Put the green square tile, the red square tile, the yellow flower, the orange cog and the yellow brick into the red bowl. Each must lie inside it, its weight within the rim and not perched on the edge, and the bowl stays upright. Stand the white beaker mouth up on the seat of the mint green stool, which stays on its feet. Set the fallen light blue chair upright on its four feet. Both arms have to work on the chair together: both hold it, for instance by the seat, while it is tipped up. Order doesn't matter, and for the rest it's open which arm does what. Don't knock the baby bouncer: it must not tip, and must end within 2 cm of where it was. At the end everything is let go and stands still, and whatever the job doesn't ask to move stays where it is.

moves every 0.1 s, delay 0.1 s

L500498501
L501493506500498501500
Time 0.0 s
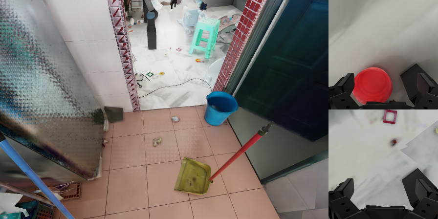C550 R537655859499600502447501415085 L488654999500600499449499414085

L502485513500497502500
L502475522501494503500
L501464532501492504500
L500454542501489505500
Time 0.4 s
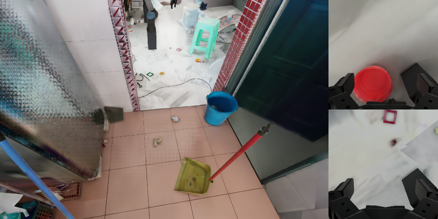C550 R537655859499600502447501415085 L488651999499600499451499413085

L497444553501487506500
L493435562501484507500
L486427571501482508500
L478421577500480509500
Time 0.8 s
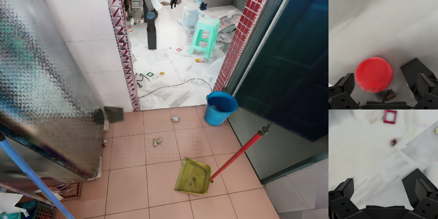C550 R537655859499600502447501415085 L488638999495600499461497408085

L468417582499479510500
L457414585498478510500
L463434566498483508500
L454433565497482508500
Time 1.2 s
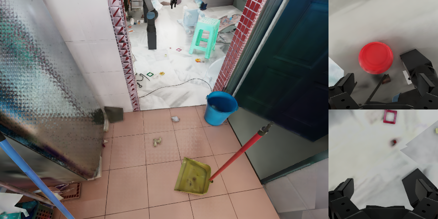C550 R537655859499600502447501415085 L482618999488599497477495403085

L443432564497481508500
L429426567496478509500
L415422566494476509500
L430440550495481507500
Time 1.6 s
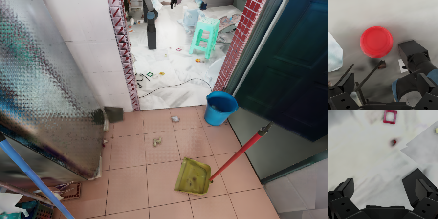C550 R537655859499600502447501415085 L469601999482598492494491401085

L422442543494480507500
L414444536493480507500
L402442531492478507500
L392442523491477507500
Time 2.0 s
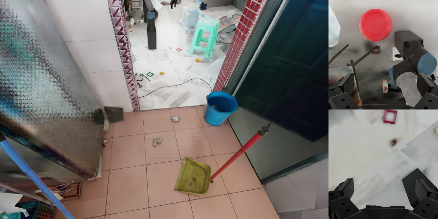C550 R537655859499600502447501415085 L450586999478596484511486402085

L388445512490476506500
L388451501490476505500
L392457490490477504500
L399464481490478503500
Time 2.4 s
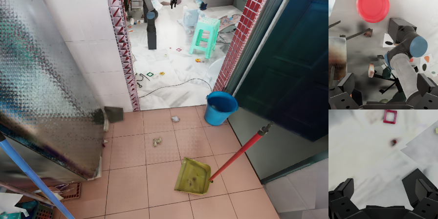C550 R537655859499600502447501415085 L424572999478594472531480407085

L407470474490479503500
L417476469491481502500
L427481467491483501500
L439486467492485501500
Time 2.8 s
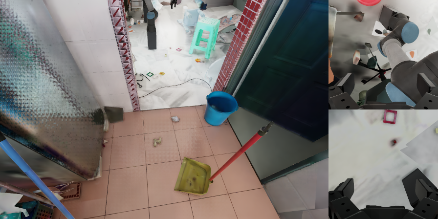C550 R537655859499600502447501415085 L401564999482591462548474416085

L450490469494487500500
L461493474495490500500
L473496480496492500500
L483497487497495500500
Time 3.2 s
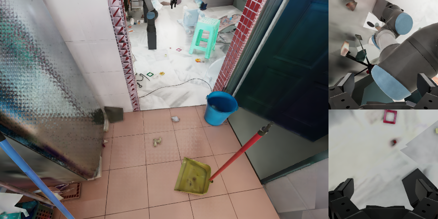C550 R537655859499600502447501415085 L388561999486588455557470423085

L490499493498497500500
L495499496
L497500498
hold
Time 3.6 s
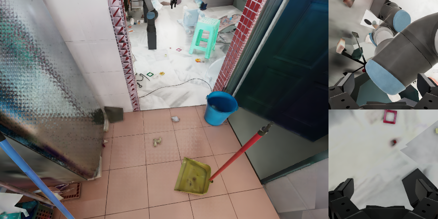C550 R537655859499600502447501415085 L385560999488588454559469426085

hold
hold
hold
L497496495504499499500
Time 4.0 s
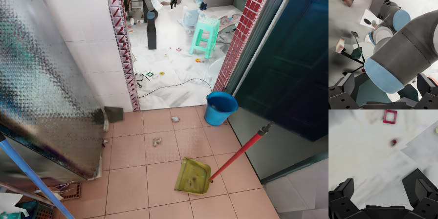C550 R537655859499600502447501415085 L385560999488587453559468426085

L491485481517497498500
L481468458535493495500
L472448429556488493500
L465430398574484491500
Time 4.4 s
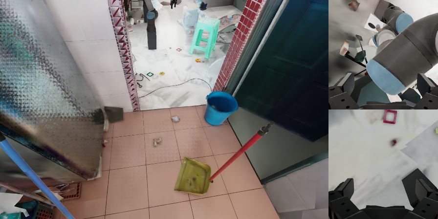C550 R537655859499600502447501415085 L383557999491593464561476424085

L471441411562486492500
L470434388570485491500
L479452414551489494500
L479447391559487493500
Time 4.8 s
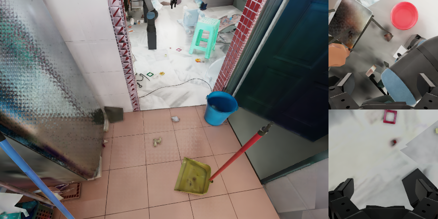C550 R537655859499600502447501415085 L376542999498598517569514429085

L481448374562486493500
L486458395550489494500
L489463391549490495500
L493473411538492496500
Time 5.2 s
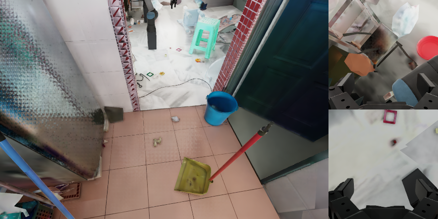C550 R537655859499600502447501415085 L371531999498580560577539450085

L496482435527494497500
L498489458518496498500
L499494476510498499500
L499497487505499499500
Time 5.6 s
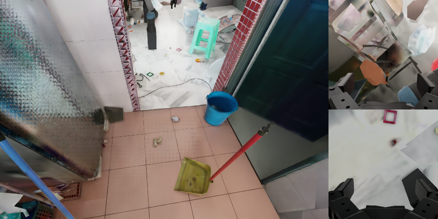C550 R537655859499600502447501415085 L370526999496563578580548465085

L499498493
L499499495
L500499497
hold
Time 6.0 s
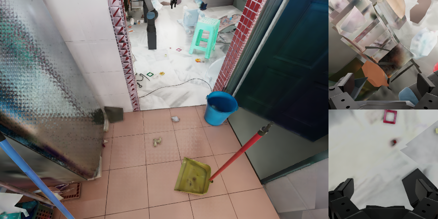C550 R537655859499600502447501415085 L370525999496560580581549467085

hold
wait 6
L500502499
L499506494
L498514486499498500500
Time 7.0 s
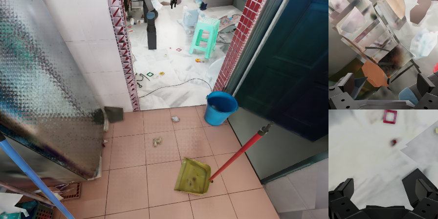C550 R537655859499600502447501415085 L370525999496560580581549467085

L498523476498497500500
L497534465497495500500
L497546454496494500500
L497557445495492499500
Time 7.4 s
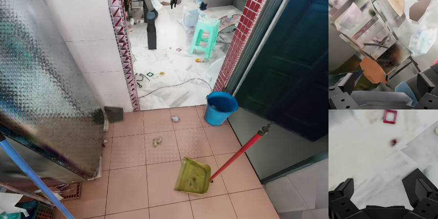C550 R537655859499600502447501415085 L370530999495561579581548468085

L497569437494491499500
L498580431493490499500
L499591427493489499500
L501601424492488499500
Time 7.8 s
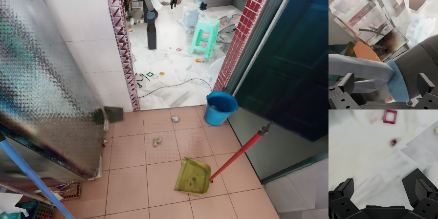C550 R537655859499600502447501415085 L369545999491565575584546470085

L503611424492488499500
L503588442494490499500
L504595444494490499500
L505602446493489499500
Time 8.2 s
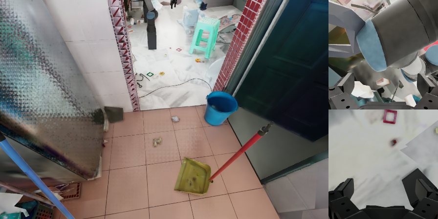C550 R537655859499600502447501415085 L370569999485570569587543475085

L507617444492487499500
L506595456494490499500
L507603458493489499500
L508611462493488499500
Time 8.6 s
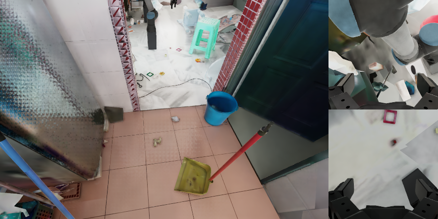C550 R537655859499600502447501415085 L371594999480575563589541480085

L509624464492487499500
L507600473494489499500
L507605477493489499500
L507609482493488499500
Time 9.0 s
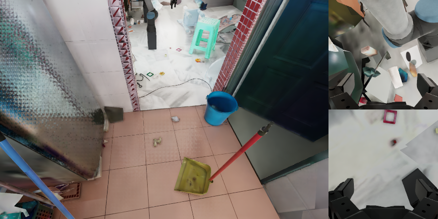C550 R537655859499600502447501415085 L373620999475579556591539485085

L507618485492487499500
L507624490492487499500
L506624496492486499500
L505620502492487499500
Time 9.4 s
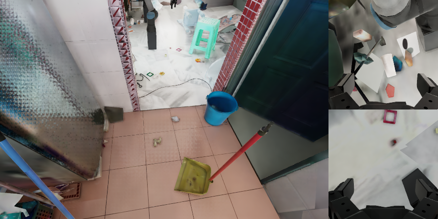C550 R537655859499600502447501415085 L375647999471583548592537492085

L503613508492487499500
L502604512493488499500
L500594515493488499500
L499584517494489499500
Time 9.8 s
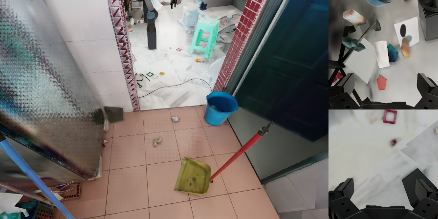C550 R537655859499600502447501415085 L376675999468586539593536499085

L498573518494490500500
L497562518495492500500
L497551516496493500500
L497539514497494500500
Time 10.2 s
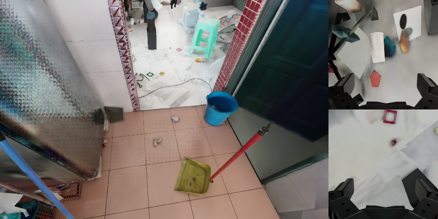C550 R537655859499600502447501415085 L376693999466588532594535504085

L498528510498496500500
L498517507499497500500
L499510504
L499505502
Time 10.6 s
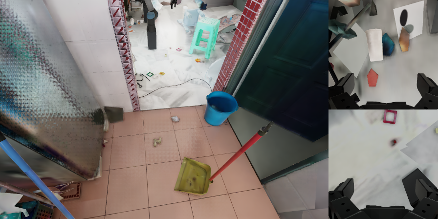C550 R537655859499600502447501415085 L375700999465589529594535506085

L500503501
L500502501
hold
hold
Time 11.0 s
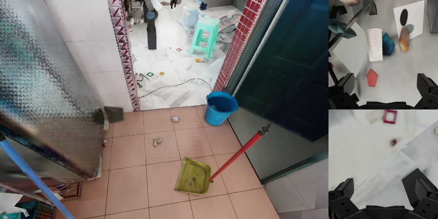C550 R537655859499600502447501415085 L375701999465589529594535507085

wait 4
L498503499
L493514497
L484530495500499499500
L473549494499498498500
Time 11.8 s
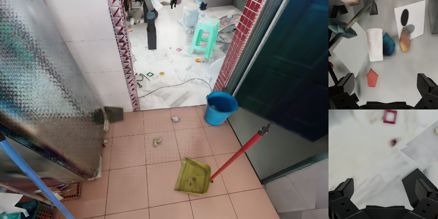C550 R537655859499600502447501415085 L375703999464589529593535508085

L462568495499497498500
L451585500499496498500
L442599507499495498500
L435608517500495499500
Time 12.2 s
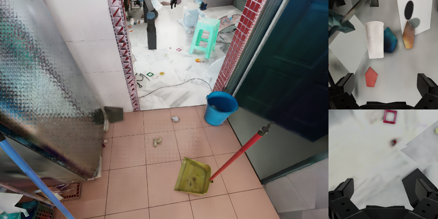C550 R537655859499600502447501415085 L367718999465590527594534510085

L448585517500496499500
L446586526500497500500
L446587535501497500500
L445590544501497501500
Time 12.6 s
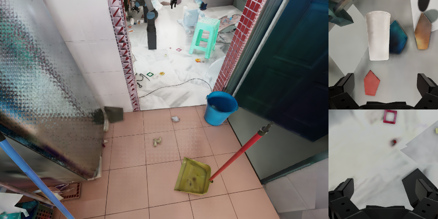C550 R537655859499600502447501415085 L353740999465590526593533514085

L447590551501497501500
L454582553502497502500
L463569549502497502500
L473551539
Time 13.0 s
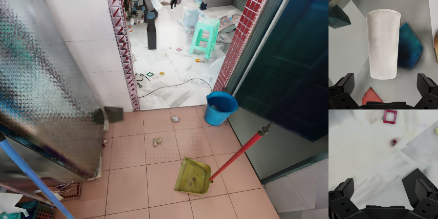C550 R537655859499600502447501415085 L340762999463589525593533517085

L483533527
L490519517
L495509509
L497504505
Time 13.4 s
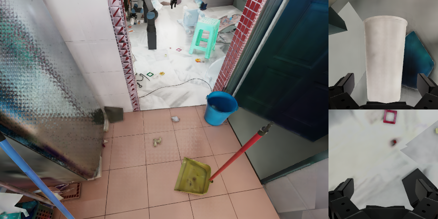C550 R537655859499600502447501415085 L335771999462589526592534519085

L499501502
hold
hold
hold
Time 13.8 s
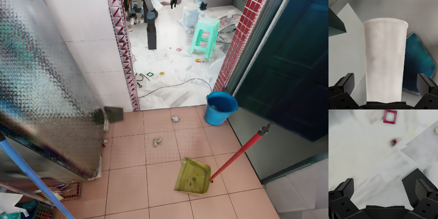C550 R537655859499600502447501415085 L335772999462589526592534519085

L501499499
hold
hold
L500499498
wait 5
L497505502
L495510504
L492515506
L491517508
L491519509
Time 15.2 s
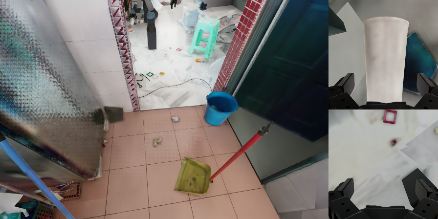C550 R537655859499600502447501415085 L334774999462589526592534519085

L490520509
L490522510
L490522510
L490523510
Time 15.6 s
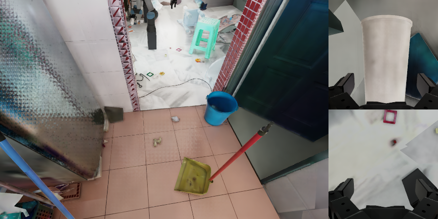C550 R537655859499600502447501415085 L332778999462589525592534519085

L490523510
L490523510
L492520509
L493516508
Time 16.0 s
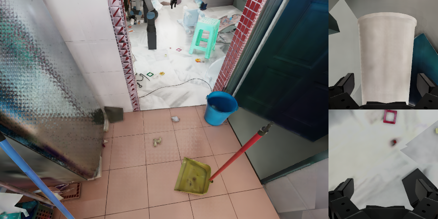C550 R537655859499600502447501415085 L329783999462589525592534519085

L494513507
L496509505
L497507505
L498504504
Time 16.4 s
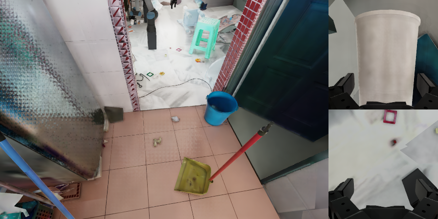C550 R537655859499600502447501415085 L328786999462589525592534519085

L499503504
L499502504500501500460
L499502503500501500460
L500502503500501500460
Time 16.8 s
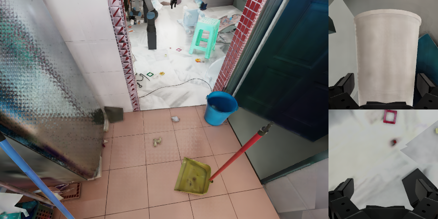C550 R537655859499600502447501415085 L328787999462589525592534519085

L500501502
L500501501500500500460
L500500501500500500460
L500500501500500500460
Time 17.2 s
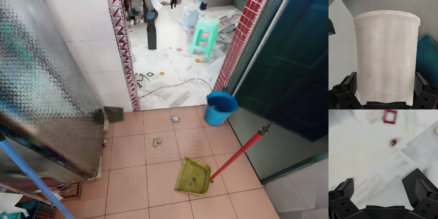C550 R537655859499600502447501415085 L327787999462589526592534518073

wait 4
L503495498
L505490497
L508484495
L507485495
L508482494
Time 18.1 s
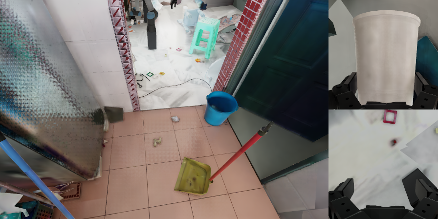C550 R537655859499600502447501415085 L328786999462589526592534518073

L509481493
L509479492
L510477492
L510477491
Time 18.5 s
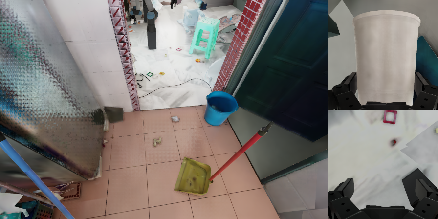C550 R537655859499600502447501415085 L330782999462589526592534518073

L509481492
L507486494
L505491496
L503494497
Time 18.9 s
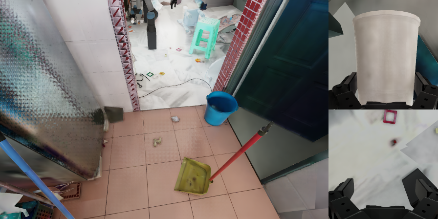C550 R537655859499600502447501415085 L332777999462589526592534518073

L502496497
L502497497
L501497498
L501498498
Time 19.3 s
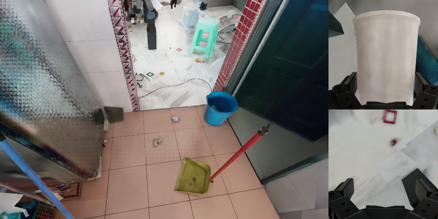C550 R537655859499600502447501415085 L332776999462589526592534518073

hold
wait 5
L502499501502500499490
L504498502503500499490
L508495502506501499490
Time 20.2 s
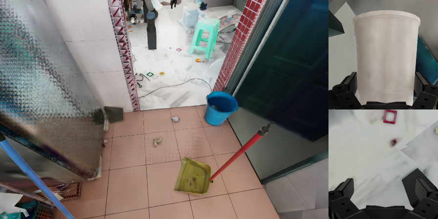C550 R537655859499600502447501415085 L332776999462589526592534518073

L511492502508501499490
L515489503510501499490
L517485503513501499490
L520481503515501499490
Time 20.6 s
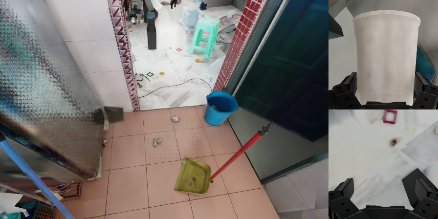C550 R537655859499600502447501415085 L335774999463587531593532520073

L522476502518502500490
L523471501520502502490
L524466499522501503490
L525460497524501505490
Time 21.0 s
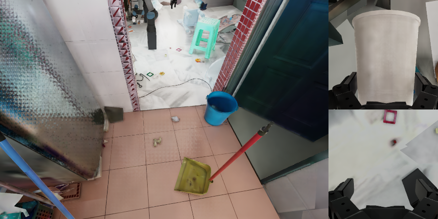C550 R537655859499600502447501415085 L340768999464582544593529523073

L525454494526500508490
L526448490527500510490
L527443485528499513490
L528437480529497516490
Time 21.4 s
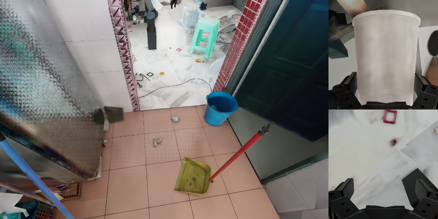C550 R537655859499600502447501415085 L346758999460569560591529528073

L530433473529496520490
L533429466529494523490
L537426459529492526490
L541424451528490529490
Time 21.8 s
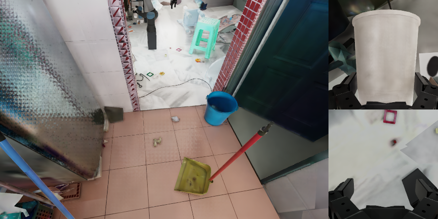C550 R537655859499600502447501415085 L353742999449546572586535538073

L547423444527488531490
L554423437526485534490
L562425430525483536490
L570428425523480537490
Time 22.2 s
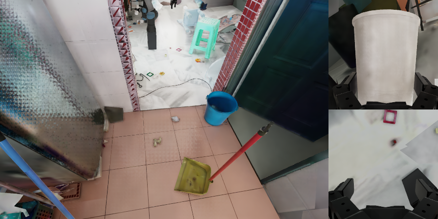C550 R537655859499600502447501415085 L364723999434514574571544555073

L579432422521478538490
L589437420520475539490
L571455439514480530490
L578460439513478530490
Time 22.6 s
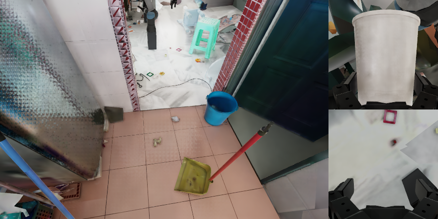C550 R537655859499600502447501415085 L382706999423479561545551574073

L587465439512476531490
L601467436513473533490
L614470435513470535490
L592479450510476527490
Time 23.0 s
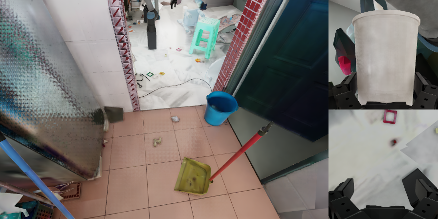C550 R537655859499600502447501415085 L402696999422453542516550585073

L598485454509474527490
L603490458509473527490
L615494459509470528490
L624499462509468529490
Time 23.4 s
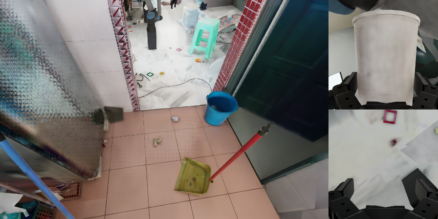C550 R537655859499600502447501415085 L426691999429433521485543589073

L628504467509467529490
L627510474509467527490
L623514481508468526490
L616518488508470524490
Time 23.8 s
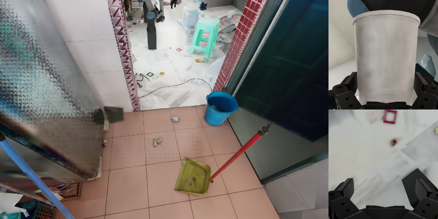C550 R537655859499600502447501415085 L456691999445417498452529583073

L608520494507472522490
L598522498507475519490
L588522502506477517490
L576521504506480514490
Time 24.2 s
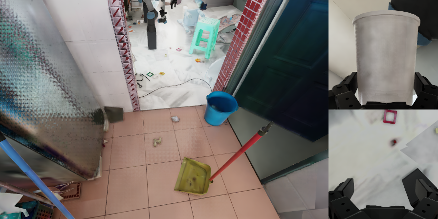C550 R537655859499600502447501415085 L483695999464409482430514570073

L563519505505483512490
L550516505504487509490
L535513504503491507490
L522509503502494504490
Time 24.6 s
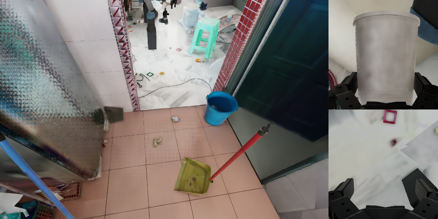C550 R537655859499600502447501415085 L499699999477406473420503559073

L513506502501497503490
L507504501
L503503501
L502503501
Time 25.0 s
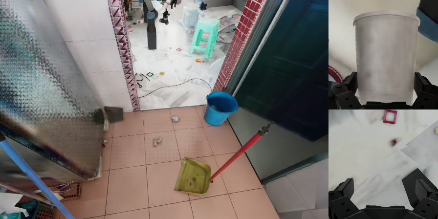C550 R537655859499600502447501415085 L503700999480406472417500556073

L501503501
L501502500
L500502500
hold
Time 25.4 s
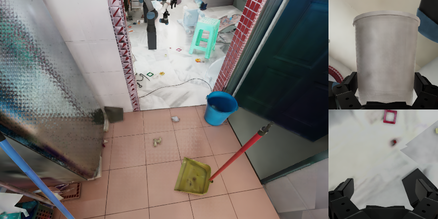C550 R537655859499600502447501415085 L503701999481406471417500556073

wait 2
R502500502500499500500
R508500508499496499500
R518501518499491498500
R530502532498485496500
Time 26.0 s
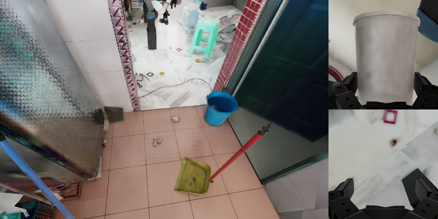C550 R537655859499600502448501415085 L503701999481406471417500556073

R542504548498479494500
R550506568497473493500
R555510590497467491500
R555514614497462490500
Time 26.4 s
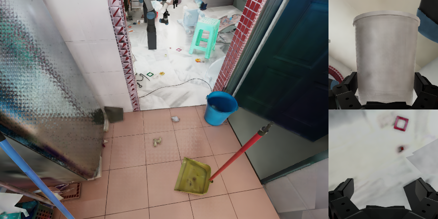C550 R546656870503600500462502408085 L503701999481406471417500556073

R542512595498470491500
R536517614499467490500
R526522634500464490500
R518518611500471492500
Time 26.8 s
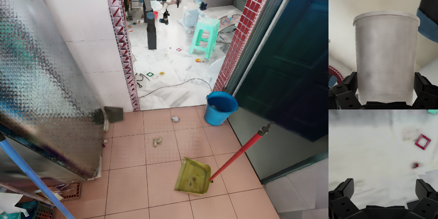C550 R557660895511599501489502401085 L503701999481406471417500556073

R507524635500467491500
R501519602500476493500
R488525628501471491500
R487520598501478493500
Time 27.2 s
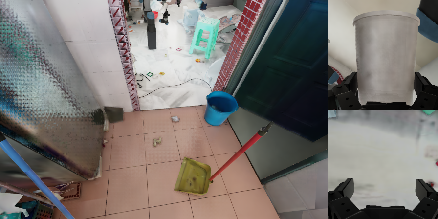C550 R560665924517598504515502401085 L503701999481406471417500556073

R471528626502472492500
R475522597502478494500
R456530624503472493500
R463523595502479494500
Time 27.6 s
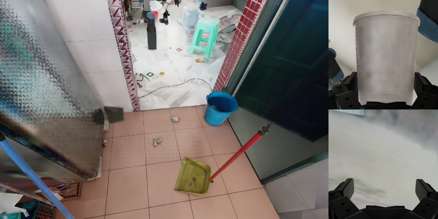C550 R555671951522597510535502406085 L503701999481406471417500556073

R442531618503474493500
R452524589502480494500
R431532607503475494500
R444525581503481495500
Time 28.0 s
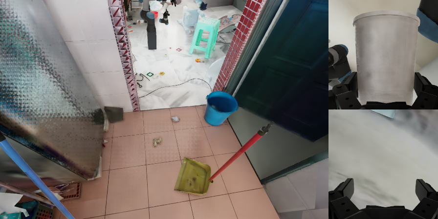C550 R543677976524596516553501415085 L503701999481406471417500556073

R424531595504477495500
R408536600504475494500
R423530581503480495500
R414532580504479495500
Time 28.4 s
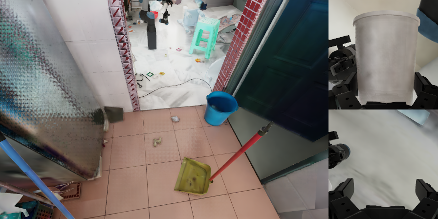C550 R526685998524594524568501427085 L503701999481406471417500556073

R414531571504480496500
R418529563504482496500
R432523549503485497500
R453516532502490498500
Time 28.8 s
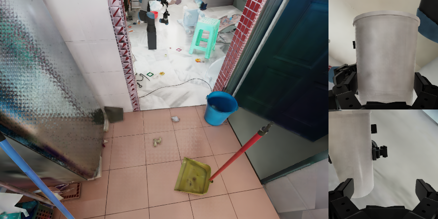C550 R506692999523592531579500439085 L503701999481406471417500556073

R472510519501494499500
R485505510500497499500
R493503506
R497501503
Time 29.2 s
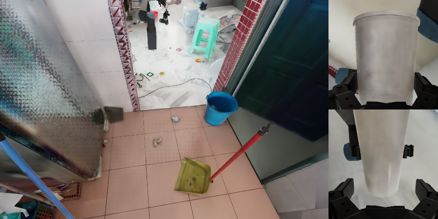C550 R497695999522592533583500444085 L503701999481406471417500556073

R498501502
hold
hold
hold
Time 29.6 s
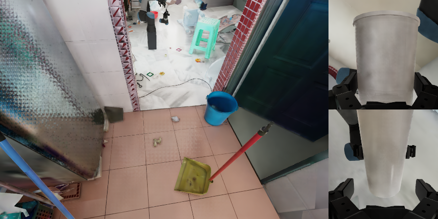C550 R496695999523592533583500444085 L503701999481406471417500556073

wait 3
R502505502
R504510505499500501500
R505514507
R506515508498500502500
R506515507
R506515506
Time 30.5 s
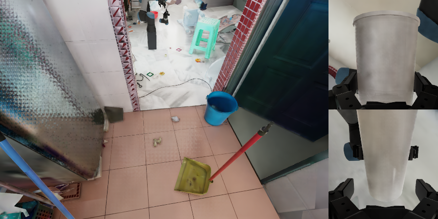C550 R497698999522592532583500445085 L503701999481406471417500556073

R506515505
R506514505
R505513504
R505511504
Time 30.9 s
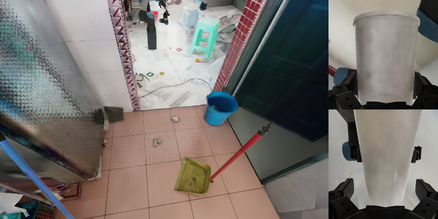C550 R498702999521593531583500445085 L503701999481406471417500556073

R505510503
R505509503
R504508503
R504506502
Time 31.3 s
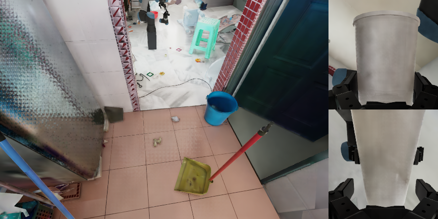C550 R498704999521593531583500445085 L503701999481406471417500556073

R504506502
R504505502
R504505502
R503505502
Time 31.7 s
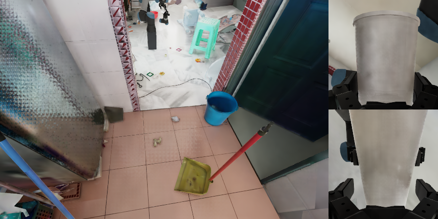C550 R499706999521593531583500445085 L503701999481406471417500556073

R503504502
R503504501
R503504501
R503504501
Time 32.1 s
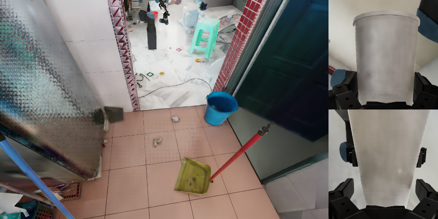C550 R499707999521593531583500445085 L503701999481406471417500556073

R503504501
R503504501
R503503501
R503503501
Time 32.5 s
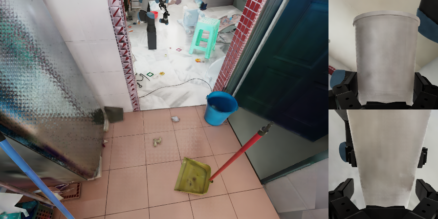C550 R499708999521593531583500445085 L503701999481406471417500556073

R503503501
R503503501
R504504502
R503503501
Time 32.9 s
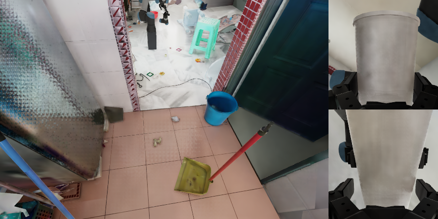C550 R499709999521593531583500445085 L503701999481406471417500556073

R503502501
R503501500
R503500500
R503500500500500500460
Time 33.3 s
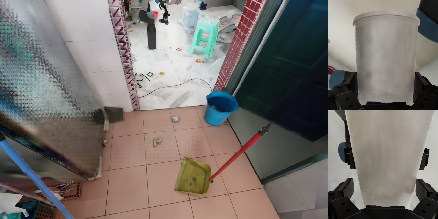C550 R499709999521593531583500445085 L503701999481406471417500556073

R502500500500500500460
R502500500500500500460
hold
R501500500500500500460
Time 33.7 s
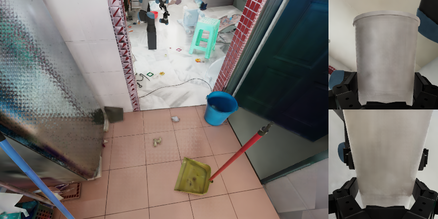C550 R500709999521593531583500445071 L503701999481406471417500556073

R500500500500500500460
R500500500500500500460
R500500500500500500460
hold
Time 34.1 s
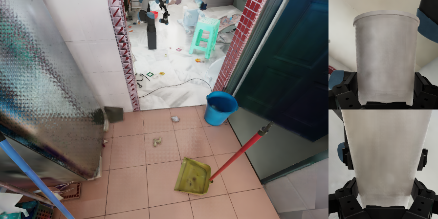C550 R500709999521593531583500445068 L503701999481406471417500556073

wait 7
L500500500500500500514
L500500500500500500512
L500500500500500500512
L500500500500500500512
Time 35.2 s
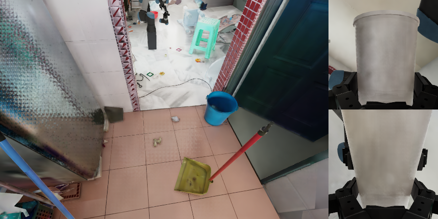C550 R500709999521593531583500445068 L503701999481406471417500556075

L500500500500500500509
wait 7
R498495498
R496490495
R494485492
R492481490
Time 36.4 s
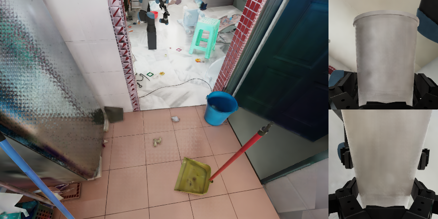C550 R500709999521593531583500445068 L503701999481406471417500556085

R492483490
R492481491
R493480491
R493478492
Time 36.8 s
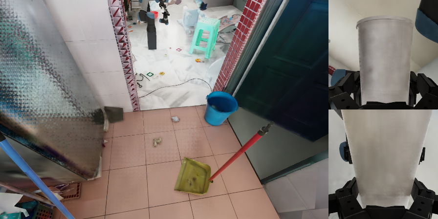C550 R499705999521593531583500444068 L503701999481406471417500556085

R493476492
R493476492
R493476492
R493477492
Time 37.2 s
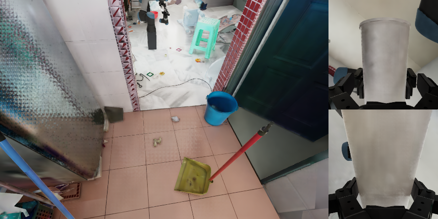C550 R498699999521593531583500444068 L503701999481406471417500556085

R493480493
R494481494
R495483495
R495484495
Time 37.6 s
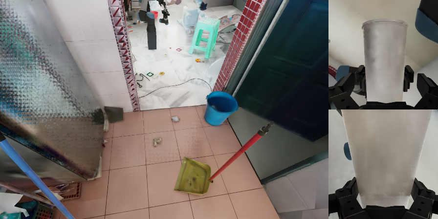C550 R497695999521593531583500444068 L503701999481406471417500556085

R496484496
R496485497
R496485497
R496486498
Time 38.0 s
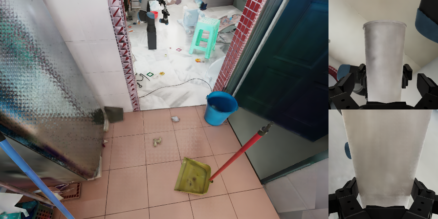C550 R497692999521593531583500444068 L503701999481406471417500556085

R497486498
R497487499
R497488499
R497489499
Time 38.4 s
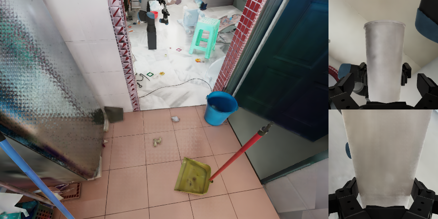C550 R496690999521593531583500444068 L503701999481406471417500556085

R497489499
R497490499
R497490500
R498491500
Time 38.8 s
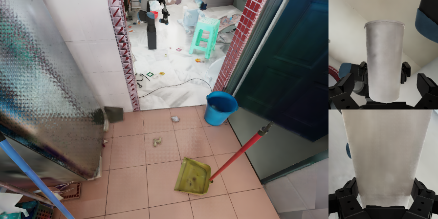C550 R496688999521593531583500444068 L503701999481406471417500556085

R498491500
R498491499
R498491499
R497491499
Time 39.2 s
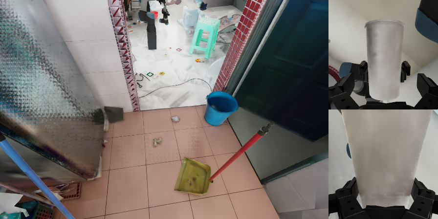C550 R496687999521593531583500444068 L503701999481406471417500556085

R498491499
R498491500
R498491500
R498492500
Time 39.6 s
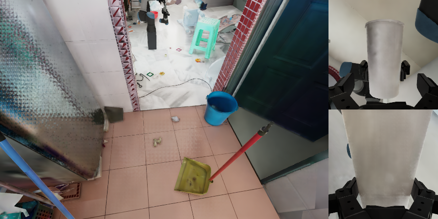C550 R496686999521593531583500444068 L503701999481406471417500556085

R498493500
R498494500
R498494500
R498495500
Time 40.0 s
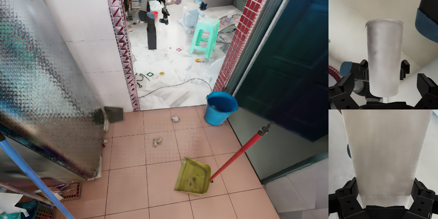C550 R496685999521593531583500444068 L503701999481406471417500556085

R498496500
R499498500
hold
hold
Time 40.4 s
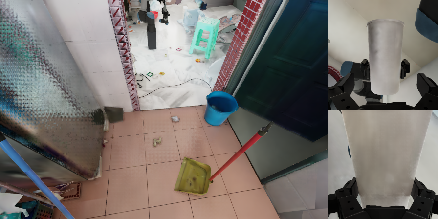C550 R495684999521593531583500445068 L503701999481406471417500556085

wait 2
R506501500501501500490
R522500500502503499490
R547498499505506499490
R579496496508510498490
R613494490511514497490
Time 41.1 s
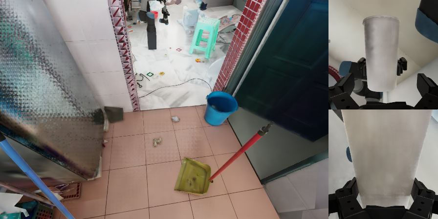C550 R500683999523592533582500443068 L503701999481406471417500556085

R646492481514517495490
R622494482511514495490
R644492468513517493490
R608495473509513495490
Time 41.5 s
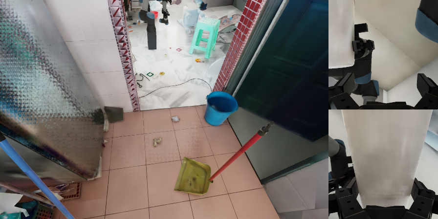C550 R529681999530587539575504433068 L503701999481406471417500556085

R636491456512516493490
R605494463509513494490
R638489440511517491490
R608493450509513493490
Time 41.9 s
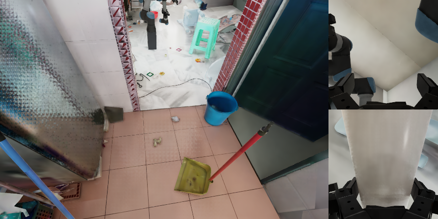C550 R558678999539582542566507425068 L503701999481406471417500556085

R640488422511518489490
R609491436508514492490
R638486404510518488490
R606490422507514490490
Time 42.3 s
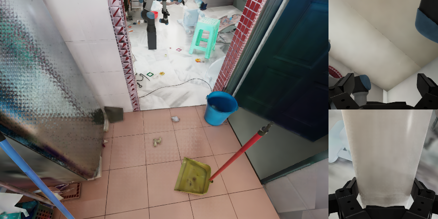C550 R588674995551574543556509418068 L503701999481406471417500556085

R632485386509519486490
R601489408506515489490
R574493429505511492490
R592489396505515489490
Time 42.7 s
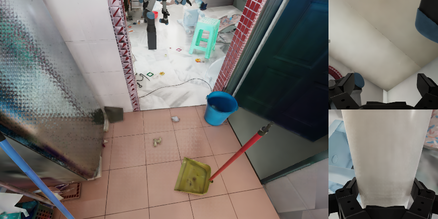C550 R616670973564566540546510412068 L503701999481406471417500556085

R571492417504511491490
R596486370505517486490
R575490393503513489490
R589484352503518484490
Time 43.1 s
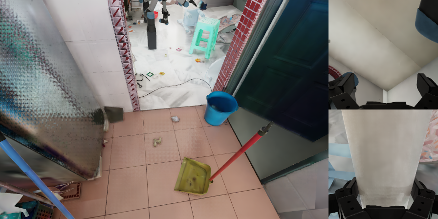C550 R635667951574558535537510407068 L503701999481406471417500556085

R566489383502514488490
R548493411501511491490
R553489379501514488490
R540493405501511491490
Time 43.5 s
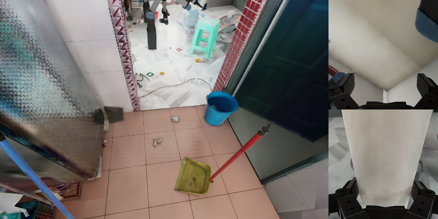C550 R653663923583549527526509404068 L503701999481406471417500556085

R549487360500515486490
R537491388500512489490
R537487354499516486490
R526491387499512490490
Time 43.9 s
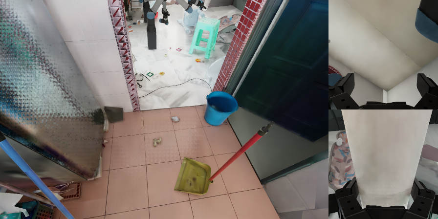C550 R663659896590540518516507402068 L503701999481406471417500556085

R523488362497515487490
R516493394498511491490
R512491375497513489490
R507490367496514488490
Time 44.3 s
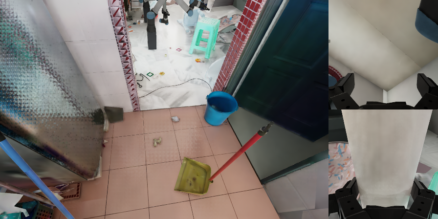C550 R670655866595531507506505400068 L503701999481406471417500556085

R504493393496511491490
R499493394496512491490
R496495408496510492490
R495497425497508494490
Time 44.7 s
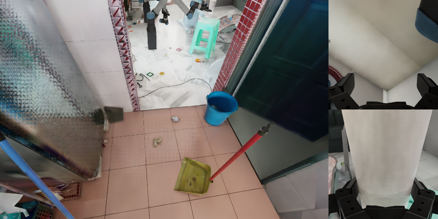C550 R671652839597522496496502400068 L503701999481406471417500556085

R496500447498506496490
R498502467499503498490
R499504481
R500504490
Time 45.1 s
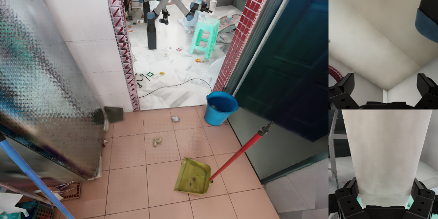C550 R670651825598518491490500400068 L503701999481406471417500556085

R500505494
R500505496
R501505497
R501504498
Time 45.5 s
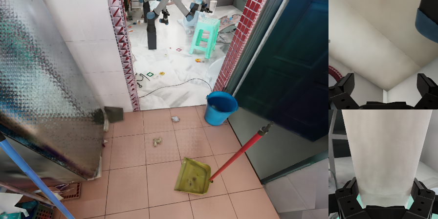C550 R670651824598517490490500400068 L503701999481406471417500556085

R500502499
hold
hold
hold
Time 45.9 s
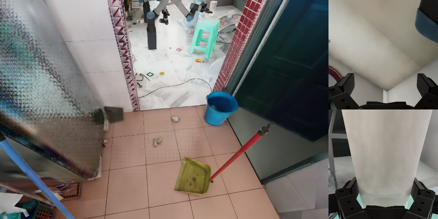C550 R670652823598518490490500400068 L503701999481406471417500556085

hold
R500505501
R500511501
R500517501
R500521501
R500524501
R500526501
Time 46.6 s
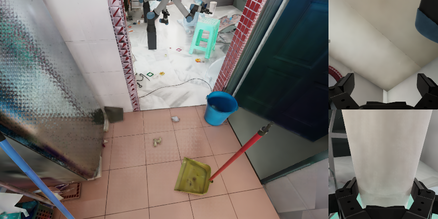C550 R670655823598517490490500400068 L503701999481406471417500556085

R499527501
R499528501
R499526501
R499526501
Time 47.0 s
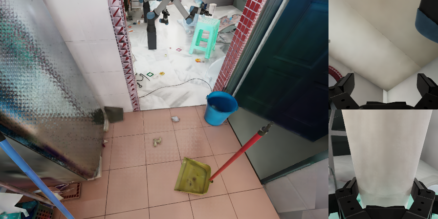C550 R670660823598517490490500400068 L503701999481406471417500556085

R499526501
R500522501
R500519501
R500516501
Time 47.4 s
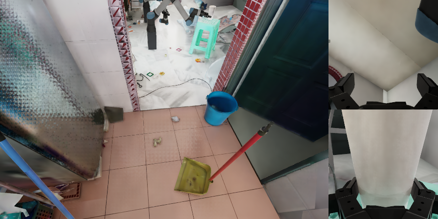C550 R670665823598517490490500400068 L503701999481406471417500556085

R499513501
R499510501
R499507501
R499505501
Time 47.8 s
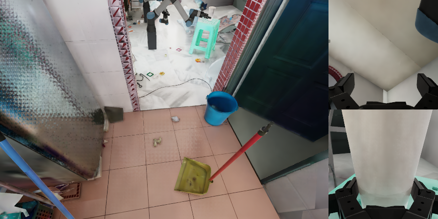C550 R670668823598517490490500400068 L503701999481406471417500556085

R500504501
R500503501500500500517
R500503501500500500517
R500503500500500500517
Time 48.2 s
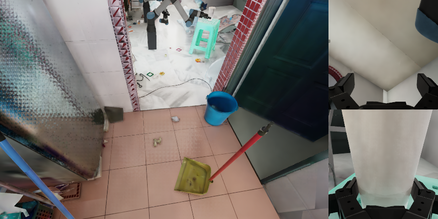C550 R670669823598517490490500400068 L503701999481406471417500556085

R500503500500500501517
R500503500500500501515
hold
hold
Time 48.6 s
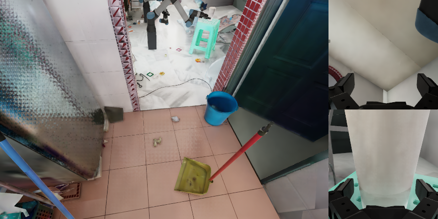C550 R670669823598517490490500400085 L503701999481406471417500556085

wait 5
R495497501
R490495502
R485494502
R483492502
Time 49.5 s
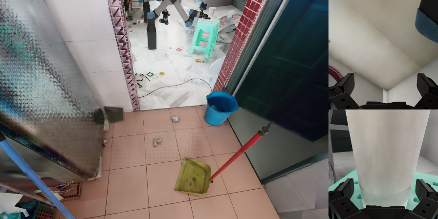C550 R669670823598518490490500400085 L503701999481406471417500556085

R483491502
R487492501
R488492500
R488492500
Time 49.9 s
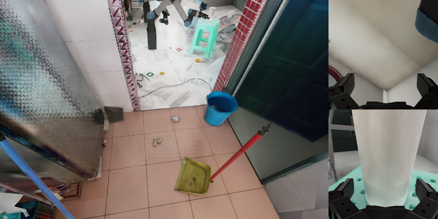C550 R666669824598518490490500400085 L503701999481406471417500556085

R488492500
R488492500
R489493499
R490493499
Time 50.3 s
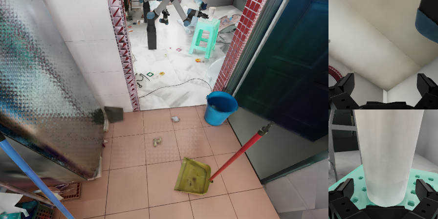C550 R663668824598519490490500400085 L503701999481406471417500556085

R491493499
R492493499
R492493499
R493493499
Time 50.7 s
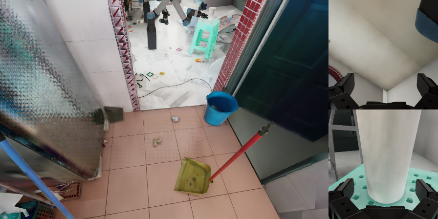C550 R661668825598519490490500400085 L503701999481406471417500556085

R493494499
R494494499
R495494499
R495494499
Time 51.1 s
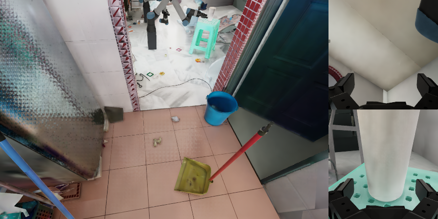C550 R660668825598519490490500400085 L503701999481406471417500556085

R495494499
R495494499
R495494499
R495494499
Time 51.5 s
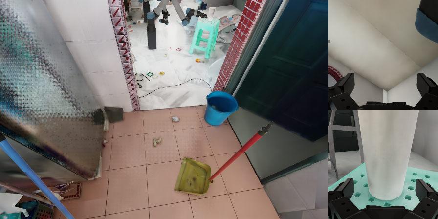C550 R659667825598519490490500400085 L503701999481406471417500556085

R495494499
R495494499
R495494499
R496494499
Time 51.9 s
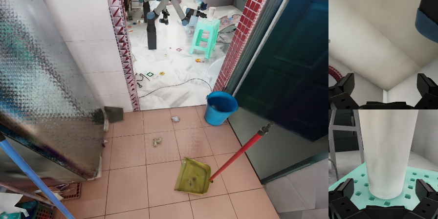C550 R658667825598519490490500400085 L503701999481406471417500556085

R497495499
R498495499
R499495498
R499496498
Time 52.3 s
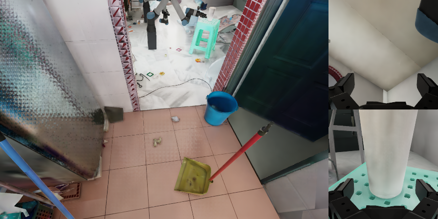C550 R657666825598518490490500400085 L503701999481406471417500556085

R499497499
R500498499
hold
hold
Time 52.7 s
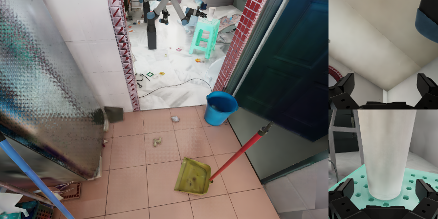C550 R657665825598518490490500400085 L503701999481406471417500556085

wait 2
R495499499501501502500
R480497497503502506500
R456494495506503512500
R428495494509505518500
R402500497512507523500
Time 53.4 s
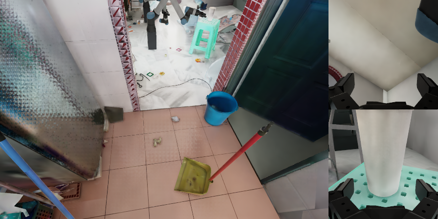C550 R652664824597522489489501401085 L503701999481406471417500556085

R382508503513508526500
R373517510514508527500
R400517510511506521500
R409521513510505518500
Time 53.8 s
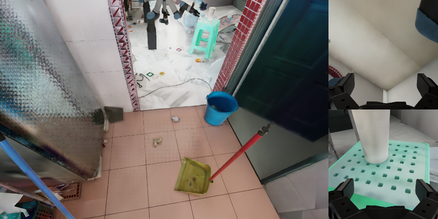C550 R627665823590542487482508402085 L503701999481406471417500556085

R430519512508504513500
R451515509506503509500
R469511506504502506500
R483507503502501503500
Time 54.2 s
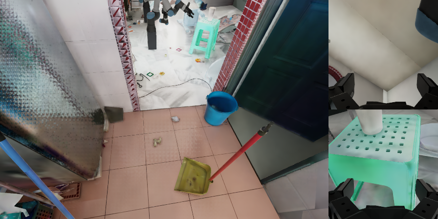C550 R609669826583554487477512403085 L503701999481406471417500556085

R492504502
R496503501
R498502501
R499502500
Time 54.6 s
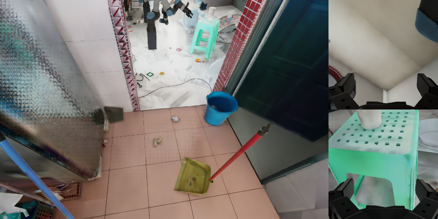C550 R606670826582555487477513404085 L503701999481406471417500556085

hold
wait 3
R501509499501501502500
R503534497504502508500
R503572495509505516500
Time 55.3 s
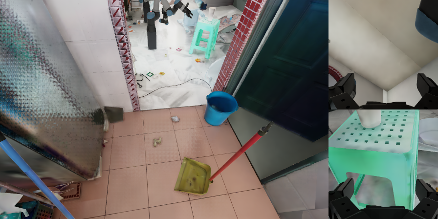C550 R606671826582556487476513404085 L503701999481406471417500556085

R500615495513508526500
R500602496512507523500
R491631499514509530500
R478656504515511536500
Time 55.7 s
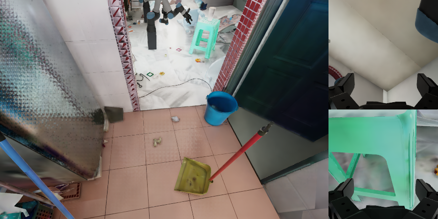C550 R606692825571570489469517406085 L503701999481406471417500556085

R479629505512509530500
R464650510513510536500
R470610509509507527500
R455627514509508532500
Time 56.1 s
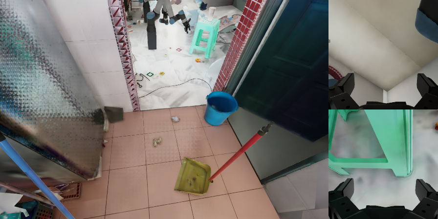C550 R600725826548587493456517412085 L503701999481406471417500556085

R464595512506506524500
R449610517507507529500
R439613520506507531500
R450590517505506526500
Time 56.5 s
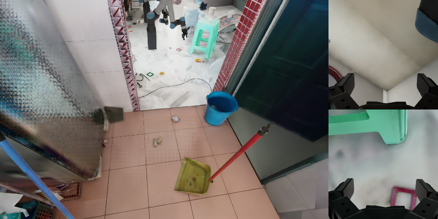C550 R590752828526596497448511415085 L503701999481406471417500556085

R448583517504505525500
R458563514503504519500
R470544510502502513500
R482527507501501508500
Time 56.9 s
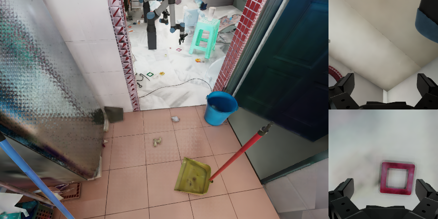C550 R578773832505600500442503418085 L503701999481406471417500556085

R491515504500500504500
R496508502
R499504501
R500502501
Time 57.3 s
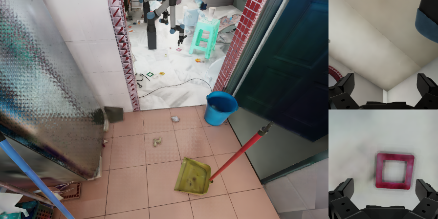C550 R574777833500600500441500419085 L503701999481406471417500556085

hold
hold
hold
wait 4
R501506501500501500460
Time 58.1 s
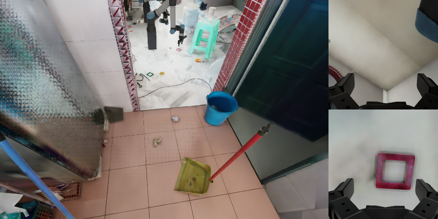C550 R574778833500600500442500419085 L503701999481406471417500556085

R502512502500502500460
R503517504500503500460
R503518504500503500490
R502520504500503500460
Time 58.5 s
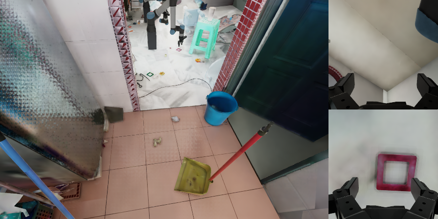C550 R575780834500600500441500419066 L503701999481406471417500556085

R502522504500503500474
R502523504500503500488
R502524504500503500488
R502521504
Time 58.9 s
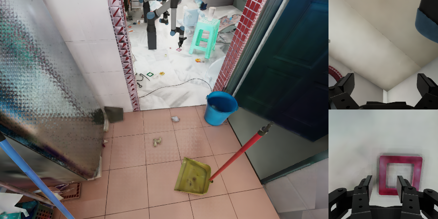C550 R575785835500600500439500421034 L503701999481406471417500556085

R501521503
R500520502
R500516501
R500513501
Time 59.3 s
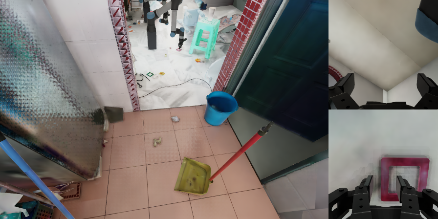C550 R576790835500600500437500422033 L503701999481406471417500556085

R500510500
R499507500
R499504500
R499503500
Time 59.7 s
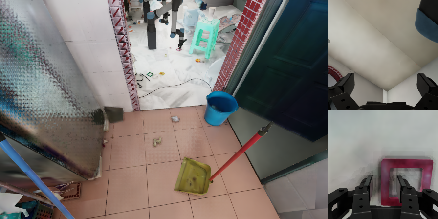C550 R576793836500600500437500422033 L503701999481406471417500556085

hold
R500501500500500501467
R500501500500500501467
R500500500500500501467
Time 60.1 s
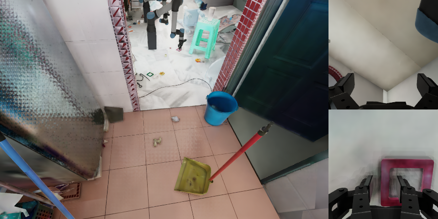C550 R576793836500600500437500422033 L503701999481406471417500556085

hold
R499500501501500500479
R499498501501500500486
R499498501500500500486
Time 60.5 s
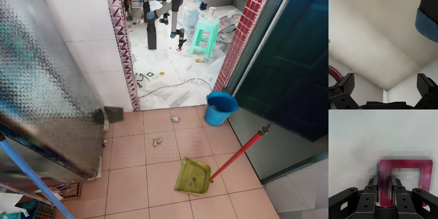C550 R575793836500600500437500422014 L503701999481406471417500556085

R499498501500500500486
R499498501
R499498501
R499498501
R499498500
R500492500
R500486500
R501484500
R501481500
R501479500
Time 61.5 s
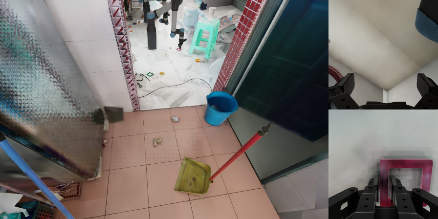C550 R575791836499600500437500422014 L503701999481406471417500556085

R501477500
R501476500
R501481499
R501486499
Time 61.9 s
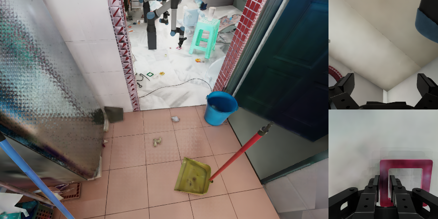C550 R575785836499600500437500422014 L503701999481406471417500556085

R501492499
R501496499
R501498499
hold
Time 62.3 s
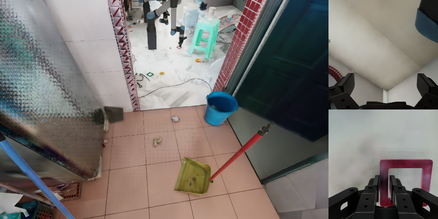C550 R575783836500600500437500422014 L503701999481406471417500556085

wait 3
L497503498502501497500
L488514494508503491500
L478530488517505483500
L471549483526505477500
L470566479533504473500
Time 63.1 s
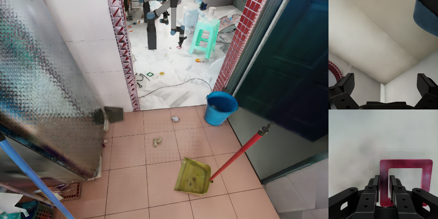C550 R575783836500600500437500422014 L500704999474409466419502558085

L475573479534502474500
L483566482530500479500
L491548488521499486500
L496531493513498492500
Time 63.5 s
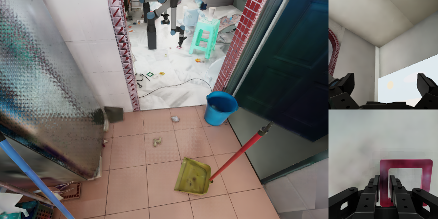C550 R575783836500600500437500422014 L494719999455429446421503561085

L499517497507499496500
L500509499503499499500
L501505500
L501503500
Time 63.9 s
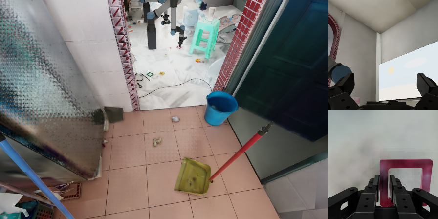C550 R575783836500600500437500422014 L493724999452436440421502561085

L501502501
hold
hold
hold
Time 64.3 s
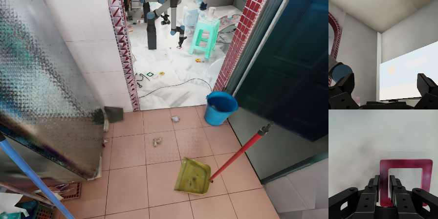C550 R576783836500600500437500422014 L493725999453436440420501560085

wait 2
R500499505500499499490
R500496518499495498490
R499492538497490496490
R496486563495483493490
R492478587493476490490
R484471609492470487490
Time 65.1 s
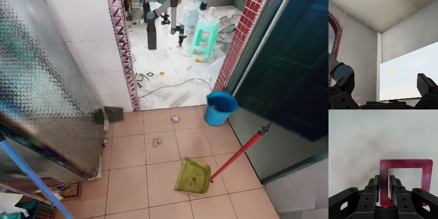C550 R576781843503600498443500418014 L493725999453436440420501560085

R473463627491464484490
R475469602493471487490
R463464609493469485490
R450459615494466483490
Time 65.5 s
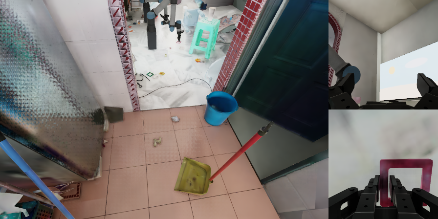C550 R571774870516599494466499406014 L493725999453436440420501560085

R457466591495473486490
R443460600496469484490
R430455602497467483490
R441463580498473486490
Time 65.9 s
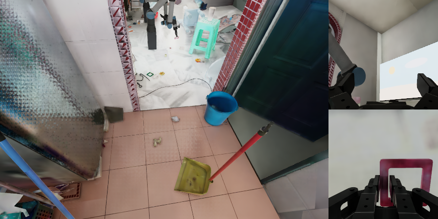C550 R560765894530595495490498401014 L493725999453436440420501560085

R428457583499470484490
R419454579501469484490
R409450578502467483490
R426460559502474486490
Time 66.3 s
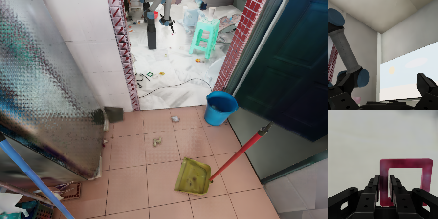C550 R544755915542591504515497401014 L493725999453436440420501560085

R425460551502476487490
R430463541503478488490
R436467534503481490490
R448473525502485492490
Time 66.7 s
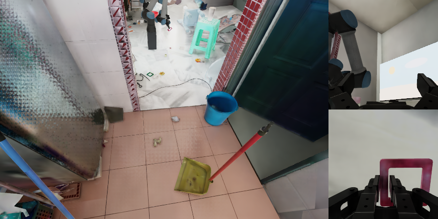C550 R525746929550585516535496407014 L493725999453436440420501560085

R464481516502490495490
R478488508501494497490
R487493504500497498490
R493496501
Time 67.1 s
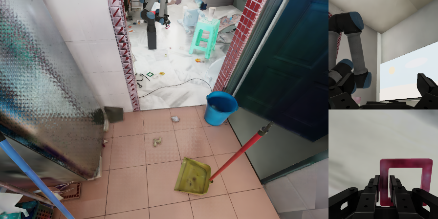C550 R516741934553582522544496410014 L493725999453436440420501560085

R496498500
R497499500
R498499499
hold
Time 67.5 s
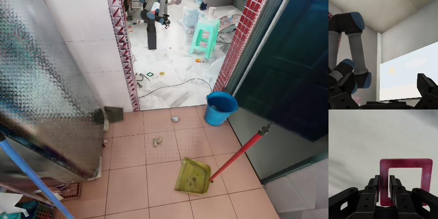C550 R515740934553582523545495411014 L493725999453436440420501560085

hold
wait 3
R501500507501499500490
R502500526501496498490
R501499555502491496490
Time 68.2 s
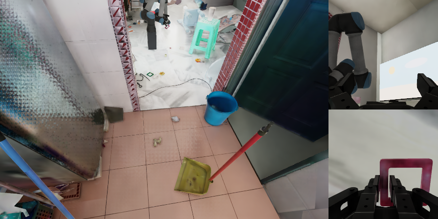C550 R514740934553582523545495411014 L493725999453436440420501560085

R497495591504486494490
R487487625506482492490
R486488607505485493490
R471479627506482492490
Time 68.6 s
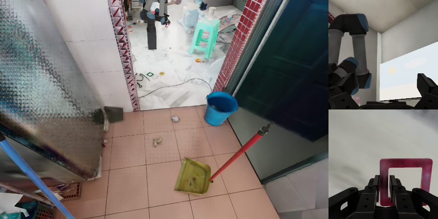C550 R514739952554578530554495416014 L493725999453436440420501560085

R452468642507480492490
R456472616506484494490
R437462628507482494490
R449470593506487496490
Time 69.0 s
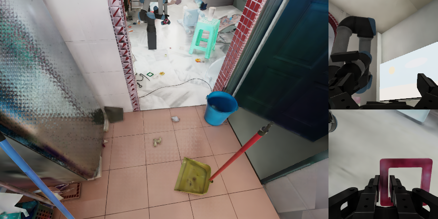C550 R505733983554573542565496424014 L493725999453436440420501560085

R433460602507486495490
R422454602507485495490
R435462581506488496490
R433462574505489497490
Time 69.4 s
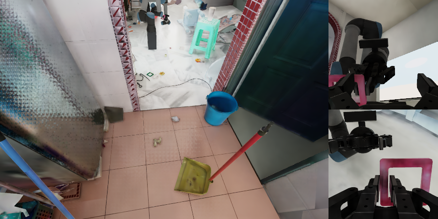C550 R490724999551568553574497433014 L493725999453436440420501560085

R445469556504491498490
R461479539503494499490
R475486524502496499490
R486492514
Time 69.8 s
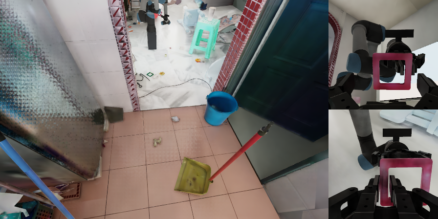C550 R476716999548565559579498439014 L493725999453436440420501560085

R493496507
R497499504
R499500503
hold
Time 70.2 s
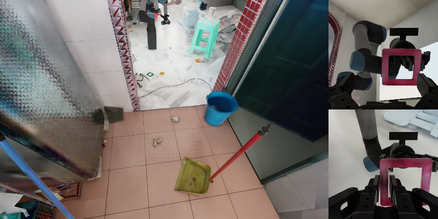C550 R473715999547564560580498440014 L493725999453436440420501560085

hold
hold
hold
hold
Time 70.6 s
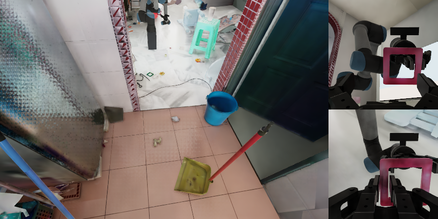C550 R473715999547564561580498440014 L493725999453436440420501560085

hold
hold
hold
hold
L497497496500500500460
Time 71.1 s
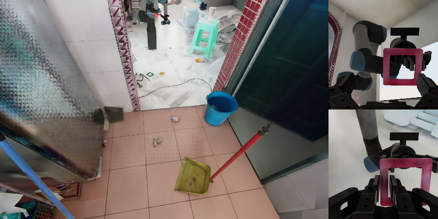C550 R473715999547564560580498440014 L493725999453436440420501560085

L493493492500500500460
L490490489500500499460
L489487487
L488486486500500499461
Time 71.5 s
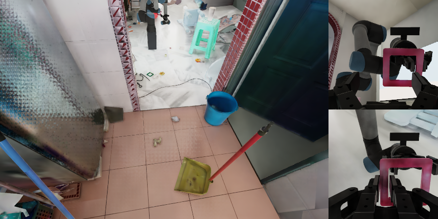C550 R473715999547564560580498440014 L492723999453436440420502560065

L488485486500500500476
L487485485500500500488
L489486487500500500488
L489486487
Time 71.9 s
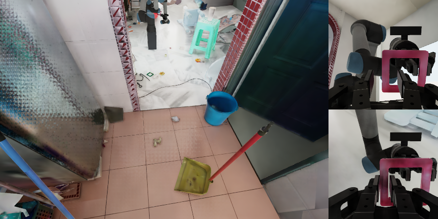C550 R473715999547564560580498440014 L489720999453436440420502561034

L489486487
L492489490
L494492493
L497496496
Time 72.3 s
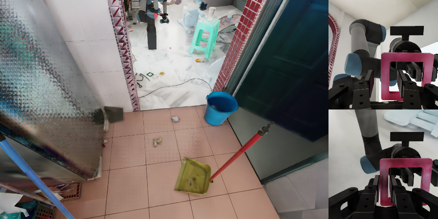C550 R473715999547564560580498440014 L487717999452436440420502561033

L498498498
L499499499500500500467
L500499499500500500467
L500499499500500500467
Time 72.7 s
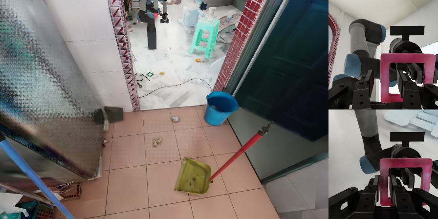C550 R473715999547564560580498440014 L486716999452436440420502561033

hold
L500500500500500500481
L500500500500500500486
L500500500500500500486
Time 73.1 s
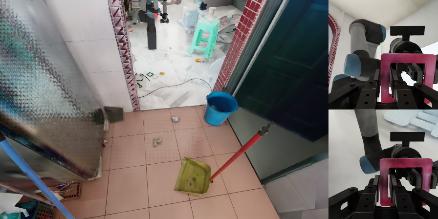C550 R473715999547564560580498440014 L486716999452436440420502561014

L500500500500500500486
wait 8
R500499500500500500519
R500499500500500500519
R500499500500500500519
R500499500500500500519
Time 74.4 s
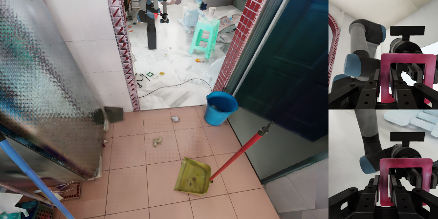C550 R473715999547564560580498440017 L486716999452436440420502561014

R500500500500500500513
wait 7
R497496496
R494493493
R493492492
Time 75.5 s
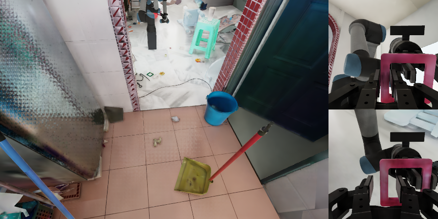C550 R473715999547564560580498440033 L486716999452436440420502561014

R491489490
R490487488
R490488489
R489486487500500500540
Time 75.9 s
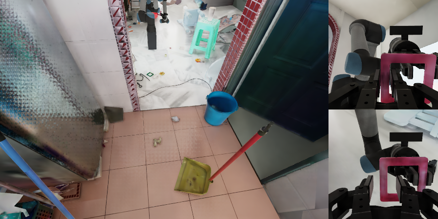C550 R472712999547564560580498440033 L486716999452436440420502561014

R488486487500500500540
R490489489500500500540
R492492493500500500540
R495495495500500500540
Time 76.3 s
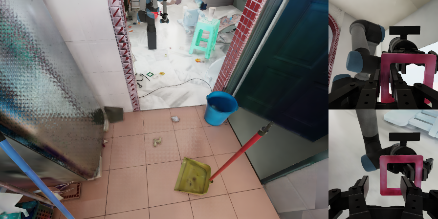C550 R470709999547565560580498440052 L486716999452436440420502561014

R497497498500500500526
R497498499500500500513
R498499499500500500512
R498499499
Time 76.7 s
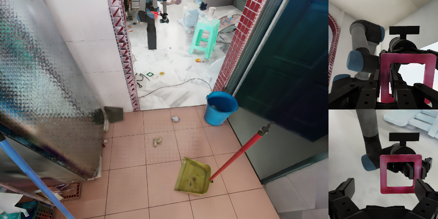C550 R469709999547565560580498440084 L486716999452436440420502561014

hold
hold
hold
hold
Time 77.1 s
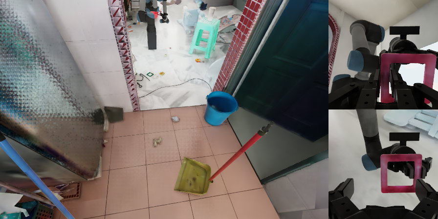C550 R469708999547565560580498440085 L486716999452436440420502561014

L501499502
L504496507499498498490
L509491516497496496490
L514485527495494493490
L520478540492491490490
L523472553490489486490
L525467566488486483490
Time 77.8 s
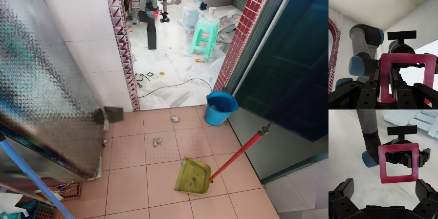C550 R469708999547565560580498440085 L489713999452436440418508557014

L525463577486484479490
L523461588486483476490
L518461597485481472490
L512463604486480469490
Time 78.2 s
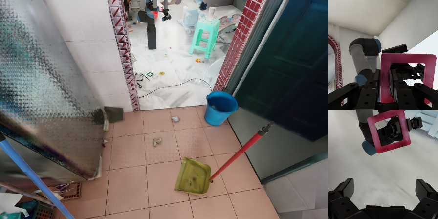C550 R469708999547565560580498440085 L495705999449438440415527544014

L504467609487479466490
L495472612489478463490
L486478613491478460490
L477486611494477457490
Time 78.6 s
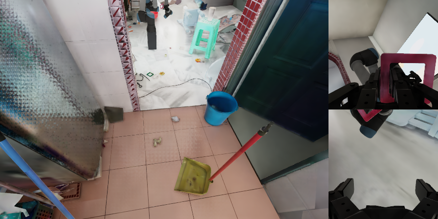C550 R469708999547565560580498440085 L497696999444446438420554525014

L469495608498477455490
L463505603502477454490
L458516597507477453490
L455526590511477453490
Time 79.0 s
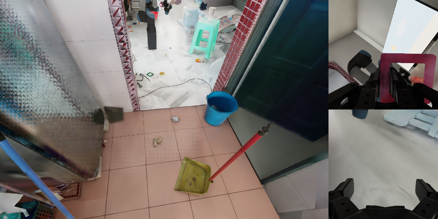C550 R469708999547565560580498440085 L490694999440465428442581509014

L455536584516477454490
L456546578521477455490
L458554574526477458490
L461562572531478461490
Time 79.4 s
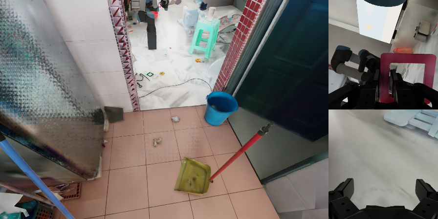C550 R469708999547565560580498440085 L479701999448497414475596512014

L465567571535478464490
L468571572538478468490
L470573574540477473490
L471573577542477477490
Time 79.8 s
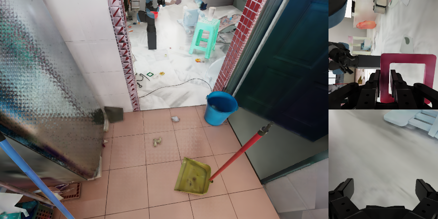C550 R469708999547565560580498440085 L470717999470534411500593536014

L471572580544477482490
L470569583544477487490
L467564585544477492490
L464559586543477496490
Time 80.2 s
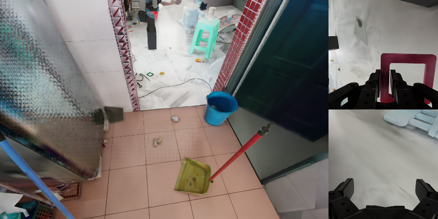C550 R469708999547565560580498440085 L463734999495567426505574567014

L460552585542477499490
L456546583540478502490
L453539579537478505490
L450533574534479507490
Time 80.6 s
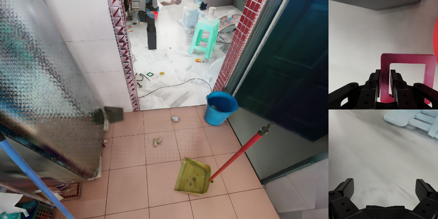C550 R469708999547565560580498440085 L454748999508589454491546588014

L449527568531480508490
L449521561528482509490
L452516553524484509490
L455512545521486508490
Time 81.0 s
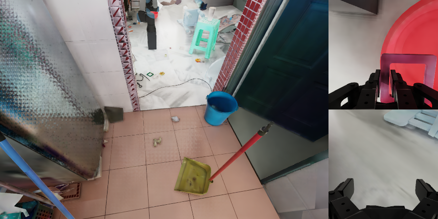C550 R469708999547565560580498440085 L442755999507598481473521594014

L461509536517488507490
L468506528513490506490
L477504520509493505490
L485502512506495503490
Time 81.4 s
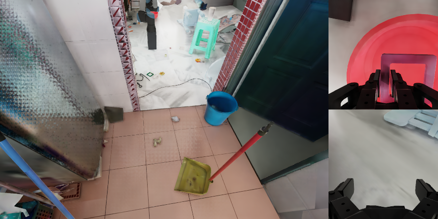C550 R469708999547565560580498440085 L432757999503600496463504593014

L491501507503497502490
L495500504
L497500502
hold
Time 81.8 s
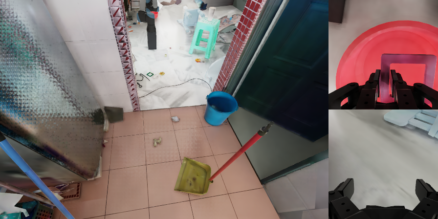C550 R469708999547565560580498440085 L430758999501600500460500592014

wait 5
R503501499
R513502497499502500500
R529504493499505501500
R549506486498508501500
R570509478497512502500
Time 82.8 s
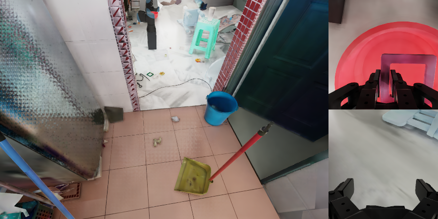C550 R472709999548565559579498438085 L429758999500600500459500591014

R591512468496515503500
R609514457496519504500
R625515444496522504500
R599512452497518504500
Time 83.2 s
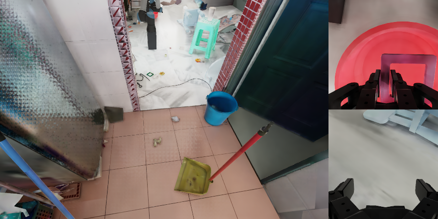C550 R492712999553567551571498430085 L429758999500600500459500591014

R607513440496521504500
R615514426496523505500
R592511438497519504500
R604513420497522505500
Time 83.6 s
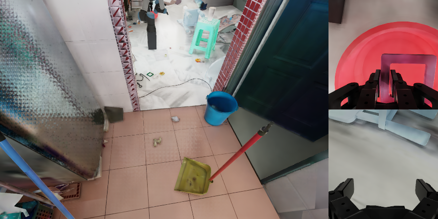C550 R519715998559571539558498418085 L429758999500600500459500591014

R611515402497526506500
R589512417498521505500
R597515397497525507500
R569510421498519505500
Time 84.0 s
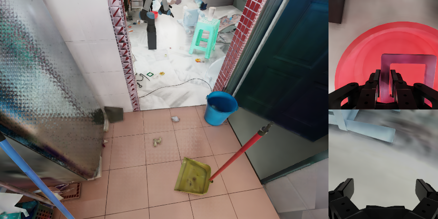C550 R545719978562574526541498409085 L429758999500600500459500591014

R578513397498524506500
R584516373499528508500
R567513393499523506500
R569515369499528508500
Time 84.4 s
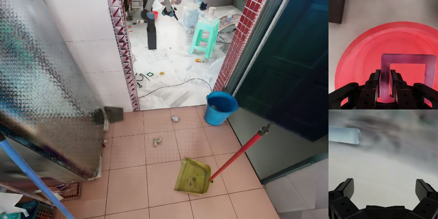C550 R565722955562578512523497403085 L429758999500600500459500591014

R547511402500521506500
R548513377500525507500
R545516354501530508500
R534513378501525507500
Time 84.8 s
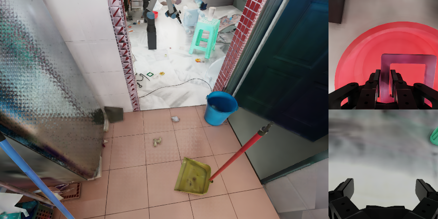C550 R580726927558581500503498400085 L429758999500600500459500591014

R529515358502529508500
R517510395501522506500
R511512375502526507500
R501514357503530508500
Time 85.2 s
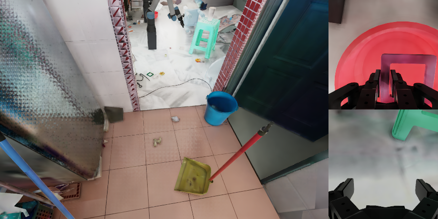C550 R588730896552585488480498402085 L429758999500600500459500591014

R498511382503525506500
R488513368504529507500
R476514361505531507500
R477511389504525506500
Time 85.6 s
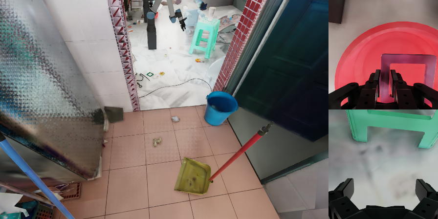C550 R589733864543588479459498409085 L429758999500600500459500591014

R467512381505528506500
R456512380506530506500
R462510406505524504500
R453510402505526504500
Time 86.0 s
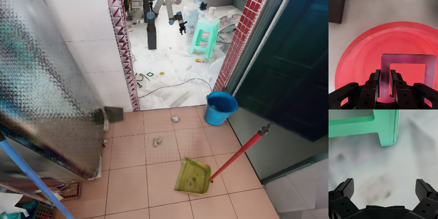C550 R583736835533591474439499421085 L429758999500600500459500591014

R445510403506528504500
R435511401507530504500
R429511403507531504500
R426510411508530504500
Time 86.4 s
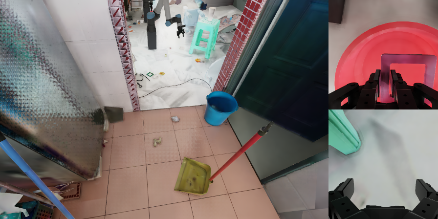C550 R571739811523593472422500437085 L429758999500600500459500591014

R427509423507528503500
R431508435507526503500
R438507447506523502500
R447506459505519501500
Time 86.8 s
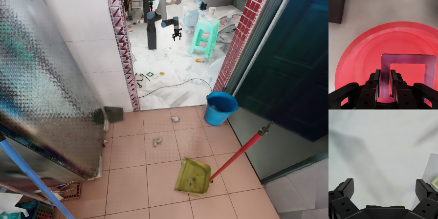C550 R554742790514595473410501457085 L429758999500600500459500591014

R457504470504515501500
R469502480503511501500
R480501488502507500500
R488500494501504500500
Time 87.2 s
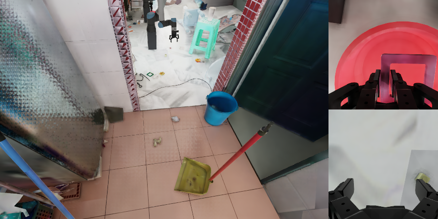C550 R544743781509596475405501470085 L429758999500600500459500591014

R494499498
R496499500
R498499501
R498499501
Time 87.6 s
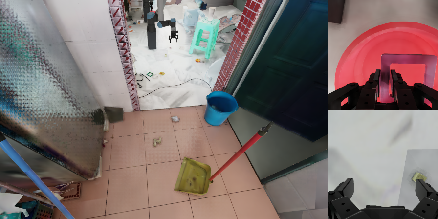C550 R542743780508597475404501472085 L429758999500600500459500591014

hold
hold
hold
hold
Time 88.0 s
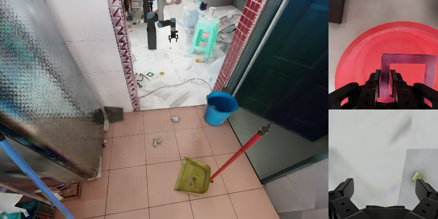C550 R541743780508596475404501473085 L429758999500600500459500591014

R501501495
R502504481501503500500
R503509460502507500500
R501516433504512501500
R497523405505518501500
R489529379507523501500
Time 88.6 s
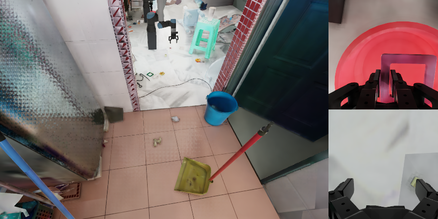C550 R542745772507597476403502478085 L429758999500600500459500591014

R488525400505519500500
R477529384506522500500
R462533370507524500500
R466528394506520500500
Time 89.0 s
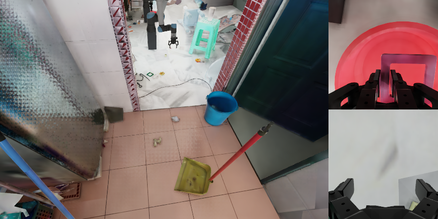C550 R539750746503598479400502495085 L429758999500600500459500591014

R449533378507524500500
R459525410505518500500
R441531394506522499500
R420536381507525499500
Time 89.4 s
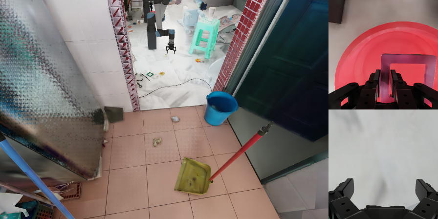C550 R530757718500599484401502514085 L429758999500600500459500591014

R431530403506521499500
R411534395507524498500
R431526425505518499500
R413530418506521498500
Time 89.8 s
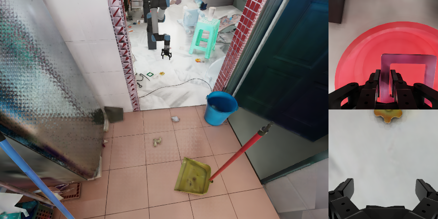C550 R512764692498599489405502532085 L429758999500600500459500591014

R397533416507523498500
R414528433506519498500
R403529434506520498500
R400529441505520498500
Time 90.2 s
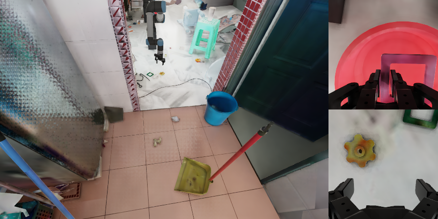C550 R491770673498600494412501548085 L429758999500600500459500591014

R398528447505520498500
R406526456505518498500
R426521468504514498500
R451516480503509499500
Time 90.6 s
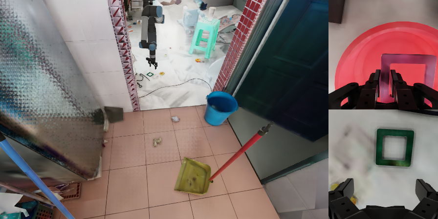C550 R468776659499600498421501562085 L429758999500600500459500591014

R472511489502505499500
R486508495
R494506498
R497505500
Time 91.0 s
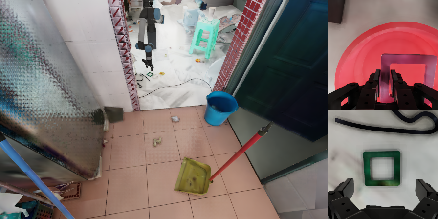C550 R459778656500600500425500566085 L429758999500600500459500591014

R499505500
R500504501
R500503501
hold
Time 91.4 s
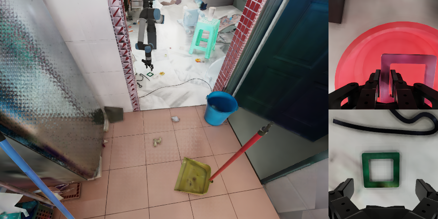C550 R458779655500600500425500567085 L429758999500600500459500591014

hold
hold
hold
hold
R498504502500500500460 L500506500
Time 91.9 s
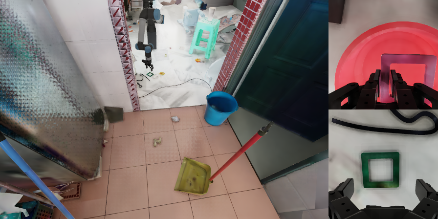C550 R458779656500600501425500567085 L429758999500600500459500591014

R496509503500499500460 L501512500
R494514505500499500460 L501517500
R492518507 L501520501
R492519508500499500460 L501522501
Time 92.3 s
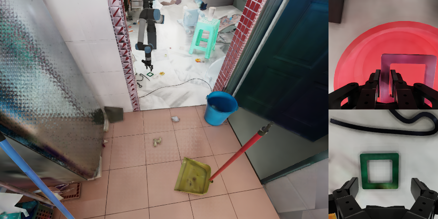C550 R458781656500600500425500566066 L429760999500600500459500591014

R493519508500499500474 L501524501
R494519508500499500488 L501524501
R494519507500499500488 L501525501
R494519507 L502525501
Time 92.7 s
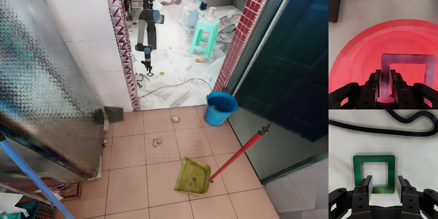C550 R456785657500600500424500566034 L430765999500600500460500591014

R494519507 L502525501
R495517507500499500500 L502523501
R496515505 L501523501
R498513504 L501523501
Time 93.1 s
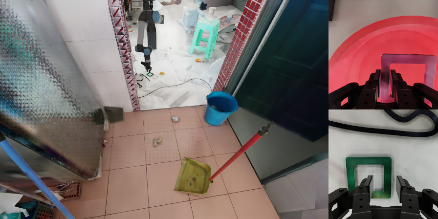C550 R454789658500600500424500565033 L430771999500600500460500591014

R499512503 L501524501
R500511503 L501524501
R500510502 L501525501
R500509501 L501525501
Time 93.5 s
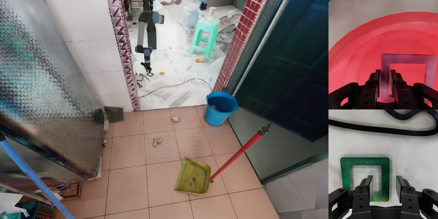C550 R454792659500600500424500565033 L430777999500600500460500591014

R500507500 L501521501
R500506499 L501521501
R500505499 L501521501
R499504499 L501523501
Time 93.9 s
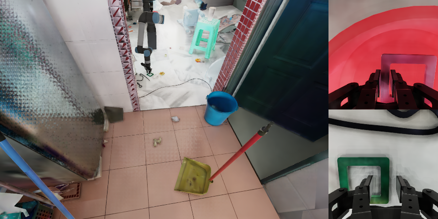C550 R454794660500600500424500565033 L430782999500600500460500591014

R500503499 L501520501
R500502499 L501518501
L501516501
L501513501
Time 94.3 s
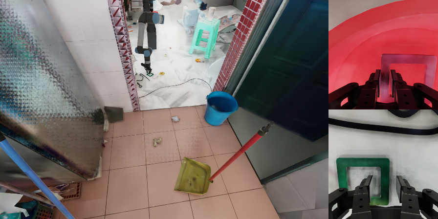C550 R454794659500600500424500565033 L431787999500600500460500591014

L500512501
R500500499500500500467 L500509501501500500520
R500500500500500500467 L500506501501500500520
R500500500500500500467 L500503501501500500520
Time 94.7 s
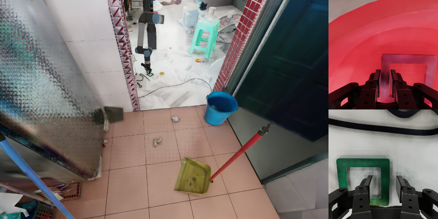C550 R454795659500600500424500565033 L431790999500600500460500591014

L500502501500500500520
R500500500500500500479 L500501501500500500512
R500500500500500500487
R500500500500500500487
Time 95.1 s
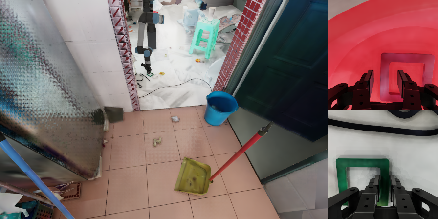C550 R454795659500600500424500565013 L431791999500600500460500591034

R500500500500500500487
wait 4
R500498500 L500494500
R500497500 L500488500
R500495500 L500482500
R500493500 L500478500
R500493500 L500481500
R500492500 L500480500500500500540
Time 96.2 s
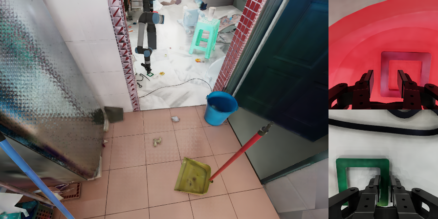C550 R454794659500600500424500565013 L431787999500600500460500591034

R500492500 L500479500500500500540
R500491500 L500477500500500500540
R500491500 L500475500500500500540
R500491500 L500474501501500500538
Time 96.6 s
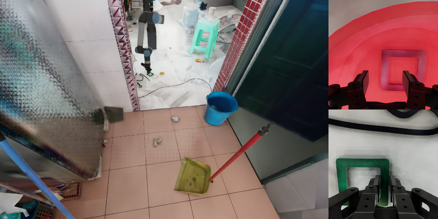C550 R454794659500600500424500565013 L431782999500600500460501591054

R500491500 L500474501501500500524
R500491499 L500475500501500500512
R500492499 L500479500500500500511
R500489499 L500479500
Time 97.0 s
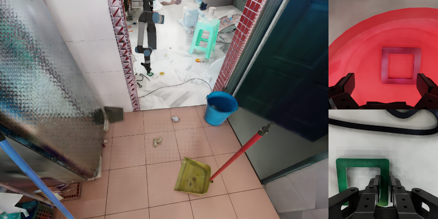C550 R454793659500600500424500565013 L431777999500600500460500591085

R500487499 L500479500
R500484500 L500477500
R500483500 L499476500
R500482500 L499475500
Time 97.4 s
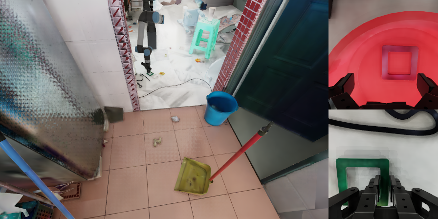C550 R454791659500600500424500565013 L431772999500600500460501591085

R500482500 L499474500
R500481500 L499474500
R500484500 L499478500
R500487499 L499484500
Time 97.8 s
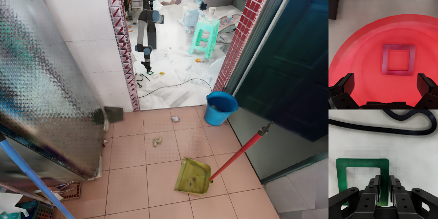C550 R454788659500600500424500565013 L431766999500600500460501592085

R500490499 L499490500
R500493499 L499495501
R500494500 L499497501
R500495500
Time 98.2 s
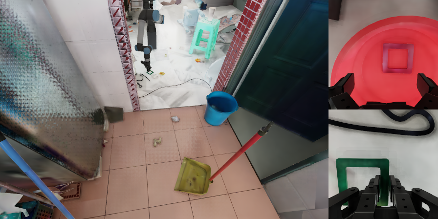C550 R454786659500600500424500565013 L431763999500600500460501592085

R500495500
R500496500
R500498500
hold
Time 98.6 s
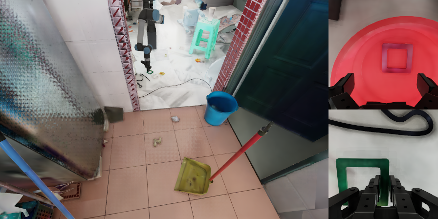C550 R454785659500600500424500565013 L431762999500600500460500591085

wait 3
R506501501500499500490
R525501505499495501490
R554501513498491501490
R590501524496484502490
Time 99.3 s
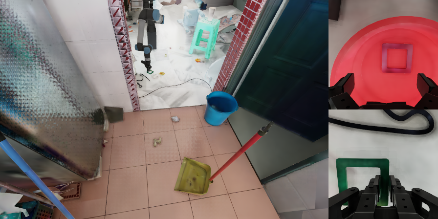C550 R456785660500600500423500564013 L431762999500600500460500591085

R626499540495478503490
R607499535495481502490
R629497552494477503490
R596497542495482502490
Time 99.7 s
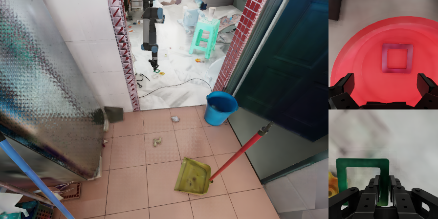C550 R480785667499600496415501552013 L431763999500600500460500591085

R621495564493477502490
R593495552495482501490
R619492579493476501490
R592493564494481501490
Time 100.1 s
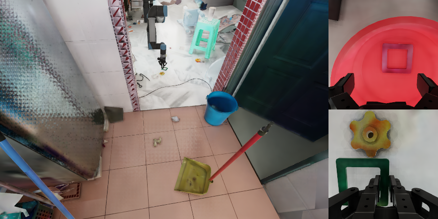C550 R506784680498600491407502537013 L431763999500600500460500591085

R615490596492474501490
R588491577494479501490
R607487612492473501490
R581489589494479500490
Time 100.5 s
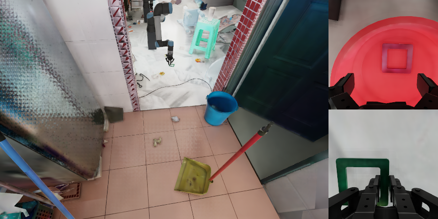C550 R531782700500599486402502519013 L431763999500600500460500591085

R594483624492472500490
R570486598493478500490
R578480633491471499490
R556484604493478499490
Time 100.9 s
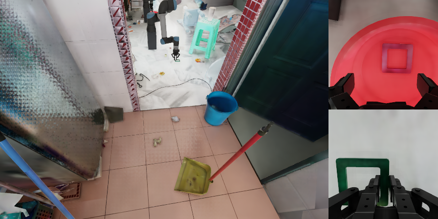C550 R552779726503598481400503498013 L431763999500600500460500591085

R559477637492472498490
R542481607494478498490
R540474637492473497490
R527480606494479498490
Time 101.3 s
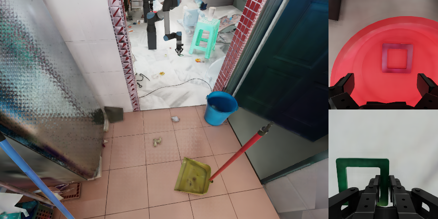C550 R565774755509597476403504477013 L431763999500600500460500591085

R522473632493474497490
R514479601494480498490
R507472622493475496490
R497467635493472495490
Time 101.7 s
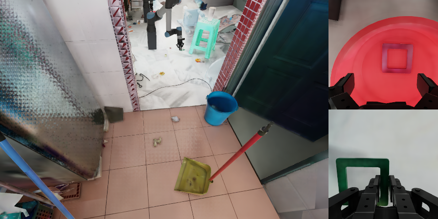C550 R571769783516595473409504459013 L431763999500600500460500591085

R495472610494477496490
R486468615494475496490
R479467609494476496490
R473467604495477496490
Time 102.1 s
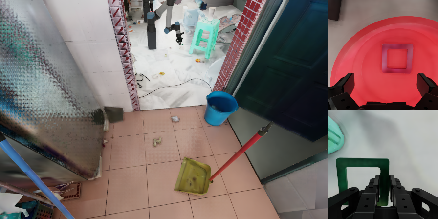C550 R570762812525593473420504441013 L431763999500600500460500591085

R472470590495479496490
R476477568497484496490
R483484544498489497490
R490491525499494498490
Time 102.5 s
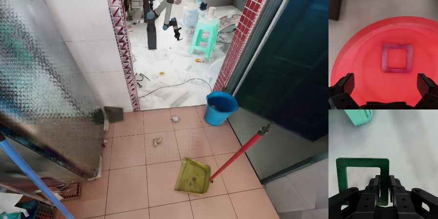C550 R564755834533591474431504428013 L431763999500600500460500591085

R495495513499497499490
R498498507
R500499503
R500499502
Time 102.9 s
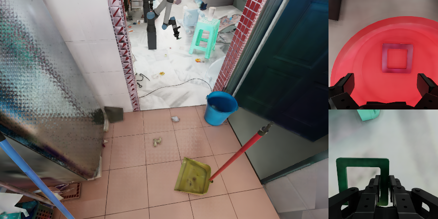C550 R562753839535590475434505425013 L431763999500600500460500591085

hold
hold
hold
R502500502
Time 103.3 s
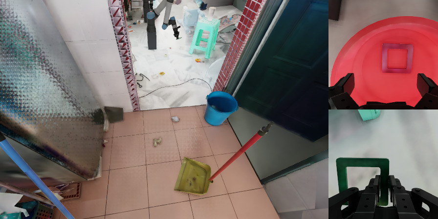C550 R562753839535590475434504425013 L431763999500600500460500591085

R505500509500497500490
R511499520499494499490
R519497534498490498490
R526496550498486497490
R532494568497482495490
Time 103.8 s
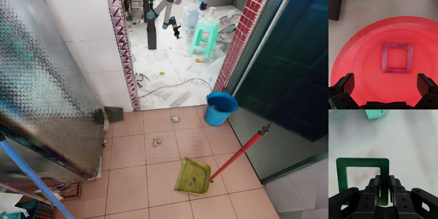C550 R564752843536590476438504422013 L431763999500600500460500591085

R535492586497478494490
R535489605497474493490
R531486624497471492490
R522489601498477494490
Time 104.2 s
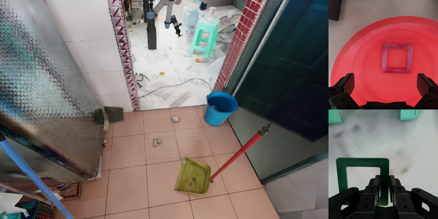C550 R571751863544587481452505412013 L431763999500600500460500591085

R516486614498475493490
R507483629499473492490
R503486605499478494490
R494482625500475493490
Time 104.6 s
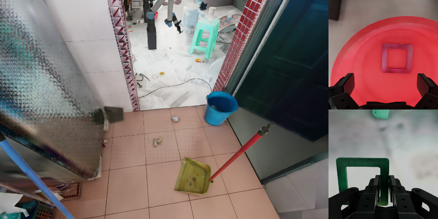C550 R575747891553584490473505404013 L431763999500600500460500591085

R480479643500472492490
R481482617500478493490
R466478635501474492490
R472483600501481494490
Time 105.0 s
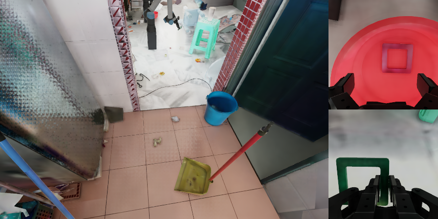C550 R572743921559581501494506400013 L431763999500600500460500591085

R455478620502477493490
R436473637503474493490
R444477613503478494490
R424473626504475494490
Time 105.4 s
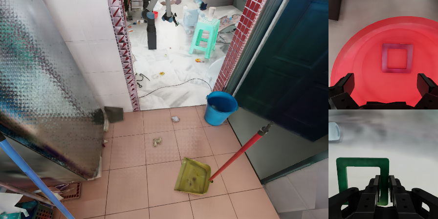C550 R561738950562577514513507401013 L431763999500600500460500591085

R441479592503482495490
R421475604503479495490
R401471612504476494490
R416475591504480495490
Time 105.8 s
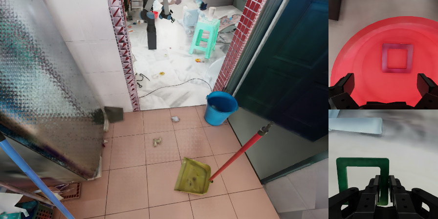C550 R544733976561574527532509406013 L431763999500600500460500591085

R399472596505478495490
R424479568504484497490
R408475572504482497490
R395473573505481496490
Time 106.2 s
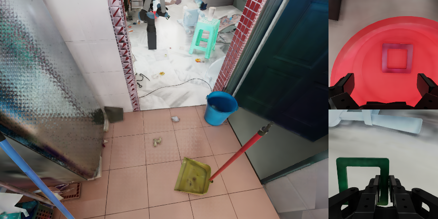C550 R522727998558571540548510413013 L431763999500600500460500591085

R414477558504484497490
R405476557504484497490
R405476551504484497490
R406476546504485498490
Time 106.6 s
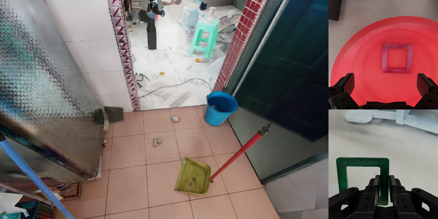C550 R499721999554568551560512421013 L431763999500600500460500591085

R415478539504486498490
R434483529503489499490
R457488519502493499490
R475492511501496500490
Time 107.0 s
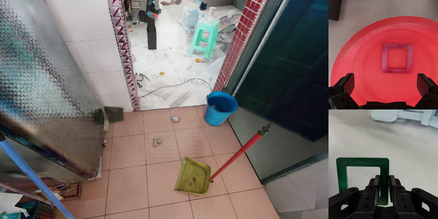C550 R478716999548565559569513429013 L431763999500600500460500591085

R488495506
R495497504
R499498503
R500498503
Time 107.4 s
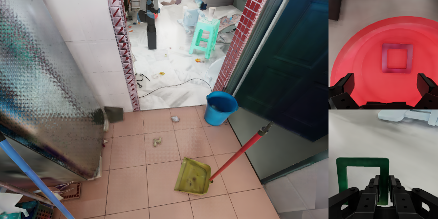C550 R473715999547565560571513431013 L431763999500600500460500591085

R501498502
R501499501
hold
hold
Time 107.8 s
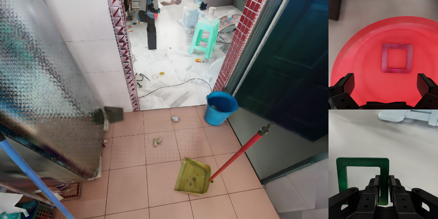C550 R473715999547565560571513431013 L431763999500600500460500591085

hold
L502500498
L507500494498502499500
L514499486495503497500
L524498476490506496500
L533496464485508494500
L540494452481510493500
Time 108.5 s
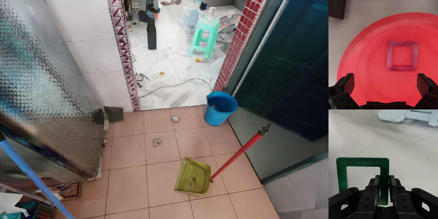C550 R473715999547565560571513431013 L434762999502600496462504592085

L546490441476512492500
L549485429471513493500
L549479419467515494500
L547472410463516496500
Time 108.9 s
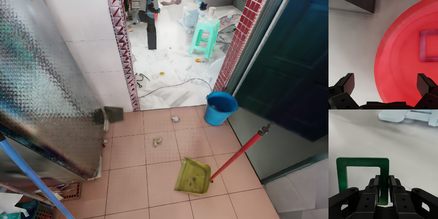C550 R474715999547565560571513431013 L444760999507597478472524593085

L543464403459517498500
L538457398456517502500
L532449396454518507500
L525442396452518512500
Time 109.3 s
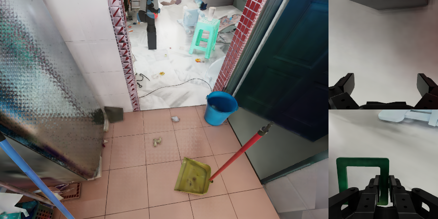C550 R474715999547565560571513431013 L456752999505584447486553583085

L519436399452519518500
L514431403453519524500
L512428408454520530500
L511428414457520536500
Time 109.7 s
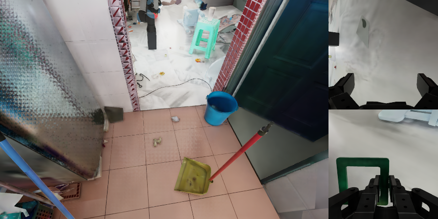C550 R474715999547565560571513431013 L461738999485556419489581558085

L512430419461521542500
L514435424465521547500
L517441426471522551500
L520450427476523554500
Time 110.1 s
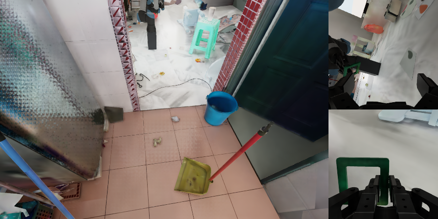C550 R474715999547565560571513431013 L464720999458517411469590531085

L522460426482524555500
L524471424488525556500
L523482420493525556500
L521493417498526555500
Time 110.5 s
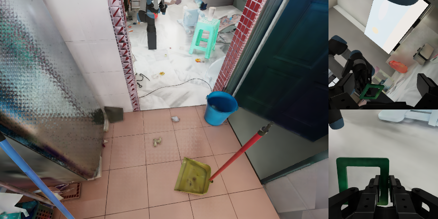C550 R474715999547565560571513431013 L469710999444482419441577525085

L517504414503526553500
L511514413507526551500
L505522414510525547500
L499529416512524543500
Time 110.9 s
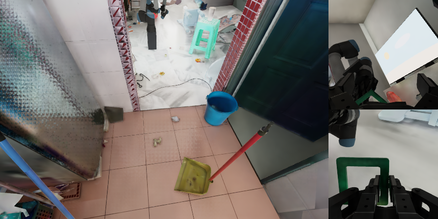C550 R474715999547565560571513431013 L474708999443452434418541541085

L493533420513523539500
L488534427513521534500
L485534435513519529500
L484531445512516524500
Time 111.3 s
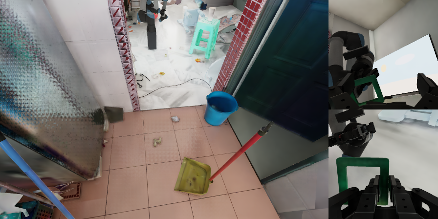C550 R474715999547565560571513431013 L474715999449439439420508559085

L485527456510513519500
L488520469508509514500
L492514480505506509500
L495509489503503505500
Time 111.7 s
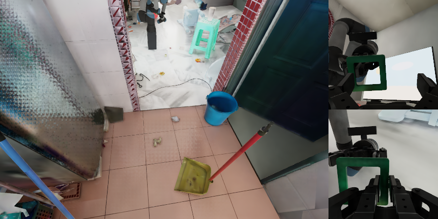C550 R474715999547565560571513431013 L471721999452436440427490568085

L497506494502502503500
L498504497
L498503498
L499502499
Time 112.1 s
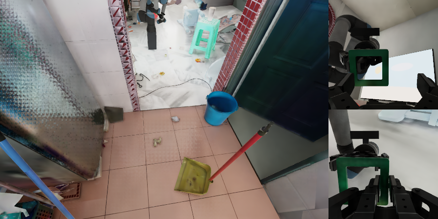C550 R474715999547565560571513431013 L470722999453436439429487569085

hold
hold
hold
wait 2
L497496497499500500460
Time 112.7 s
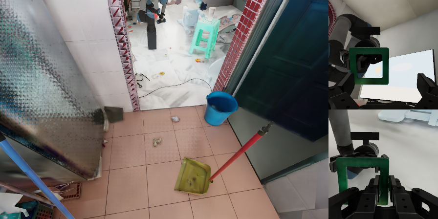C550 R474715999547565560571513431013 L470723999453436439430486569085

L494493493500500500460
L493491491500500500460
L491488488
L490486487500500499461
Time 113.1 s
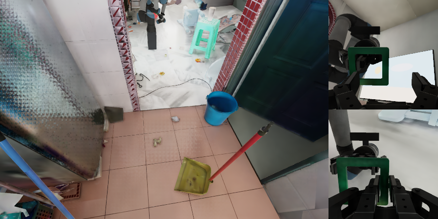C550 R474715999547565560571513431013 L469722999453436439430485570065

L489484485500500499476
L489483485500500499488
L491486487500500500488
L491485487
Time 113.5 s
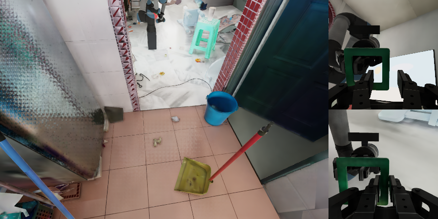C550 R474715999547565560571513431013 L466719999453436439430485570034

L490485487
L491486488
L492488490
L494490492
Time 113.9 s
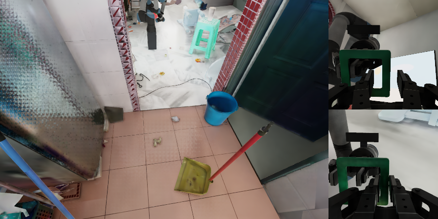C550 R474715999547565560571513431013 L464716999454436439430485570033

L496492495
L498494497
L499496498
L500497499
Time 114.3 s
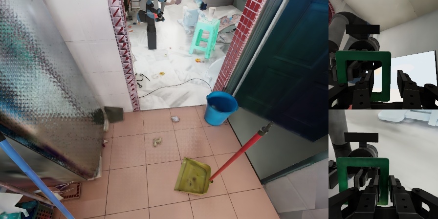C550 R474715999547565560571513431013 L463715999454436439430485570033

L500497499499500499467
L500498499499500499467
L500498500499500499467
hold
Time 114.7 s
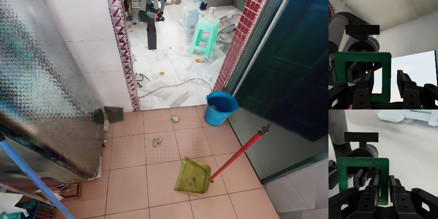C550 R474715999547565560571513431013 L463714999453436439430485570026

L500499500500500500481
L500500500500500500486
L500500500500500500486
L500500500500500500486
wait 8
R499500501500500500520
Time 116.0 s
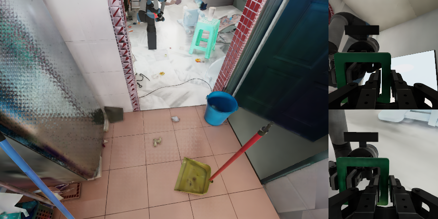C550 R474715999547565560571513431013 L463714999453436440430486570014

R499500501500500500520
R499500501500500500520
R499500501500500500520
R499500501500500500514
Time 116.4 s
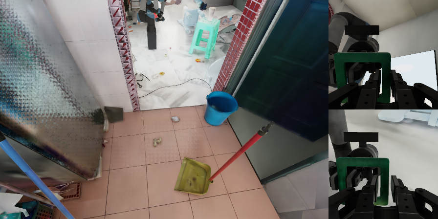C550 R474715999547565560571513431026 L463714999453436440430486570014

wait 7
R498497496
R495493492
R494492492
R492488489
R491486488
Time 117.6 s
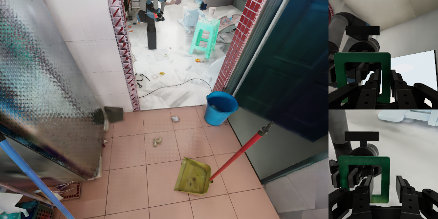C550 R473714999547565560571513431033 L463714999453436440430486570014

R491486488
R490484487500500500540
R490483486500500500540
R492486488500500500540
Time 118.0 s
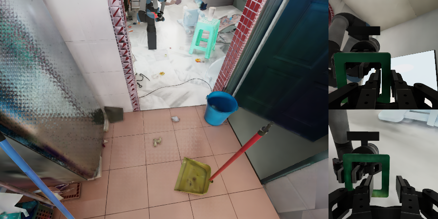C550 R470711999547565560571513431033 L463714999453436440430486570014

R494490491501500500540
R497493494501500500540
R498495496501500500526
R499496498500500500513
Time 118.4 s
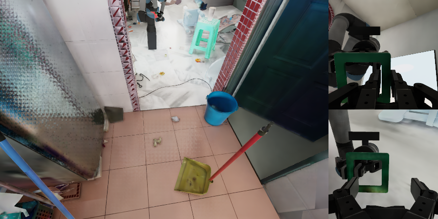C550 R469709999547565560571513431073 L463714999453436440430486570014

R499496498500500500512
R500497499
R500498499
hold
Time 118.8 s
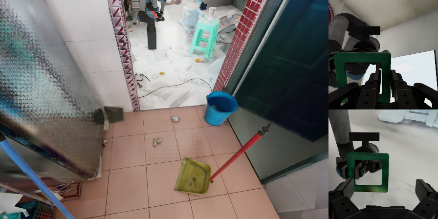C550 R469709999547565560571513431085 L463714999453436440430486570014

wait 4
L501499502500500499490
L505495508498498497490
L510490516496496494490
L516483527492493489490
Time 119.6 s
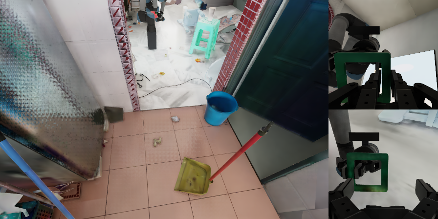C550 R469708999547565560571513431085 L463714999453436440429487569014

L521476539489489484490
L525471551487486479490
L526468563485484473490
L524467573484482468490
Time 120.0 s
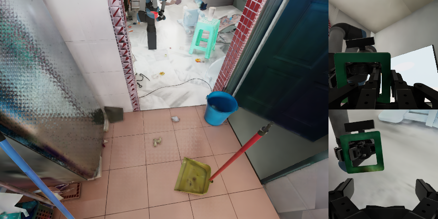C550 R469708999547565560571513431085 L467709999450437441423500564014

L520470582485480463490
L515475589486479458490
L509482593488478454490
L502492596491478449490
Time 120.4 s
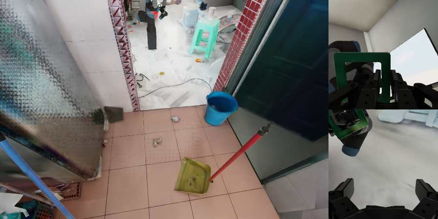C550 R469708999547565560571513431085 L473702999443445440419531549014

L497504596495478446490
L493517596500478444490
L491531595506478442490
L490545594512478442490
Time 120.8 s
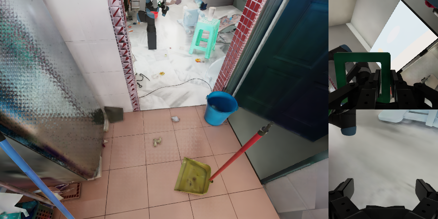C550 R469709999547565560571513431085 L472701999435468431432566533014

L492557595519478443490
L495568597526478445490
L498577601532479449490
L501583607538479453490
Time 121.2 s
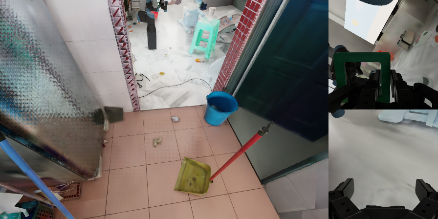C550 R469709999547565560571513431085 L470714999444508418464587533014

L501565584530484466490
L502565591534483470490
L500565600537483474490
L497567615542481476490
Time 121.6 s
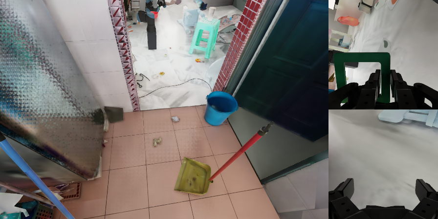C550 R469709999547565560571513431085 L470731999466546418485583553014

L496553594534485482490
L491551604537484485490
L484547611539483488490
L476546623542481490490
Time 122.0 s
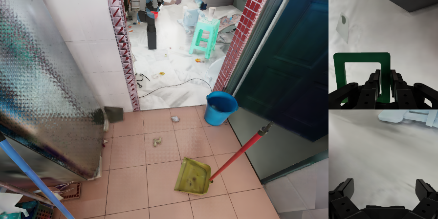C550 R469709999547565560571513431085 L468746999487574434489565575014

L478534599533485493490
L471530602534485496490
L465524602533484498490
L457521605534484500490
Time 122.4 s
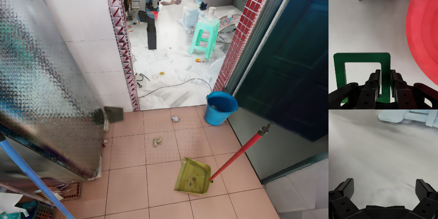C550 R469709999547565560571513431085 L463755999500591458481541589014

L452516603533483502490
L450511595530484503490
L453507582526486504490
L459503566521489504490
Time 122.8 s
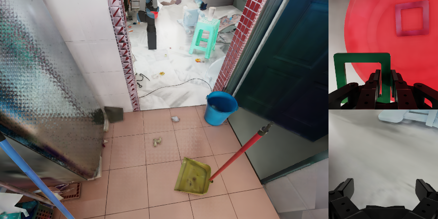C550 R469709999547565560571513431085 L452760999503599484468516593014

L469501547515492503490
L479499531510495502490
L488499518506497501490
L493498510504498500490
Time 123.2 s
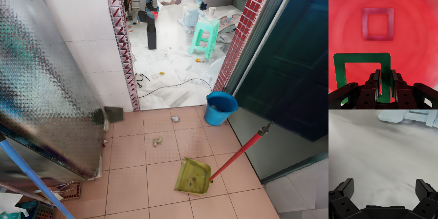C550 R469709999547565560571513431085 L444761999500600498461502592014

L496498506
L498498504
L499498503
L500498502
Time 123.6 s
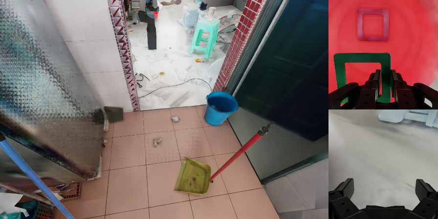C550 R469709999547565560571513431085 L443761999500600500459500591014

hold
hold
hold
hold
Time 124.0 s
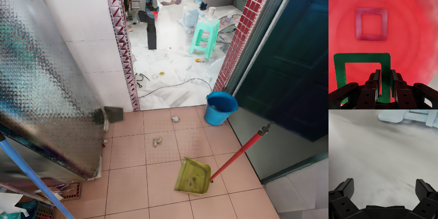C550 R469709999547565560571513431085 L443760999501600501459500591014

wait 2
R503500499
R513501497500502500500
R529504493499504500500
R549507487497507500500
R571510480496510501500
R591513471494513501500
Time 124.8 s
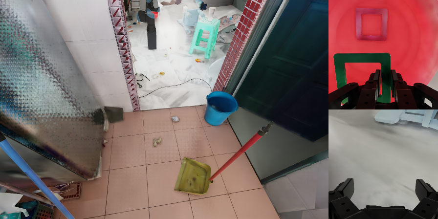C550 R475709999549565558569513428085 L443760999501600501459500591014

R610516459493517502500
R626518446492519502500
R600514454494516502500
R609516443494518503500
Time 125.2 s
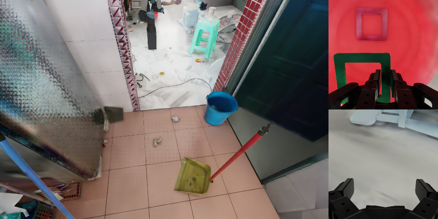C550 R500713999555568548559510420085 L443760999501600501459500591014

R618517429493520504500
R594514440494516503500
R607516422493519504500
R615519403493522505500
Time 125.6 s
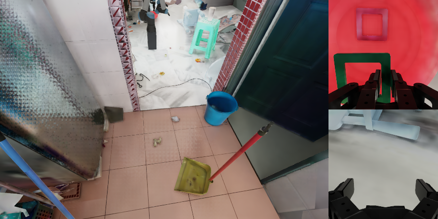C550 R527717995559572536546506411085 L443760999501600500459500591014

R592515418495518505500
R602518397494522506500
R573513421496516505500
R583516397495520506500
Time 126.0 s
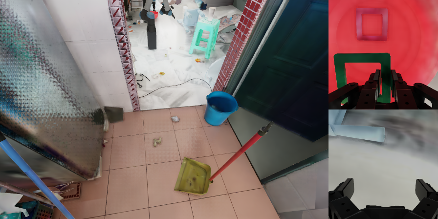C550 R552721974561576522530503405085 L443761999501600500459500591014

R560512419496515505500
R571516391496520507500
R552512414497515505500
R561516385497520507500
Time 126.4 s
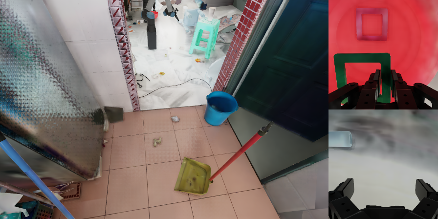C550 R570725952560579510515501401085 L443761999501600500459500591014

R544512410497516506500
R549516379497521508500
R535512406498516506500
R537516375498521508500
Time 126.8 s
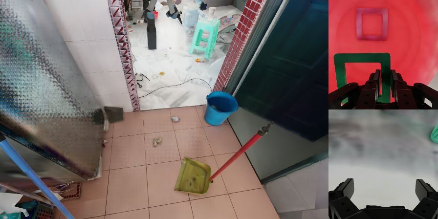C550 R583728928557582499500499400085 L443761999501600500459500591014

R526512403499516506500
R525516374499521508500
R518518349500526510500
R512515374500521508500
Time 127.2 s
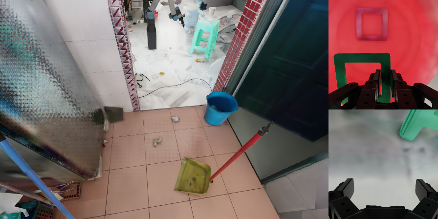C550 R592732900551586489484497401085 L443761999501600500459500591014

R502517355501525509500
R497512394501518507500
R488514376502522508500
R476516361503525509500
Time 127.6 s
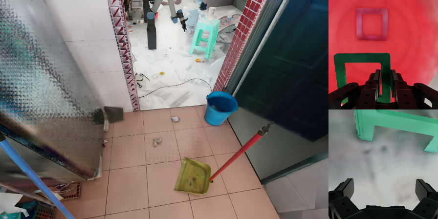C550 R594736868542589481466495406085 L443761999501600500459500591014

R477513386503521507500
R465515375504524508500
R453516371505526508500
R459512398504521507500
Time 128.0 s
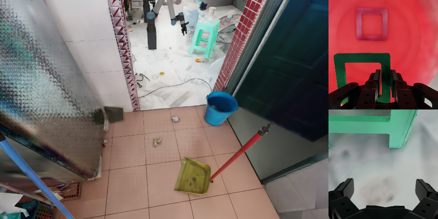C550 R590739838531592476449495414085 L443761999501600500459500591014

R448513393505523507500
R439513393506524507500
R428514390507526507500
R440511415506521505500
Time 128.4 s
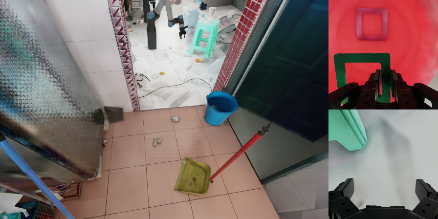C550 R578743810521594474433494426085 L443761999501600500459500591014

R435511420506521505500
R432510427506521504500
R427510430507522504500
R425510434507522503500
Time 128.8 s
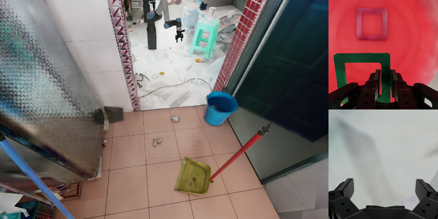C550 R563746789512596476421495439085 L443761999501600500459500591014

R427509443507520503500
R434508453506518502500
R443507463506515501500
R454505472505512501500
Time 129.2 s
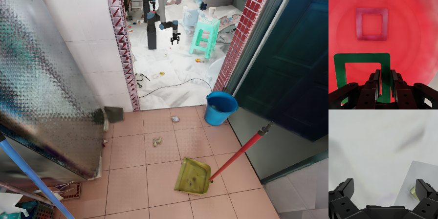C550 R546748774506598480412496453085 L443761999501600500459500591014

R467503482503509501500
R479502489502506500500
R487501495501503500500
R493500498
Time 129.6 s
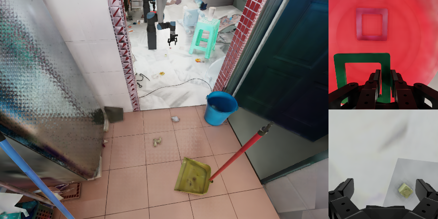C550 R537749768504598482408496461085 L443761999501600500459500591014

R496500500
R498499501
hold
hold
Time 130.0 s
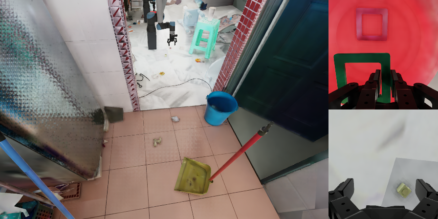C550 R536749767504598483408497462085 L443761999501600500459500591014

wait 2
R501501496
R502504484501502500500
R504508466502504501500
R506514444503507501500
R506520422503509501500
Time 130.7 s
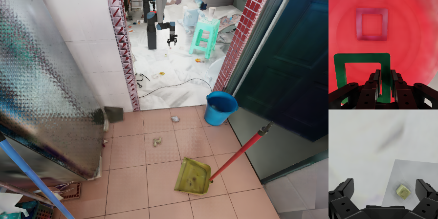C550 R536749764503599483407497463085 L443761999501600500459500591014

R503525401504512500500
R498530383505514500500
R490534368506516500500
R490528395505512500500
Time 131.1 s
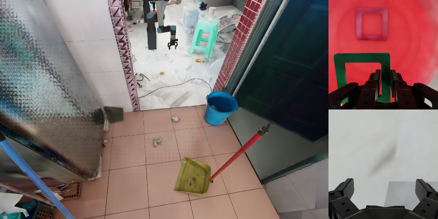C550 R537754742502599486404497471085 L443761999501600500459500591014

R482530390505513500500
R473532385505514500500
R462535374506516500500
R467529400505513500500
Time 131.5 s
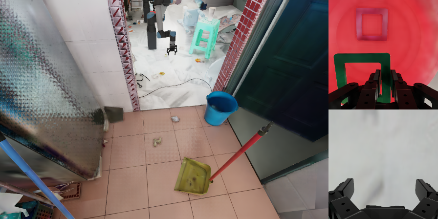C550 R534761715500599490402498482085 L443761999501600500459500591014

R459530398505514500500
R452531400505514500500
R443533398505515499500
R437533400505515499500
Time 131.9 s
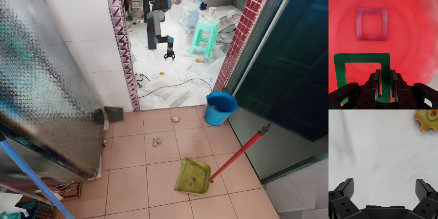C550 R525768689499600494400499494085 L443761999501600500459500591014

R436532409505515499500
R439528423505513499500
R448524439504511499500
R460518457503508499500
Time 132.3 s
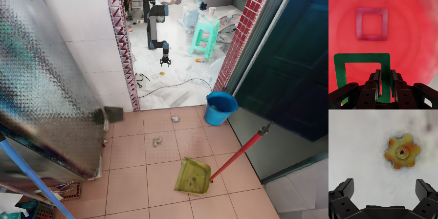C550 R510774666500600498400500506085 L443761999501600500459500591014

R474513473502505500500
R485510485501503500500
R493507493
R497506497
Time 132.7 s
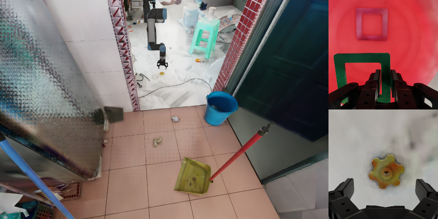C550 R503777658500600500401500511085 L443761999501600500459500591014

R498505499
R499505500
R499504500
R500503500
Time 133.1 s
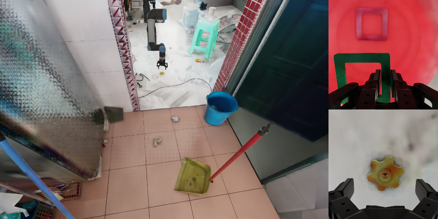C550 R502778657500600500401500511085 L443761999501600500459500591014

hold
hold
hold
hold
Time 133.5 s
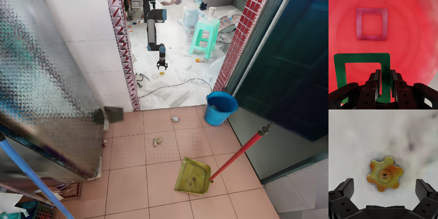C550 R502779657500600500401500512085 L443761999501600501459500591014

hold
R500504501500502500500 L500506500
R500508502500505500500 L499512501
R500512502500507500500 L499518501
R500511502500507500500 L499516501
R500513503500508500500 L499519501
R501515503500508500500 L499520500
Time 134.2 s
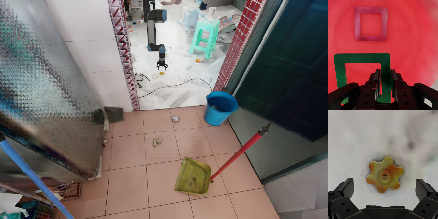C550 R502781657500600500401500516085 L443764999501600501459500591014

R501517503500509500500 L499522500
R501518503500510500500 L499524501
R501518502500510500500 L499524501
R501518502500509500500 L500524501
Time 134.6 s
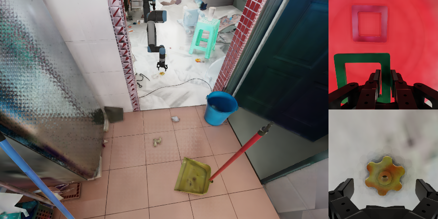C550 R502785658500600500403500524085 L443768999501600501459500591014

R501518502500509500500 L500525501
R501518502500508500500 L499525501
R501518502500507500500 L499526501
R501517502500507500500 L499525500
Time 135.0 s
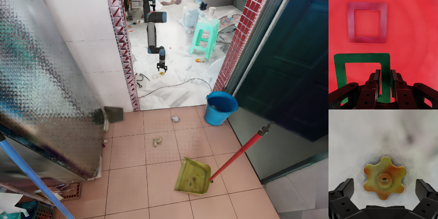C550 R502789659500600501405500531085 L443774999501600501459500591014

R501516501499505500500 L499526500
R501515500499503500500 L499526500
R501514500 L499526501
R501513500 L499525501
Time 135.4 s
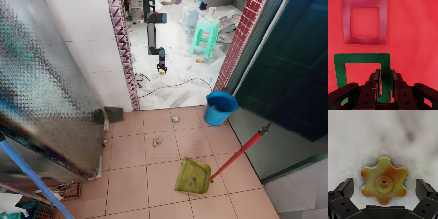C550 R502793659500600500407500536085 L443780999501600501459500591014

R501511500 L499525501
R501509500 L499525500
R501506500 L500520500
R501504499 L500516500
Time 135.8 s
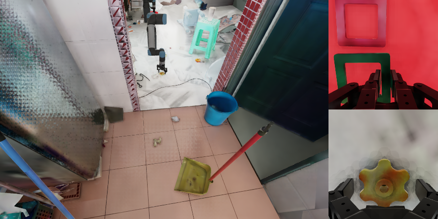C550 R502796659500600500407500536085 L443785999501600501459500591014

R501502499 L500513500
L500512500
L500511499
R501500500500500500460 L500509499499500500520
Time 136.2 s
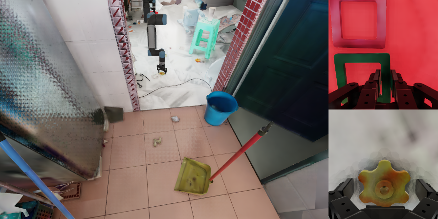C550 R502796659500600500407500536085 L443789999501600501459500591014

R501500500500500500460 L500506499499500500520
R501500500500500500460 L500504499499500500520
L500503499500500500520
R501500501500500500460 L500502499500500500512
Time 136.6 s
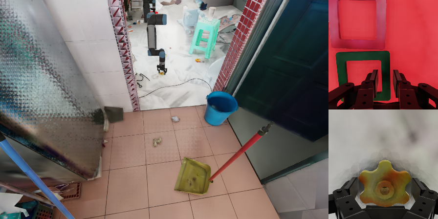C550 R502796659500600500407500536069 L443790999501600500459500591028

R500498501500500500460
R500498501500500500460
R500498502501500500460
R500498502
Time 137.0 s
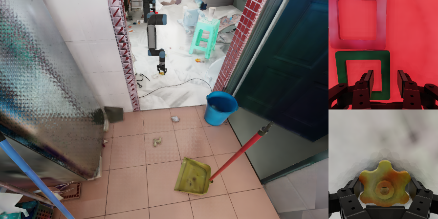C550 R502796659500600500407500536065 L443791999501600500459500591034

R500498502
R500498501
hold
R500497501 L500494500
R500495501 L500488500
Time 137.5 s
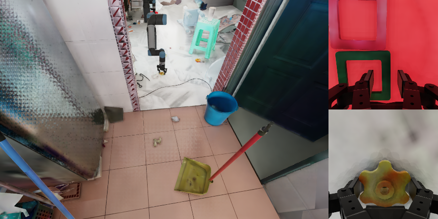C550 R502796659500600500407500536065 L443791999501600500459500591034

R500493501 L500482500
R500491500 L500477501
R500492500 L500480501
R500492499 L500479501500500500540
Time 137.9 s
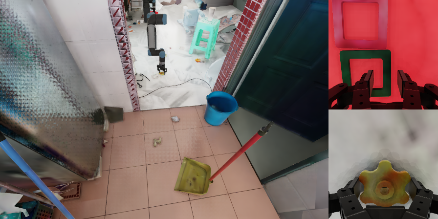C550 R502796659500600501407499536065 L443787999501600500459500591034

R500492499 L500478502500500500540
R500492499 L500476502500500500540
R500492499 L500475502500500500540
R500493500 L500474502500500500538
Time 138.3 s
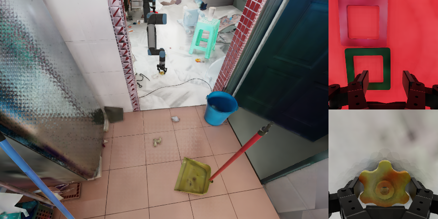C550 R502794659500600501407499536065 L443783999501600500459500591054

R500493500 L500474501500500500524
R500493500 L500475501500500500512
R500493499 L500478501500500500511
R500491499 L500478501
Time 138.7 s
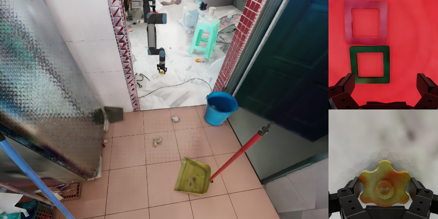C550 R502793659500600501407499536065 L443777999501600500459501591085

R500488499 L500477501
R500486499 L500476502
R500484500 L500474502
R500484500 L500474502
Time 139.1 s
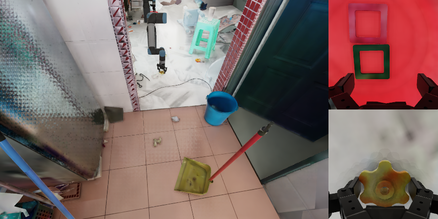C550 R502792659500600501407499536065 L443772999501600499459501591085

R500483500 L500473501
R500483499 L500473501
R500485499 L500478501
R500489499 L500484501
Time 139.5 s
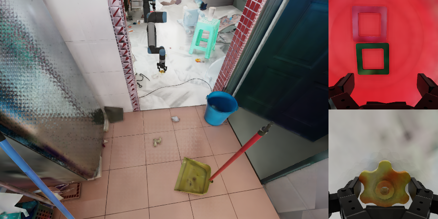C550 R502788659500600501407499536065 L443766999501600499459501591085

R500492500 L500489501
R500495500 L500493501
R500496500 L500496501
R500497500 L500497501
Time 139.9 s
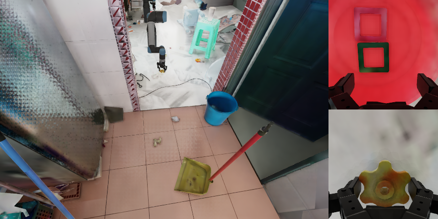C550 R502787659500600501407499536065 L443763999501600499459501591085

R500498499 L500498501
L500498501
hold
hold
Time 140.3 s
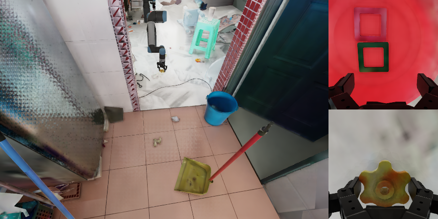C550 R502786659500600501407500536065 L443763999501600500459501591085

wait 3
R503500502
R510498509499498500490
R520494521498496500490
R533490537497493500490
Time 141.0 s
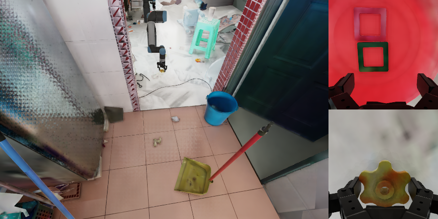C550 R503786660500600500407500535065 L443762999501600500459500591085

R545486554497490501490
R554481571496487501490
R560477588495484501490
R563473604495482501490
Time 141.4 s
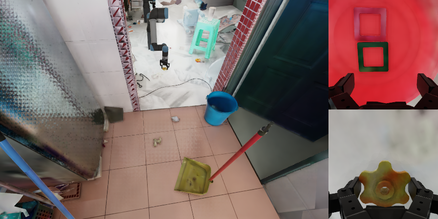C550 R512783671500600498404500528065 L443762999501600500459500591085

R548478585496486501490
R546475595496485501490
R542472606495484501490
R541468622494482501490
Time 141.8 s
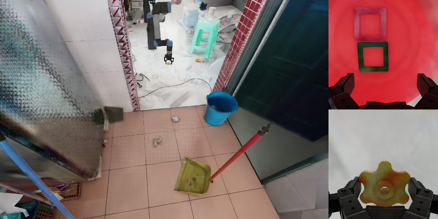C550 R526777694500600494401501516065 L443762999501600500459500591085

R530474600495485501490
R525472608495484501490
R519470612495484501490
R514467621495483500490
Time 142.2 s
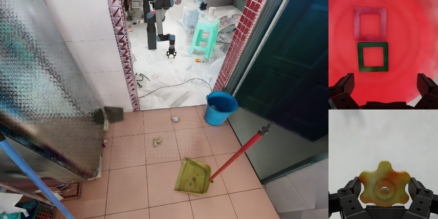C550 R534770720500599489400500502065 L443763999501600500459500591085

R509474596496487500490
R504473596496487500490
R499475590497488500490
R496475587497488500490
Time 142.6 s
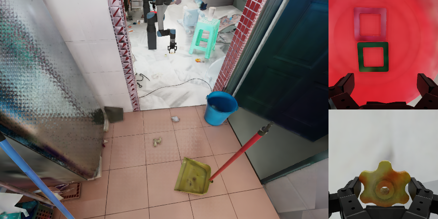C550 R537763745502599486401500490065 L443763999501600500459500591085

R494478577497490500490
R494483560498492500490
R495489540498495501490
R496494524499497501490
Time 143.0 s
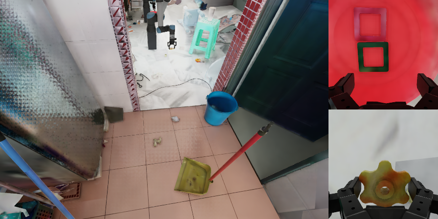C550 R536758763504599484402500481065 L443763999501600500459500591085

R497497513
R498499506
R499499503
R499500502
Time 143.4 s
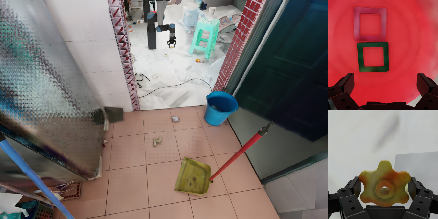C550 R535756767503598483402500480065 L443763999501600500459500591085

hold
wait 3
R502500501
R507499503499498500490
R516498508498495499490
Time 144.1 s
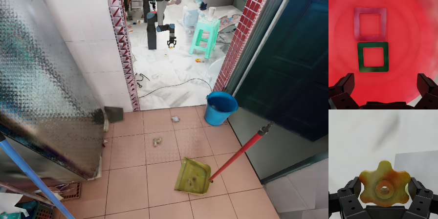C550 R535756768503598483402499479065 L443763999501600500459500591085

R527497514497492499490
R540496522496488499490
R552494531495484499490
R563493541494481499490
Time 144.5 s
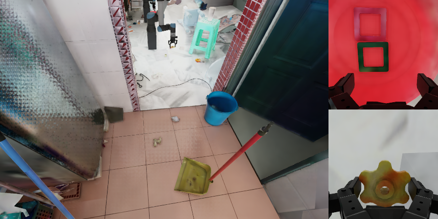C550 R541756772505598481404499473065 L443763999501600500459500591085

R572492553494478498490
R579491566493475497490
R585490580492472496490
R589488595492469495490
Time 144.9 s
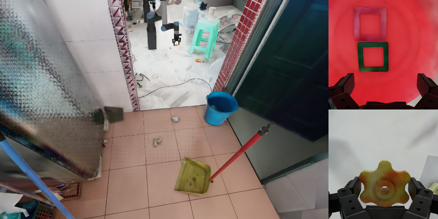C550 R557753784510597477410499457065 L443763999501600500459500591085

R569491577494476496490
R568490590494474495490
R567488606493472494490
R552491587495478495490
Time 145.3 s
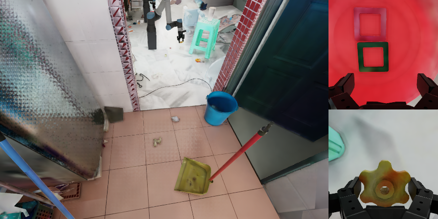C550 R575750805519595475422499437065 L443763999501600500459500591085

R554488608494474494490
R552486628494471493490
R540489606495477494490
R537486628495473493490
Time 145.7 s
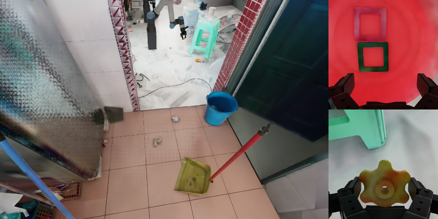C550 R588747830529592475438499422065 L443763999501600500459500591085

R530484649496470492490
R522487622497476493490
R513484645497472492490
R507489608498480494490
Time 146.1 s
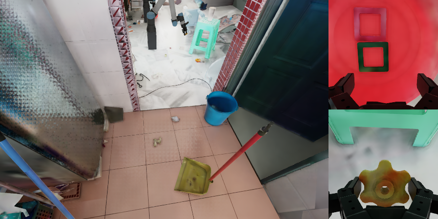C550 R596743862540589480457499410065 L443763999501600500459500591085

R497486633498475492490
R495490601499481494490
R484486630499476492490
R485489600500482494490
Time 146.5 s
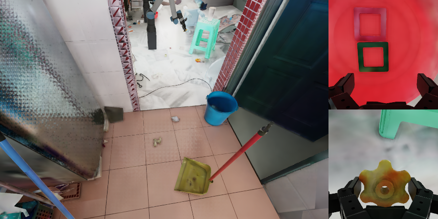C550 R596740891549586487475499403065 L443763999501600500459500591085

R471485629500477493490
R475489599500482495490
R458485626501477493490
R465489597501482494490
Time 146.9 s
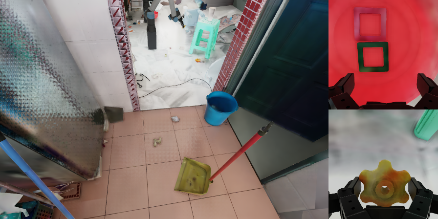C550 R590736918555583496492500400065 L443763999501600500459500591085

R446485622502477493490
R456489593501483495490
R435485616502478493490
R448489588502483495490
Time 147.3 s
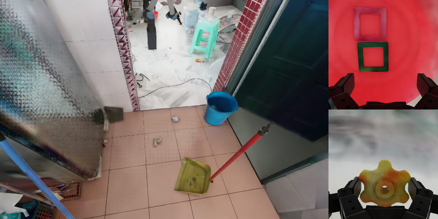C550 R579733945559580507510501400065 L443763999501600500459500591085

R426485608503478494490
R441489582502483495490
R418485598503479494490
R397482608504476493490
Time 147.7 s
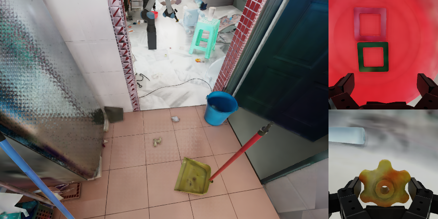C550 R563729968561577518526502403065 L443763999501600500459500591085

R413485588504481495490
R395483594505478495490
R421488567504484496490
R404486571504482496490
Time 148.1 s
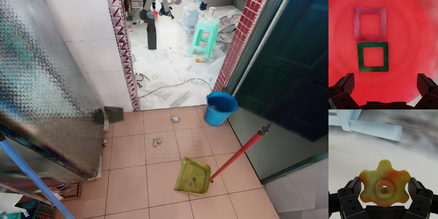C550 R540724990560573531543503410065 L443763999501600500459500591085

R390485572505480496490
R410488557504484497490
R399487557505482497490
R395486553505482497490
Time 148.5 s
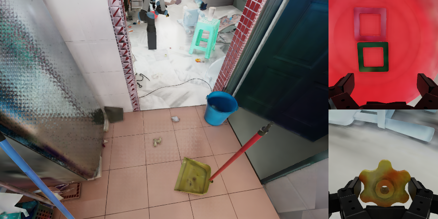C550 R517721999557570543556505417065 L443763999501600500459500591085

R390486550505482497490
R392486544505483497490
R402488536504485498490
R419491527504488498490
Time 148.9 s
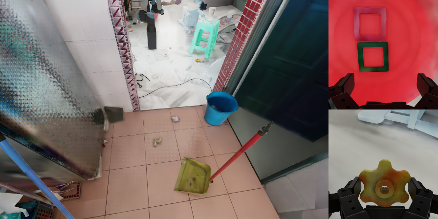C550 R491717999552567554568506427065 L443763999501600500459500591085

R441494519503491499490
R462497512502494499490
R479499507501497500490
R489501505
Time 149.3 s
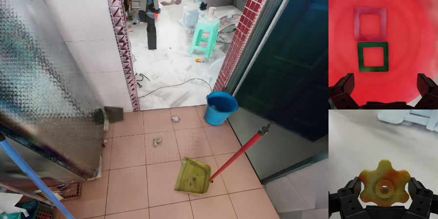C550 R475715999548565560574507433065 L443763999501600500459500591085

R495502503
R498502502
R500502502
R500502501
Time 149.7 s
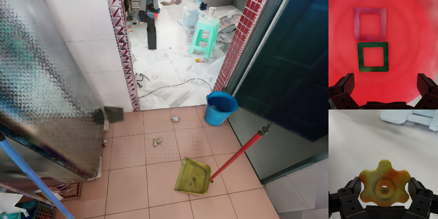C550 R473714999547564560574508434065 L443763999501600500459500591085

R501502501
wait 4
L501500498
L507500492498501500500
L514499482494502499500
L524498468489503498500
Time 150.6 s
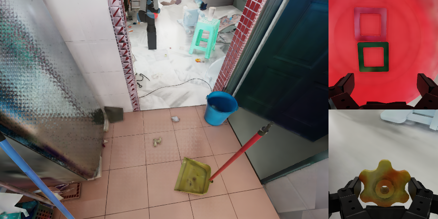C550 R473715999547565560574508434065 L443763999501600499460501591085

L534497453484504497500
L542494438479505497500
L548491424474505498500
L551485411470506500500
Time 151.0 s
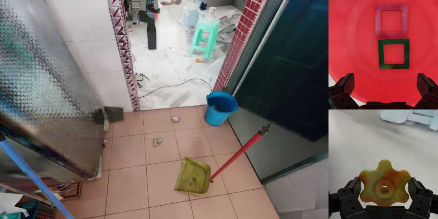C550 R473715999547565560574508434065 L450762999503599488463512592085

L551479399465506503500
L548471388462507506500
L544463380459507511500
L531469406468505510500
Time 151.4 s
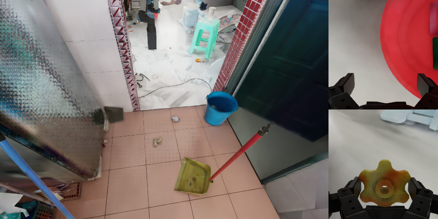C550 R474715999547565560574508434065 L463757999501592461467537587085

L526462404467506514500
L522455401466506519500
L520445392462507526500
L518436385461508534500
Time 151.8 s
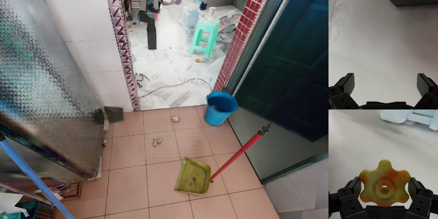C550 R474715999547565560574508434065 L470748999489576436466557574085

L512448411470507529500
L511444412471508534500
L510440414473510540500
L511435409474512548500
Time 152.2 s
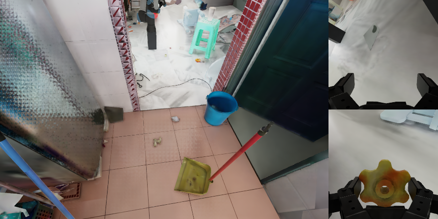C550 R474715999547565560574508434065 L474734999468549419454567559085

L514431405476514555500
L517433403480516561500
L520439403486518565500
L522447402492521568500
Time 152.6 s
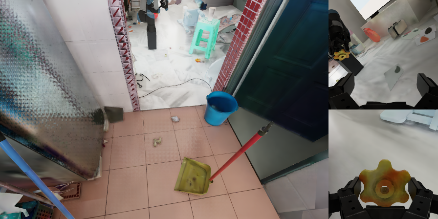C550 R474715999547565560574508434065 L478718999446512417434555551085

L523458401498523569500
L522470399504525568500
L520483396509527566500
L516495394513528564500
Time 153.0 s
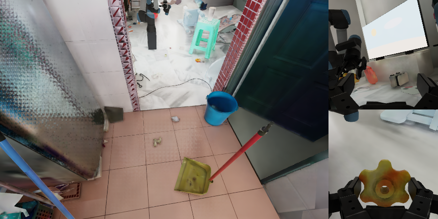C550 R474715999547565560574508434065 L483706999436473428423516562085

L510507392517529561500
L503517393520529557500
L495525395521529553500
L488532400522528548500
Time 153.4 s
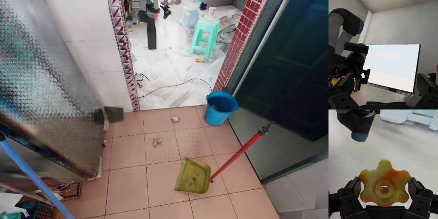C550 R474715999547565560574508434065 L487705999441448438443472578085

L482535407522527543500
L478537416521525537500
L475536426520523532500
L475533438517519526500
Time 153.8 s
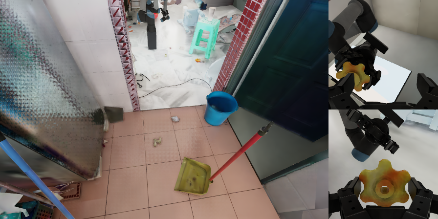C550 R474715999547565560574508434065 L485713999449438441477443579085

L477528451514516521500
L482522465510511515500
L487515478507507509500
L492510487504504505500
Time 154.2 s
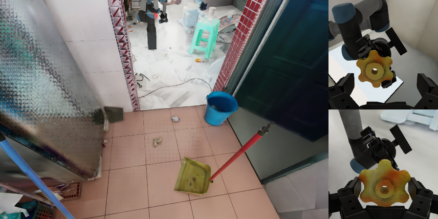C550 R474715999547565560574508434065 L480719999452436440499432573085

L495506493502502503500
L497504496
L497502498
L498502498
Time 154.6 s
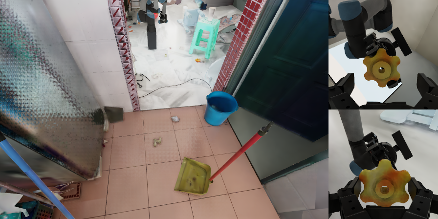C550 R474715999547565560574508434065 L479721999453436440503430572085

L498502499
L498501499
hold
hold
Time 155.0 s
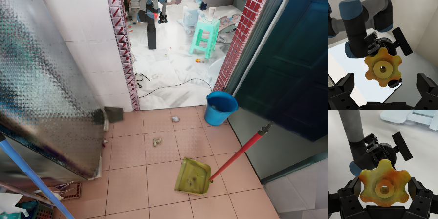C550 R474715999547565560574508434065 L478721999453435440504430572085

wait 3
L498496496
L495493492
L492490489501501500500
L490487486
L489485485
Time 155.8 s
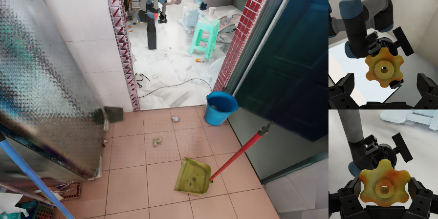C550 R474715999547565560574508434065 L477720999453435440504430571085

L489484485
L488483484
L490484486
L490484486
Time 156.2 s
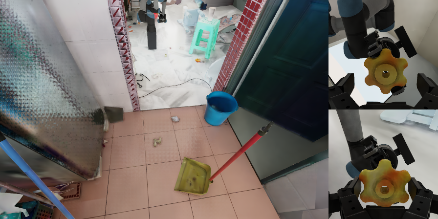C550 R474715999547565560574508434065 L474717999453436439505430571085

L490483486
L492487489
L495490492
L497493495
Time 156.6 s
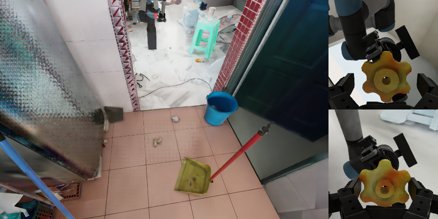C550 R474715999547565560574508434065 L472714999453436439505429571085

L499495497
L500496499499500500460
L500497499499500500460
L500497500500500500460
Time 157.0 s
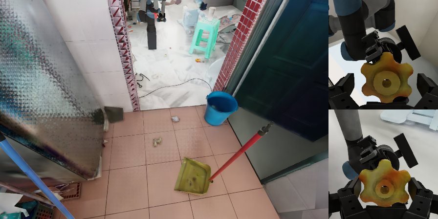C550 R474715999547565560574508434065 L471713999453436439505430571085

L500498500
L501498500500500500460
L501500501500500499460
L501500501500500499460
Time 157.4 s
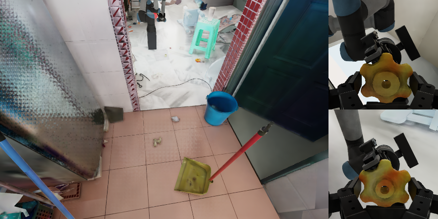C550 R474715999547564560574508434065 L471713999453436440505430571065

L501500501500500499460
hold
hold
hold
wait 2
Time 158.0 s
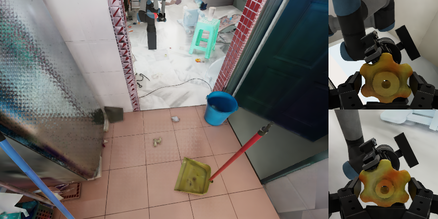C550 R474715999547564560574508434065 L471713999453436440505430571065

hold
hold
hold
R500501500500500500521
R500501500500500500521
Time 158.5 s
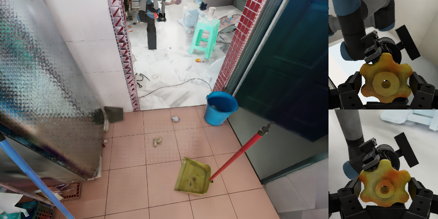C550 R474715999547564560574508434065 L471713999452436440504430571065

R500501500500500500521
R500501500500500500521
R500501500500500500517
hold
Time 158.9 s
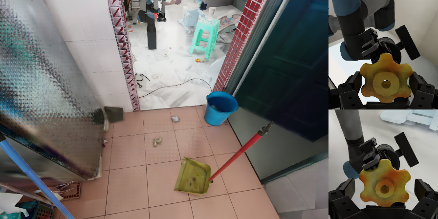C550 R474715999547564560574508434084 L471713999452436440504430571065

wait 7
R497496497
R494492493
R494492492
R491488490
R490486488
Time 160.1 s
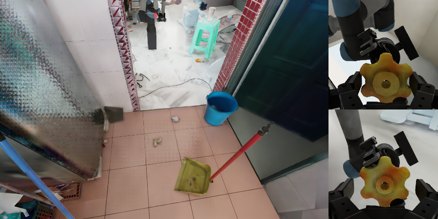C550 R473714999547565560574508434085 L472713999453436440504430571065

R490486488
R489484487
R488483486
R491486489
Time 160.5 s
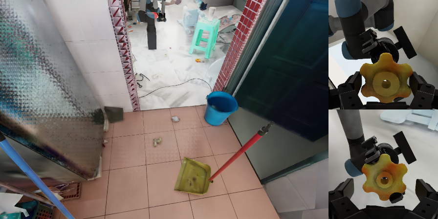C550 R471712999547565560574508434085 L472713999453436440504430571065

R493489492
R496493495
R497495497
R498496498
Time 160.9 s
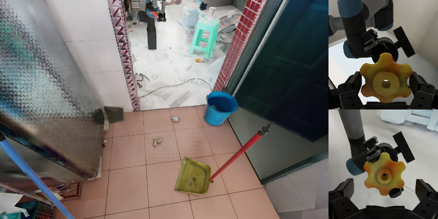C550 R469709999547565560574508434085 L472713999453436440504430571065

R498497499
R499498499
hold
hold
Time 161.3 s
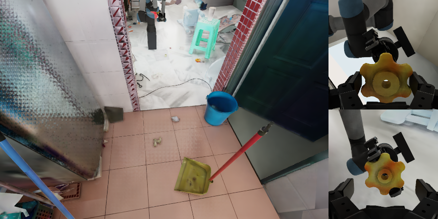C550 R469708999547564560574508434085 L472713999453436440504430571065

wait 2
L501499502
L504496507498498498490
L510491515495495495490
L517485526492491491490
L523477538488487486490
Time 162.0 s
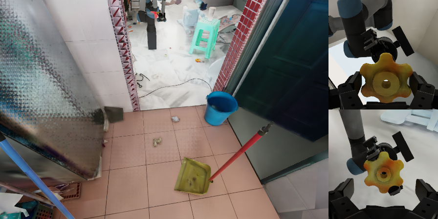C550 R469708999547564560574508434085 L472712999452436440502431572065

L528471551485483481490
L531466563482480476490
L531463574480477471490
L528462584479474467490
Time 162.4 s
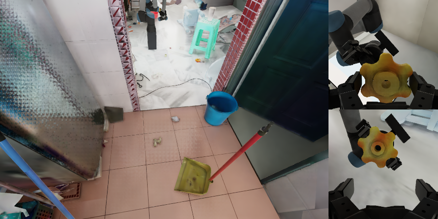C550 R469708999547564560574508434085 L478706999451436441484440578065

L524463593478471462490
L517466600478470457490
L510470605478468453490
L501477607479468448490
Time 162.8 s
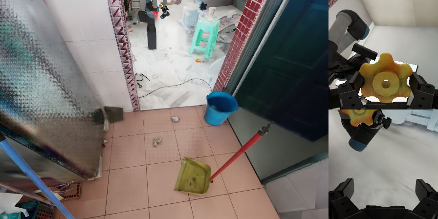C550 R469709999547564560574508434085 L484698999446441440450464579065

L492485607482468445490
L484495605485468441490
L478506602489469439490
L473518597493470437490
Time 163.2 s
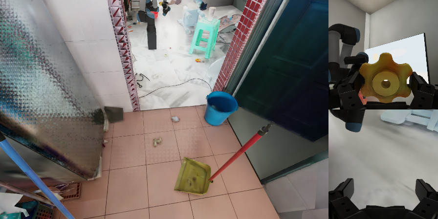C550 R469709999547565560574508434085 L483693999440457432423505564065

L471529592498471435490
L470541587504473435490
L471551583510475435490
L473561581516477437490
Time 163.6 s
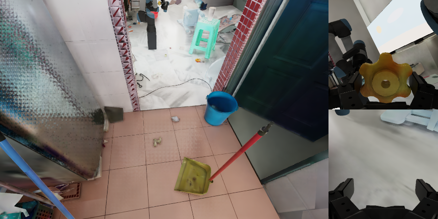C550 R469709999547564560574508434085 L476699999444487418425549544065

L475568581522479440490
L478574583527481444490
L480578586532482449490
L481580590537484454490
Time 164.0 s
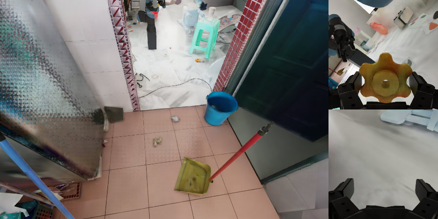C550 R469709999547564560574508434085 L469715999463525410450576542065

L480579594541486460490
L477577599544487466490
L473572603545488473490
L468567605546489479490
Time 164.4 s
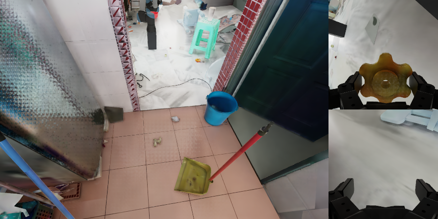C550 R469709999547564560574508434085 L465732999487557419469575558065

L461560606545490486490
L455553604544491491490
L449545600541491496490
L445538595539491500490
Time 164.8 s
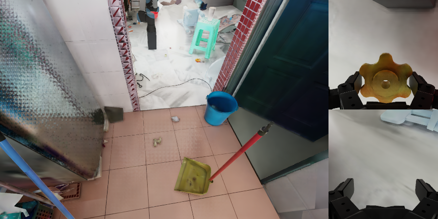C550 R469709999547564560574508434085 L456749999507586450473550582065

L442530587535492504490
L441524579532492506490
L442518569528493508490
L446513558523493508490
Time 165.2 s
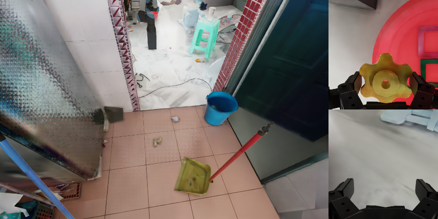C550 R469709999547564560574508434085 L443758999508597478467523591065

L452509548519494508490
L460505537515495507490
L470503526511496505490
L480501517507498503490
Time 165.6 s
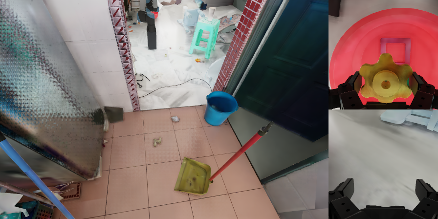C550 R469709999547564560574508434085 L431760999503600495461505592065

L488500510504499502490
L493500505
L496499503
L497499502
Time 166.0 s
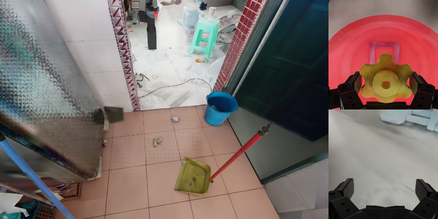C550 R469709999547564560574508434085 L428761999501600500460501592065

L497499502
L498499501
L498499501
hold
hold
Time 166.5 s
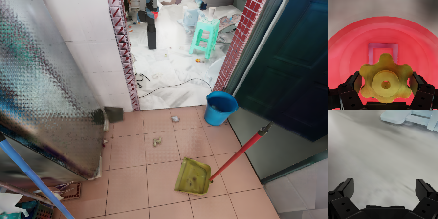C550 R469709999547564560574508434085 L427761999500600500460500592065

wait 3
R504500499
R515499497499502500500
R533499492497505501500
R556498485496508501500
R579497475494512502500
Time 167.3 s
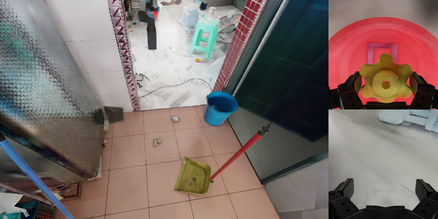C550 R472709999548565559573507432085 L427760999500600500460500592065

R601496463493516503500
R620495449492519504500
R597496456494516504500
R607496444493518505500
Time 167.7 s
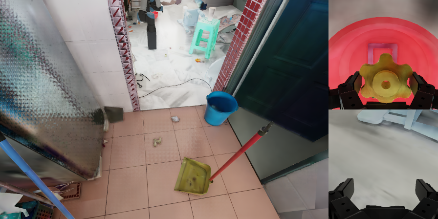C550 R495708999553569549565505424085 L427760999500600500460500592065

R617496429493521506500
R594497439494517505500
R607497421493521507500
R614497401493524509500
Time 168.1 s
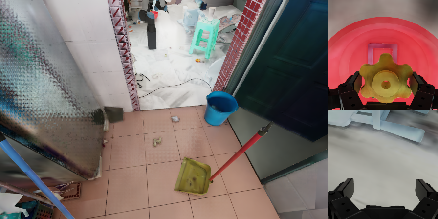C550 R521707996557574537552503414085 L427760999500600500460500592065

R591497416494519507500
R599497395494523509500
R570498419496517507500
R578498395495522509500
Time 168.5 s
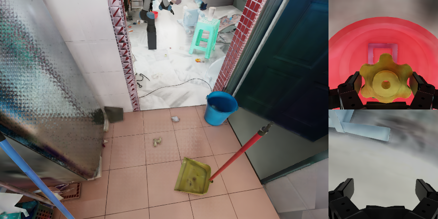C550 R543707978557579524538501407085 L427760999500600500460500592065

R581498371495526511500
R565498391496522509500
R564498369497525511500
R544499401498519509500
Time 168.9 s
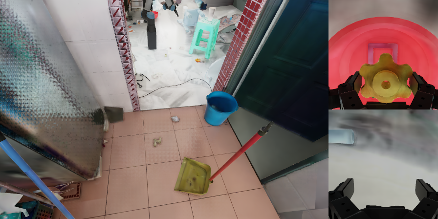C550 R565706949553584508517499401085 L427761999500600500460500592065

R542499379499523511500
R537499358499527513500
R527499382500522511500
R520500365501526512500
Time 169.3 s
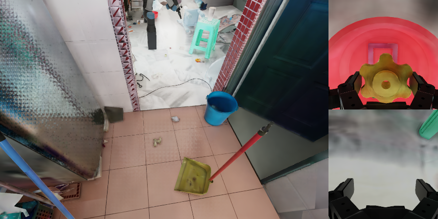C550 R577706921546589497498498400085 L427761999500600500460500592065

R509500355502529513500
R503500384502523510500
R493500374503526511500
R482501371504528512500
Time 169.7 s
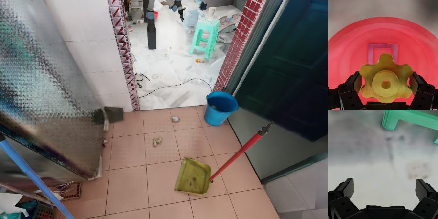C550 R581706889536593489477498403085 L427761999500600500460500592065

R483501398504522510500
R473501393505525510500
R465501394506526510500
R456501392507528510500
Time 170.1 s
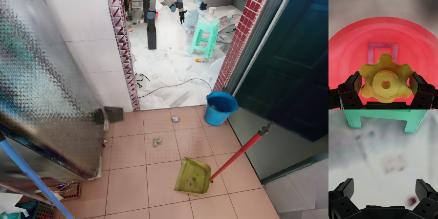C550 R578706861525596486457498410085 L427761999500600500460500592065

R449502395508528510500
R446502404509528509500
R446502417509526508500
R449502431508523506500
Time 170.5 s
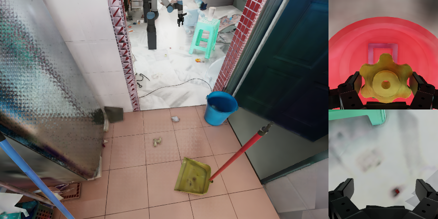C550 R567706835513598488438499422085 L427761999500600500460500592065

R455502445507519505500
R462501459506515504500
R472501472504511503500
R482501483503507502500
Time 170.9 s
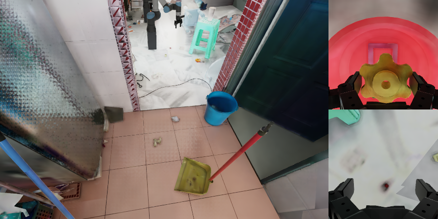C550 R557706820507599492425500434085 L427761999500600500460500592065

R489501491501504501500
R494501496
R496501499
R497501500
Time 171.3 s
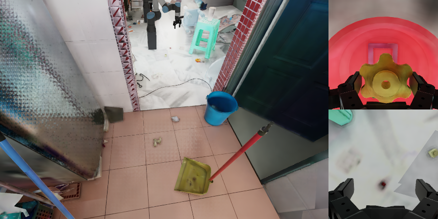C550 R554706817506600493422500437085 L427761999500600500460500592065

R498500500
hold
hold
hold
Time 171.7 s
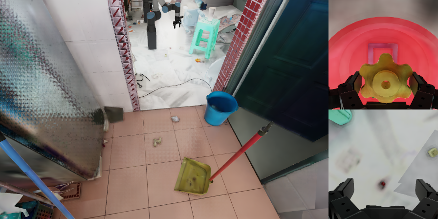C550 R553706817506600493422500437085 L427761999500600500460500592065

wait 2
R503500498
R511499492
R524499483501501500500
R541498471501502500500
R558500458502503501500
R574504447502504501500
R588510436502505501500
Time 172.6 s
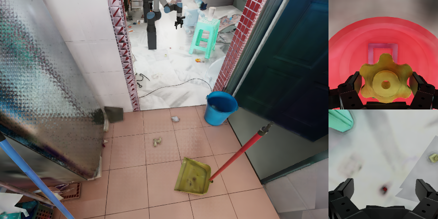C550 R561706811505600493421500438085 L427761999500600500460500592065

R599519428502505501500
R607531421502506501500
R584528438502504501500
R586539436502505501500
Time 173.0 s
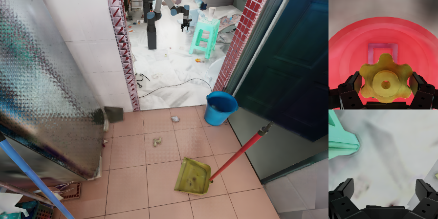C550 R584709795504600495419500442085 L427761999500600500460500592065

R588550434502505501500
R594565428503506501500
R575556443502504501500
R574567442502505501500
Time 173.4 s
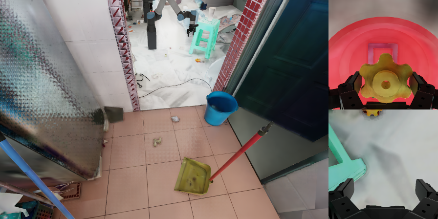C550 R605720779503600496416500445085 L427761999500600500460500592065

R571577443502505501500
R572590442502505501500
R556574455502504501500
R551581458502504501500
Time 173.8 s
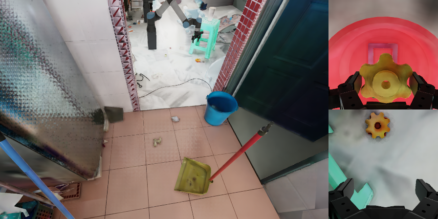C550 R623737765502600497414500448085 L427761999500600500460500592065

R545584462502504501500
R542589464502505501500
R537590468502505501500
R530583474502504501500
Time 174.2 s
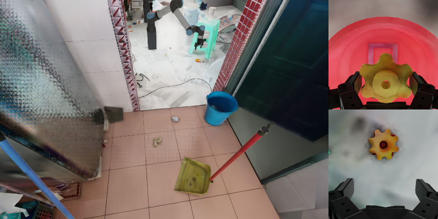C550 R634756756501600498413500451085 L427761999500600500460500592065

R522571480502503501500
R515553487
R509536492
R505522496
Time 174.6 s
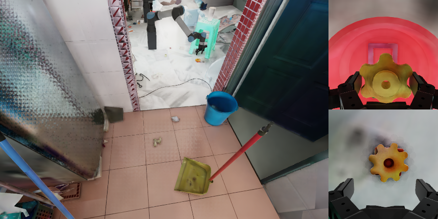C550 R640773750500600500411500454085 L427761999500600500460500592065

R503513498
R501508500
R501506500
R500504501
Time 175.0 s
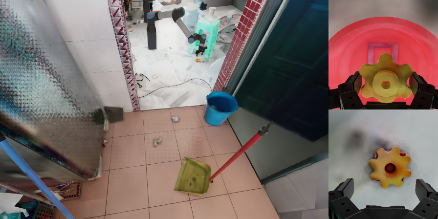C550 R641776749500600500411500454085 L427761999500600500460500592065

R500503501
hold
hold
hold
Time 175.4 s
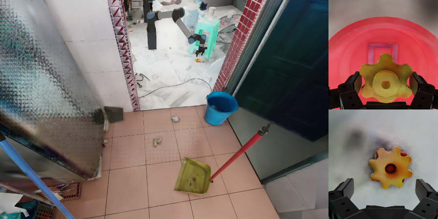C550 R641777749500600500411500454085 L427761999500600500460500592065

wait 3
R500500499 L500506500
R500502499 L500512500
R499504498500499500500 L500518499
R499505498 L500522499
R499506498500498500500 L500521499
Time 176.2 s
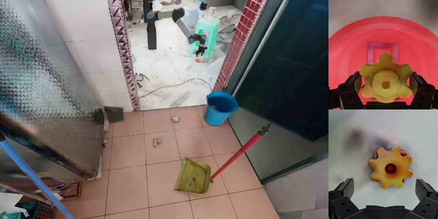C550 R641778749500600500411500454085 L427763999500600500460500592065

R499506498 L500522500
R500506498 L500522500
R500506498500498500500 L500524500
R500505498 L500525500
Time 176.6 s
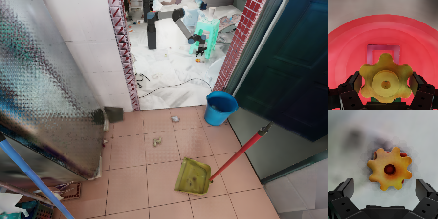C550 R641779749500600501412500453085 L427768999500600500460500592065

R500505498 L500525500
R500505498 L500525500
R500505497500498500500 L500525500
R500505498 L500522499
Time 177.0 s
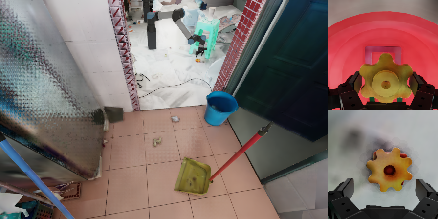C550 R641780749500600501412500452085 L427774999500600500460500592065

R500505497 L501521499
R499506498 L501520499
R499506497500498500500 L500519500
R499506497 L500518500
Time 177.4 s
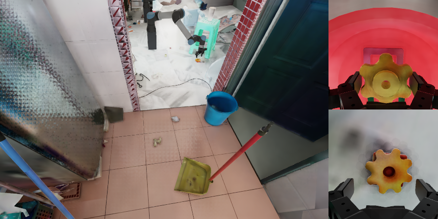C550 R641781749500600501413500451085 L427779999500600500460500592065

R500506497 L500516500
R500506498499498500500 L500515500
R500505498 L500514500
R500505498 L500512500
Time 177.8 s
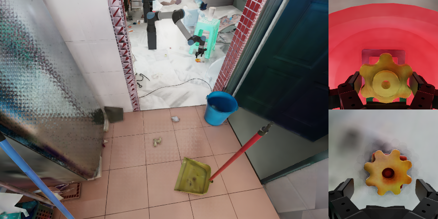C550 R640782748500600501413500450085 L427782999500600500460500592065

R500504498 L500510500
R500505498500498500500 L500509500
R499506498 L500508500
R499507498 L500508500
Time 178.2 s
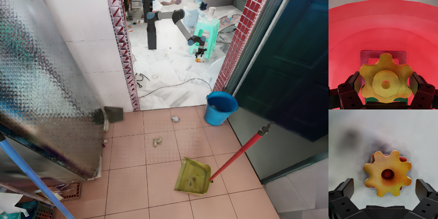C550 R640783748500600500414500449085 L427785999500600500460500592065

R499507498500498500500 L500507500
R500507498 L500507500
R500507498500498500500 L500506500
R500506498 L500505500
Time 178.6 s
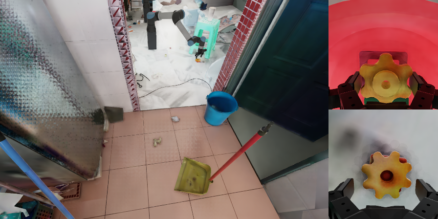C550 R640785748499600500415500448085 L427787999500600500460500592065

R500505498 L500504500
R500505498500498500500 L500504500
R500505498 L500504500
R500505498 L500503500
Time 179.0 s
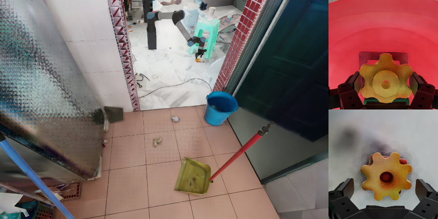C550 R640786747499600500415500447085 L427788999500600500460500592065

R500504498 L500503500
R500504498500499499500 L500503500
R499504498 L500503500
R499504498500498499500 L500503500
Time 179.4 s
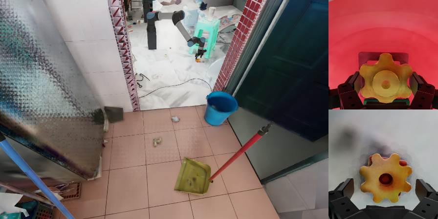C550 R640787747500600500416500446085 L427788999500600500460500592065

R499505499 L500503500
R499505500 L500502500
R498505500
R499503500
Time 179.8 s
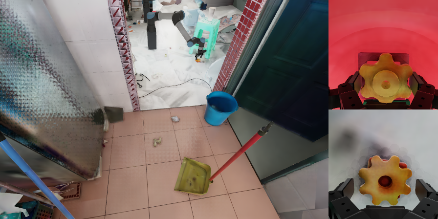C550 R640788746500600500417500444085 L427789999500600500460500592065

R499502500
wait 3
R500507501
R500512501
R500513501
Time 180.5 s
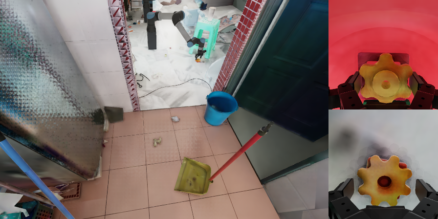C550 R640789746500600500417500444085 L427789999500600500460500592065

R500513501
R500512500
R501510500
R501508500
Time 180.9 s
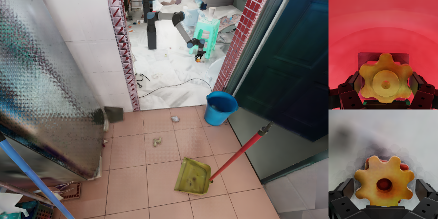C550 R639792747500600501417500444085 L427789999500600500460500592065

R501505500
R501502500
hold
hold
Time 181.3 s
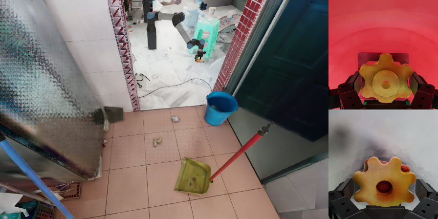C550 R639794747500600501417500444085 L427789999500600500460500592065

R501500500500499500460 L500500500500500500520
R501500500500499500460 L500500500500500500520
R501500500500500500460 L500500500500500500520
L500500500500500500520
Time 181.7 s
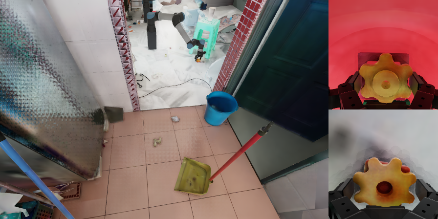C550 R640794746500600500417500444082 L427789999500600500460500592067

R500500501500500501460 L500500500500500500515
R499500501500500501460
R499500501500500501460
hold
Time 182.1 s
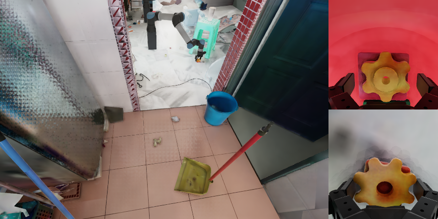C550 R640793746500600500417500444078 L427789999500600500460500592084

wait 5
R500498501 L500494500
R500497500 L500488500
R500495500 L500482500
R500493500 L500478500
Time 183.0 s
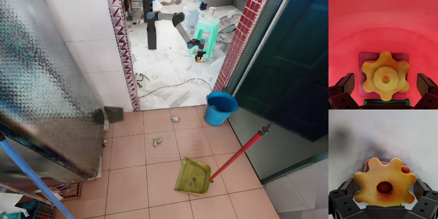C550 R640793747499600500417500444078 L427788999500600500460500592084

R500493500 L500482500
R501492500 L500481500
R501491499 L500480500
R501490499 L500477500
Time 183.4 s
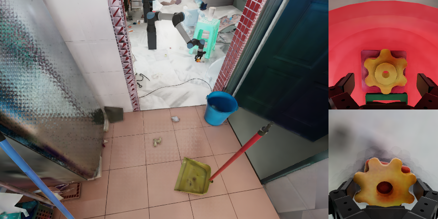C550 R639793747499600501417499444078 L427784999500600500460500592084

R502490499 L500476500
R502490498 L500475500
R502489498 L500475500
R502490498 L500476500
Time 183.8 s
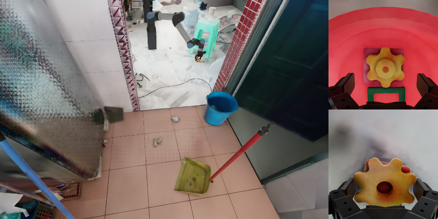C550 R639792747499600501417499444078 L427778999500600500460500592084

R502490498 L500480500
R502488498 L500480500
R502485498 L500479500
R502483498 L500477500
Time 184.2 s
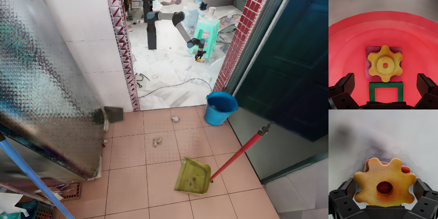C550 R639791747499600501417499444078 L427773999500600500460500592084

R501481498 L500475500
R501480498 L500475500
R501480498 L500474500
R502480498 L500474500
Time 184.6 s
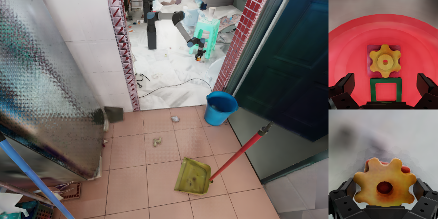C550 R639788747499600501417499444078 L427768999500600500460500592084

R502482498 L500479499
R502486498 L500485499
R502489498 L500491499
R501491498 L500495500
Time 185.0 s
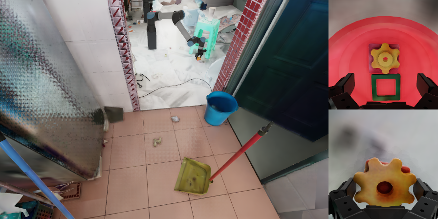C550 R639786747499600501417499444078 L427763999500600500460500592084

R501493498 L500497500
R501494499
R501495499
R501497499
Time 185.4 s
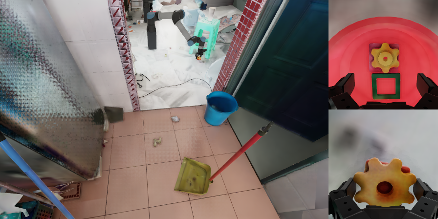C550 R639784747499600501417500444078 L427762999500600500460500592084

hold
hold
hold
hold
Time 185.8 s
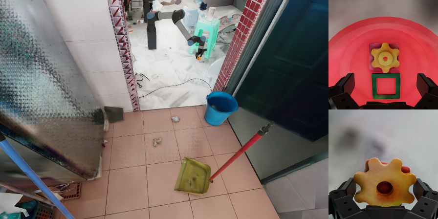C550 R640783747499600500417500444078 L427762999500600500460500592084

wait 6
R499498501
R498489504500499500490
R495474510499498499490
R491455518499497499490
R485435527498496499490
R478419538498495499490
R468406548498494499490
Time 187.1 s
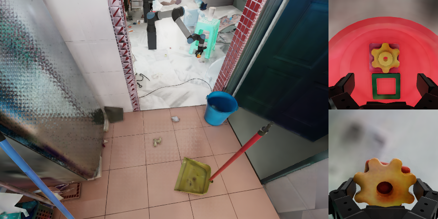C550 R638775750500600500418500442078 L427762999500600500460500592084

R457398558498494498490
R464419548498495499490
R455418555498494499490
R445418562497494499490
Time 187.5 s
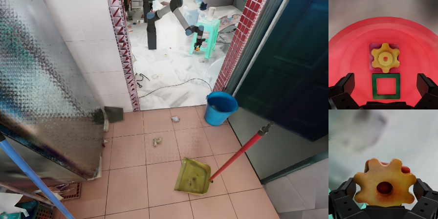C550 R629753761501600498421500439078 L427762999500600500460500592084

R431415572497493498490
R443433559498495499490
R434436564498494499490
R427441568498494499490
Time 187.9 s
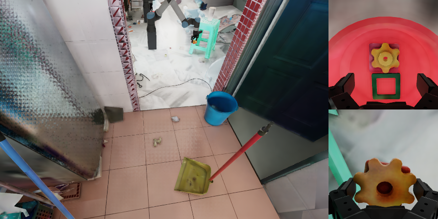C550 R616734776503600496424500435078 L427762999500600500460500592084

R418444573497494499490
R413449576497494498490
R414458573497494498490
R421468565498495499490
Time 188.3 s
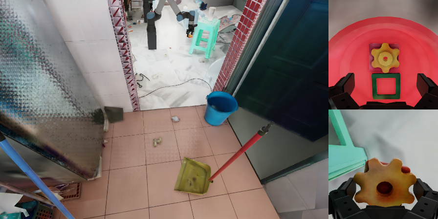C550 R597720792504600495427499432078 L427762999500600500460500592084

R433477554498495499490
R449485540499496500490
R466491526
R480495516
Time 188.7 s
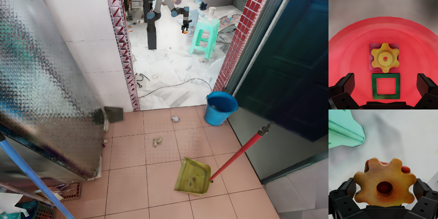C550 R581714805505600494430499429078 L427762999500600500460500592084

R489497509
R494499505
R496499503
R497500503
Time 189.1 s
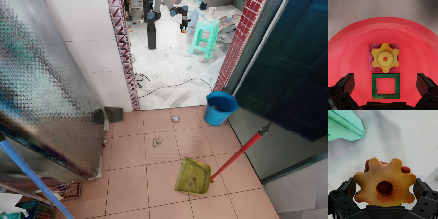C550 R578713808505600494430499428078 L427762999500600500460500592084

R498500502
hold
hold
hold
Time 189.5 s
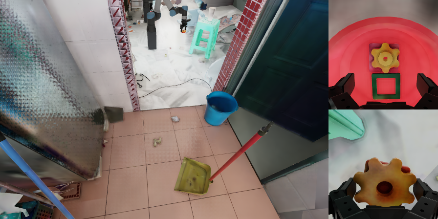C550 R577713808505600493430499428078 L427762999500600500460500592084

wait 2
R502500502
R507500509499498499490
R515501520498495498490
R524502535496491497490
R533503551495486496490
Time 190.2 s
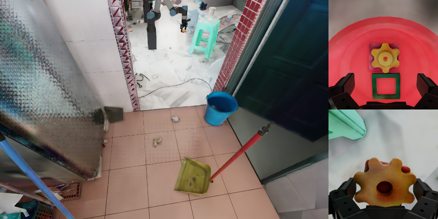C550 R578713810506600493432499427078 L427762999500600500460500592084

R540503569494482495490
R546504588493478493490
R548504608492474491490
R547504627492471490490
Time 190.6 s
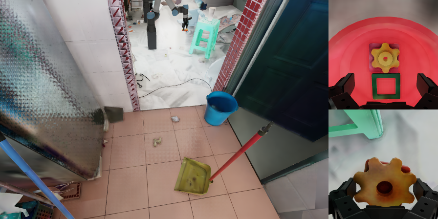C550 R585713823510599490441497419078 L427762999500600500460500592084

R535503603494477492490
R530503618494475491490
R524503634494473489490
R517503610496478491490
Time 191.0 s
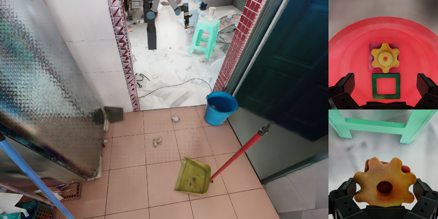C550 R596714854521597487462496408078 L427762999500600500460500592084

R510503631496475489490
R499503651496472488490
R496503624497477490490
R483502645498474488490
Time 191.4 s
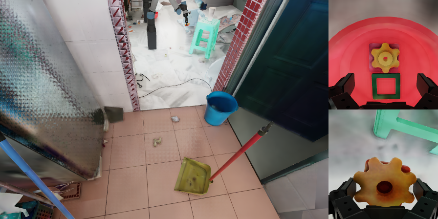C550 R598715885533594489482495402078 L427762999500600500460500592084

R484502608499481491490
R469502632500476489490
R474502600500482492490
R456502627501477489490
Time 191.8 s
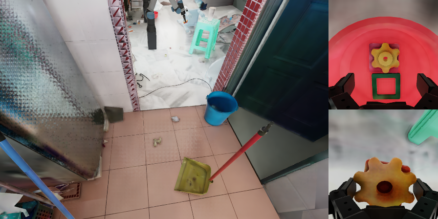C550 R594715916542590495501494400078 L427762999500600500460500592084

R464502597501482492490
R443501623502477489490
R454501594501483492490
R431501617503478490490
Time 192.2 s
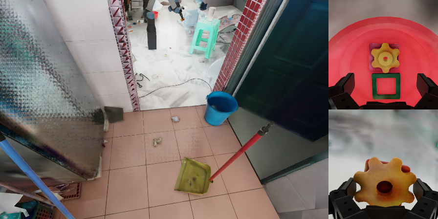C550 R583715942550587504518494402078 L427762999500600500460500592084

R445501589502483493490
R420502609504479491490
R437502583503484493490
R412502600505479491490
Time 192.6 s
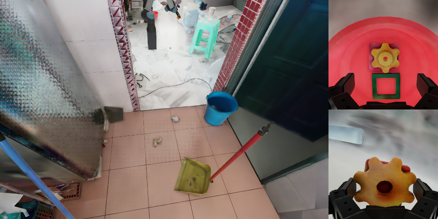C550 R568715967554583514533494406078 L427762999500600500460500592084

R430501575504484493490
R405501589505480492490
R383501595507477491490
R402501577506481493490
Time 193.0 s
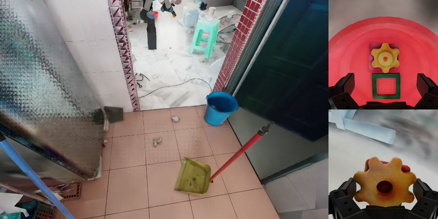C550 R548715988557578526547495412078 L427762999500600500460500592084

R385501578507479493490
R415502555505485495490
R400502556506483495490
R389502554507482495490
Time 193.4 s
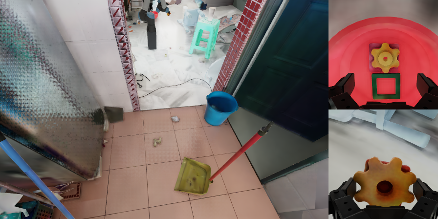C550 R522715999556573539561496421078 L427762999500600500460500592084

R378501553507481495490
R403501540506485496490
R406501534506486497490
R416502527505487497490
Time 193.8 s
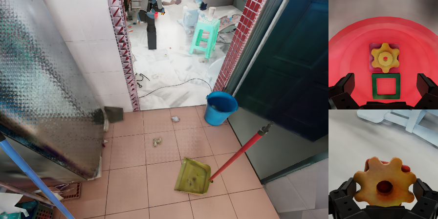C550 R496714999552568551572497431078 L427762999500600500460500592084

R425502522505489498490
R441502516504491498490
R461502511502494499490
R477502506501497499490
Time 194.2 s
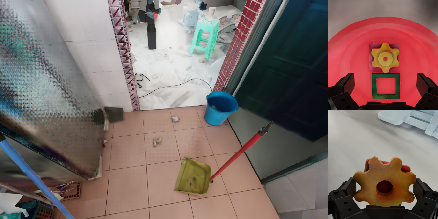C550 R478714999548565559578498438078 L427762999500600500460500592084

R489502504
R495502503
R498502502
R499503502
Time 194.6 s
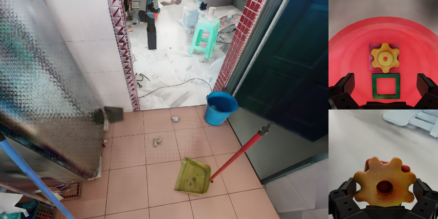C550 R474714999547564560579498439078 L427762999500600500460500592084

R500503501
R500502501
hold
hold
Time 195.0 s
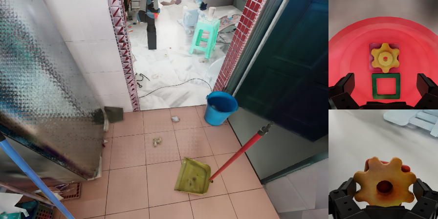C550 R473715999547564560579498439078 L427762999500600500460500592084

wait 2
L502500499
L507500495498500499500
L514499489495500498500
L523498481491501496500
L533497471487502494500
L541495461483503493500
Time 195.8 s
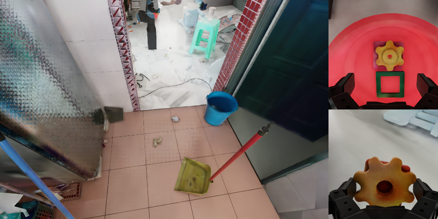C550 R473715999547564560579498439078 L430761999502600497460503592084

L548492451479503493500
L553488441474503494500
L555483432470503495500
L556477423466503498500
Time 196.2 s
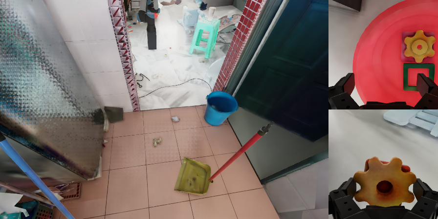C550 R473715999547565560579498439078 L439760999507598484463518591084

L554471415463504501500
L551464409460504505500
L546457404458504510500
L541450402456505516500
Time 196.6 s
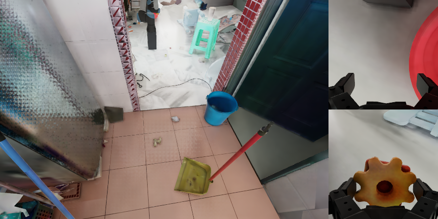C550 R473715999547565560579498439078 L455753999507588453466547582084

L536444401455505523500
L531438403456507530500
L528434405458508537500
L525432409461510544500
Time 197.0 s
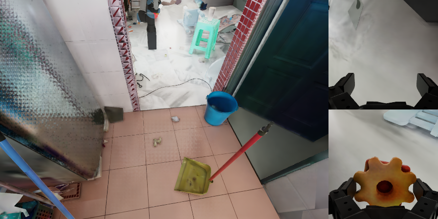C550 R473715999547565560579498439078 L465740999493564424460568561084

L524432413464512550500
L524434416469514555500
L526437418474516560500
L528442420480518564500
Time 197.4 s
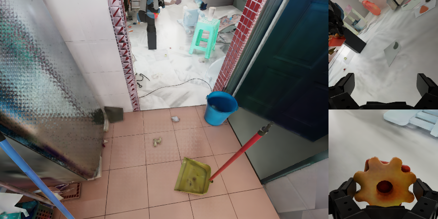C550 R473715999547565560579498439078 L471723999466529410439565544084

L530449419486521567500
L532458417491524569500
L533468414497526569500
L532478410502528569500
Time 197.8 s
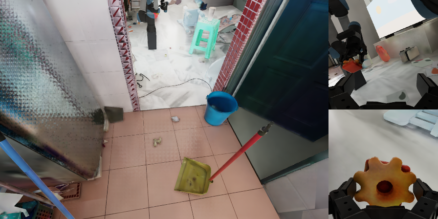C550 R473715999547565560579498439078 L478710999446491416419533549084

L529489406507530567500
L525500402512532565500
L519510400515533562500
L512518398518533558500
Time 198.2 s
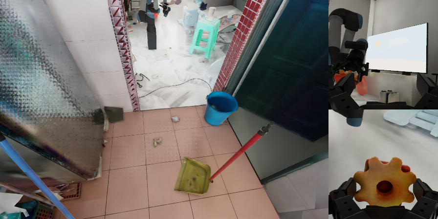C550 R473715999547565560579498439078 L486706999441461430428487568084

L504525399520533554500
L497531401521532550500
L490535406522531545500
L484537412521529541500
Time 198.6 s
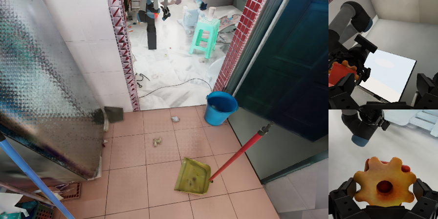C550 R473715999547565560579498439078 L488710999445444438464450578084

L480537420520526536500
L478536430518523530500
L479532442516520525500
L481528454513516520500
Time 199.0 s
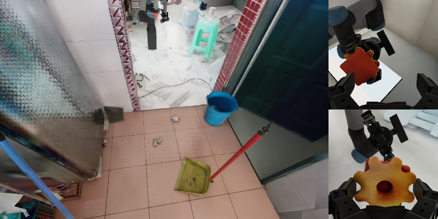C550 R473715999547565560579498439078 L485718999450437440499431573084

L485521467510512514500
L490515479506508509500
L493509488504504505500
L496506494502502503500
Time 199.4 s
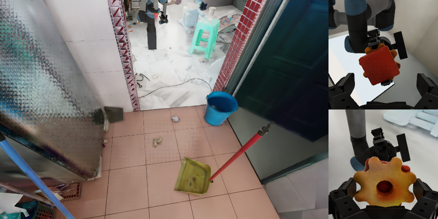C550 R473715999547565560579498439078 L481723999452436440516426566084

L497504497
L498503498
L498503499
L498503499
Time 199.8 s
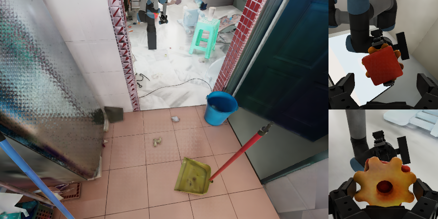C550 R473715999547565560579498439078 L481724999452436440518426565084

L499502500
hold
hold
hold
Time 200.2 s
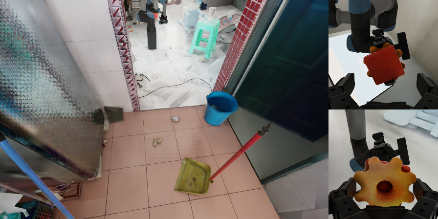C550 R473715999547565560579498439078 L480724999453436440519426564084

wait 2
L499498498502502502500
L498497497503505504500
L496494494507509508500
L494491491509513511500
L492488488512516514500
L491486486514519517500
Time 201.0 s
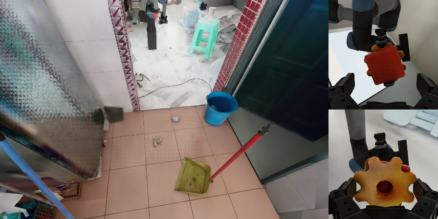C550 R473715999547565560579498439078 L479724999453436440528424559084

L490484485513517515500
L489483485511515513500
L489482485509513511500
L492486488506509507500
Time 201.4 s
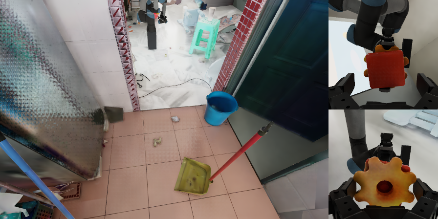C550 R473715999547565560579498439078 L477721999453436440545424546084

L492486488504506505500
L491485488502503502500
L492487489
L494489491
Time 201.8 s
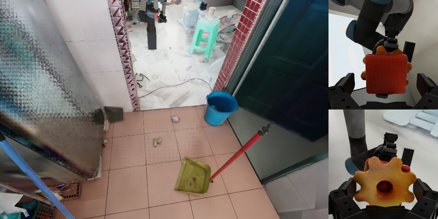C550 R473715999547565560579498439078 L475718999453436440552424540084

L497492494
L498494496
L500496498
L500497499499500500460
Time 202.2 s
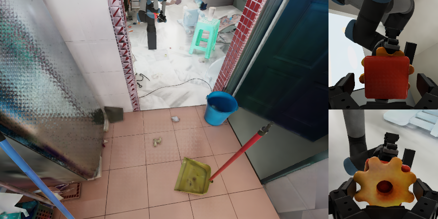C550 R473715999547565560579498439078 L473716999452436440552424539084

L500497499499500500460
L500497499499500500460
L500498500
L500499500500500499460
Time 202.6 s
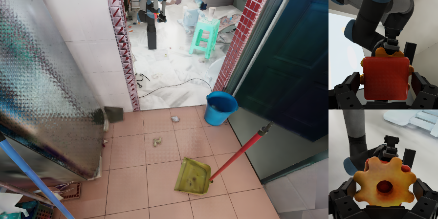C550 R473715999547564560579498439078 L473716999453436440552425540065

L500499500500500499460
L500499500500500499460
L500500500500500500460
hold
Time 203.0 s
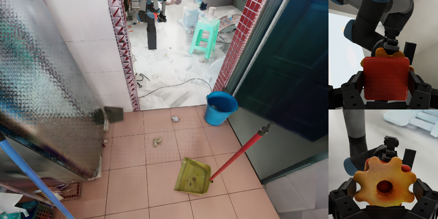C550 R473715999547564560579498439078 L473715999453435440552425540059

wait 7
R500501500500500501514
R500501500500500501507
R500501500500500500507
R500501500500500500507
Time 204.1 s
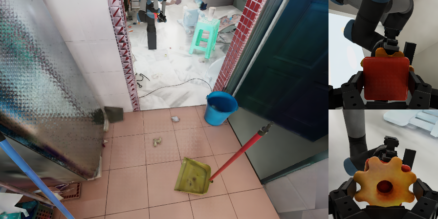C550 R473715999547564560579499439078 L473715999453435440552425540059

R500501500500500500507
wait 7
R497497496
R494493492
R494492492
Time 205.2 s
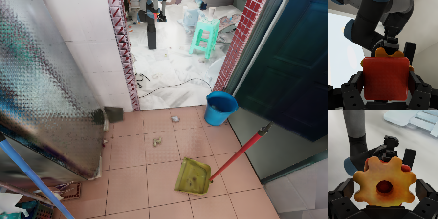C550 R473715999547564560579499439085 L473715999452435440552425540059

R491488490
R490485488
R490485489
R488484487
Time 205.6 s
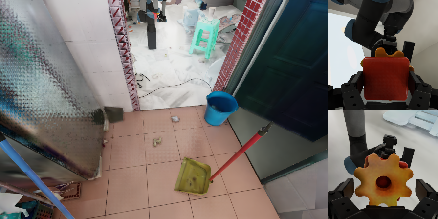C550 R472713999547565560579499439085 L473715999452435440552425540059

R488483487
R490486489
R492489492
R494492495
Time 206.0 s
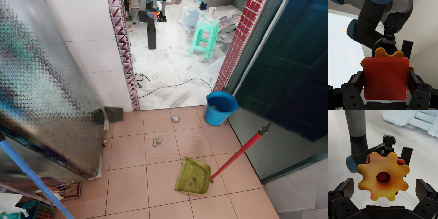C550 R470710999547565560579499439085 L473715999452435440552425540059

R496494497
R497495499
R498496499
R498497500
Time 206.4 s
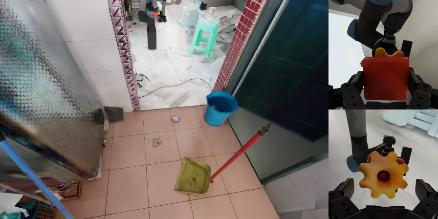C550 R469709999547564560579499439085 L473715999452435440552425540059

hold
hold
hold
hold
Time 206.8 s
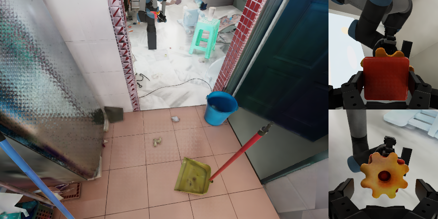C550 R468708999547564560579499439085 L473715999452435440552425540059

hold
L501498502
L505495508499499498490
L509489516498498497490
L515482527496498494490
L520474539495497492490
L523468551493496489490
L525463563493495486490
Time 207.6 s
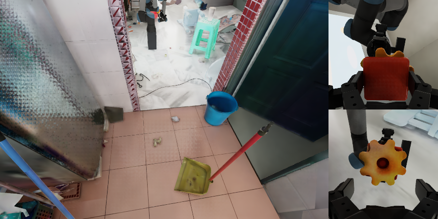C550 R468708999547564560579499439085 L477712999451436441549424543059

L524461574493495483490
L521461584494494480490
L515463592496494477490
L509468598498493474490
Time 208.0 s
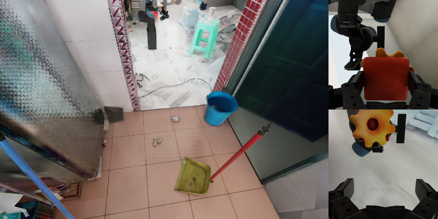C550 R468708999547564560579499439085 L482704999446439442536421549059

L501475602502493472490
L494484604506492469490
L487494604511492468490
L481506602517490467490
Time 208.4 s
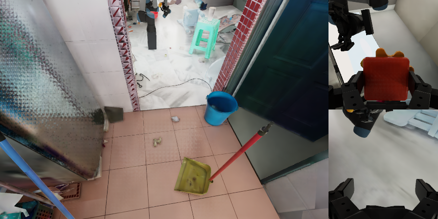C550 R468708999547564560579499439085 L484697999437453439515415551059

L477519599523489467490
L476532595528486468490
L476544593534484470490
L478555591539481473490
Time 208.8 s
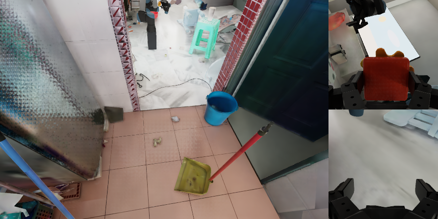C550 R469708999547564560579499439085 L479700999434482427486408536059

L481564591544478476490
L485571593548475479490
L488576596551472483490
L491578601553468487490
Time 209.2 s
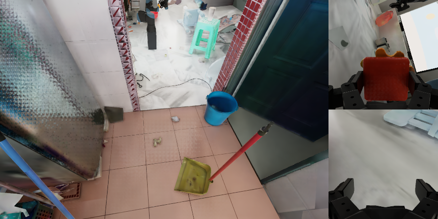C550 R469708999547564560579499439085 L473715999448522418463407499059

L491578607554465491490
L494559584541472494490
L492556589541470497490
L489553594541468499490
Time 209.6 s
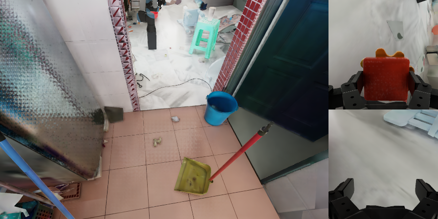C550 R469708999547564560579499439085 L471733999472559424462421452059

L484553605544464500490
L478551613545461502490
L472545617545459503490
L466538616542459504490
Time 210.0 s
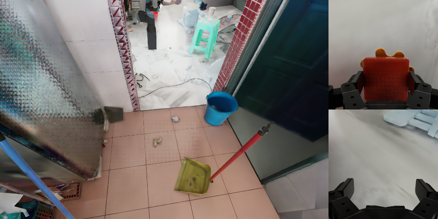C550 R469708999547564560579499439085 L468746999491583444481444420059

L461531612540461505490
L458524604536463505490
L457517594532466505490
L458511582528469505490
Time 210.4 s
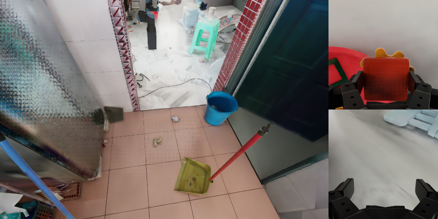C550 R469708999547564560579499439085 L459754999501596474512474404059

L462507568523474504490
L467504553518479504490
L476502538513485503490
L484500524509490502490
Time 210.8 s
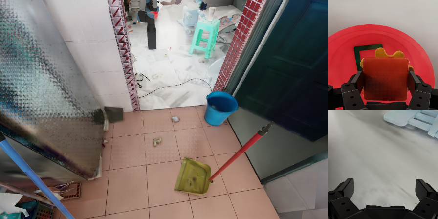C550 R469708999547564560579499439085 L450757999501600494534494406059

L491499514505495501490
L495499507503497500490
L497498504
L499498502
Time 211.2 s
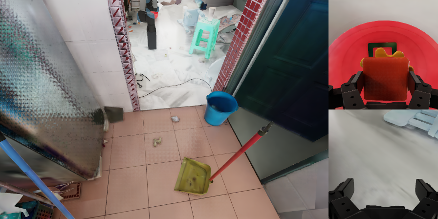C550 R469708999547564560579499439085 L447757999500600499540499408059

L499498501
hold
hold
hold
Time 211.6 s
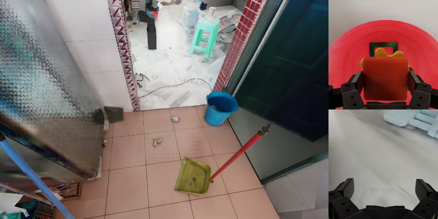C550 R469708999547564560579499439085 L446757999500600500541500409059

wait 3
R504501499
R513503497499502501500
R528507493499504501500
R546512488498507502500
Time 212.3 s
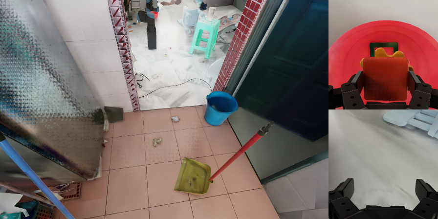C550 R470709999547565560579499439085 L446757999500600500541500409059

R566517481497511502500
R585523472495514503500
R603528461494517504500
R618533449494521505500
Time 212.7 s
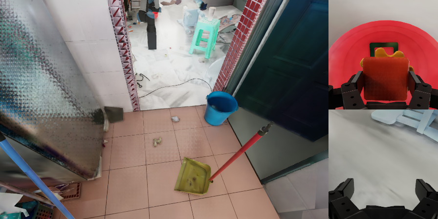C550 R481711999550566556575499434085 L446757999500600500541500409059

R594528457495517504500
R603531446495519505500
R612534432494521506500
R590528443495517505500
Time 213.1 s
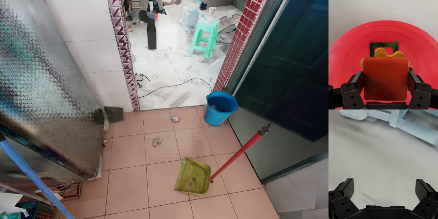C550 R507717999556570545564498423085 L446757999500600500541500409059

R602533426495521506500
R610537408494524507500
R588531422495520506500
R597535402495524508500
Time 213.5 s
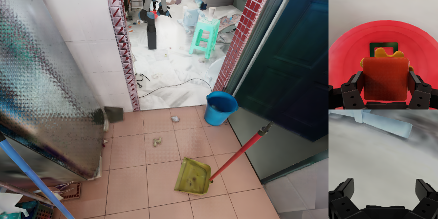C550 R535725987559575530548497412085 L446757999500600500541500409059

R569527424497518506500
R579532401497522508500
R586537377497527510500
R569531396497523508500
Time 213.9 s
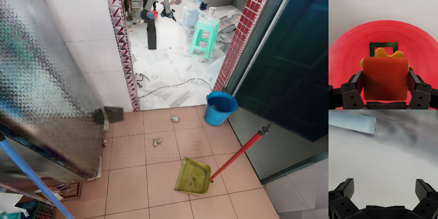C550 R556732966559579517532497405085 L446757999500600500541500409059

R572536372497527510500
R549528403498520507500
R551533379499525509500
R535525407499519507500
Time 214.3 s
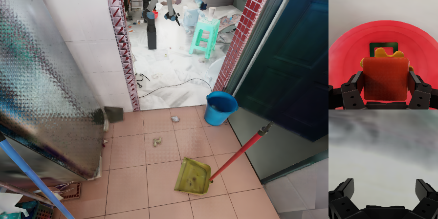C550 R574739939556583504512496401085 L446757999500600500541500409059

R537531379500525509500
R533535354501530511500
R524530377501525509500
R517533357502529511500
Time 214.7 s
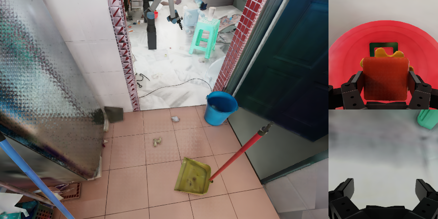C550 R585746911550586493492496400085 L446757999500600500541500409059

R508525394502522508500
R499529374503526510500
R488532357504531511500
R487527382504526509500
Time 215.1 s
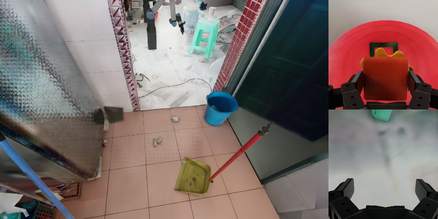C550 R589752880541590484471496404085 L446757999500600500541500409059

R475530369505530510500
R462531363507533510500
R465525391506526508500
R453527384507530508500
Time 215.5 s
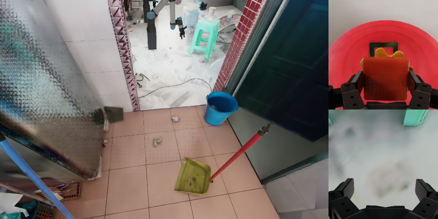C550 R585759848529593479449497414085 L446757999500600500541500409059

R441527384508532508500
R450522409507526507500
R439522406508529507500
R429523408509530507500
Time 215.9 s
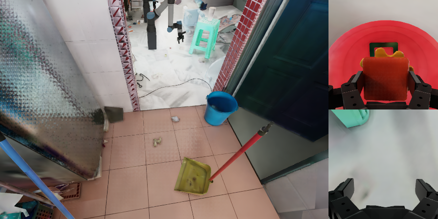C550 R574765821518596479430498429085 L446757999500600500541500409059

R418523407510534506500
R409524410511535506500
R406522419512536505500
R406520430512535504500
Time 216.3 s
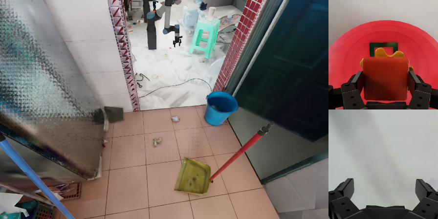C550 R556770798508598483413498450085 L446757999500600500541500409059

R410518443512533503500
R415516454511531502500
R423514464510528501500
R431512473509525500500
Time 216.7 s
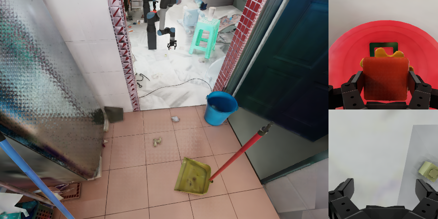C550 R535774782501600491403499476085 L446757999500600500541500409059

R441510480508522500500
R451508486507518500500
R461506490505514500500
R472505495504510500500
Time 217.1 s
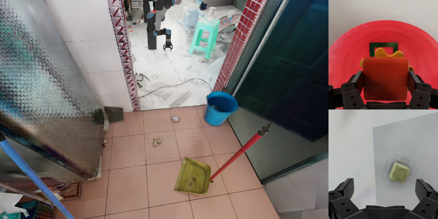C550 R520776775500600497400500495085 L446757999500600500541500409059

R482504498503506500500
R489503500502504500500
R494502501
R497501502
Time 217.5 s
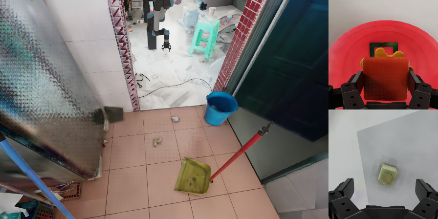C550 R515777774500600500400500501085 L446757999500600500541500409059

R498501503
R499501503
R499501502
R499501502
hold
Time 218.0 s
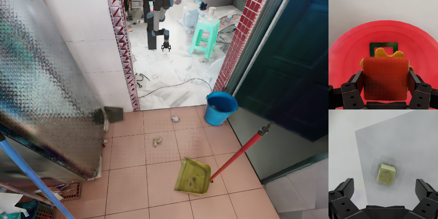C550 R515777774500600500400500502085 L446757999500600500541500409059

hold
hold
hold
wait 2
R500502499500502500470 L500506500
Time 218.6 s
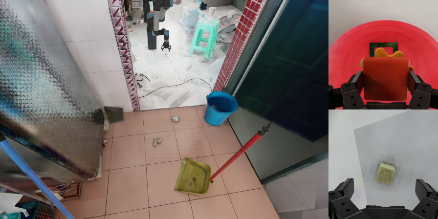C550 R514777775500600501400500502085 L446757999500600500541500409059

R500505500500505500470 L500512500
R500508500500507500470 L500518500
R500507500499506500490 L500516500
R500509500499508500483 L500518500
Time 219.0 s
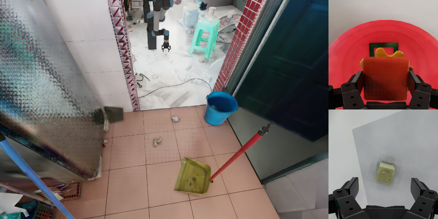C550 R514778775500600501400500505072 L446758999500600500541500409059

R500510500499509500500 L500519500
R500512500499511500500 L500522501
R500513500500512500500 L500524501
R500514499500511500500 L500525500
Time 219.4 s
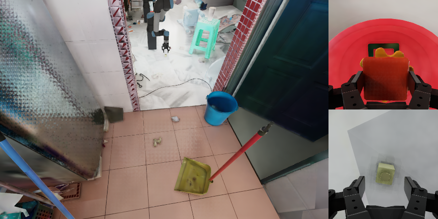C550 R514781776500600501401500513055 L446763999500600500541500409059

R500514499500510500500 L500525500
R500514499499509500500 L500525500
R500514499499508500500 L499526500
R500514499499507500500 L499525500
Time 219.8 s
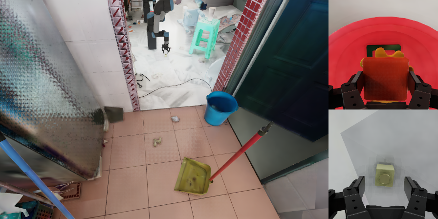C550 R514784776500600501402500522055 L446769999500600500541500409059

R500514498499505500500 L499526500
R500514498500504500500 L499525500
R501515498 L499526500
R501512498 L499521500
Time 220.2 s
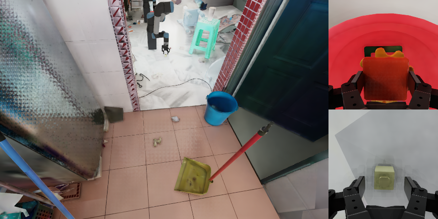C550 R514787776500600501404500526055 L446775999500600500540500409059

R501510498 L499521500
R501508497 L499521501
R501506497 L499517501
R501504497 L499515501
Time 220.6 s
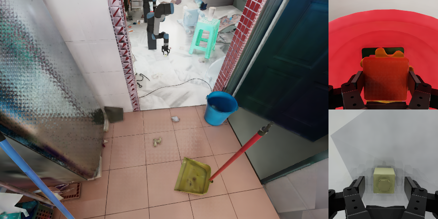C550 R514790776500600501404500527055 L446780999500600500540500409059

R501502498 L499514501
R501501498 L499513500
R501500498 L499512500
R501500498499500500460 L499509500500500500520
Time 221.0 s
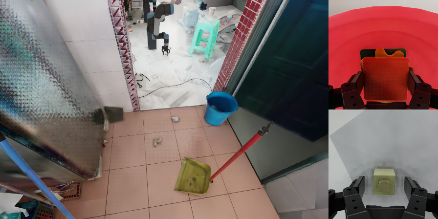C550 R514791776500600501404500527055 L446783999500600500540500409059

R501500498499500500460 L499507500500500500520
R500500499499499500460 L499504500500500500520
L499503501500500500520
R500500500500499500460 L499502501500500500515
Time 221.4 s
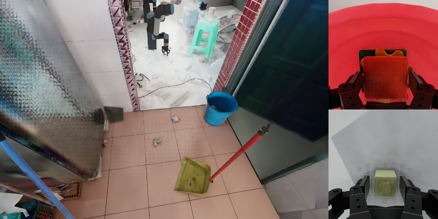C550 R514791776500600500404500527036 L446785999500600500540500408071

R500500501500500500471
R500500501500500500472
R500500501500500500472
hold
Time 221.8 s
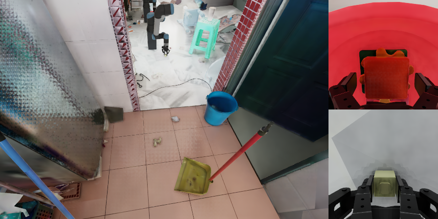C550 R514791775500600500404500527028 L446785999500600500540500408079

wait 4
R500498501 L501494499
R500496501 L501488499
R500493501 L501482500
R500493500 L501481500
R500492499 L501478500500500500506
R500492498 L500477500500500500506
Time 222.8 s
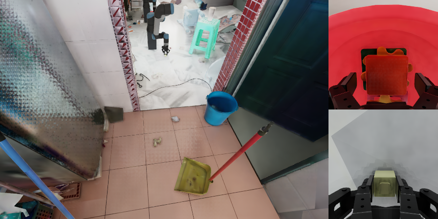C550 R514790776500600500404500527028 L446782999500600500540500408079

R500492498 L500475500500500500506
R500493498 L501475499500500500506
R500493498 L501475499
R501493497 L501476499
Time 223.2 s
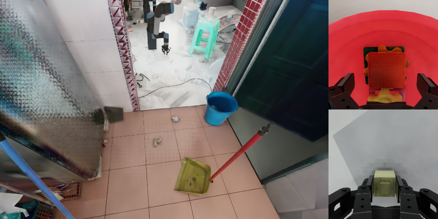C550 R514789776500600500404500527028 L446777999500600500540500408085

R501494497 L500480500
R501491497 L501479500
R500488497 L501478500
R500485498 L501476500
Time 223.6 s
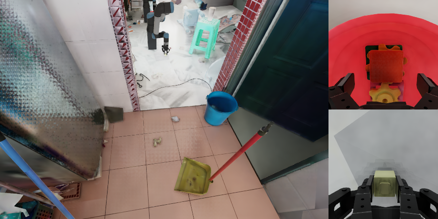C550 R514787776500600500404500527028 L446772999500600500540500408085

R500483498 L500475499
R500483498 L500474499
R500482498 L500474499
R501485497 L501478499
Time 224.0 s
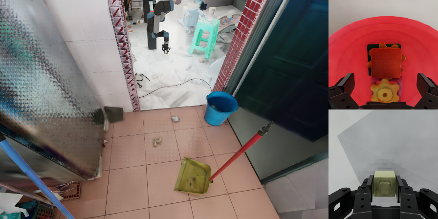C550 R514784776500600500404500527028 L446767999500600500540500408085

R501488497 L501484500
R501492497 L501489500
R500495498 L501493500
R500497498 L500496499
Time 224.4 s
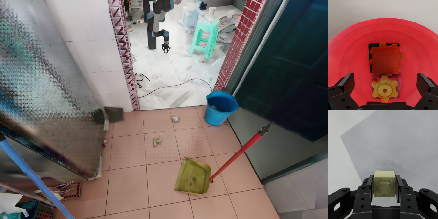C550 R514782776500600500404500527028 L446763999500600500540500408085

R500497498 L500497499
R500498498 L500498499
R500498498 L501498499
R500498498
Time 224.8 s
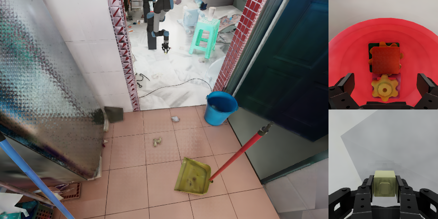C550 R514781776500600500404500527028 L446762999500600500540500408085

hold
hold
hold
hold
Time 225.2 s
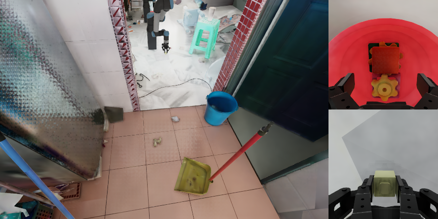C550 R514781776500600500404500527028 L446762999500600500540500408085

hold
R502501501
R506500502500498500490
R513500503499495500490
R522499505498492500490
R533497508496488500490
R543496512494484500490
R554494517493480500490
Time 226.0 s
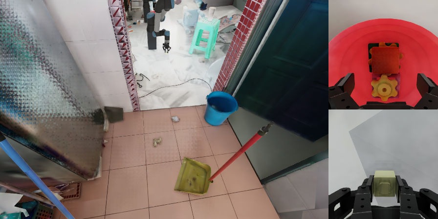C550 R518780777500600499402500521028 L446762999500600500540500408085

R564492523492477500490
R573490530491474499490
R581488540490471498490
R588486551489468497490
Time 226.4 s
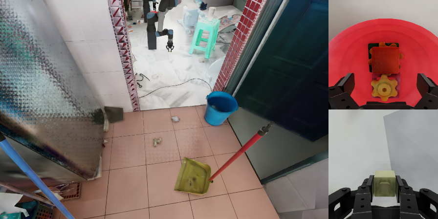C550 R532779783501600493400501503028 L446762999500600500540500408085

R594484564488466496490
R598482578488464495490
R576485564490472496490
R577483576490470495490
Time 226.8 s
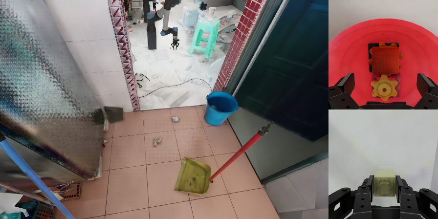C550 R553775797507599485403503476028 L446762999500600500540500408085

R577480591490469494490
R581476613490464492490
R565480594492471493490
R562477612492469492490
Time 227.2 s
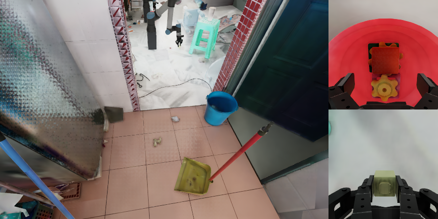C550 R571771818516597480413504451028 L446762999500600500540500408085

R557474629492467490490
R544478606494473492490
R540474627494470490490
R528480596496478493490
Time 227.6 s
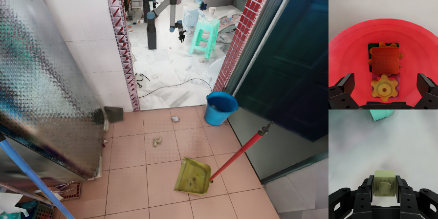C550 R584766845527594480428506431028 L446762999500600500540500408085

R524475621496473491490
R516470646496469489490
R511474623497474491490
R500469646497470489490
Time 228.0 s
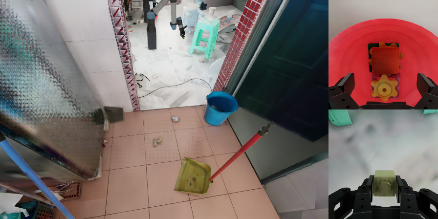C550 R590760873537591484446507416028 L446762999500600500540500408085

R497476609498478492490
R485471632499474490490
R486478601499480492490
R471472628500475490490
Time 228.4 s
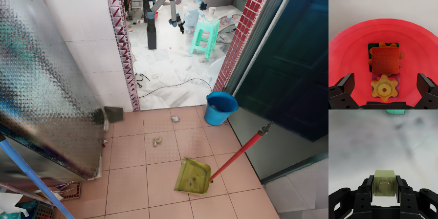C550 R589754903547588491465509407028 L446762999500600500540500408085

R476477599500481492490
R459471624501476491490
R466476596501481493490
R447470619502476491490
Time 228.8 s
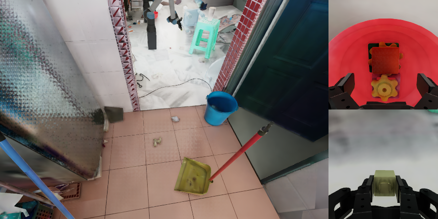C550 R582749929553585500484510402028 L446762999500600500540500408085

R457476592502482493490
R437470613503477491490
R449476587502483493490
R428470605503478492490
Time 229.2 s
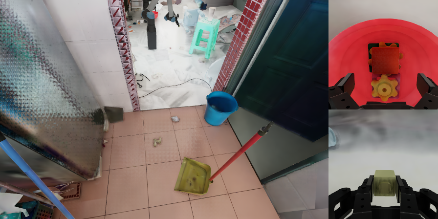C550 R570743954557581511501512401028 L446762999500600500540500408085

R443476580503483494490
R421470596504479493490
R400466606505476492490
R416471587504480493490
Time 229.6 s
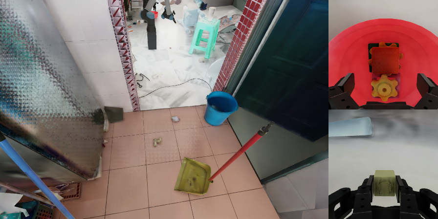C550 R554737975559578522518514403028 L446762999500600500540500408085

R399467591505478493490
R424475565504484495490
R408471569505482495490
R395469570506480494490
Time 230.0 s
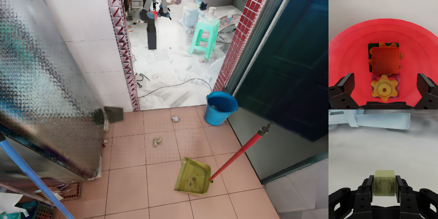C550 R532730996558574534535515408028 L446762999500600500540500408085

R413474556505484495490
R403472556505482495490
R400472552505482496490
R395471549506482496490
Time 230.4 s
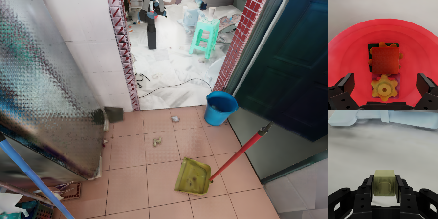C550 R509724999555570545549517414028 L446762999500600500540500408085

R397471544506483496490
R406474536505485497490
R422478528504488497490
R442483520503491498490
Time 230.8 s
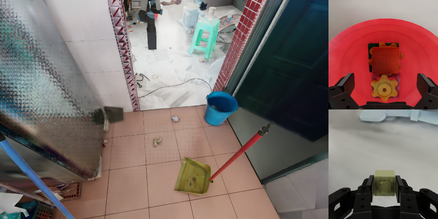C550 R485718999550567555561518423028 L446762999500600500540500408085

R462488513503494499490
R478492508502496499490
R488495505
R493496504
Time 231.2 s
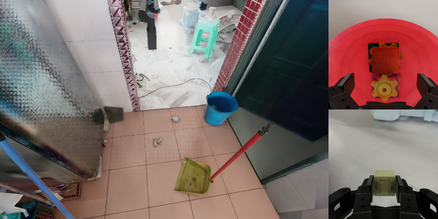C550 R475716999547565559566519427028 L446762999500600500540500408085

R495496504
R496497503
R497497503
R498498502
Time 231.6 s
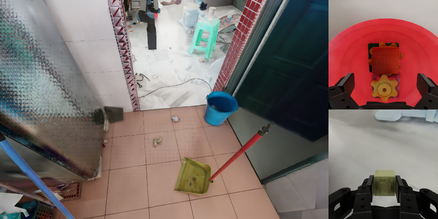C550 R474715999547565560566519428028 L446762999500600500540500408085

hold
hold
hold
hold
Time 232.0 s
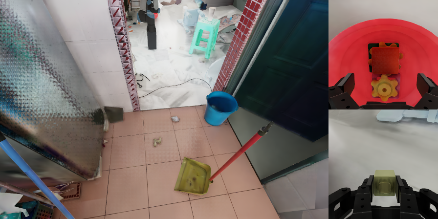C550 R473715999547564561567519428028 L446762999500600500540500408085

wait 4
L501500498499501500500
L505500492497503500500
L512500483494507499500
L520499470489512498500
L529498456485517497500
L536495442480521496500
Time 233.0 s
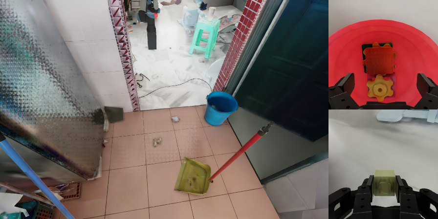C550 R473715999547564561567519428028 L448762999501600495536495407085

L540491429475526496500
L543487416470530496500
L542481405466533495500
L540474396462536496500
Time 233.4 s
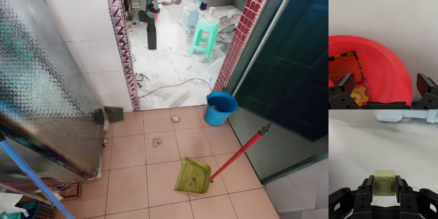C550 R473715999547564561567519428028 L458760999501597476516476404085

L536466389459537496500
L532458385455538497500
L526450383453538499500
L521443383450538501500
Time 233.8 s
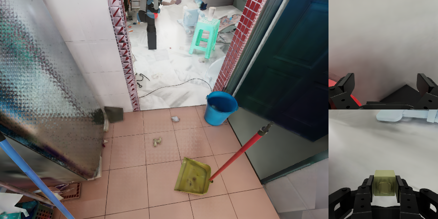C550 R473715999547564561567519428028 L467752999493584446486446417085

L517437385449537504500
L514432389448535507500
L513430394448533511500
L514429400449530514500
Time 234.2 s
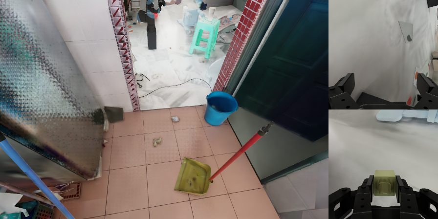C550 R473715999547564561567519428028 L472738999470555422467417455085

L516431404451527518500
L519436407454524522500
L522443409458521526500
L524452409462519529500
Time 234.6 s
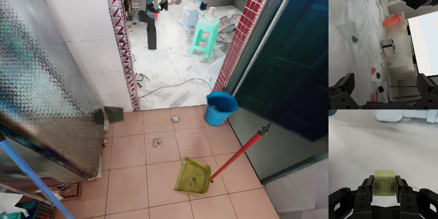C550 R473715999547564561567519428028 L476721999446514417473404501085

L526462408467516531500
L526474406472514533500
L525485403478512533500
L521497401484511534500
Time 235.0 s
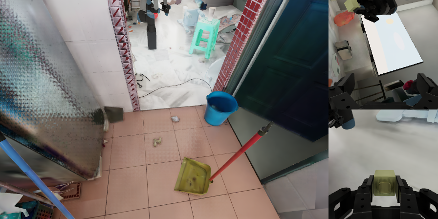C550 R473715999547564561567519428028 L482710999435476428499405532085

L516508400489510533500
L510518400493509531500
L503526402497508529500
L496532405501508527500
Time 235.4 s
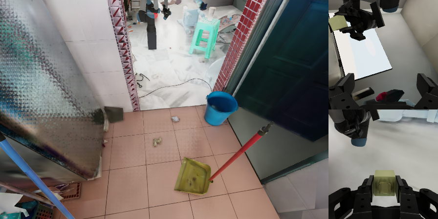C550 R473715999547564561567519428028 L487710999440450438527414542085

L490536411503507524500
L485537419505507521500
L482536429506506518500
L482533440506505515500
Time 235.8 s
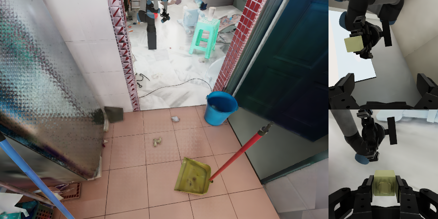C550 R473715999547564561567519428028 L486718999448439440547421539085

L483528453505504511500
L486522466504503508500
L490515478503502505500
L494510487502502503500
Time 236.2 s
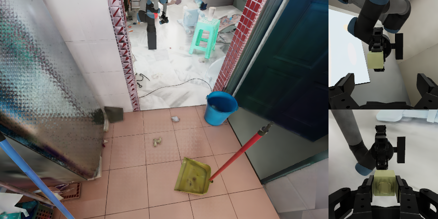C550 R473715999547564561567519428028 L483724999452436440556425535085

L496506493
L497504496
L498502497
L498502498
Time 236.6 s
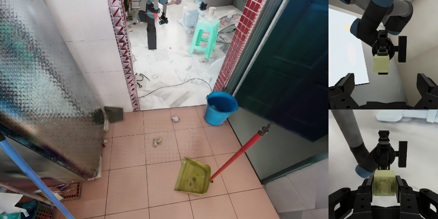C550 R473715999547564561567519428028 L482726999453436439558426533085

L498501498
hold
hold
hold
hold
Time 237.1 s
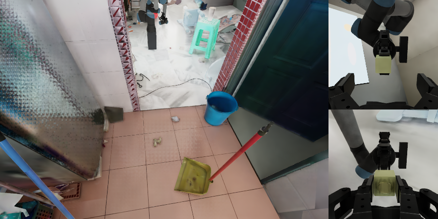C550 R473715999547564561567519428028 L482726999453436439558426533085

hold
L498497497499499500465
L495494492499499500465
L493492489499499500465
L491488486
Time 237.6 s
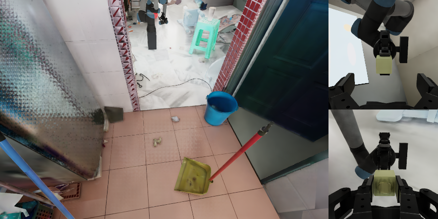C550 R473715999547564561567519428028 L481726999453436439559426533078

L490486485500500499479
L489485484500500499493
L489484484
L491486487
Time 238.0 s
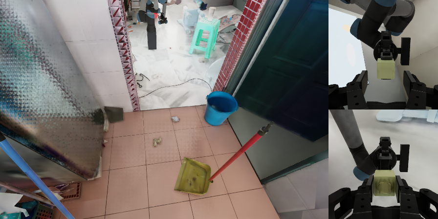C550 R473715999547564561567519428028 L478723999453436439559426533050

L491485487
L491485487
L493487490
L495490493
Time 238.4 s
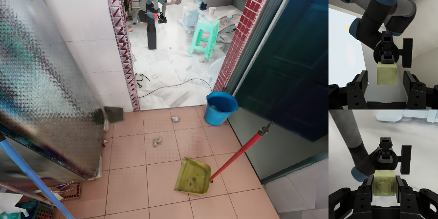C550 R473715999547564561567519428028 L476720999453436439559426533050

L498493496
L499495498
L500497499499500499460
L500497500499500499460
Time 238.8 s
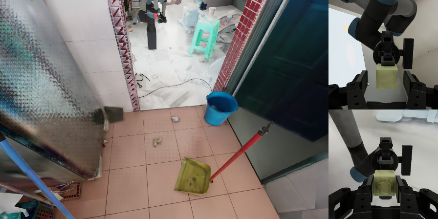C550 R473715999547564561567519428028 L475719999453436439559426533050

L501498500499500499460
hold
L501500501500500500464
L501501501500500500472
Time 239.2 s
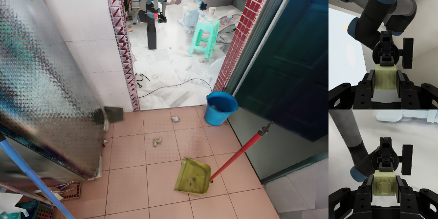C550 R473715999547564561567519428028 L475718999453436440558426533028

L501501501500500500472
L501501501500500500472
hold
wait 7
R500500500500500500527
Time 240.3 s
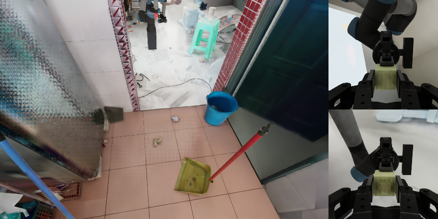C550 R473715999547564561567519428028 L475718999452436440558425533028

R500500500500500500527
R500500500500500500527
R500500500500500500527
R500500500500500500522
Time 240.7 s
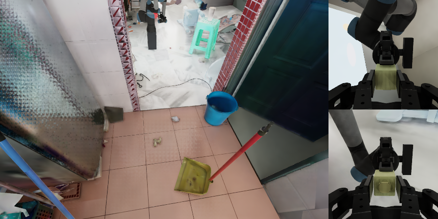C550 R473715999547564561567519428040 L475718999452436440558425533028

R500500500500500500508
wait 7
R497496496
R494493493
R494492492
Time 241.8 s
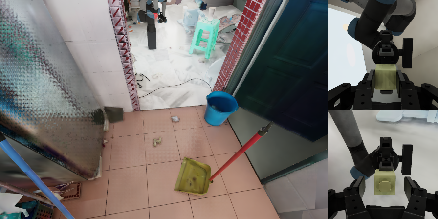C550 R473715999547564561567519428055 L476719999453436440558426533028

R492489490
R491486488
R491486489
R490485488500500500530
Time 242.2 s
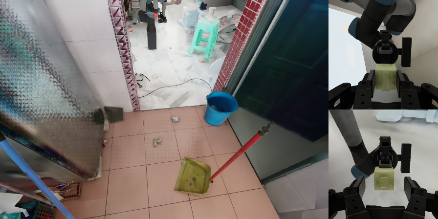C550 R472713999547564560566519428055 L476719999453436440558426533028

R489484487500500500530
R491487489500500500530
R493490492500500500530
R495493495500500500518
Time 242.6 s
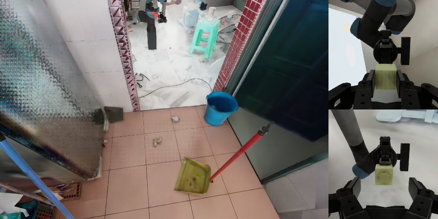C550 R470710999547565560566519428074 L475719999453436440558426533028

R497495497
R498496498
R499497499
R499497499
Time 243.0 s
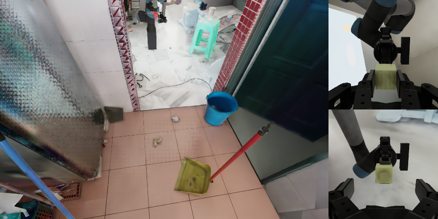C550 R469709999547565560566519428085 L475719999453436440558426533028

hold
hold
hold
hold
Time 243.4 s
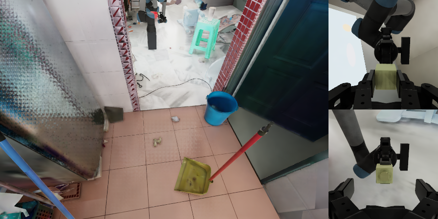C550 R469708999547565560566519428085 L475719999453436440558426533028

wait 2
L501498502499499499490
L505494508498498497490
L511489518495495494490
L518481530493492490490
L525475544490489486490
L529469558487485481490
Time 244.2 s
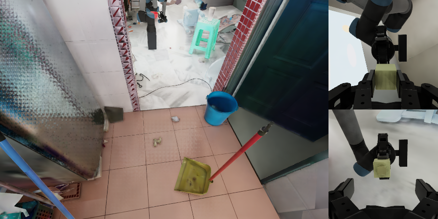C550 R469708999547564560566519428085 L477717999452436440554424537028

L531464572485483476490
L530462585483480471490
L526463595483478466490
L520466604483476461490
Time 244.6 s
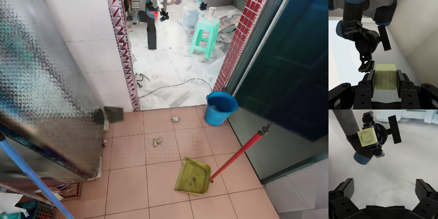C550 R469708999547564560566519428085 L484709999448438441533422552028

L512472610485475456490
L504480614488474452490
L495489616491474448490
L488501615496474446490
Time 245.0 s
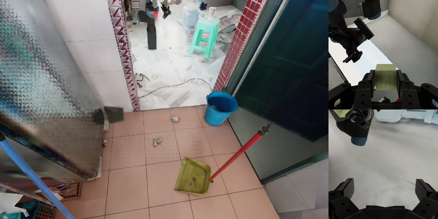C550 R469708999547564560566519428085 L488701999441450436493425565028

L481513613501475444490
L477526610507475443490
L475539607513475443490
L474551605519476444490
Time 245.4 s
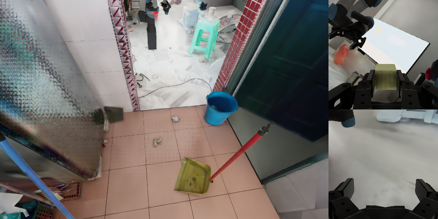C550 R469708999547565560566519428085 L484703999440478424447440560028

L475562605526476447490
L476570606532477450490
L478576609537477455490
L483560584530483468490
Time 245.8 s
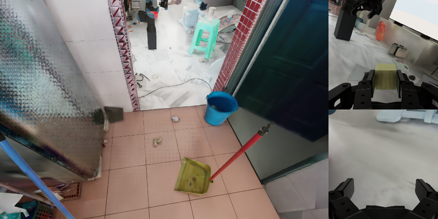C550 R469708999547565560566519428085 L478716999456518412414463536028

L483561588533483472490
L480562594536483476490
L475566607541481478490
L479552587534485484490
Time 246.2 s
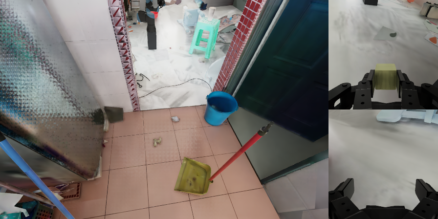C550 R469708999547565560566519428085 L473732999478552417403481513028

L473551595536484487490
L466549601538483490490
L457548611541482493490
L463537589533485496490
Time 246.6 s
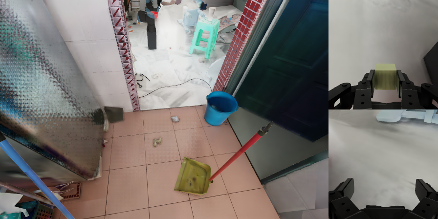C550 R469708999547565560566519428085 L468744999495574433400491498028

L456533592533485499490
L449529591533484501490
L441526595534484503490
L434522594533483505490
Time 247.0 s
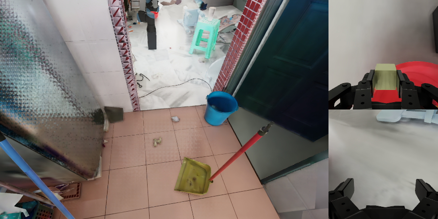C550 R469708999547565560566519428085 L457754999506592460402498481028

L432517587531484507490
L434512576527485508490
L440508563523487508490
L449505550518489507490
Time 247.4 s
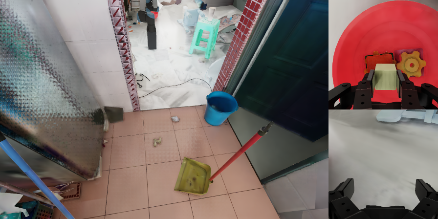C550 R469708999547565560566519428085 L441759999505599486405500468028

L462502535513492505490
L474501522508495503490
L484500513505497502490
L491500507503498501490
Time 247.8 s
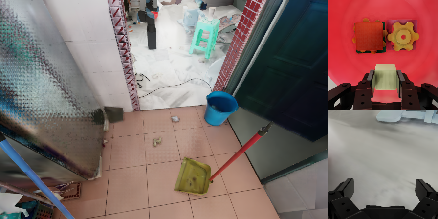C550 R469708999547565560566519428085 L432760999501600498408500461028

L495499504
L497499502
L497499501
L498500501
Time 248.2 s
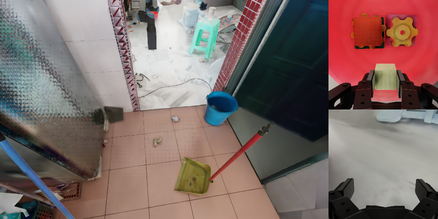C550 R469708999547565560566519428085 L430760999500600500408500460028

hold
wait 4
L500506500
L500512500
L500518500
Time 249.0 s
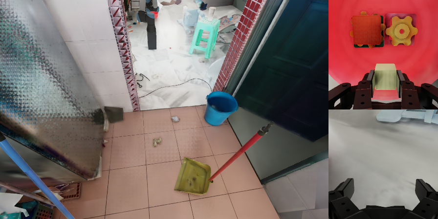C550 R469708999547565560566519428085 L430760999500600501409500460028

L500522500
L500519499
L500520499
L500521499
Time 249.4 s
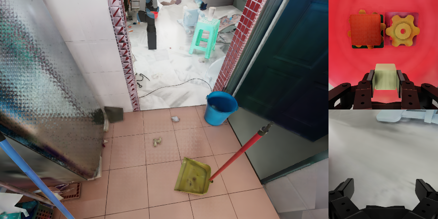C550 R469708999547565560566519428085 L430764999500600501409500460028

L501523500
L501524500
L501525500
L501526500
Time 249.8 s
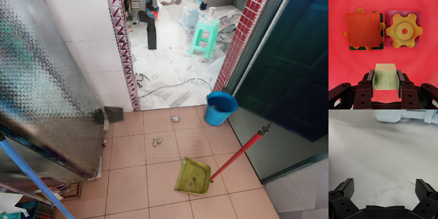C550 R469708999547565560566519428085 L430769999500600501409500459028

L501523499
L501523499
L501524499
L501525499
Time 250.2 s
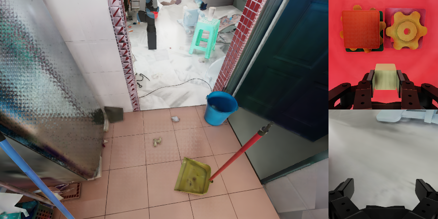C550 R469708999547565560566519428085 L430775999500600501409500459028

L501525499
L501523499
L501521499
L501518499
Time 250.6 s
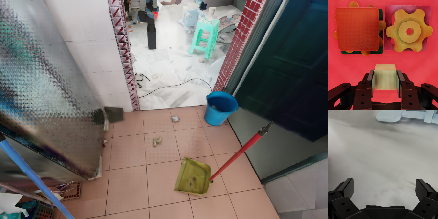C550 R469708999547565560566519428085 L430780999500600501409500459028

L501515499
L501511499499500500520
L501508499499500500520
L501505499499500500520
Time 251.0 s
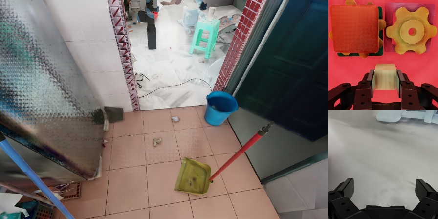C550 R469708999547565560566519428085 L430784999500600501409500459028

L501503499499501500520
L501502499500501500514
L501502498
L501501498
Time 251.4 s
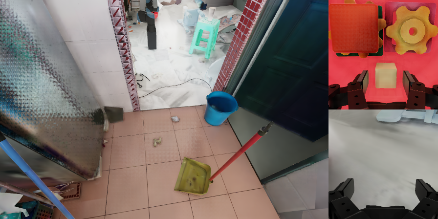C550 R469708999547565560566519428085 L430784999500600500409500459048

hold
hold
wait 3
L500494500
L500488501
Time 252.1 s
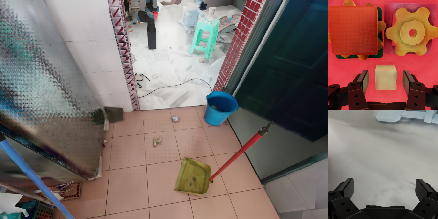C550 R469708999547565560566519428085 L430785999500600500408500460048

L500482501
L500482502
L500479502500499500537
L500478502500499500537
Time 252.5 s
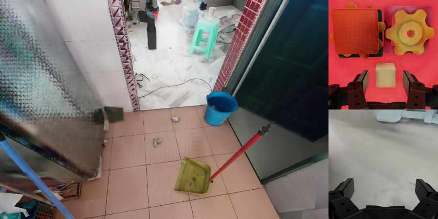C550 R469708999547565560566519428085 L430782999500600500408500460048

L500476502500499500537
L500474502500500500537
L499474501500500500524
L499475501500500500510
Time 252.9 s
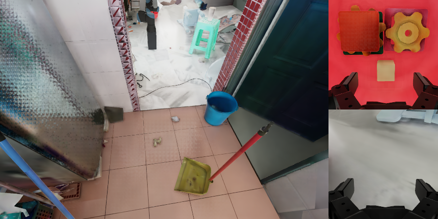C550 R469708999547565560566519428085 L430777999500600500408500460080

L499475501
L499475502
L499474502
L499473502
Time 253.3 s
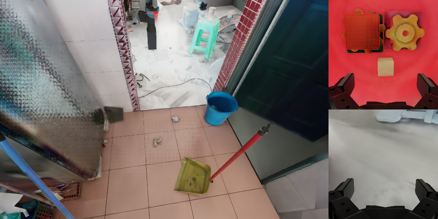C550 R469708999547565560566519428085 L430771999500600500408500460085

L499473502
L499473502
L499478502
L499484502
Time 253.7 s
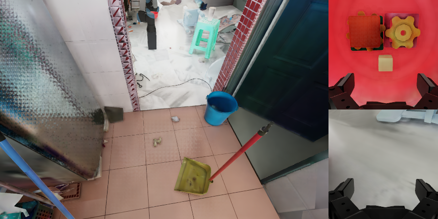C550 R469708999547565560566519428085 L430765999500600500408500460085

L499490501
L499494501
L499496501
L499498501
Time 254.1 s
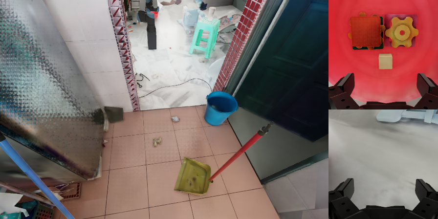C550 R469708999547565560566519428085 L430762999500600500408500460085

L500499501
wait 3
L501501501
L505501501502499501500
L511502501504498502500
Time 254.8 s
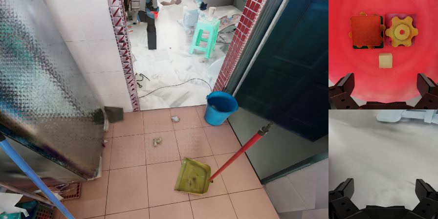C550 R469708999547565560566519428085 L430762999500600500408500460085

L519502500508497503500
L528502500511495503500
L537502499514494503500
L545501497517492502500
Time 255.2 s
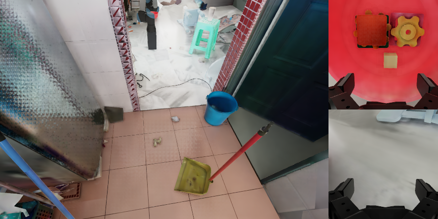C550 R469708999547565560566519428085 L434762999498600505410500457085

L553500495520491501500
L560497493523490498500
L567494489525489495500
L573491485527489490500
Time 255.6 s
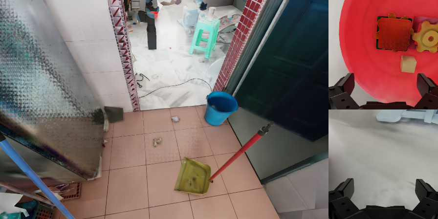C550 R469708999547565560566519428085 L446762999495598521413506451085

L577487479527489486500
L580484473527489481500
L582480466526489476500
L582477460524490472500
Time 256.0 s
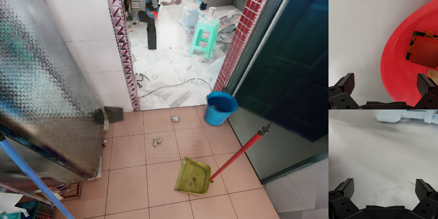C550 R469708999547565560566519428085 L464760999501591542420526446085

L580473453521491468500
L576471448518492465500
L571469444514493463500
L565468441511494463500
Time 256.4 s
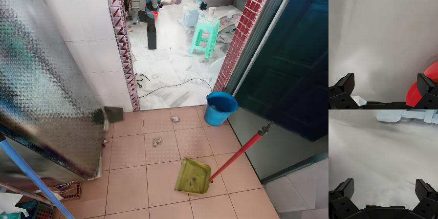C550 R469708999547565560566519428085 L483754999518578559434555448085

L558468440507496463500
L550470442504497465500
L542472445502499468500
L533476452500499473500
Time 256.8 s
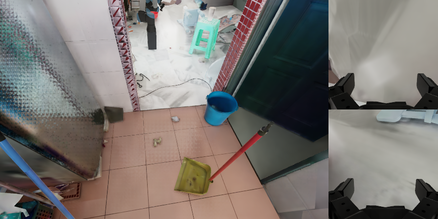C550 R469708999547565560566519428085 L498746999537565566457575451085

L525480460499500478500
L517485470499500484500
L511490480499500490500
L506494488500500494500
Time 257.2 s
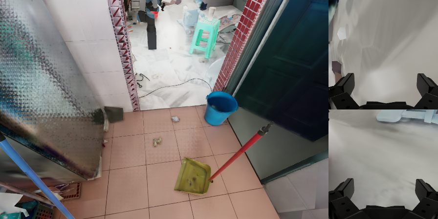C550 R469708999547565560566519428085 L505741999549556567472582451085

L503497493500500497500
L501499496
L500499498
L500500499
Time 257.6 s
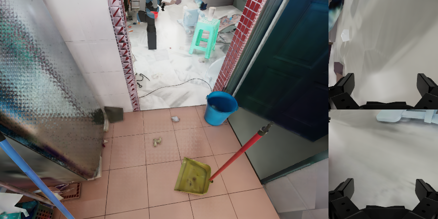C550 R469708999547565560566519428085 L506740999551555567476583450085

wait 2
L505500499500501499500
L520501497499501495500
L542503493498501490500
L569506486496501483500
L596510474494502476500
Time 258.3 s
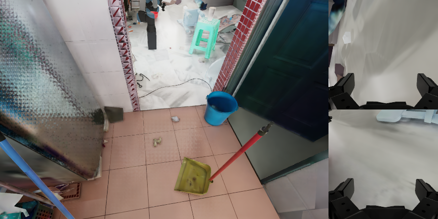C550 R469708999547565560566519428085 L510740999554553566479584450085

L620514457491502469500
L598512461492502474500
L609516442489503470500
L617521420485505467500
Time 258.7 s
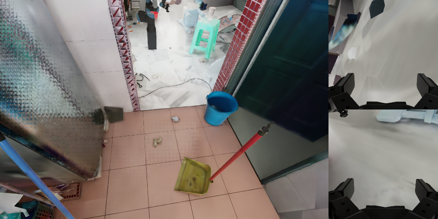C550 R469708999547565560566519428085 L535742999565543562497584446085

L594518431487504473500
L602523406482506469500
L573519427486505477500
L580524401481507473500
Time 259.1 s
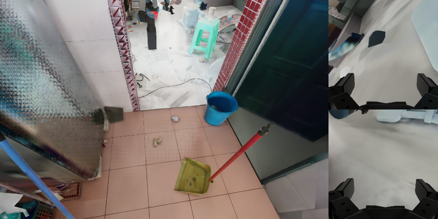C550 R469708999547565560566519428085 L560747999577532556515576436085

L581530374476509469500
L564526393479508475500
L561531371475509472500
L541525403481507480500
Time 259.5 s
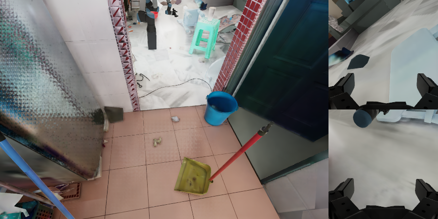C550 R469708999547565560566519428085 L579752999586521546526559424085

L537529384477509478500
L529533370473511477500
L521527394478509482500
L514529387476510482500
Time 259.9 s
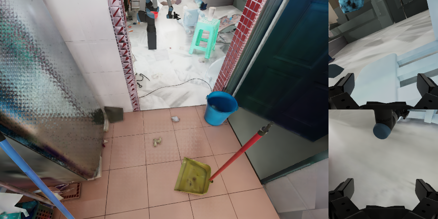C550 R469708999547565560566519428085 L589758999593511536530538412085

L506529392477509483500
L501527400478509485500
L498523419482507488500
L497517445488505492500
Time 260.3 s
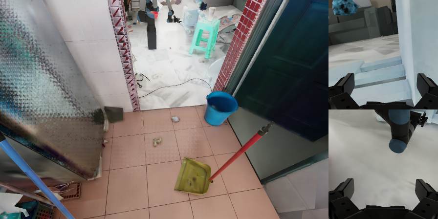C550 R469708999547565560566519428085 L592764999596503527527516405085

L497512468493503496500
L498508484496502498500
L499505493
L500504497
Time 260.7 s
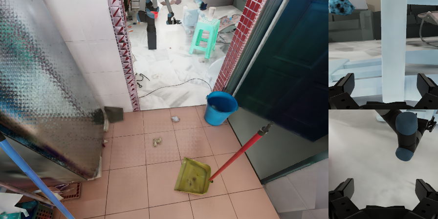C550 R469708999547565560566519428085 L592767999597500524524507403085

L500504499
L500503500
L500503500
hold
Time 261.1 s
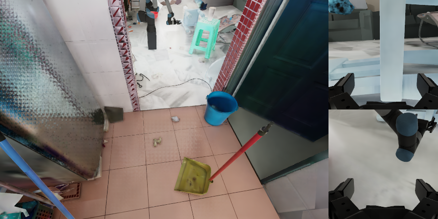C550 R469708999547565560566519428085 L591768999597500524524506403085

hold
hold
hold
hold
L506499500500499500471
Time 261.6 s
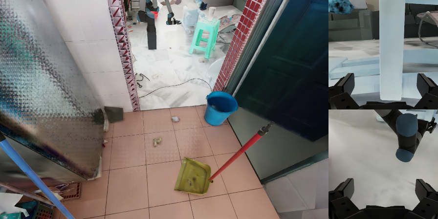C550 R469708999547565560566519428085 L591768999597500523523506403085

L511499498500498500471
L515500497500498500471
L516500497
L516501498500498500485
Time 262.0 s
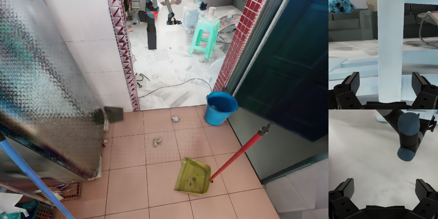C550 R469708999547565560566519428085 L594768999597500524524506403064

L515501499
L514501501
L513501502
L513500503
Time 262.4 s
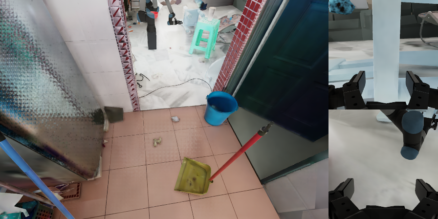C550 R469708999547565560566519428085 L597768999597500525525506403056

L512500504
L511500504
L510501504
L509501503500499500500
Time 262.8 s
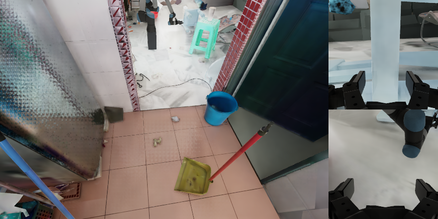C550 R469708999547565560566519428085 L600768999597500525525506403056

L508501503
L506501503
L505500503
L505500503
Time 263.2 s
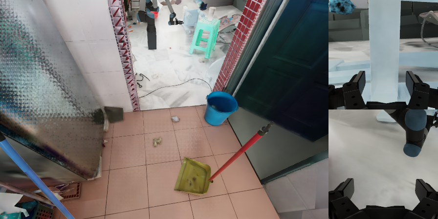C550 R469708999547565560566519428085 L602768999597500526526506404056

L505500504
L505501504
L505501504
L505501503
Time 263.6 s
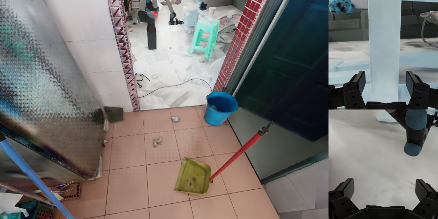C550 R469708999547565560566519428085 L603768999597500526526506404056

L505501503
L505500503
L505500503
L504500503
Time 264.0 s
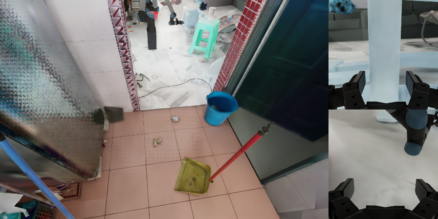C550 R469708999547565560566519428085 L604768999597500526526506404056

L504500503
L504501503
L504501503
L503501503
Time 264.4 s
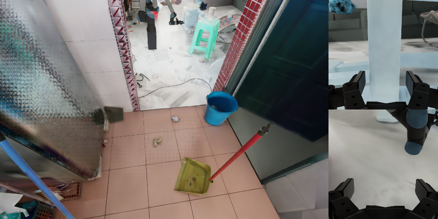C550 R469708999547565560566519428085 L605768999597500526526506404056

L503501503
L502500503
L501500503
L501500502
L501500502
hold
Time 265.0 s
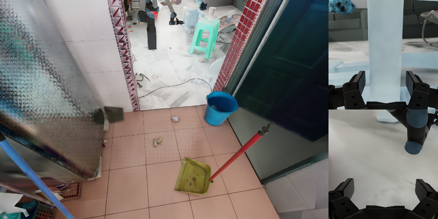C550 R469708999547565560566519428085 L605768999597500526526506404056

hold
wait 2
L500500500500500500460
L500500500500500500460
L500500500500500500460
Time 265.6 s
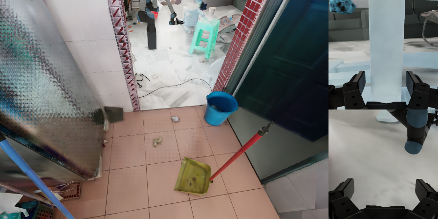C550 R469708999547565560566519428085 L606768999596500526526506404056

hold
L500500500500500500460
L500500500500500500461
L500500500500500500461
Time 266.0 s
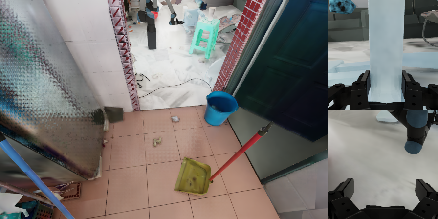C550 R469708999547565560566519428085 L606768999596500526526506404039

L500500500500500500461
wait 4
L497499499
L495498499
L492498498
L488497497
L485497495
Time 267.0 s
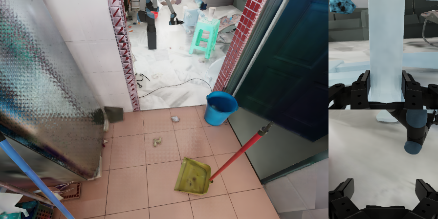C550 R469708999547565560566519428085 L605768999596500526526506404040

L483497494
L485497494
L485497493
L485497493
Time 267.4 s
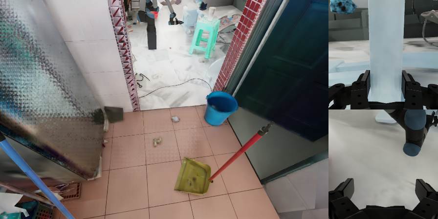C550 R469708999547565560566519428085 L602768999596500526526506404039

L486497493
L486497493
L487497494
L487497494
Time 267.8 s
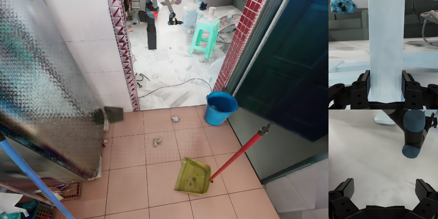C550 R469708999547565560566519428085 L599768999596500527526506404039

L488497494
L491497495
L491497495
L492497495
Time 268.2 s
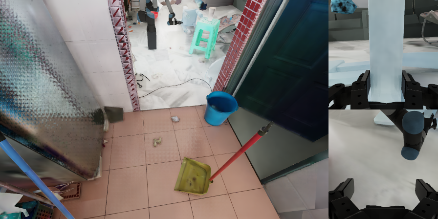C550 R469708999547565560566519428085 L596768999596500527526506404039

L492497495
L492497495
L493497495
L493497495
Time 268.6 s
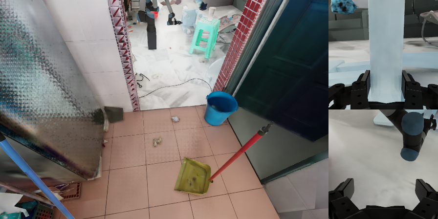C550 R469708999547565560566519428085 L595768999596500527526506404039

L494497495
L495497495
L495498496
L495498496
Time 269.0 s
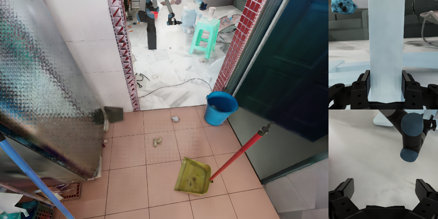C550 R469708999547565560566519428085 L594768999596500527527506404039

L495498496
L495498496
L495499496
L496499497
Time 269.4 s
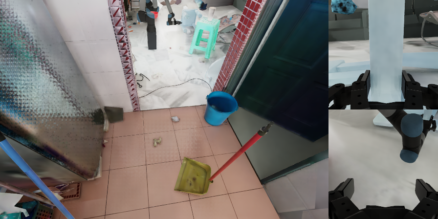C550 R469708999547565560566519428085 L592768999596500527526506404039

L496499497
L496499497
L496500497
L497500497
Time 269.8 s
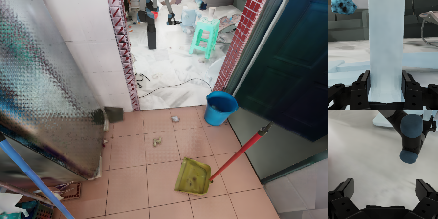C550 R469708999547565560566519428085 L592768999596500527526506404039

L498500498
L498500498
L498500498
L498500498
L499500498
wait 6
R502501502
R509502506498499498500
R520503512494498495500
R533505520490497492500
R548507527485496490500
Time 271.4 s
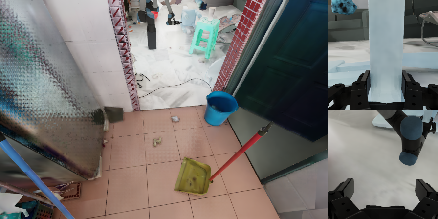C550 R471708999547565560567517428085 L591768999596500527527506404039

R564508533481494487500
R578509537477493485500
R592509538473491484500
R604508537470490483500
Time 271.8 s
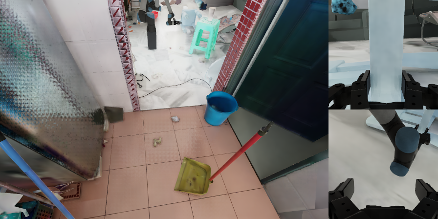C550 R484710999552568552571500430085 L591768999596500527526506404039

R615508534467488484500
R624507529464487484500
R631505523462486486500
R602504515470489490500
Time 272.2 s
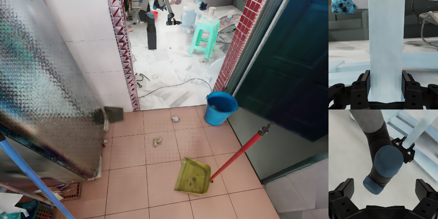C550 R511711999558572539575472441085 L591768999596500527526506404039

R605503508469488491500
R608502502468487493500
R617501495466486494500
R624499488463485495500
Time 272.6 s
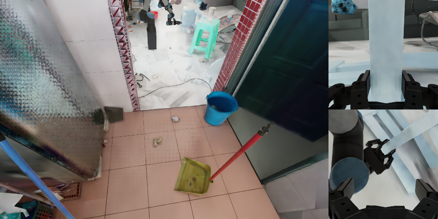C550 R537712999561575525577451459085 L591768999596500527526506404039

R625498481463484497500
R620497475464484498500
R612497470466485500500
R602497468469486501500
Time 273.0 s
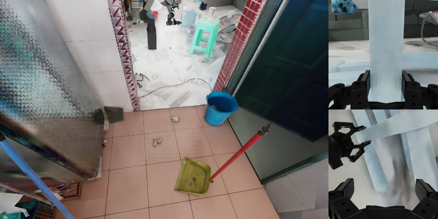C550 R566711999562578510579440486085 L591768999596500527526506404039

R589497467473487503500
R575497469477489503500
R559498473481491503500
R543499479486494503500
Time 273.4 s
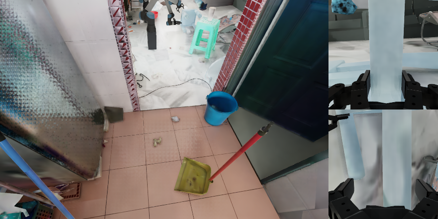C550 R589709999560580498580440509085 L591768999596500527526506404039

R527501486491496502500
R516502492495498501500
R508503496
R504503498
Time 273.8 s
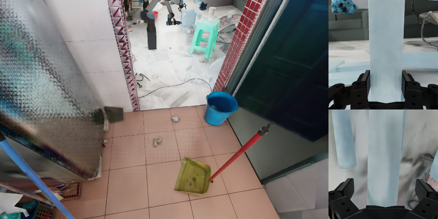C550 R596708999559580494580443517085 L591768999596500527526506404039

R503503499
R502503499
R501503499
R501502499
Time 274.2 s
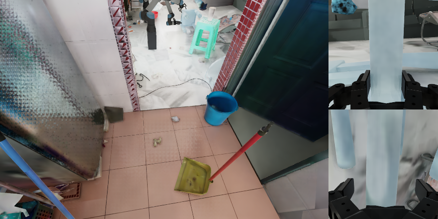C550 R597709999559580493580443518085 L591768999596500527526506404039

hold
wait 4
R502505501
R505510501500502500500
R508514502
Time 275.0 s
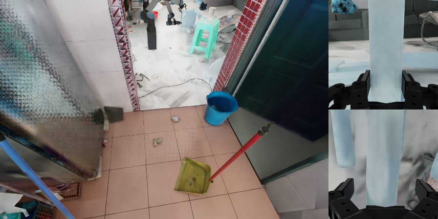C550 R598709999559580493580443518085 L591768999596500527526506404039

R509516502501503500500
R510516501
R510516500
R510515500
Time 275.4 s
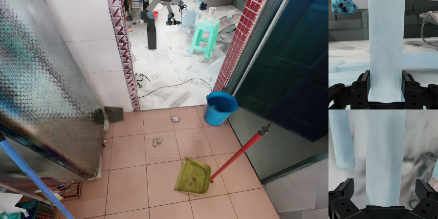C550 R600713999559580492580443516085 L591768999596500527526506404039

R509514500500502501500
R508512500
R507511500
R506510500
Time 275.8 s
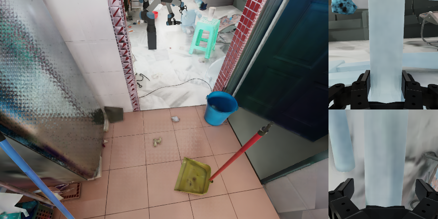C550 R602716999558581491581443515085 L591768999596500527526506404039

R506510500
R505509500
R505508500
R504506501
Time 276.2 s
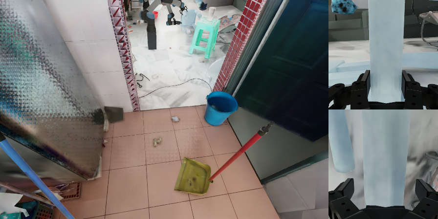C550 R603719999558581491581443515085 L591768999596500527526506404039

R504505501
R503505501
R503505500
R503505500
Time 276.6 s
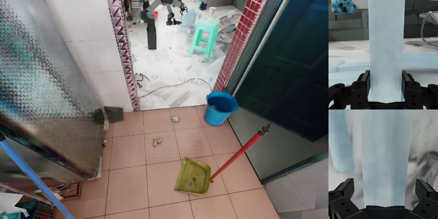C550 R604720999558581491581444515085 L591768999596500527526506404039

R503504500
R503504500
R503503501
R502503501
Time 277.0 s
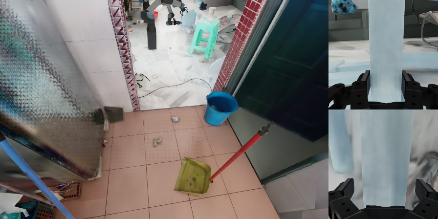C550 R605721999558581491581444515085 L591768999596500527526506404039

R502503501
R502504501
R502504500
R503504500
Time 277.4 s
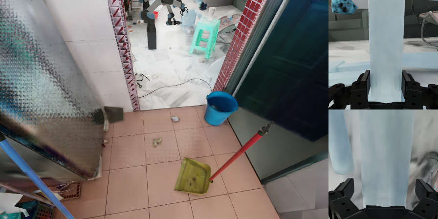C550 R605722999558581491581444515085 L591768999596500527526506404039

R503503500
R503503500
R502502501
R501502501
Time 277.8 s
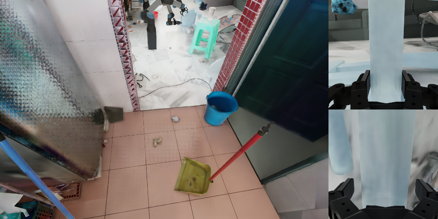C550 R606723999558581491581444515085 L591768999596500527526506404039

hold
hold
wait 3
R500500500501500500460
R500500500501500500460
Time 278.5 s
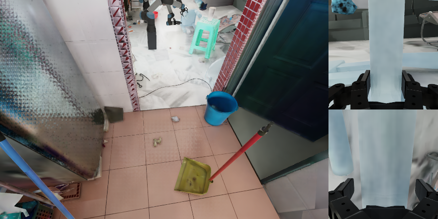C550 R606723999558581491581444515085 L591768999596500527526506404039

R500500500500500500460
hold
R499499499500501500460
R500500499500501500460
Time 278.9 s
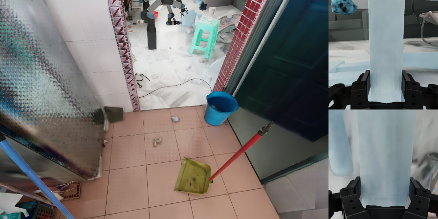C550 R606723999558581491581443515061 L591768999596500527526506404039

R500499499500501500460
R500499499500500500460
hold
hold
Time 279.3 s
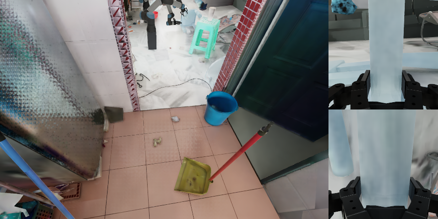C550 R606723999558581491581443514061 L591768999596500526526506404039

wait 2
R498499501 L498499501
R497498503 L496498503
R494497505 L493497505
R491495508 L491496508
R489495511 L489495511
R488494513 L488494513
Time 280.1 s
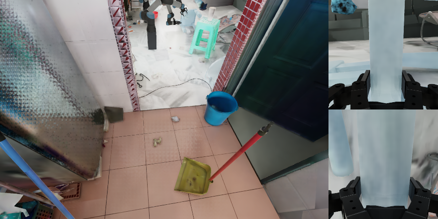C550 R605723999558581491581444514061 L590768999597500526526506404039

R487494515 L487495515
R486495516 L487495516
R485495517 L487496517500499499490
R485496517 L486496518
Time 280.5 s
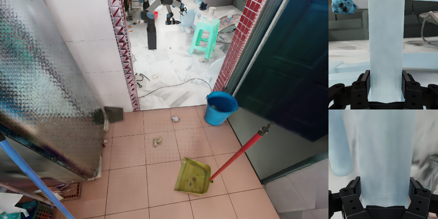C550 R602723999557581491582444515061 L586768999597500526526506404040

R485496517 L486497518
R485496517 L486497518
R485496517 L487497518
R485496518 L487497518
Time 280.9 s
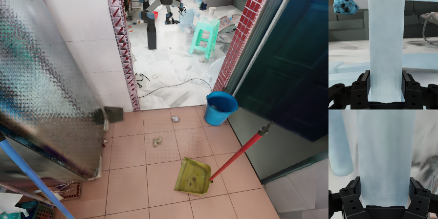C550 R598723999557581491582444515061 L582767999597500526526506404039

R485496517 L487497518
R486496517 L487497518500498500490
R489496514 L490497515
R489496513 L491497514
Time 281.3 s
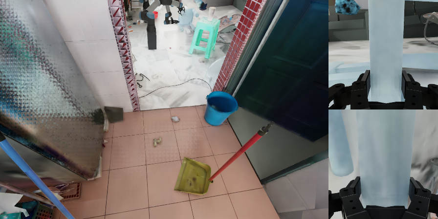C550 R594723999557581491582444515061 L578767999596500526526506404039

R490496513 L492497513
R490496512 L492497513
R491496512 L492497513
R491496512501499499490 L493497512
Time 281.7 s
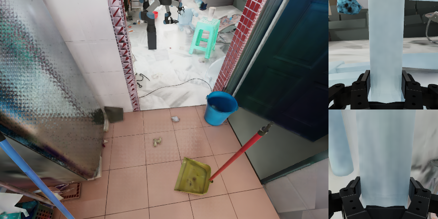C550 R592723999557581491582444515061 L576767999596500527527506404040

R492496511 L494497511
R492496510 L494497511
R494496508 L496497509
R494496508 L497497509
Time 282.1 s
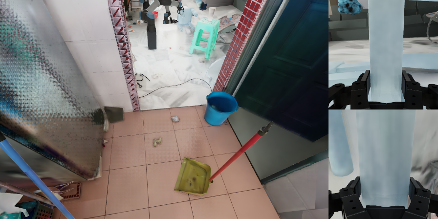C550 R590723999557581491581444515061 L574767999596500527527506404040

R495496507 L497497508
R495496507 L498497508
R495496507 L498497508
R496496507 L498497507
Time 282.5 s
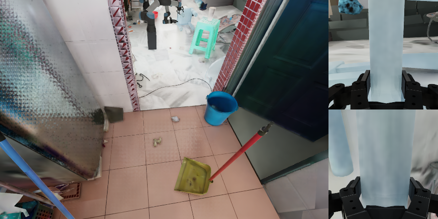C550 R589723999558581492581444515061 L572767999596500527527506404040

R496496506 L498497507
R497496506 L499497506
R497496505 L499497506
R497496505 L500497506
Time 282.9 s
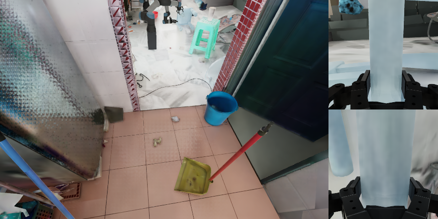C550 R588723999558581492581444515061 L571767999596500527527506404040

R497496505 L500498506
R497496505 L499498506
R497496505 L499498506
R497496505 L499497506
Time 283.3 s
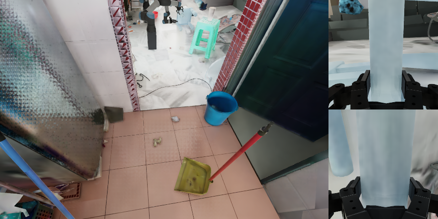C550 R587723999558581492581444515061 L571767999596500527527506404040

R497496505 L499497506
R497496505 L499498506
R497496505 L499498506
R497496505 L500498506
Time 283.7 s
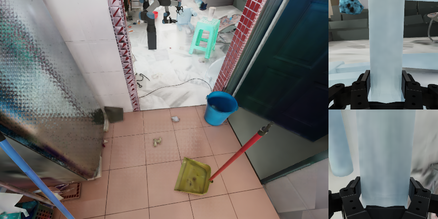C550 R587723999558581492581444515061 L570767999596500527527506404040

R498496505 L500498505
R498496504 L501498505
R499496504 L501498504
R499496503 L501498504
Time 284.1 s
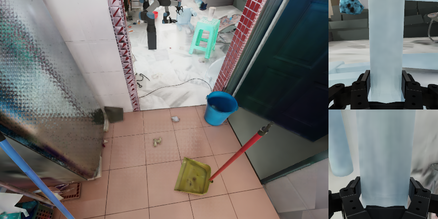C550 R586723999558581492581444515061 L570767999596500527527506404040

R499496503 L501498503
R499496502 L502498503
R500497502 L502498502
R500497501 L502498502
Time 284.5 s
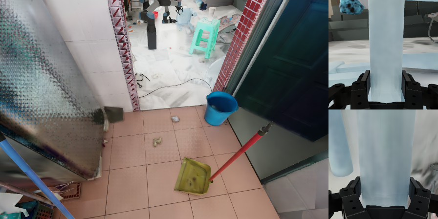C550 R586722999558581492581444515061 L570767999596500527527506404040

R500497501 L501498501
R500498500 L501499501
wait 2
R501498497 L501497499
R502497494502500500490 L501495498502500500490
R503496489503500501490 L502490496504500501490
R504495485505500501490 L502486494505500501490
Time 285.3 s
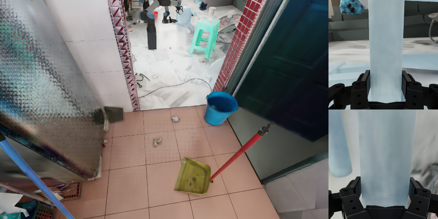C550 R586722999558581493581443515061 L570767999596500528528507404040

R505494481507500502490 L502483492507500501490
R506494478508500502490 L502481490508500502490
R505496480506500502490 L502484491507500501490
R506496479507500502490 L502484490507500502490
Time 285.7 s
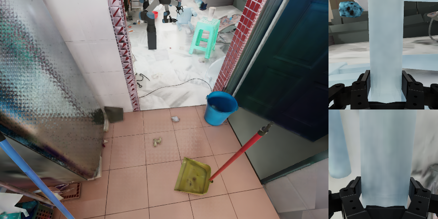C550 R586721999558582497581443512061 L570763999596500528528512405039

R506497478507500502490 L502483489507500502490
R506497480506500502490 L501486490506500501490
R506498479506500502490 L502484489507500501490
R506498477507500503490 L502484489507500501490
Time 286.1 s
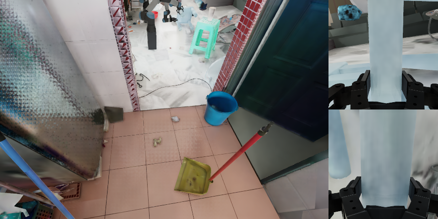C550 R587720999557582502582443509061 L571760999596500528528518406039

R506498480506500502490 L502486490506500501490
R506499478506500503490 L502485489507500501490
R507499477507500503490 L502484488507500502490
R506500479505500502490 L502486489506500502490
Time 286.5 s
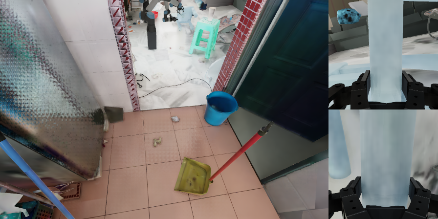C550 R588719999556583506583444506061 L571757999596499528527522406040

R506500478506501502490 L502485488507500502490
R506501476506501502490 L502485487507500502490
R506501479506501502490 L502487489506500501490
R506501477506501503490 L502486487507500501490
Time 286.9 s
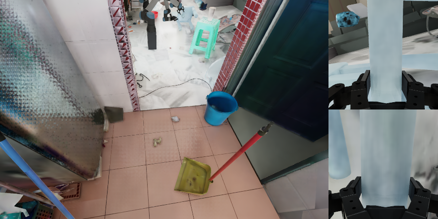C550 R589718999555583511583445503061 L572753999596499528527529408040

R507502476507500503490 L502485486507500501490
R507502479506500503490 L502487488506500501490
R507503477506500503490 L502486487507500502490
R507503476507501503490 L502486486507500502490
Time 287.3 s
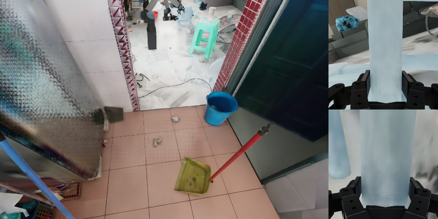C550 R590718999553583516584446500061 L573750999596499528527534410040

R506504478505501502490 L502488487506501502490
R506505476506501502490 L502487486507501502490
R506505475506501503490 L502487485507501502490
R506505478506501503490 L502489486506500501490
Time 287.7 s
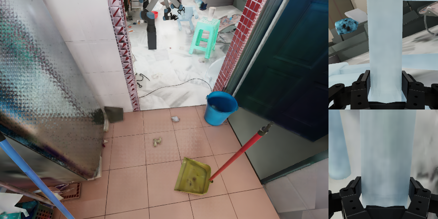C550 R591717999552583520585447497061 L573747999596499528526539412040

R506506476506500503490 L502488485507500501490
R507506475507500503490 L502487484508500502490
R506506478506500503490 L501489486507500501490
R506507477506501503490 L502488485507500502490
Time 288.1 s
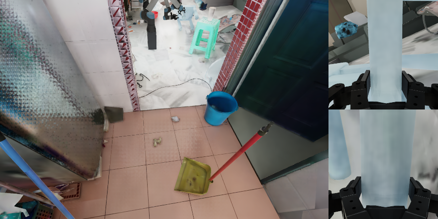C550 R593718999551582525586449494061 L574744999596498528526544414040

R506508475506501503490 L502488484507500502490
R505508478505501503490 L501490485506500502490
R505509476506501503490 L501489484507501502490
R506509475506501503490 L502488483507501502490
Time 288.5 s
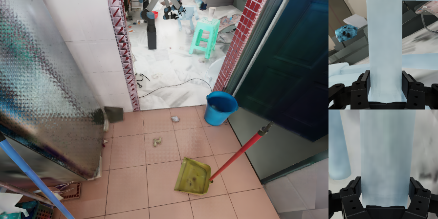C550 R594718999550581530586450492061 L575741999596498528525549417040

R505509478506501503490 L501490485506501502490
R505510476506501503490 L502490483507501502490
R506511475507501503490 L502489482508500502490
R505510478505501503490 L501491484507500501490
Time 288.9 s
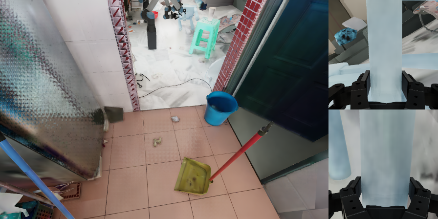C550 R595718999549580534587452489061 L576739999596498528524554419040

R505511477506501503490 L501490483507500501490
R505511476506500503490 L501490482507500502490
R505511478506500503490 L501491484506501502490
R505511477506500503490 L501490482507501502490
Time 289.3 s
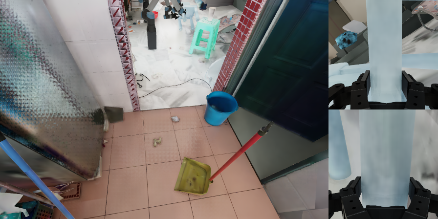C550 R596719999548579538587453486061 L576736999596497528524559423040

R505512476507501504490 L502490481507501502490
R504511478505501503490 L501491483506500501490
R504512477506501504490 L502491482507500502490
R504513476507501504490 L502490481507500502490
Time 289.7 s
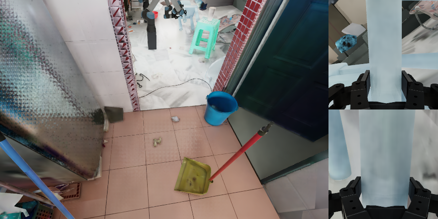C550 R597721999547577543588455484061 L577734999596497527523563426040

R503512479506501503490 L502492483506500502490
R504513478506501503490 L502492482507500502490
R504514477507501503490 L502491481507501502490
R503513480505500503490 L501493483506501501490
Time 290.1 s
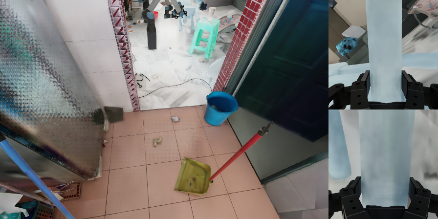C550 R598722996546575547589457481061 L578732999596497527522568430040

R503514478506500503490 L502493481507501501490
R504515477507500504490 L502492480508500501490
R503515480506500503490 L502494482507500501490
R503516479506501503490 L502494481507500502490
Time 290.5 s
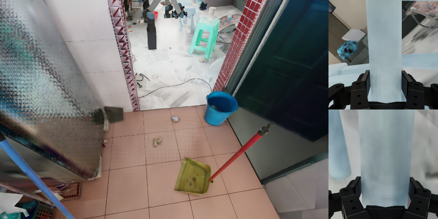C550 R599723992545573551589460479061 L579730999596497527521572434040

R503517478507501503490 L502494480507500502490
R502516481505501503490 L501495483506500502490
R502517480506500504490 L502496481507500502490
R502518479506500504490 L502496480507501502490
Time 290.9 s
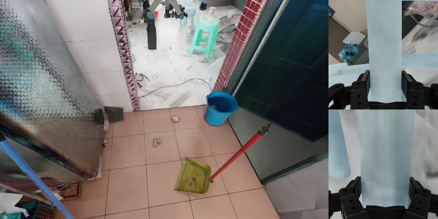C550 R600725988544571555590462477061 L580728999596497527520576438040

R502517481506500504490 L501497482506501502490
R502519480506500504490 L502497481507501502490
R502520479507500504490 L502497479508500502490
R501518481506501504490 L501498482507500502490
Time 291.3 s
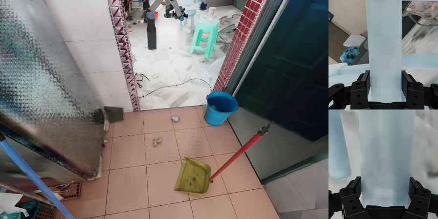C550 R601727985543568559590465475061 L581727999596497527519579442040

R501520480506501504490 L501498480507500502490
R501521480506501504490 L502498479507500502490
R501519482505500504490 L501499482506501502490
R501520481506500504490 L501499480507501502490
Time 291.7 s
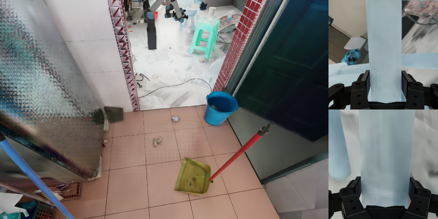C550 R602729981542565563591467473061 L582725999596496527518583447040

R501521481507500504490 L502499479507501502490
R500520483506500504490 L501500481506500501490
R500521482506500504490 L501500480507500502490
R500522481507500504490 L501500479507500502490
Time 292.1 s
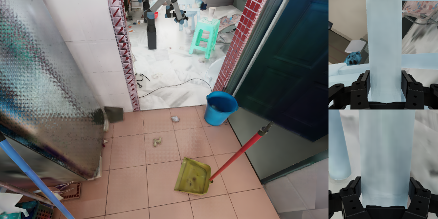C550 R603732977541562566591470472061 L583724999596496526517586451040

R499520483506500504490 L501500482506500502490
R499522483506500504490 L501501480507501502490
R499523482507501504490 L502501479508501502490
R499521485506501504490 L501501482507501502490
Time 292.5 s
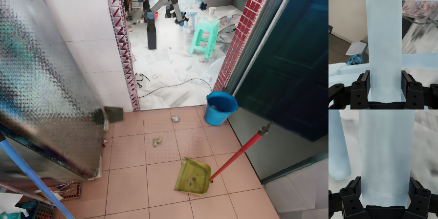C550 R604734974540559570591472470061 L583724999596496526515588456040

R499522484506500504490 L502501480507500502490
R499522483507500504490 L502501479507500502490
R499520485506500504490 L501502482506500501490
R499521484506500504490 L502502480507500502490
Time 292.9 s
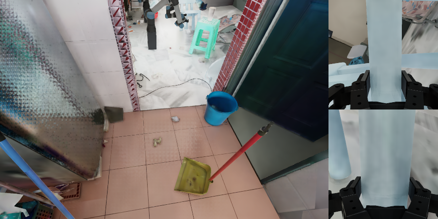C550 R605738971540556573592475469061 L584723999597496526514591461040

R499522484507500504490 L502502480507500502490
R499520486506500504490 L502502482506500502490
R499521486507500504490 L502503481507500502490
R499522486507500504490 L502503480507500502490
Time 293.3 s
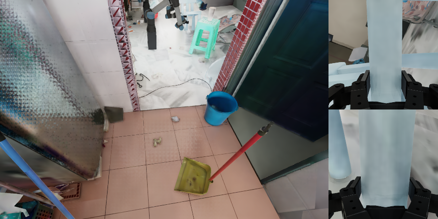C550 R605741968539552576592478467061 L585723999597496526513593466040

R499520488506500504490 L502503483506500501490
R499521487507500504490 L502504481507500502490
R499522486507500504490 L502504480507500502490
R499520488506499504490 L502504483506500502490
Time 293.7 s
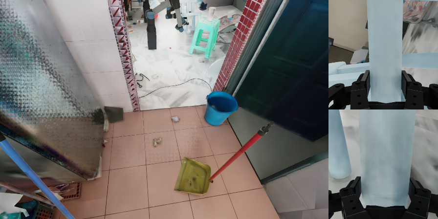C550 R606744965539549578592482466061 L586723999597496526512595471040

R499521488507499504490 L502505481507501502490
R499522487507499504490 L502505480507501502490
R499520489506500504490 L501505483507500502490
R499521488507500504490 L502506482507500502490
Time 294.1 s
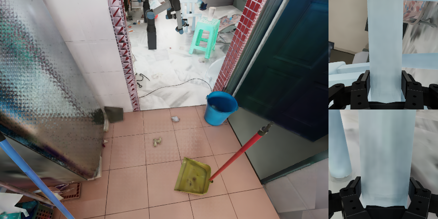C550 R607748962537545581593485465061 L587723999597496525510597477040

R499522488508500504490 L502506481508500502490
R499520490507500503490 L501506483506500502490
R499521489507500503490 L501507482507500502490
R499522489507499503490 L501507481507500502490
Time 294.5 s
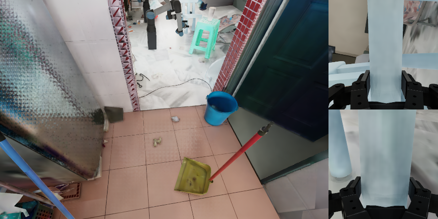C550 R607752960537541583593488465061 L588723999597496525509598482040

R499519490506499503490 L501507483506500502490
R499520490506499503490 L501507483506500502490
R498520491506500503490 L501507484506500501490
R498520491506500503490 L501508484506500501490
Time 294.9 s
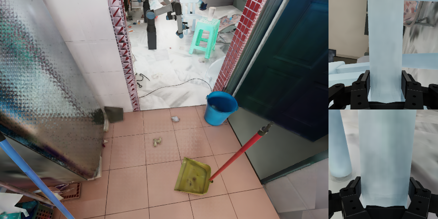C550 R608755958536537586593491464061 L589724999597496525508599487040

R498520492506500503490 L501508485506500501490
R498519492506500503490 L501509486506500501490
R498518493505499503490 L501509487505500502490
R498517493505499503490 L501509489504500502490
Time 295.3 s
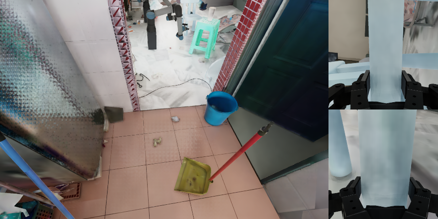C550 R608759957536533587593494464061 L590725999597495524507599492040

R497514494504499503490 L500508491503500501490
R497513495504499503490 L500508492503500501490
R497513495503500503490 L500508493
R497513496503500502490 L500508493503500501490
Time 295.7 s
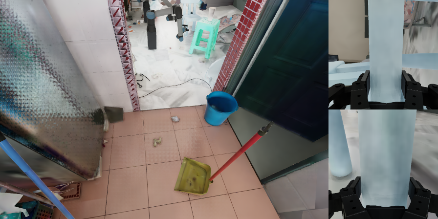C550 R608761955535531588593496464061 L590725999597495524506600495040

R497512496503500502490 L499508494
R497512496503500502490 L499508494
R497511496503500502490 L499508494502500501490
R497510496502499502490 L499507495
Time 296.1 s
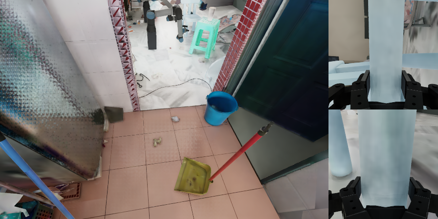C550 R609763955536529589593497464061 L591726999597495524505600497040

R497509496502499503490 L499507496
R497509497502499503490 L499507496502500501490
R497509497502500503490 L499507496
R496509497 L499507496
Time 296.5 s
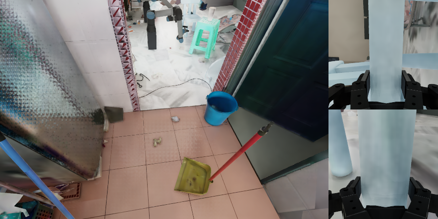C550 R609764955535528589593498464061 L591726999597496524505600498040

R496509497 L499507496
R497509497 L499508496
R497509496502499502490 L499508496501500500490
R497508496 L499508496
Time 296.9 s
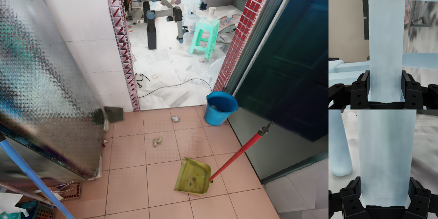C550 R609765954535527589593499464061 L591727999597496524505600499040

R497508497 L499507496502500500490
R497508497 L499507497
R496508497 L499507497
R496508497502500502490 L499507497
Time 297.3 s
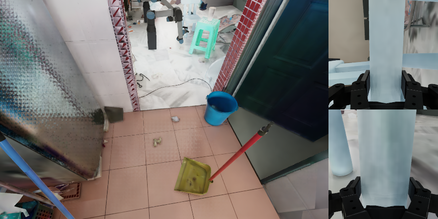C550 R609766954535527590593499464061 L591727998597495524505600501040

R496507497502500502524 L499507498501500501540
R496507497502500502524 L499507498501500501540
R496506498501500502524 L498506499501500501540
R496506498501499502524 L498506499501500501540
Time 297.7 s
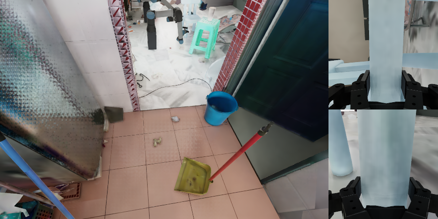C550 R609767954535526590593499464063 L591727998597495524505600501043

R496506498500499502521 L498507499501500501539
R497505498500499502506 L498506499500500501525
R497504498 L498505499500500500511
R498503499 L498503498500500500506
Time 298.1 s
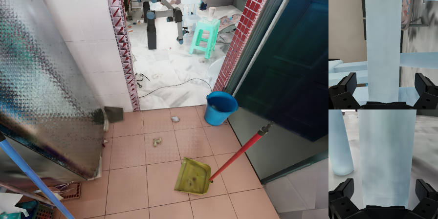C550 R609768953535526590593500464085 L591728998597496524504600502082

R498502499 L498502498
L499500498
hold
hold
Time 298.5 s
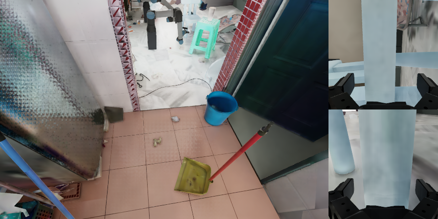C550 R608768953534526590593502465085 L591729998597496524504600502085

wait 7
R499496496 L495498499
R497493491 L490497498
R495491486 L484495496
R496491487 L486495497
R495489485 L484494496
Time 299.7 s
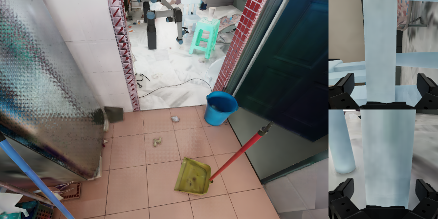C550 R607768951534526590593502464085 L589729997597496524504600502085

R495489485 L484494496
R495488484 L483493496
R495488484 L483493496
R495488484 L483493497
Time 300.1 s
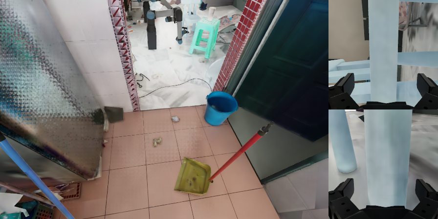C550 R606766948534526590593502464085 L585728996597496524504600502085

R496488485 L484494497
R496489486 L486494497
R497490488 L487495497
R497491489 L488495498
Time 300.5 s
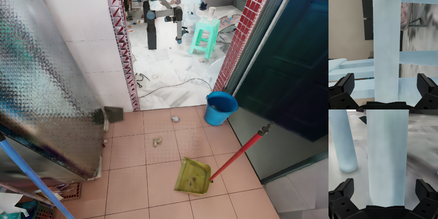C550 R604764945534526590593502464085 L582727995597496524504600502085

R497492490 L489495498
R498492491 L490495498
R498493491 L491495498
R499493492 L492496498
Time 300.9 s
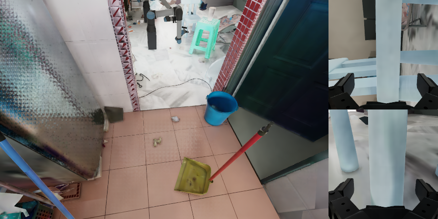C550 R603762942534526590593502464085 L579727994597496524504600502085

R499493493 L493496499
R499494494 L493496499
R499494494 L494496499
R499495495 L494496499
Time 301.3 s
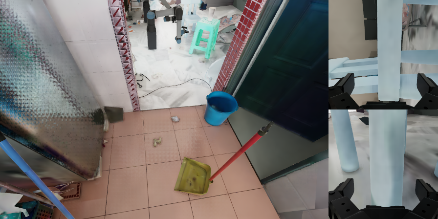C550 R603761941534526590593501464085 L577726994597496524504600502085

R499495495 L495496499
R500495495 L495497499
R500495495 L496497499
R500495495 L496497499
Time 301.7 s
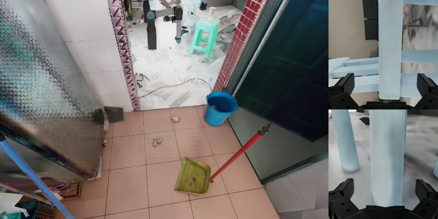C550 R602761940534526590593501464085 L576726994597496524504600502085

R500496496 L496497499
R500496496 L496496500
R500496496 L496496500
R500496496 L496496500
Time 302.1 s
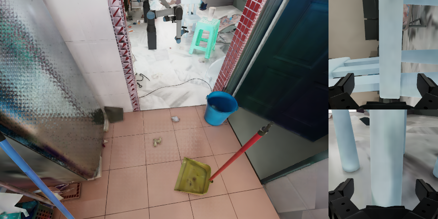C550 R602760939534526590593501464085 L575726993597496524504600502085

R499495496 L496497499
R499495496 L496497499
R500496497 L496497499
R500496497 L497497500
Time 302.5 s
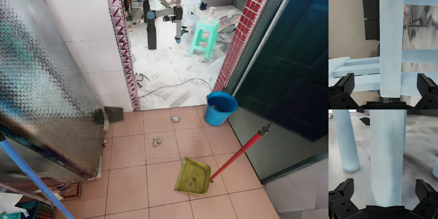C550 R602760938534526590593501464085 L575725993597496524504600502085

R501497498 L498497500
R501497498 L499497500
R501498499 L499498500
R501498499 L499498500
L499498500
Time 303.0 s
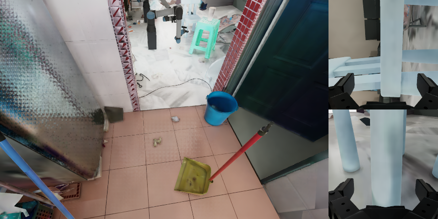C550 R602759937534526590593501464085 L574725993597496524504600502085

hold
hold
hold
hold
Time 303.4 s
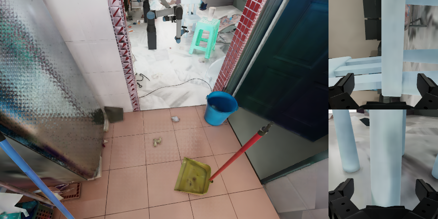C550 R602759937534526590593501464085 L574725993597495524504600502085

hold
hold
hold
hold
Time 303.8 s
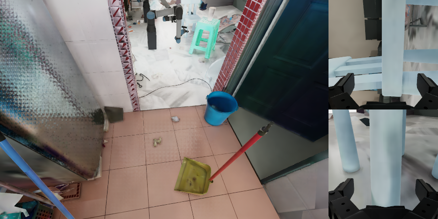C550 R602759937534526590593501464085 L574725993597495524504600502085

hold
hold
hold
hold
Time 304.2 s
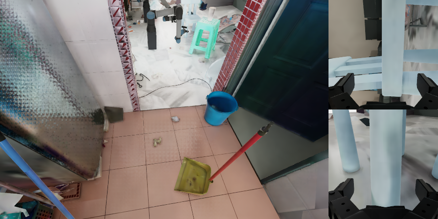C550 R602759937534526590593501464085 L574725993597495524504600502085

hold
hold
hold
hold
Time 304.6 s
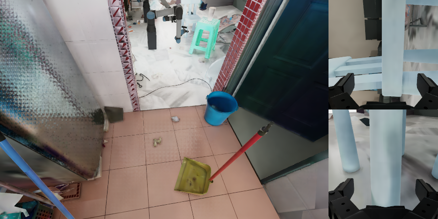C550 R602759937534526590593501464085 L574725993597495524504600502085

done
